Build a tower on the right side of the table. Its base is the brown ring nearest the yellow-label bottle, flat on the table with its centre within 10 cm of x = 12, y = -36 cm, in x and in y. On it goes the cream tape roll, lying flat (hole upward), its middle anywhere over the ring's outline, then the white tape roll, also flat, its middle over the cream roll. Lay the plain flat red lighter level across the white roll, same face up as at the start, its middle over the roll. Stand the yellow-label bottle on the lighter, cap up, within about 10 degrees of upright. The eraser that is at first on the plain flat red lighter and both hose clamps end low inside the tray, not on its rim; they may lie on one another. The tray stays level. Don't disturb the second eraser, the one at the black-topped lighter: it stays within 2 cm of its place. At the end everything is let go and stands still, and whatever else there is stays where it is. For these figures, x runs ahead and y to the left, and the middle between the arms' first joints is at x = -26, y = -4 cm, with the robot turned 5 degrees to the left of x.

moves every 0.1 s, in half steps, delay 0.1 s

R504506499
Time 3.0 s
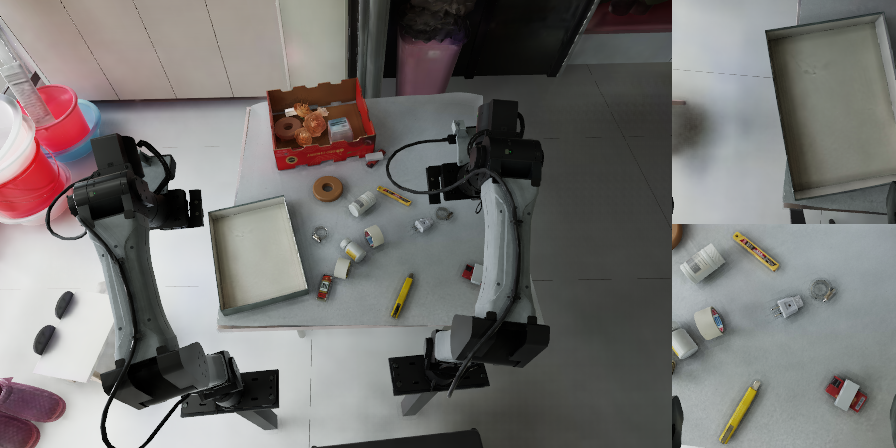C558 R554665374495587548600501508098 L419663361493586550599501512098

R508514497
R515526493500502500500
R522530491
R534550482496510501500
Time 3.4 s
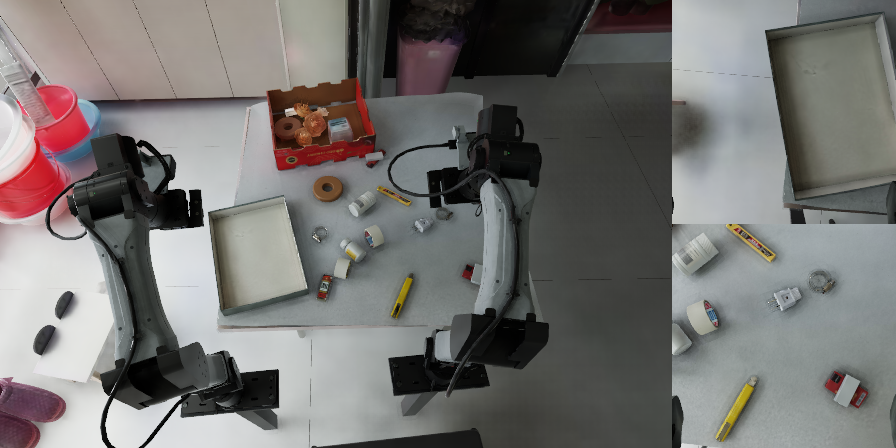C558 R556669373496589545600501506098 L419663361493586550599501512098

R543568477491514503500
R553592474480524504485
R558604472477532506485
R562608471472538505460
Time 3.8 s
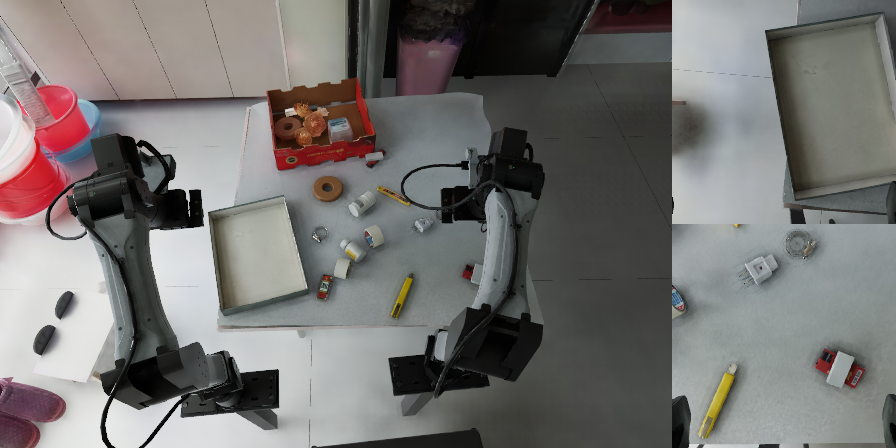C558 R564684369499593537600503495088 L419663361493586550599501512098

R565612472470542504465
R565614474469544502476
R563616473469544502491
R554602478475536502500
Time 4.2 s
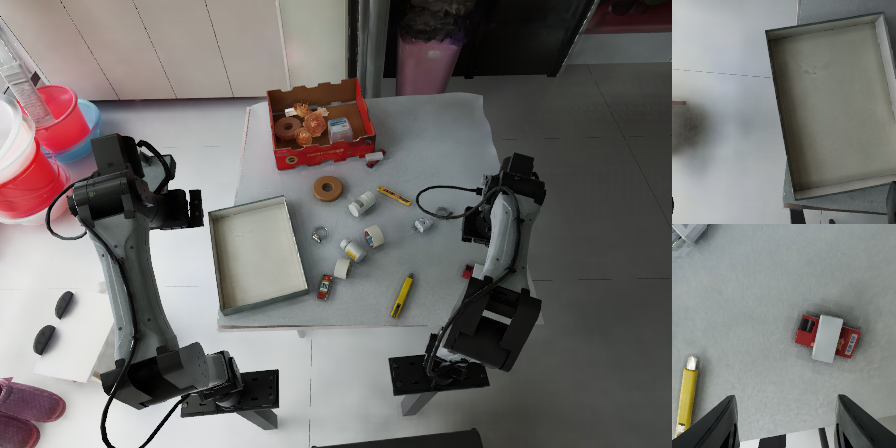C558 R574703365502598520597503475045 L419663361493586550599501512098

R544592481481528500500
R530572490489520499500
R521558493493514498500
R513542496496508499500
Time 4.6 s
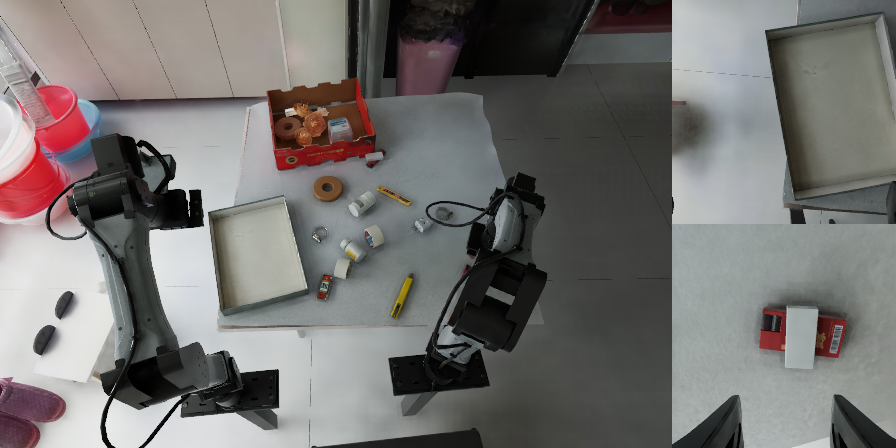C558 R580719362503599510593501463043 L419663361493586550599501512098

R509532497497506499500
R506518500
R506508500
R506504500
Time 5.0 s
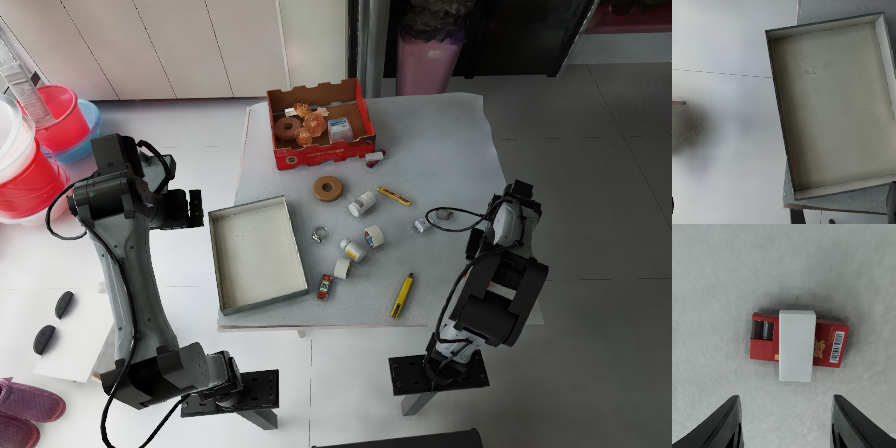C558 R581723362503600508592500461043 L419663361493586550599501512098

R507502502
R507502502
R507502502
R505502503
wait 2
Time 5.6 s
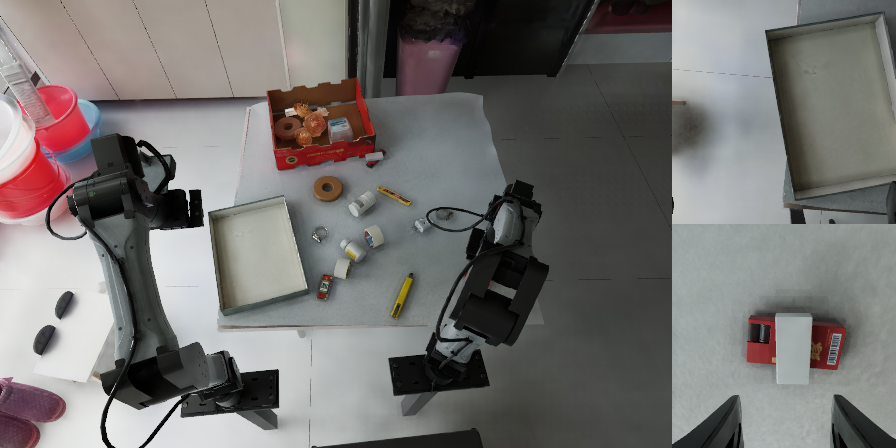C558 R581724362504600508592500460043 L419663361493586550599501512098

hold
R506516500
R512532498
R507544496
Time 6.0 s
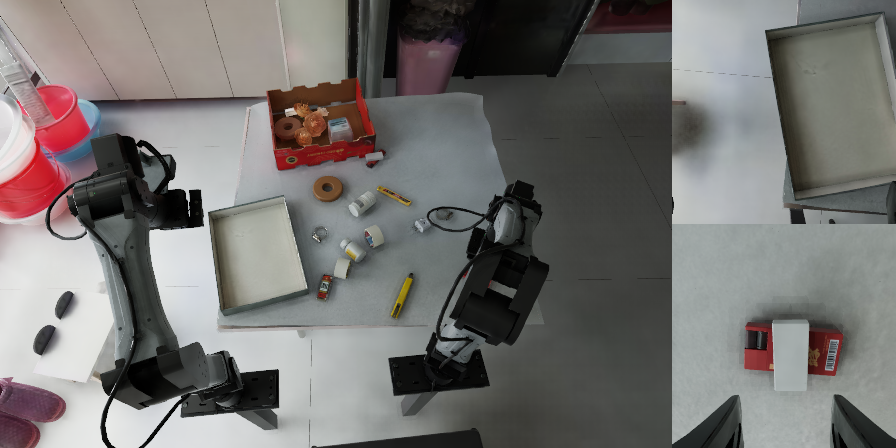C558 R582724363504599509591500459043 L419663361493586550599501512098

R500544494
R497532497
R497526497
R497524499
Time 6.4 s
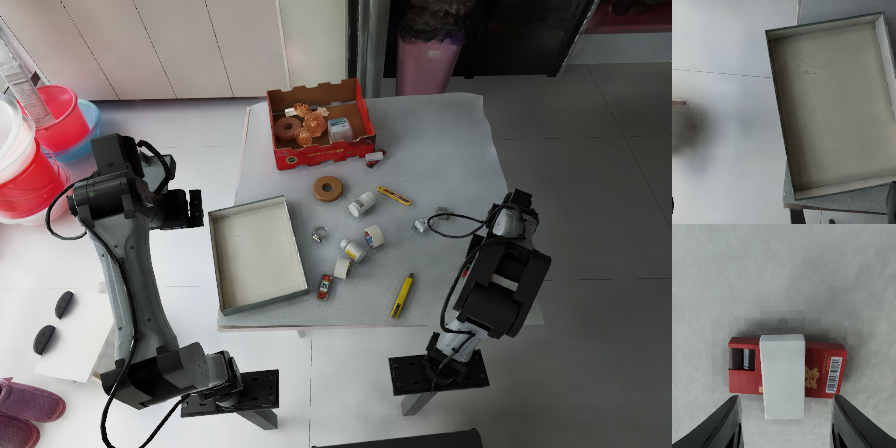C558 R583732362504600509591500458043 L419663361493586550599501512098

R497522499
R497520497
R497518497
R497518499
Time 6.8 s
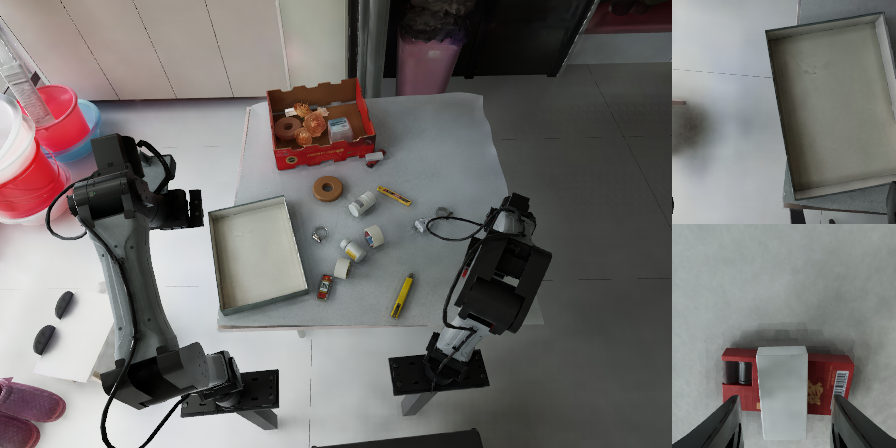C558 R583735363504600509591500458043 L419663361493586550599501512098

R497518499
R497514499
R497508497
R497504497
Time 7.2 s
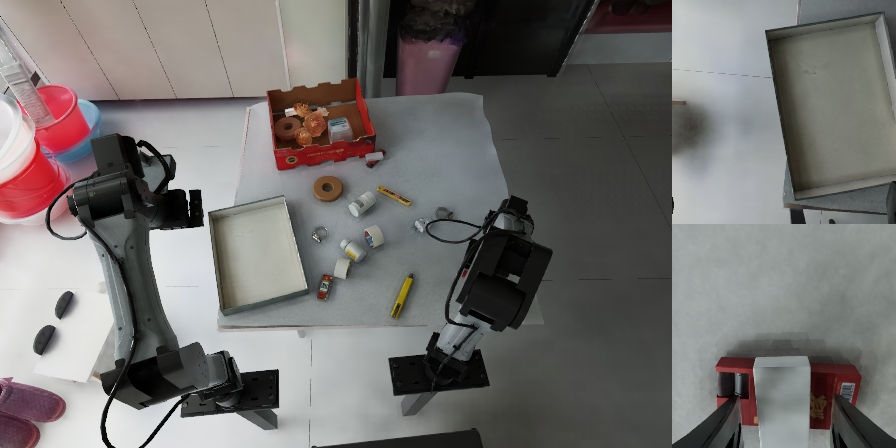C558 R583738363504600508591500458043 L419663361493586550599501512098

hold
hold
hold
hold
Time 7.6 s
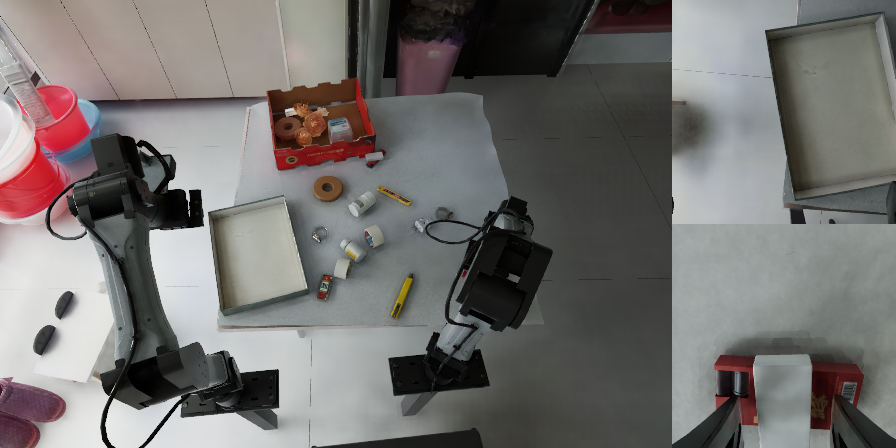C558 R583738362504600508591500458043 L419663361493586550599501512098

hold
R498500501500500500470
R498500501501500502470
R499500503501500502486
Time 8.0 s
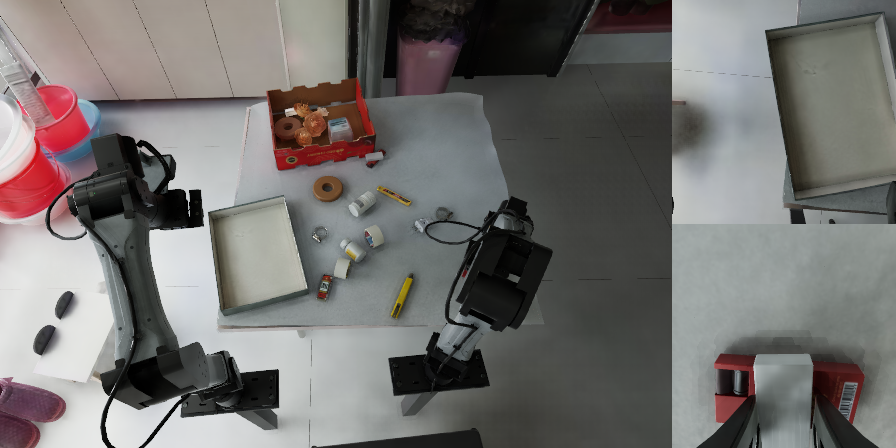C558 R583738362504600508591500459027 L419663361493586550599501512098

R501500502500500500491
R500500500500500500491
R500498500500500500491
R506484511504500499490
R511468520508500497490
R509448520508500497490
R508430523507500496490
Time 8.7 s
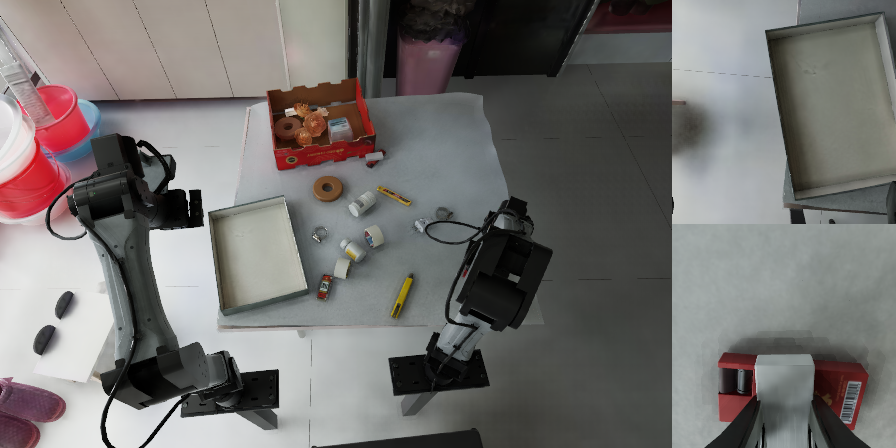C558 R583738362503600507591500459023 L419663361493586550599501512098

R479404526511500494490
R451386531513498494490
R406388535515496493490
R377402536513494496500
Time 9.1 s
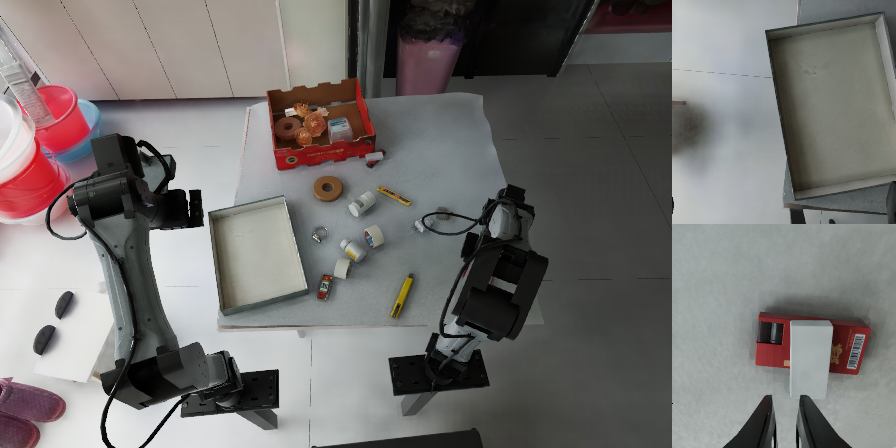C558 R577726362502600506593500462013 L419663361493586550599501512098

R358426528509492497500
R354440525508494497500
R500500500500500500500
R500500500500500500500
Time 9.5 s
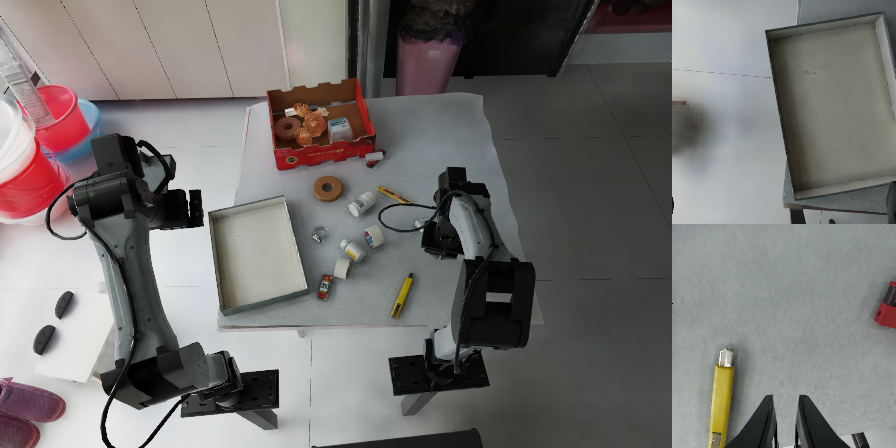C558 R554718365501600506597500474012 L419663361493586550599501512098

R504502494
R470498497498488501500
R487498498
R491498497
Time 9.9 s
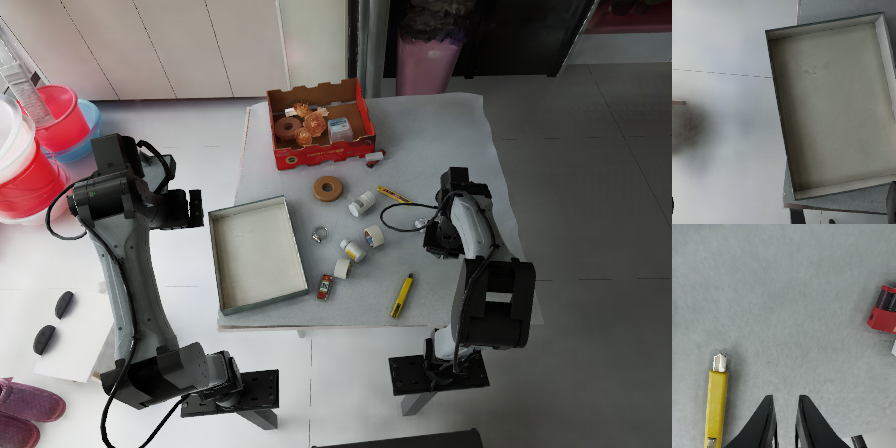C558 R556719365503600506596499474012 L419663361493586550599501512098

R492498496
R500500494
R511502494
R535506491500504500500
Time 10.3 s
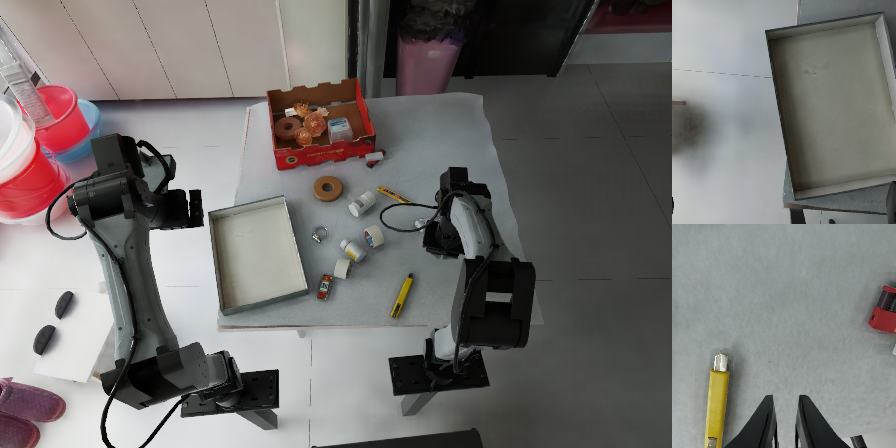C558 R556719365503600506597499474012 L419663361493586550599501512098

R556512486500508500500
R587518482502514499530
R602520483506516498530
R592520484504512499515
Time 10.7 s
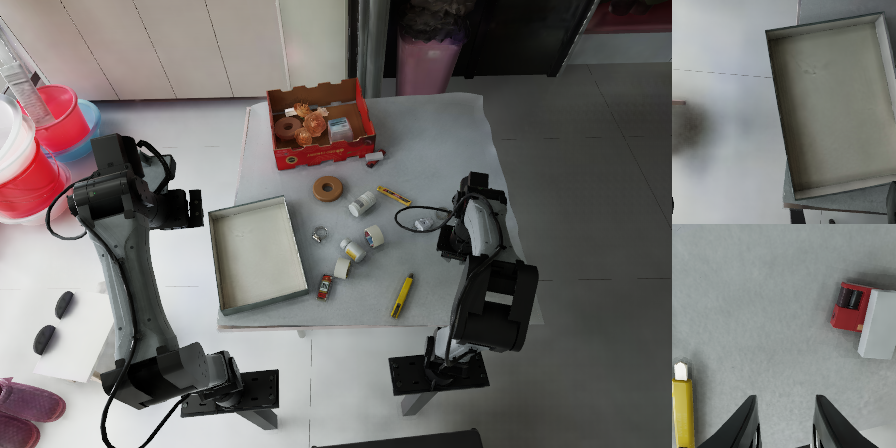C558 R567721363504600506594499466034 L419663361493586550599501512098

R573518484503504501500
R549514490
R535512492
R518508498
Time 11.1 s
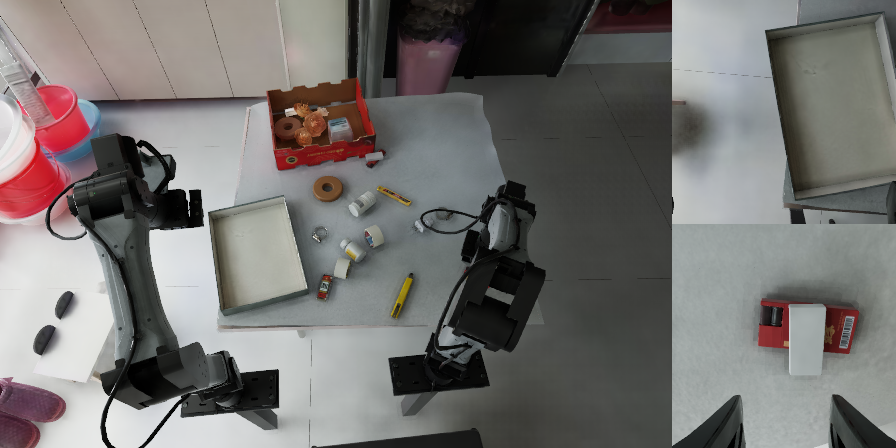C558 R579723360504600507592499461041 L419663361493586550599501512098

R509504501
R503502501
R503502503
R505502503
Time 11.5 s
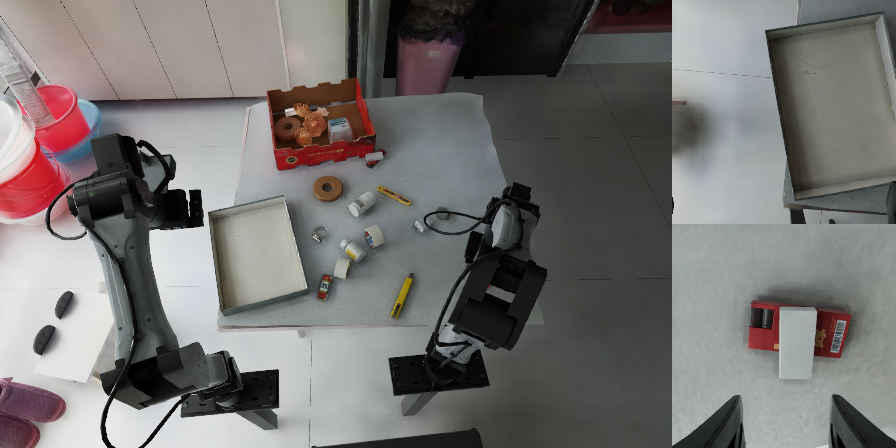C558 R580724360504600506593499463041 L419663361493586550599501512098

R504502501
hold
hold
hold
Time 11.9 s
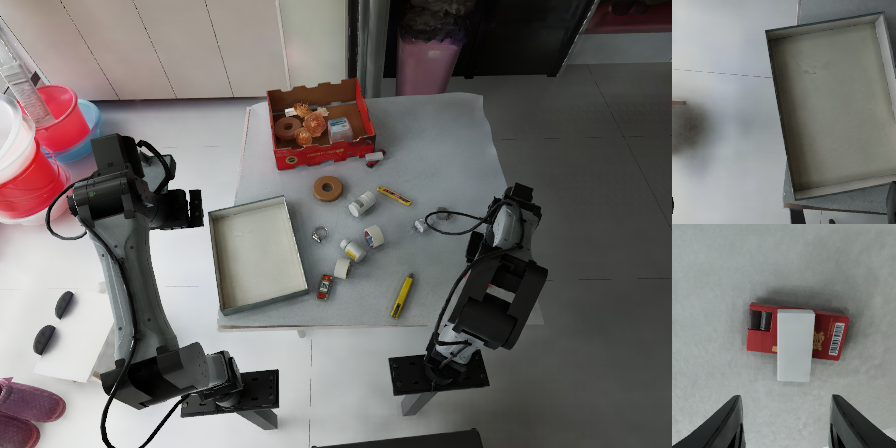C558 R580724360503600507593500463041 L419663361493586550599501512098

hold
R507516502502504499500
R516532503501506497500
R510544499500506500500
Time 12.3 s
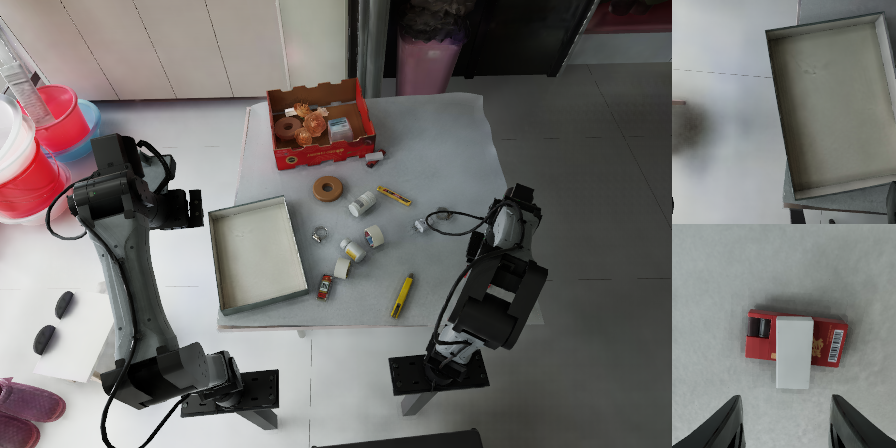C558 R581725361504599509593500462041 L419663361493586550599501512098

R503544497
R501532496
R499526498
R499522498
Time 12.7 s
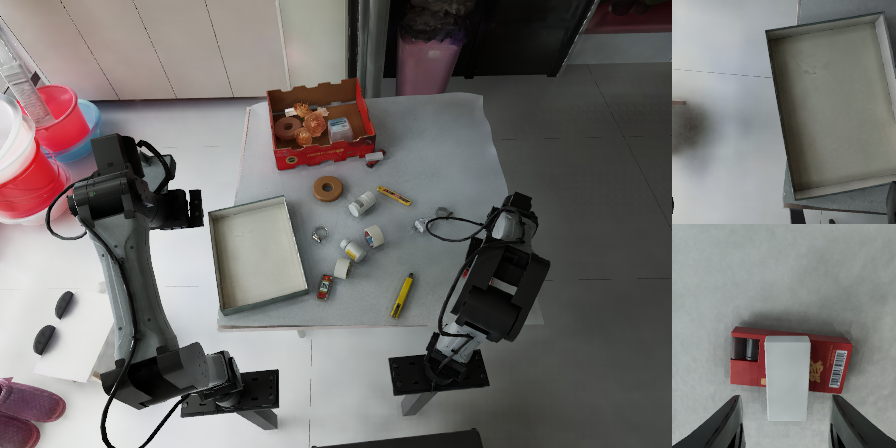C558 R582732361504599509592500461041 L419663361493586550599501512098

R499522498
R499518498
R499518498
R499518498
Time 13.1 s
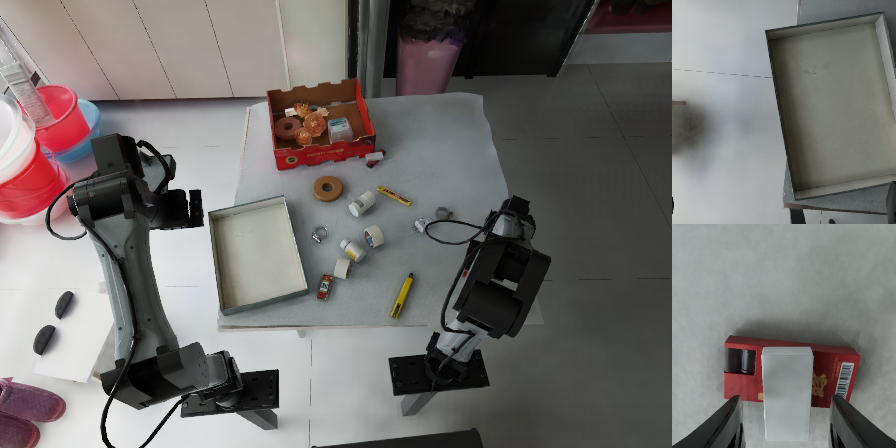C558 R583735361504599509592500461041 L419663361493586550599501512098

R499518498
R499514498
R499508498
hold
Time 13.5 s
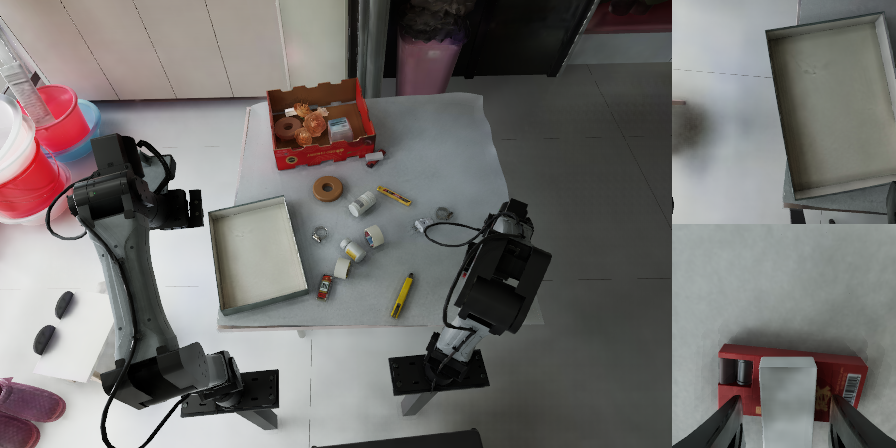C558 R583738361504600509592500461041 L419663361493586550599501512098

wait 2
R499502498498502501493
R500504500500502500493
R500502500500502500474
R500500500500502500478
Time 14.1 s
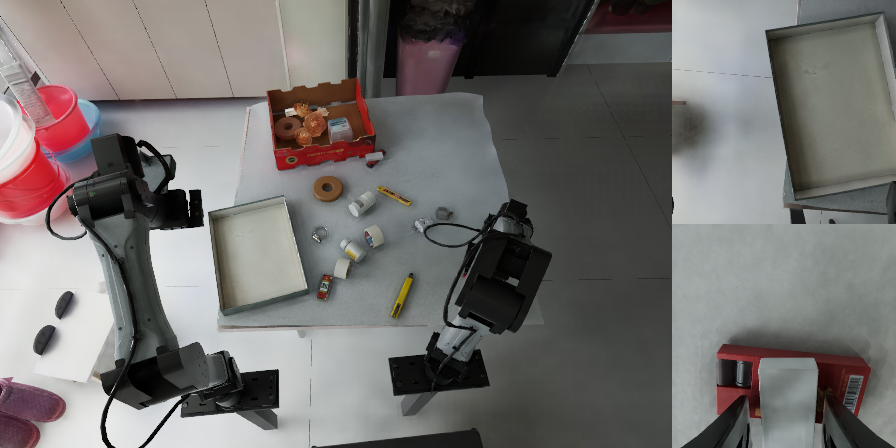C558 R583738361504600509592500461030 L419663361493586550599501512098

R500500500500502500489
R500500500500500500491
R499500498500500500491
R500500500500500500491
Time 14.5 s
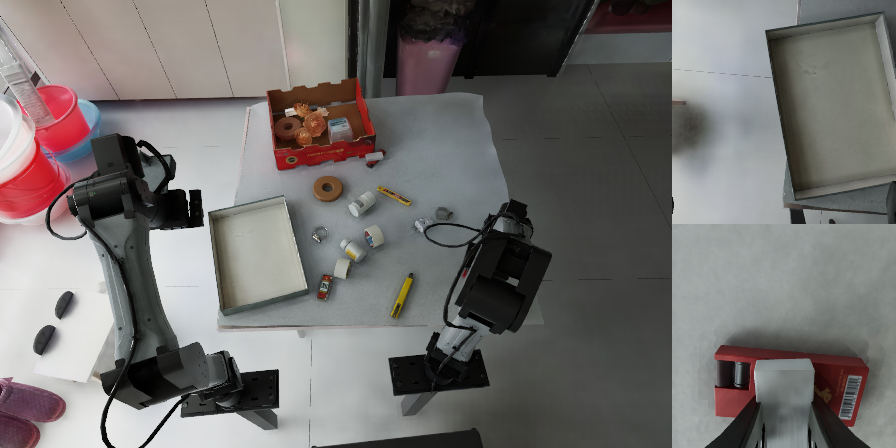C558 R582739361504600509592500460023 L419663361493586550599501512098

R505482509501500497490
R511466520505500496490
R509446522507500496490
R510428524508500493490
R480404528510498492490
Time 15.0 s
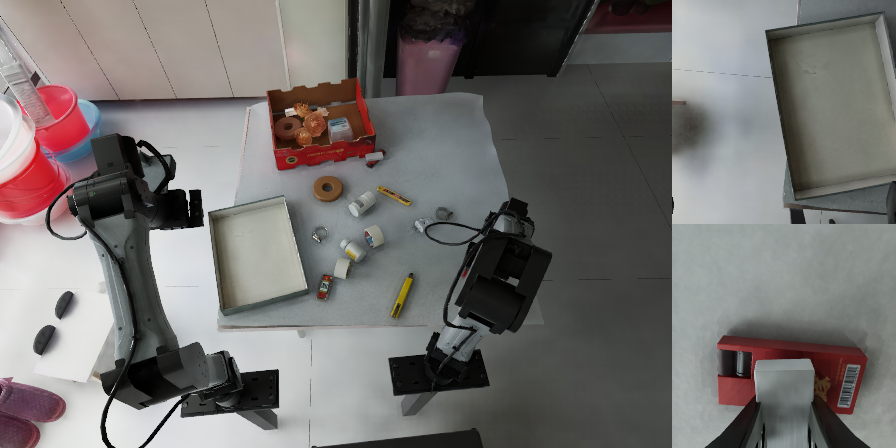C558 R582736360502600506592500460023 L419663361493586550599501512098

R454386532514498491490
R412388540514492491490
R383400541515492493490
R364424535511490494490
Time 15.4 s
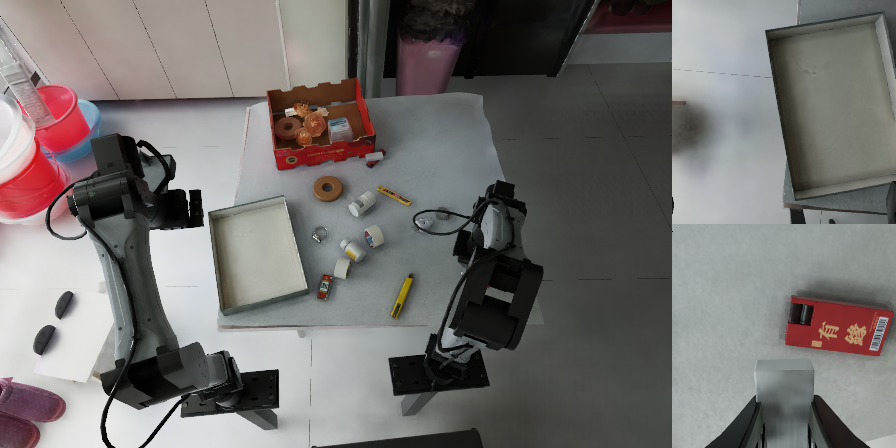C558 R570723362502600507594501465023 L419663361493586550599501512098

R358440528509490495490
R357452526509490495490
R355458527509490495490
R354464529507490496490
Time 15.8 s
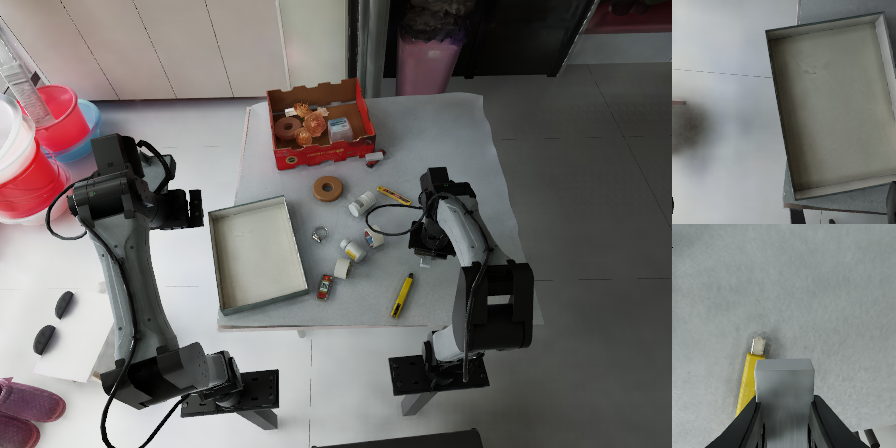C558 R544717364501600507598501479023 L419663361493586550599501512098

R352472530507488496490
R349476533508488497490
R346478532509486497490
R346482532508486497490
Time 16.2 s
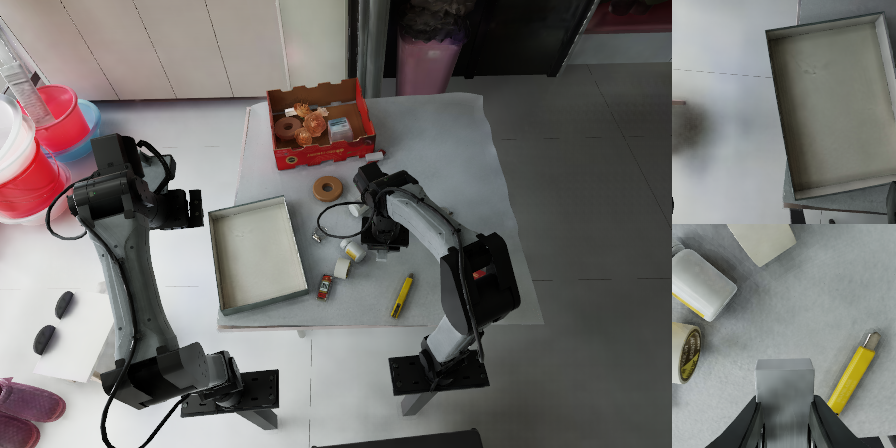C558 R518715368501600507600500491023 L419663361493586550599501512098

R346488530508484497490
R344494531508482499490
R343500529510480499490
R345510528510482499490
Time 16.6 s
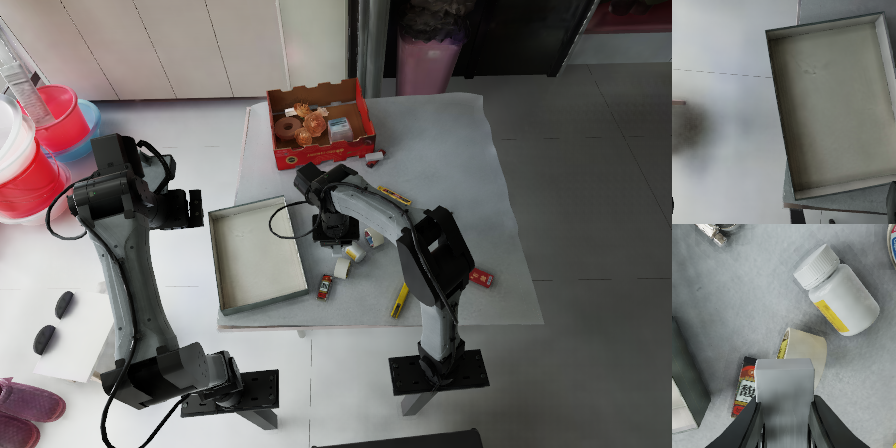C558 R491716371500600507600499503023 L419663361493586550599501512098

R345518528508482499490
R361536525508488499490
R373552523508490499490
R412560514508494499490
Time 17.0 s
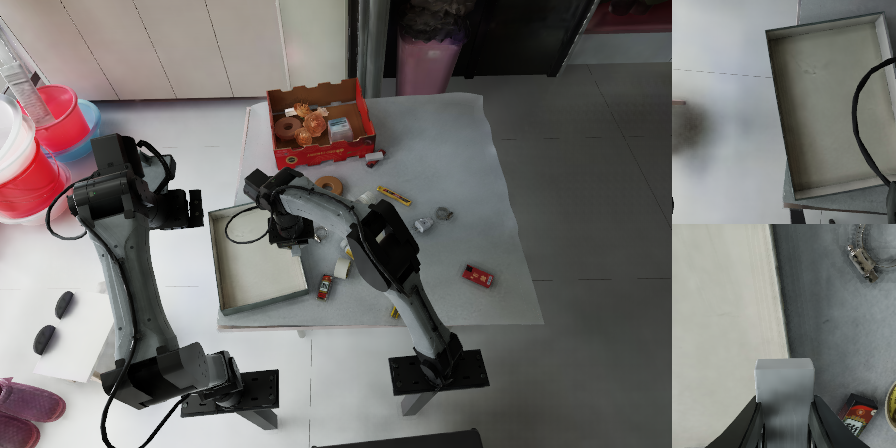C558 R466724375500600507599499513023 L419663361493586550599501512098

R445564512508496499490
R472548509509500501490
R485538507508500499490
R497532499504498494490
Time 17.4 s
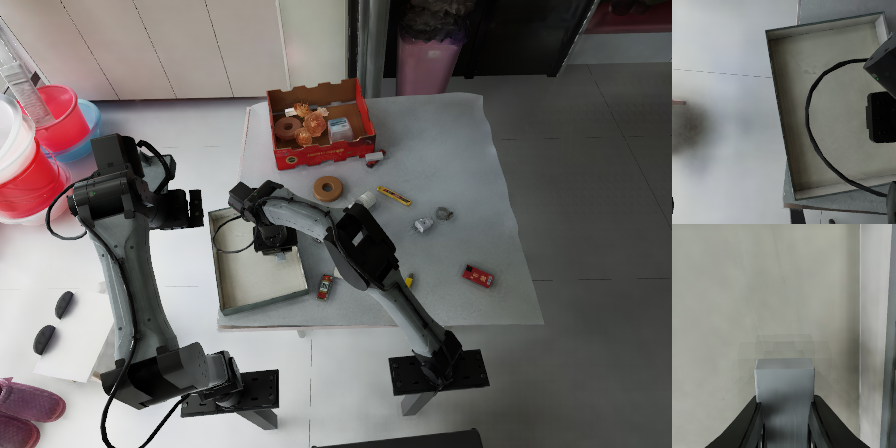C558 R458734377498600509599501514023 L419663361493586550599501512098

R501530497504498494490
R499522496504498494490
R501514496504498494490
R499508496504496494490
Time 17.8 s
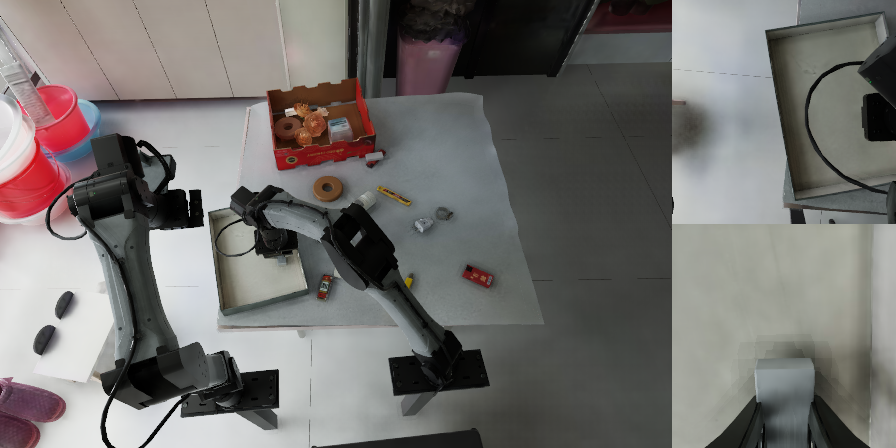C558 R458738377498600509599501513023 L419663361493586550599501512098

R499506496504496494490
R497506499504496494490
R497506497504496494490
R497504499
hold
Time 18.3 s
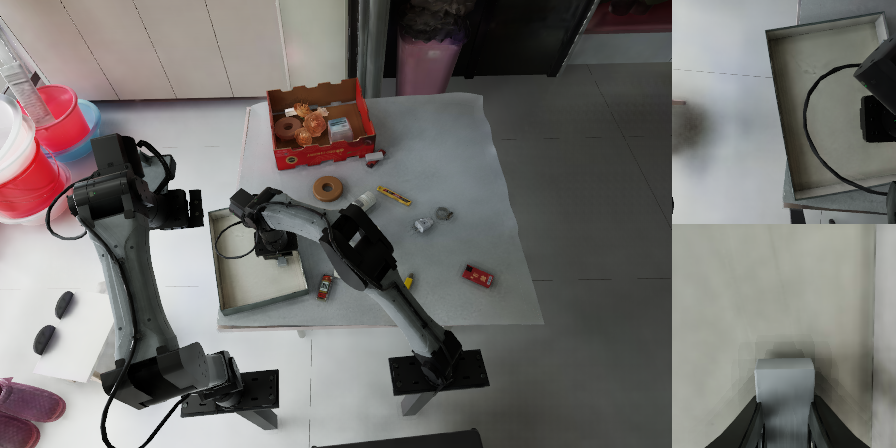C558 R458739376500600509599499514023 L419663361493586550599501512098

R499496503
R499496503
R499496503
R496496501
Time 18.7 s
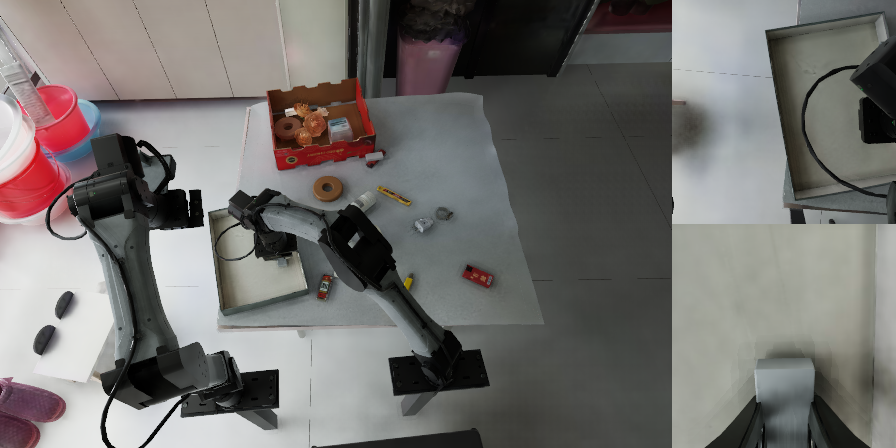C558 R458739376501599511599497514023 L419663361493586550599501512098

R496496501
R496496501501500502520
R494496502501500502520
R496496501501500502513
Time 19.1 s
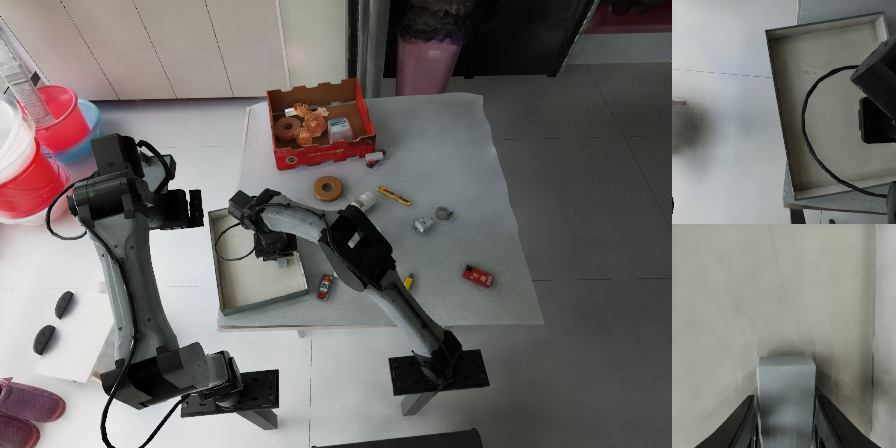C558 R458739376501599511599497514035 L419663361493586550599501512098

R496496501
hold
hold
R493480504501500504500
R486462509503500508500
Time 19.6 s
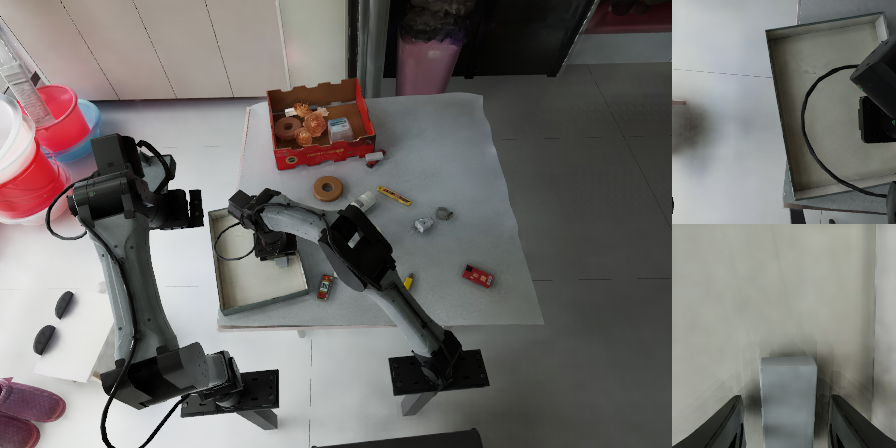C558 R458739376501599511599498514041 L419663361493586550599501512098

R487440506503500508500
R494428500
R527412506
R556398515504498507500
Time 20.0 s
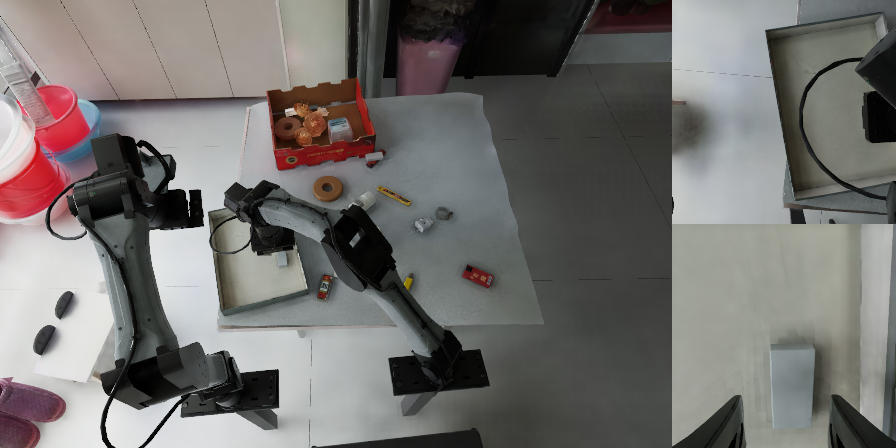C558 R457732377501599511599498515041 L419663361493586550599501512098

R604408529504490507500
R647422542504484507500
R673456546503474503500
R676480541501464502500
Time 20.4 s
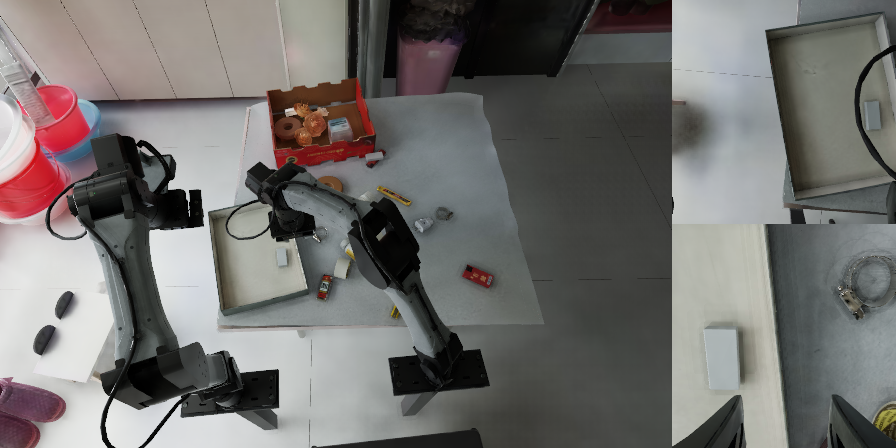C558 R473720381499599513598499518041 L419663361493586550599501512098

R669492528498454501505
R664492526499448503505
R661490527502444506508
R657488530504442507506
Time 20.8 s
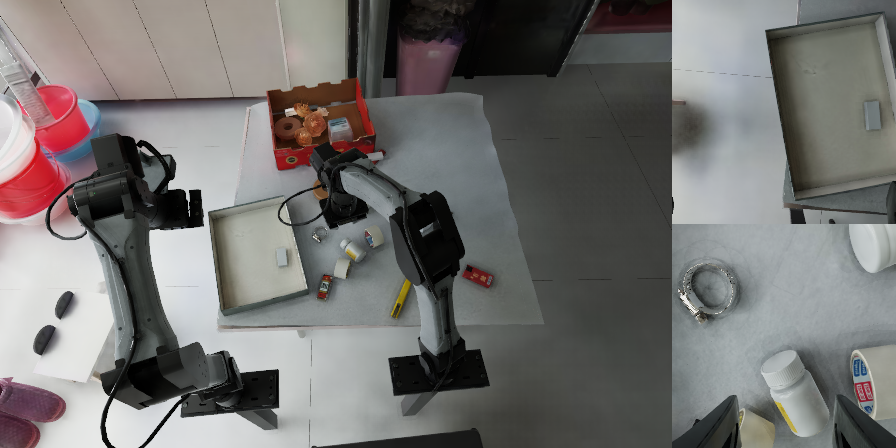C558 R503720389498599512594498533046 L419663361493586550599501512098

R653488529504440507506
R650490528505440509500
R649494529505440509500
R647496529507438508500
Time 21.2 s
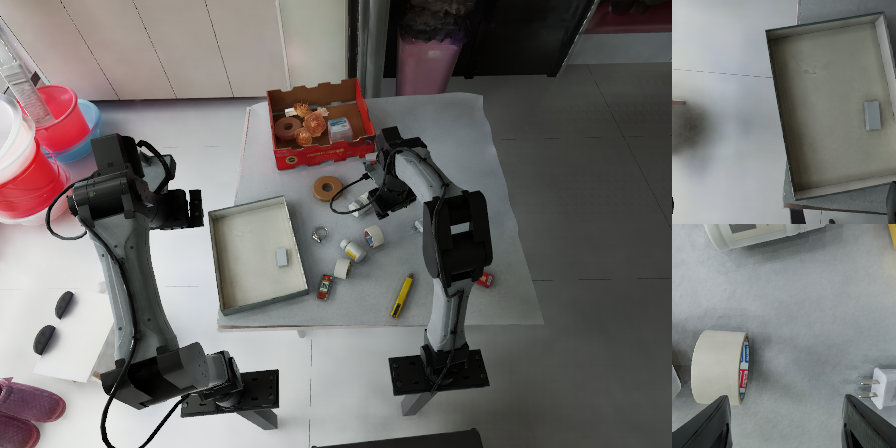C558 R531719397494599512585499552053 L419663361493586550599501512098

R642500533507442508500
R638506541508444510500
R622516538505454509500
R609518536505462509500
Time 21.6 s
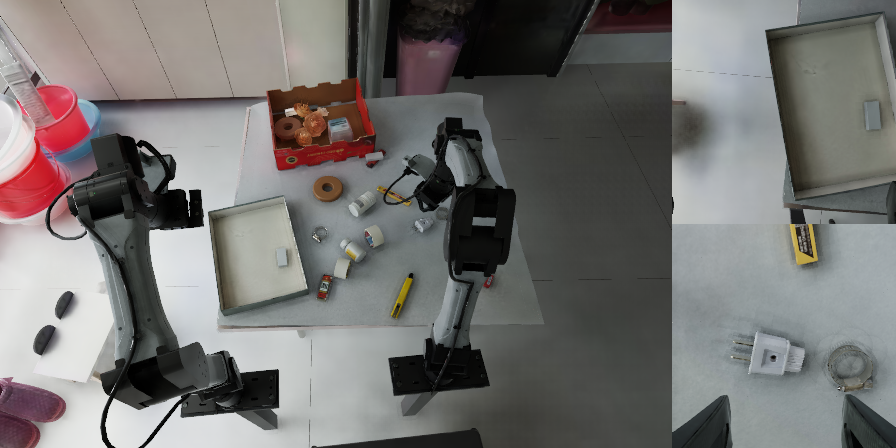C558 R557720403490599512572499569053 L419663361493586550599501512098

R576524527505472509500
R551528521505480509500
R523530511503488508500
R507528508503492508500
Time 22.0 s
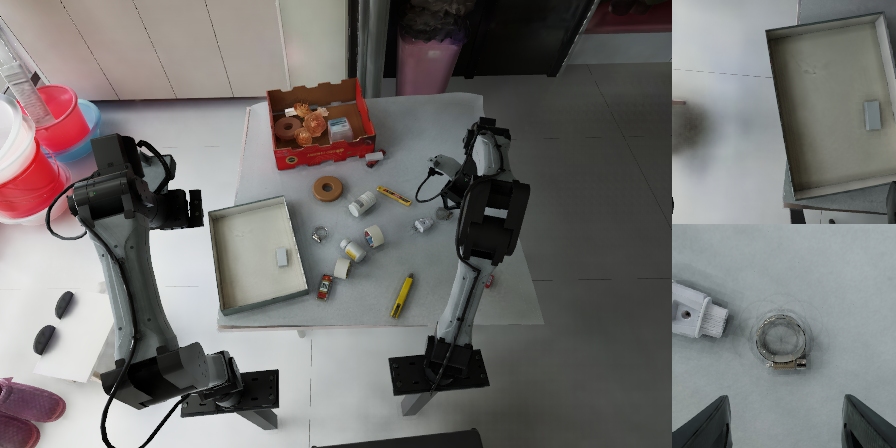C558 R571725407487599510563501577053 L419663361493586550599501512098

R501514508504496507500
R499508503503498508500
R499504498503500508500
R499504498503500508500
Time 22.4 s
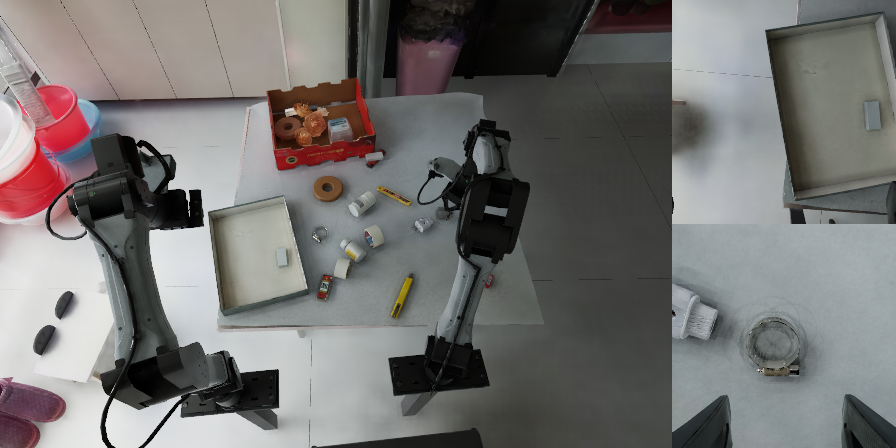C558 R572727408487599510561500579053 L419663361493586550599501512098

R499504498503502508500
R499504496501502508500
R498506494501502508500
R498506494
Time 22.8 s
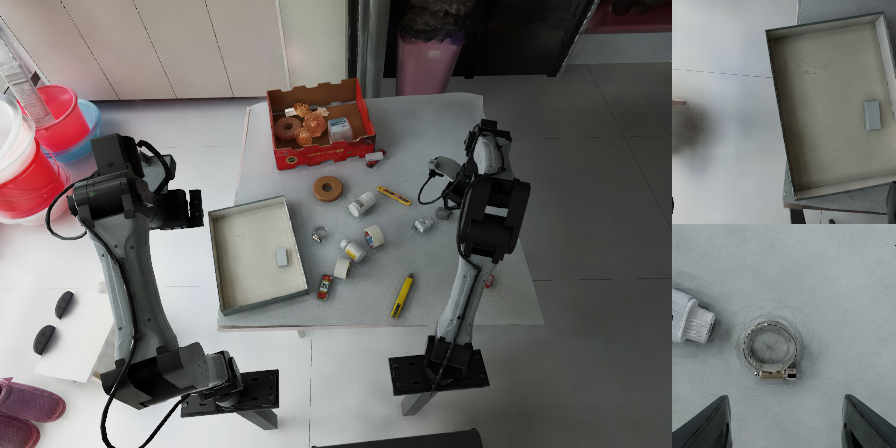C558 R572727409485598511561500579053 L419663361493586550599501512098

R498506494
R498504494
R499502496
R501502496
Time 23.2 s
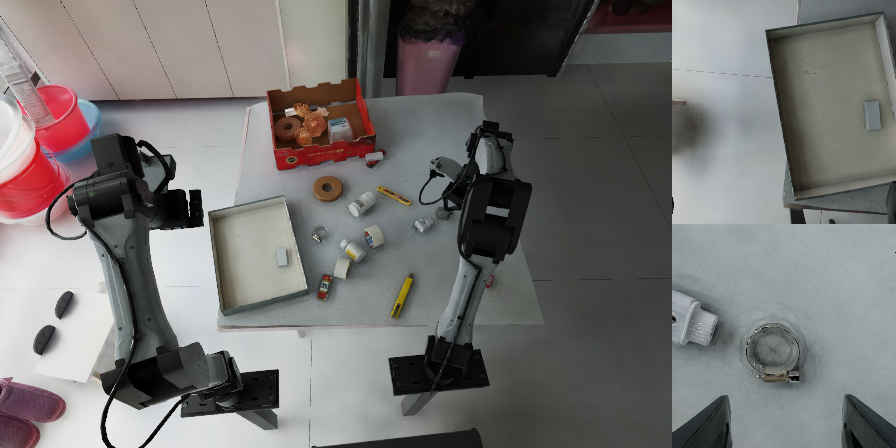C558 R572728408483598511561501579053 L419663361493586550599501512098

hold
hold
hold
hold
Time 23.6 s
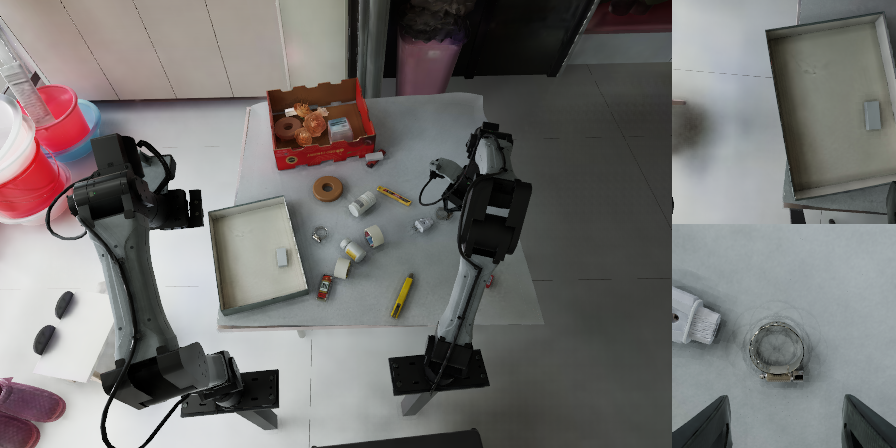C558 R572728408483598511561502579053 L419663361493586550599501512098

R491512503499498498496
R480528504
R480540502
R483546499
R485538499
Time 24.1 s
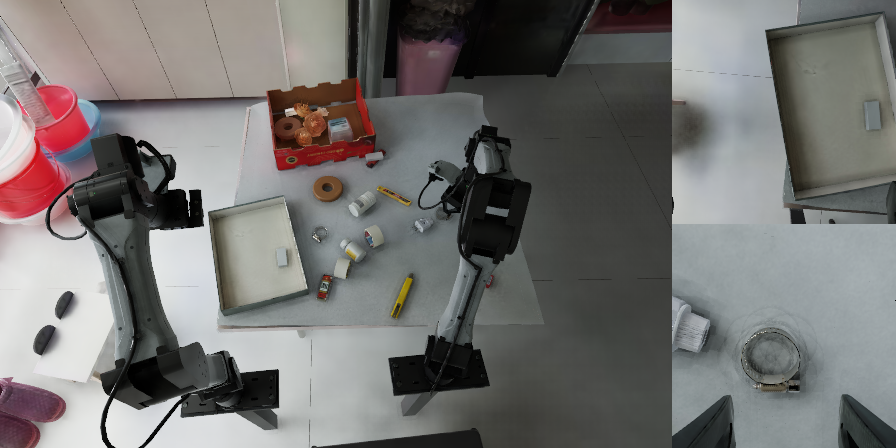C558 R572731408483598513561500579050 L419663361493586550599501512098

R484538497
R485534499
R485532501
R485530499
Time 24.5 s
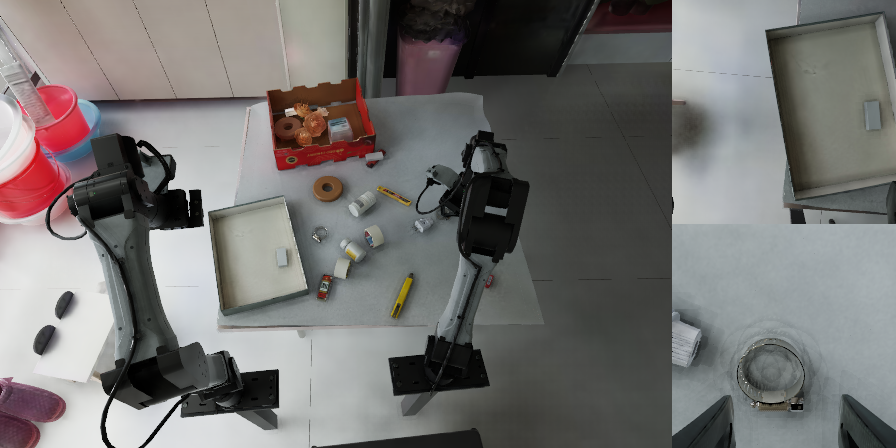C558 R571736409483598513561500579050 L419663361493586550599501512098

R487530498
R487530498
R487530500
R487526498
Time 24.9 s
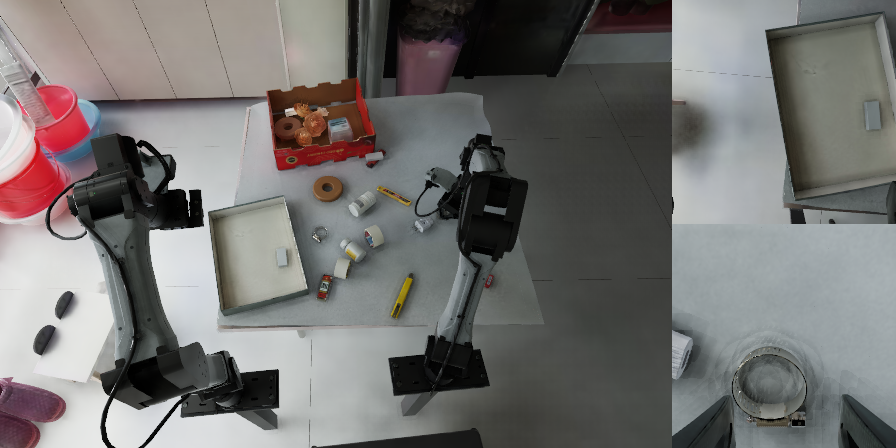C558 R571738409483598513561500579050 L419663361493586550599501512098

R487520498
R487516498
R487514500
R487514498
R489514497
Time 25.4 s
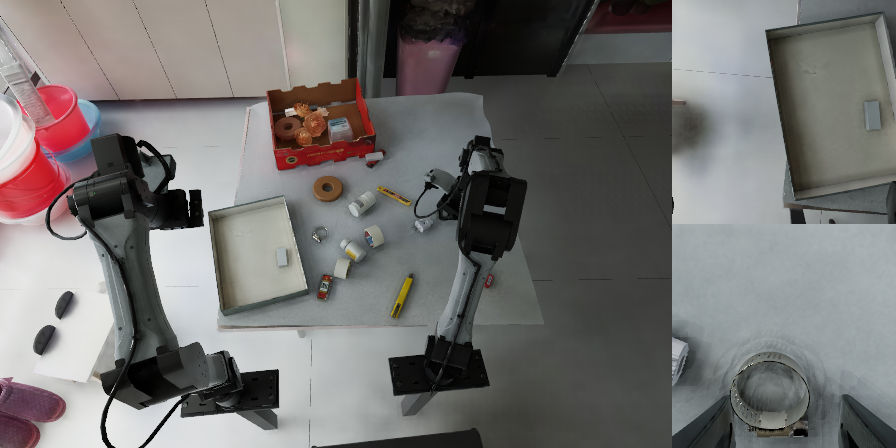C558 R570740409483598512561500579050 L419663361493586550599501512098

R491510499
R497506499
hold
hold
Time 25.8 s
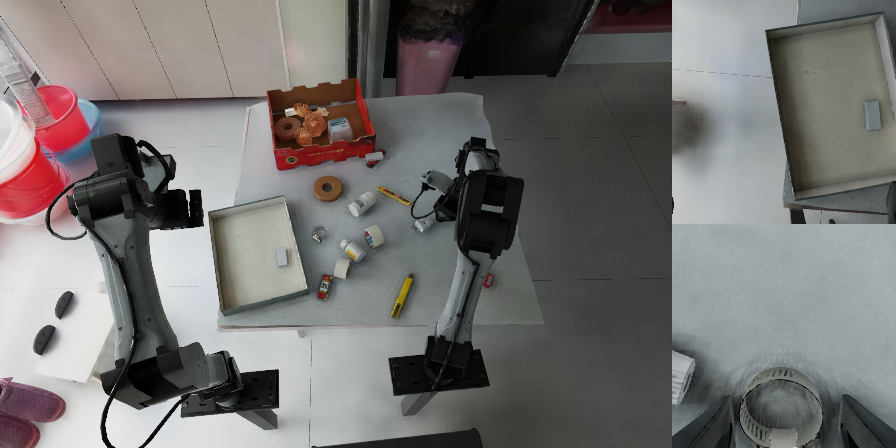C558 R569741409483598511561502579050 L419663361493586550599501512098

hold
hold
hold
hold
R500500500500498500475
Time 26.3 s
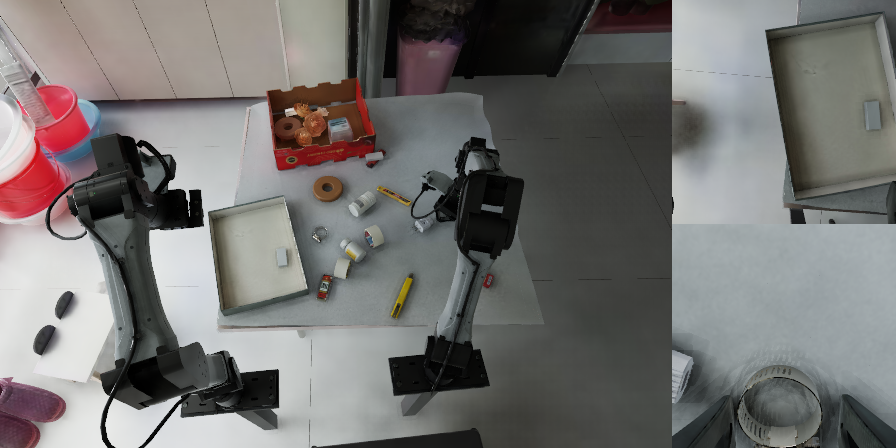C558 R569741408484598511561502579050 L419663361493586550599501512098

R500500500500498500475
R500500500500498500489
R501498502500498500492
R500498500500498500492
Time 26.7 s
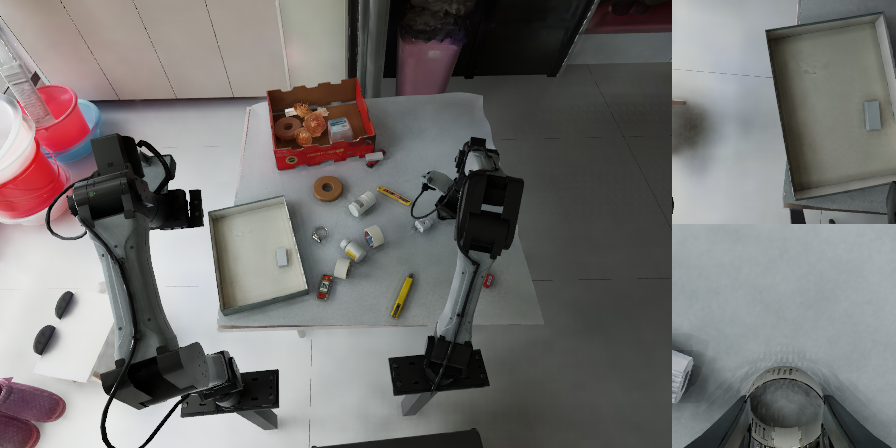C558 R569741408484598511561502579034 L419663361493586550599501512098

R501498502500498500492
R502480512504500499490
R505462522508500499490
R505448522508500499490
R505438522510500499490
R497422516508500499490
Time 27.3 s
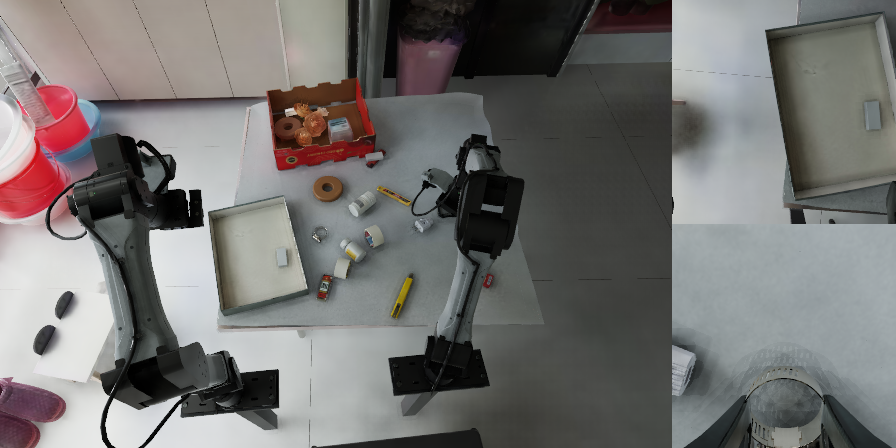C558 R569739409484598510561502579034 L419663361493586550599501512098

R492404513510500499490
R453384511512502498490
R417368504516504497490
R379372496516512497490
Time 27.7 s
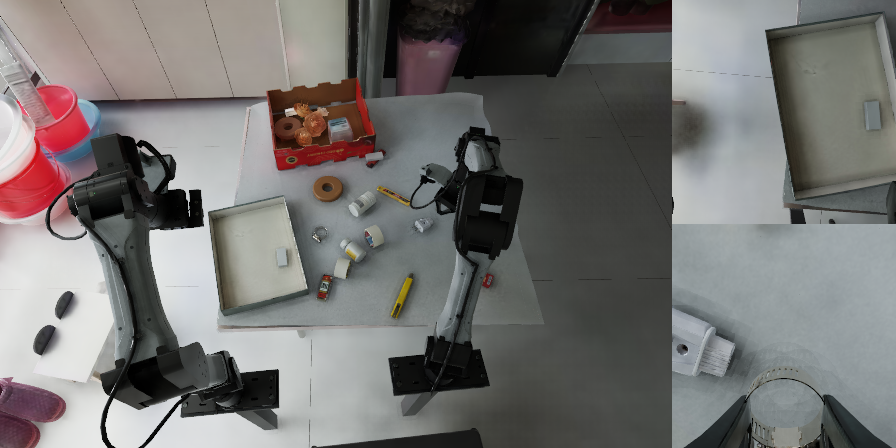C558 R565732407483598506560506580034 L419663361493586550599501512098

R359388488515522499490
R354420473508532499490
R355448455500540500490
R357462457498546501490
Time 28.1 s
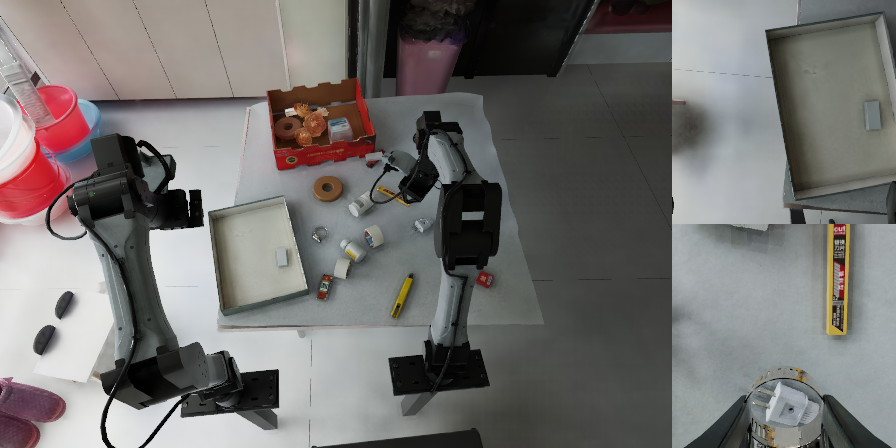C558 R539718406485598511562500579034 L419663361493586550599501512098

R359464462500548500490
R360464466504550501490
R360464471507550502490
R358464478509552501490
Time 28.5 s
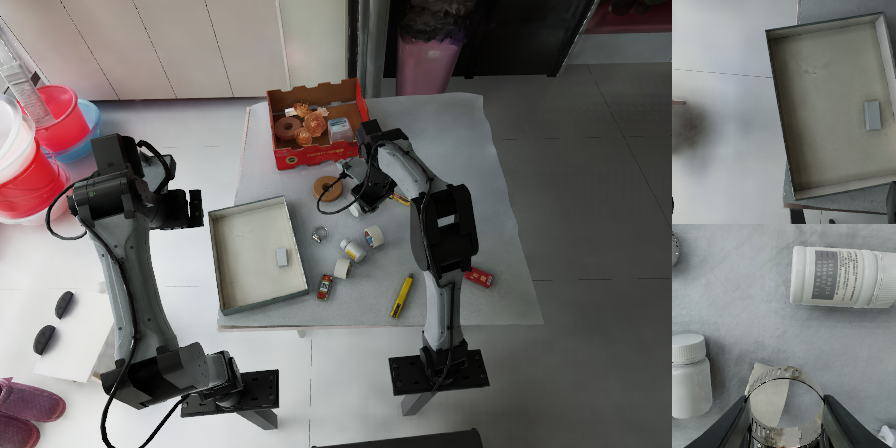C558 R512717398488599509572502569034 L419663361493586550599501512098

R353466490509552503490
R353484490507552502490
R356502486504552501490
R358510486504550501490
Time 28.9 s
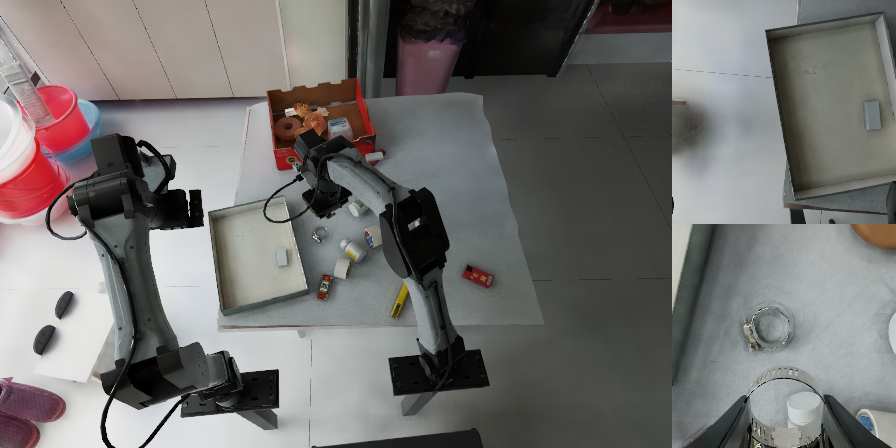C558 R484716393490599514583500556034 L419663361493586550599501512098

R357512488507548502490
R364526490508542504490
R371538492508538504490
R406556497508530504490
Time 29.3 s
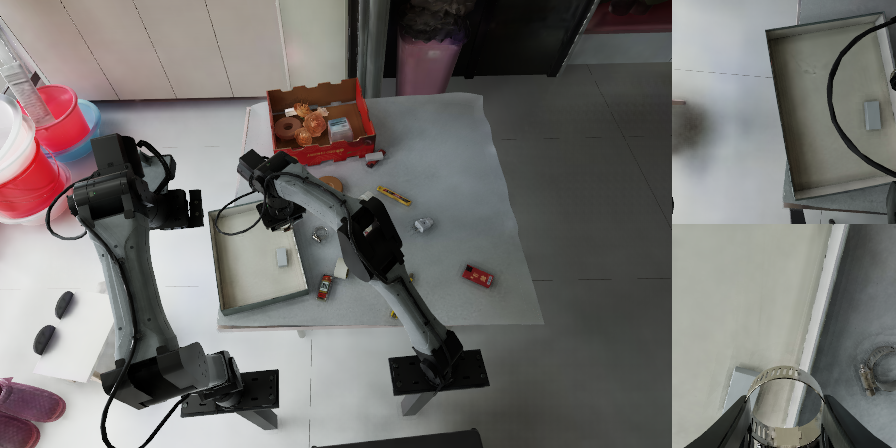C558 R459722388494599515590499543034 L419663361493586550599501512098

R434566505508524504490
R470554512508518504490
R487538519508514504490
R503524514507510502490
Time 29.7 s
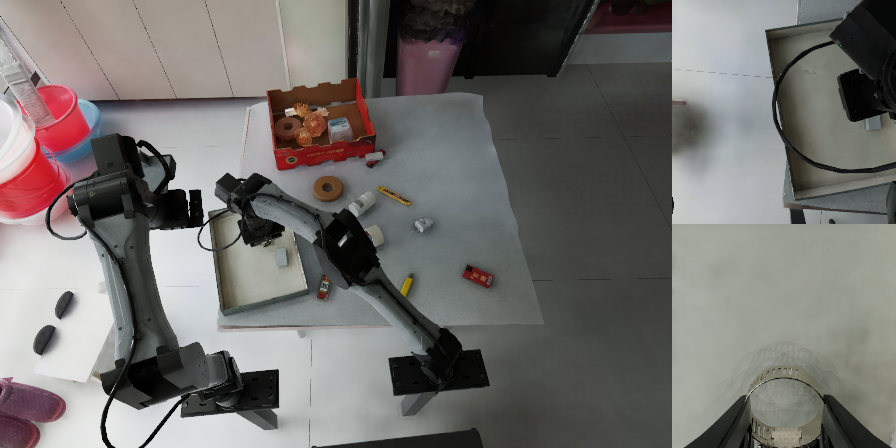C558 R447735386495599516593499536034 L419663361493586550599501512098

R509526508504508499490
R510514505503506497490
R507498508504506499490
R507498508504506499490
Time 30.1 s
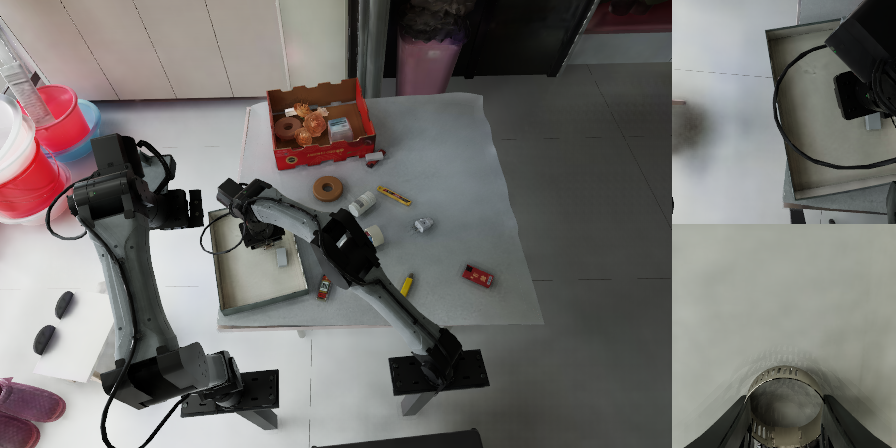C558 R447739387495599516594499534034 L419663361493586550599501512098

R507496508504506499490
R507498508504506499490
R507498508504504499490
R507498508
R506498506
R506498506
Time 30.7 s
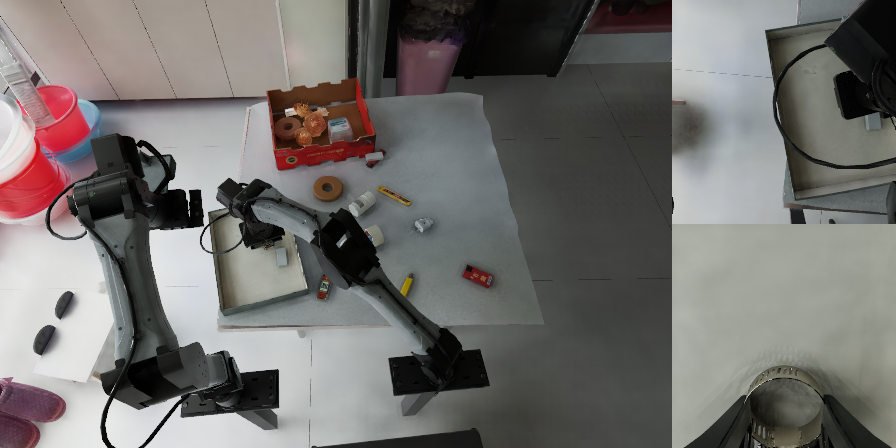C558 R447739387495598517594499533034 L419663361493586550599501512098

R506498506
R506498506
R505498503
R503498501
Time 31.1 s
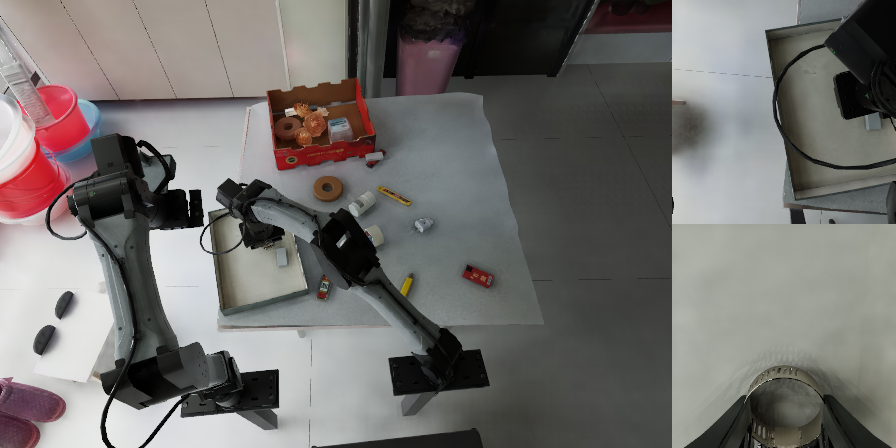C558 R447739387495598518594499533034 L419663361493586550599501512098

hold
hold
hold
R502498499500500500520
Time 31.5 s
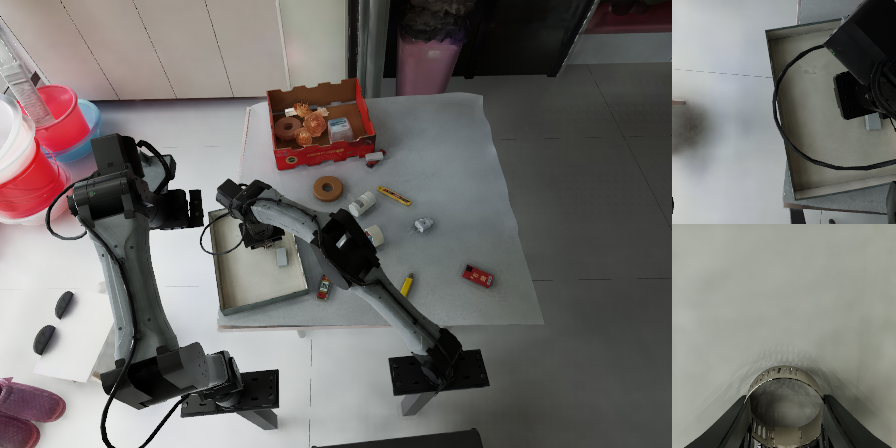C558 R447739387496598518594498533034 L419663361493586550599501512098

R500498500500500500520
R497496499499500503513
R492498496
R492498496
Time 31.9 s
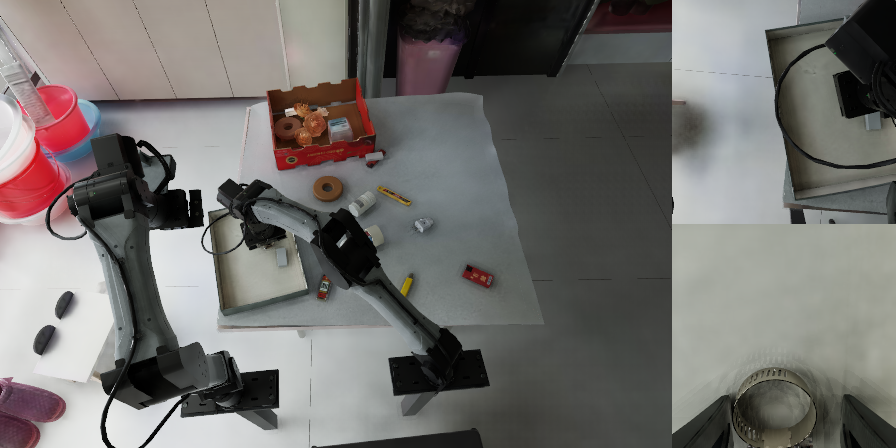C558 R449740388497598520595496532052 L419663361493586550599501512098

R492498494
R487480498498500507500
R484462503501500510500
R484438501503500509500
R485416501505500509500
R506384504508506510500
R528366508508514510500
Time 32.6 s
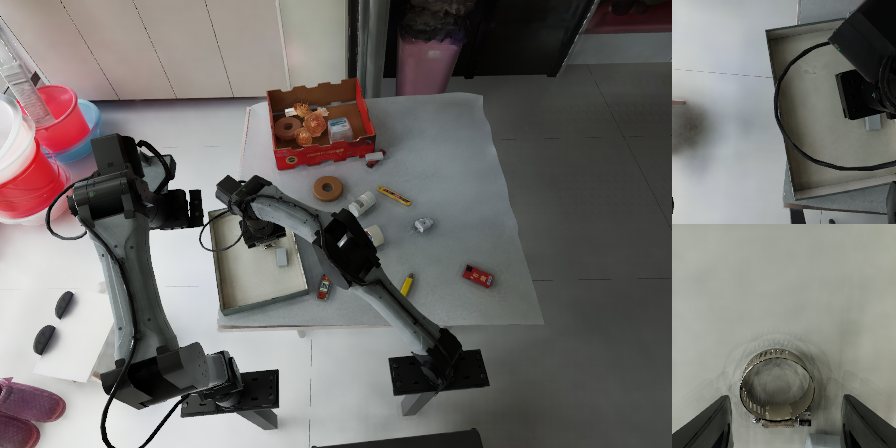C558 R449735387498598517595497532052 L419663361493586550599501512098

R563378517508538510500
R587394534513562513500
R620436538509578508500
R628472538507586502500
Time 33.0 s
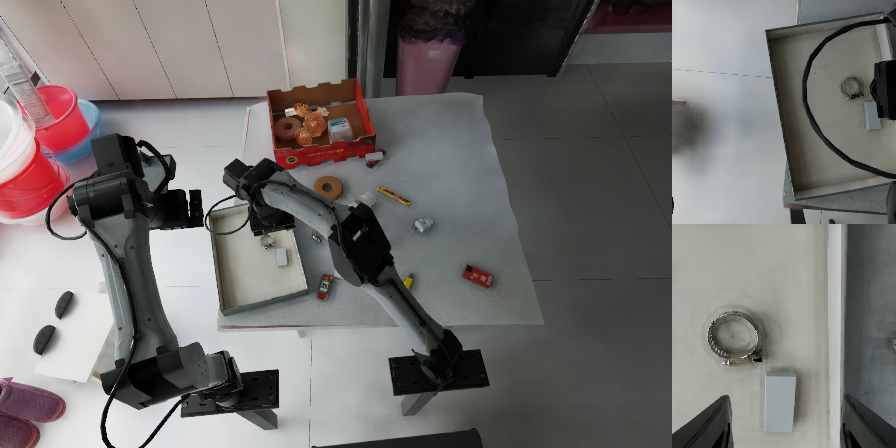C558 R459721387499598517599499514052 L419663361493586550599501512098

R619502530504580499500
R606512526506572498500
R575516524508552499500
R551518521508534499500
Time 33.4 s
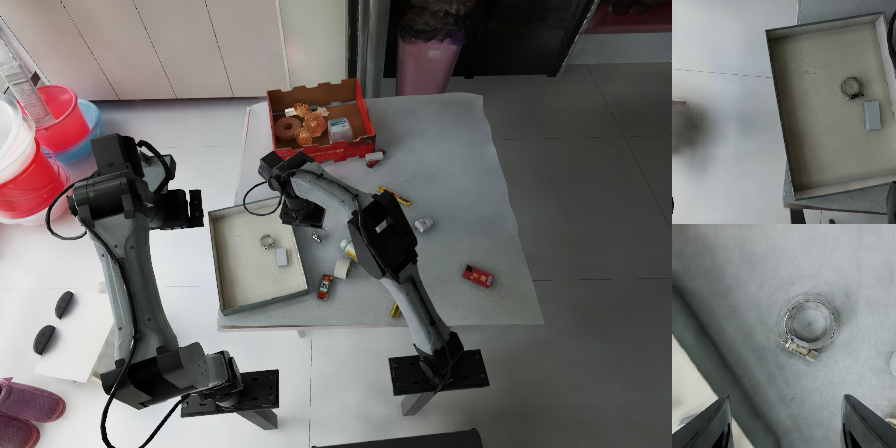C558 R478725391508599515597496475052 L419663361493586550599501512098

R528512516509518501500
R516506511508510499500
R510492511508506499500
R507480515509504501500
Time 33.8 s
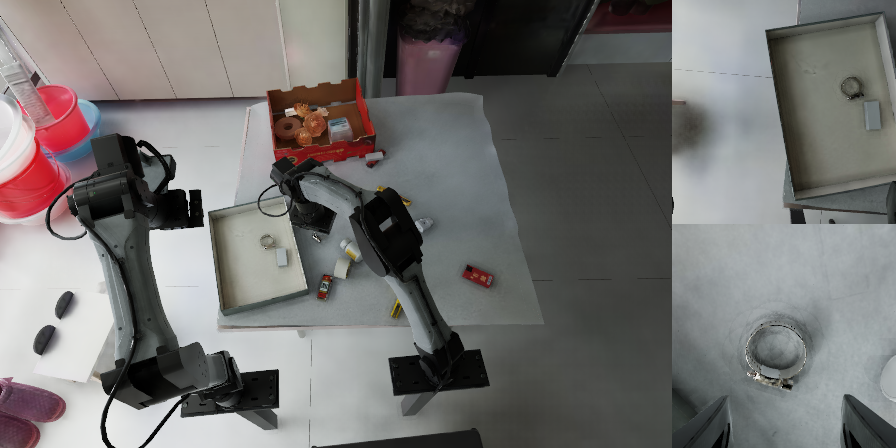C558 R483731392510599514594496465052 L419663361493586550599501512098

R506478513509502501500
R508478512508502499500
R508478512508502499500
R506476513508502499500
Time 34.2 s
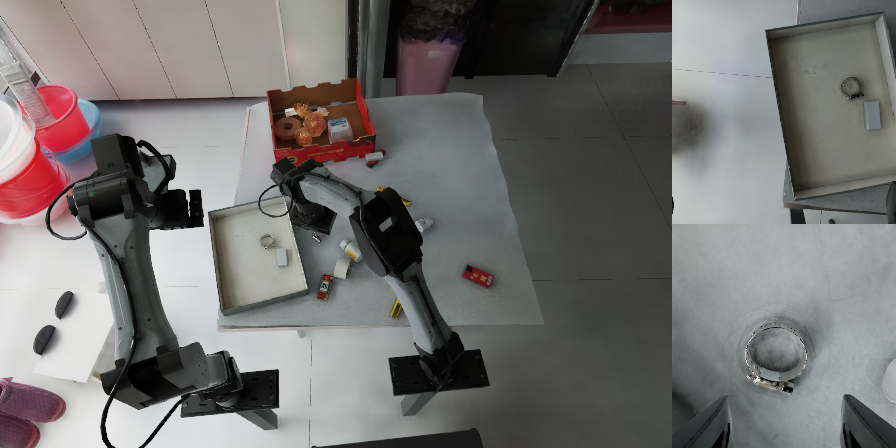C558 R483731392510598515593496464052 L419663361493586550599501512098

R506478511506502500500
R503484508
R502490506
R499494504
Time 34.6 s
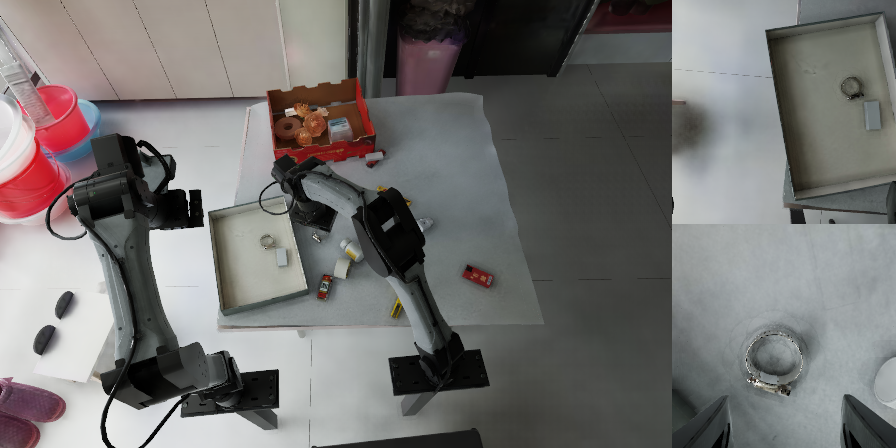C558 R484729394510598517593497463052 L419663361493586550599501512098

R497496503
R495494504
R495496504
R495496504
R496498501
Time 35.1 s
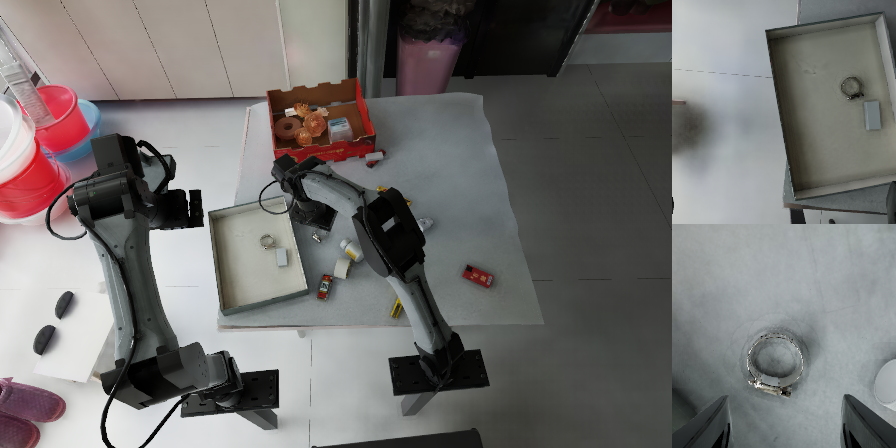C558 R484728394510598518593497463052 L419663361493586550599501512098

hold
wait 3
R498518501500502500500
R494532502500504500500
R496548501
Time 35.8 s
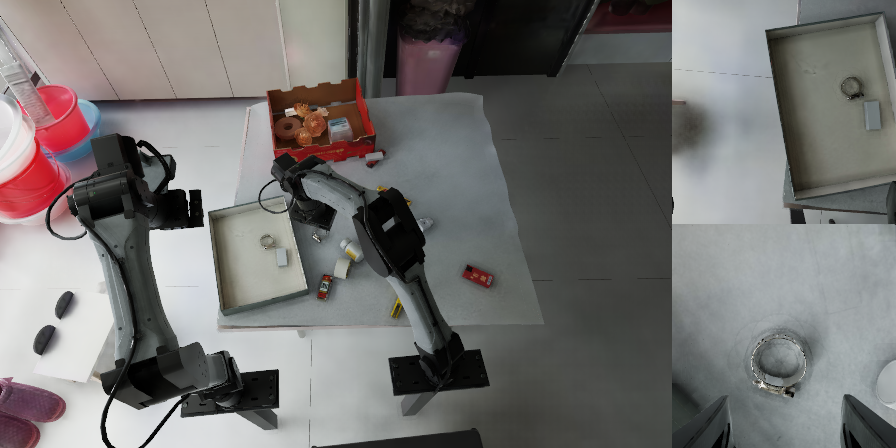C558 R483728395509598519593499463052 L419663361493586550599501512098

R501560497
R510566491494500494500
R516574484491500490500
R516574484489500491500
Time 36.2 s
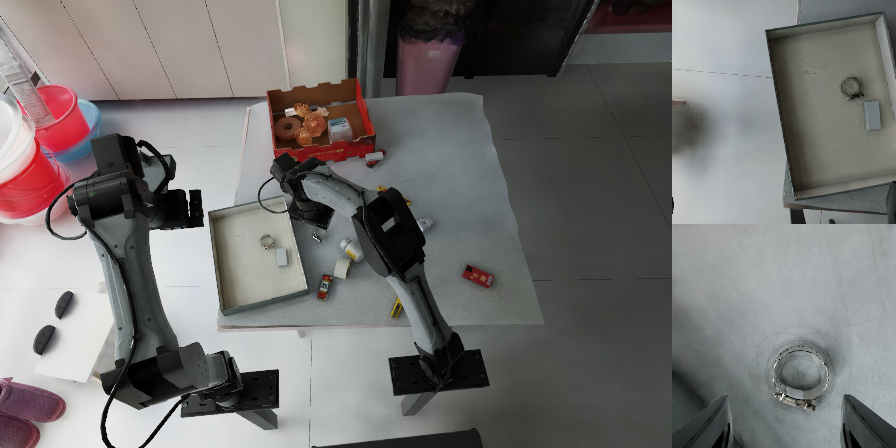C558 R481729397506597522592503462052 L419663361493586550599501512098

R516572486489500491500
R516572486489500491500
R516570486489500491500
R518572484489500491500
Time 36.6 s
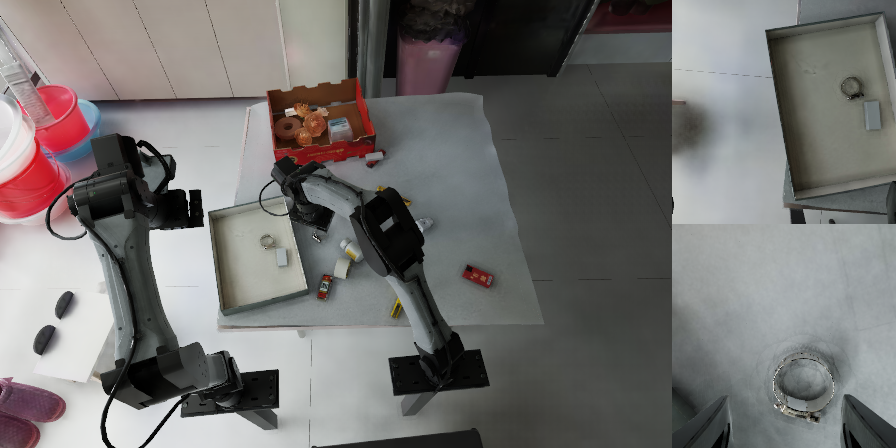C558 R481732397506597523592504461052 L419663361493586550599501512098

R518572484489500491500
R520568483488500489500
R518562484488500489500
R518556484489500491500
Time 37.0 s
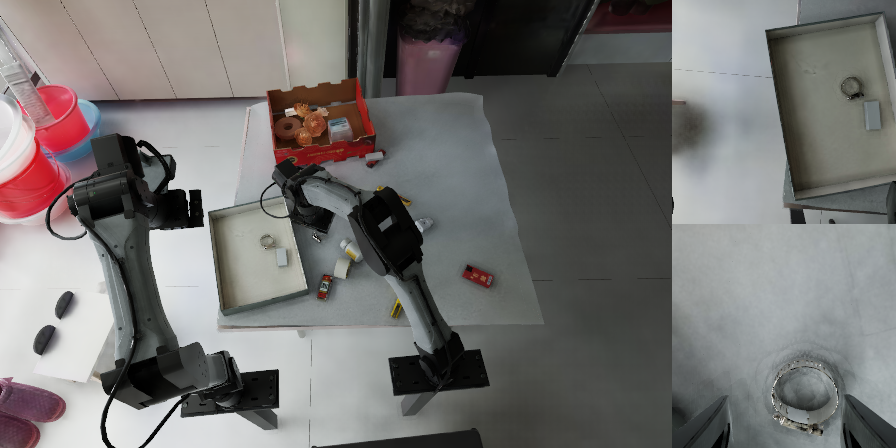C558 R481735398506597522592503461052 L419663361493586550599501512098

R518552484489500491500
R518550484491500490500
R516550484491500490500
R515544487491500492500
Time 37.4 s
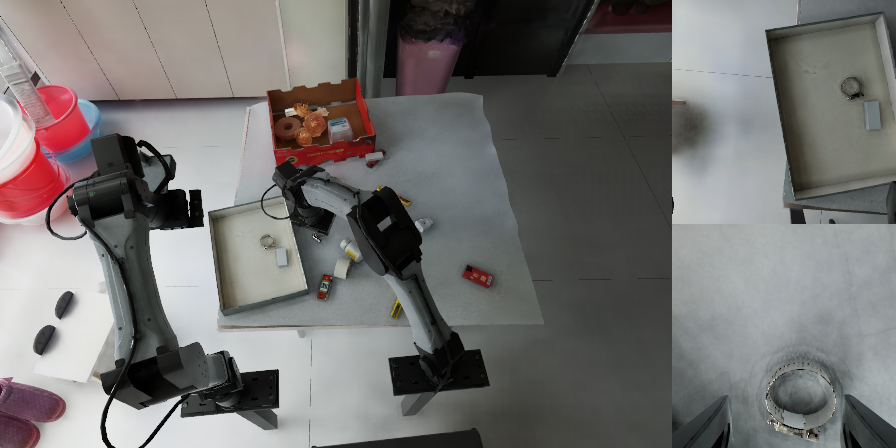C558 R482737397507598521592501461052 L419663361493586550599501512098

R510526492494500496500
R504508499
R500500500
hold
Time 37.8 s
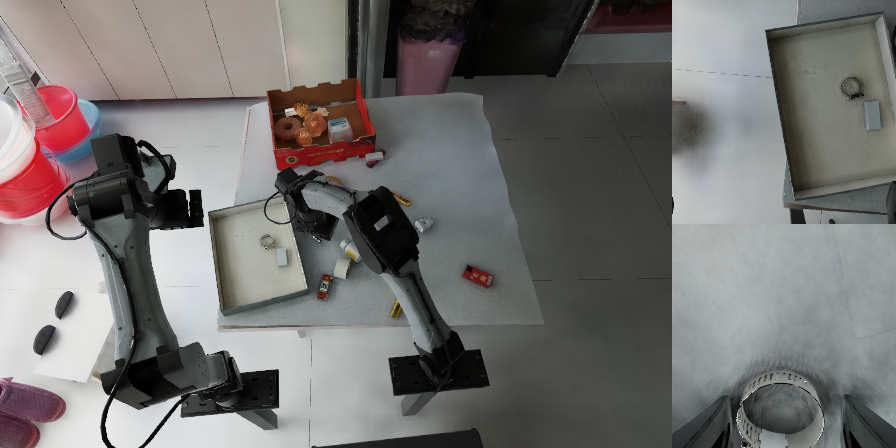C558 R483742396510598518592498461052 L419663361493586550599501512098

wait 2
R499500498500498500473
R500500500500498500473
R501500497500498500487
R501500497500500500491
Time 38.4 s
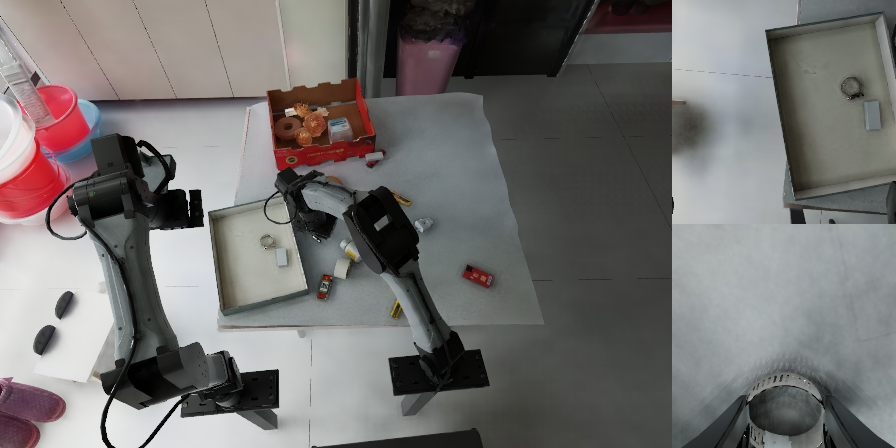C558 R483742396510598518592498461035 L419663361493586550599501512098

R501500497500500500491
R501500497500500500491
R495484504503500501490
R489468512503498503490
R489450512506500504490
R487430513506500504490
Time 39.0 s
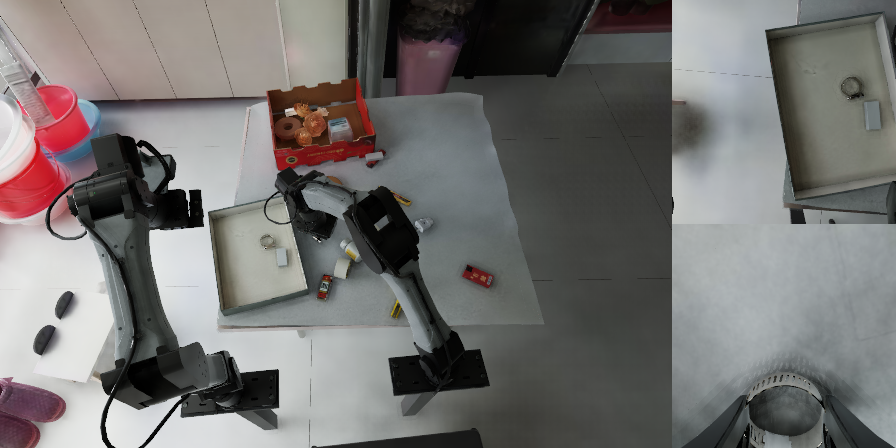C558 R484742395510598517592497461035 L419663361493586550599501512098

R473390509509494508490
R459356503512488511490
R436342477515468514490
R412338449516450516490
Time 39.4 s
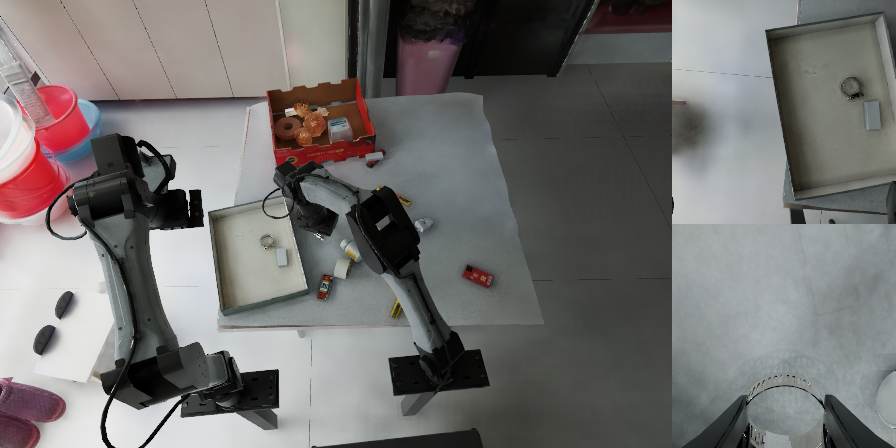C558 R485733393514598513593492463035 L419663361493586550599501512098

R391368414513436515490
R386400399509430514490
R391450389505430509490
R398484384501430508490
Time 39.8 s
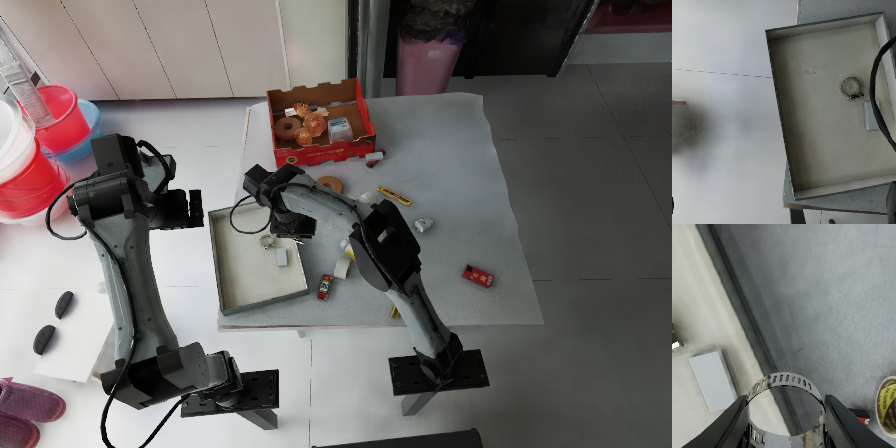C558 R470719379506598519600495494035 L419663361493586550599501512098

R417528397500438506490
R429556414500446506490
R456564445500464506490
R472562467497478505490
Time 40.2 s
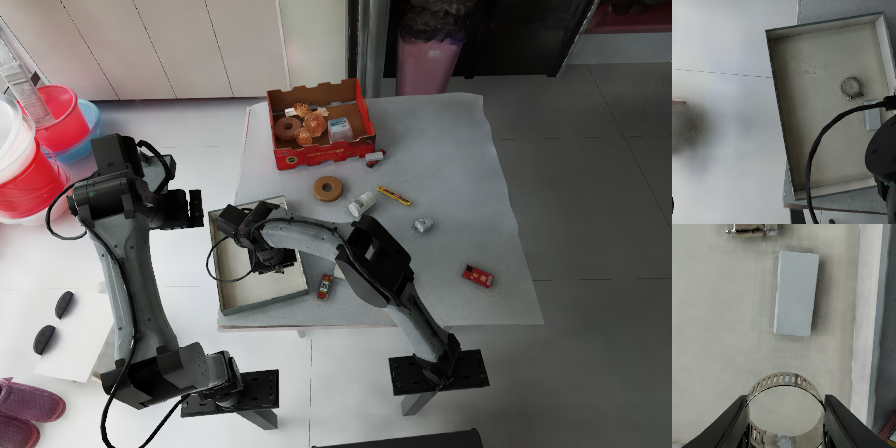C558 R458728363499598520597496525035 L419663361493586550599501512098

R485548482497488503490
R485540488497492503490
R488532489497494503490
R488528489496496501490
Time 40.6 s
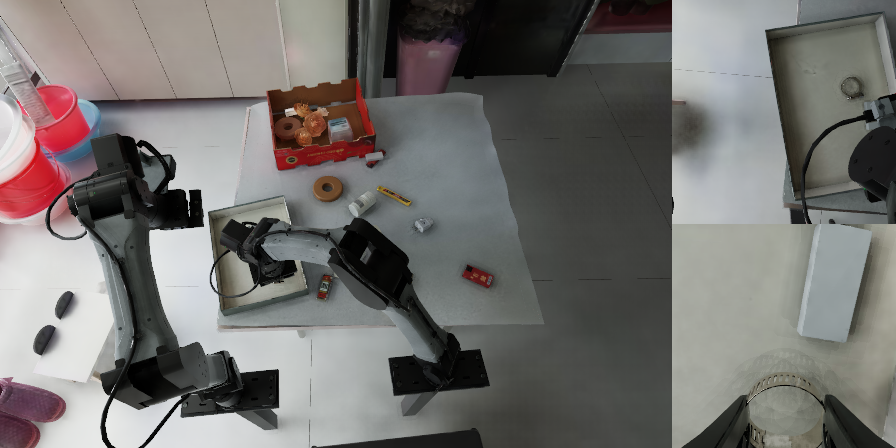C558 R457736361496598521595497531035 L419663361493586550599501512098

R486516490
R484508490
R484502490
R482500491497496505490
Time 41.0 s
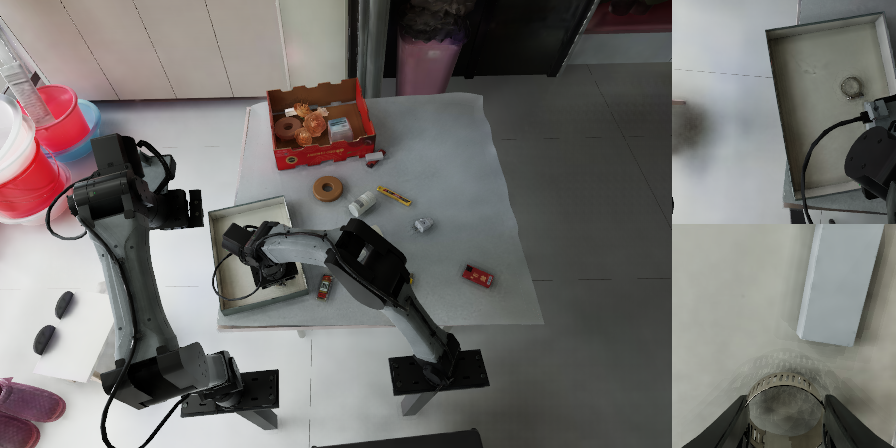C558 R457739361497598520595496531035 L419663361493586550599501512098

R482500491497496505490
R484500490
R487500492
R489500493
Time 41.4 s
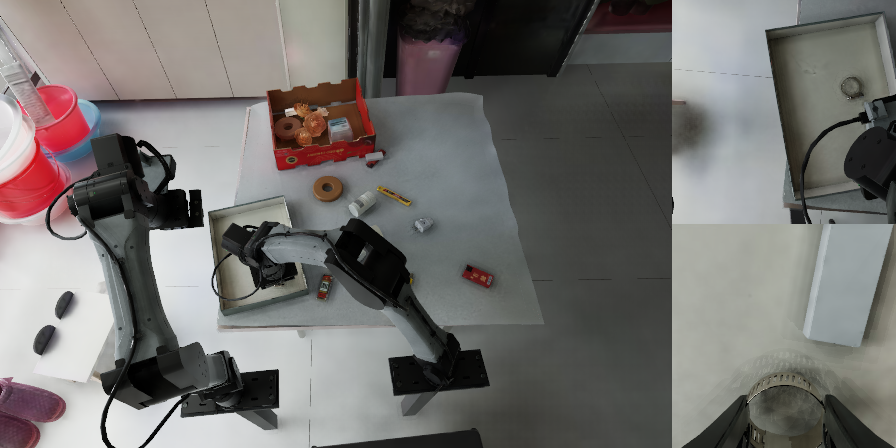C558 R457739360496598520595497532035 L419663361493586550599501512098

R491500497
R494498500
R494496502
R495494504
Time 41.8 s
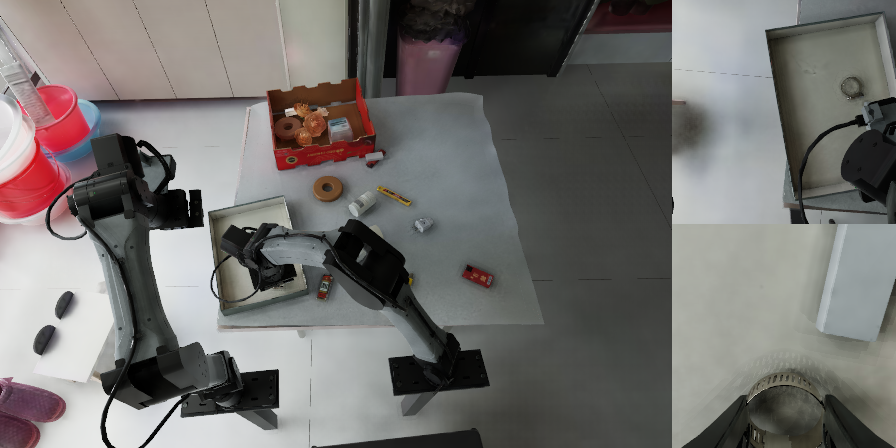C558 R456739359496598518595498533035 L419663361493586550599501512098

R495494504
R495494504
R495496504
R495496504
R495496504
R497496503
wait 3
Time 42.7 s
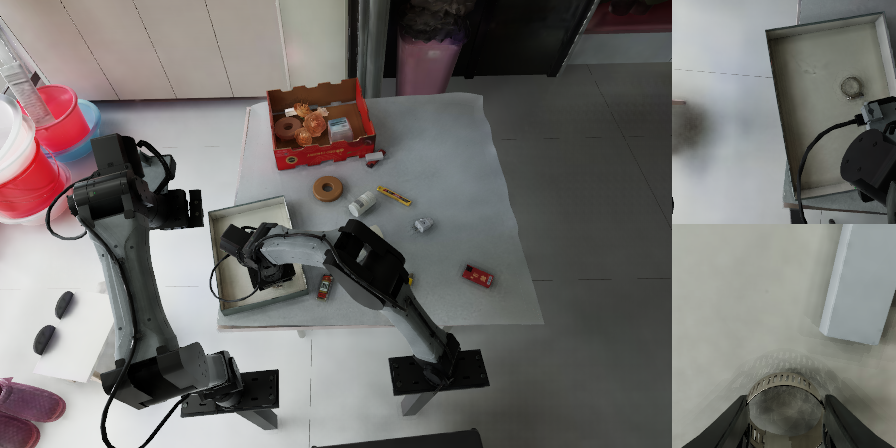C558 R455739359495598519595499533035 L419663361493586550599501512098

R500500500500500500520
R500500500500500500520
R500500500500500500513
hold
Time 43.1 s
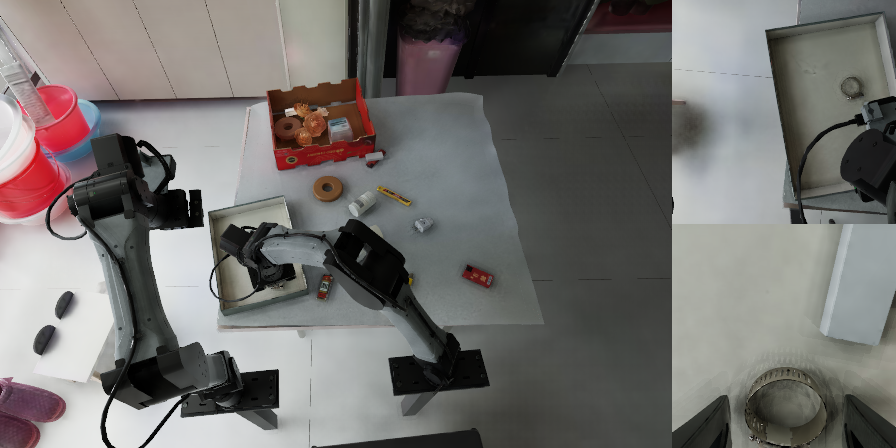C558 R455739360495598519595499533053 L419663361493586550599501512098

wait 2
R493482504503500503500
R485466507504500505500
R488448502504500505500
R497438497
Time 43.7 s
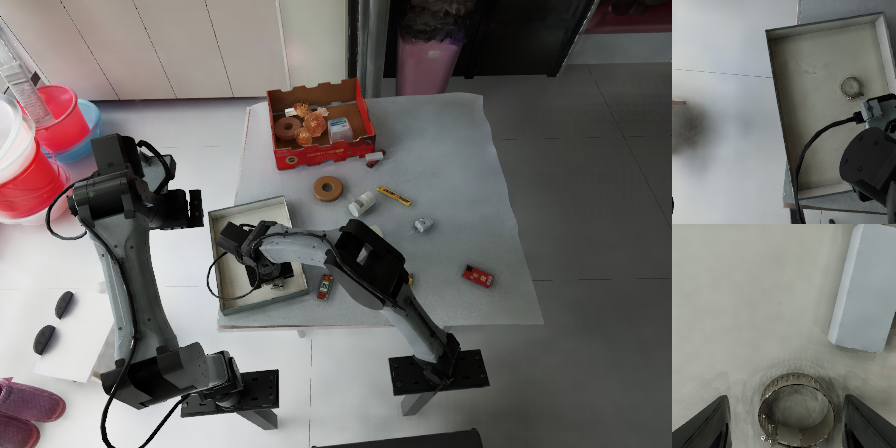C558 R453736361493598520595500533054 L419663361493586550599501512098

R514416504
R521388518
R539390567507500508500
R555404610510500511500
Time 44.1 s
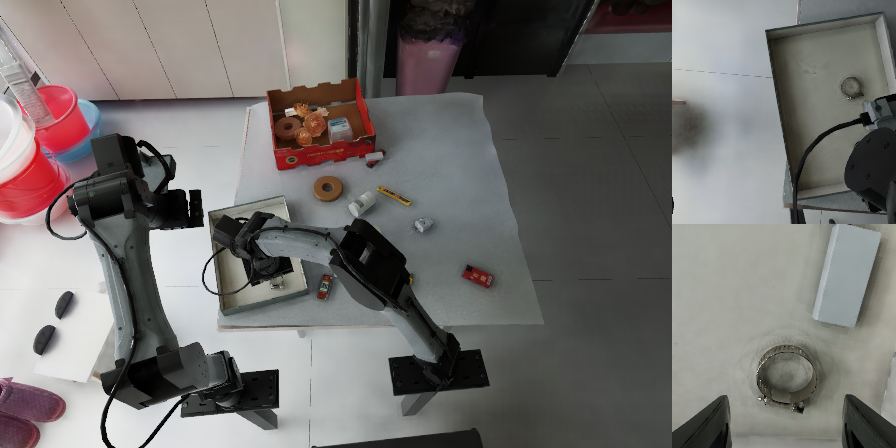C558 R455728360496598518594498534054 L419663361493586550599501512098

R582436639508498506516
R592460638507494502516
R585474628506488500527
R581484623504486499520
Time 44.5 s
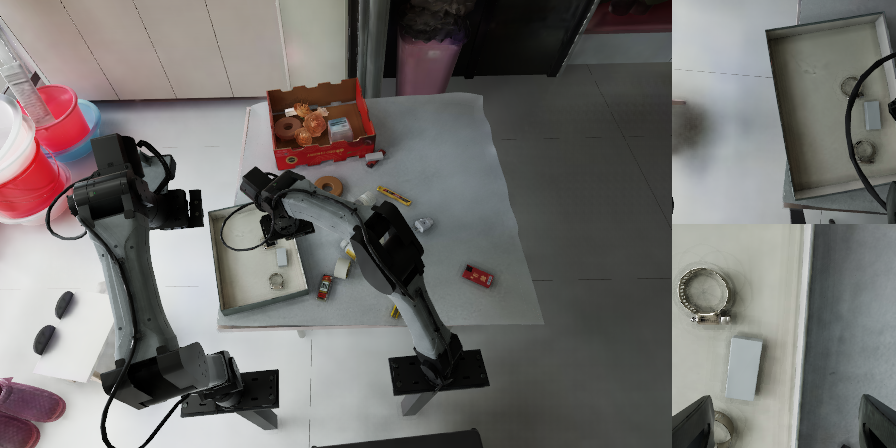C558 R467720383493597523595500531074 L419663361493586550599501512098

R576494627504486501519
R578508626502486499511
R574514623499486498505
R569514620500486500500
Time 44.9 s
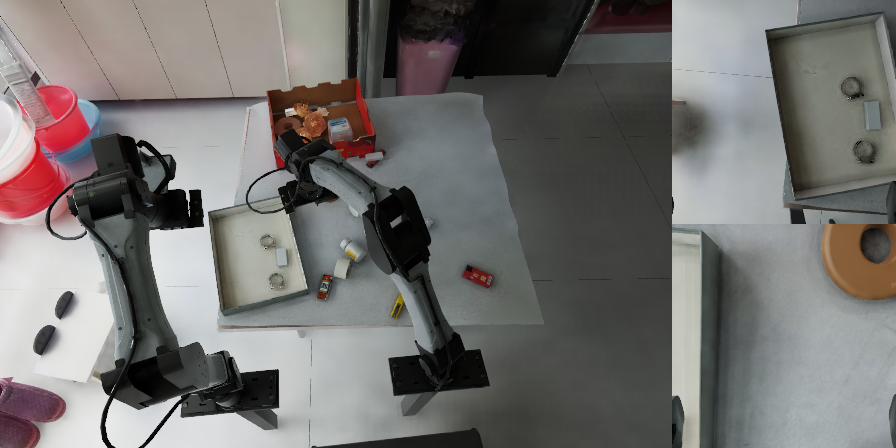C558 R479718406491596527594499534097 L419663361493586550599501512098

R556520606500488500500
R549526591500488500500
R533534563498490501500
R522538541496492501500
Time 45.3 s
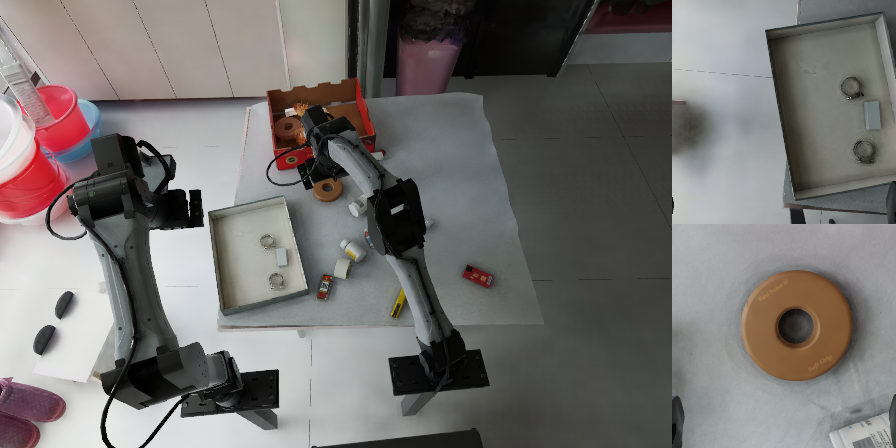C558 R488721426490595529593498537097 L419663361493586550599501512098

R513536519496496501500
R507532508
R507520502
R511520494494500500500
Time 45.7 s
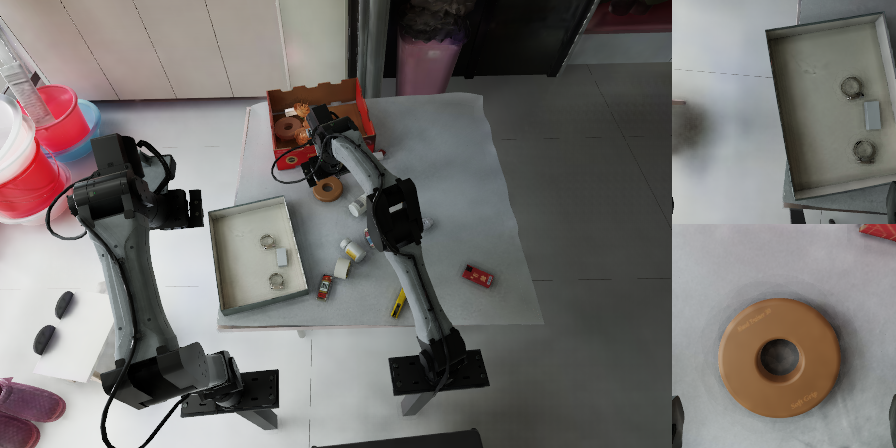C558 R489725430489595530592498539097 L419663361493586550599501512098

R514522491491500499500
R514522491491500499500
R514522491491502499500
R514520491491502499500
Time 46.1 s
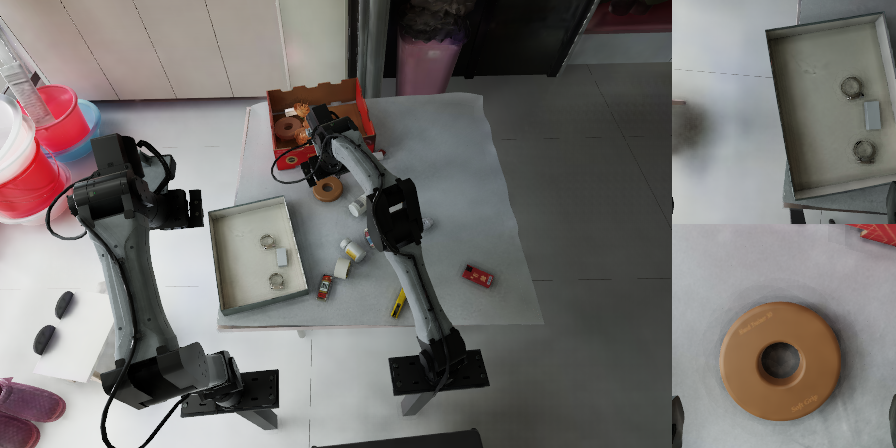C558 R489725430488595530592498540097 L419663361493586550599501512098

R512520492491502499500
R510516492493502498500
R505510496
R501504496
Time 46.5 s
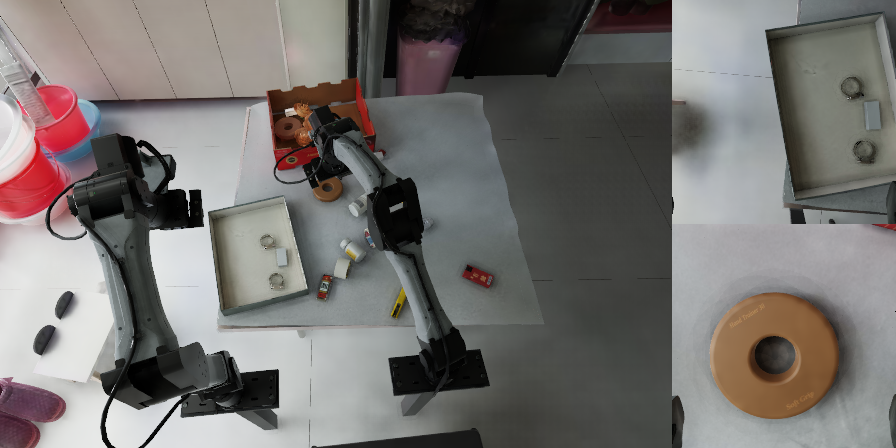C558 R490727430489596528592499540097 L419663361493586550599501512098

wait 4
R490514501
R478530505
R480542509
R484542514
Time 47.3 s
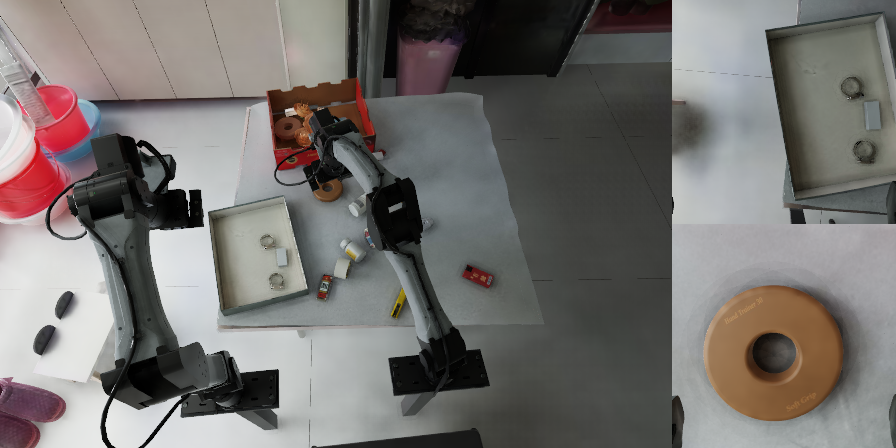C558 R491731429490596525592499539097 L419663361493586550599501512098

R485522513505502503500
R486514509
R487518506
R489520506
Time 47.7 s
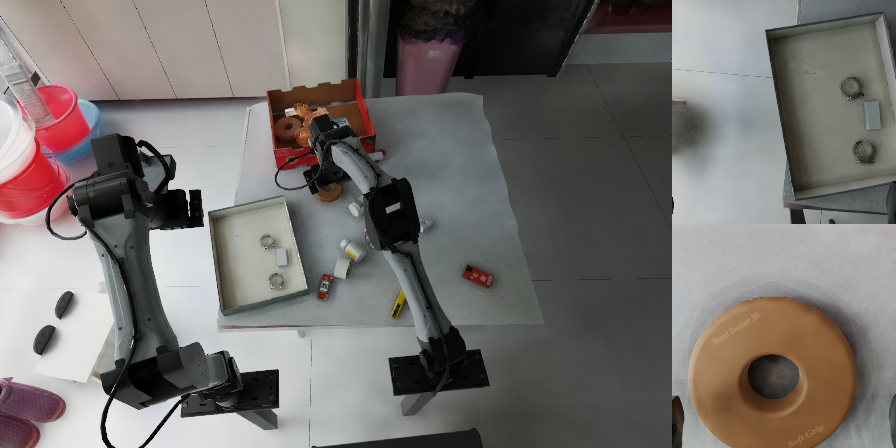C558 R490735431490596526592499539097 L419663361493586550599501512098

R491522503
R489520504
R489518506
R489518506
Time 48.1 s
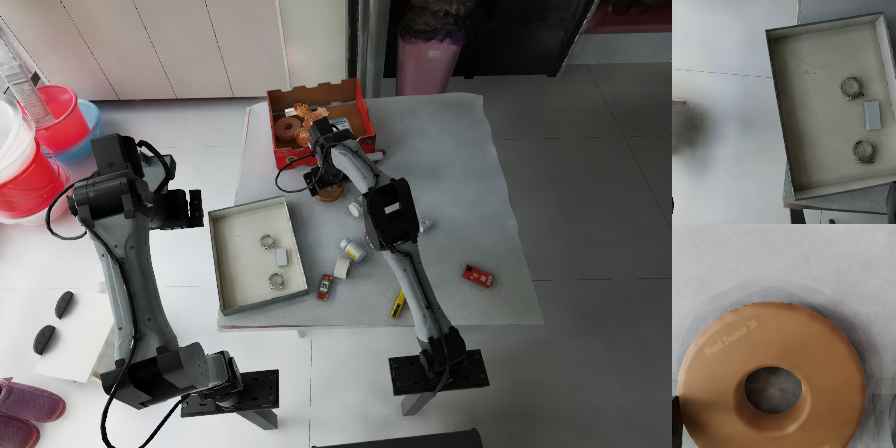C558 R489738432490596526592499539097 L419663361493586550599501512098

R491518505
R492516503
R492508501
R492502503
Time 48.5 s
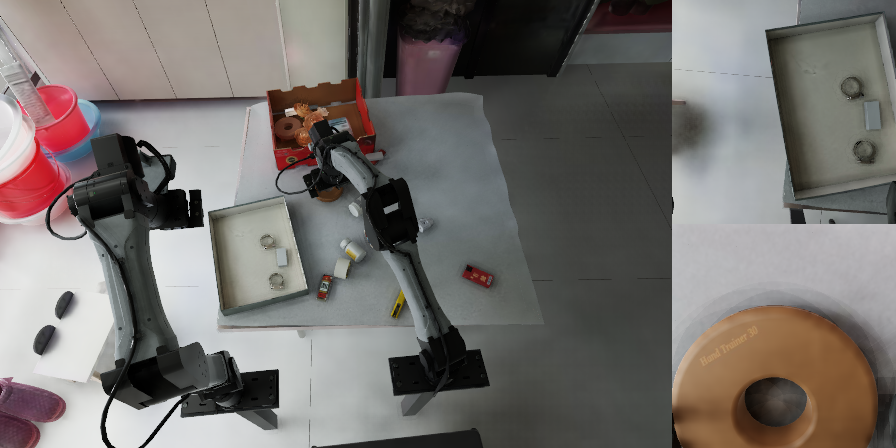C558 R489741432489596525592500539097 L419663361493586550599501512098

R491498505
R492498503
R492496503
R494496502
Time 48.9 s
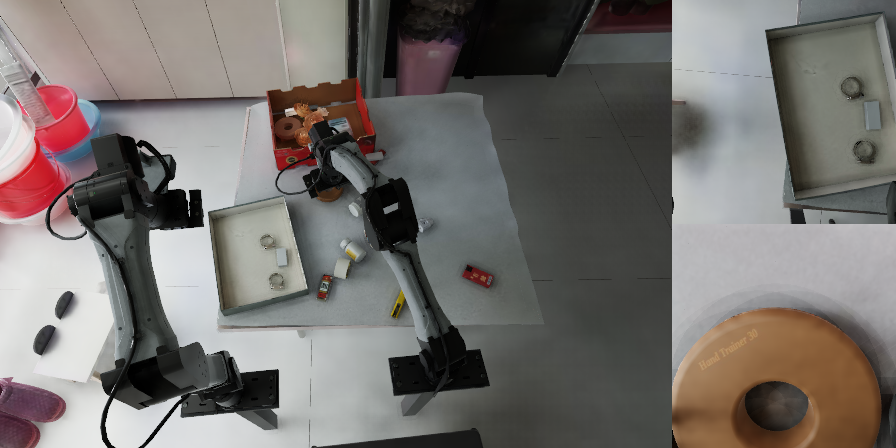C558 R489741432489596526592500539097 L419663361493586550599501512098

R497498503
R499498503
hold
hold
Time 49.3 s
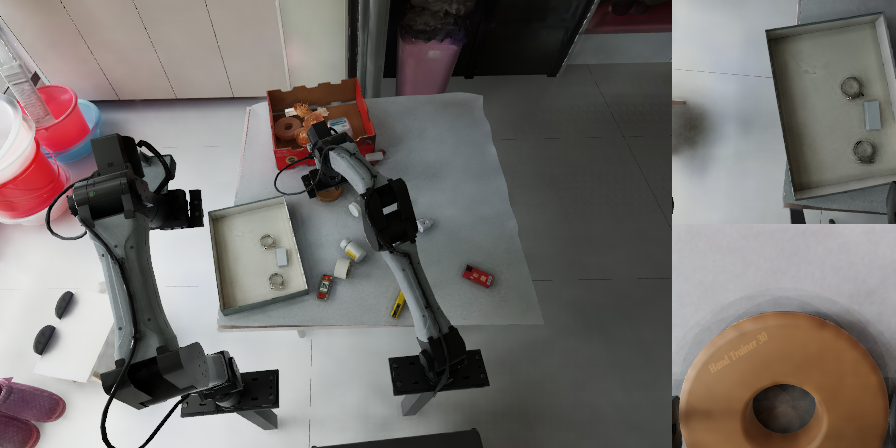C558 R488741432489596526592500539097 L419663361493586550599501512098

hold
R501498502500500500480
R500498500500498500480
R501498502500500500490
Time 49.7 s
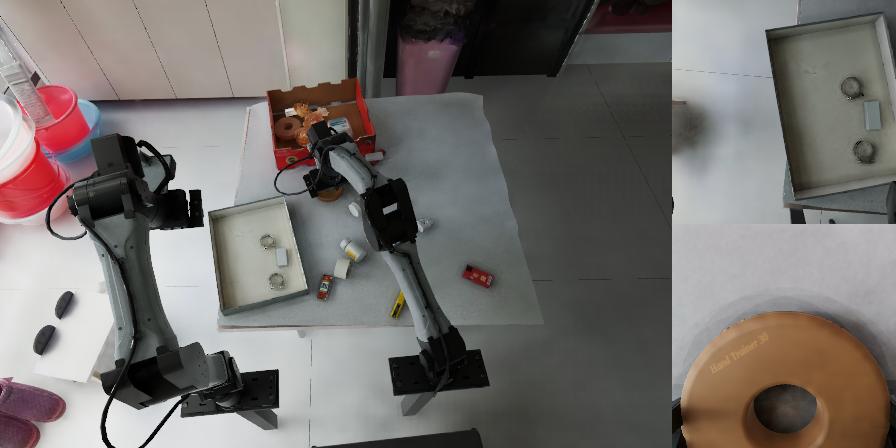C558 R488741432489596526592500539088 L419663361493586550599501512098

R498498501500498500490
R501498502501500502490
R496480508505500503490
R494464513508500504490
R496446512508500504490
R497428511508500504490
R520408502505500503490
R544394492505500503490
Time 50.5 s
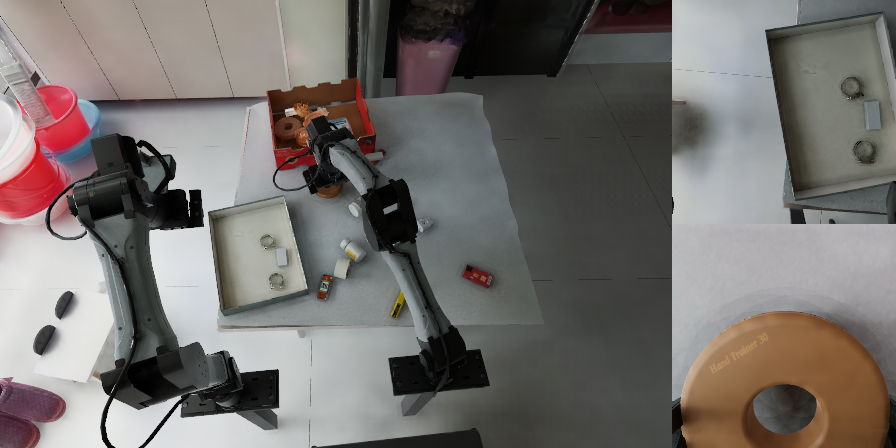C558 R488736432489596527592500539088 L419663361493586550599501512098

R585390478508500504490
R620372469510500505490
R651378460513502506490
R658402456511502507490
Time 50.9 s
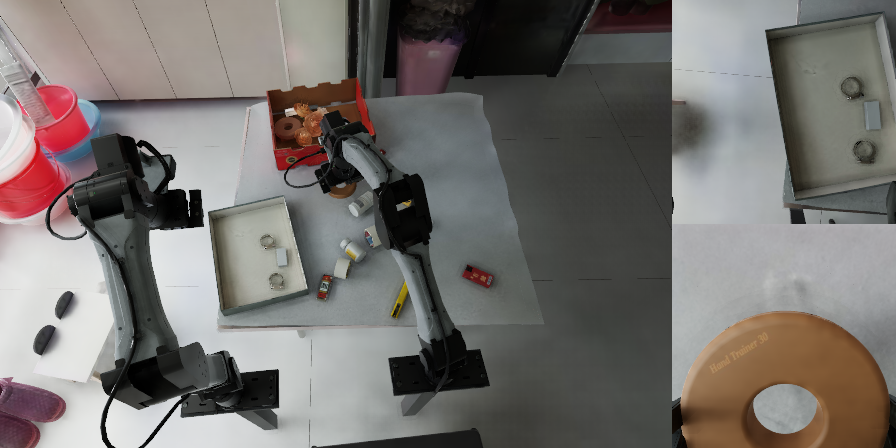C558 R501728426492597524593499537088 L419663361493586550599501512098

R655440440506498504490
R648464432501496504490
R644472433501494504490
R644470438506494504490
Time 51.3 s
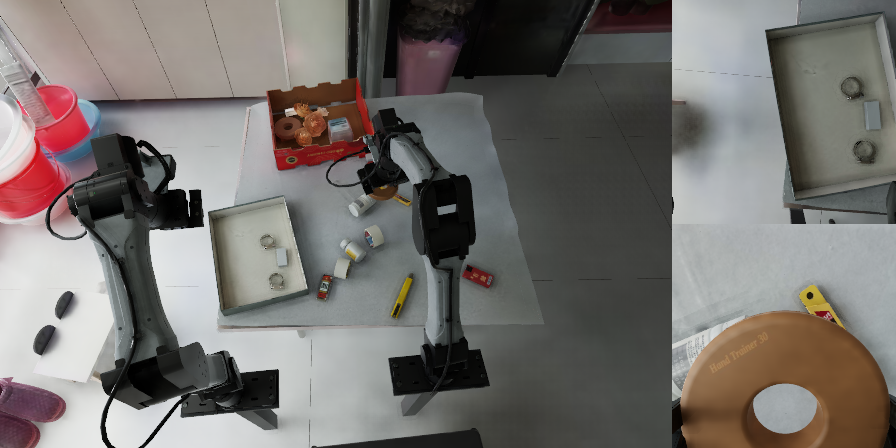C558 R528722417493597524595499533088 L419663361493586550599501512098

R641474443510494505490
R641480441510492505490
R636494440508492506490
R632506441509490503490
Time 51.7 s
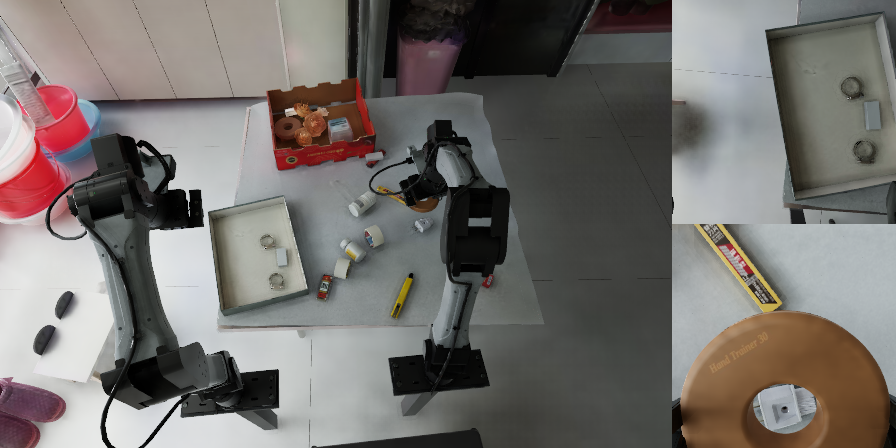C558 R554723408493597523596500529088 L419663361493586550599501512098

R617524446509490503490
R601536450509488503490
R570542462508488504490
R543546471508488504490
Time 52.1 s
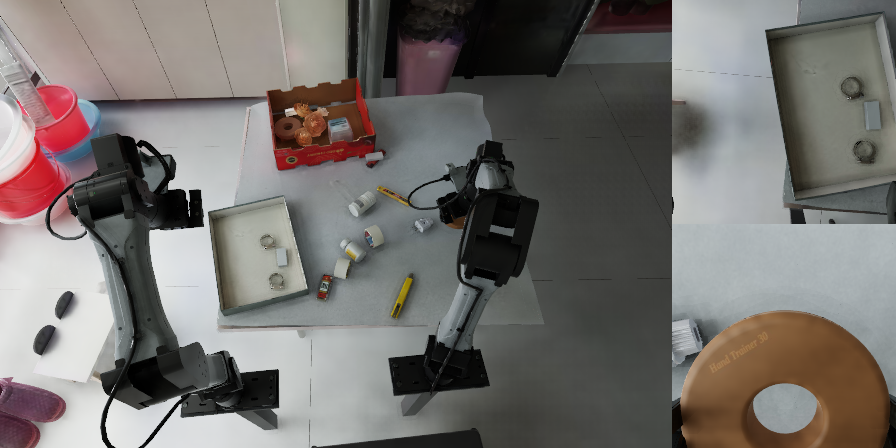C558 R576731400493597525596499528088 L419663361493586550599501512098

R517546482506488506490
R501548483501490508490
R491538486499492509490
R494526487500496506490
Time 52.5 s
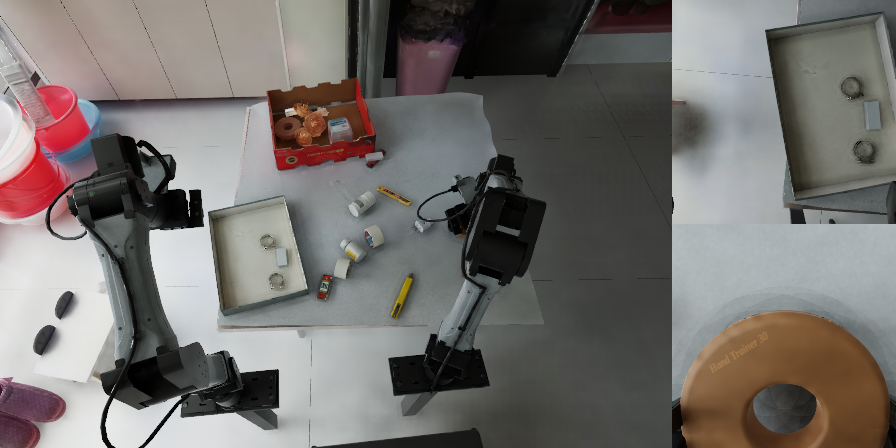C558 R580738398493596526595499532088 L419663361493586550599501512098

R496512489502498506490
R496506489502498506490
R497502491502498506490
R497502491502498506490
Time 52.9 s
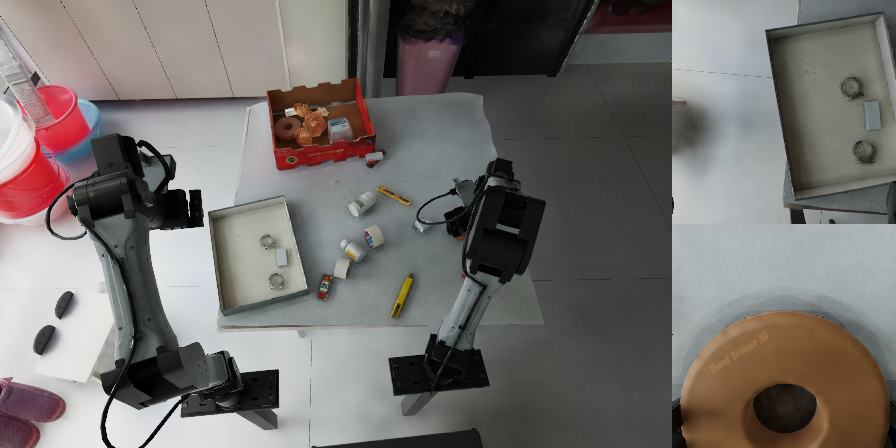C558 R580740398492596526595499532088 L419663361493586550599501512098

R497502491502498506490
R497502491502498506490
R497500492
R497498497
R497496497
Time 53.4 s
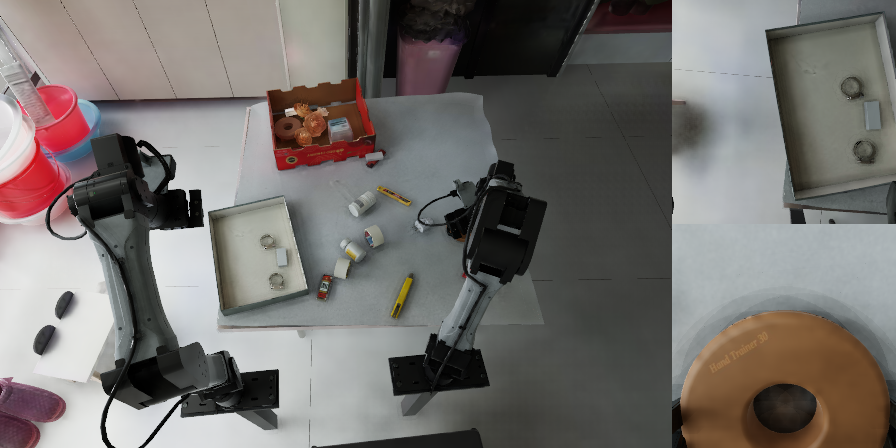C558 R580741397490596527594500533088 L419663361493586550599501512098

R497496497
R497496497
R497496497
R497496497
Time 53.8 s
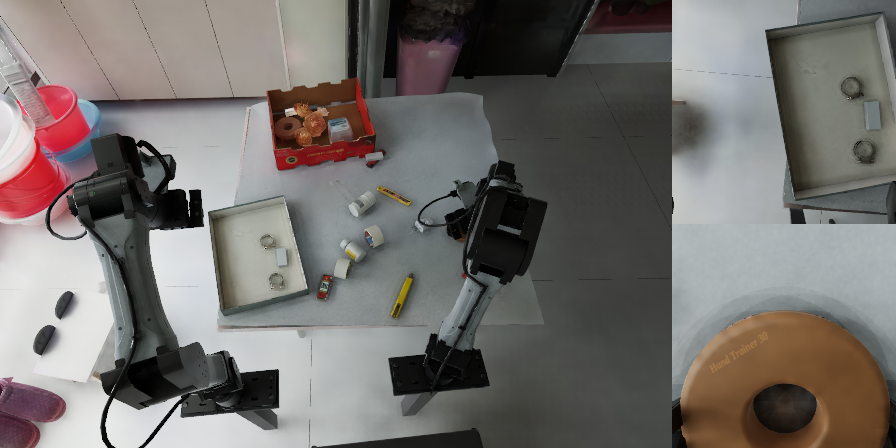C558 R580741397490596527594500533088 L419663361493586550599501512098

R497496499
hold
hold
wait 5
R501498502502502499514
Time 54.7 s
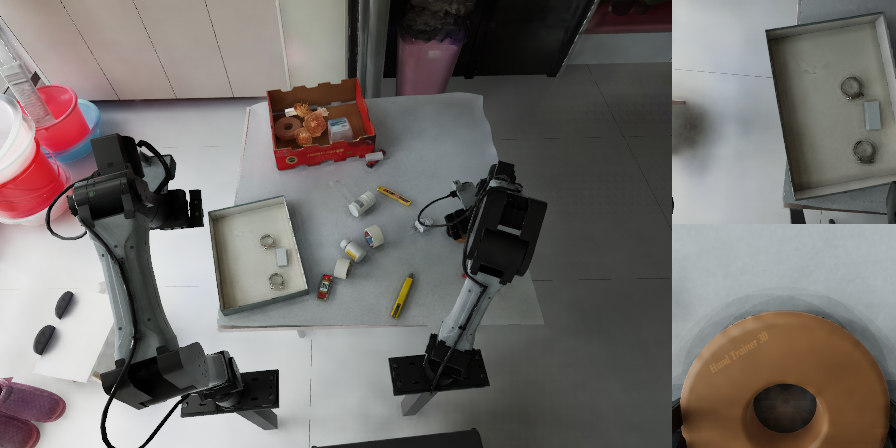C558 R580741397490596527594501534088 L419663361493586550599501512098

R501498502502502499512
R500498500500500500508
hold
hold
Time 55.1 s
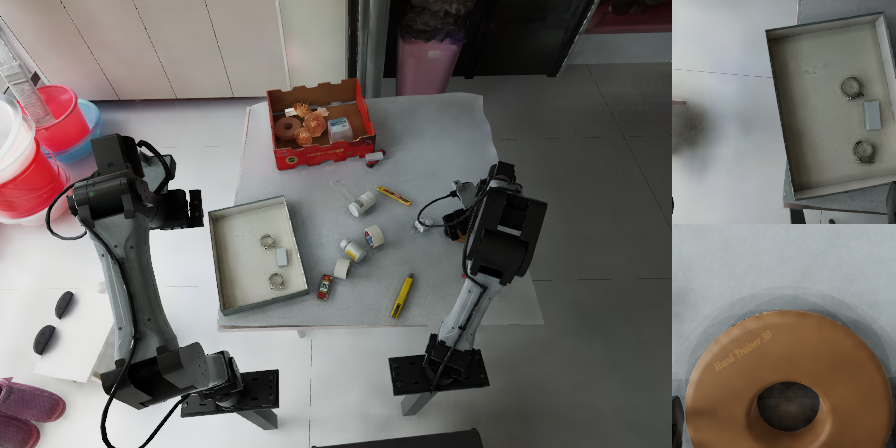C558 R579741397489596527594501533097 L419663361493586550599501512098

R503500503
R507482508503500497500
R511464513505500496500
R513450515507500496500
R516442518509500495500
R515428514509500495500
R515420508507500496500
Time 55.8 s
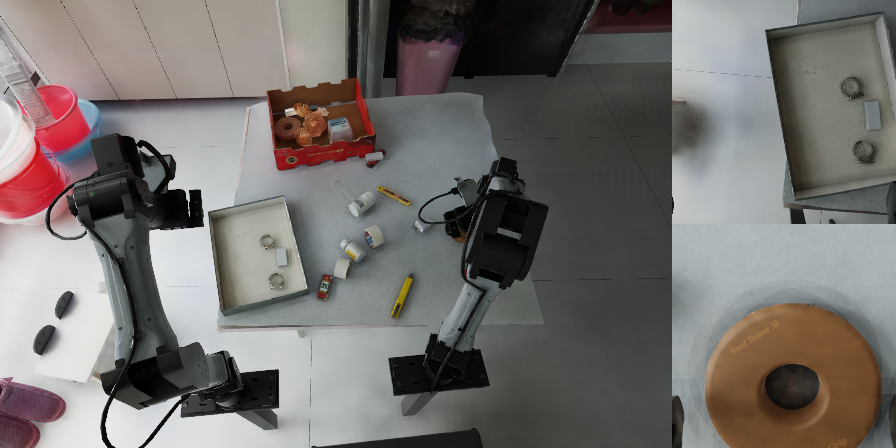C558 R579736396489596526594502533097 L419663361493586550599501512098

R481412506499516498500
R445412506492530503500
R426432506479552507495
R419452510472568509495
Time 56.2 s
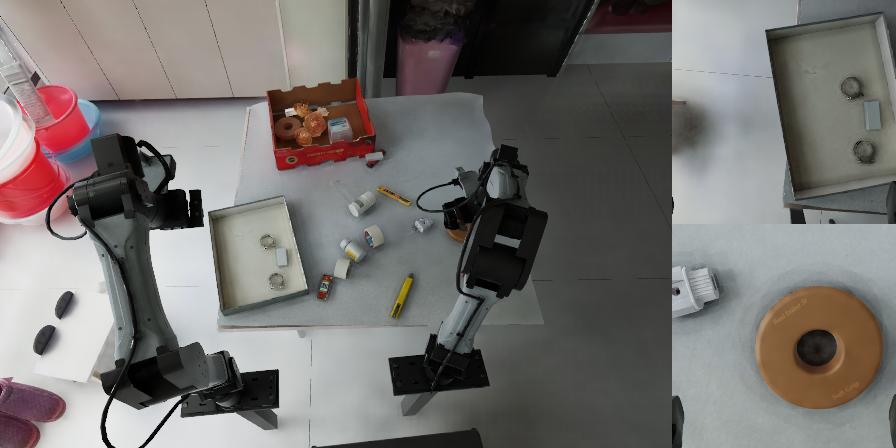C558 R573724393488597521597507525097 L419663361493586550599501512098

R428472511465582508489
R432486510460590507491
R430500511456592508487
R428502511456594508491
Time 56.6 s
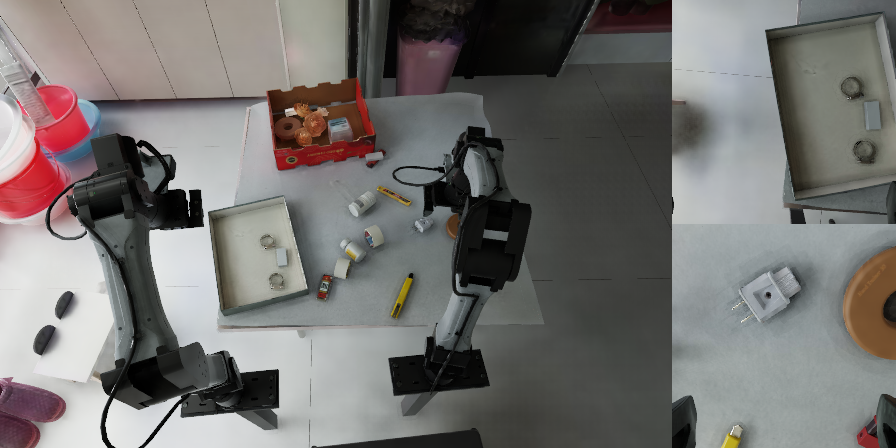C558 R558716392486599505598515489083 L419663361493586550599501512098

R425500516457592510491
R419498516460592511495
R413502516458590514500
R410504513458590514500
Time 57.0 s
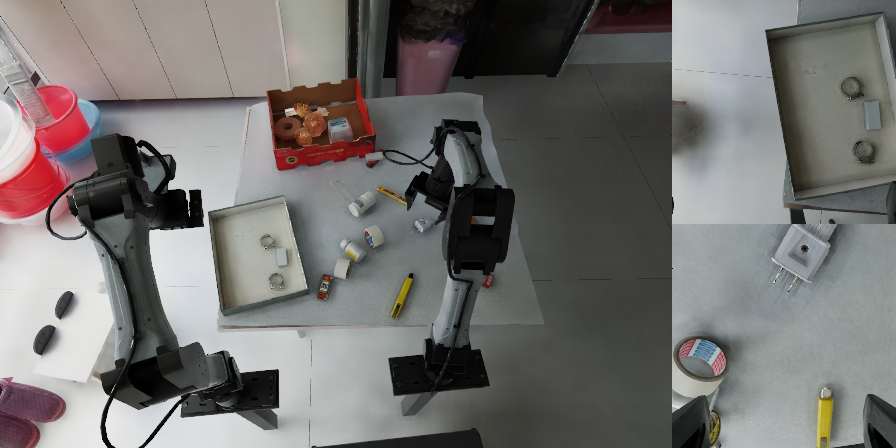C558 R546714392479597489583512445073 L419663361493586550599501512098

R408512514462580513500
R404516511464572512500
R416528507472552509500
R430540506478538505500
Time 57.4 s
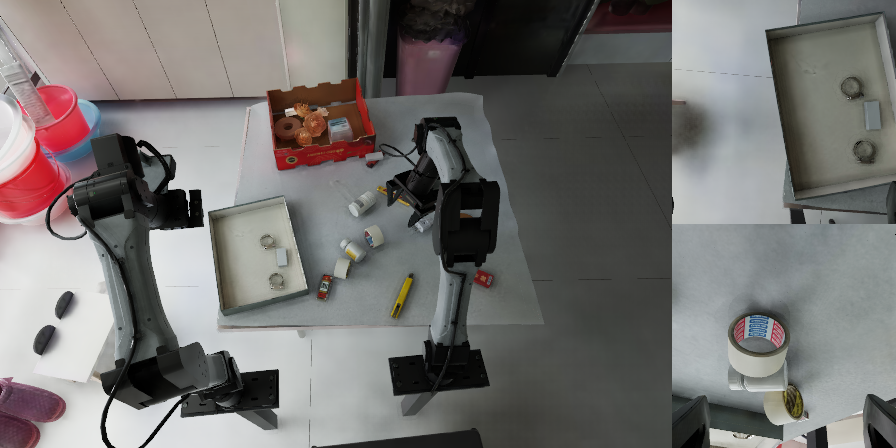C558 R533714392467593482556504417073 L419663361493586550599501512098

R455546504484524503500
R473556494485514501500
R487548494487508498500
R492538494489502497500
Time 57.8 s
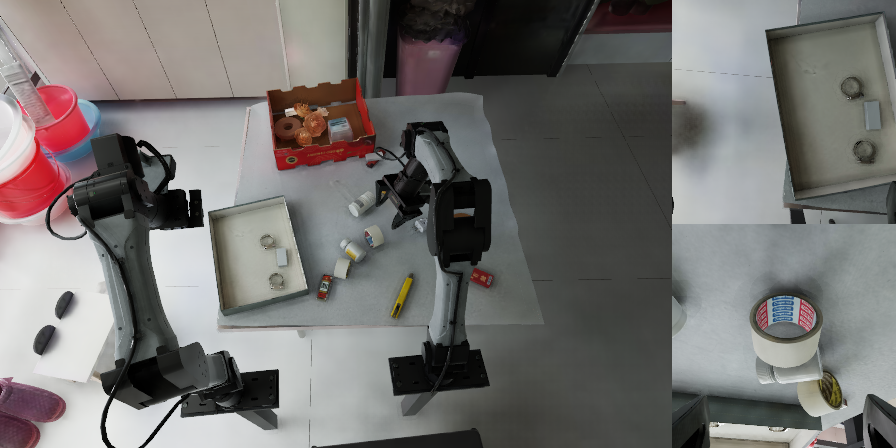C558 R526717393463591483545502411073 L419663361493586550599501512098

R492530496491500499500
R493530498491498499500
R495530497491498499500
R496530499493498498500
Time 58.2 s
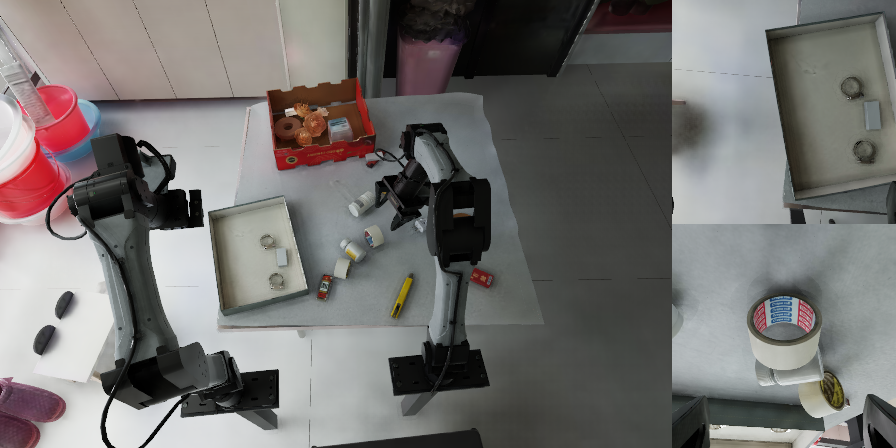C558 R526718393463591482544501410073 L419663361493586550599501512098

R496524499
R497512499
R499508498
R501506497
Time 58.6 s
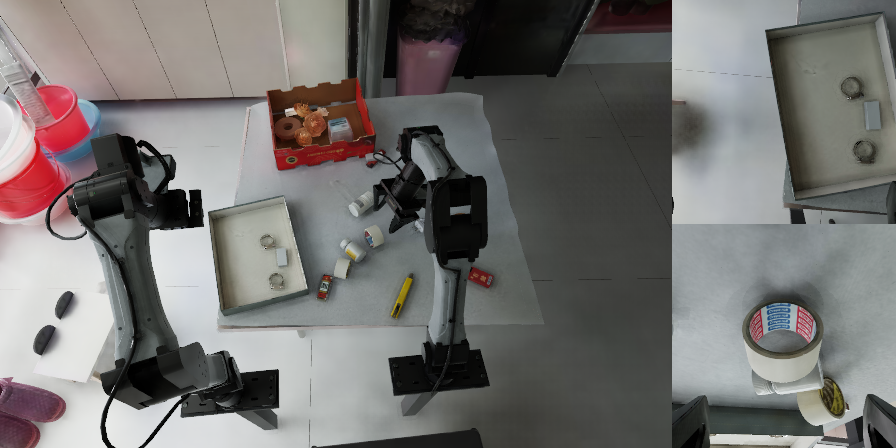C558 R525721393463591480544498410073 L419663361493586550599501512098

R501504497
hold
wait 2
R491518499499502498500
R482536497
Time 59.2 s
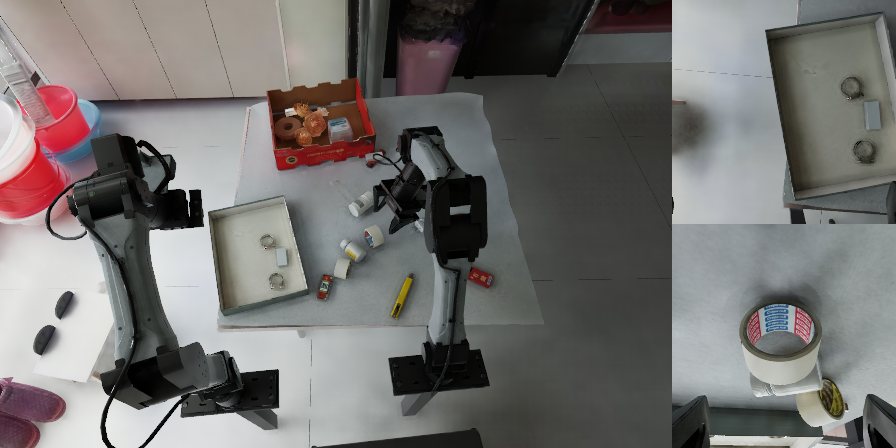C558 R525722393463591480544498410073 L419663361493586550599501512098

R480548490
R485548488
R492534490
R494528494
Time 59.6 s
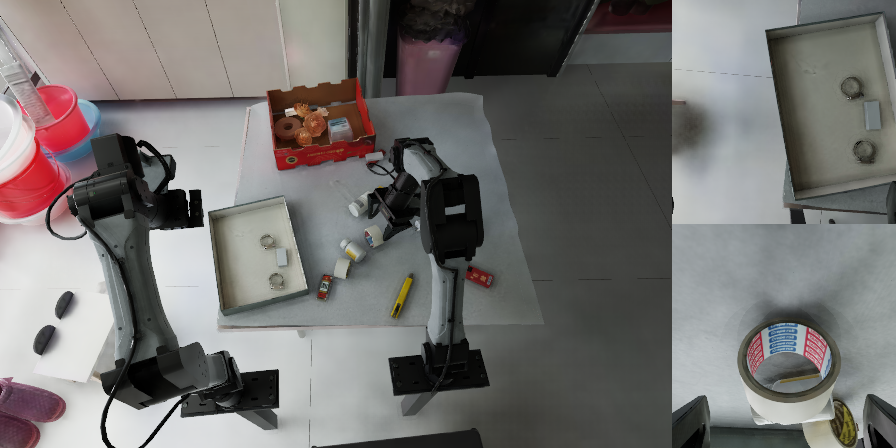C558 R522730392464591480544498410073 L419663361493586550599501512098

R494524496
R494522496
R496520495
R497512497
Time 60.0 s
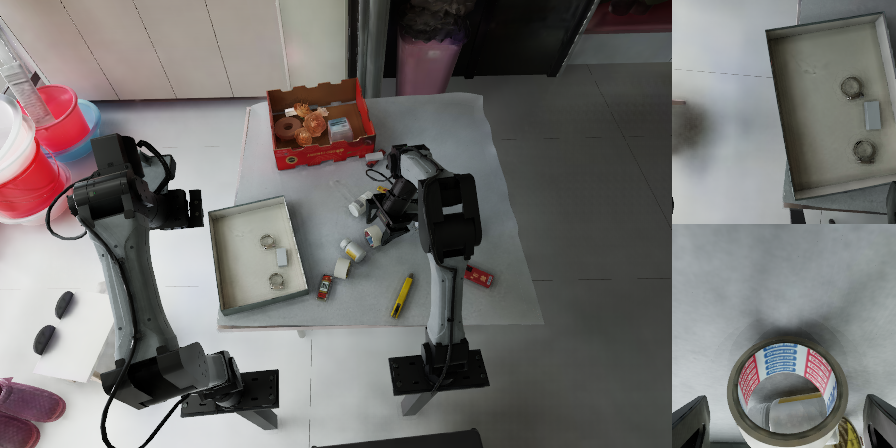C558 R521734391464591480544497410073 L419663361493586550599501512098

R497510497
R497512499
R497514497
R497516497
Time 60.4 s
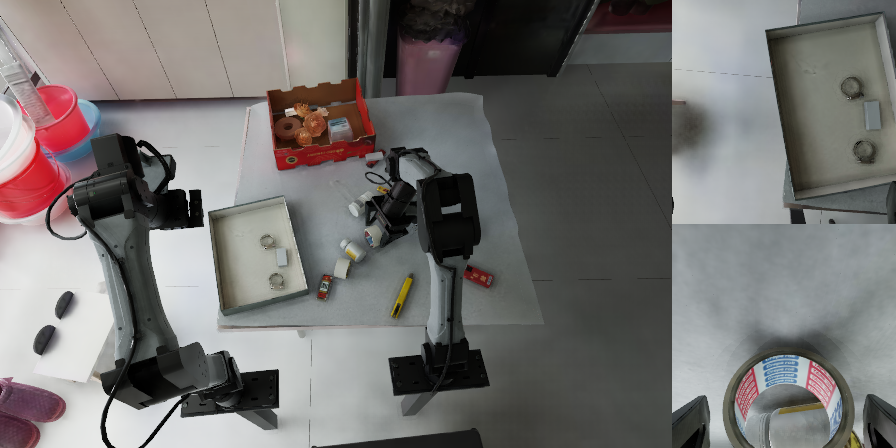C558 R520736391464591480543497410073 L419663361493586550599501512098

R497510497
R497504499
hold
hold
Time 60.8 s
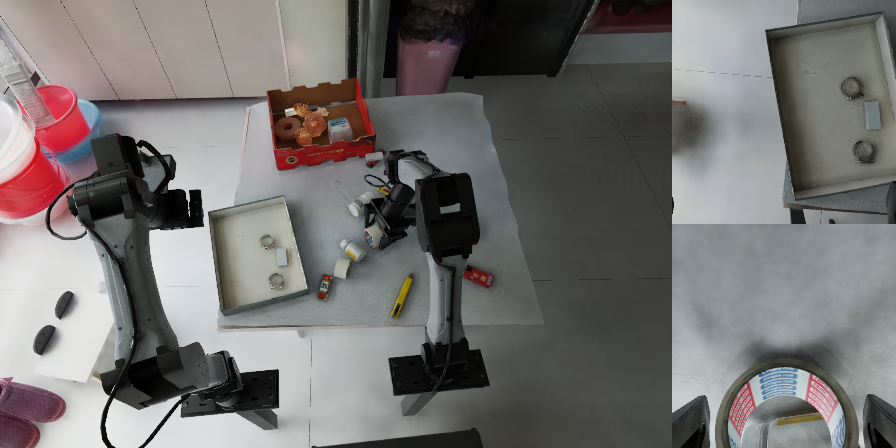C558 R520738390464591479543497410073 L419663361493586550599501512098

hold
R500500500501502502471
R500500500501502502471
R499498498500502500486
R500496500500500500491
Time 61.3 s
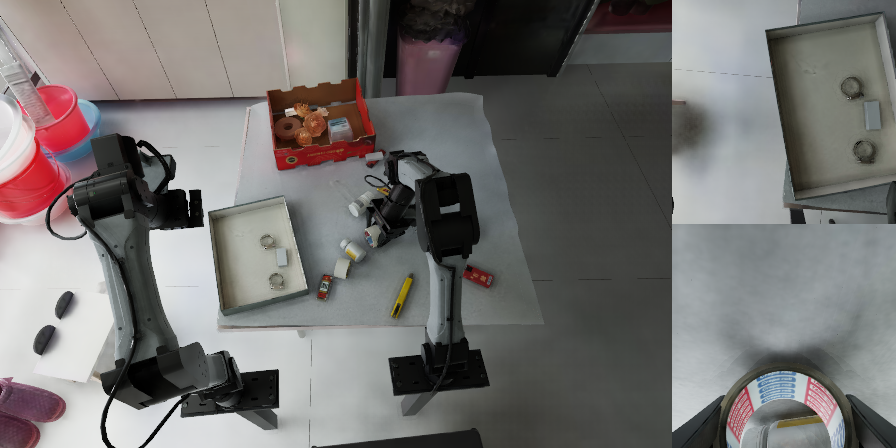C558 R520738390464591480543497410053 L419663361493586550599501512098

R500496500501500502491
R499496503503500501491
R497484511504500501490
R496470520507500502490
R499452522509500501490
R501436523509500501490
R534424527518496492490
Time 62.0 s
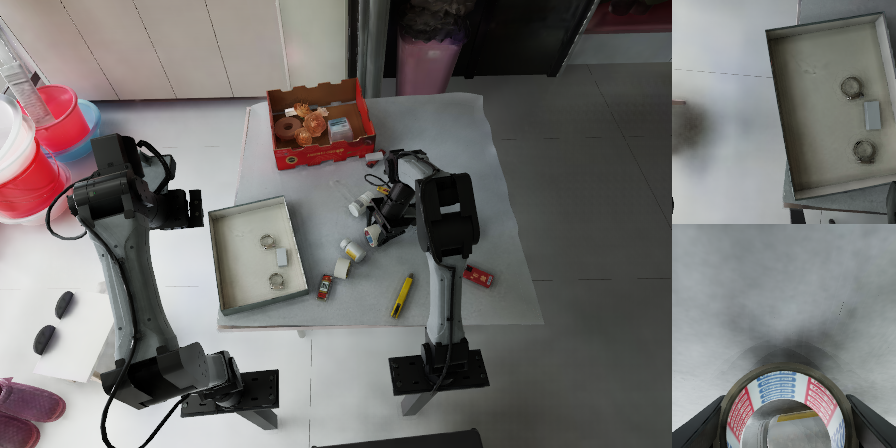C558 R520737390464591479543496410053 L419663361493586550599501512098

R568416534530492484490
R594422536549484465490
R616434539563478448490
R620454525563474435490
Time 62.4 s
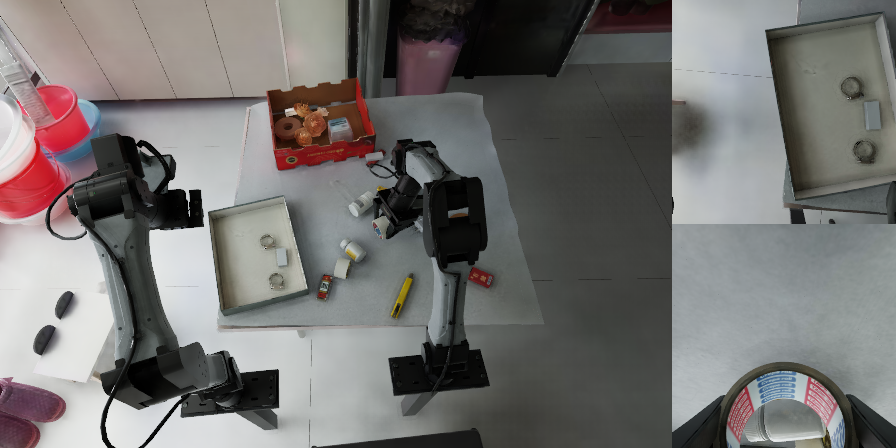C558 R527728393472595489546504411053 L419663361493586550599501512098

R623474510556474427490
R628486504552474422490
R629486501551474420490
R630478503553476419490
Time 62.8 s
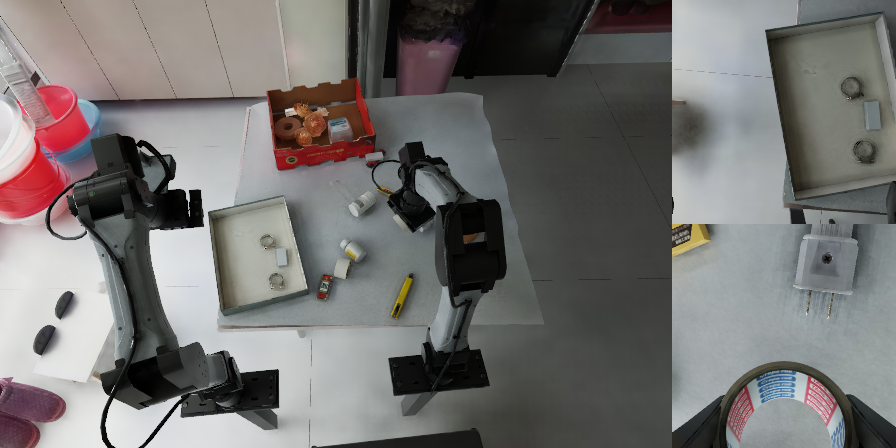C558 R541726396501598521560517422053 L419663361493586550599501512098

R630472505553476419490
R632470503551478418490
R628474500546480417490
R625482495541482419490
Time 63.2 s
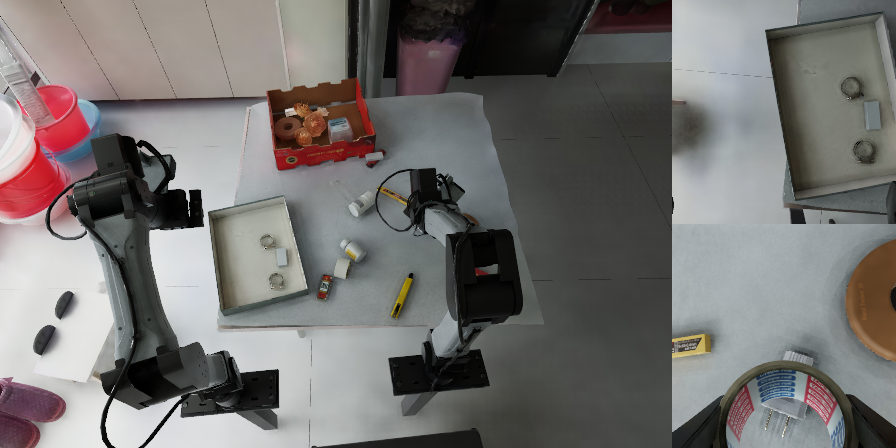C558 R555726399524581553573521435053 L419663361493586550599501512098

R621490489534484424490
R609508487517488436490
R595530488504490448490
R561550488491492465490
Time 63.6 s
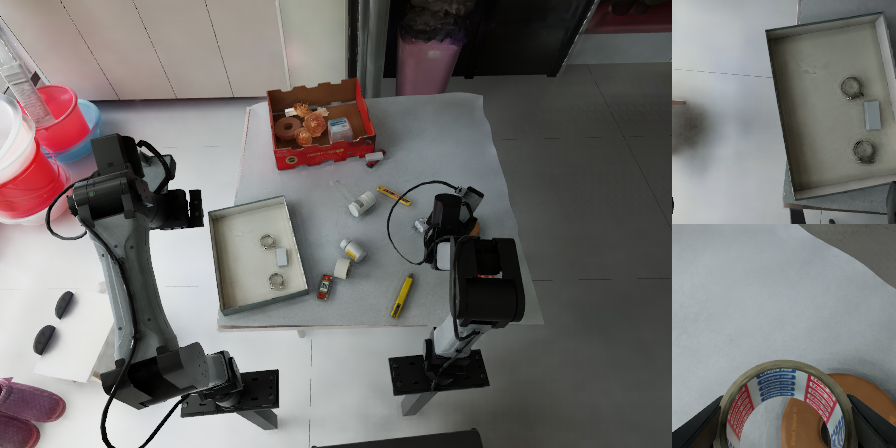C558 R575723401543545578583512446053 L419663361493586550599501512098

R533550491489492478490
R512534498492494488490
R510524499496498493490
R510512499496500495490
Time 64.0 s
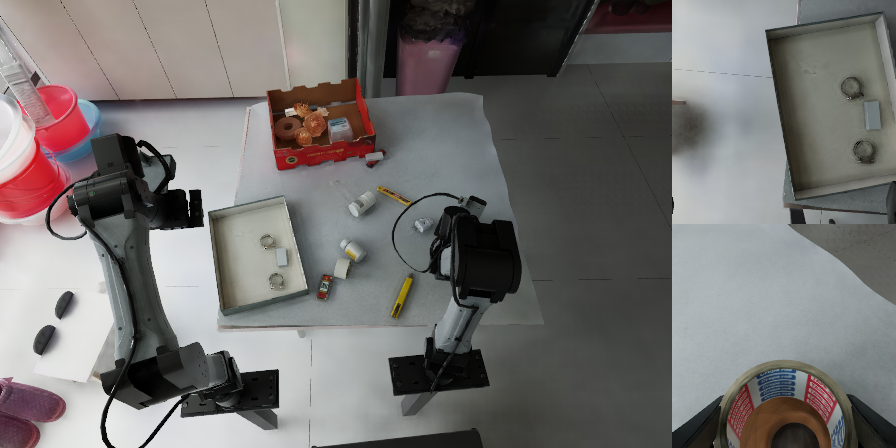C558 R579730400545543578586503449053 L419663361493586550599501512098

R510504499
R512498498
R512498498
R512498498
R512498498
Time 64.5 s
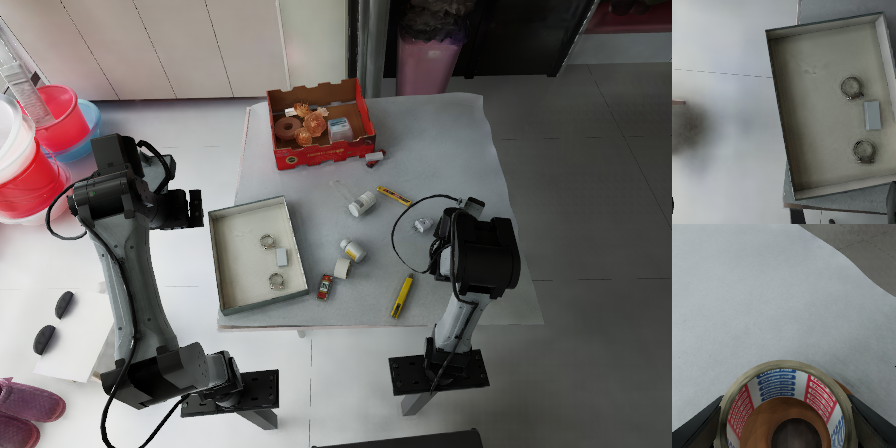C558 R579732400545544578586502450053 L419663361493586550599501512098

R510498499
R506498500
R504498501
hold
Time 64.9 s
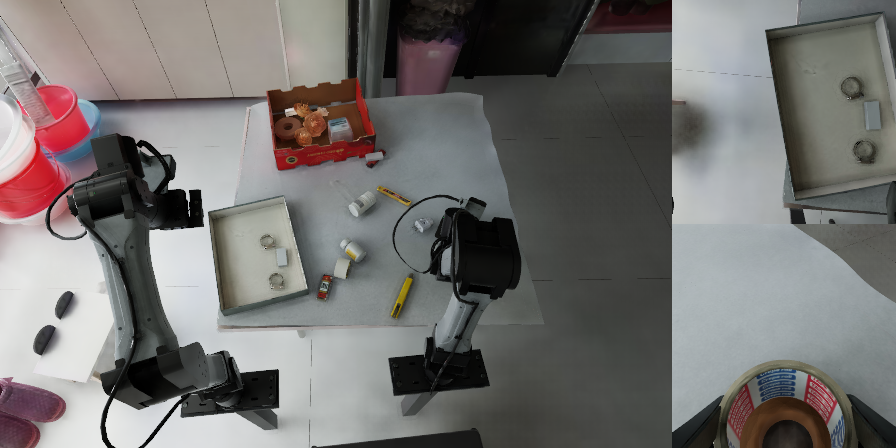C558 R580732400545544578586500449053 L419663361493586550599501512098

hold
hold
R501502502
R501506504
R501510502
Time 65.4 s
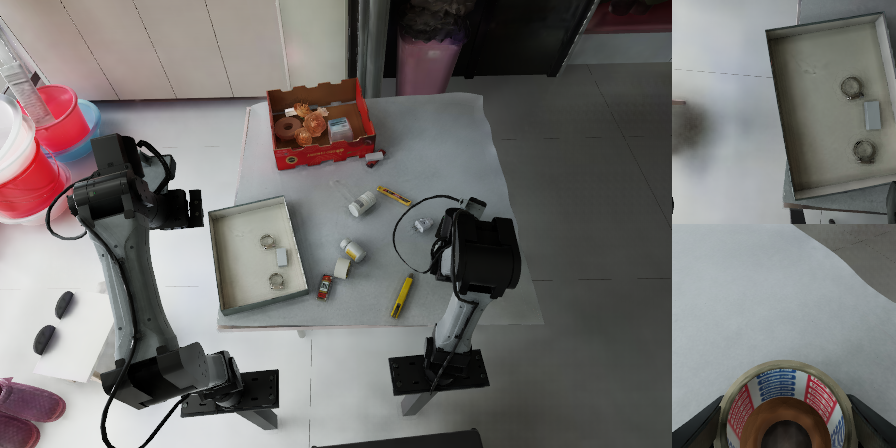C558 R580732400545544577586500449053 L419663361493586550599501512098

R501514502
R501512502
R500508500
hold
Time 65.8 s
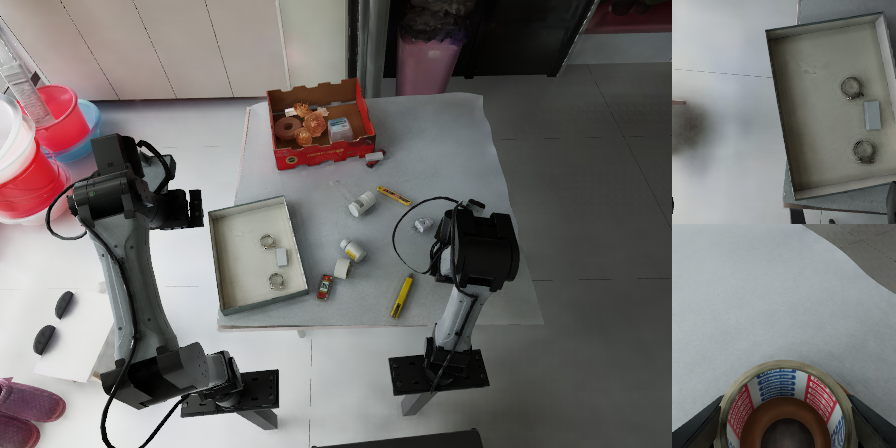C558 R580734400545544578586500449053 L419663361493586550599501512098

hold
hold
R502500499500500500530
R502500499500500500530
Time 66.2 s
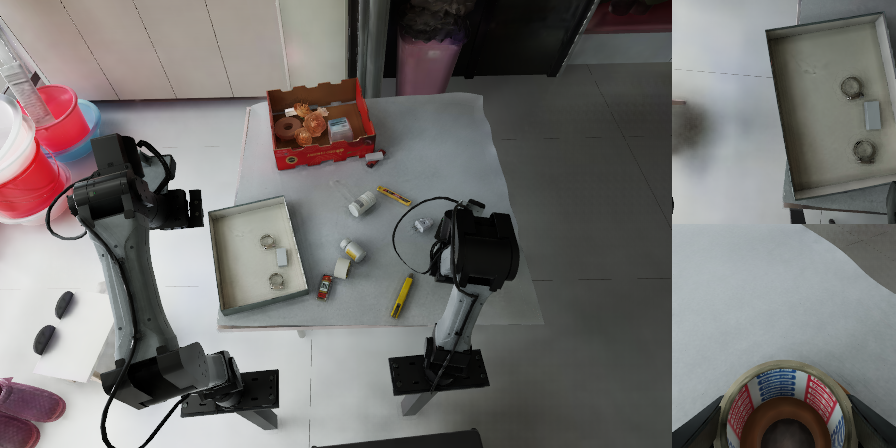C558 R580734400546544578586500449059 L419663361493586550599501512098

R500500500500500500518
R499500498
R500500500
hold
R496492493
R491484486
R489474478
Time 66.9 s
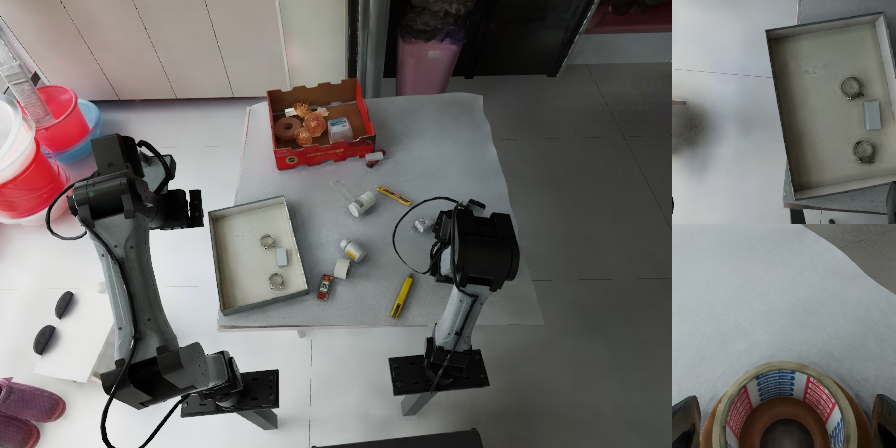C558 R581734399546544577586500449082 L419663361493586550599501512098

R486458477
R477444470
R464436461
R427434457494490496500
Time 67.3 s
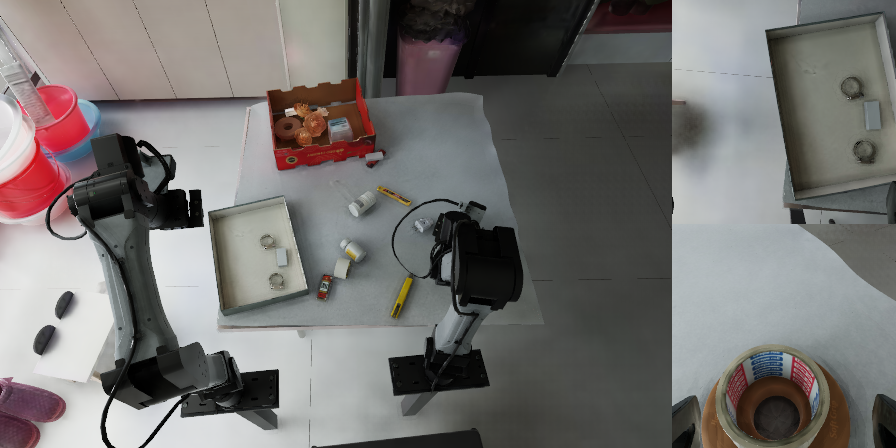C558 R579730394546546576586498450082 L419663361493586550599501512098

R397436456485480492500
R386446462472466486500
R396448473467458484500
R403442494464450480496
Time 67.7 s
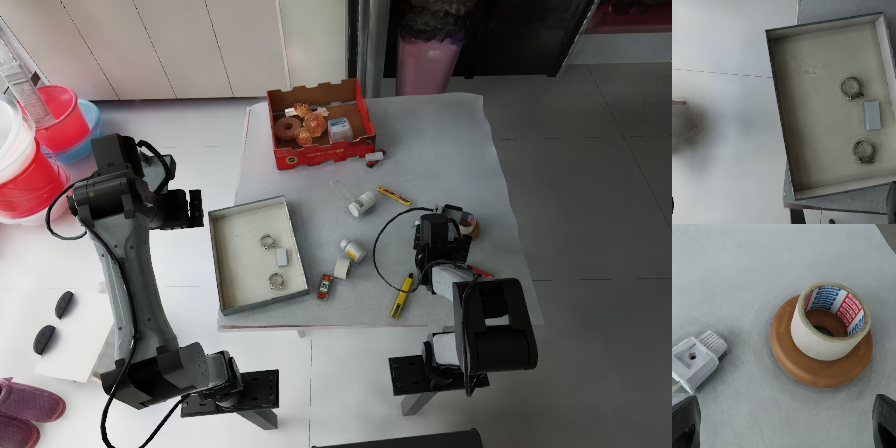C558 R562726384536560571593485466082 L419663361493586550599501512098

R401438506462444481500
R396446505459438484492
R391454502455436485494
R388464499453434486491
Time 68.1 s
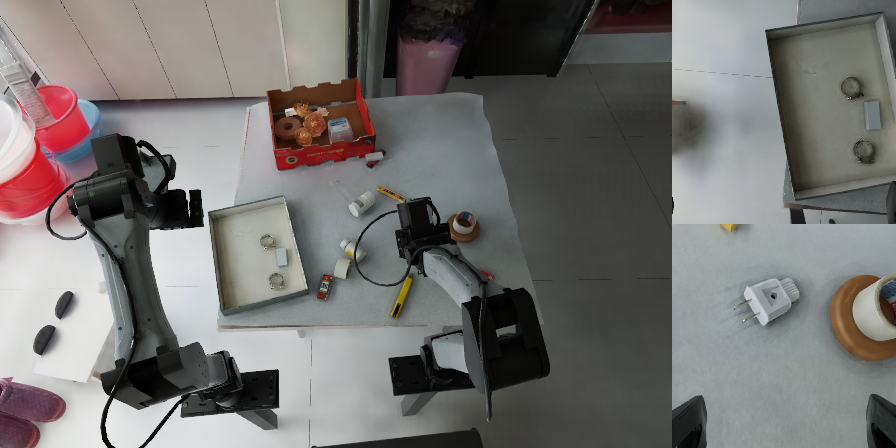C558 R548721379525578558595469500075 L419663361493586550599501512098

R386470498451434487494
R387472495449434487493
R386474493448434488495
R386476492448434490500
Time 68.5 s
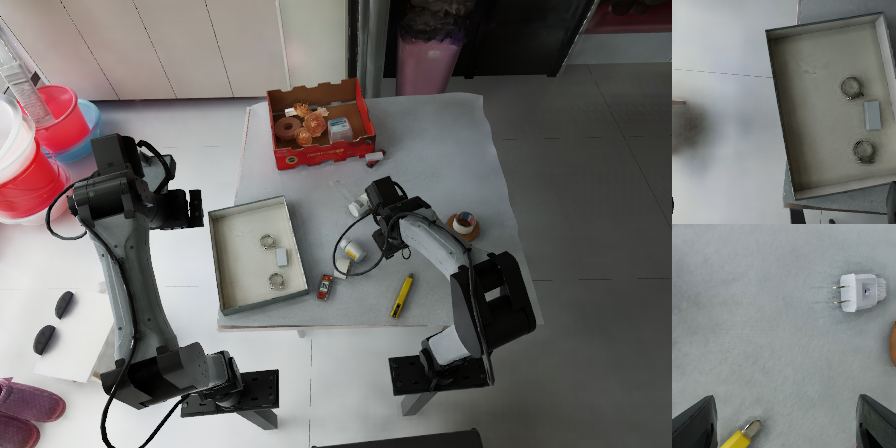C558 R533719376519592535584467543065 L419663361493586550599501512098

R385478490447434492500
R381482485447436492500
R379486483445436493500
R375494480452444495500
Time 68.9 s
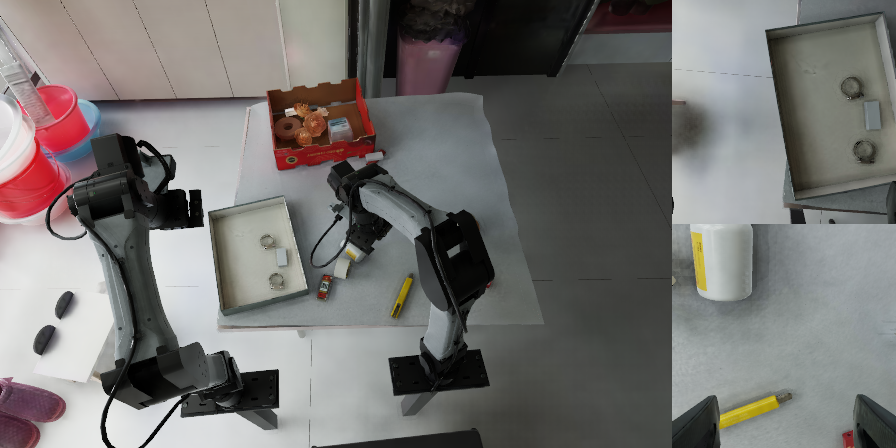C558 R517717373522597508561480576064 L419663361493586550599501512098

R375500478460452499500
R396512478473468502500
R415522480485480505500
R450524483491490505500
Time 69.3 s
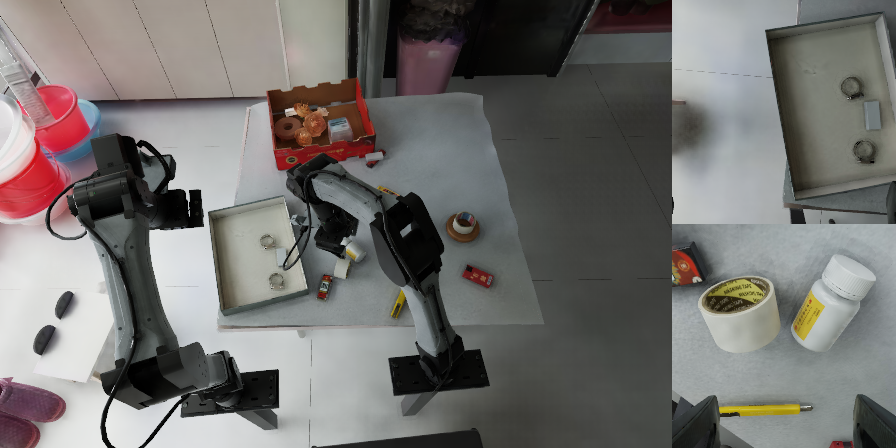C558 R500719370527596492541496591064 L419663361493586550599501512098

R472522486495496504500
R483512493
R488508489
R491506486494498502500
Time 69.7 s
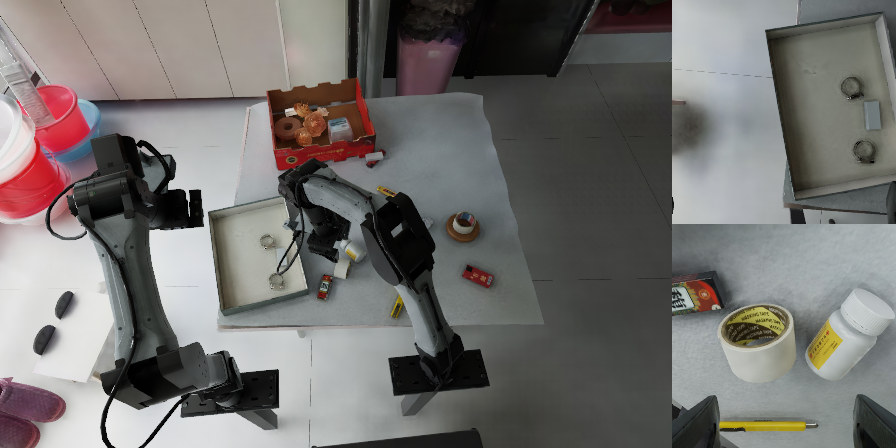C558 R497721370526596492539497592064 L419663361493586550599501512098

R493506485494498502500
R493506485494498502500
R493506485
R494504487
R495504491
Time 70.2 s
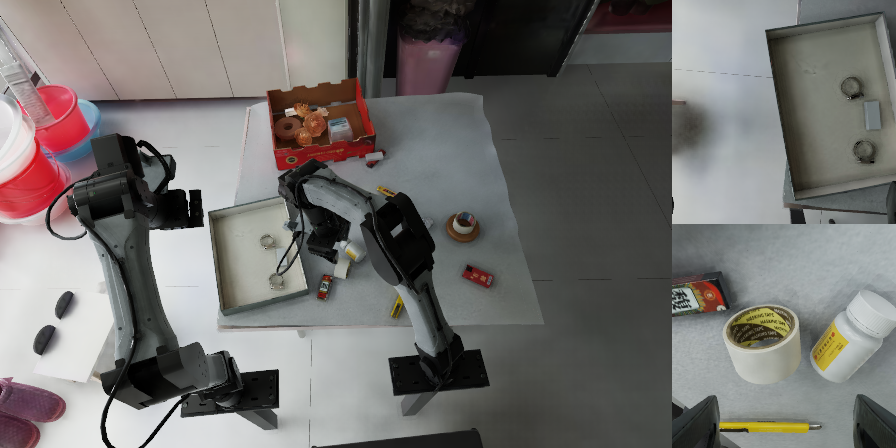C558 R496722369525596491539499592064 L419663361493586550599501512098

R496504495
hold
hold
hold
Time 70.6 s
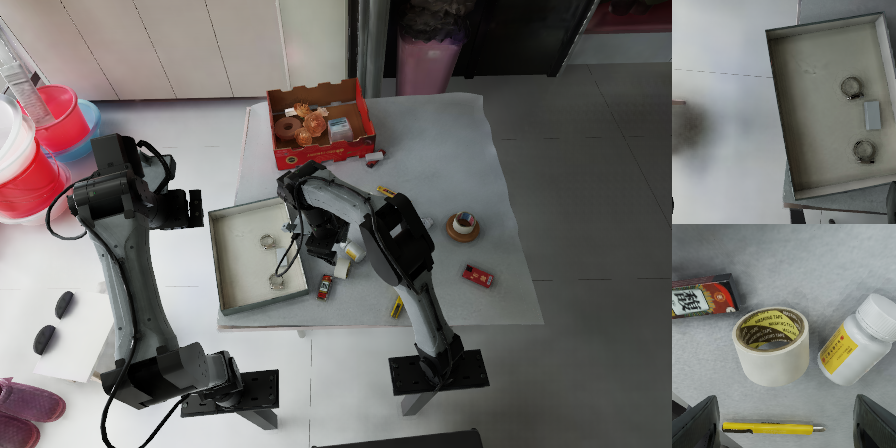C558 R496722368525596490539500592064 L419663361493586550599501512098

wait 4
R502516493499490498504
R502532487499480498500
R508542485499482498500
R510538492502488499500
R510522499502494499500
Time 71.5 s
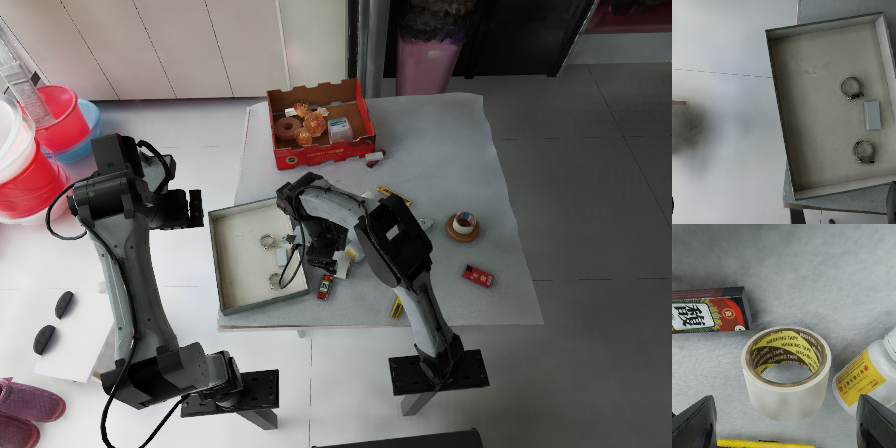C558 R496729366526596490532502595067 L419663361493586550599501512098

R509512503
R508510506
R508512506
R510510505
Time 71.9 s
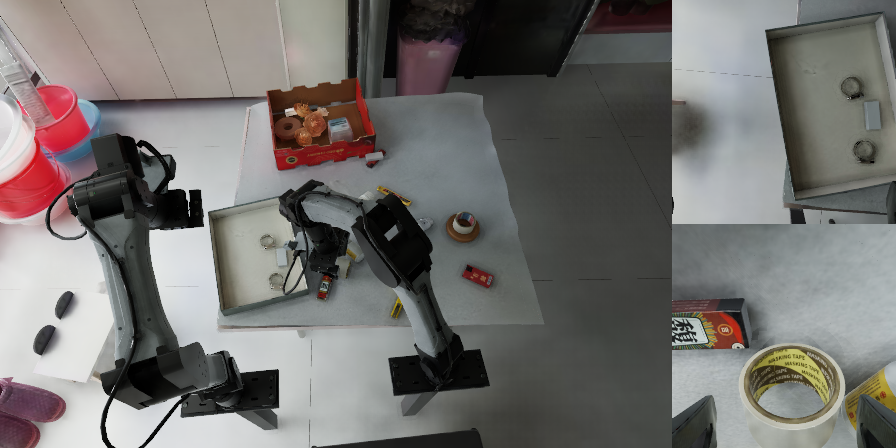C558 R496734365525596490530502595067 L419663361493586550599501512098

R508510506
R508510506
R511512507
R511510507
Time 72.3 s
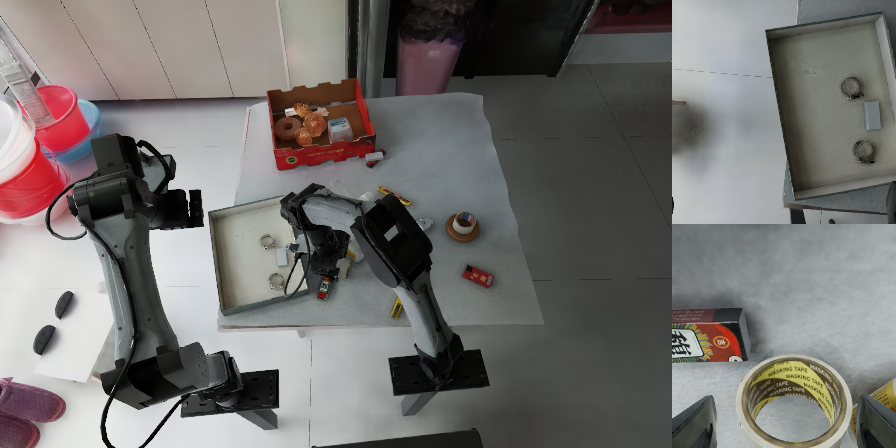C558 R497736364525596490530502596067 L419663361493586550599501512098

R509506508
R509502508
R509500508
R509498508
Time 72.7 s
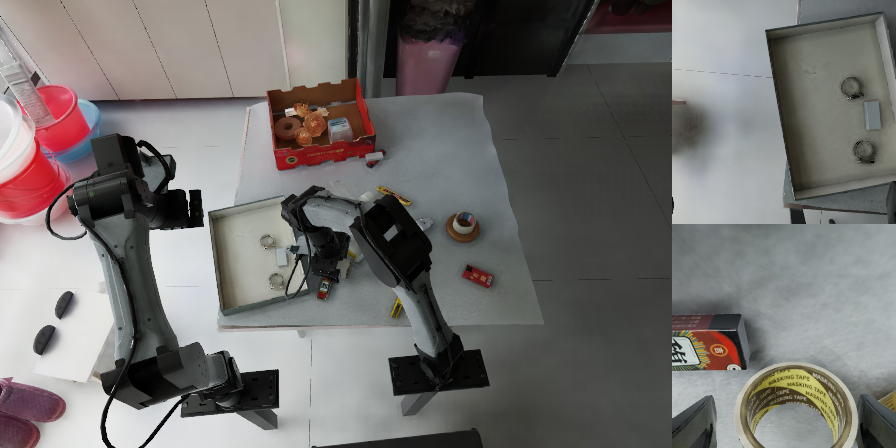C558 R497737364525596490529502596067 L419663361493586550599501512098

R507498508
R507498508
R507498508
R504498507
R504498505
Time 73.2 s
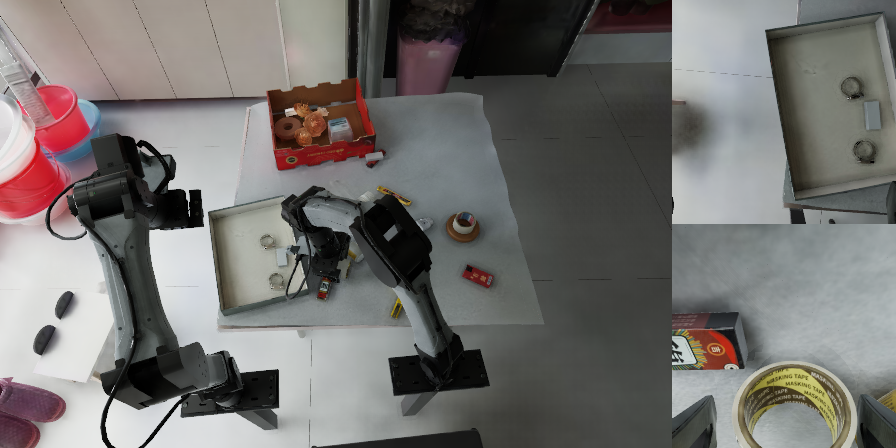C558 R497737364526596491529501596067 L419663361493586550599501512098

R501498504
hold
hold
R501498502500502500472
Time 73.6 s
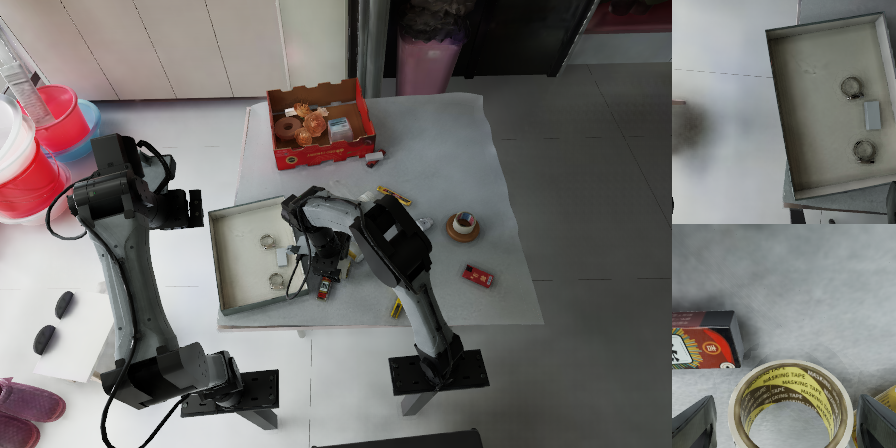C558 R498737365526596491529501596067 L419663361493586550599501512098

R499498503501502502472
R499498503503500501486
R498498501501500502490
R500498500500500500490
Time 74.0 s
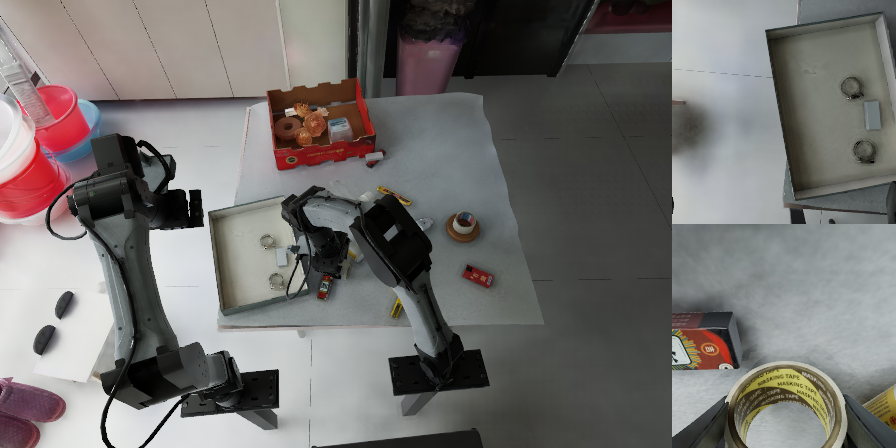C558 R497737365526596491529501596049 L419663361493586550599501512098

R500498500500500500490
R492482507503500503490
R486468515506500506490
R484454516506500506490
R485444513506500506490
R492428513506500506490
R498416513506502506490
R530398528516504516490
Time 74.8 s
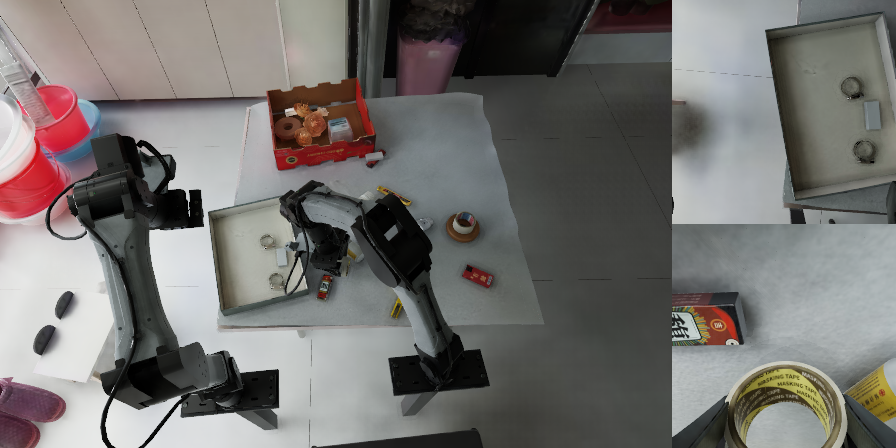C558 R498732365528596490529502596049 L419663361493586550599501512098

R562388541523508524490
R599400543531514536490
R614426538535516543490
R614454525537516547490
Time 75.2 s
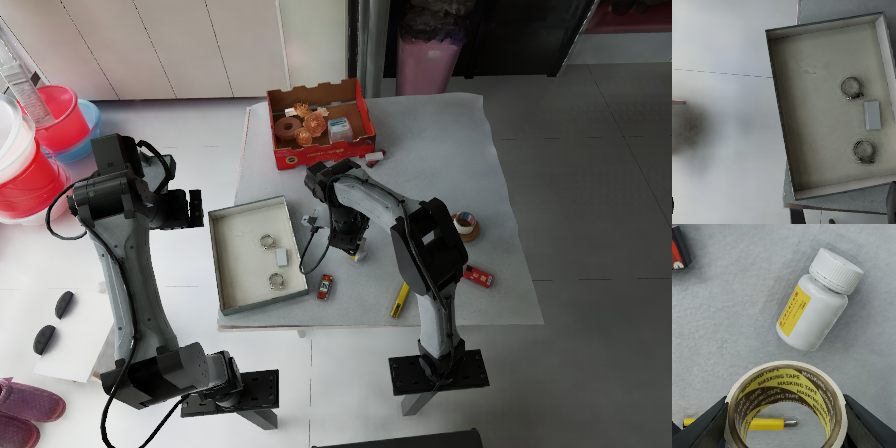C558 R507719371516599499536495593049 L419663361493586550599501512098

R605470518536516551490
R596476517536514558490
R588476517537512561490
R580478520540510563490
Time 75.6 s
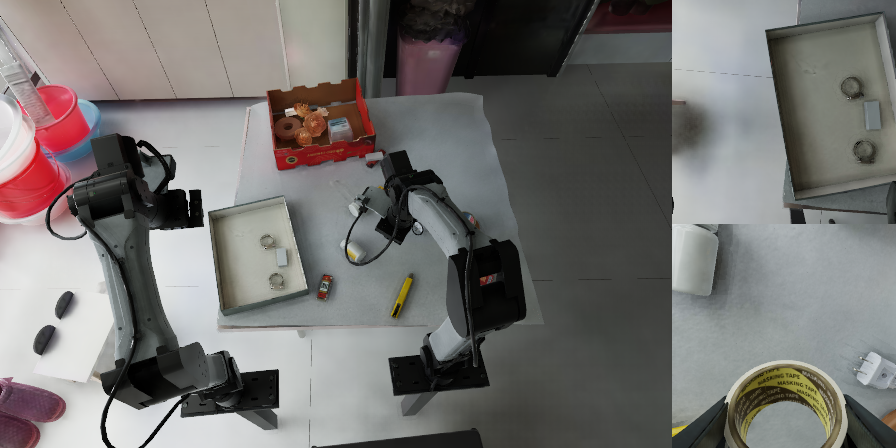C558 R532713380490595528558482580049 L419663361493586550599501512098

R572480520543508566490
R568482522545506567490
R563482524546504569490
R559482527549504570490
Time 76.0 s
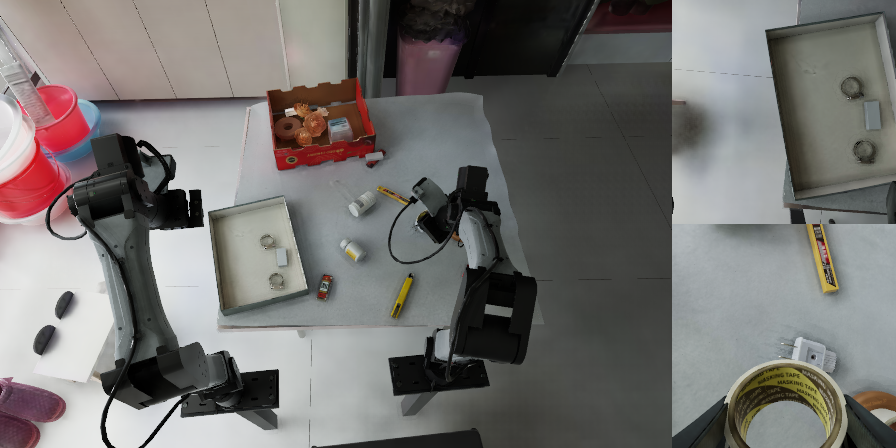C558 R552713387472578555575482564049 L419663361493586550599501512098

R558484527549504572490
R561502524543504572490
R562510522537502572490
R550524517525498563490
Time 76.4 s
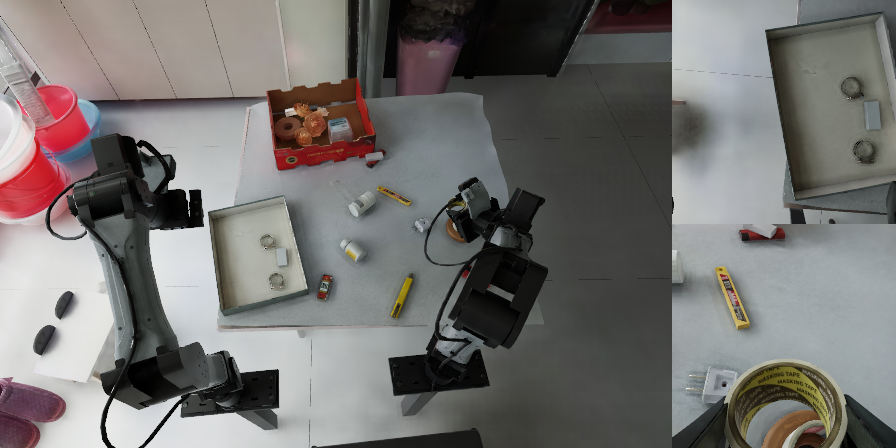C558 R571712396463547580585483549049 L419663361493586550599501512098

R539538510514494554490
R514540504505492540490
R500538500501492529490
R491524499502492518490
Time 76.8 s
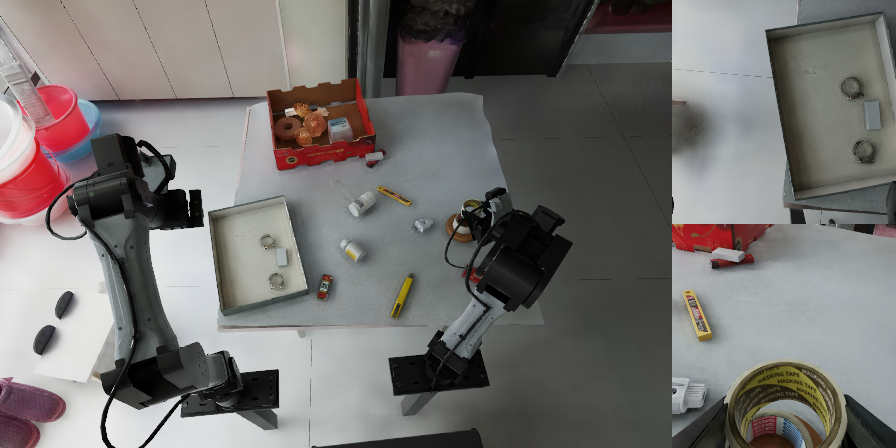C558 R581720399458531585589496546049 L419663361493586550599501512098

R489522497501492515490
R488512496500494513490
R488504496499494511490
R488498496499494511490
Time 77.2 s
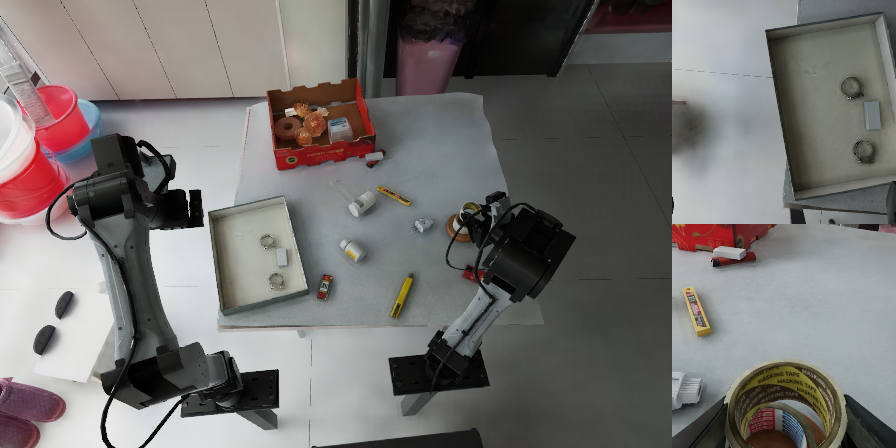C558 R581724399456529585588499547049 L419663361493586550599501512098

R488498496499494509490
R488498496499494509490
R488498496501494508490
R491498497500496506490
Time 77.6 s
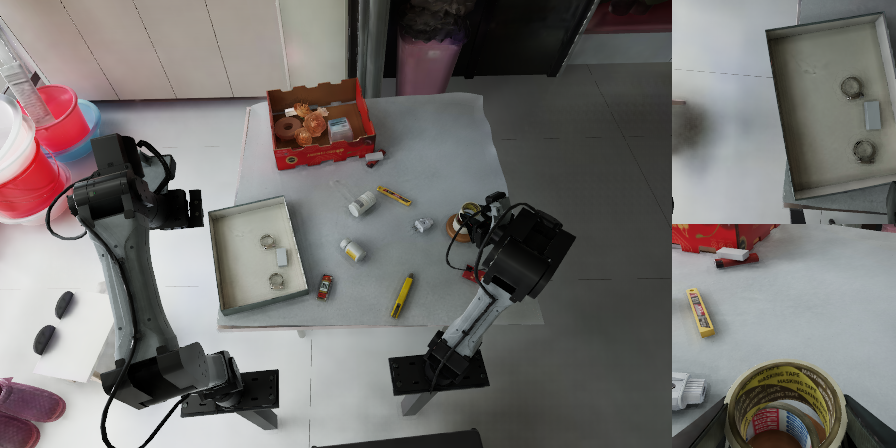C558 R580724399455529584588500547049 L419663361493586550599501512098

R495500497500498506490
hold
hold
hold
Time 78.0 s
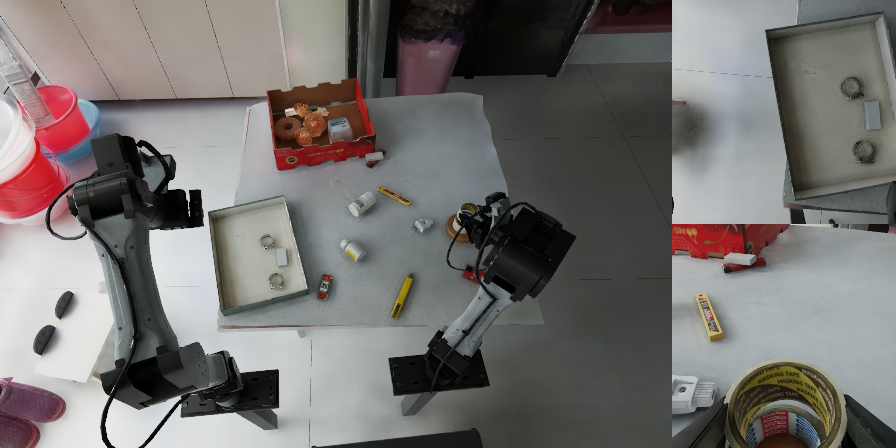C558 R579723399452527584587503549049 L419663361493586550599501512098

hold
hold
hold
hold
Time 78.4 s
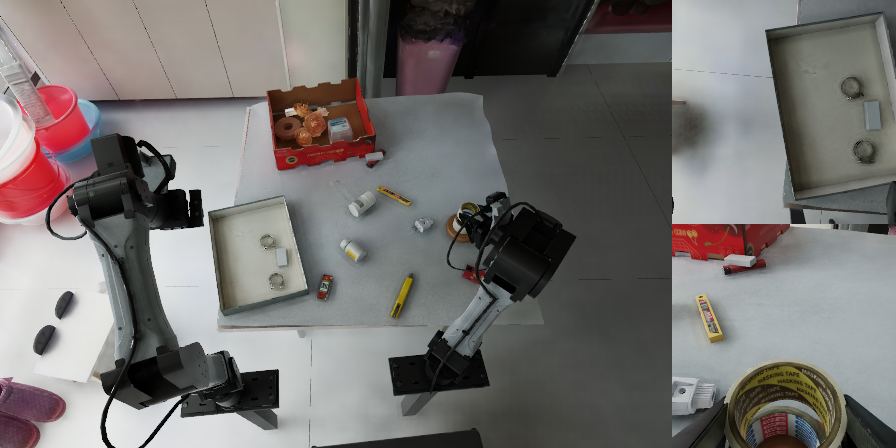C558 R579723399452527584587503549049 L419663361493586550599501512098

R498506501
R498510501
R498514501
R498518501
R498514501
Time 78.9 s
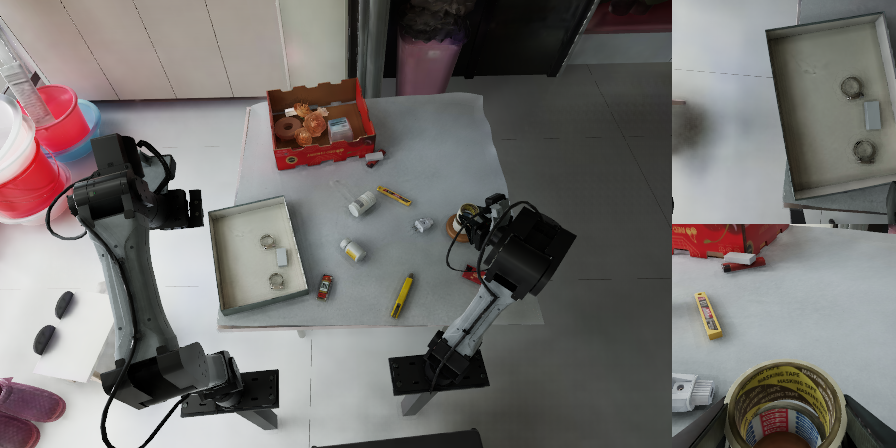C558 R579725399453526584587502549049 L419663361493586550599501512098

R498510501
R498504501
hold
hold
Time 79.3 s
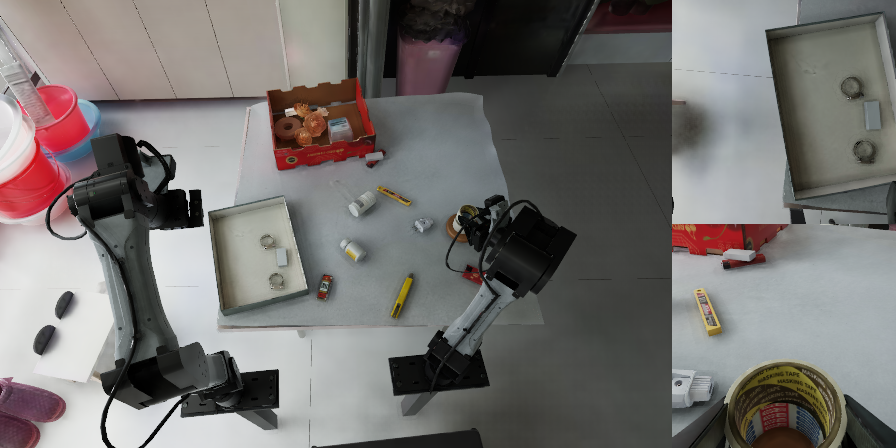C558 R579726399453526584587503549049 L419663361493586550599501512098

hold
R498502501499500498530
R498502501499500498530
R500502500499500498518
hold
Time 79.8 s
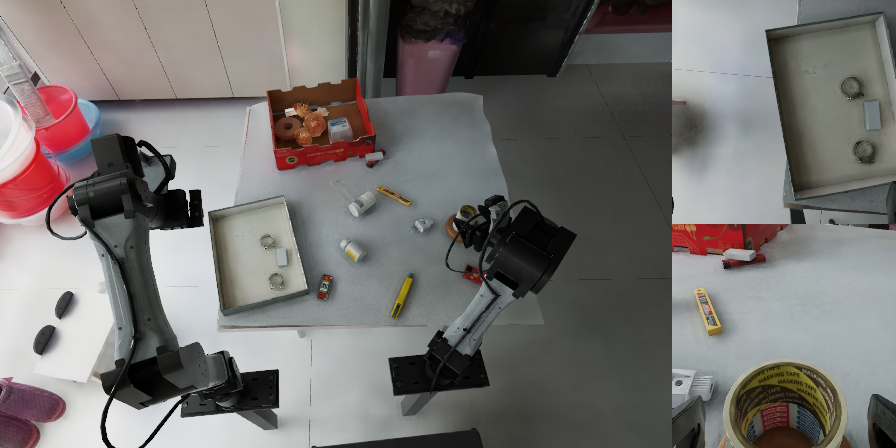C558 R579726398452527584587503549077 L419663361493586550599501512098

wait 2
R507492496
R512482492
R519468487505500496500
R525450485510500492500
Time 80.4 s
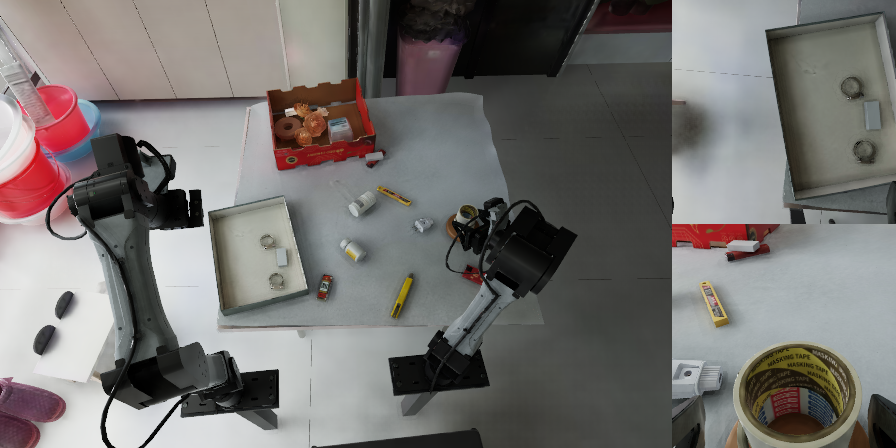C558 R579728396452529583587508548077 L419663361493586550599501512098

R530428475513498489500
R532416468515496489500
R535412455506484468494
R534414443496472451494
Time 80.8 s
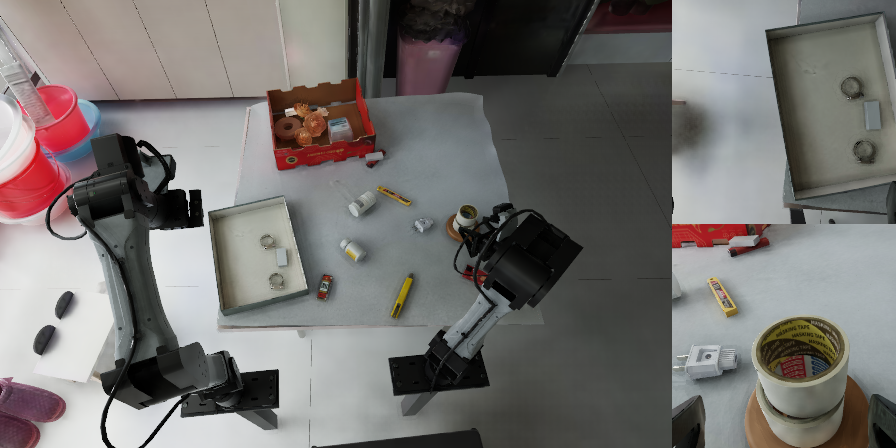C558 R581725389451534581587519545076 L419663361493586550599501512098

R536426448496456423486
R540450455495448403489
R532480451482444403486
R528496444469444407491
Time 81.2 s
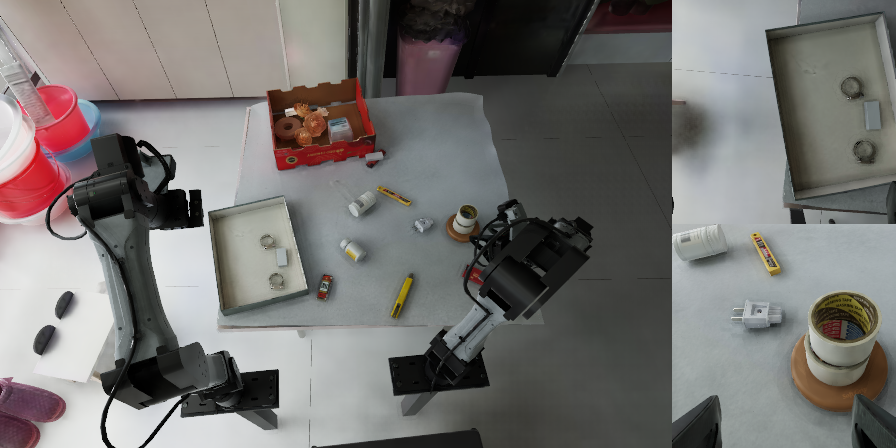C558 R582717377445555563580514558060 L419663361493586550599501512098

R527504442462448411495
R523508442456448418500
R522510446456456426500
R526514451461462433500
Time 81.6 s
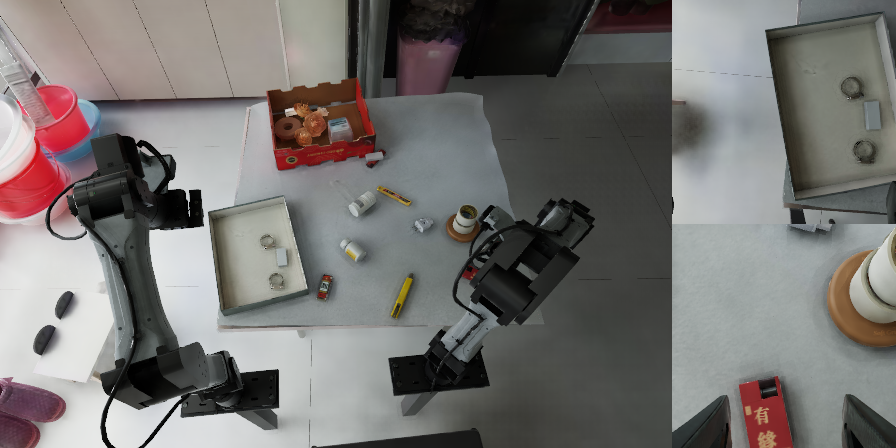C558 R582720367457584532564503577053 L419663361493586550599501512098

R524520465470472447500
R518526471475480458500
R511530482485488473500
R508526491494494481500
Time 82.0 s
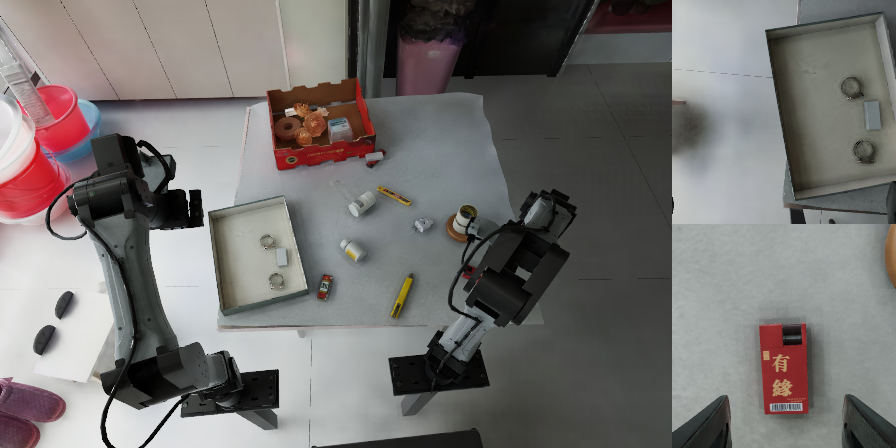C558 R584725361475596511552504585053 L419663361493586550599501512098

R506512498498496488500
R502502499500498494500
R501494504
R499494504
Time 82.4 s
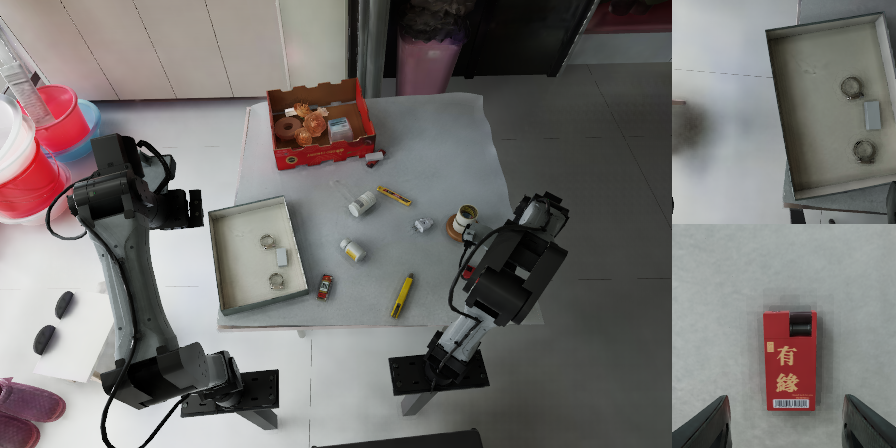C558 R584728359479598508550504586053 L419663361493586550599501512098

R499494504
R499494504
R499494504
R501494504
R501494502
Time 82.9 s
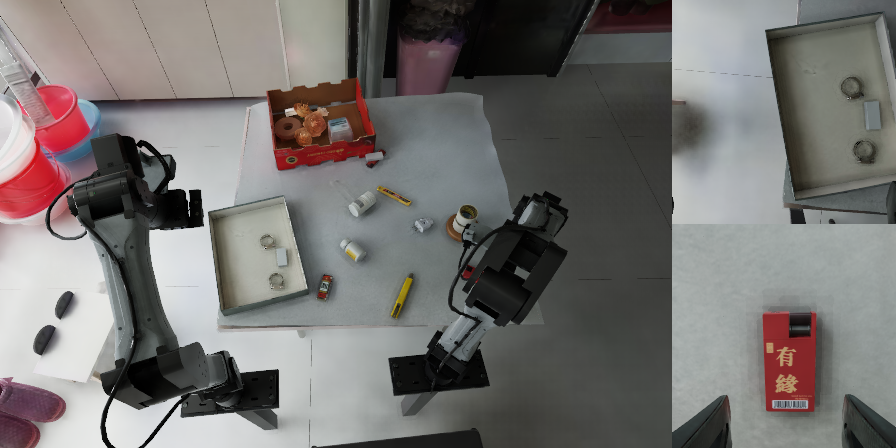C558 R584728360480598508550503587053 L419663361493586550599501512098

R501494502
hold
hold
hold
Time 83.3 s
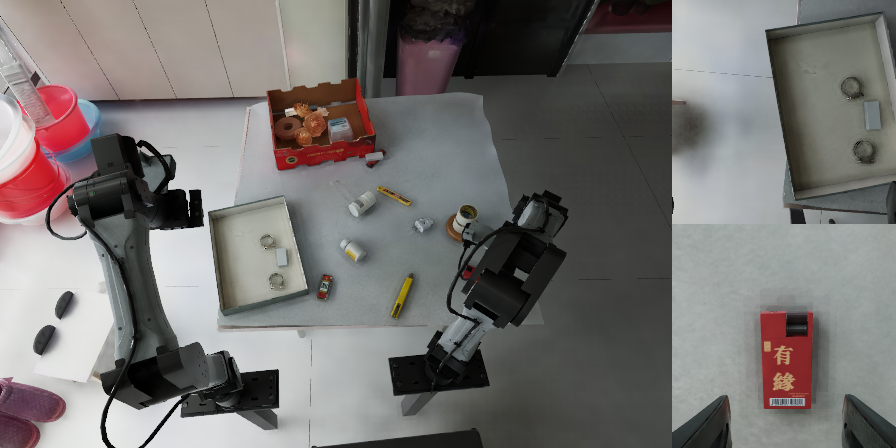C558 R584727360481598509550502587053 L419663361493586550599501512098

hold
R503516501
R505532503
R500544500
R496548495
R494544494493500504500
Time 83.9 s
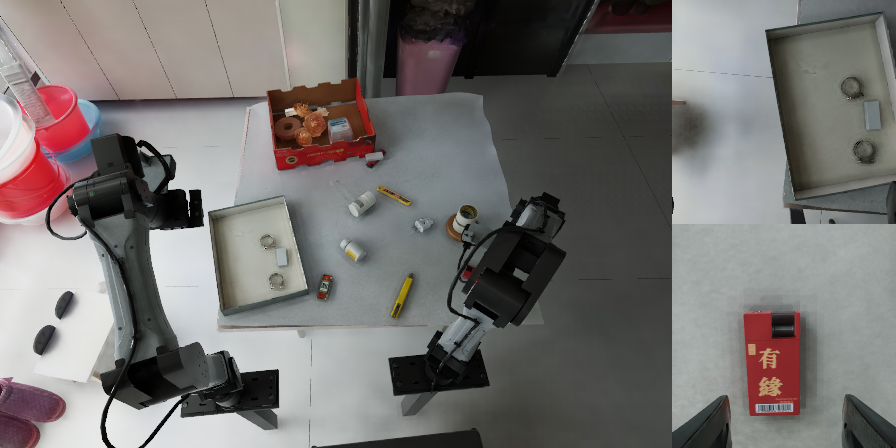C558 R586730361483598512550498587053 L419663361493586550599501512098

R492540494493500504500
R492536496493500504500
R492536494493500504500
R494532494493500504500
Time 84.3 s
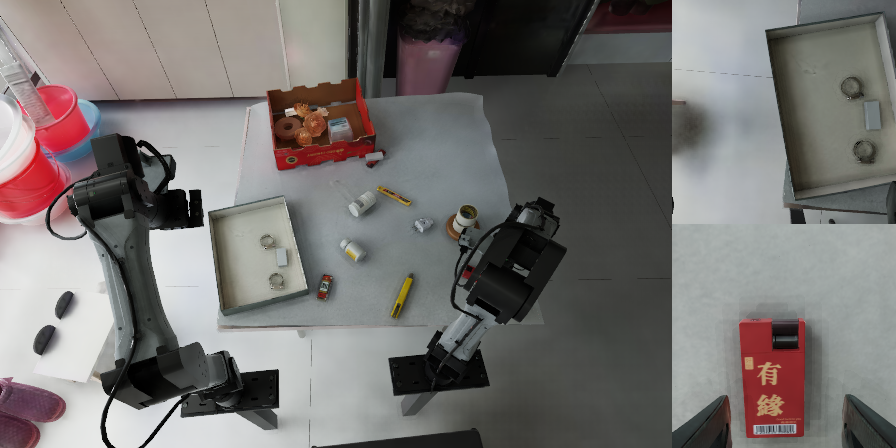C558 R585735361483598511550498587053 L419663361493586550599501512098

R494530494495500504500
R494532496495500504500
R492532494493500504500
R493528492494500506500
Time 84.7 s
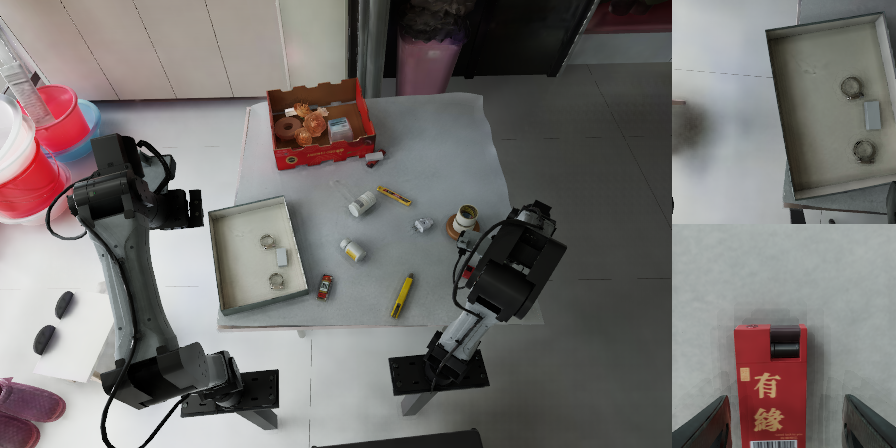C558 R585738362483598512550498587053 L419663361493586550599501512098

R494522494494500506500
R496516493495500504500
R496514495495500504500
R496514495495500504500
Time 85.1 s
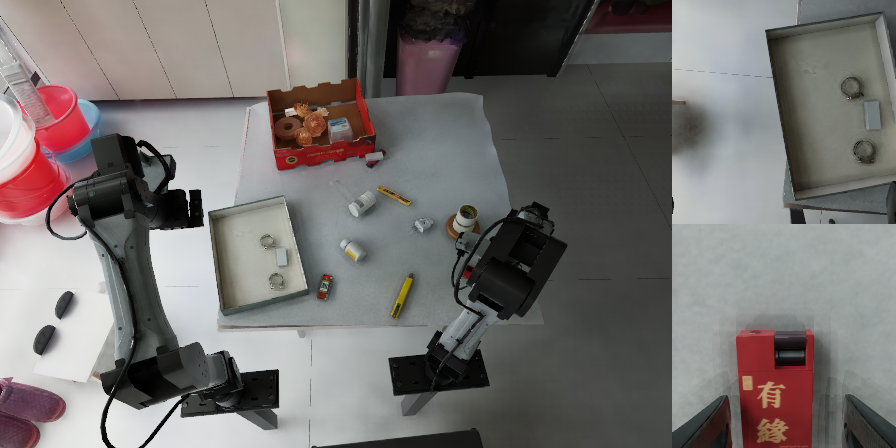C558 R584739361483598511550499587053 L419663361493586550599501512098

R496514495
R499512496
R499506498
hold
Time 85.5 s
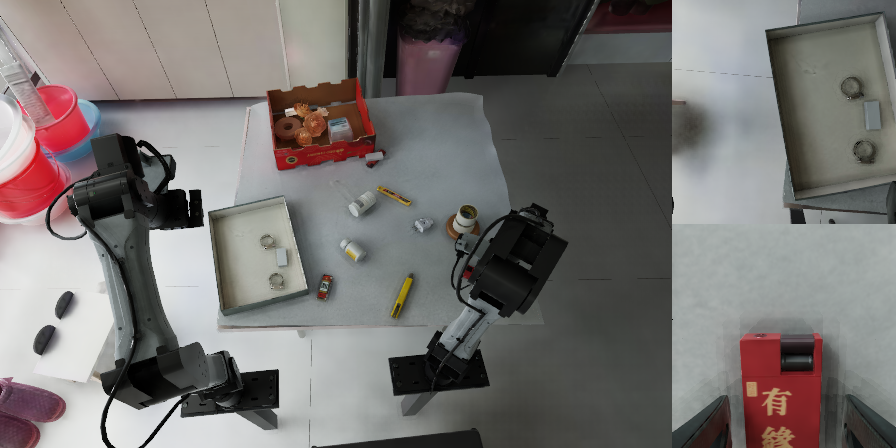C558 R584740361482598509550501587053 L419663361493586550599501512098

hold
hold
R500500500500500500470
R500500500500500500470
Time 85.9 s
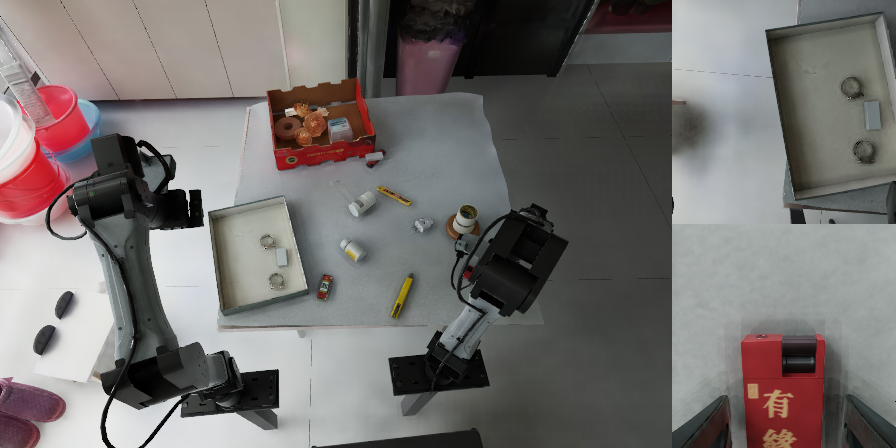C558 R584741361481598509550502587045 L419663361493586550599501512098

R500500500500500500486
R500500500500500500490
R500500500500500500490
R500500500500500500490
R508486510504500499490
R515472518507500496490
R515456520507500496490
R515440520507500496490
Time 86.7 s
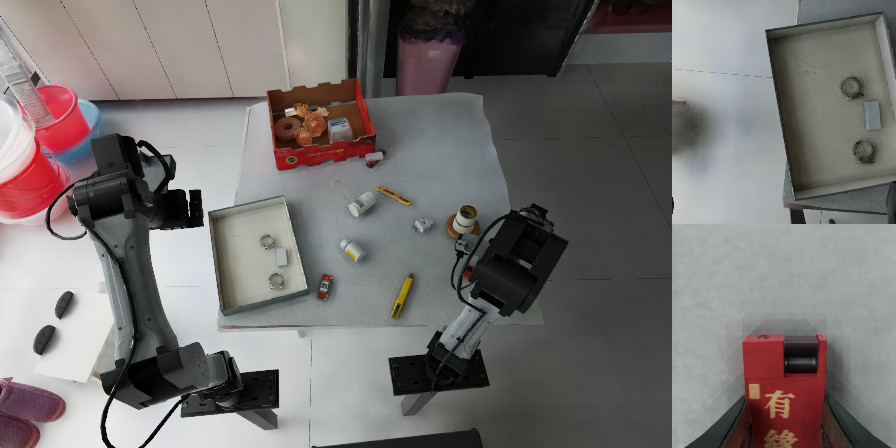C558 R584740361481598508550502587034 L419663361493586550599501512098

R513410532509506495490
R510382543510512492490
R508364575514528491490
R502362596512544492490
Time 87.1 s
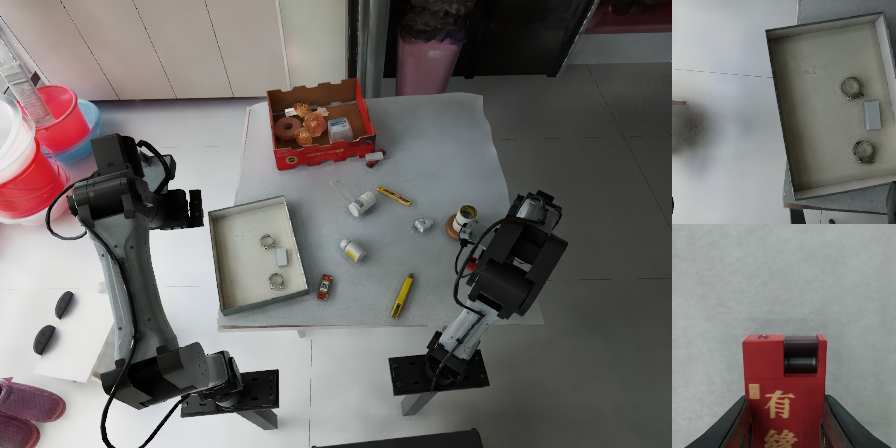C558 R584729363480598507552505585034 L419663361493586550599501512098

R497380613509558495490
R493398618506568498490
R491442619501568502490
R490472615497566503490
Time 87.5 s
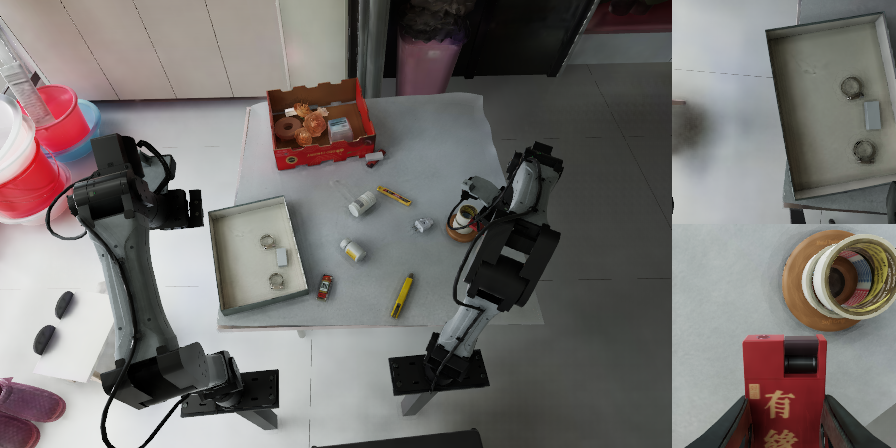C558 R582711382486598515571499571034 L419663361493586550599501512098

R494508589497552503490
R497532562498540501490
R505534534500526500490
R504528520501516497490
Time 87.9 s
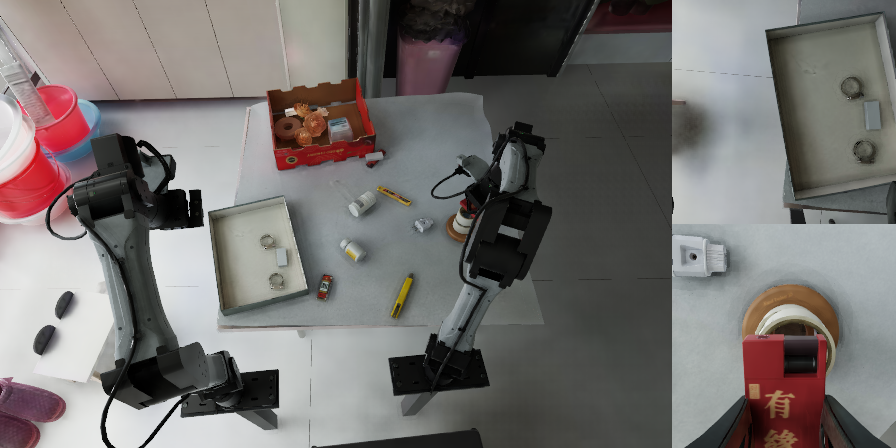C558 R581714395488598515585502553034 L419663361493586550599501512098

R502524506500508500490
R497524499
R497516499
R497510499
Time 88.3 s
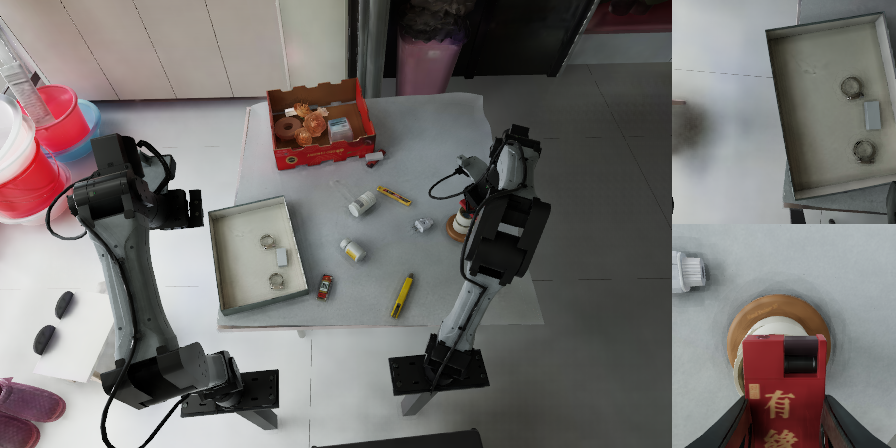C558 R581718397490598517587501548034 L419663361493586550599501512098

R498506501
R498504501
hold
hold
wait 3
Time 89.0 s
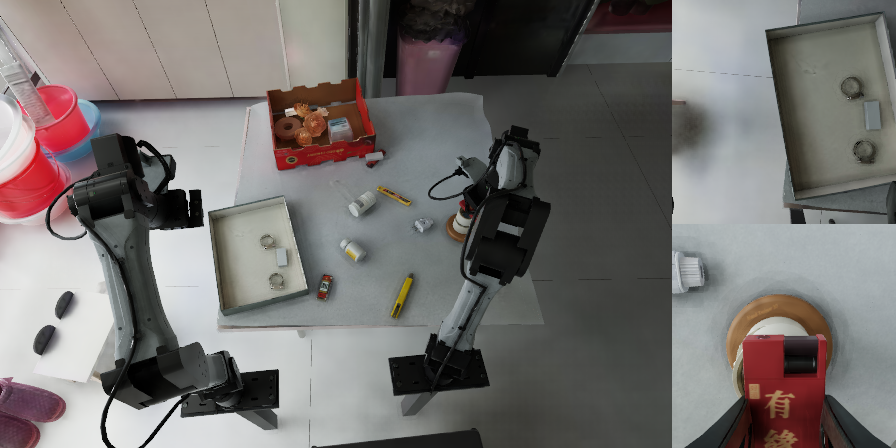C558 R581718397489598516588501548034 L419663361493586550599501512098

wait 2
R500504500
R499508503
R498514501
R498516501
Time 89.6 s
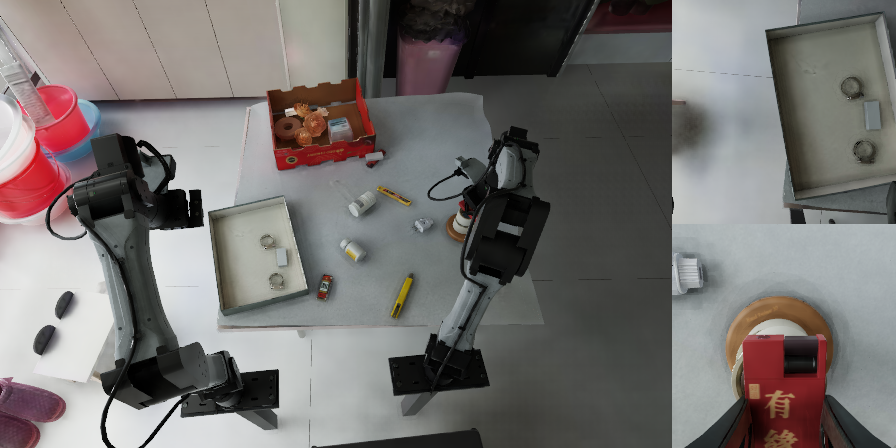C558 R581719397489598517588501548034 L419663361493586550599501512098

R499516498
R499508498
hold
hold
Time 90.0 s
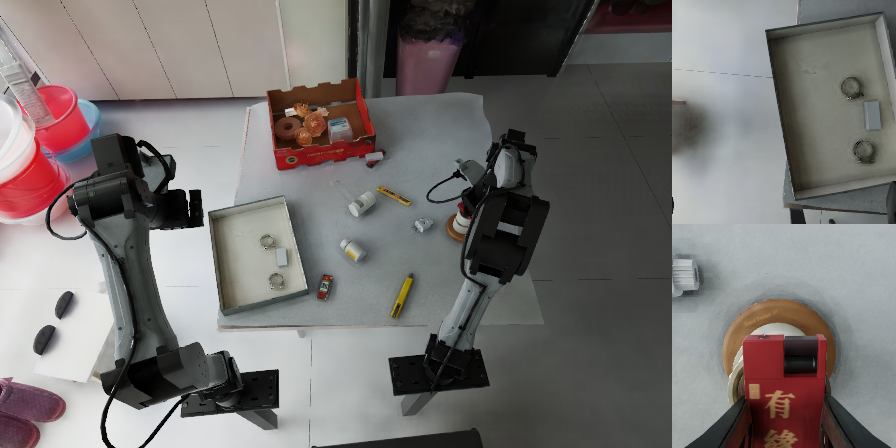C558 R581721398489598517588501548034 L419663361493586550599501512098

hold
hold
R499502498500500500530
R499502498500500500530
R500500500499500498518
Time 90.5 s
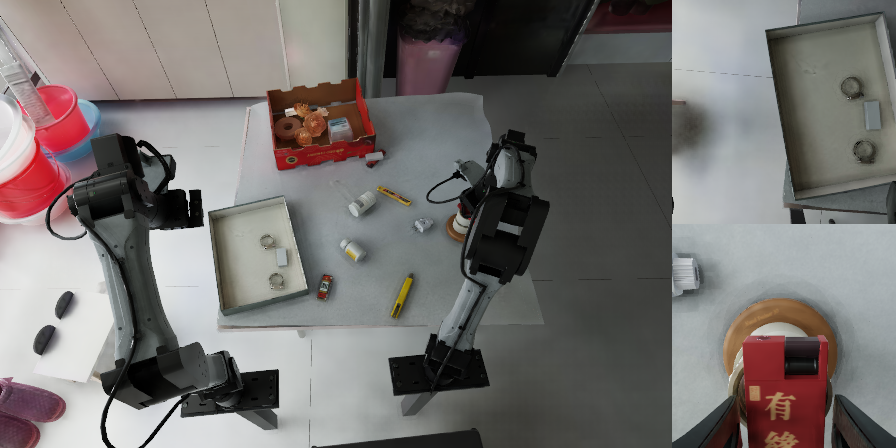C558 R581722397489598516588501548044 L419663361493586550599501512098

R501496502
R503496503
R503496503
R507478508506500498500
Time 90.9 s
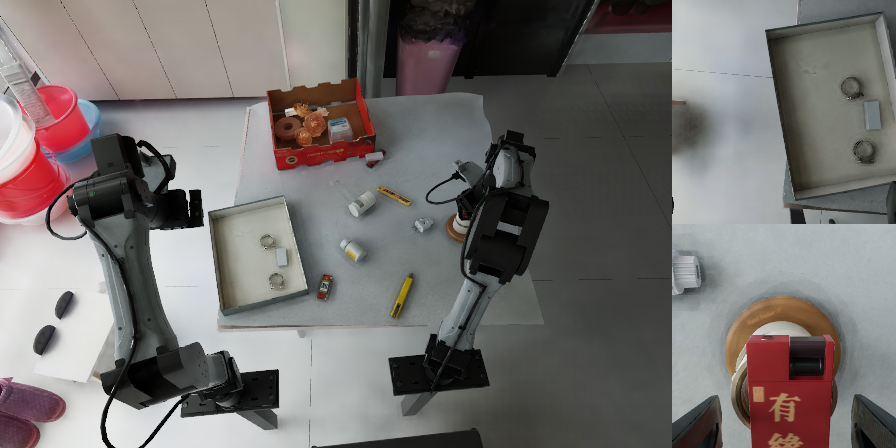C558 R580722397490598516588502548062 L419663361493586550599501512098

R509458516508500497500
R511446513508500497500
R511436513509500497500
R499430504508500497500
R489420499508500497500
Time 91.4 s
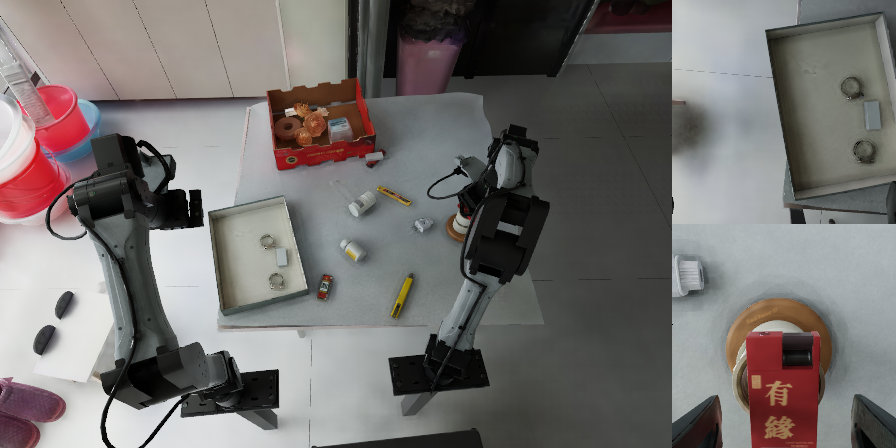C558 R581718397490598516588502548062 L419663361493586550599501512098

R442426492507498496500
R398434485508496493500
R362456472499492492500
R351484457491492490500
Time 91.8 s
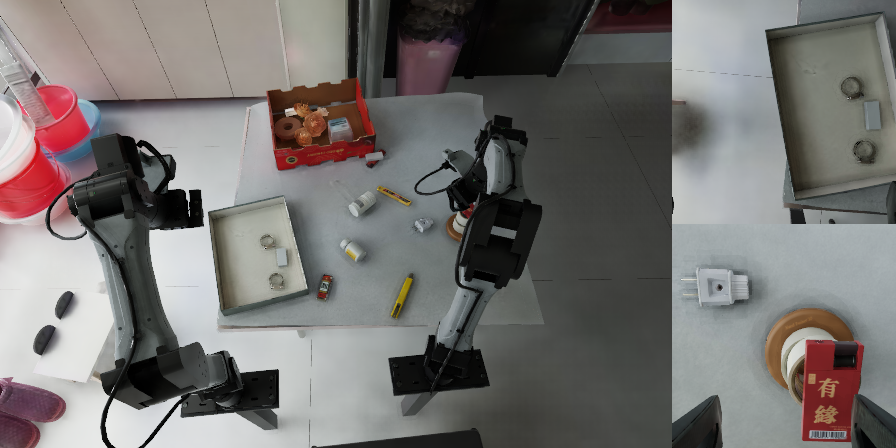C558 R569710396491598516585500552062 L419663361493586550599501512098

R355508451481494487496
R359516450480494485500
R363512457484496484494
R367514460484496484500
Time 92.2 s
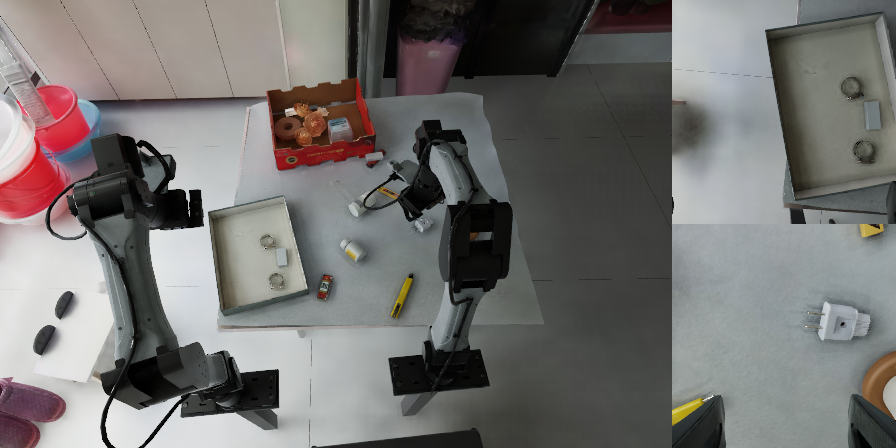C558 R541712390495600505579501562058 L419663361493586550599501512098

R370522463484498484500
R370528476486498484500
R382524487492500488500
R394524491497502491500
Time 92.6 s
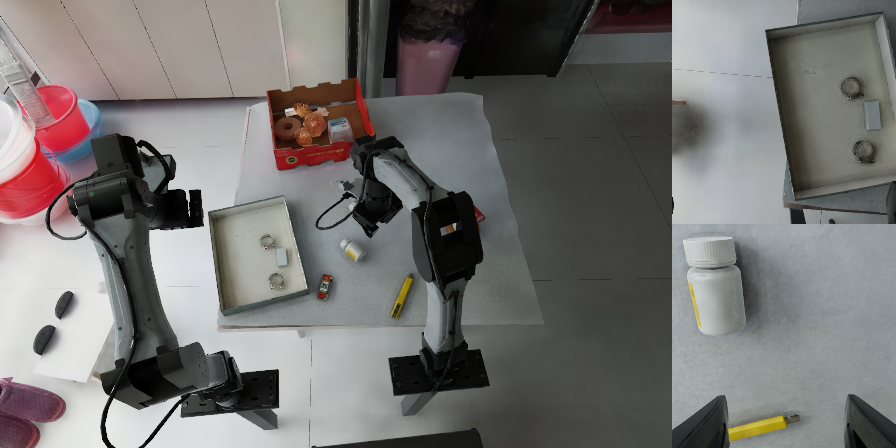C558 R517718382503600494573502568056 L419663361493586550599501512098

R427526495500506494500
R451530499501508497500
R477526508504508499500
R490526508504506499500
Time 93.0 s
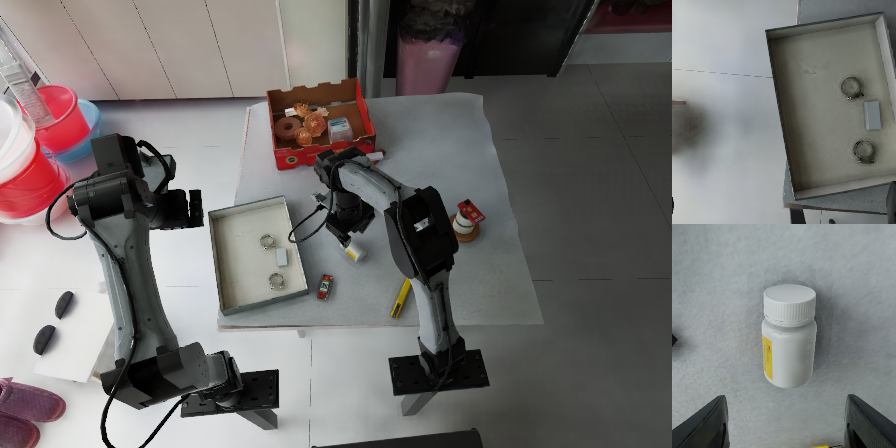C558 R504723379506599492573501568056 L419663361493586550599501512098

R499518503
R505514496
R505510496
R503508497
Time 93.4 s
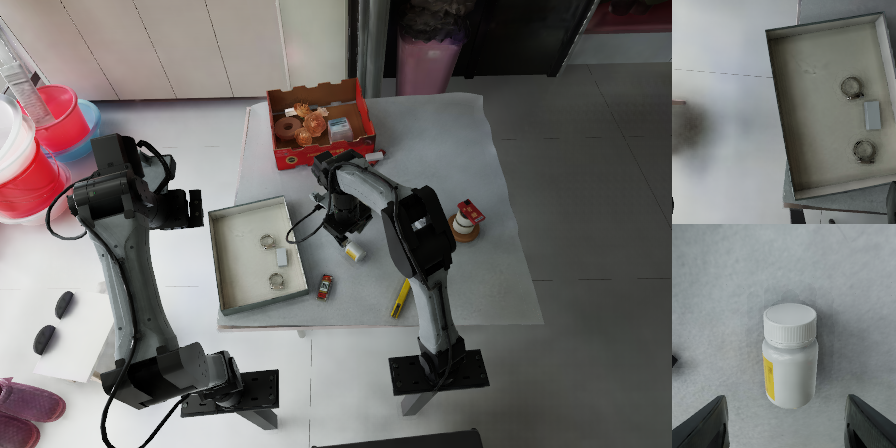C558 R503725380506600493574500567056 L419663361493586550599501512098

R504506499
R504506499
R504506499
R502504499
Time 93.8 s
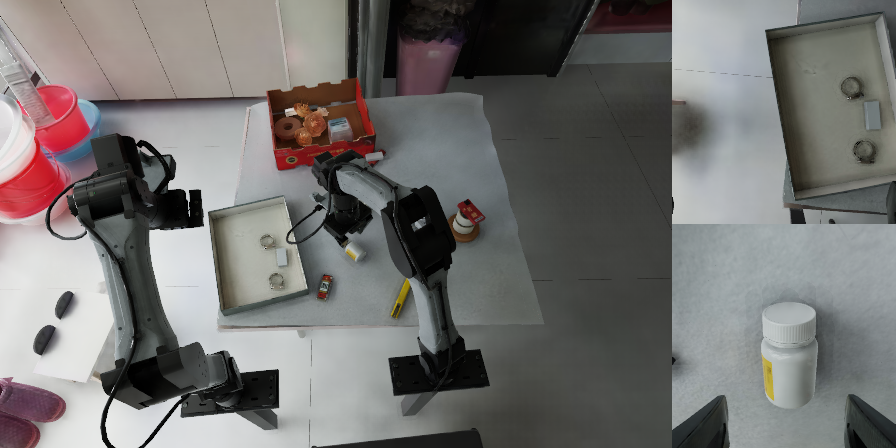C558 R503726380506600493574500567056 L419663361493586550599501512098

hold
hold
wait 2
R503514503
R508530506500498500500
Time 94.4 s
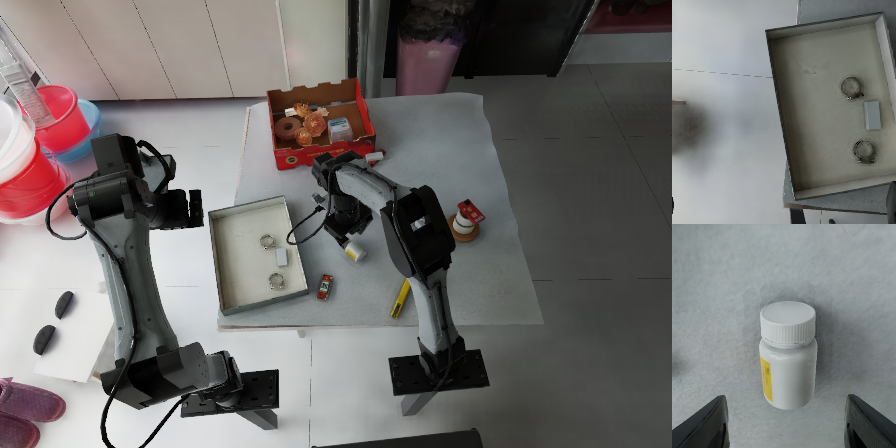C558 R503726380507599493574500567056 L419663361493586550599501512098

R509542501
R511544496
R510532499
R510524499
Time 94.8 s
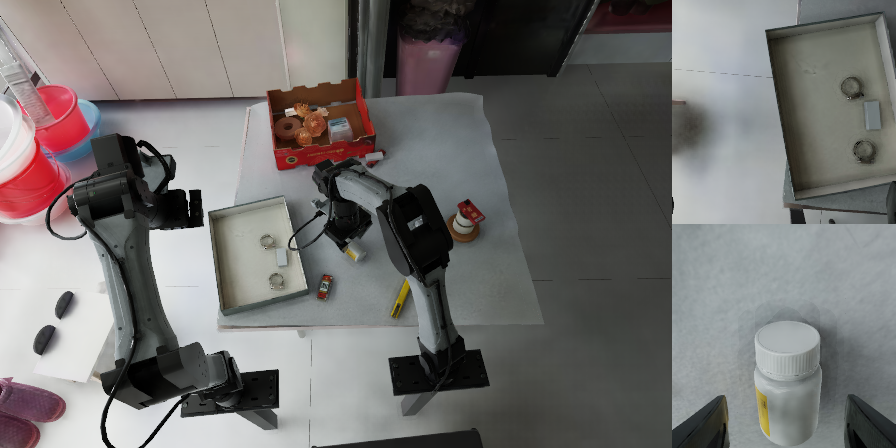C558 R503733380507599493574500567056 L419663361493586550599501512098

R509520501
R509520501
R509518501
R509518501
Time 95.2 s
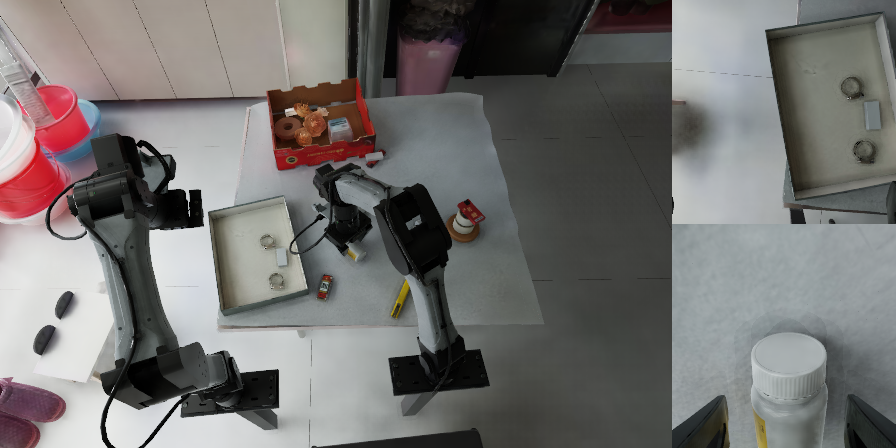C558 R504736380507599493574499567056 L419663361493586550599501512098

R509518501
R509518501
R511514501
R509508501
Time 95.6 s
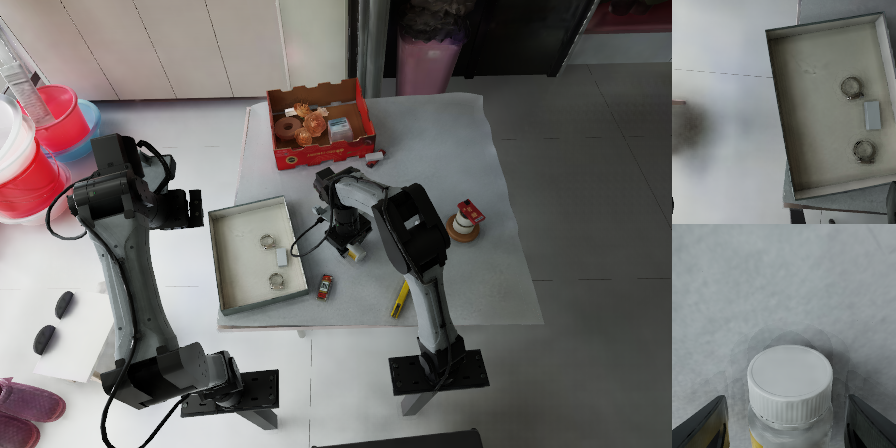C558 R504739380507599493574499567056 L419663361493586550599501512098

R509502501
R507502502
R508502504
R508500504
R505500503
hold
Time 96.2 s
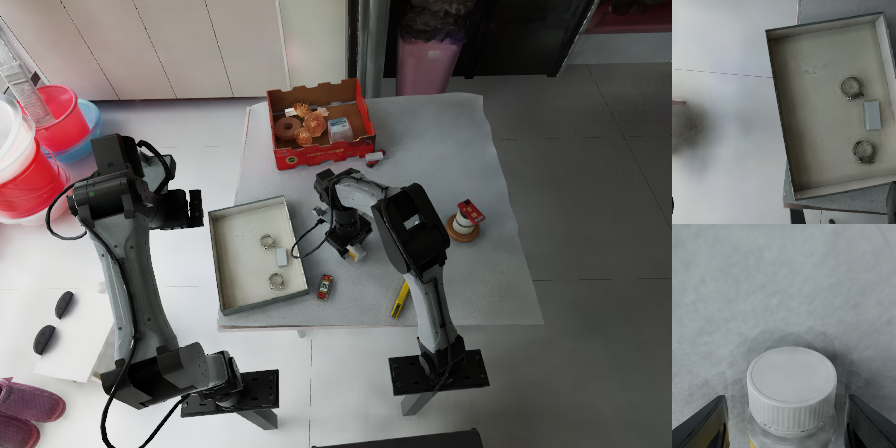C558 R504740380507599493574500568056 L419663361493586550599501512098

hold
hold
hold
R503500501500500500470
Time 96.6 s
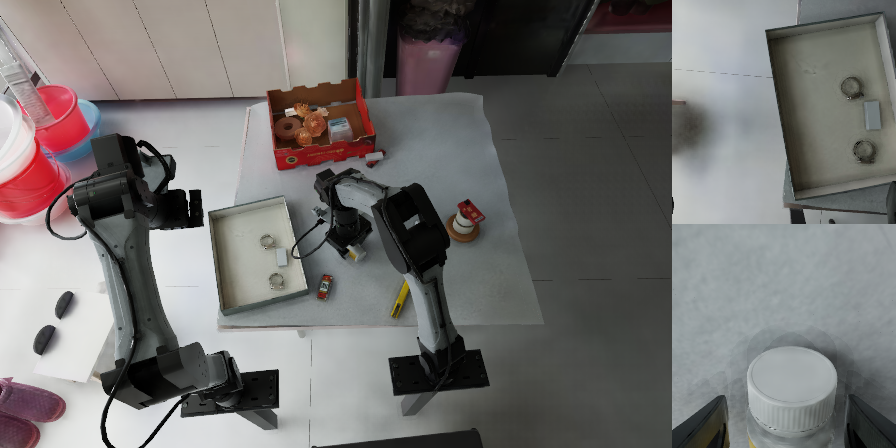C558 R504740380507599492573500568056 L419663361493586550599501512098

R502500499500500500470
R500500500500500500486
R500500500500500500491
R500500500500500500491
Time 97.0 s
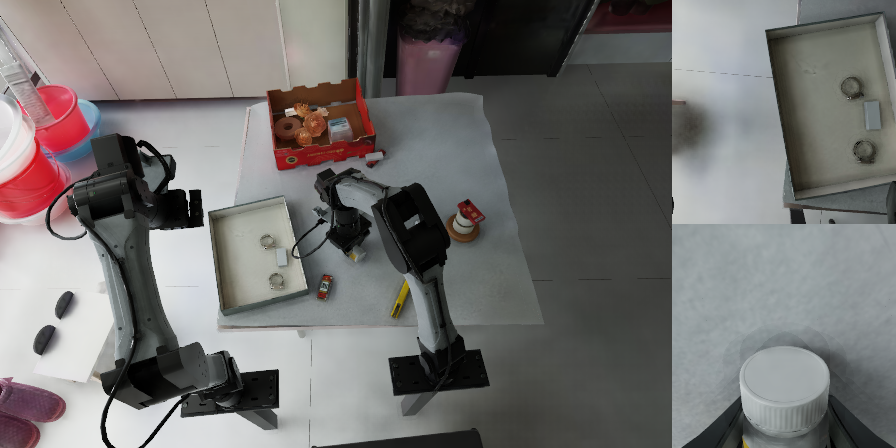C558 R504740380507599492573500568035 L419663361493586550599501512098

R500500500500500500491
R494486508503500503490
R489472516506500504490
R493456517506500504490
R494440519508500506490
R520418527514502510490
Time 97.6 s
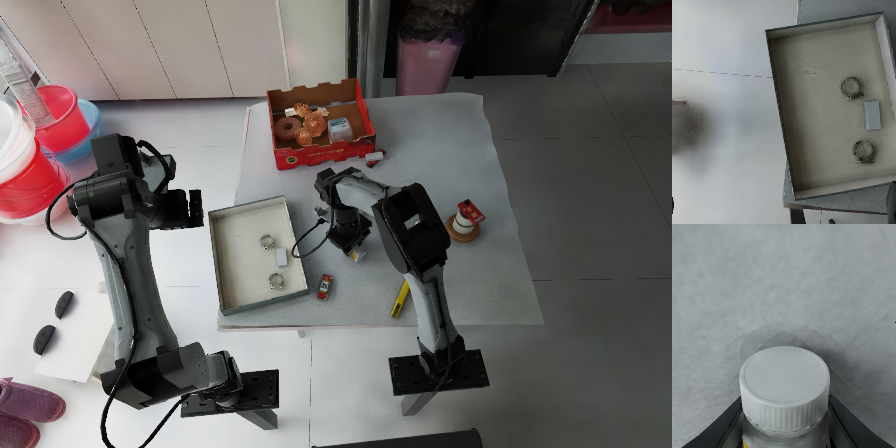C558 R505739380508599491573500568035 L419663361493586550599501512098

R545400535523502513490
R575388542542506524490
R597396533552508531490
R602416521558508536490
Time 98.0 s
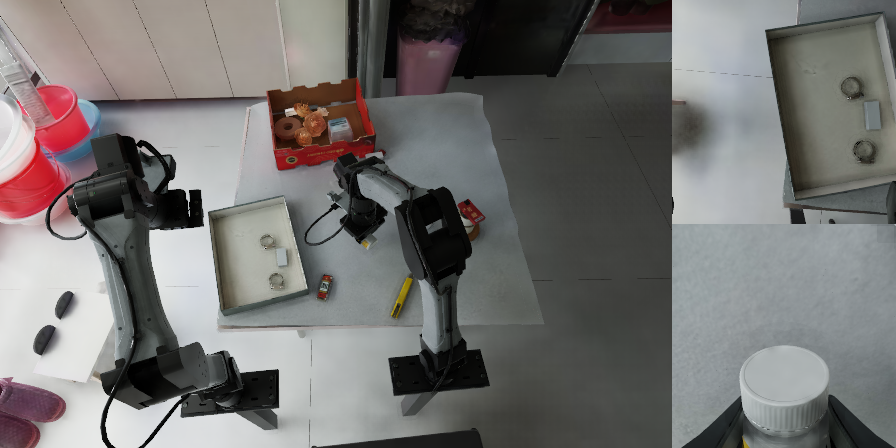C558 R515728385501600505577497564035 L419663361493586550599501512098

R596434510559508537490
R585446503559506539490
R580450501558504542490
R575448505561502545490
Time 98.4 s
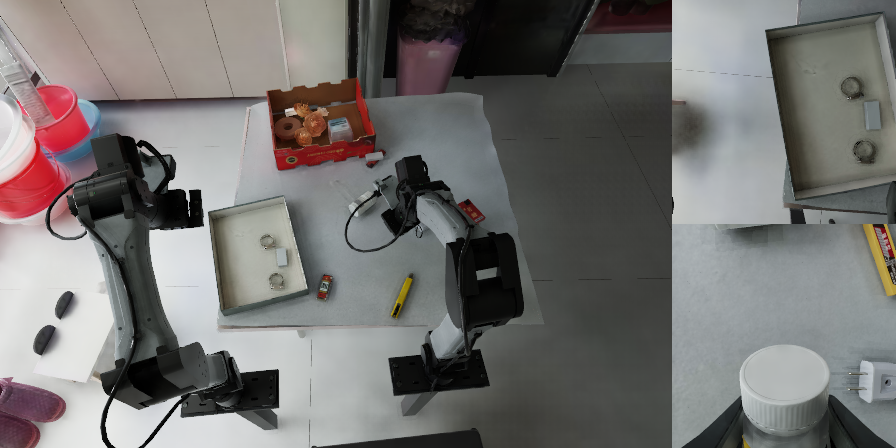C558 R535720390486590541585489552035 L419663361493586550599501512098

R569444511564500546490
R563444511564496546490
R558444510564494548490
R558444508564494548490
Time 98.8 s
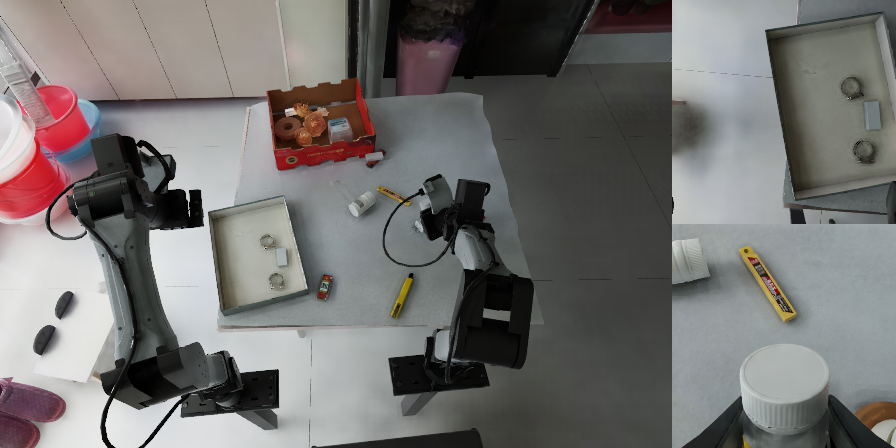C558 R554714394478564574592488538035 L419663361493586550599501512098

R556444509563492551490
R555462507551490551490
R558478504538488553490
R549494503521488546490
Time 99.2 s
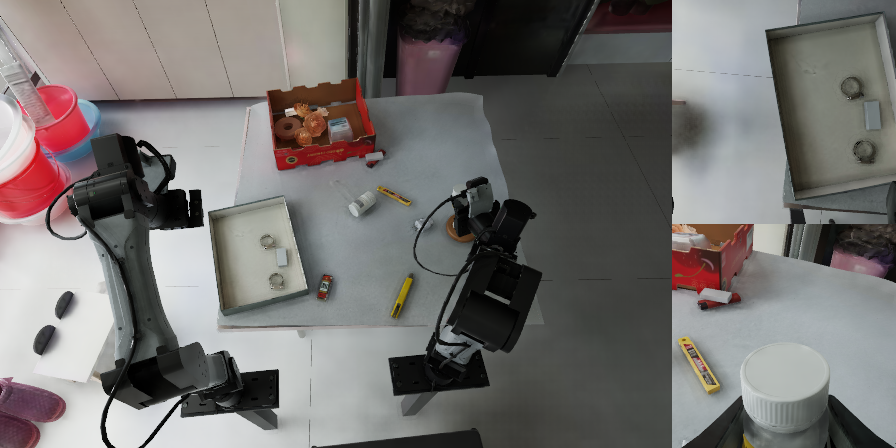C558 R571705399475523594595487529035 L419663361493586550599501512098

R543506503509486539490
R520510504504486526490
R509504510505488515490
R499496511505488509490
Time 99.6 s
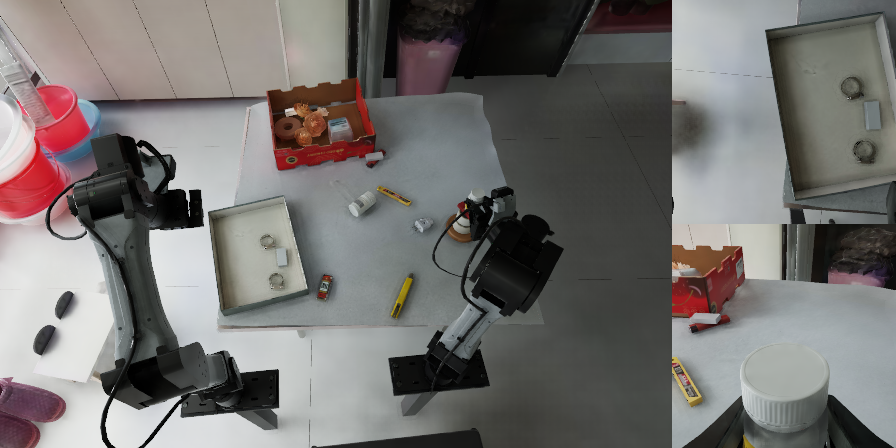C558 R580710399471513595596501529035 L419663361493586550599501512098

R499494511506490504490
R501484510507492502490
R501480510506494500490
R501478510504494501490
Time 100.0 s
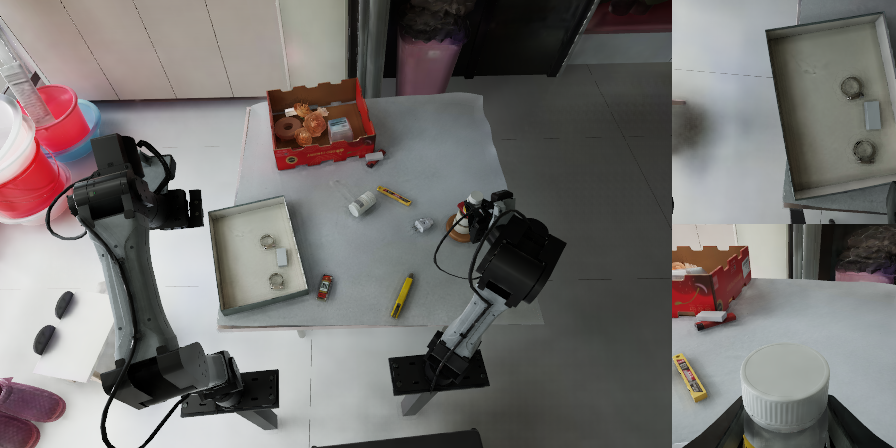C558 R579712399469512594595503531035 L419663361493586550599501512098

R501478510504494501490
R501478510504494501490
R501478510504494501490
R501482508
R499488504
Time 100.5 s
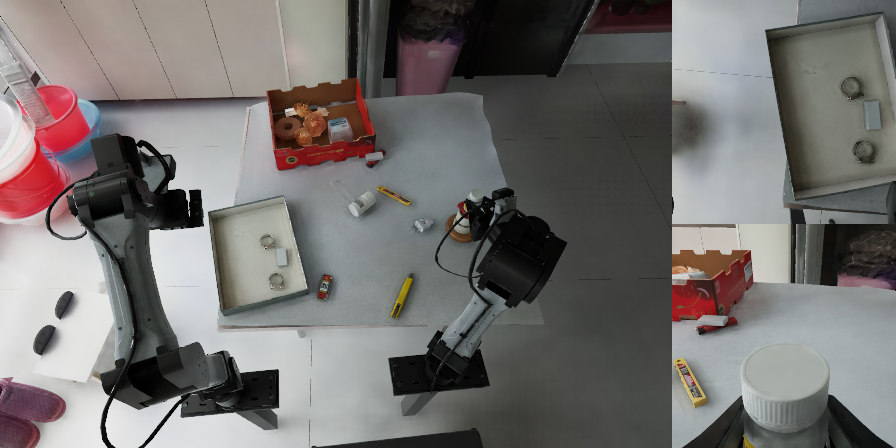C558 R580711399468511594595502532035 L419663361493586550599501512098

R499492503
R501494502
R501496502
R500496500
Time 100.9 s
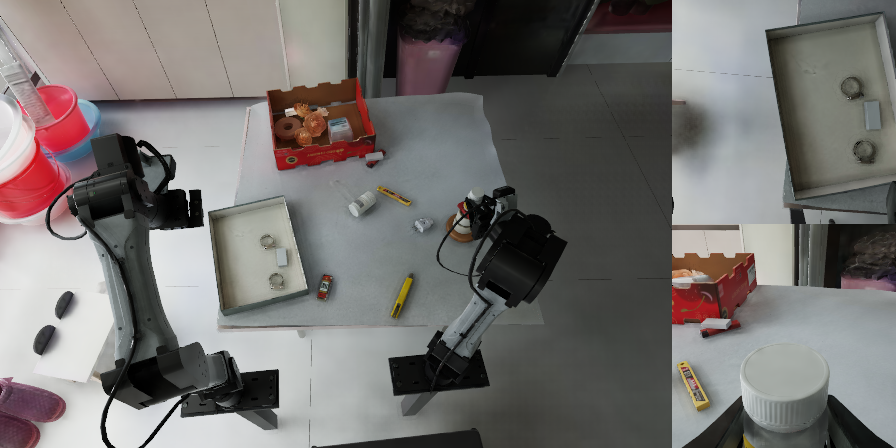C558 R580710400466510594594503534035 L419663361493586550599501512098

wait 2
R500502500
R500506500
R500512500
R499518498
R499526498
R499526498
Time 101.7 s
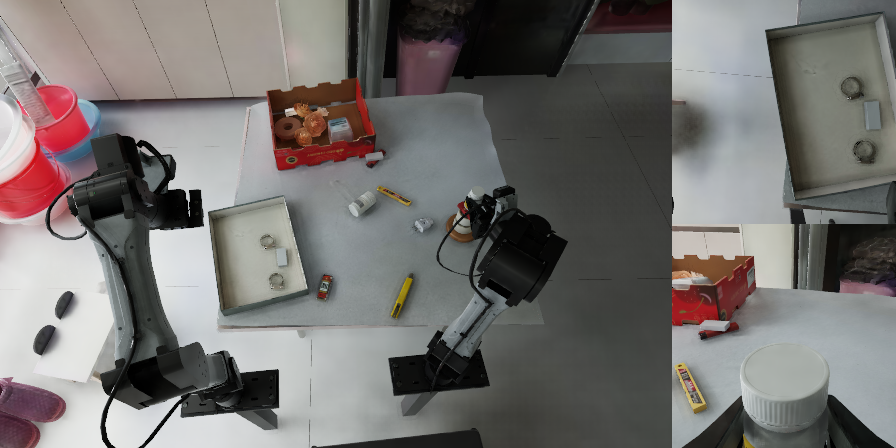C558 R580710400466509594594501534035 L419663361493586550599501512098

R499522496
R499516496
R499514496
R499514496
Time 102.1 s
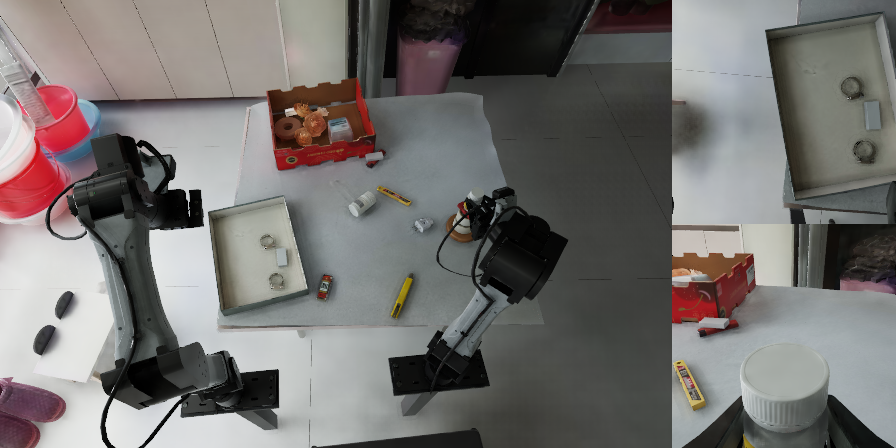C558 R580711400466509594594502534035 L419663361493586550599501512098

R497514497
R497512497
R497510497
R497508497
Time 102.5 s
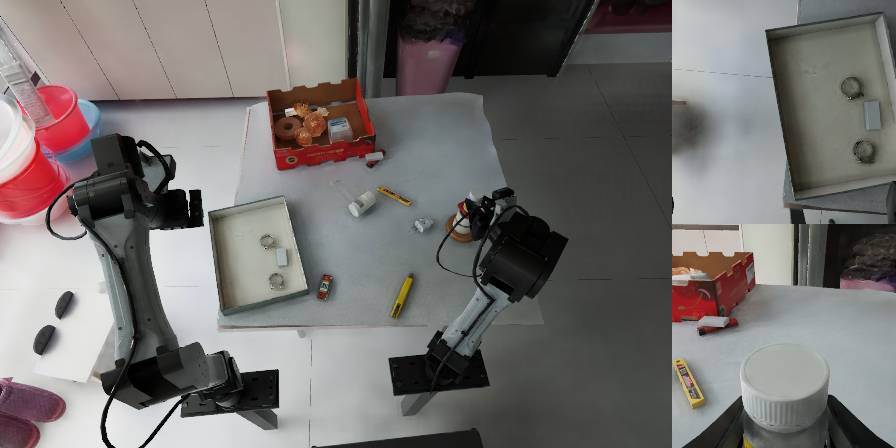C558 R580712400466509594594502534035 L419663361493586550599501512098

R497508497
R497506497
R499506496
R499504498
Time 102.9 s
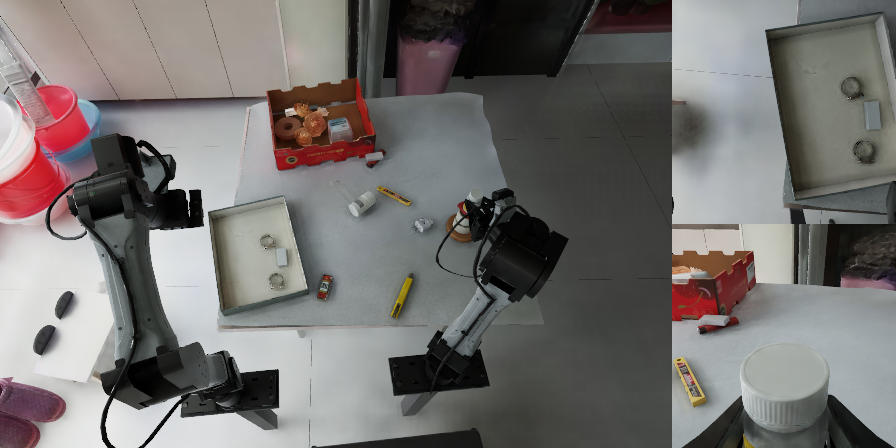C558 R580712400466509594594502534035 L419663361493586550599501512098

hold
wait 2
R499502498500502500530
R499502498500502500530
R501500502500502500518
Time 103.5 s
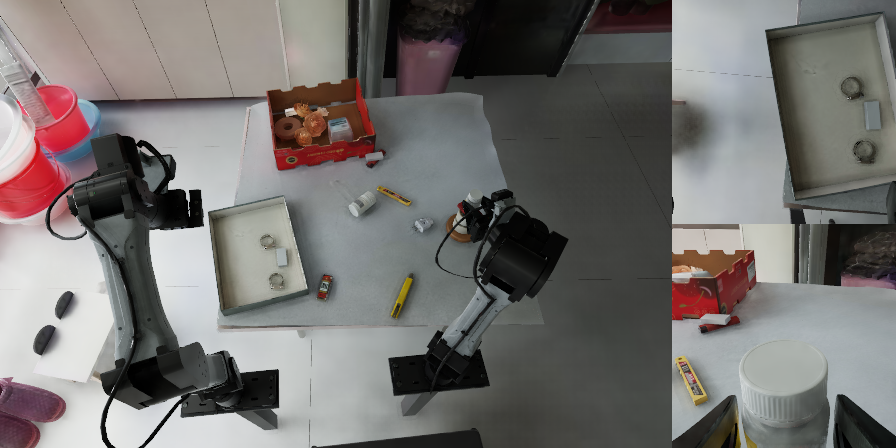C558 R579713400466510594594503534054 L419663361493586550599501512098

R503496503
R503496503
R503496503
R503492497
R506488492
R510478478
R514468466
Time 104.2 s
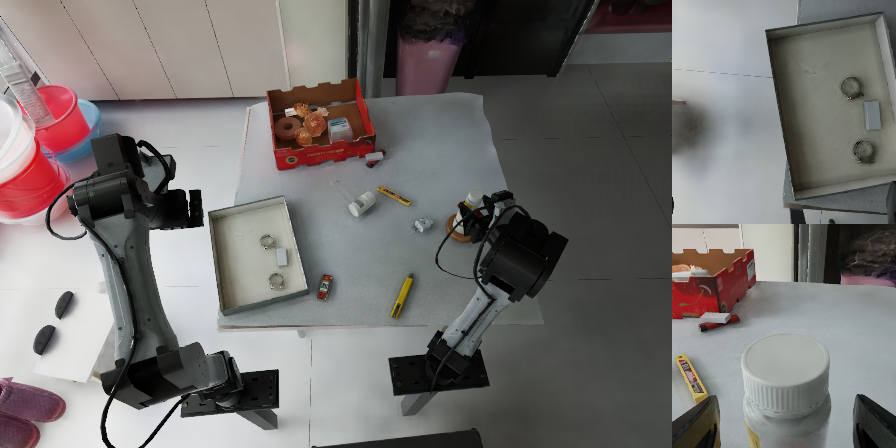C558 R580713399467510594594504533063 L419663361493586550599501512098

R517444442
R517428425507494496500
R513424420508492493500
R508428423510488491500
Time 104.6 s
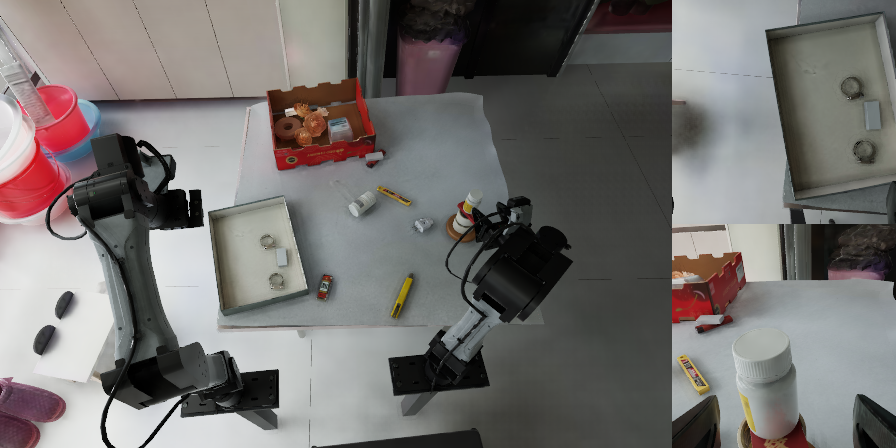C558 R586707390472512595596508528063 L419663361493586550599501512098

R498442437509486489500
R494448451511486488500
R491456473512488485500
R492462488512490485500
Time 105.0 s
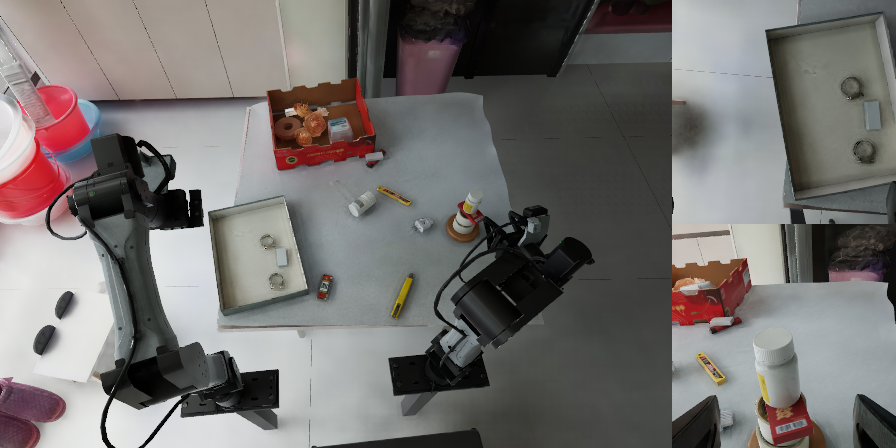C558 R588701380470512595595510529063 L419663361493586550599501512098

R492470496509490489500
R495474497508492491500
R497472499509494489500
R500472500509494489500
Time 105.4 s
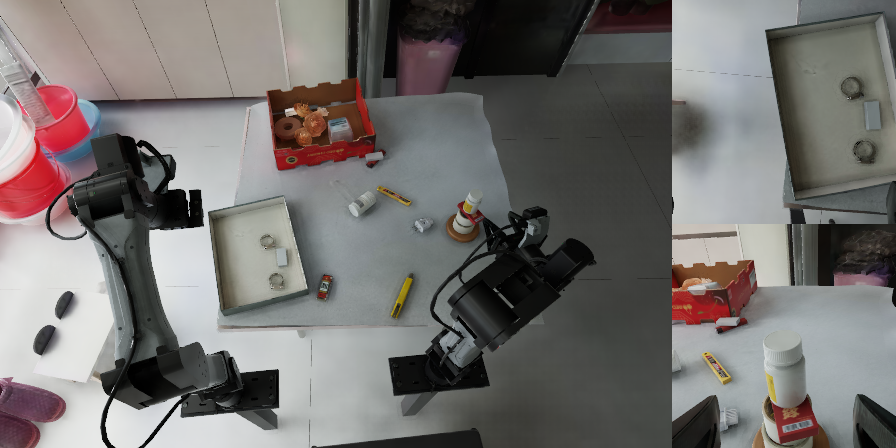C558 R587700379468511594595509531063 L419663361493586550599501512098

R500476500508496491500
R500482500504498494500
R500492500
R503496501
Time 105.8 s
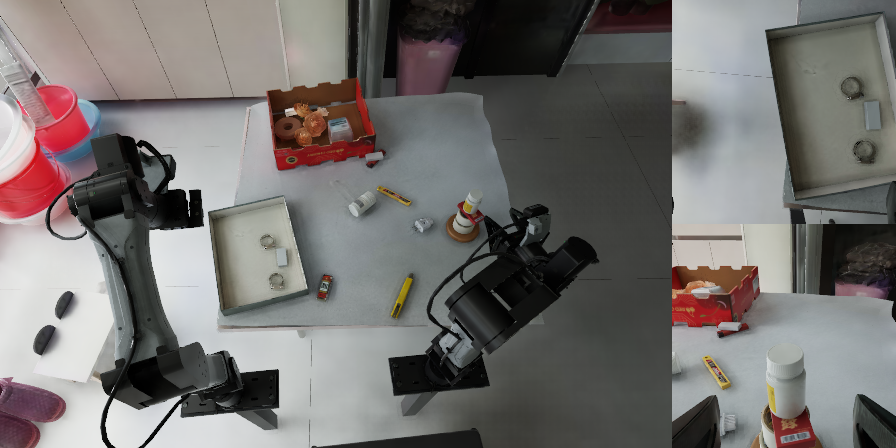C558 R587697379467509594594504533063 L419663361493586550599501512098

hold
hold
hold
hold
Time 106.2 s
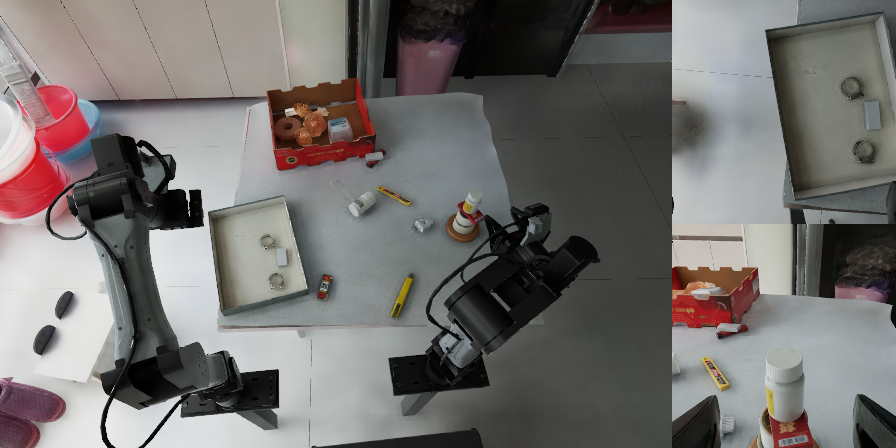C558 R587697379467509594594503533063 L419663361493586550599501512098

hold
hold
hold
hold
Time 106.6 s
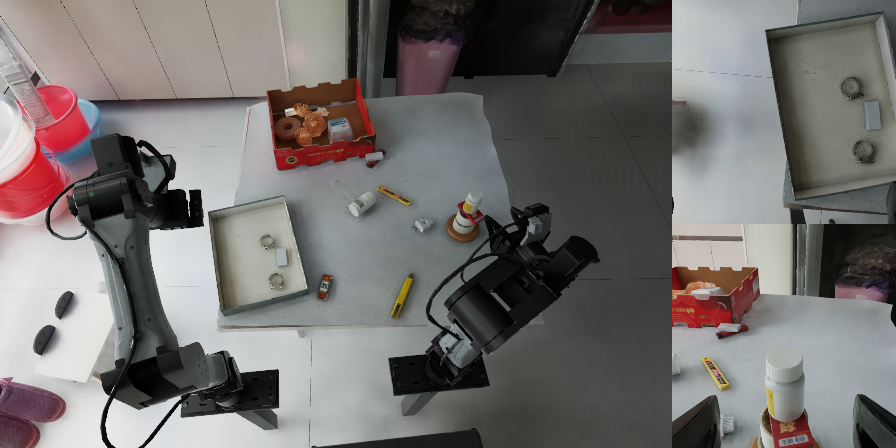C558 R587697379467509594594503533063 L419663361493586550599501512098

hold
hold
hold
hold
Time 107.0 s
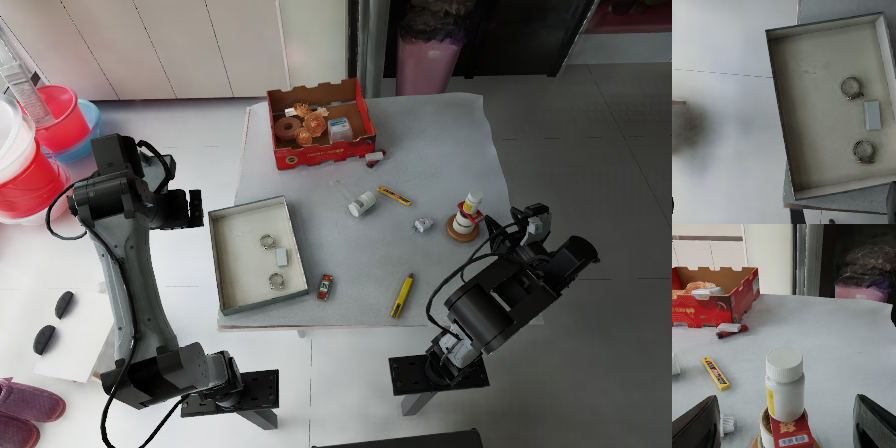C558 R587697379467509594594503533063 L419663361493586550599501512098

hold
hold
hold
hold
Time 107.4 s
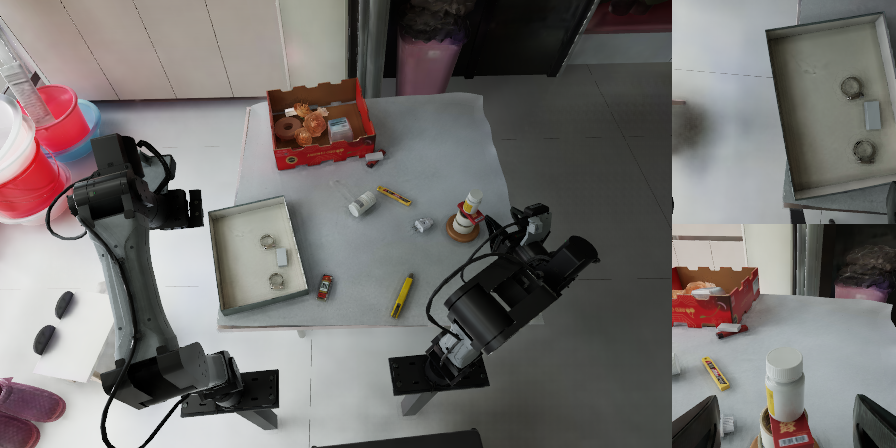C558 R587697379467509594594503533063 L419663361493586550599501512098

done
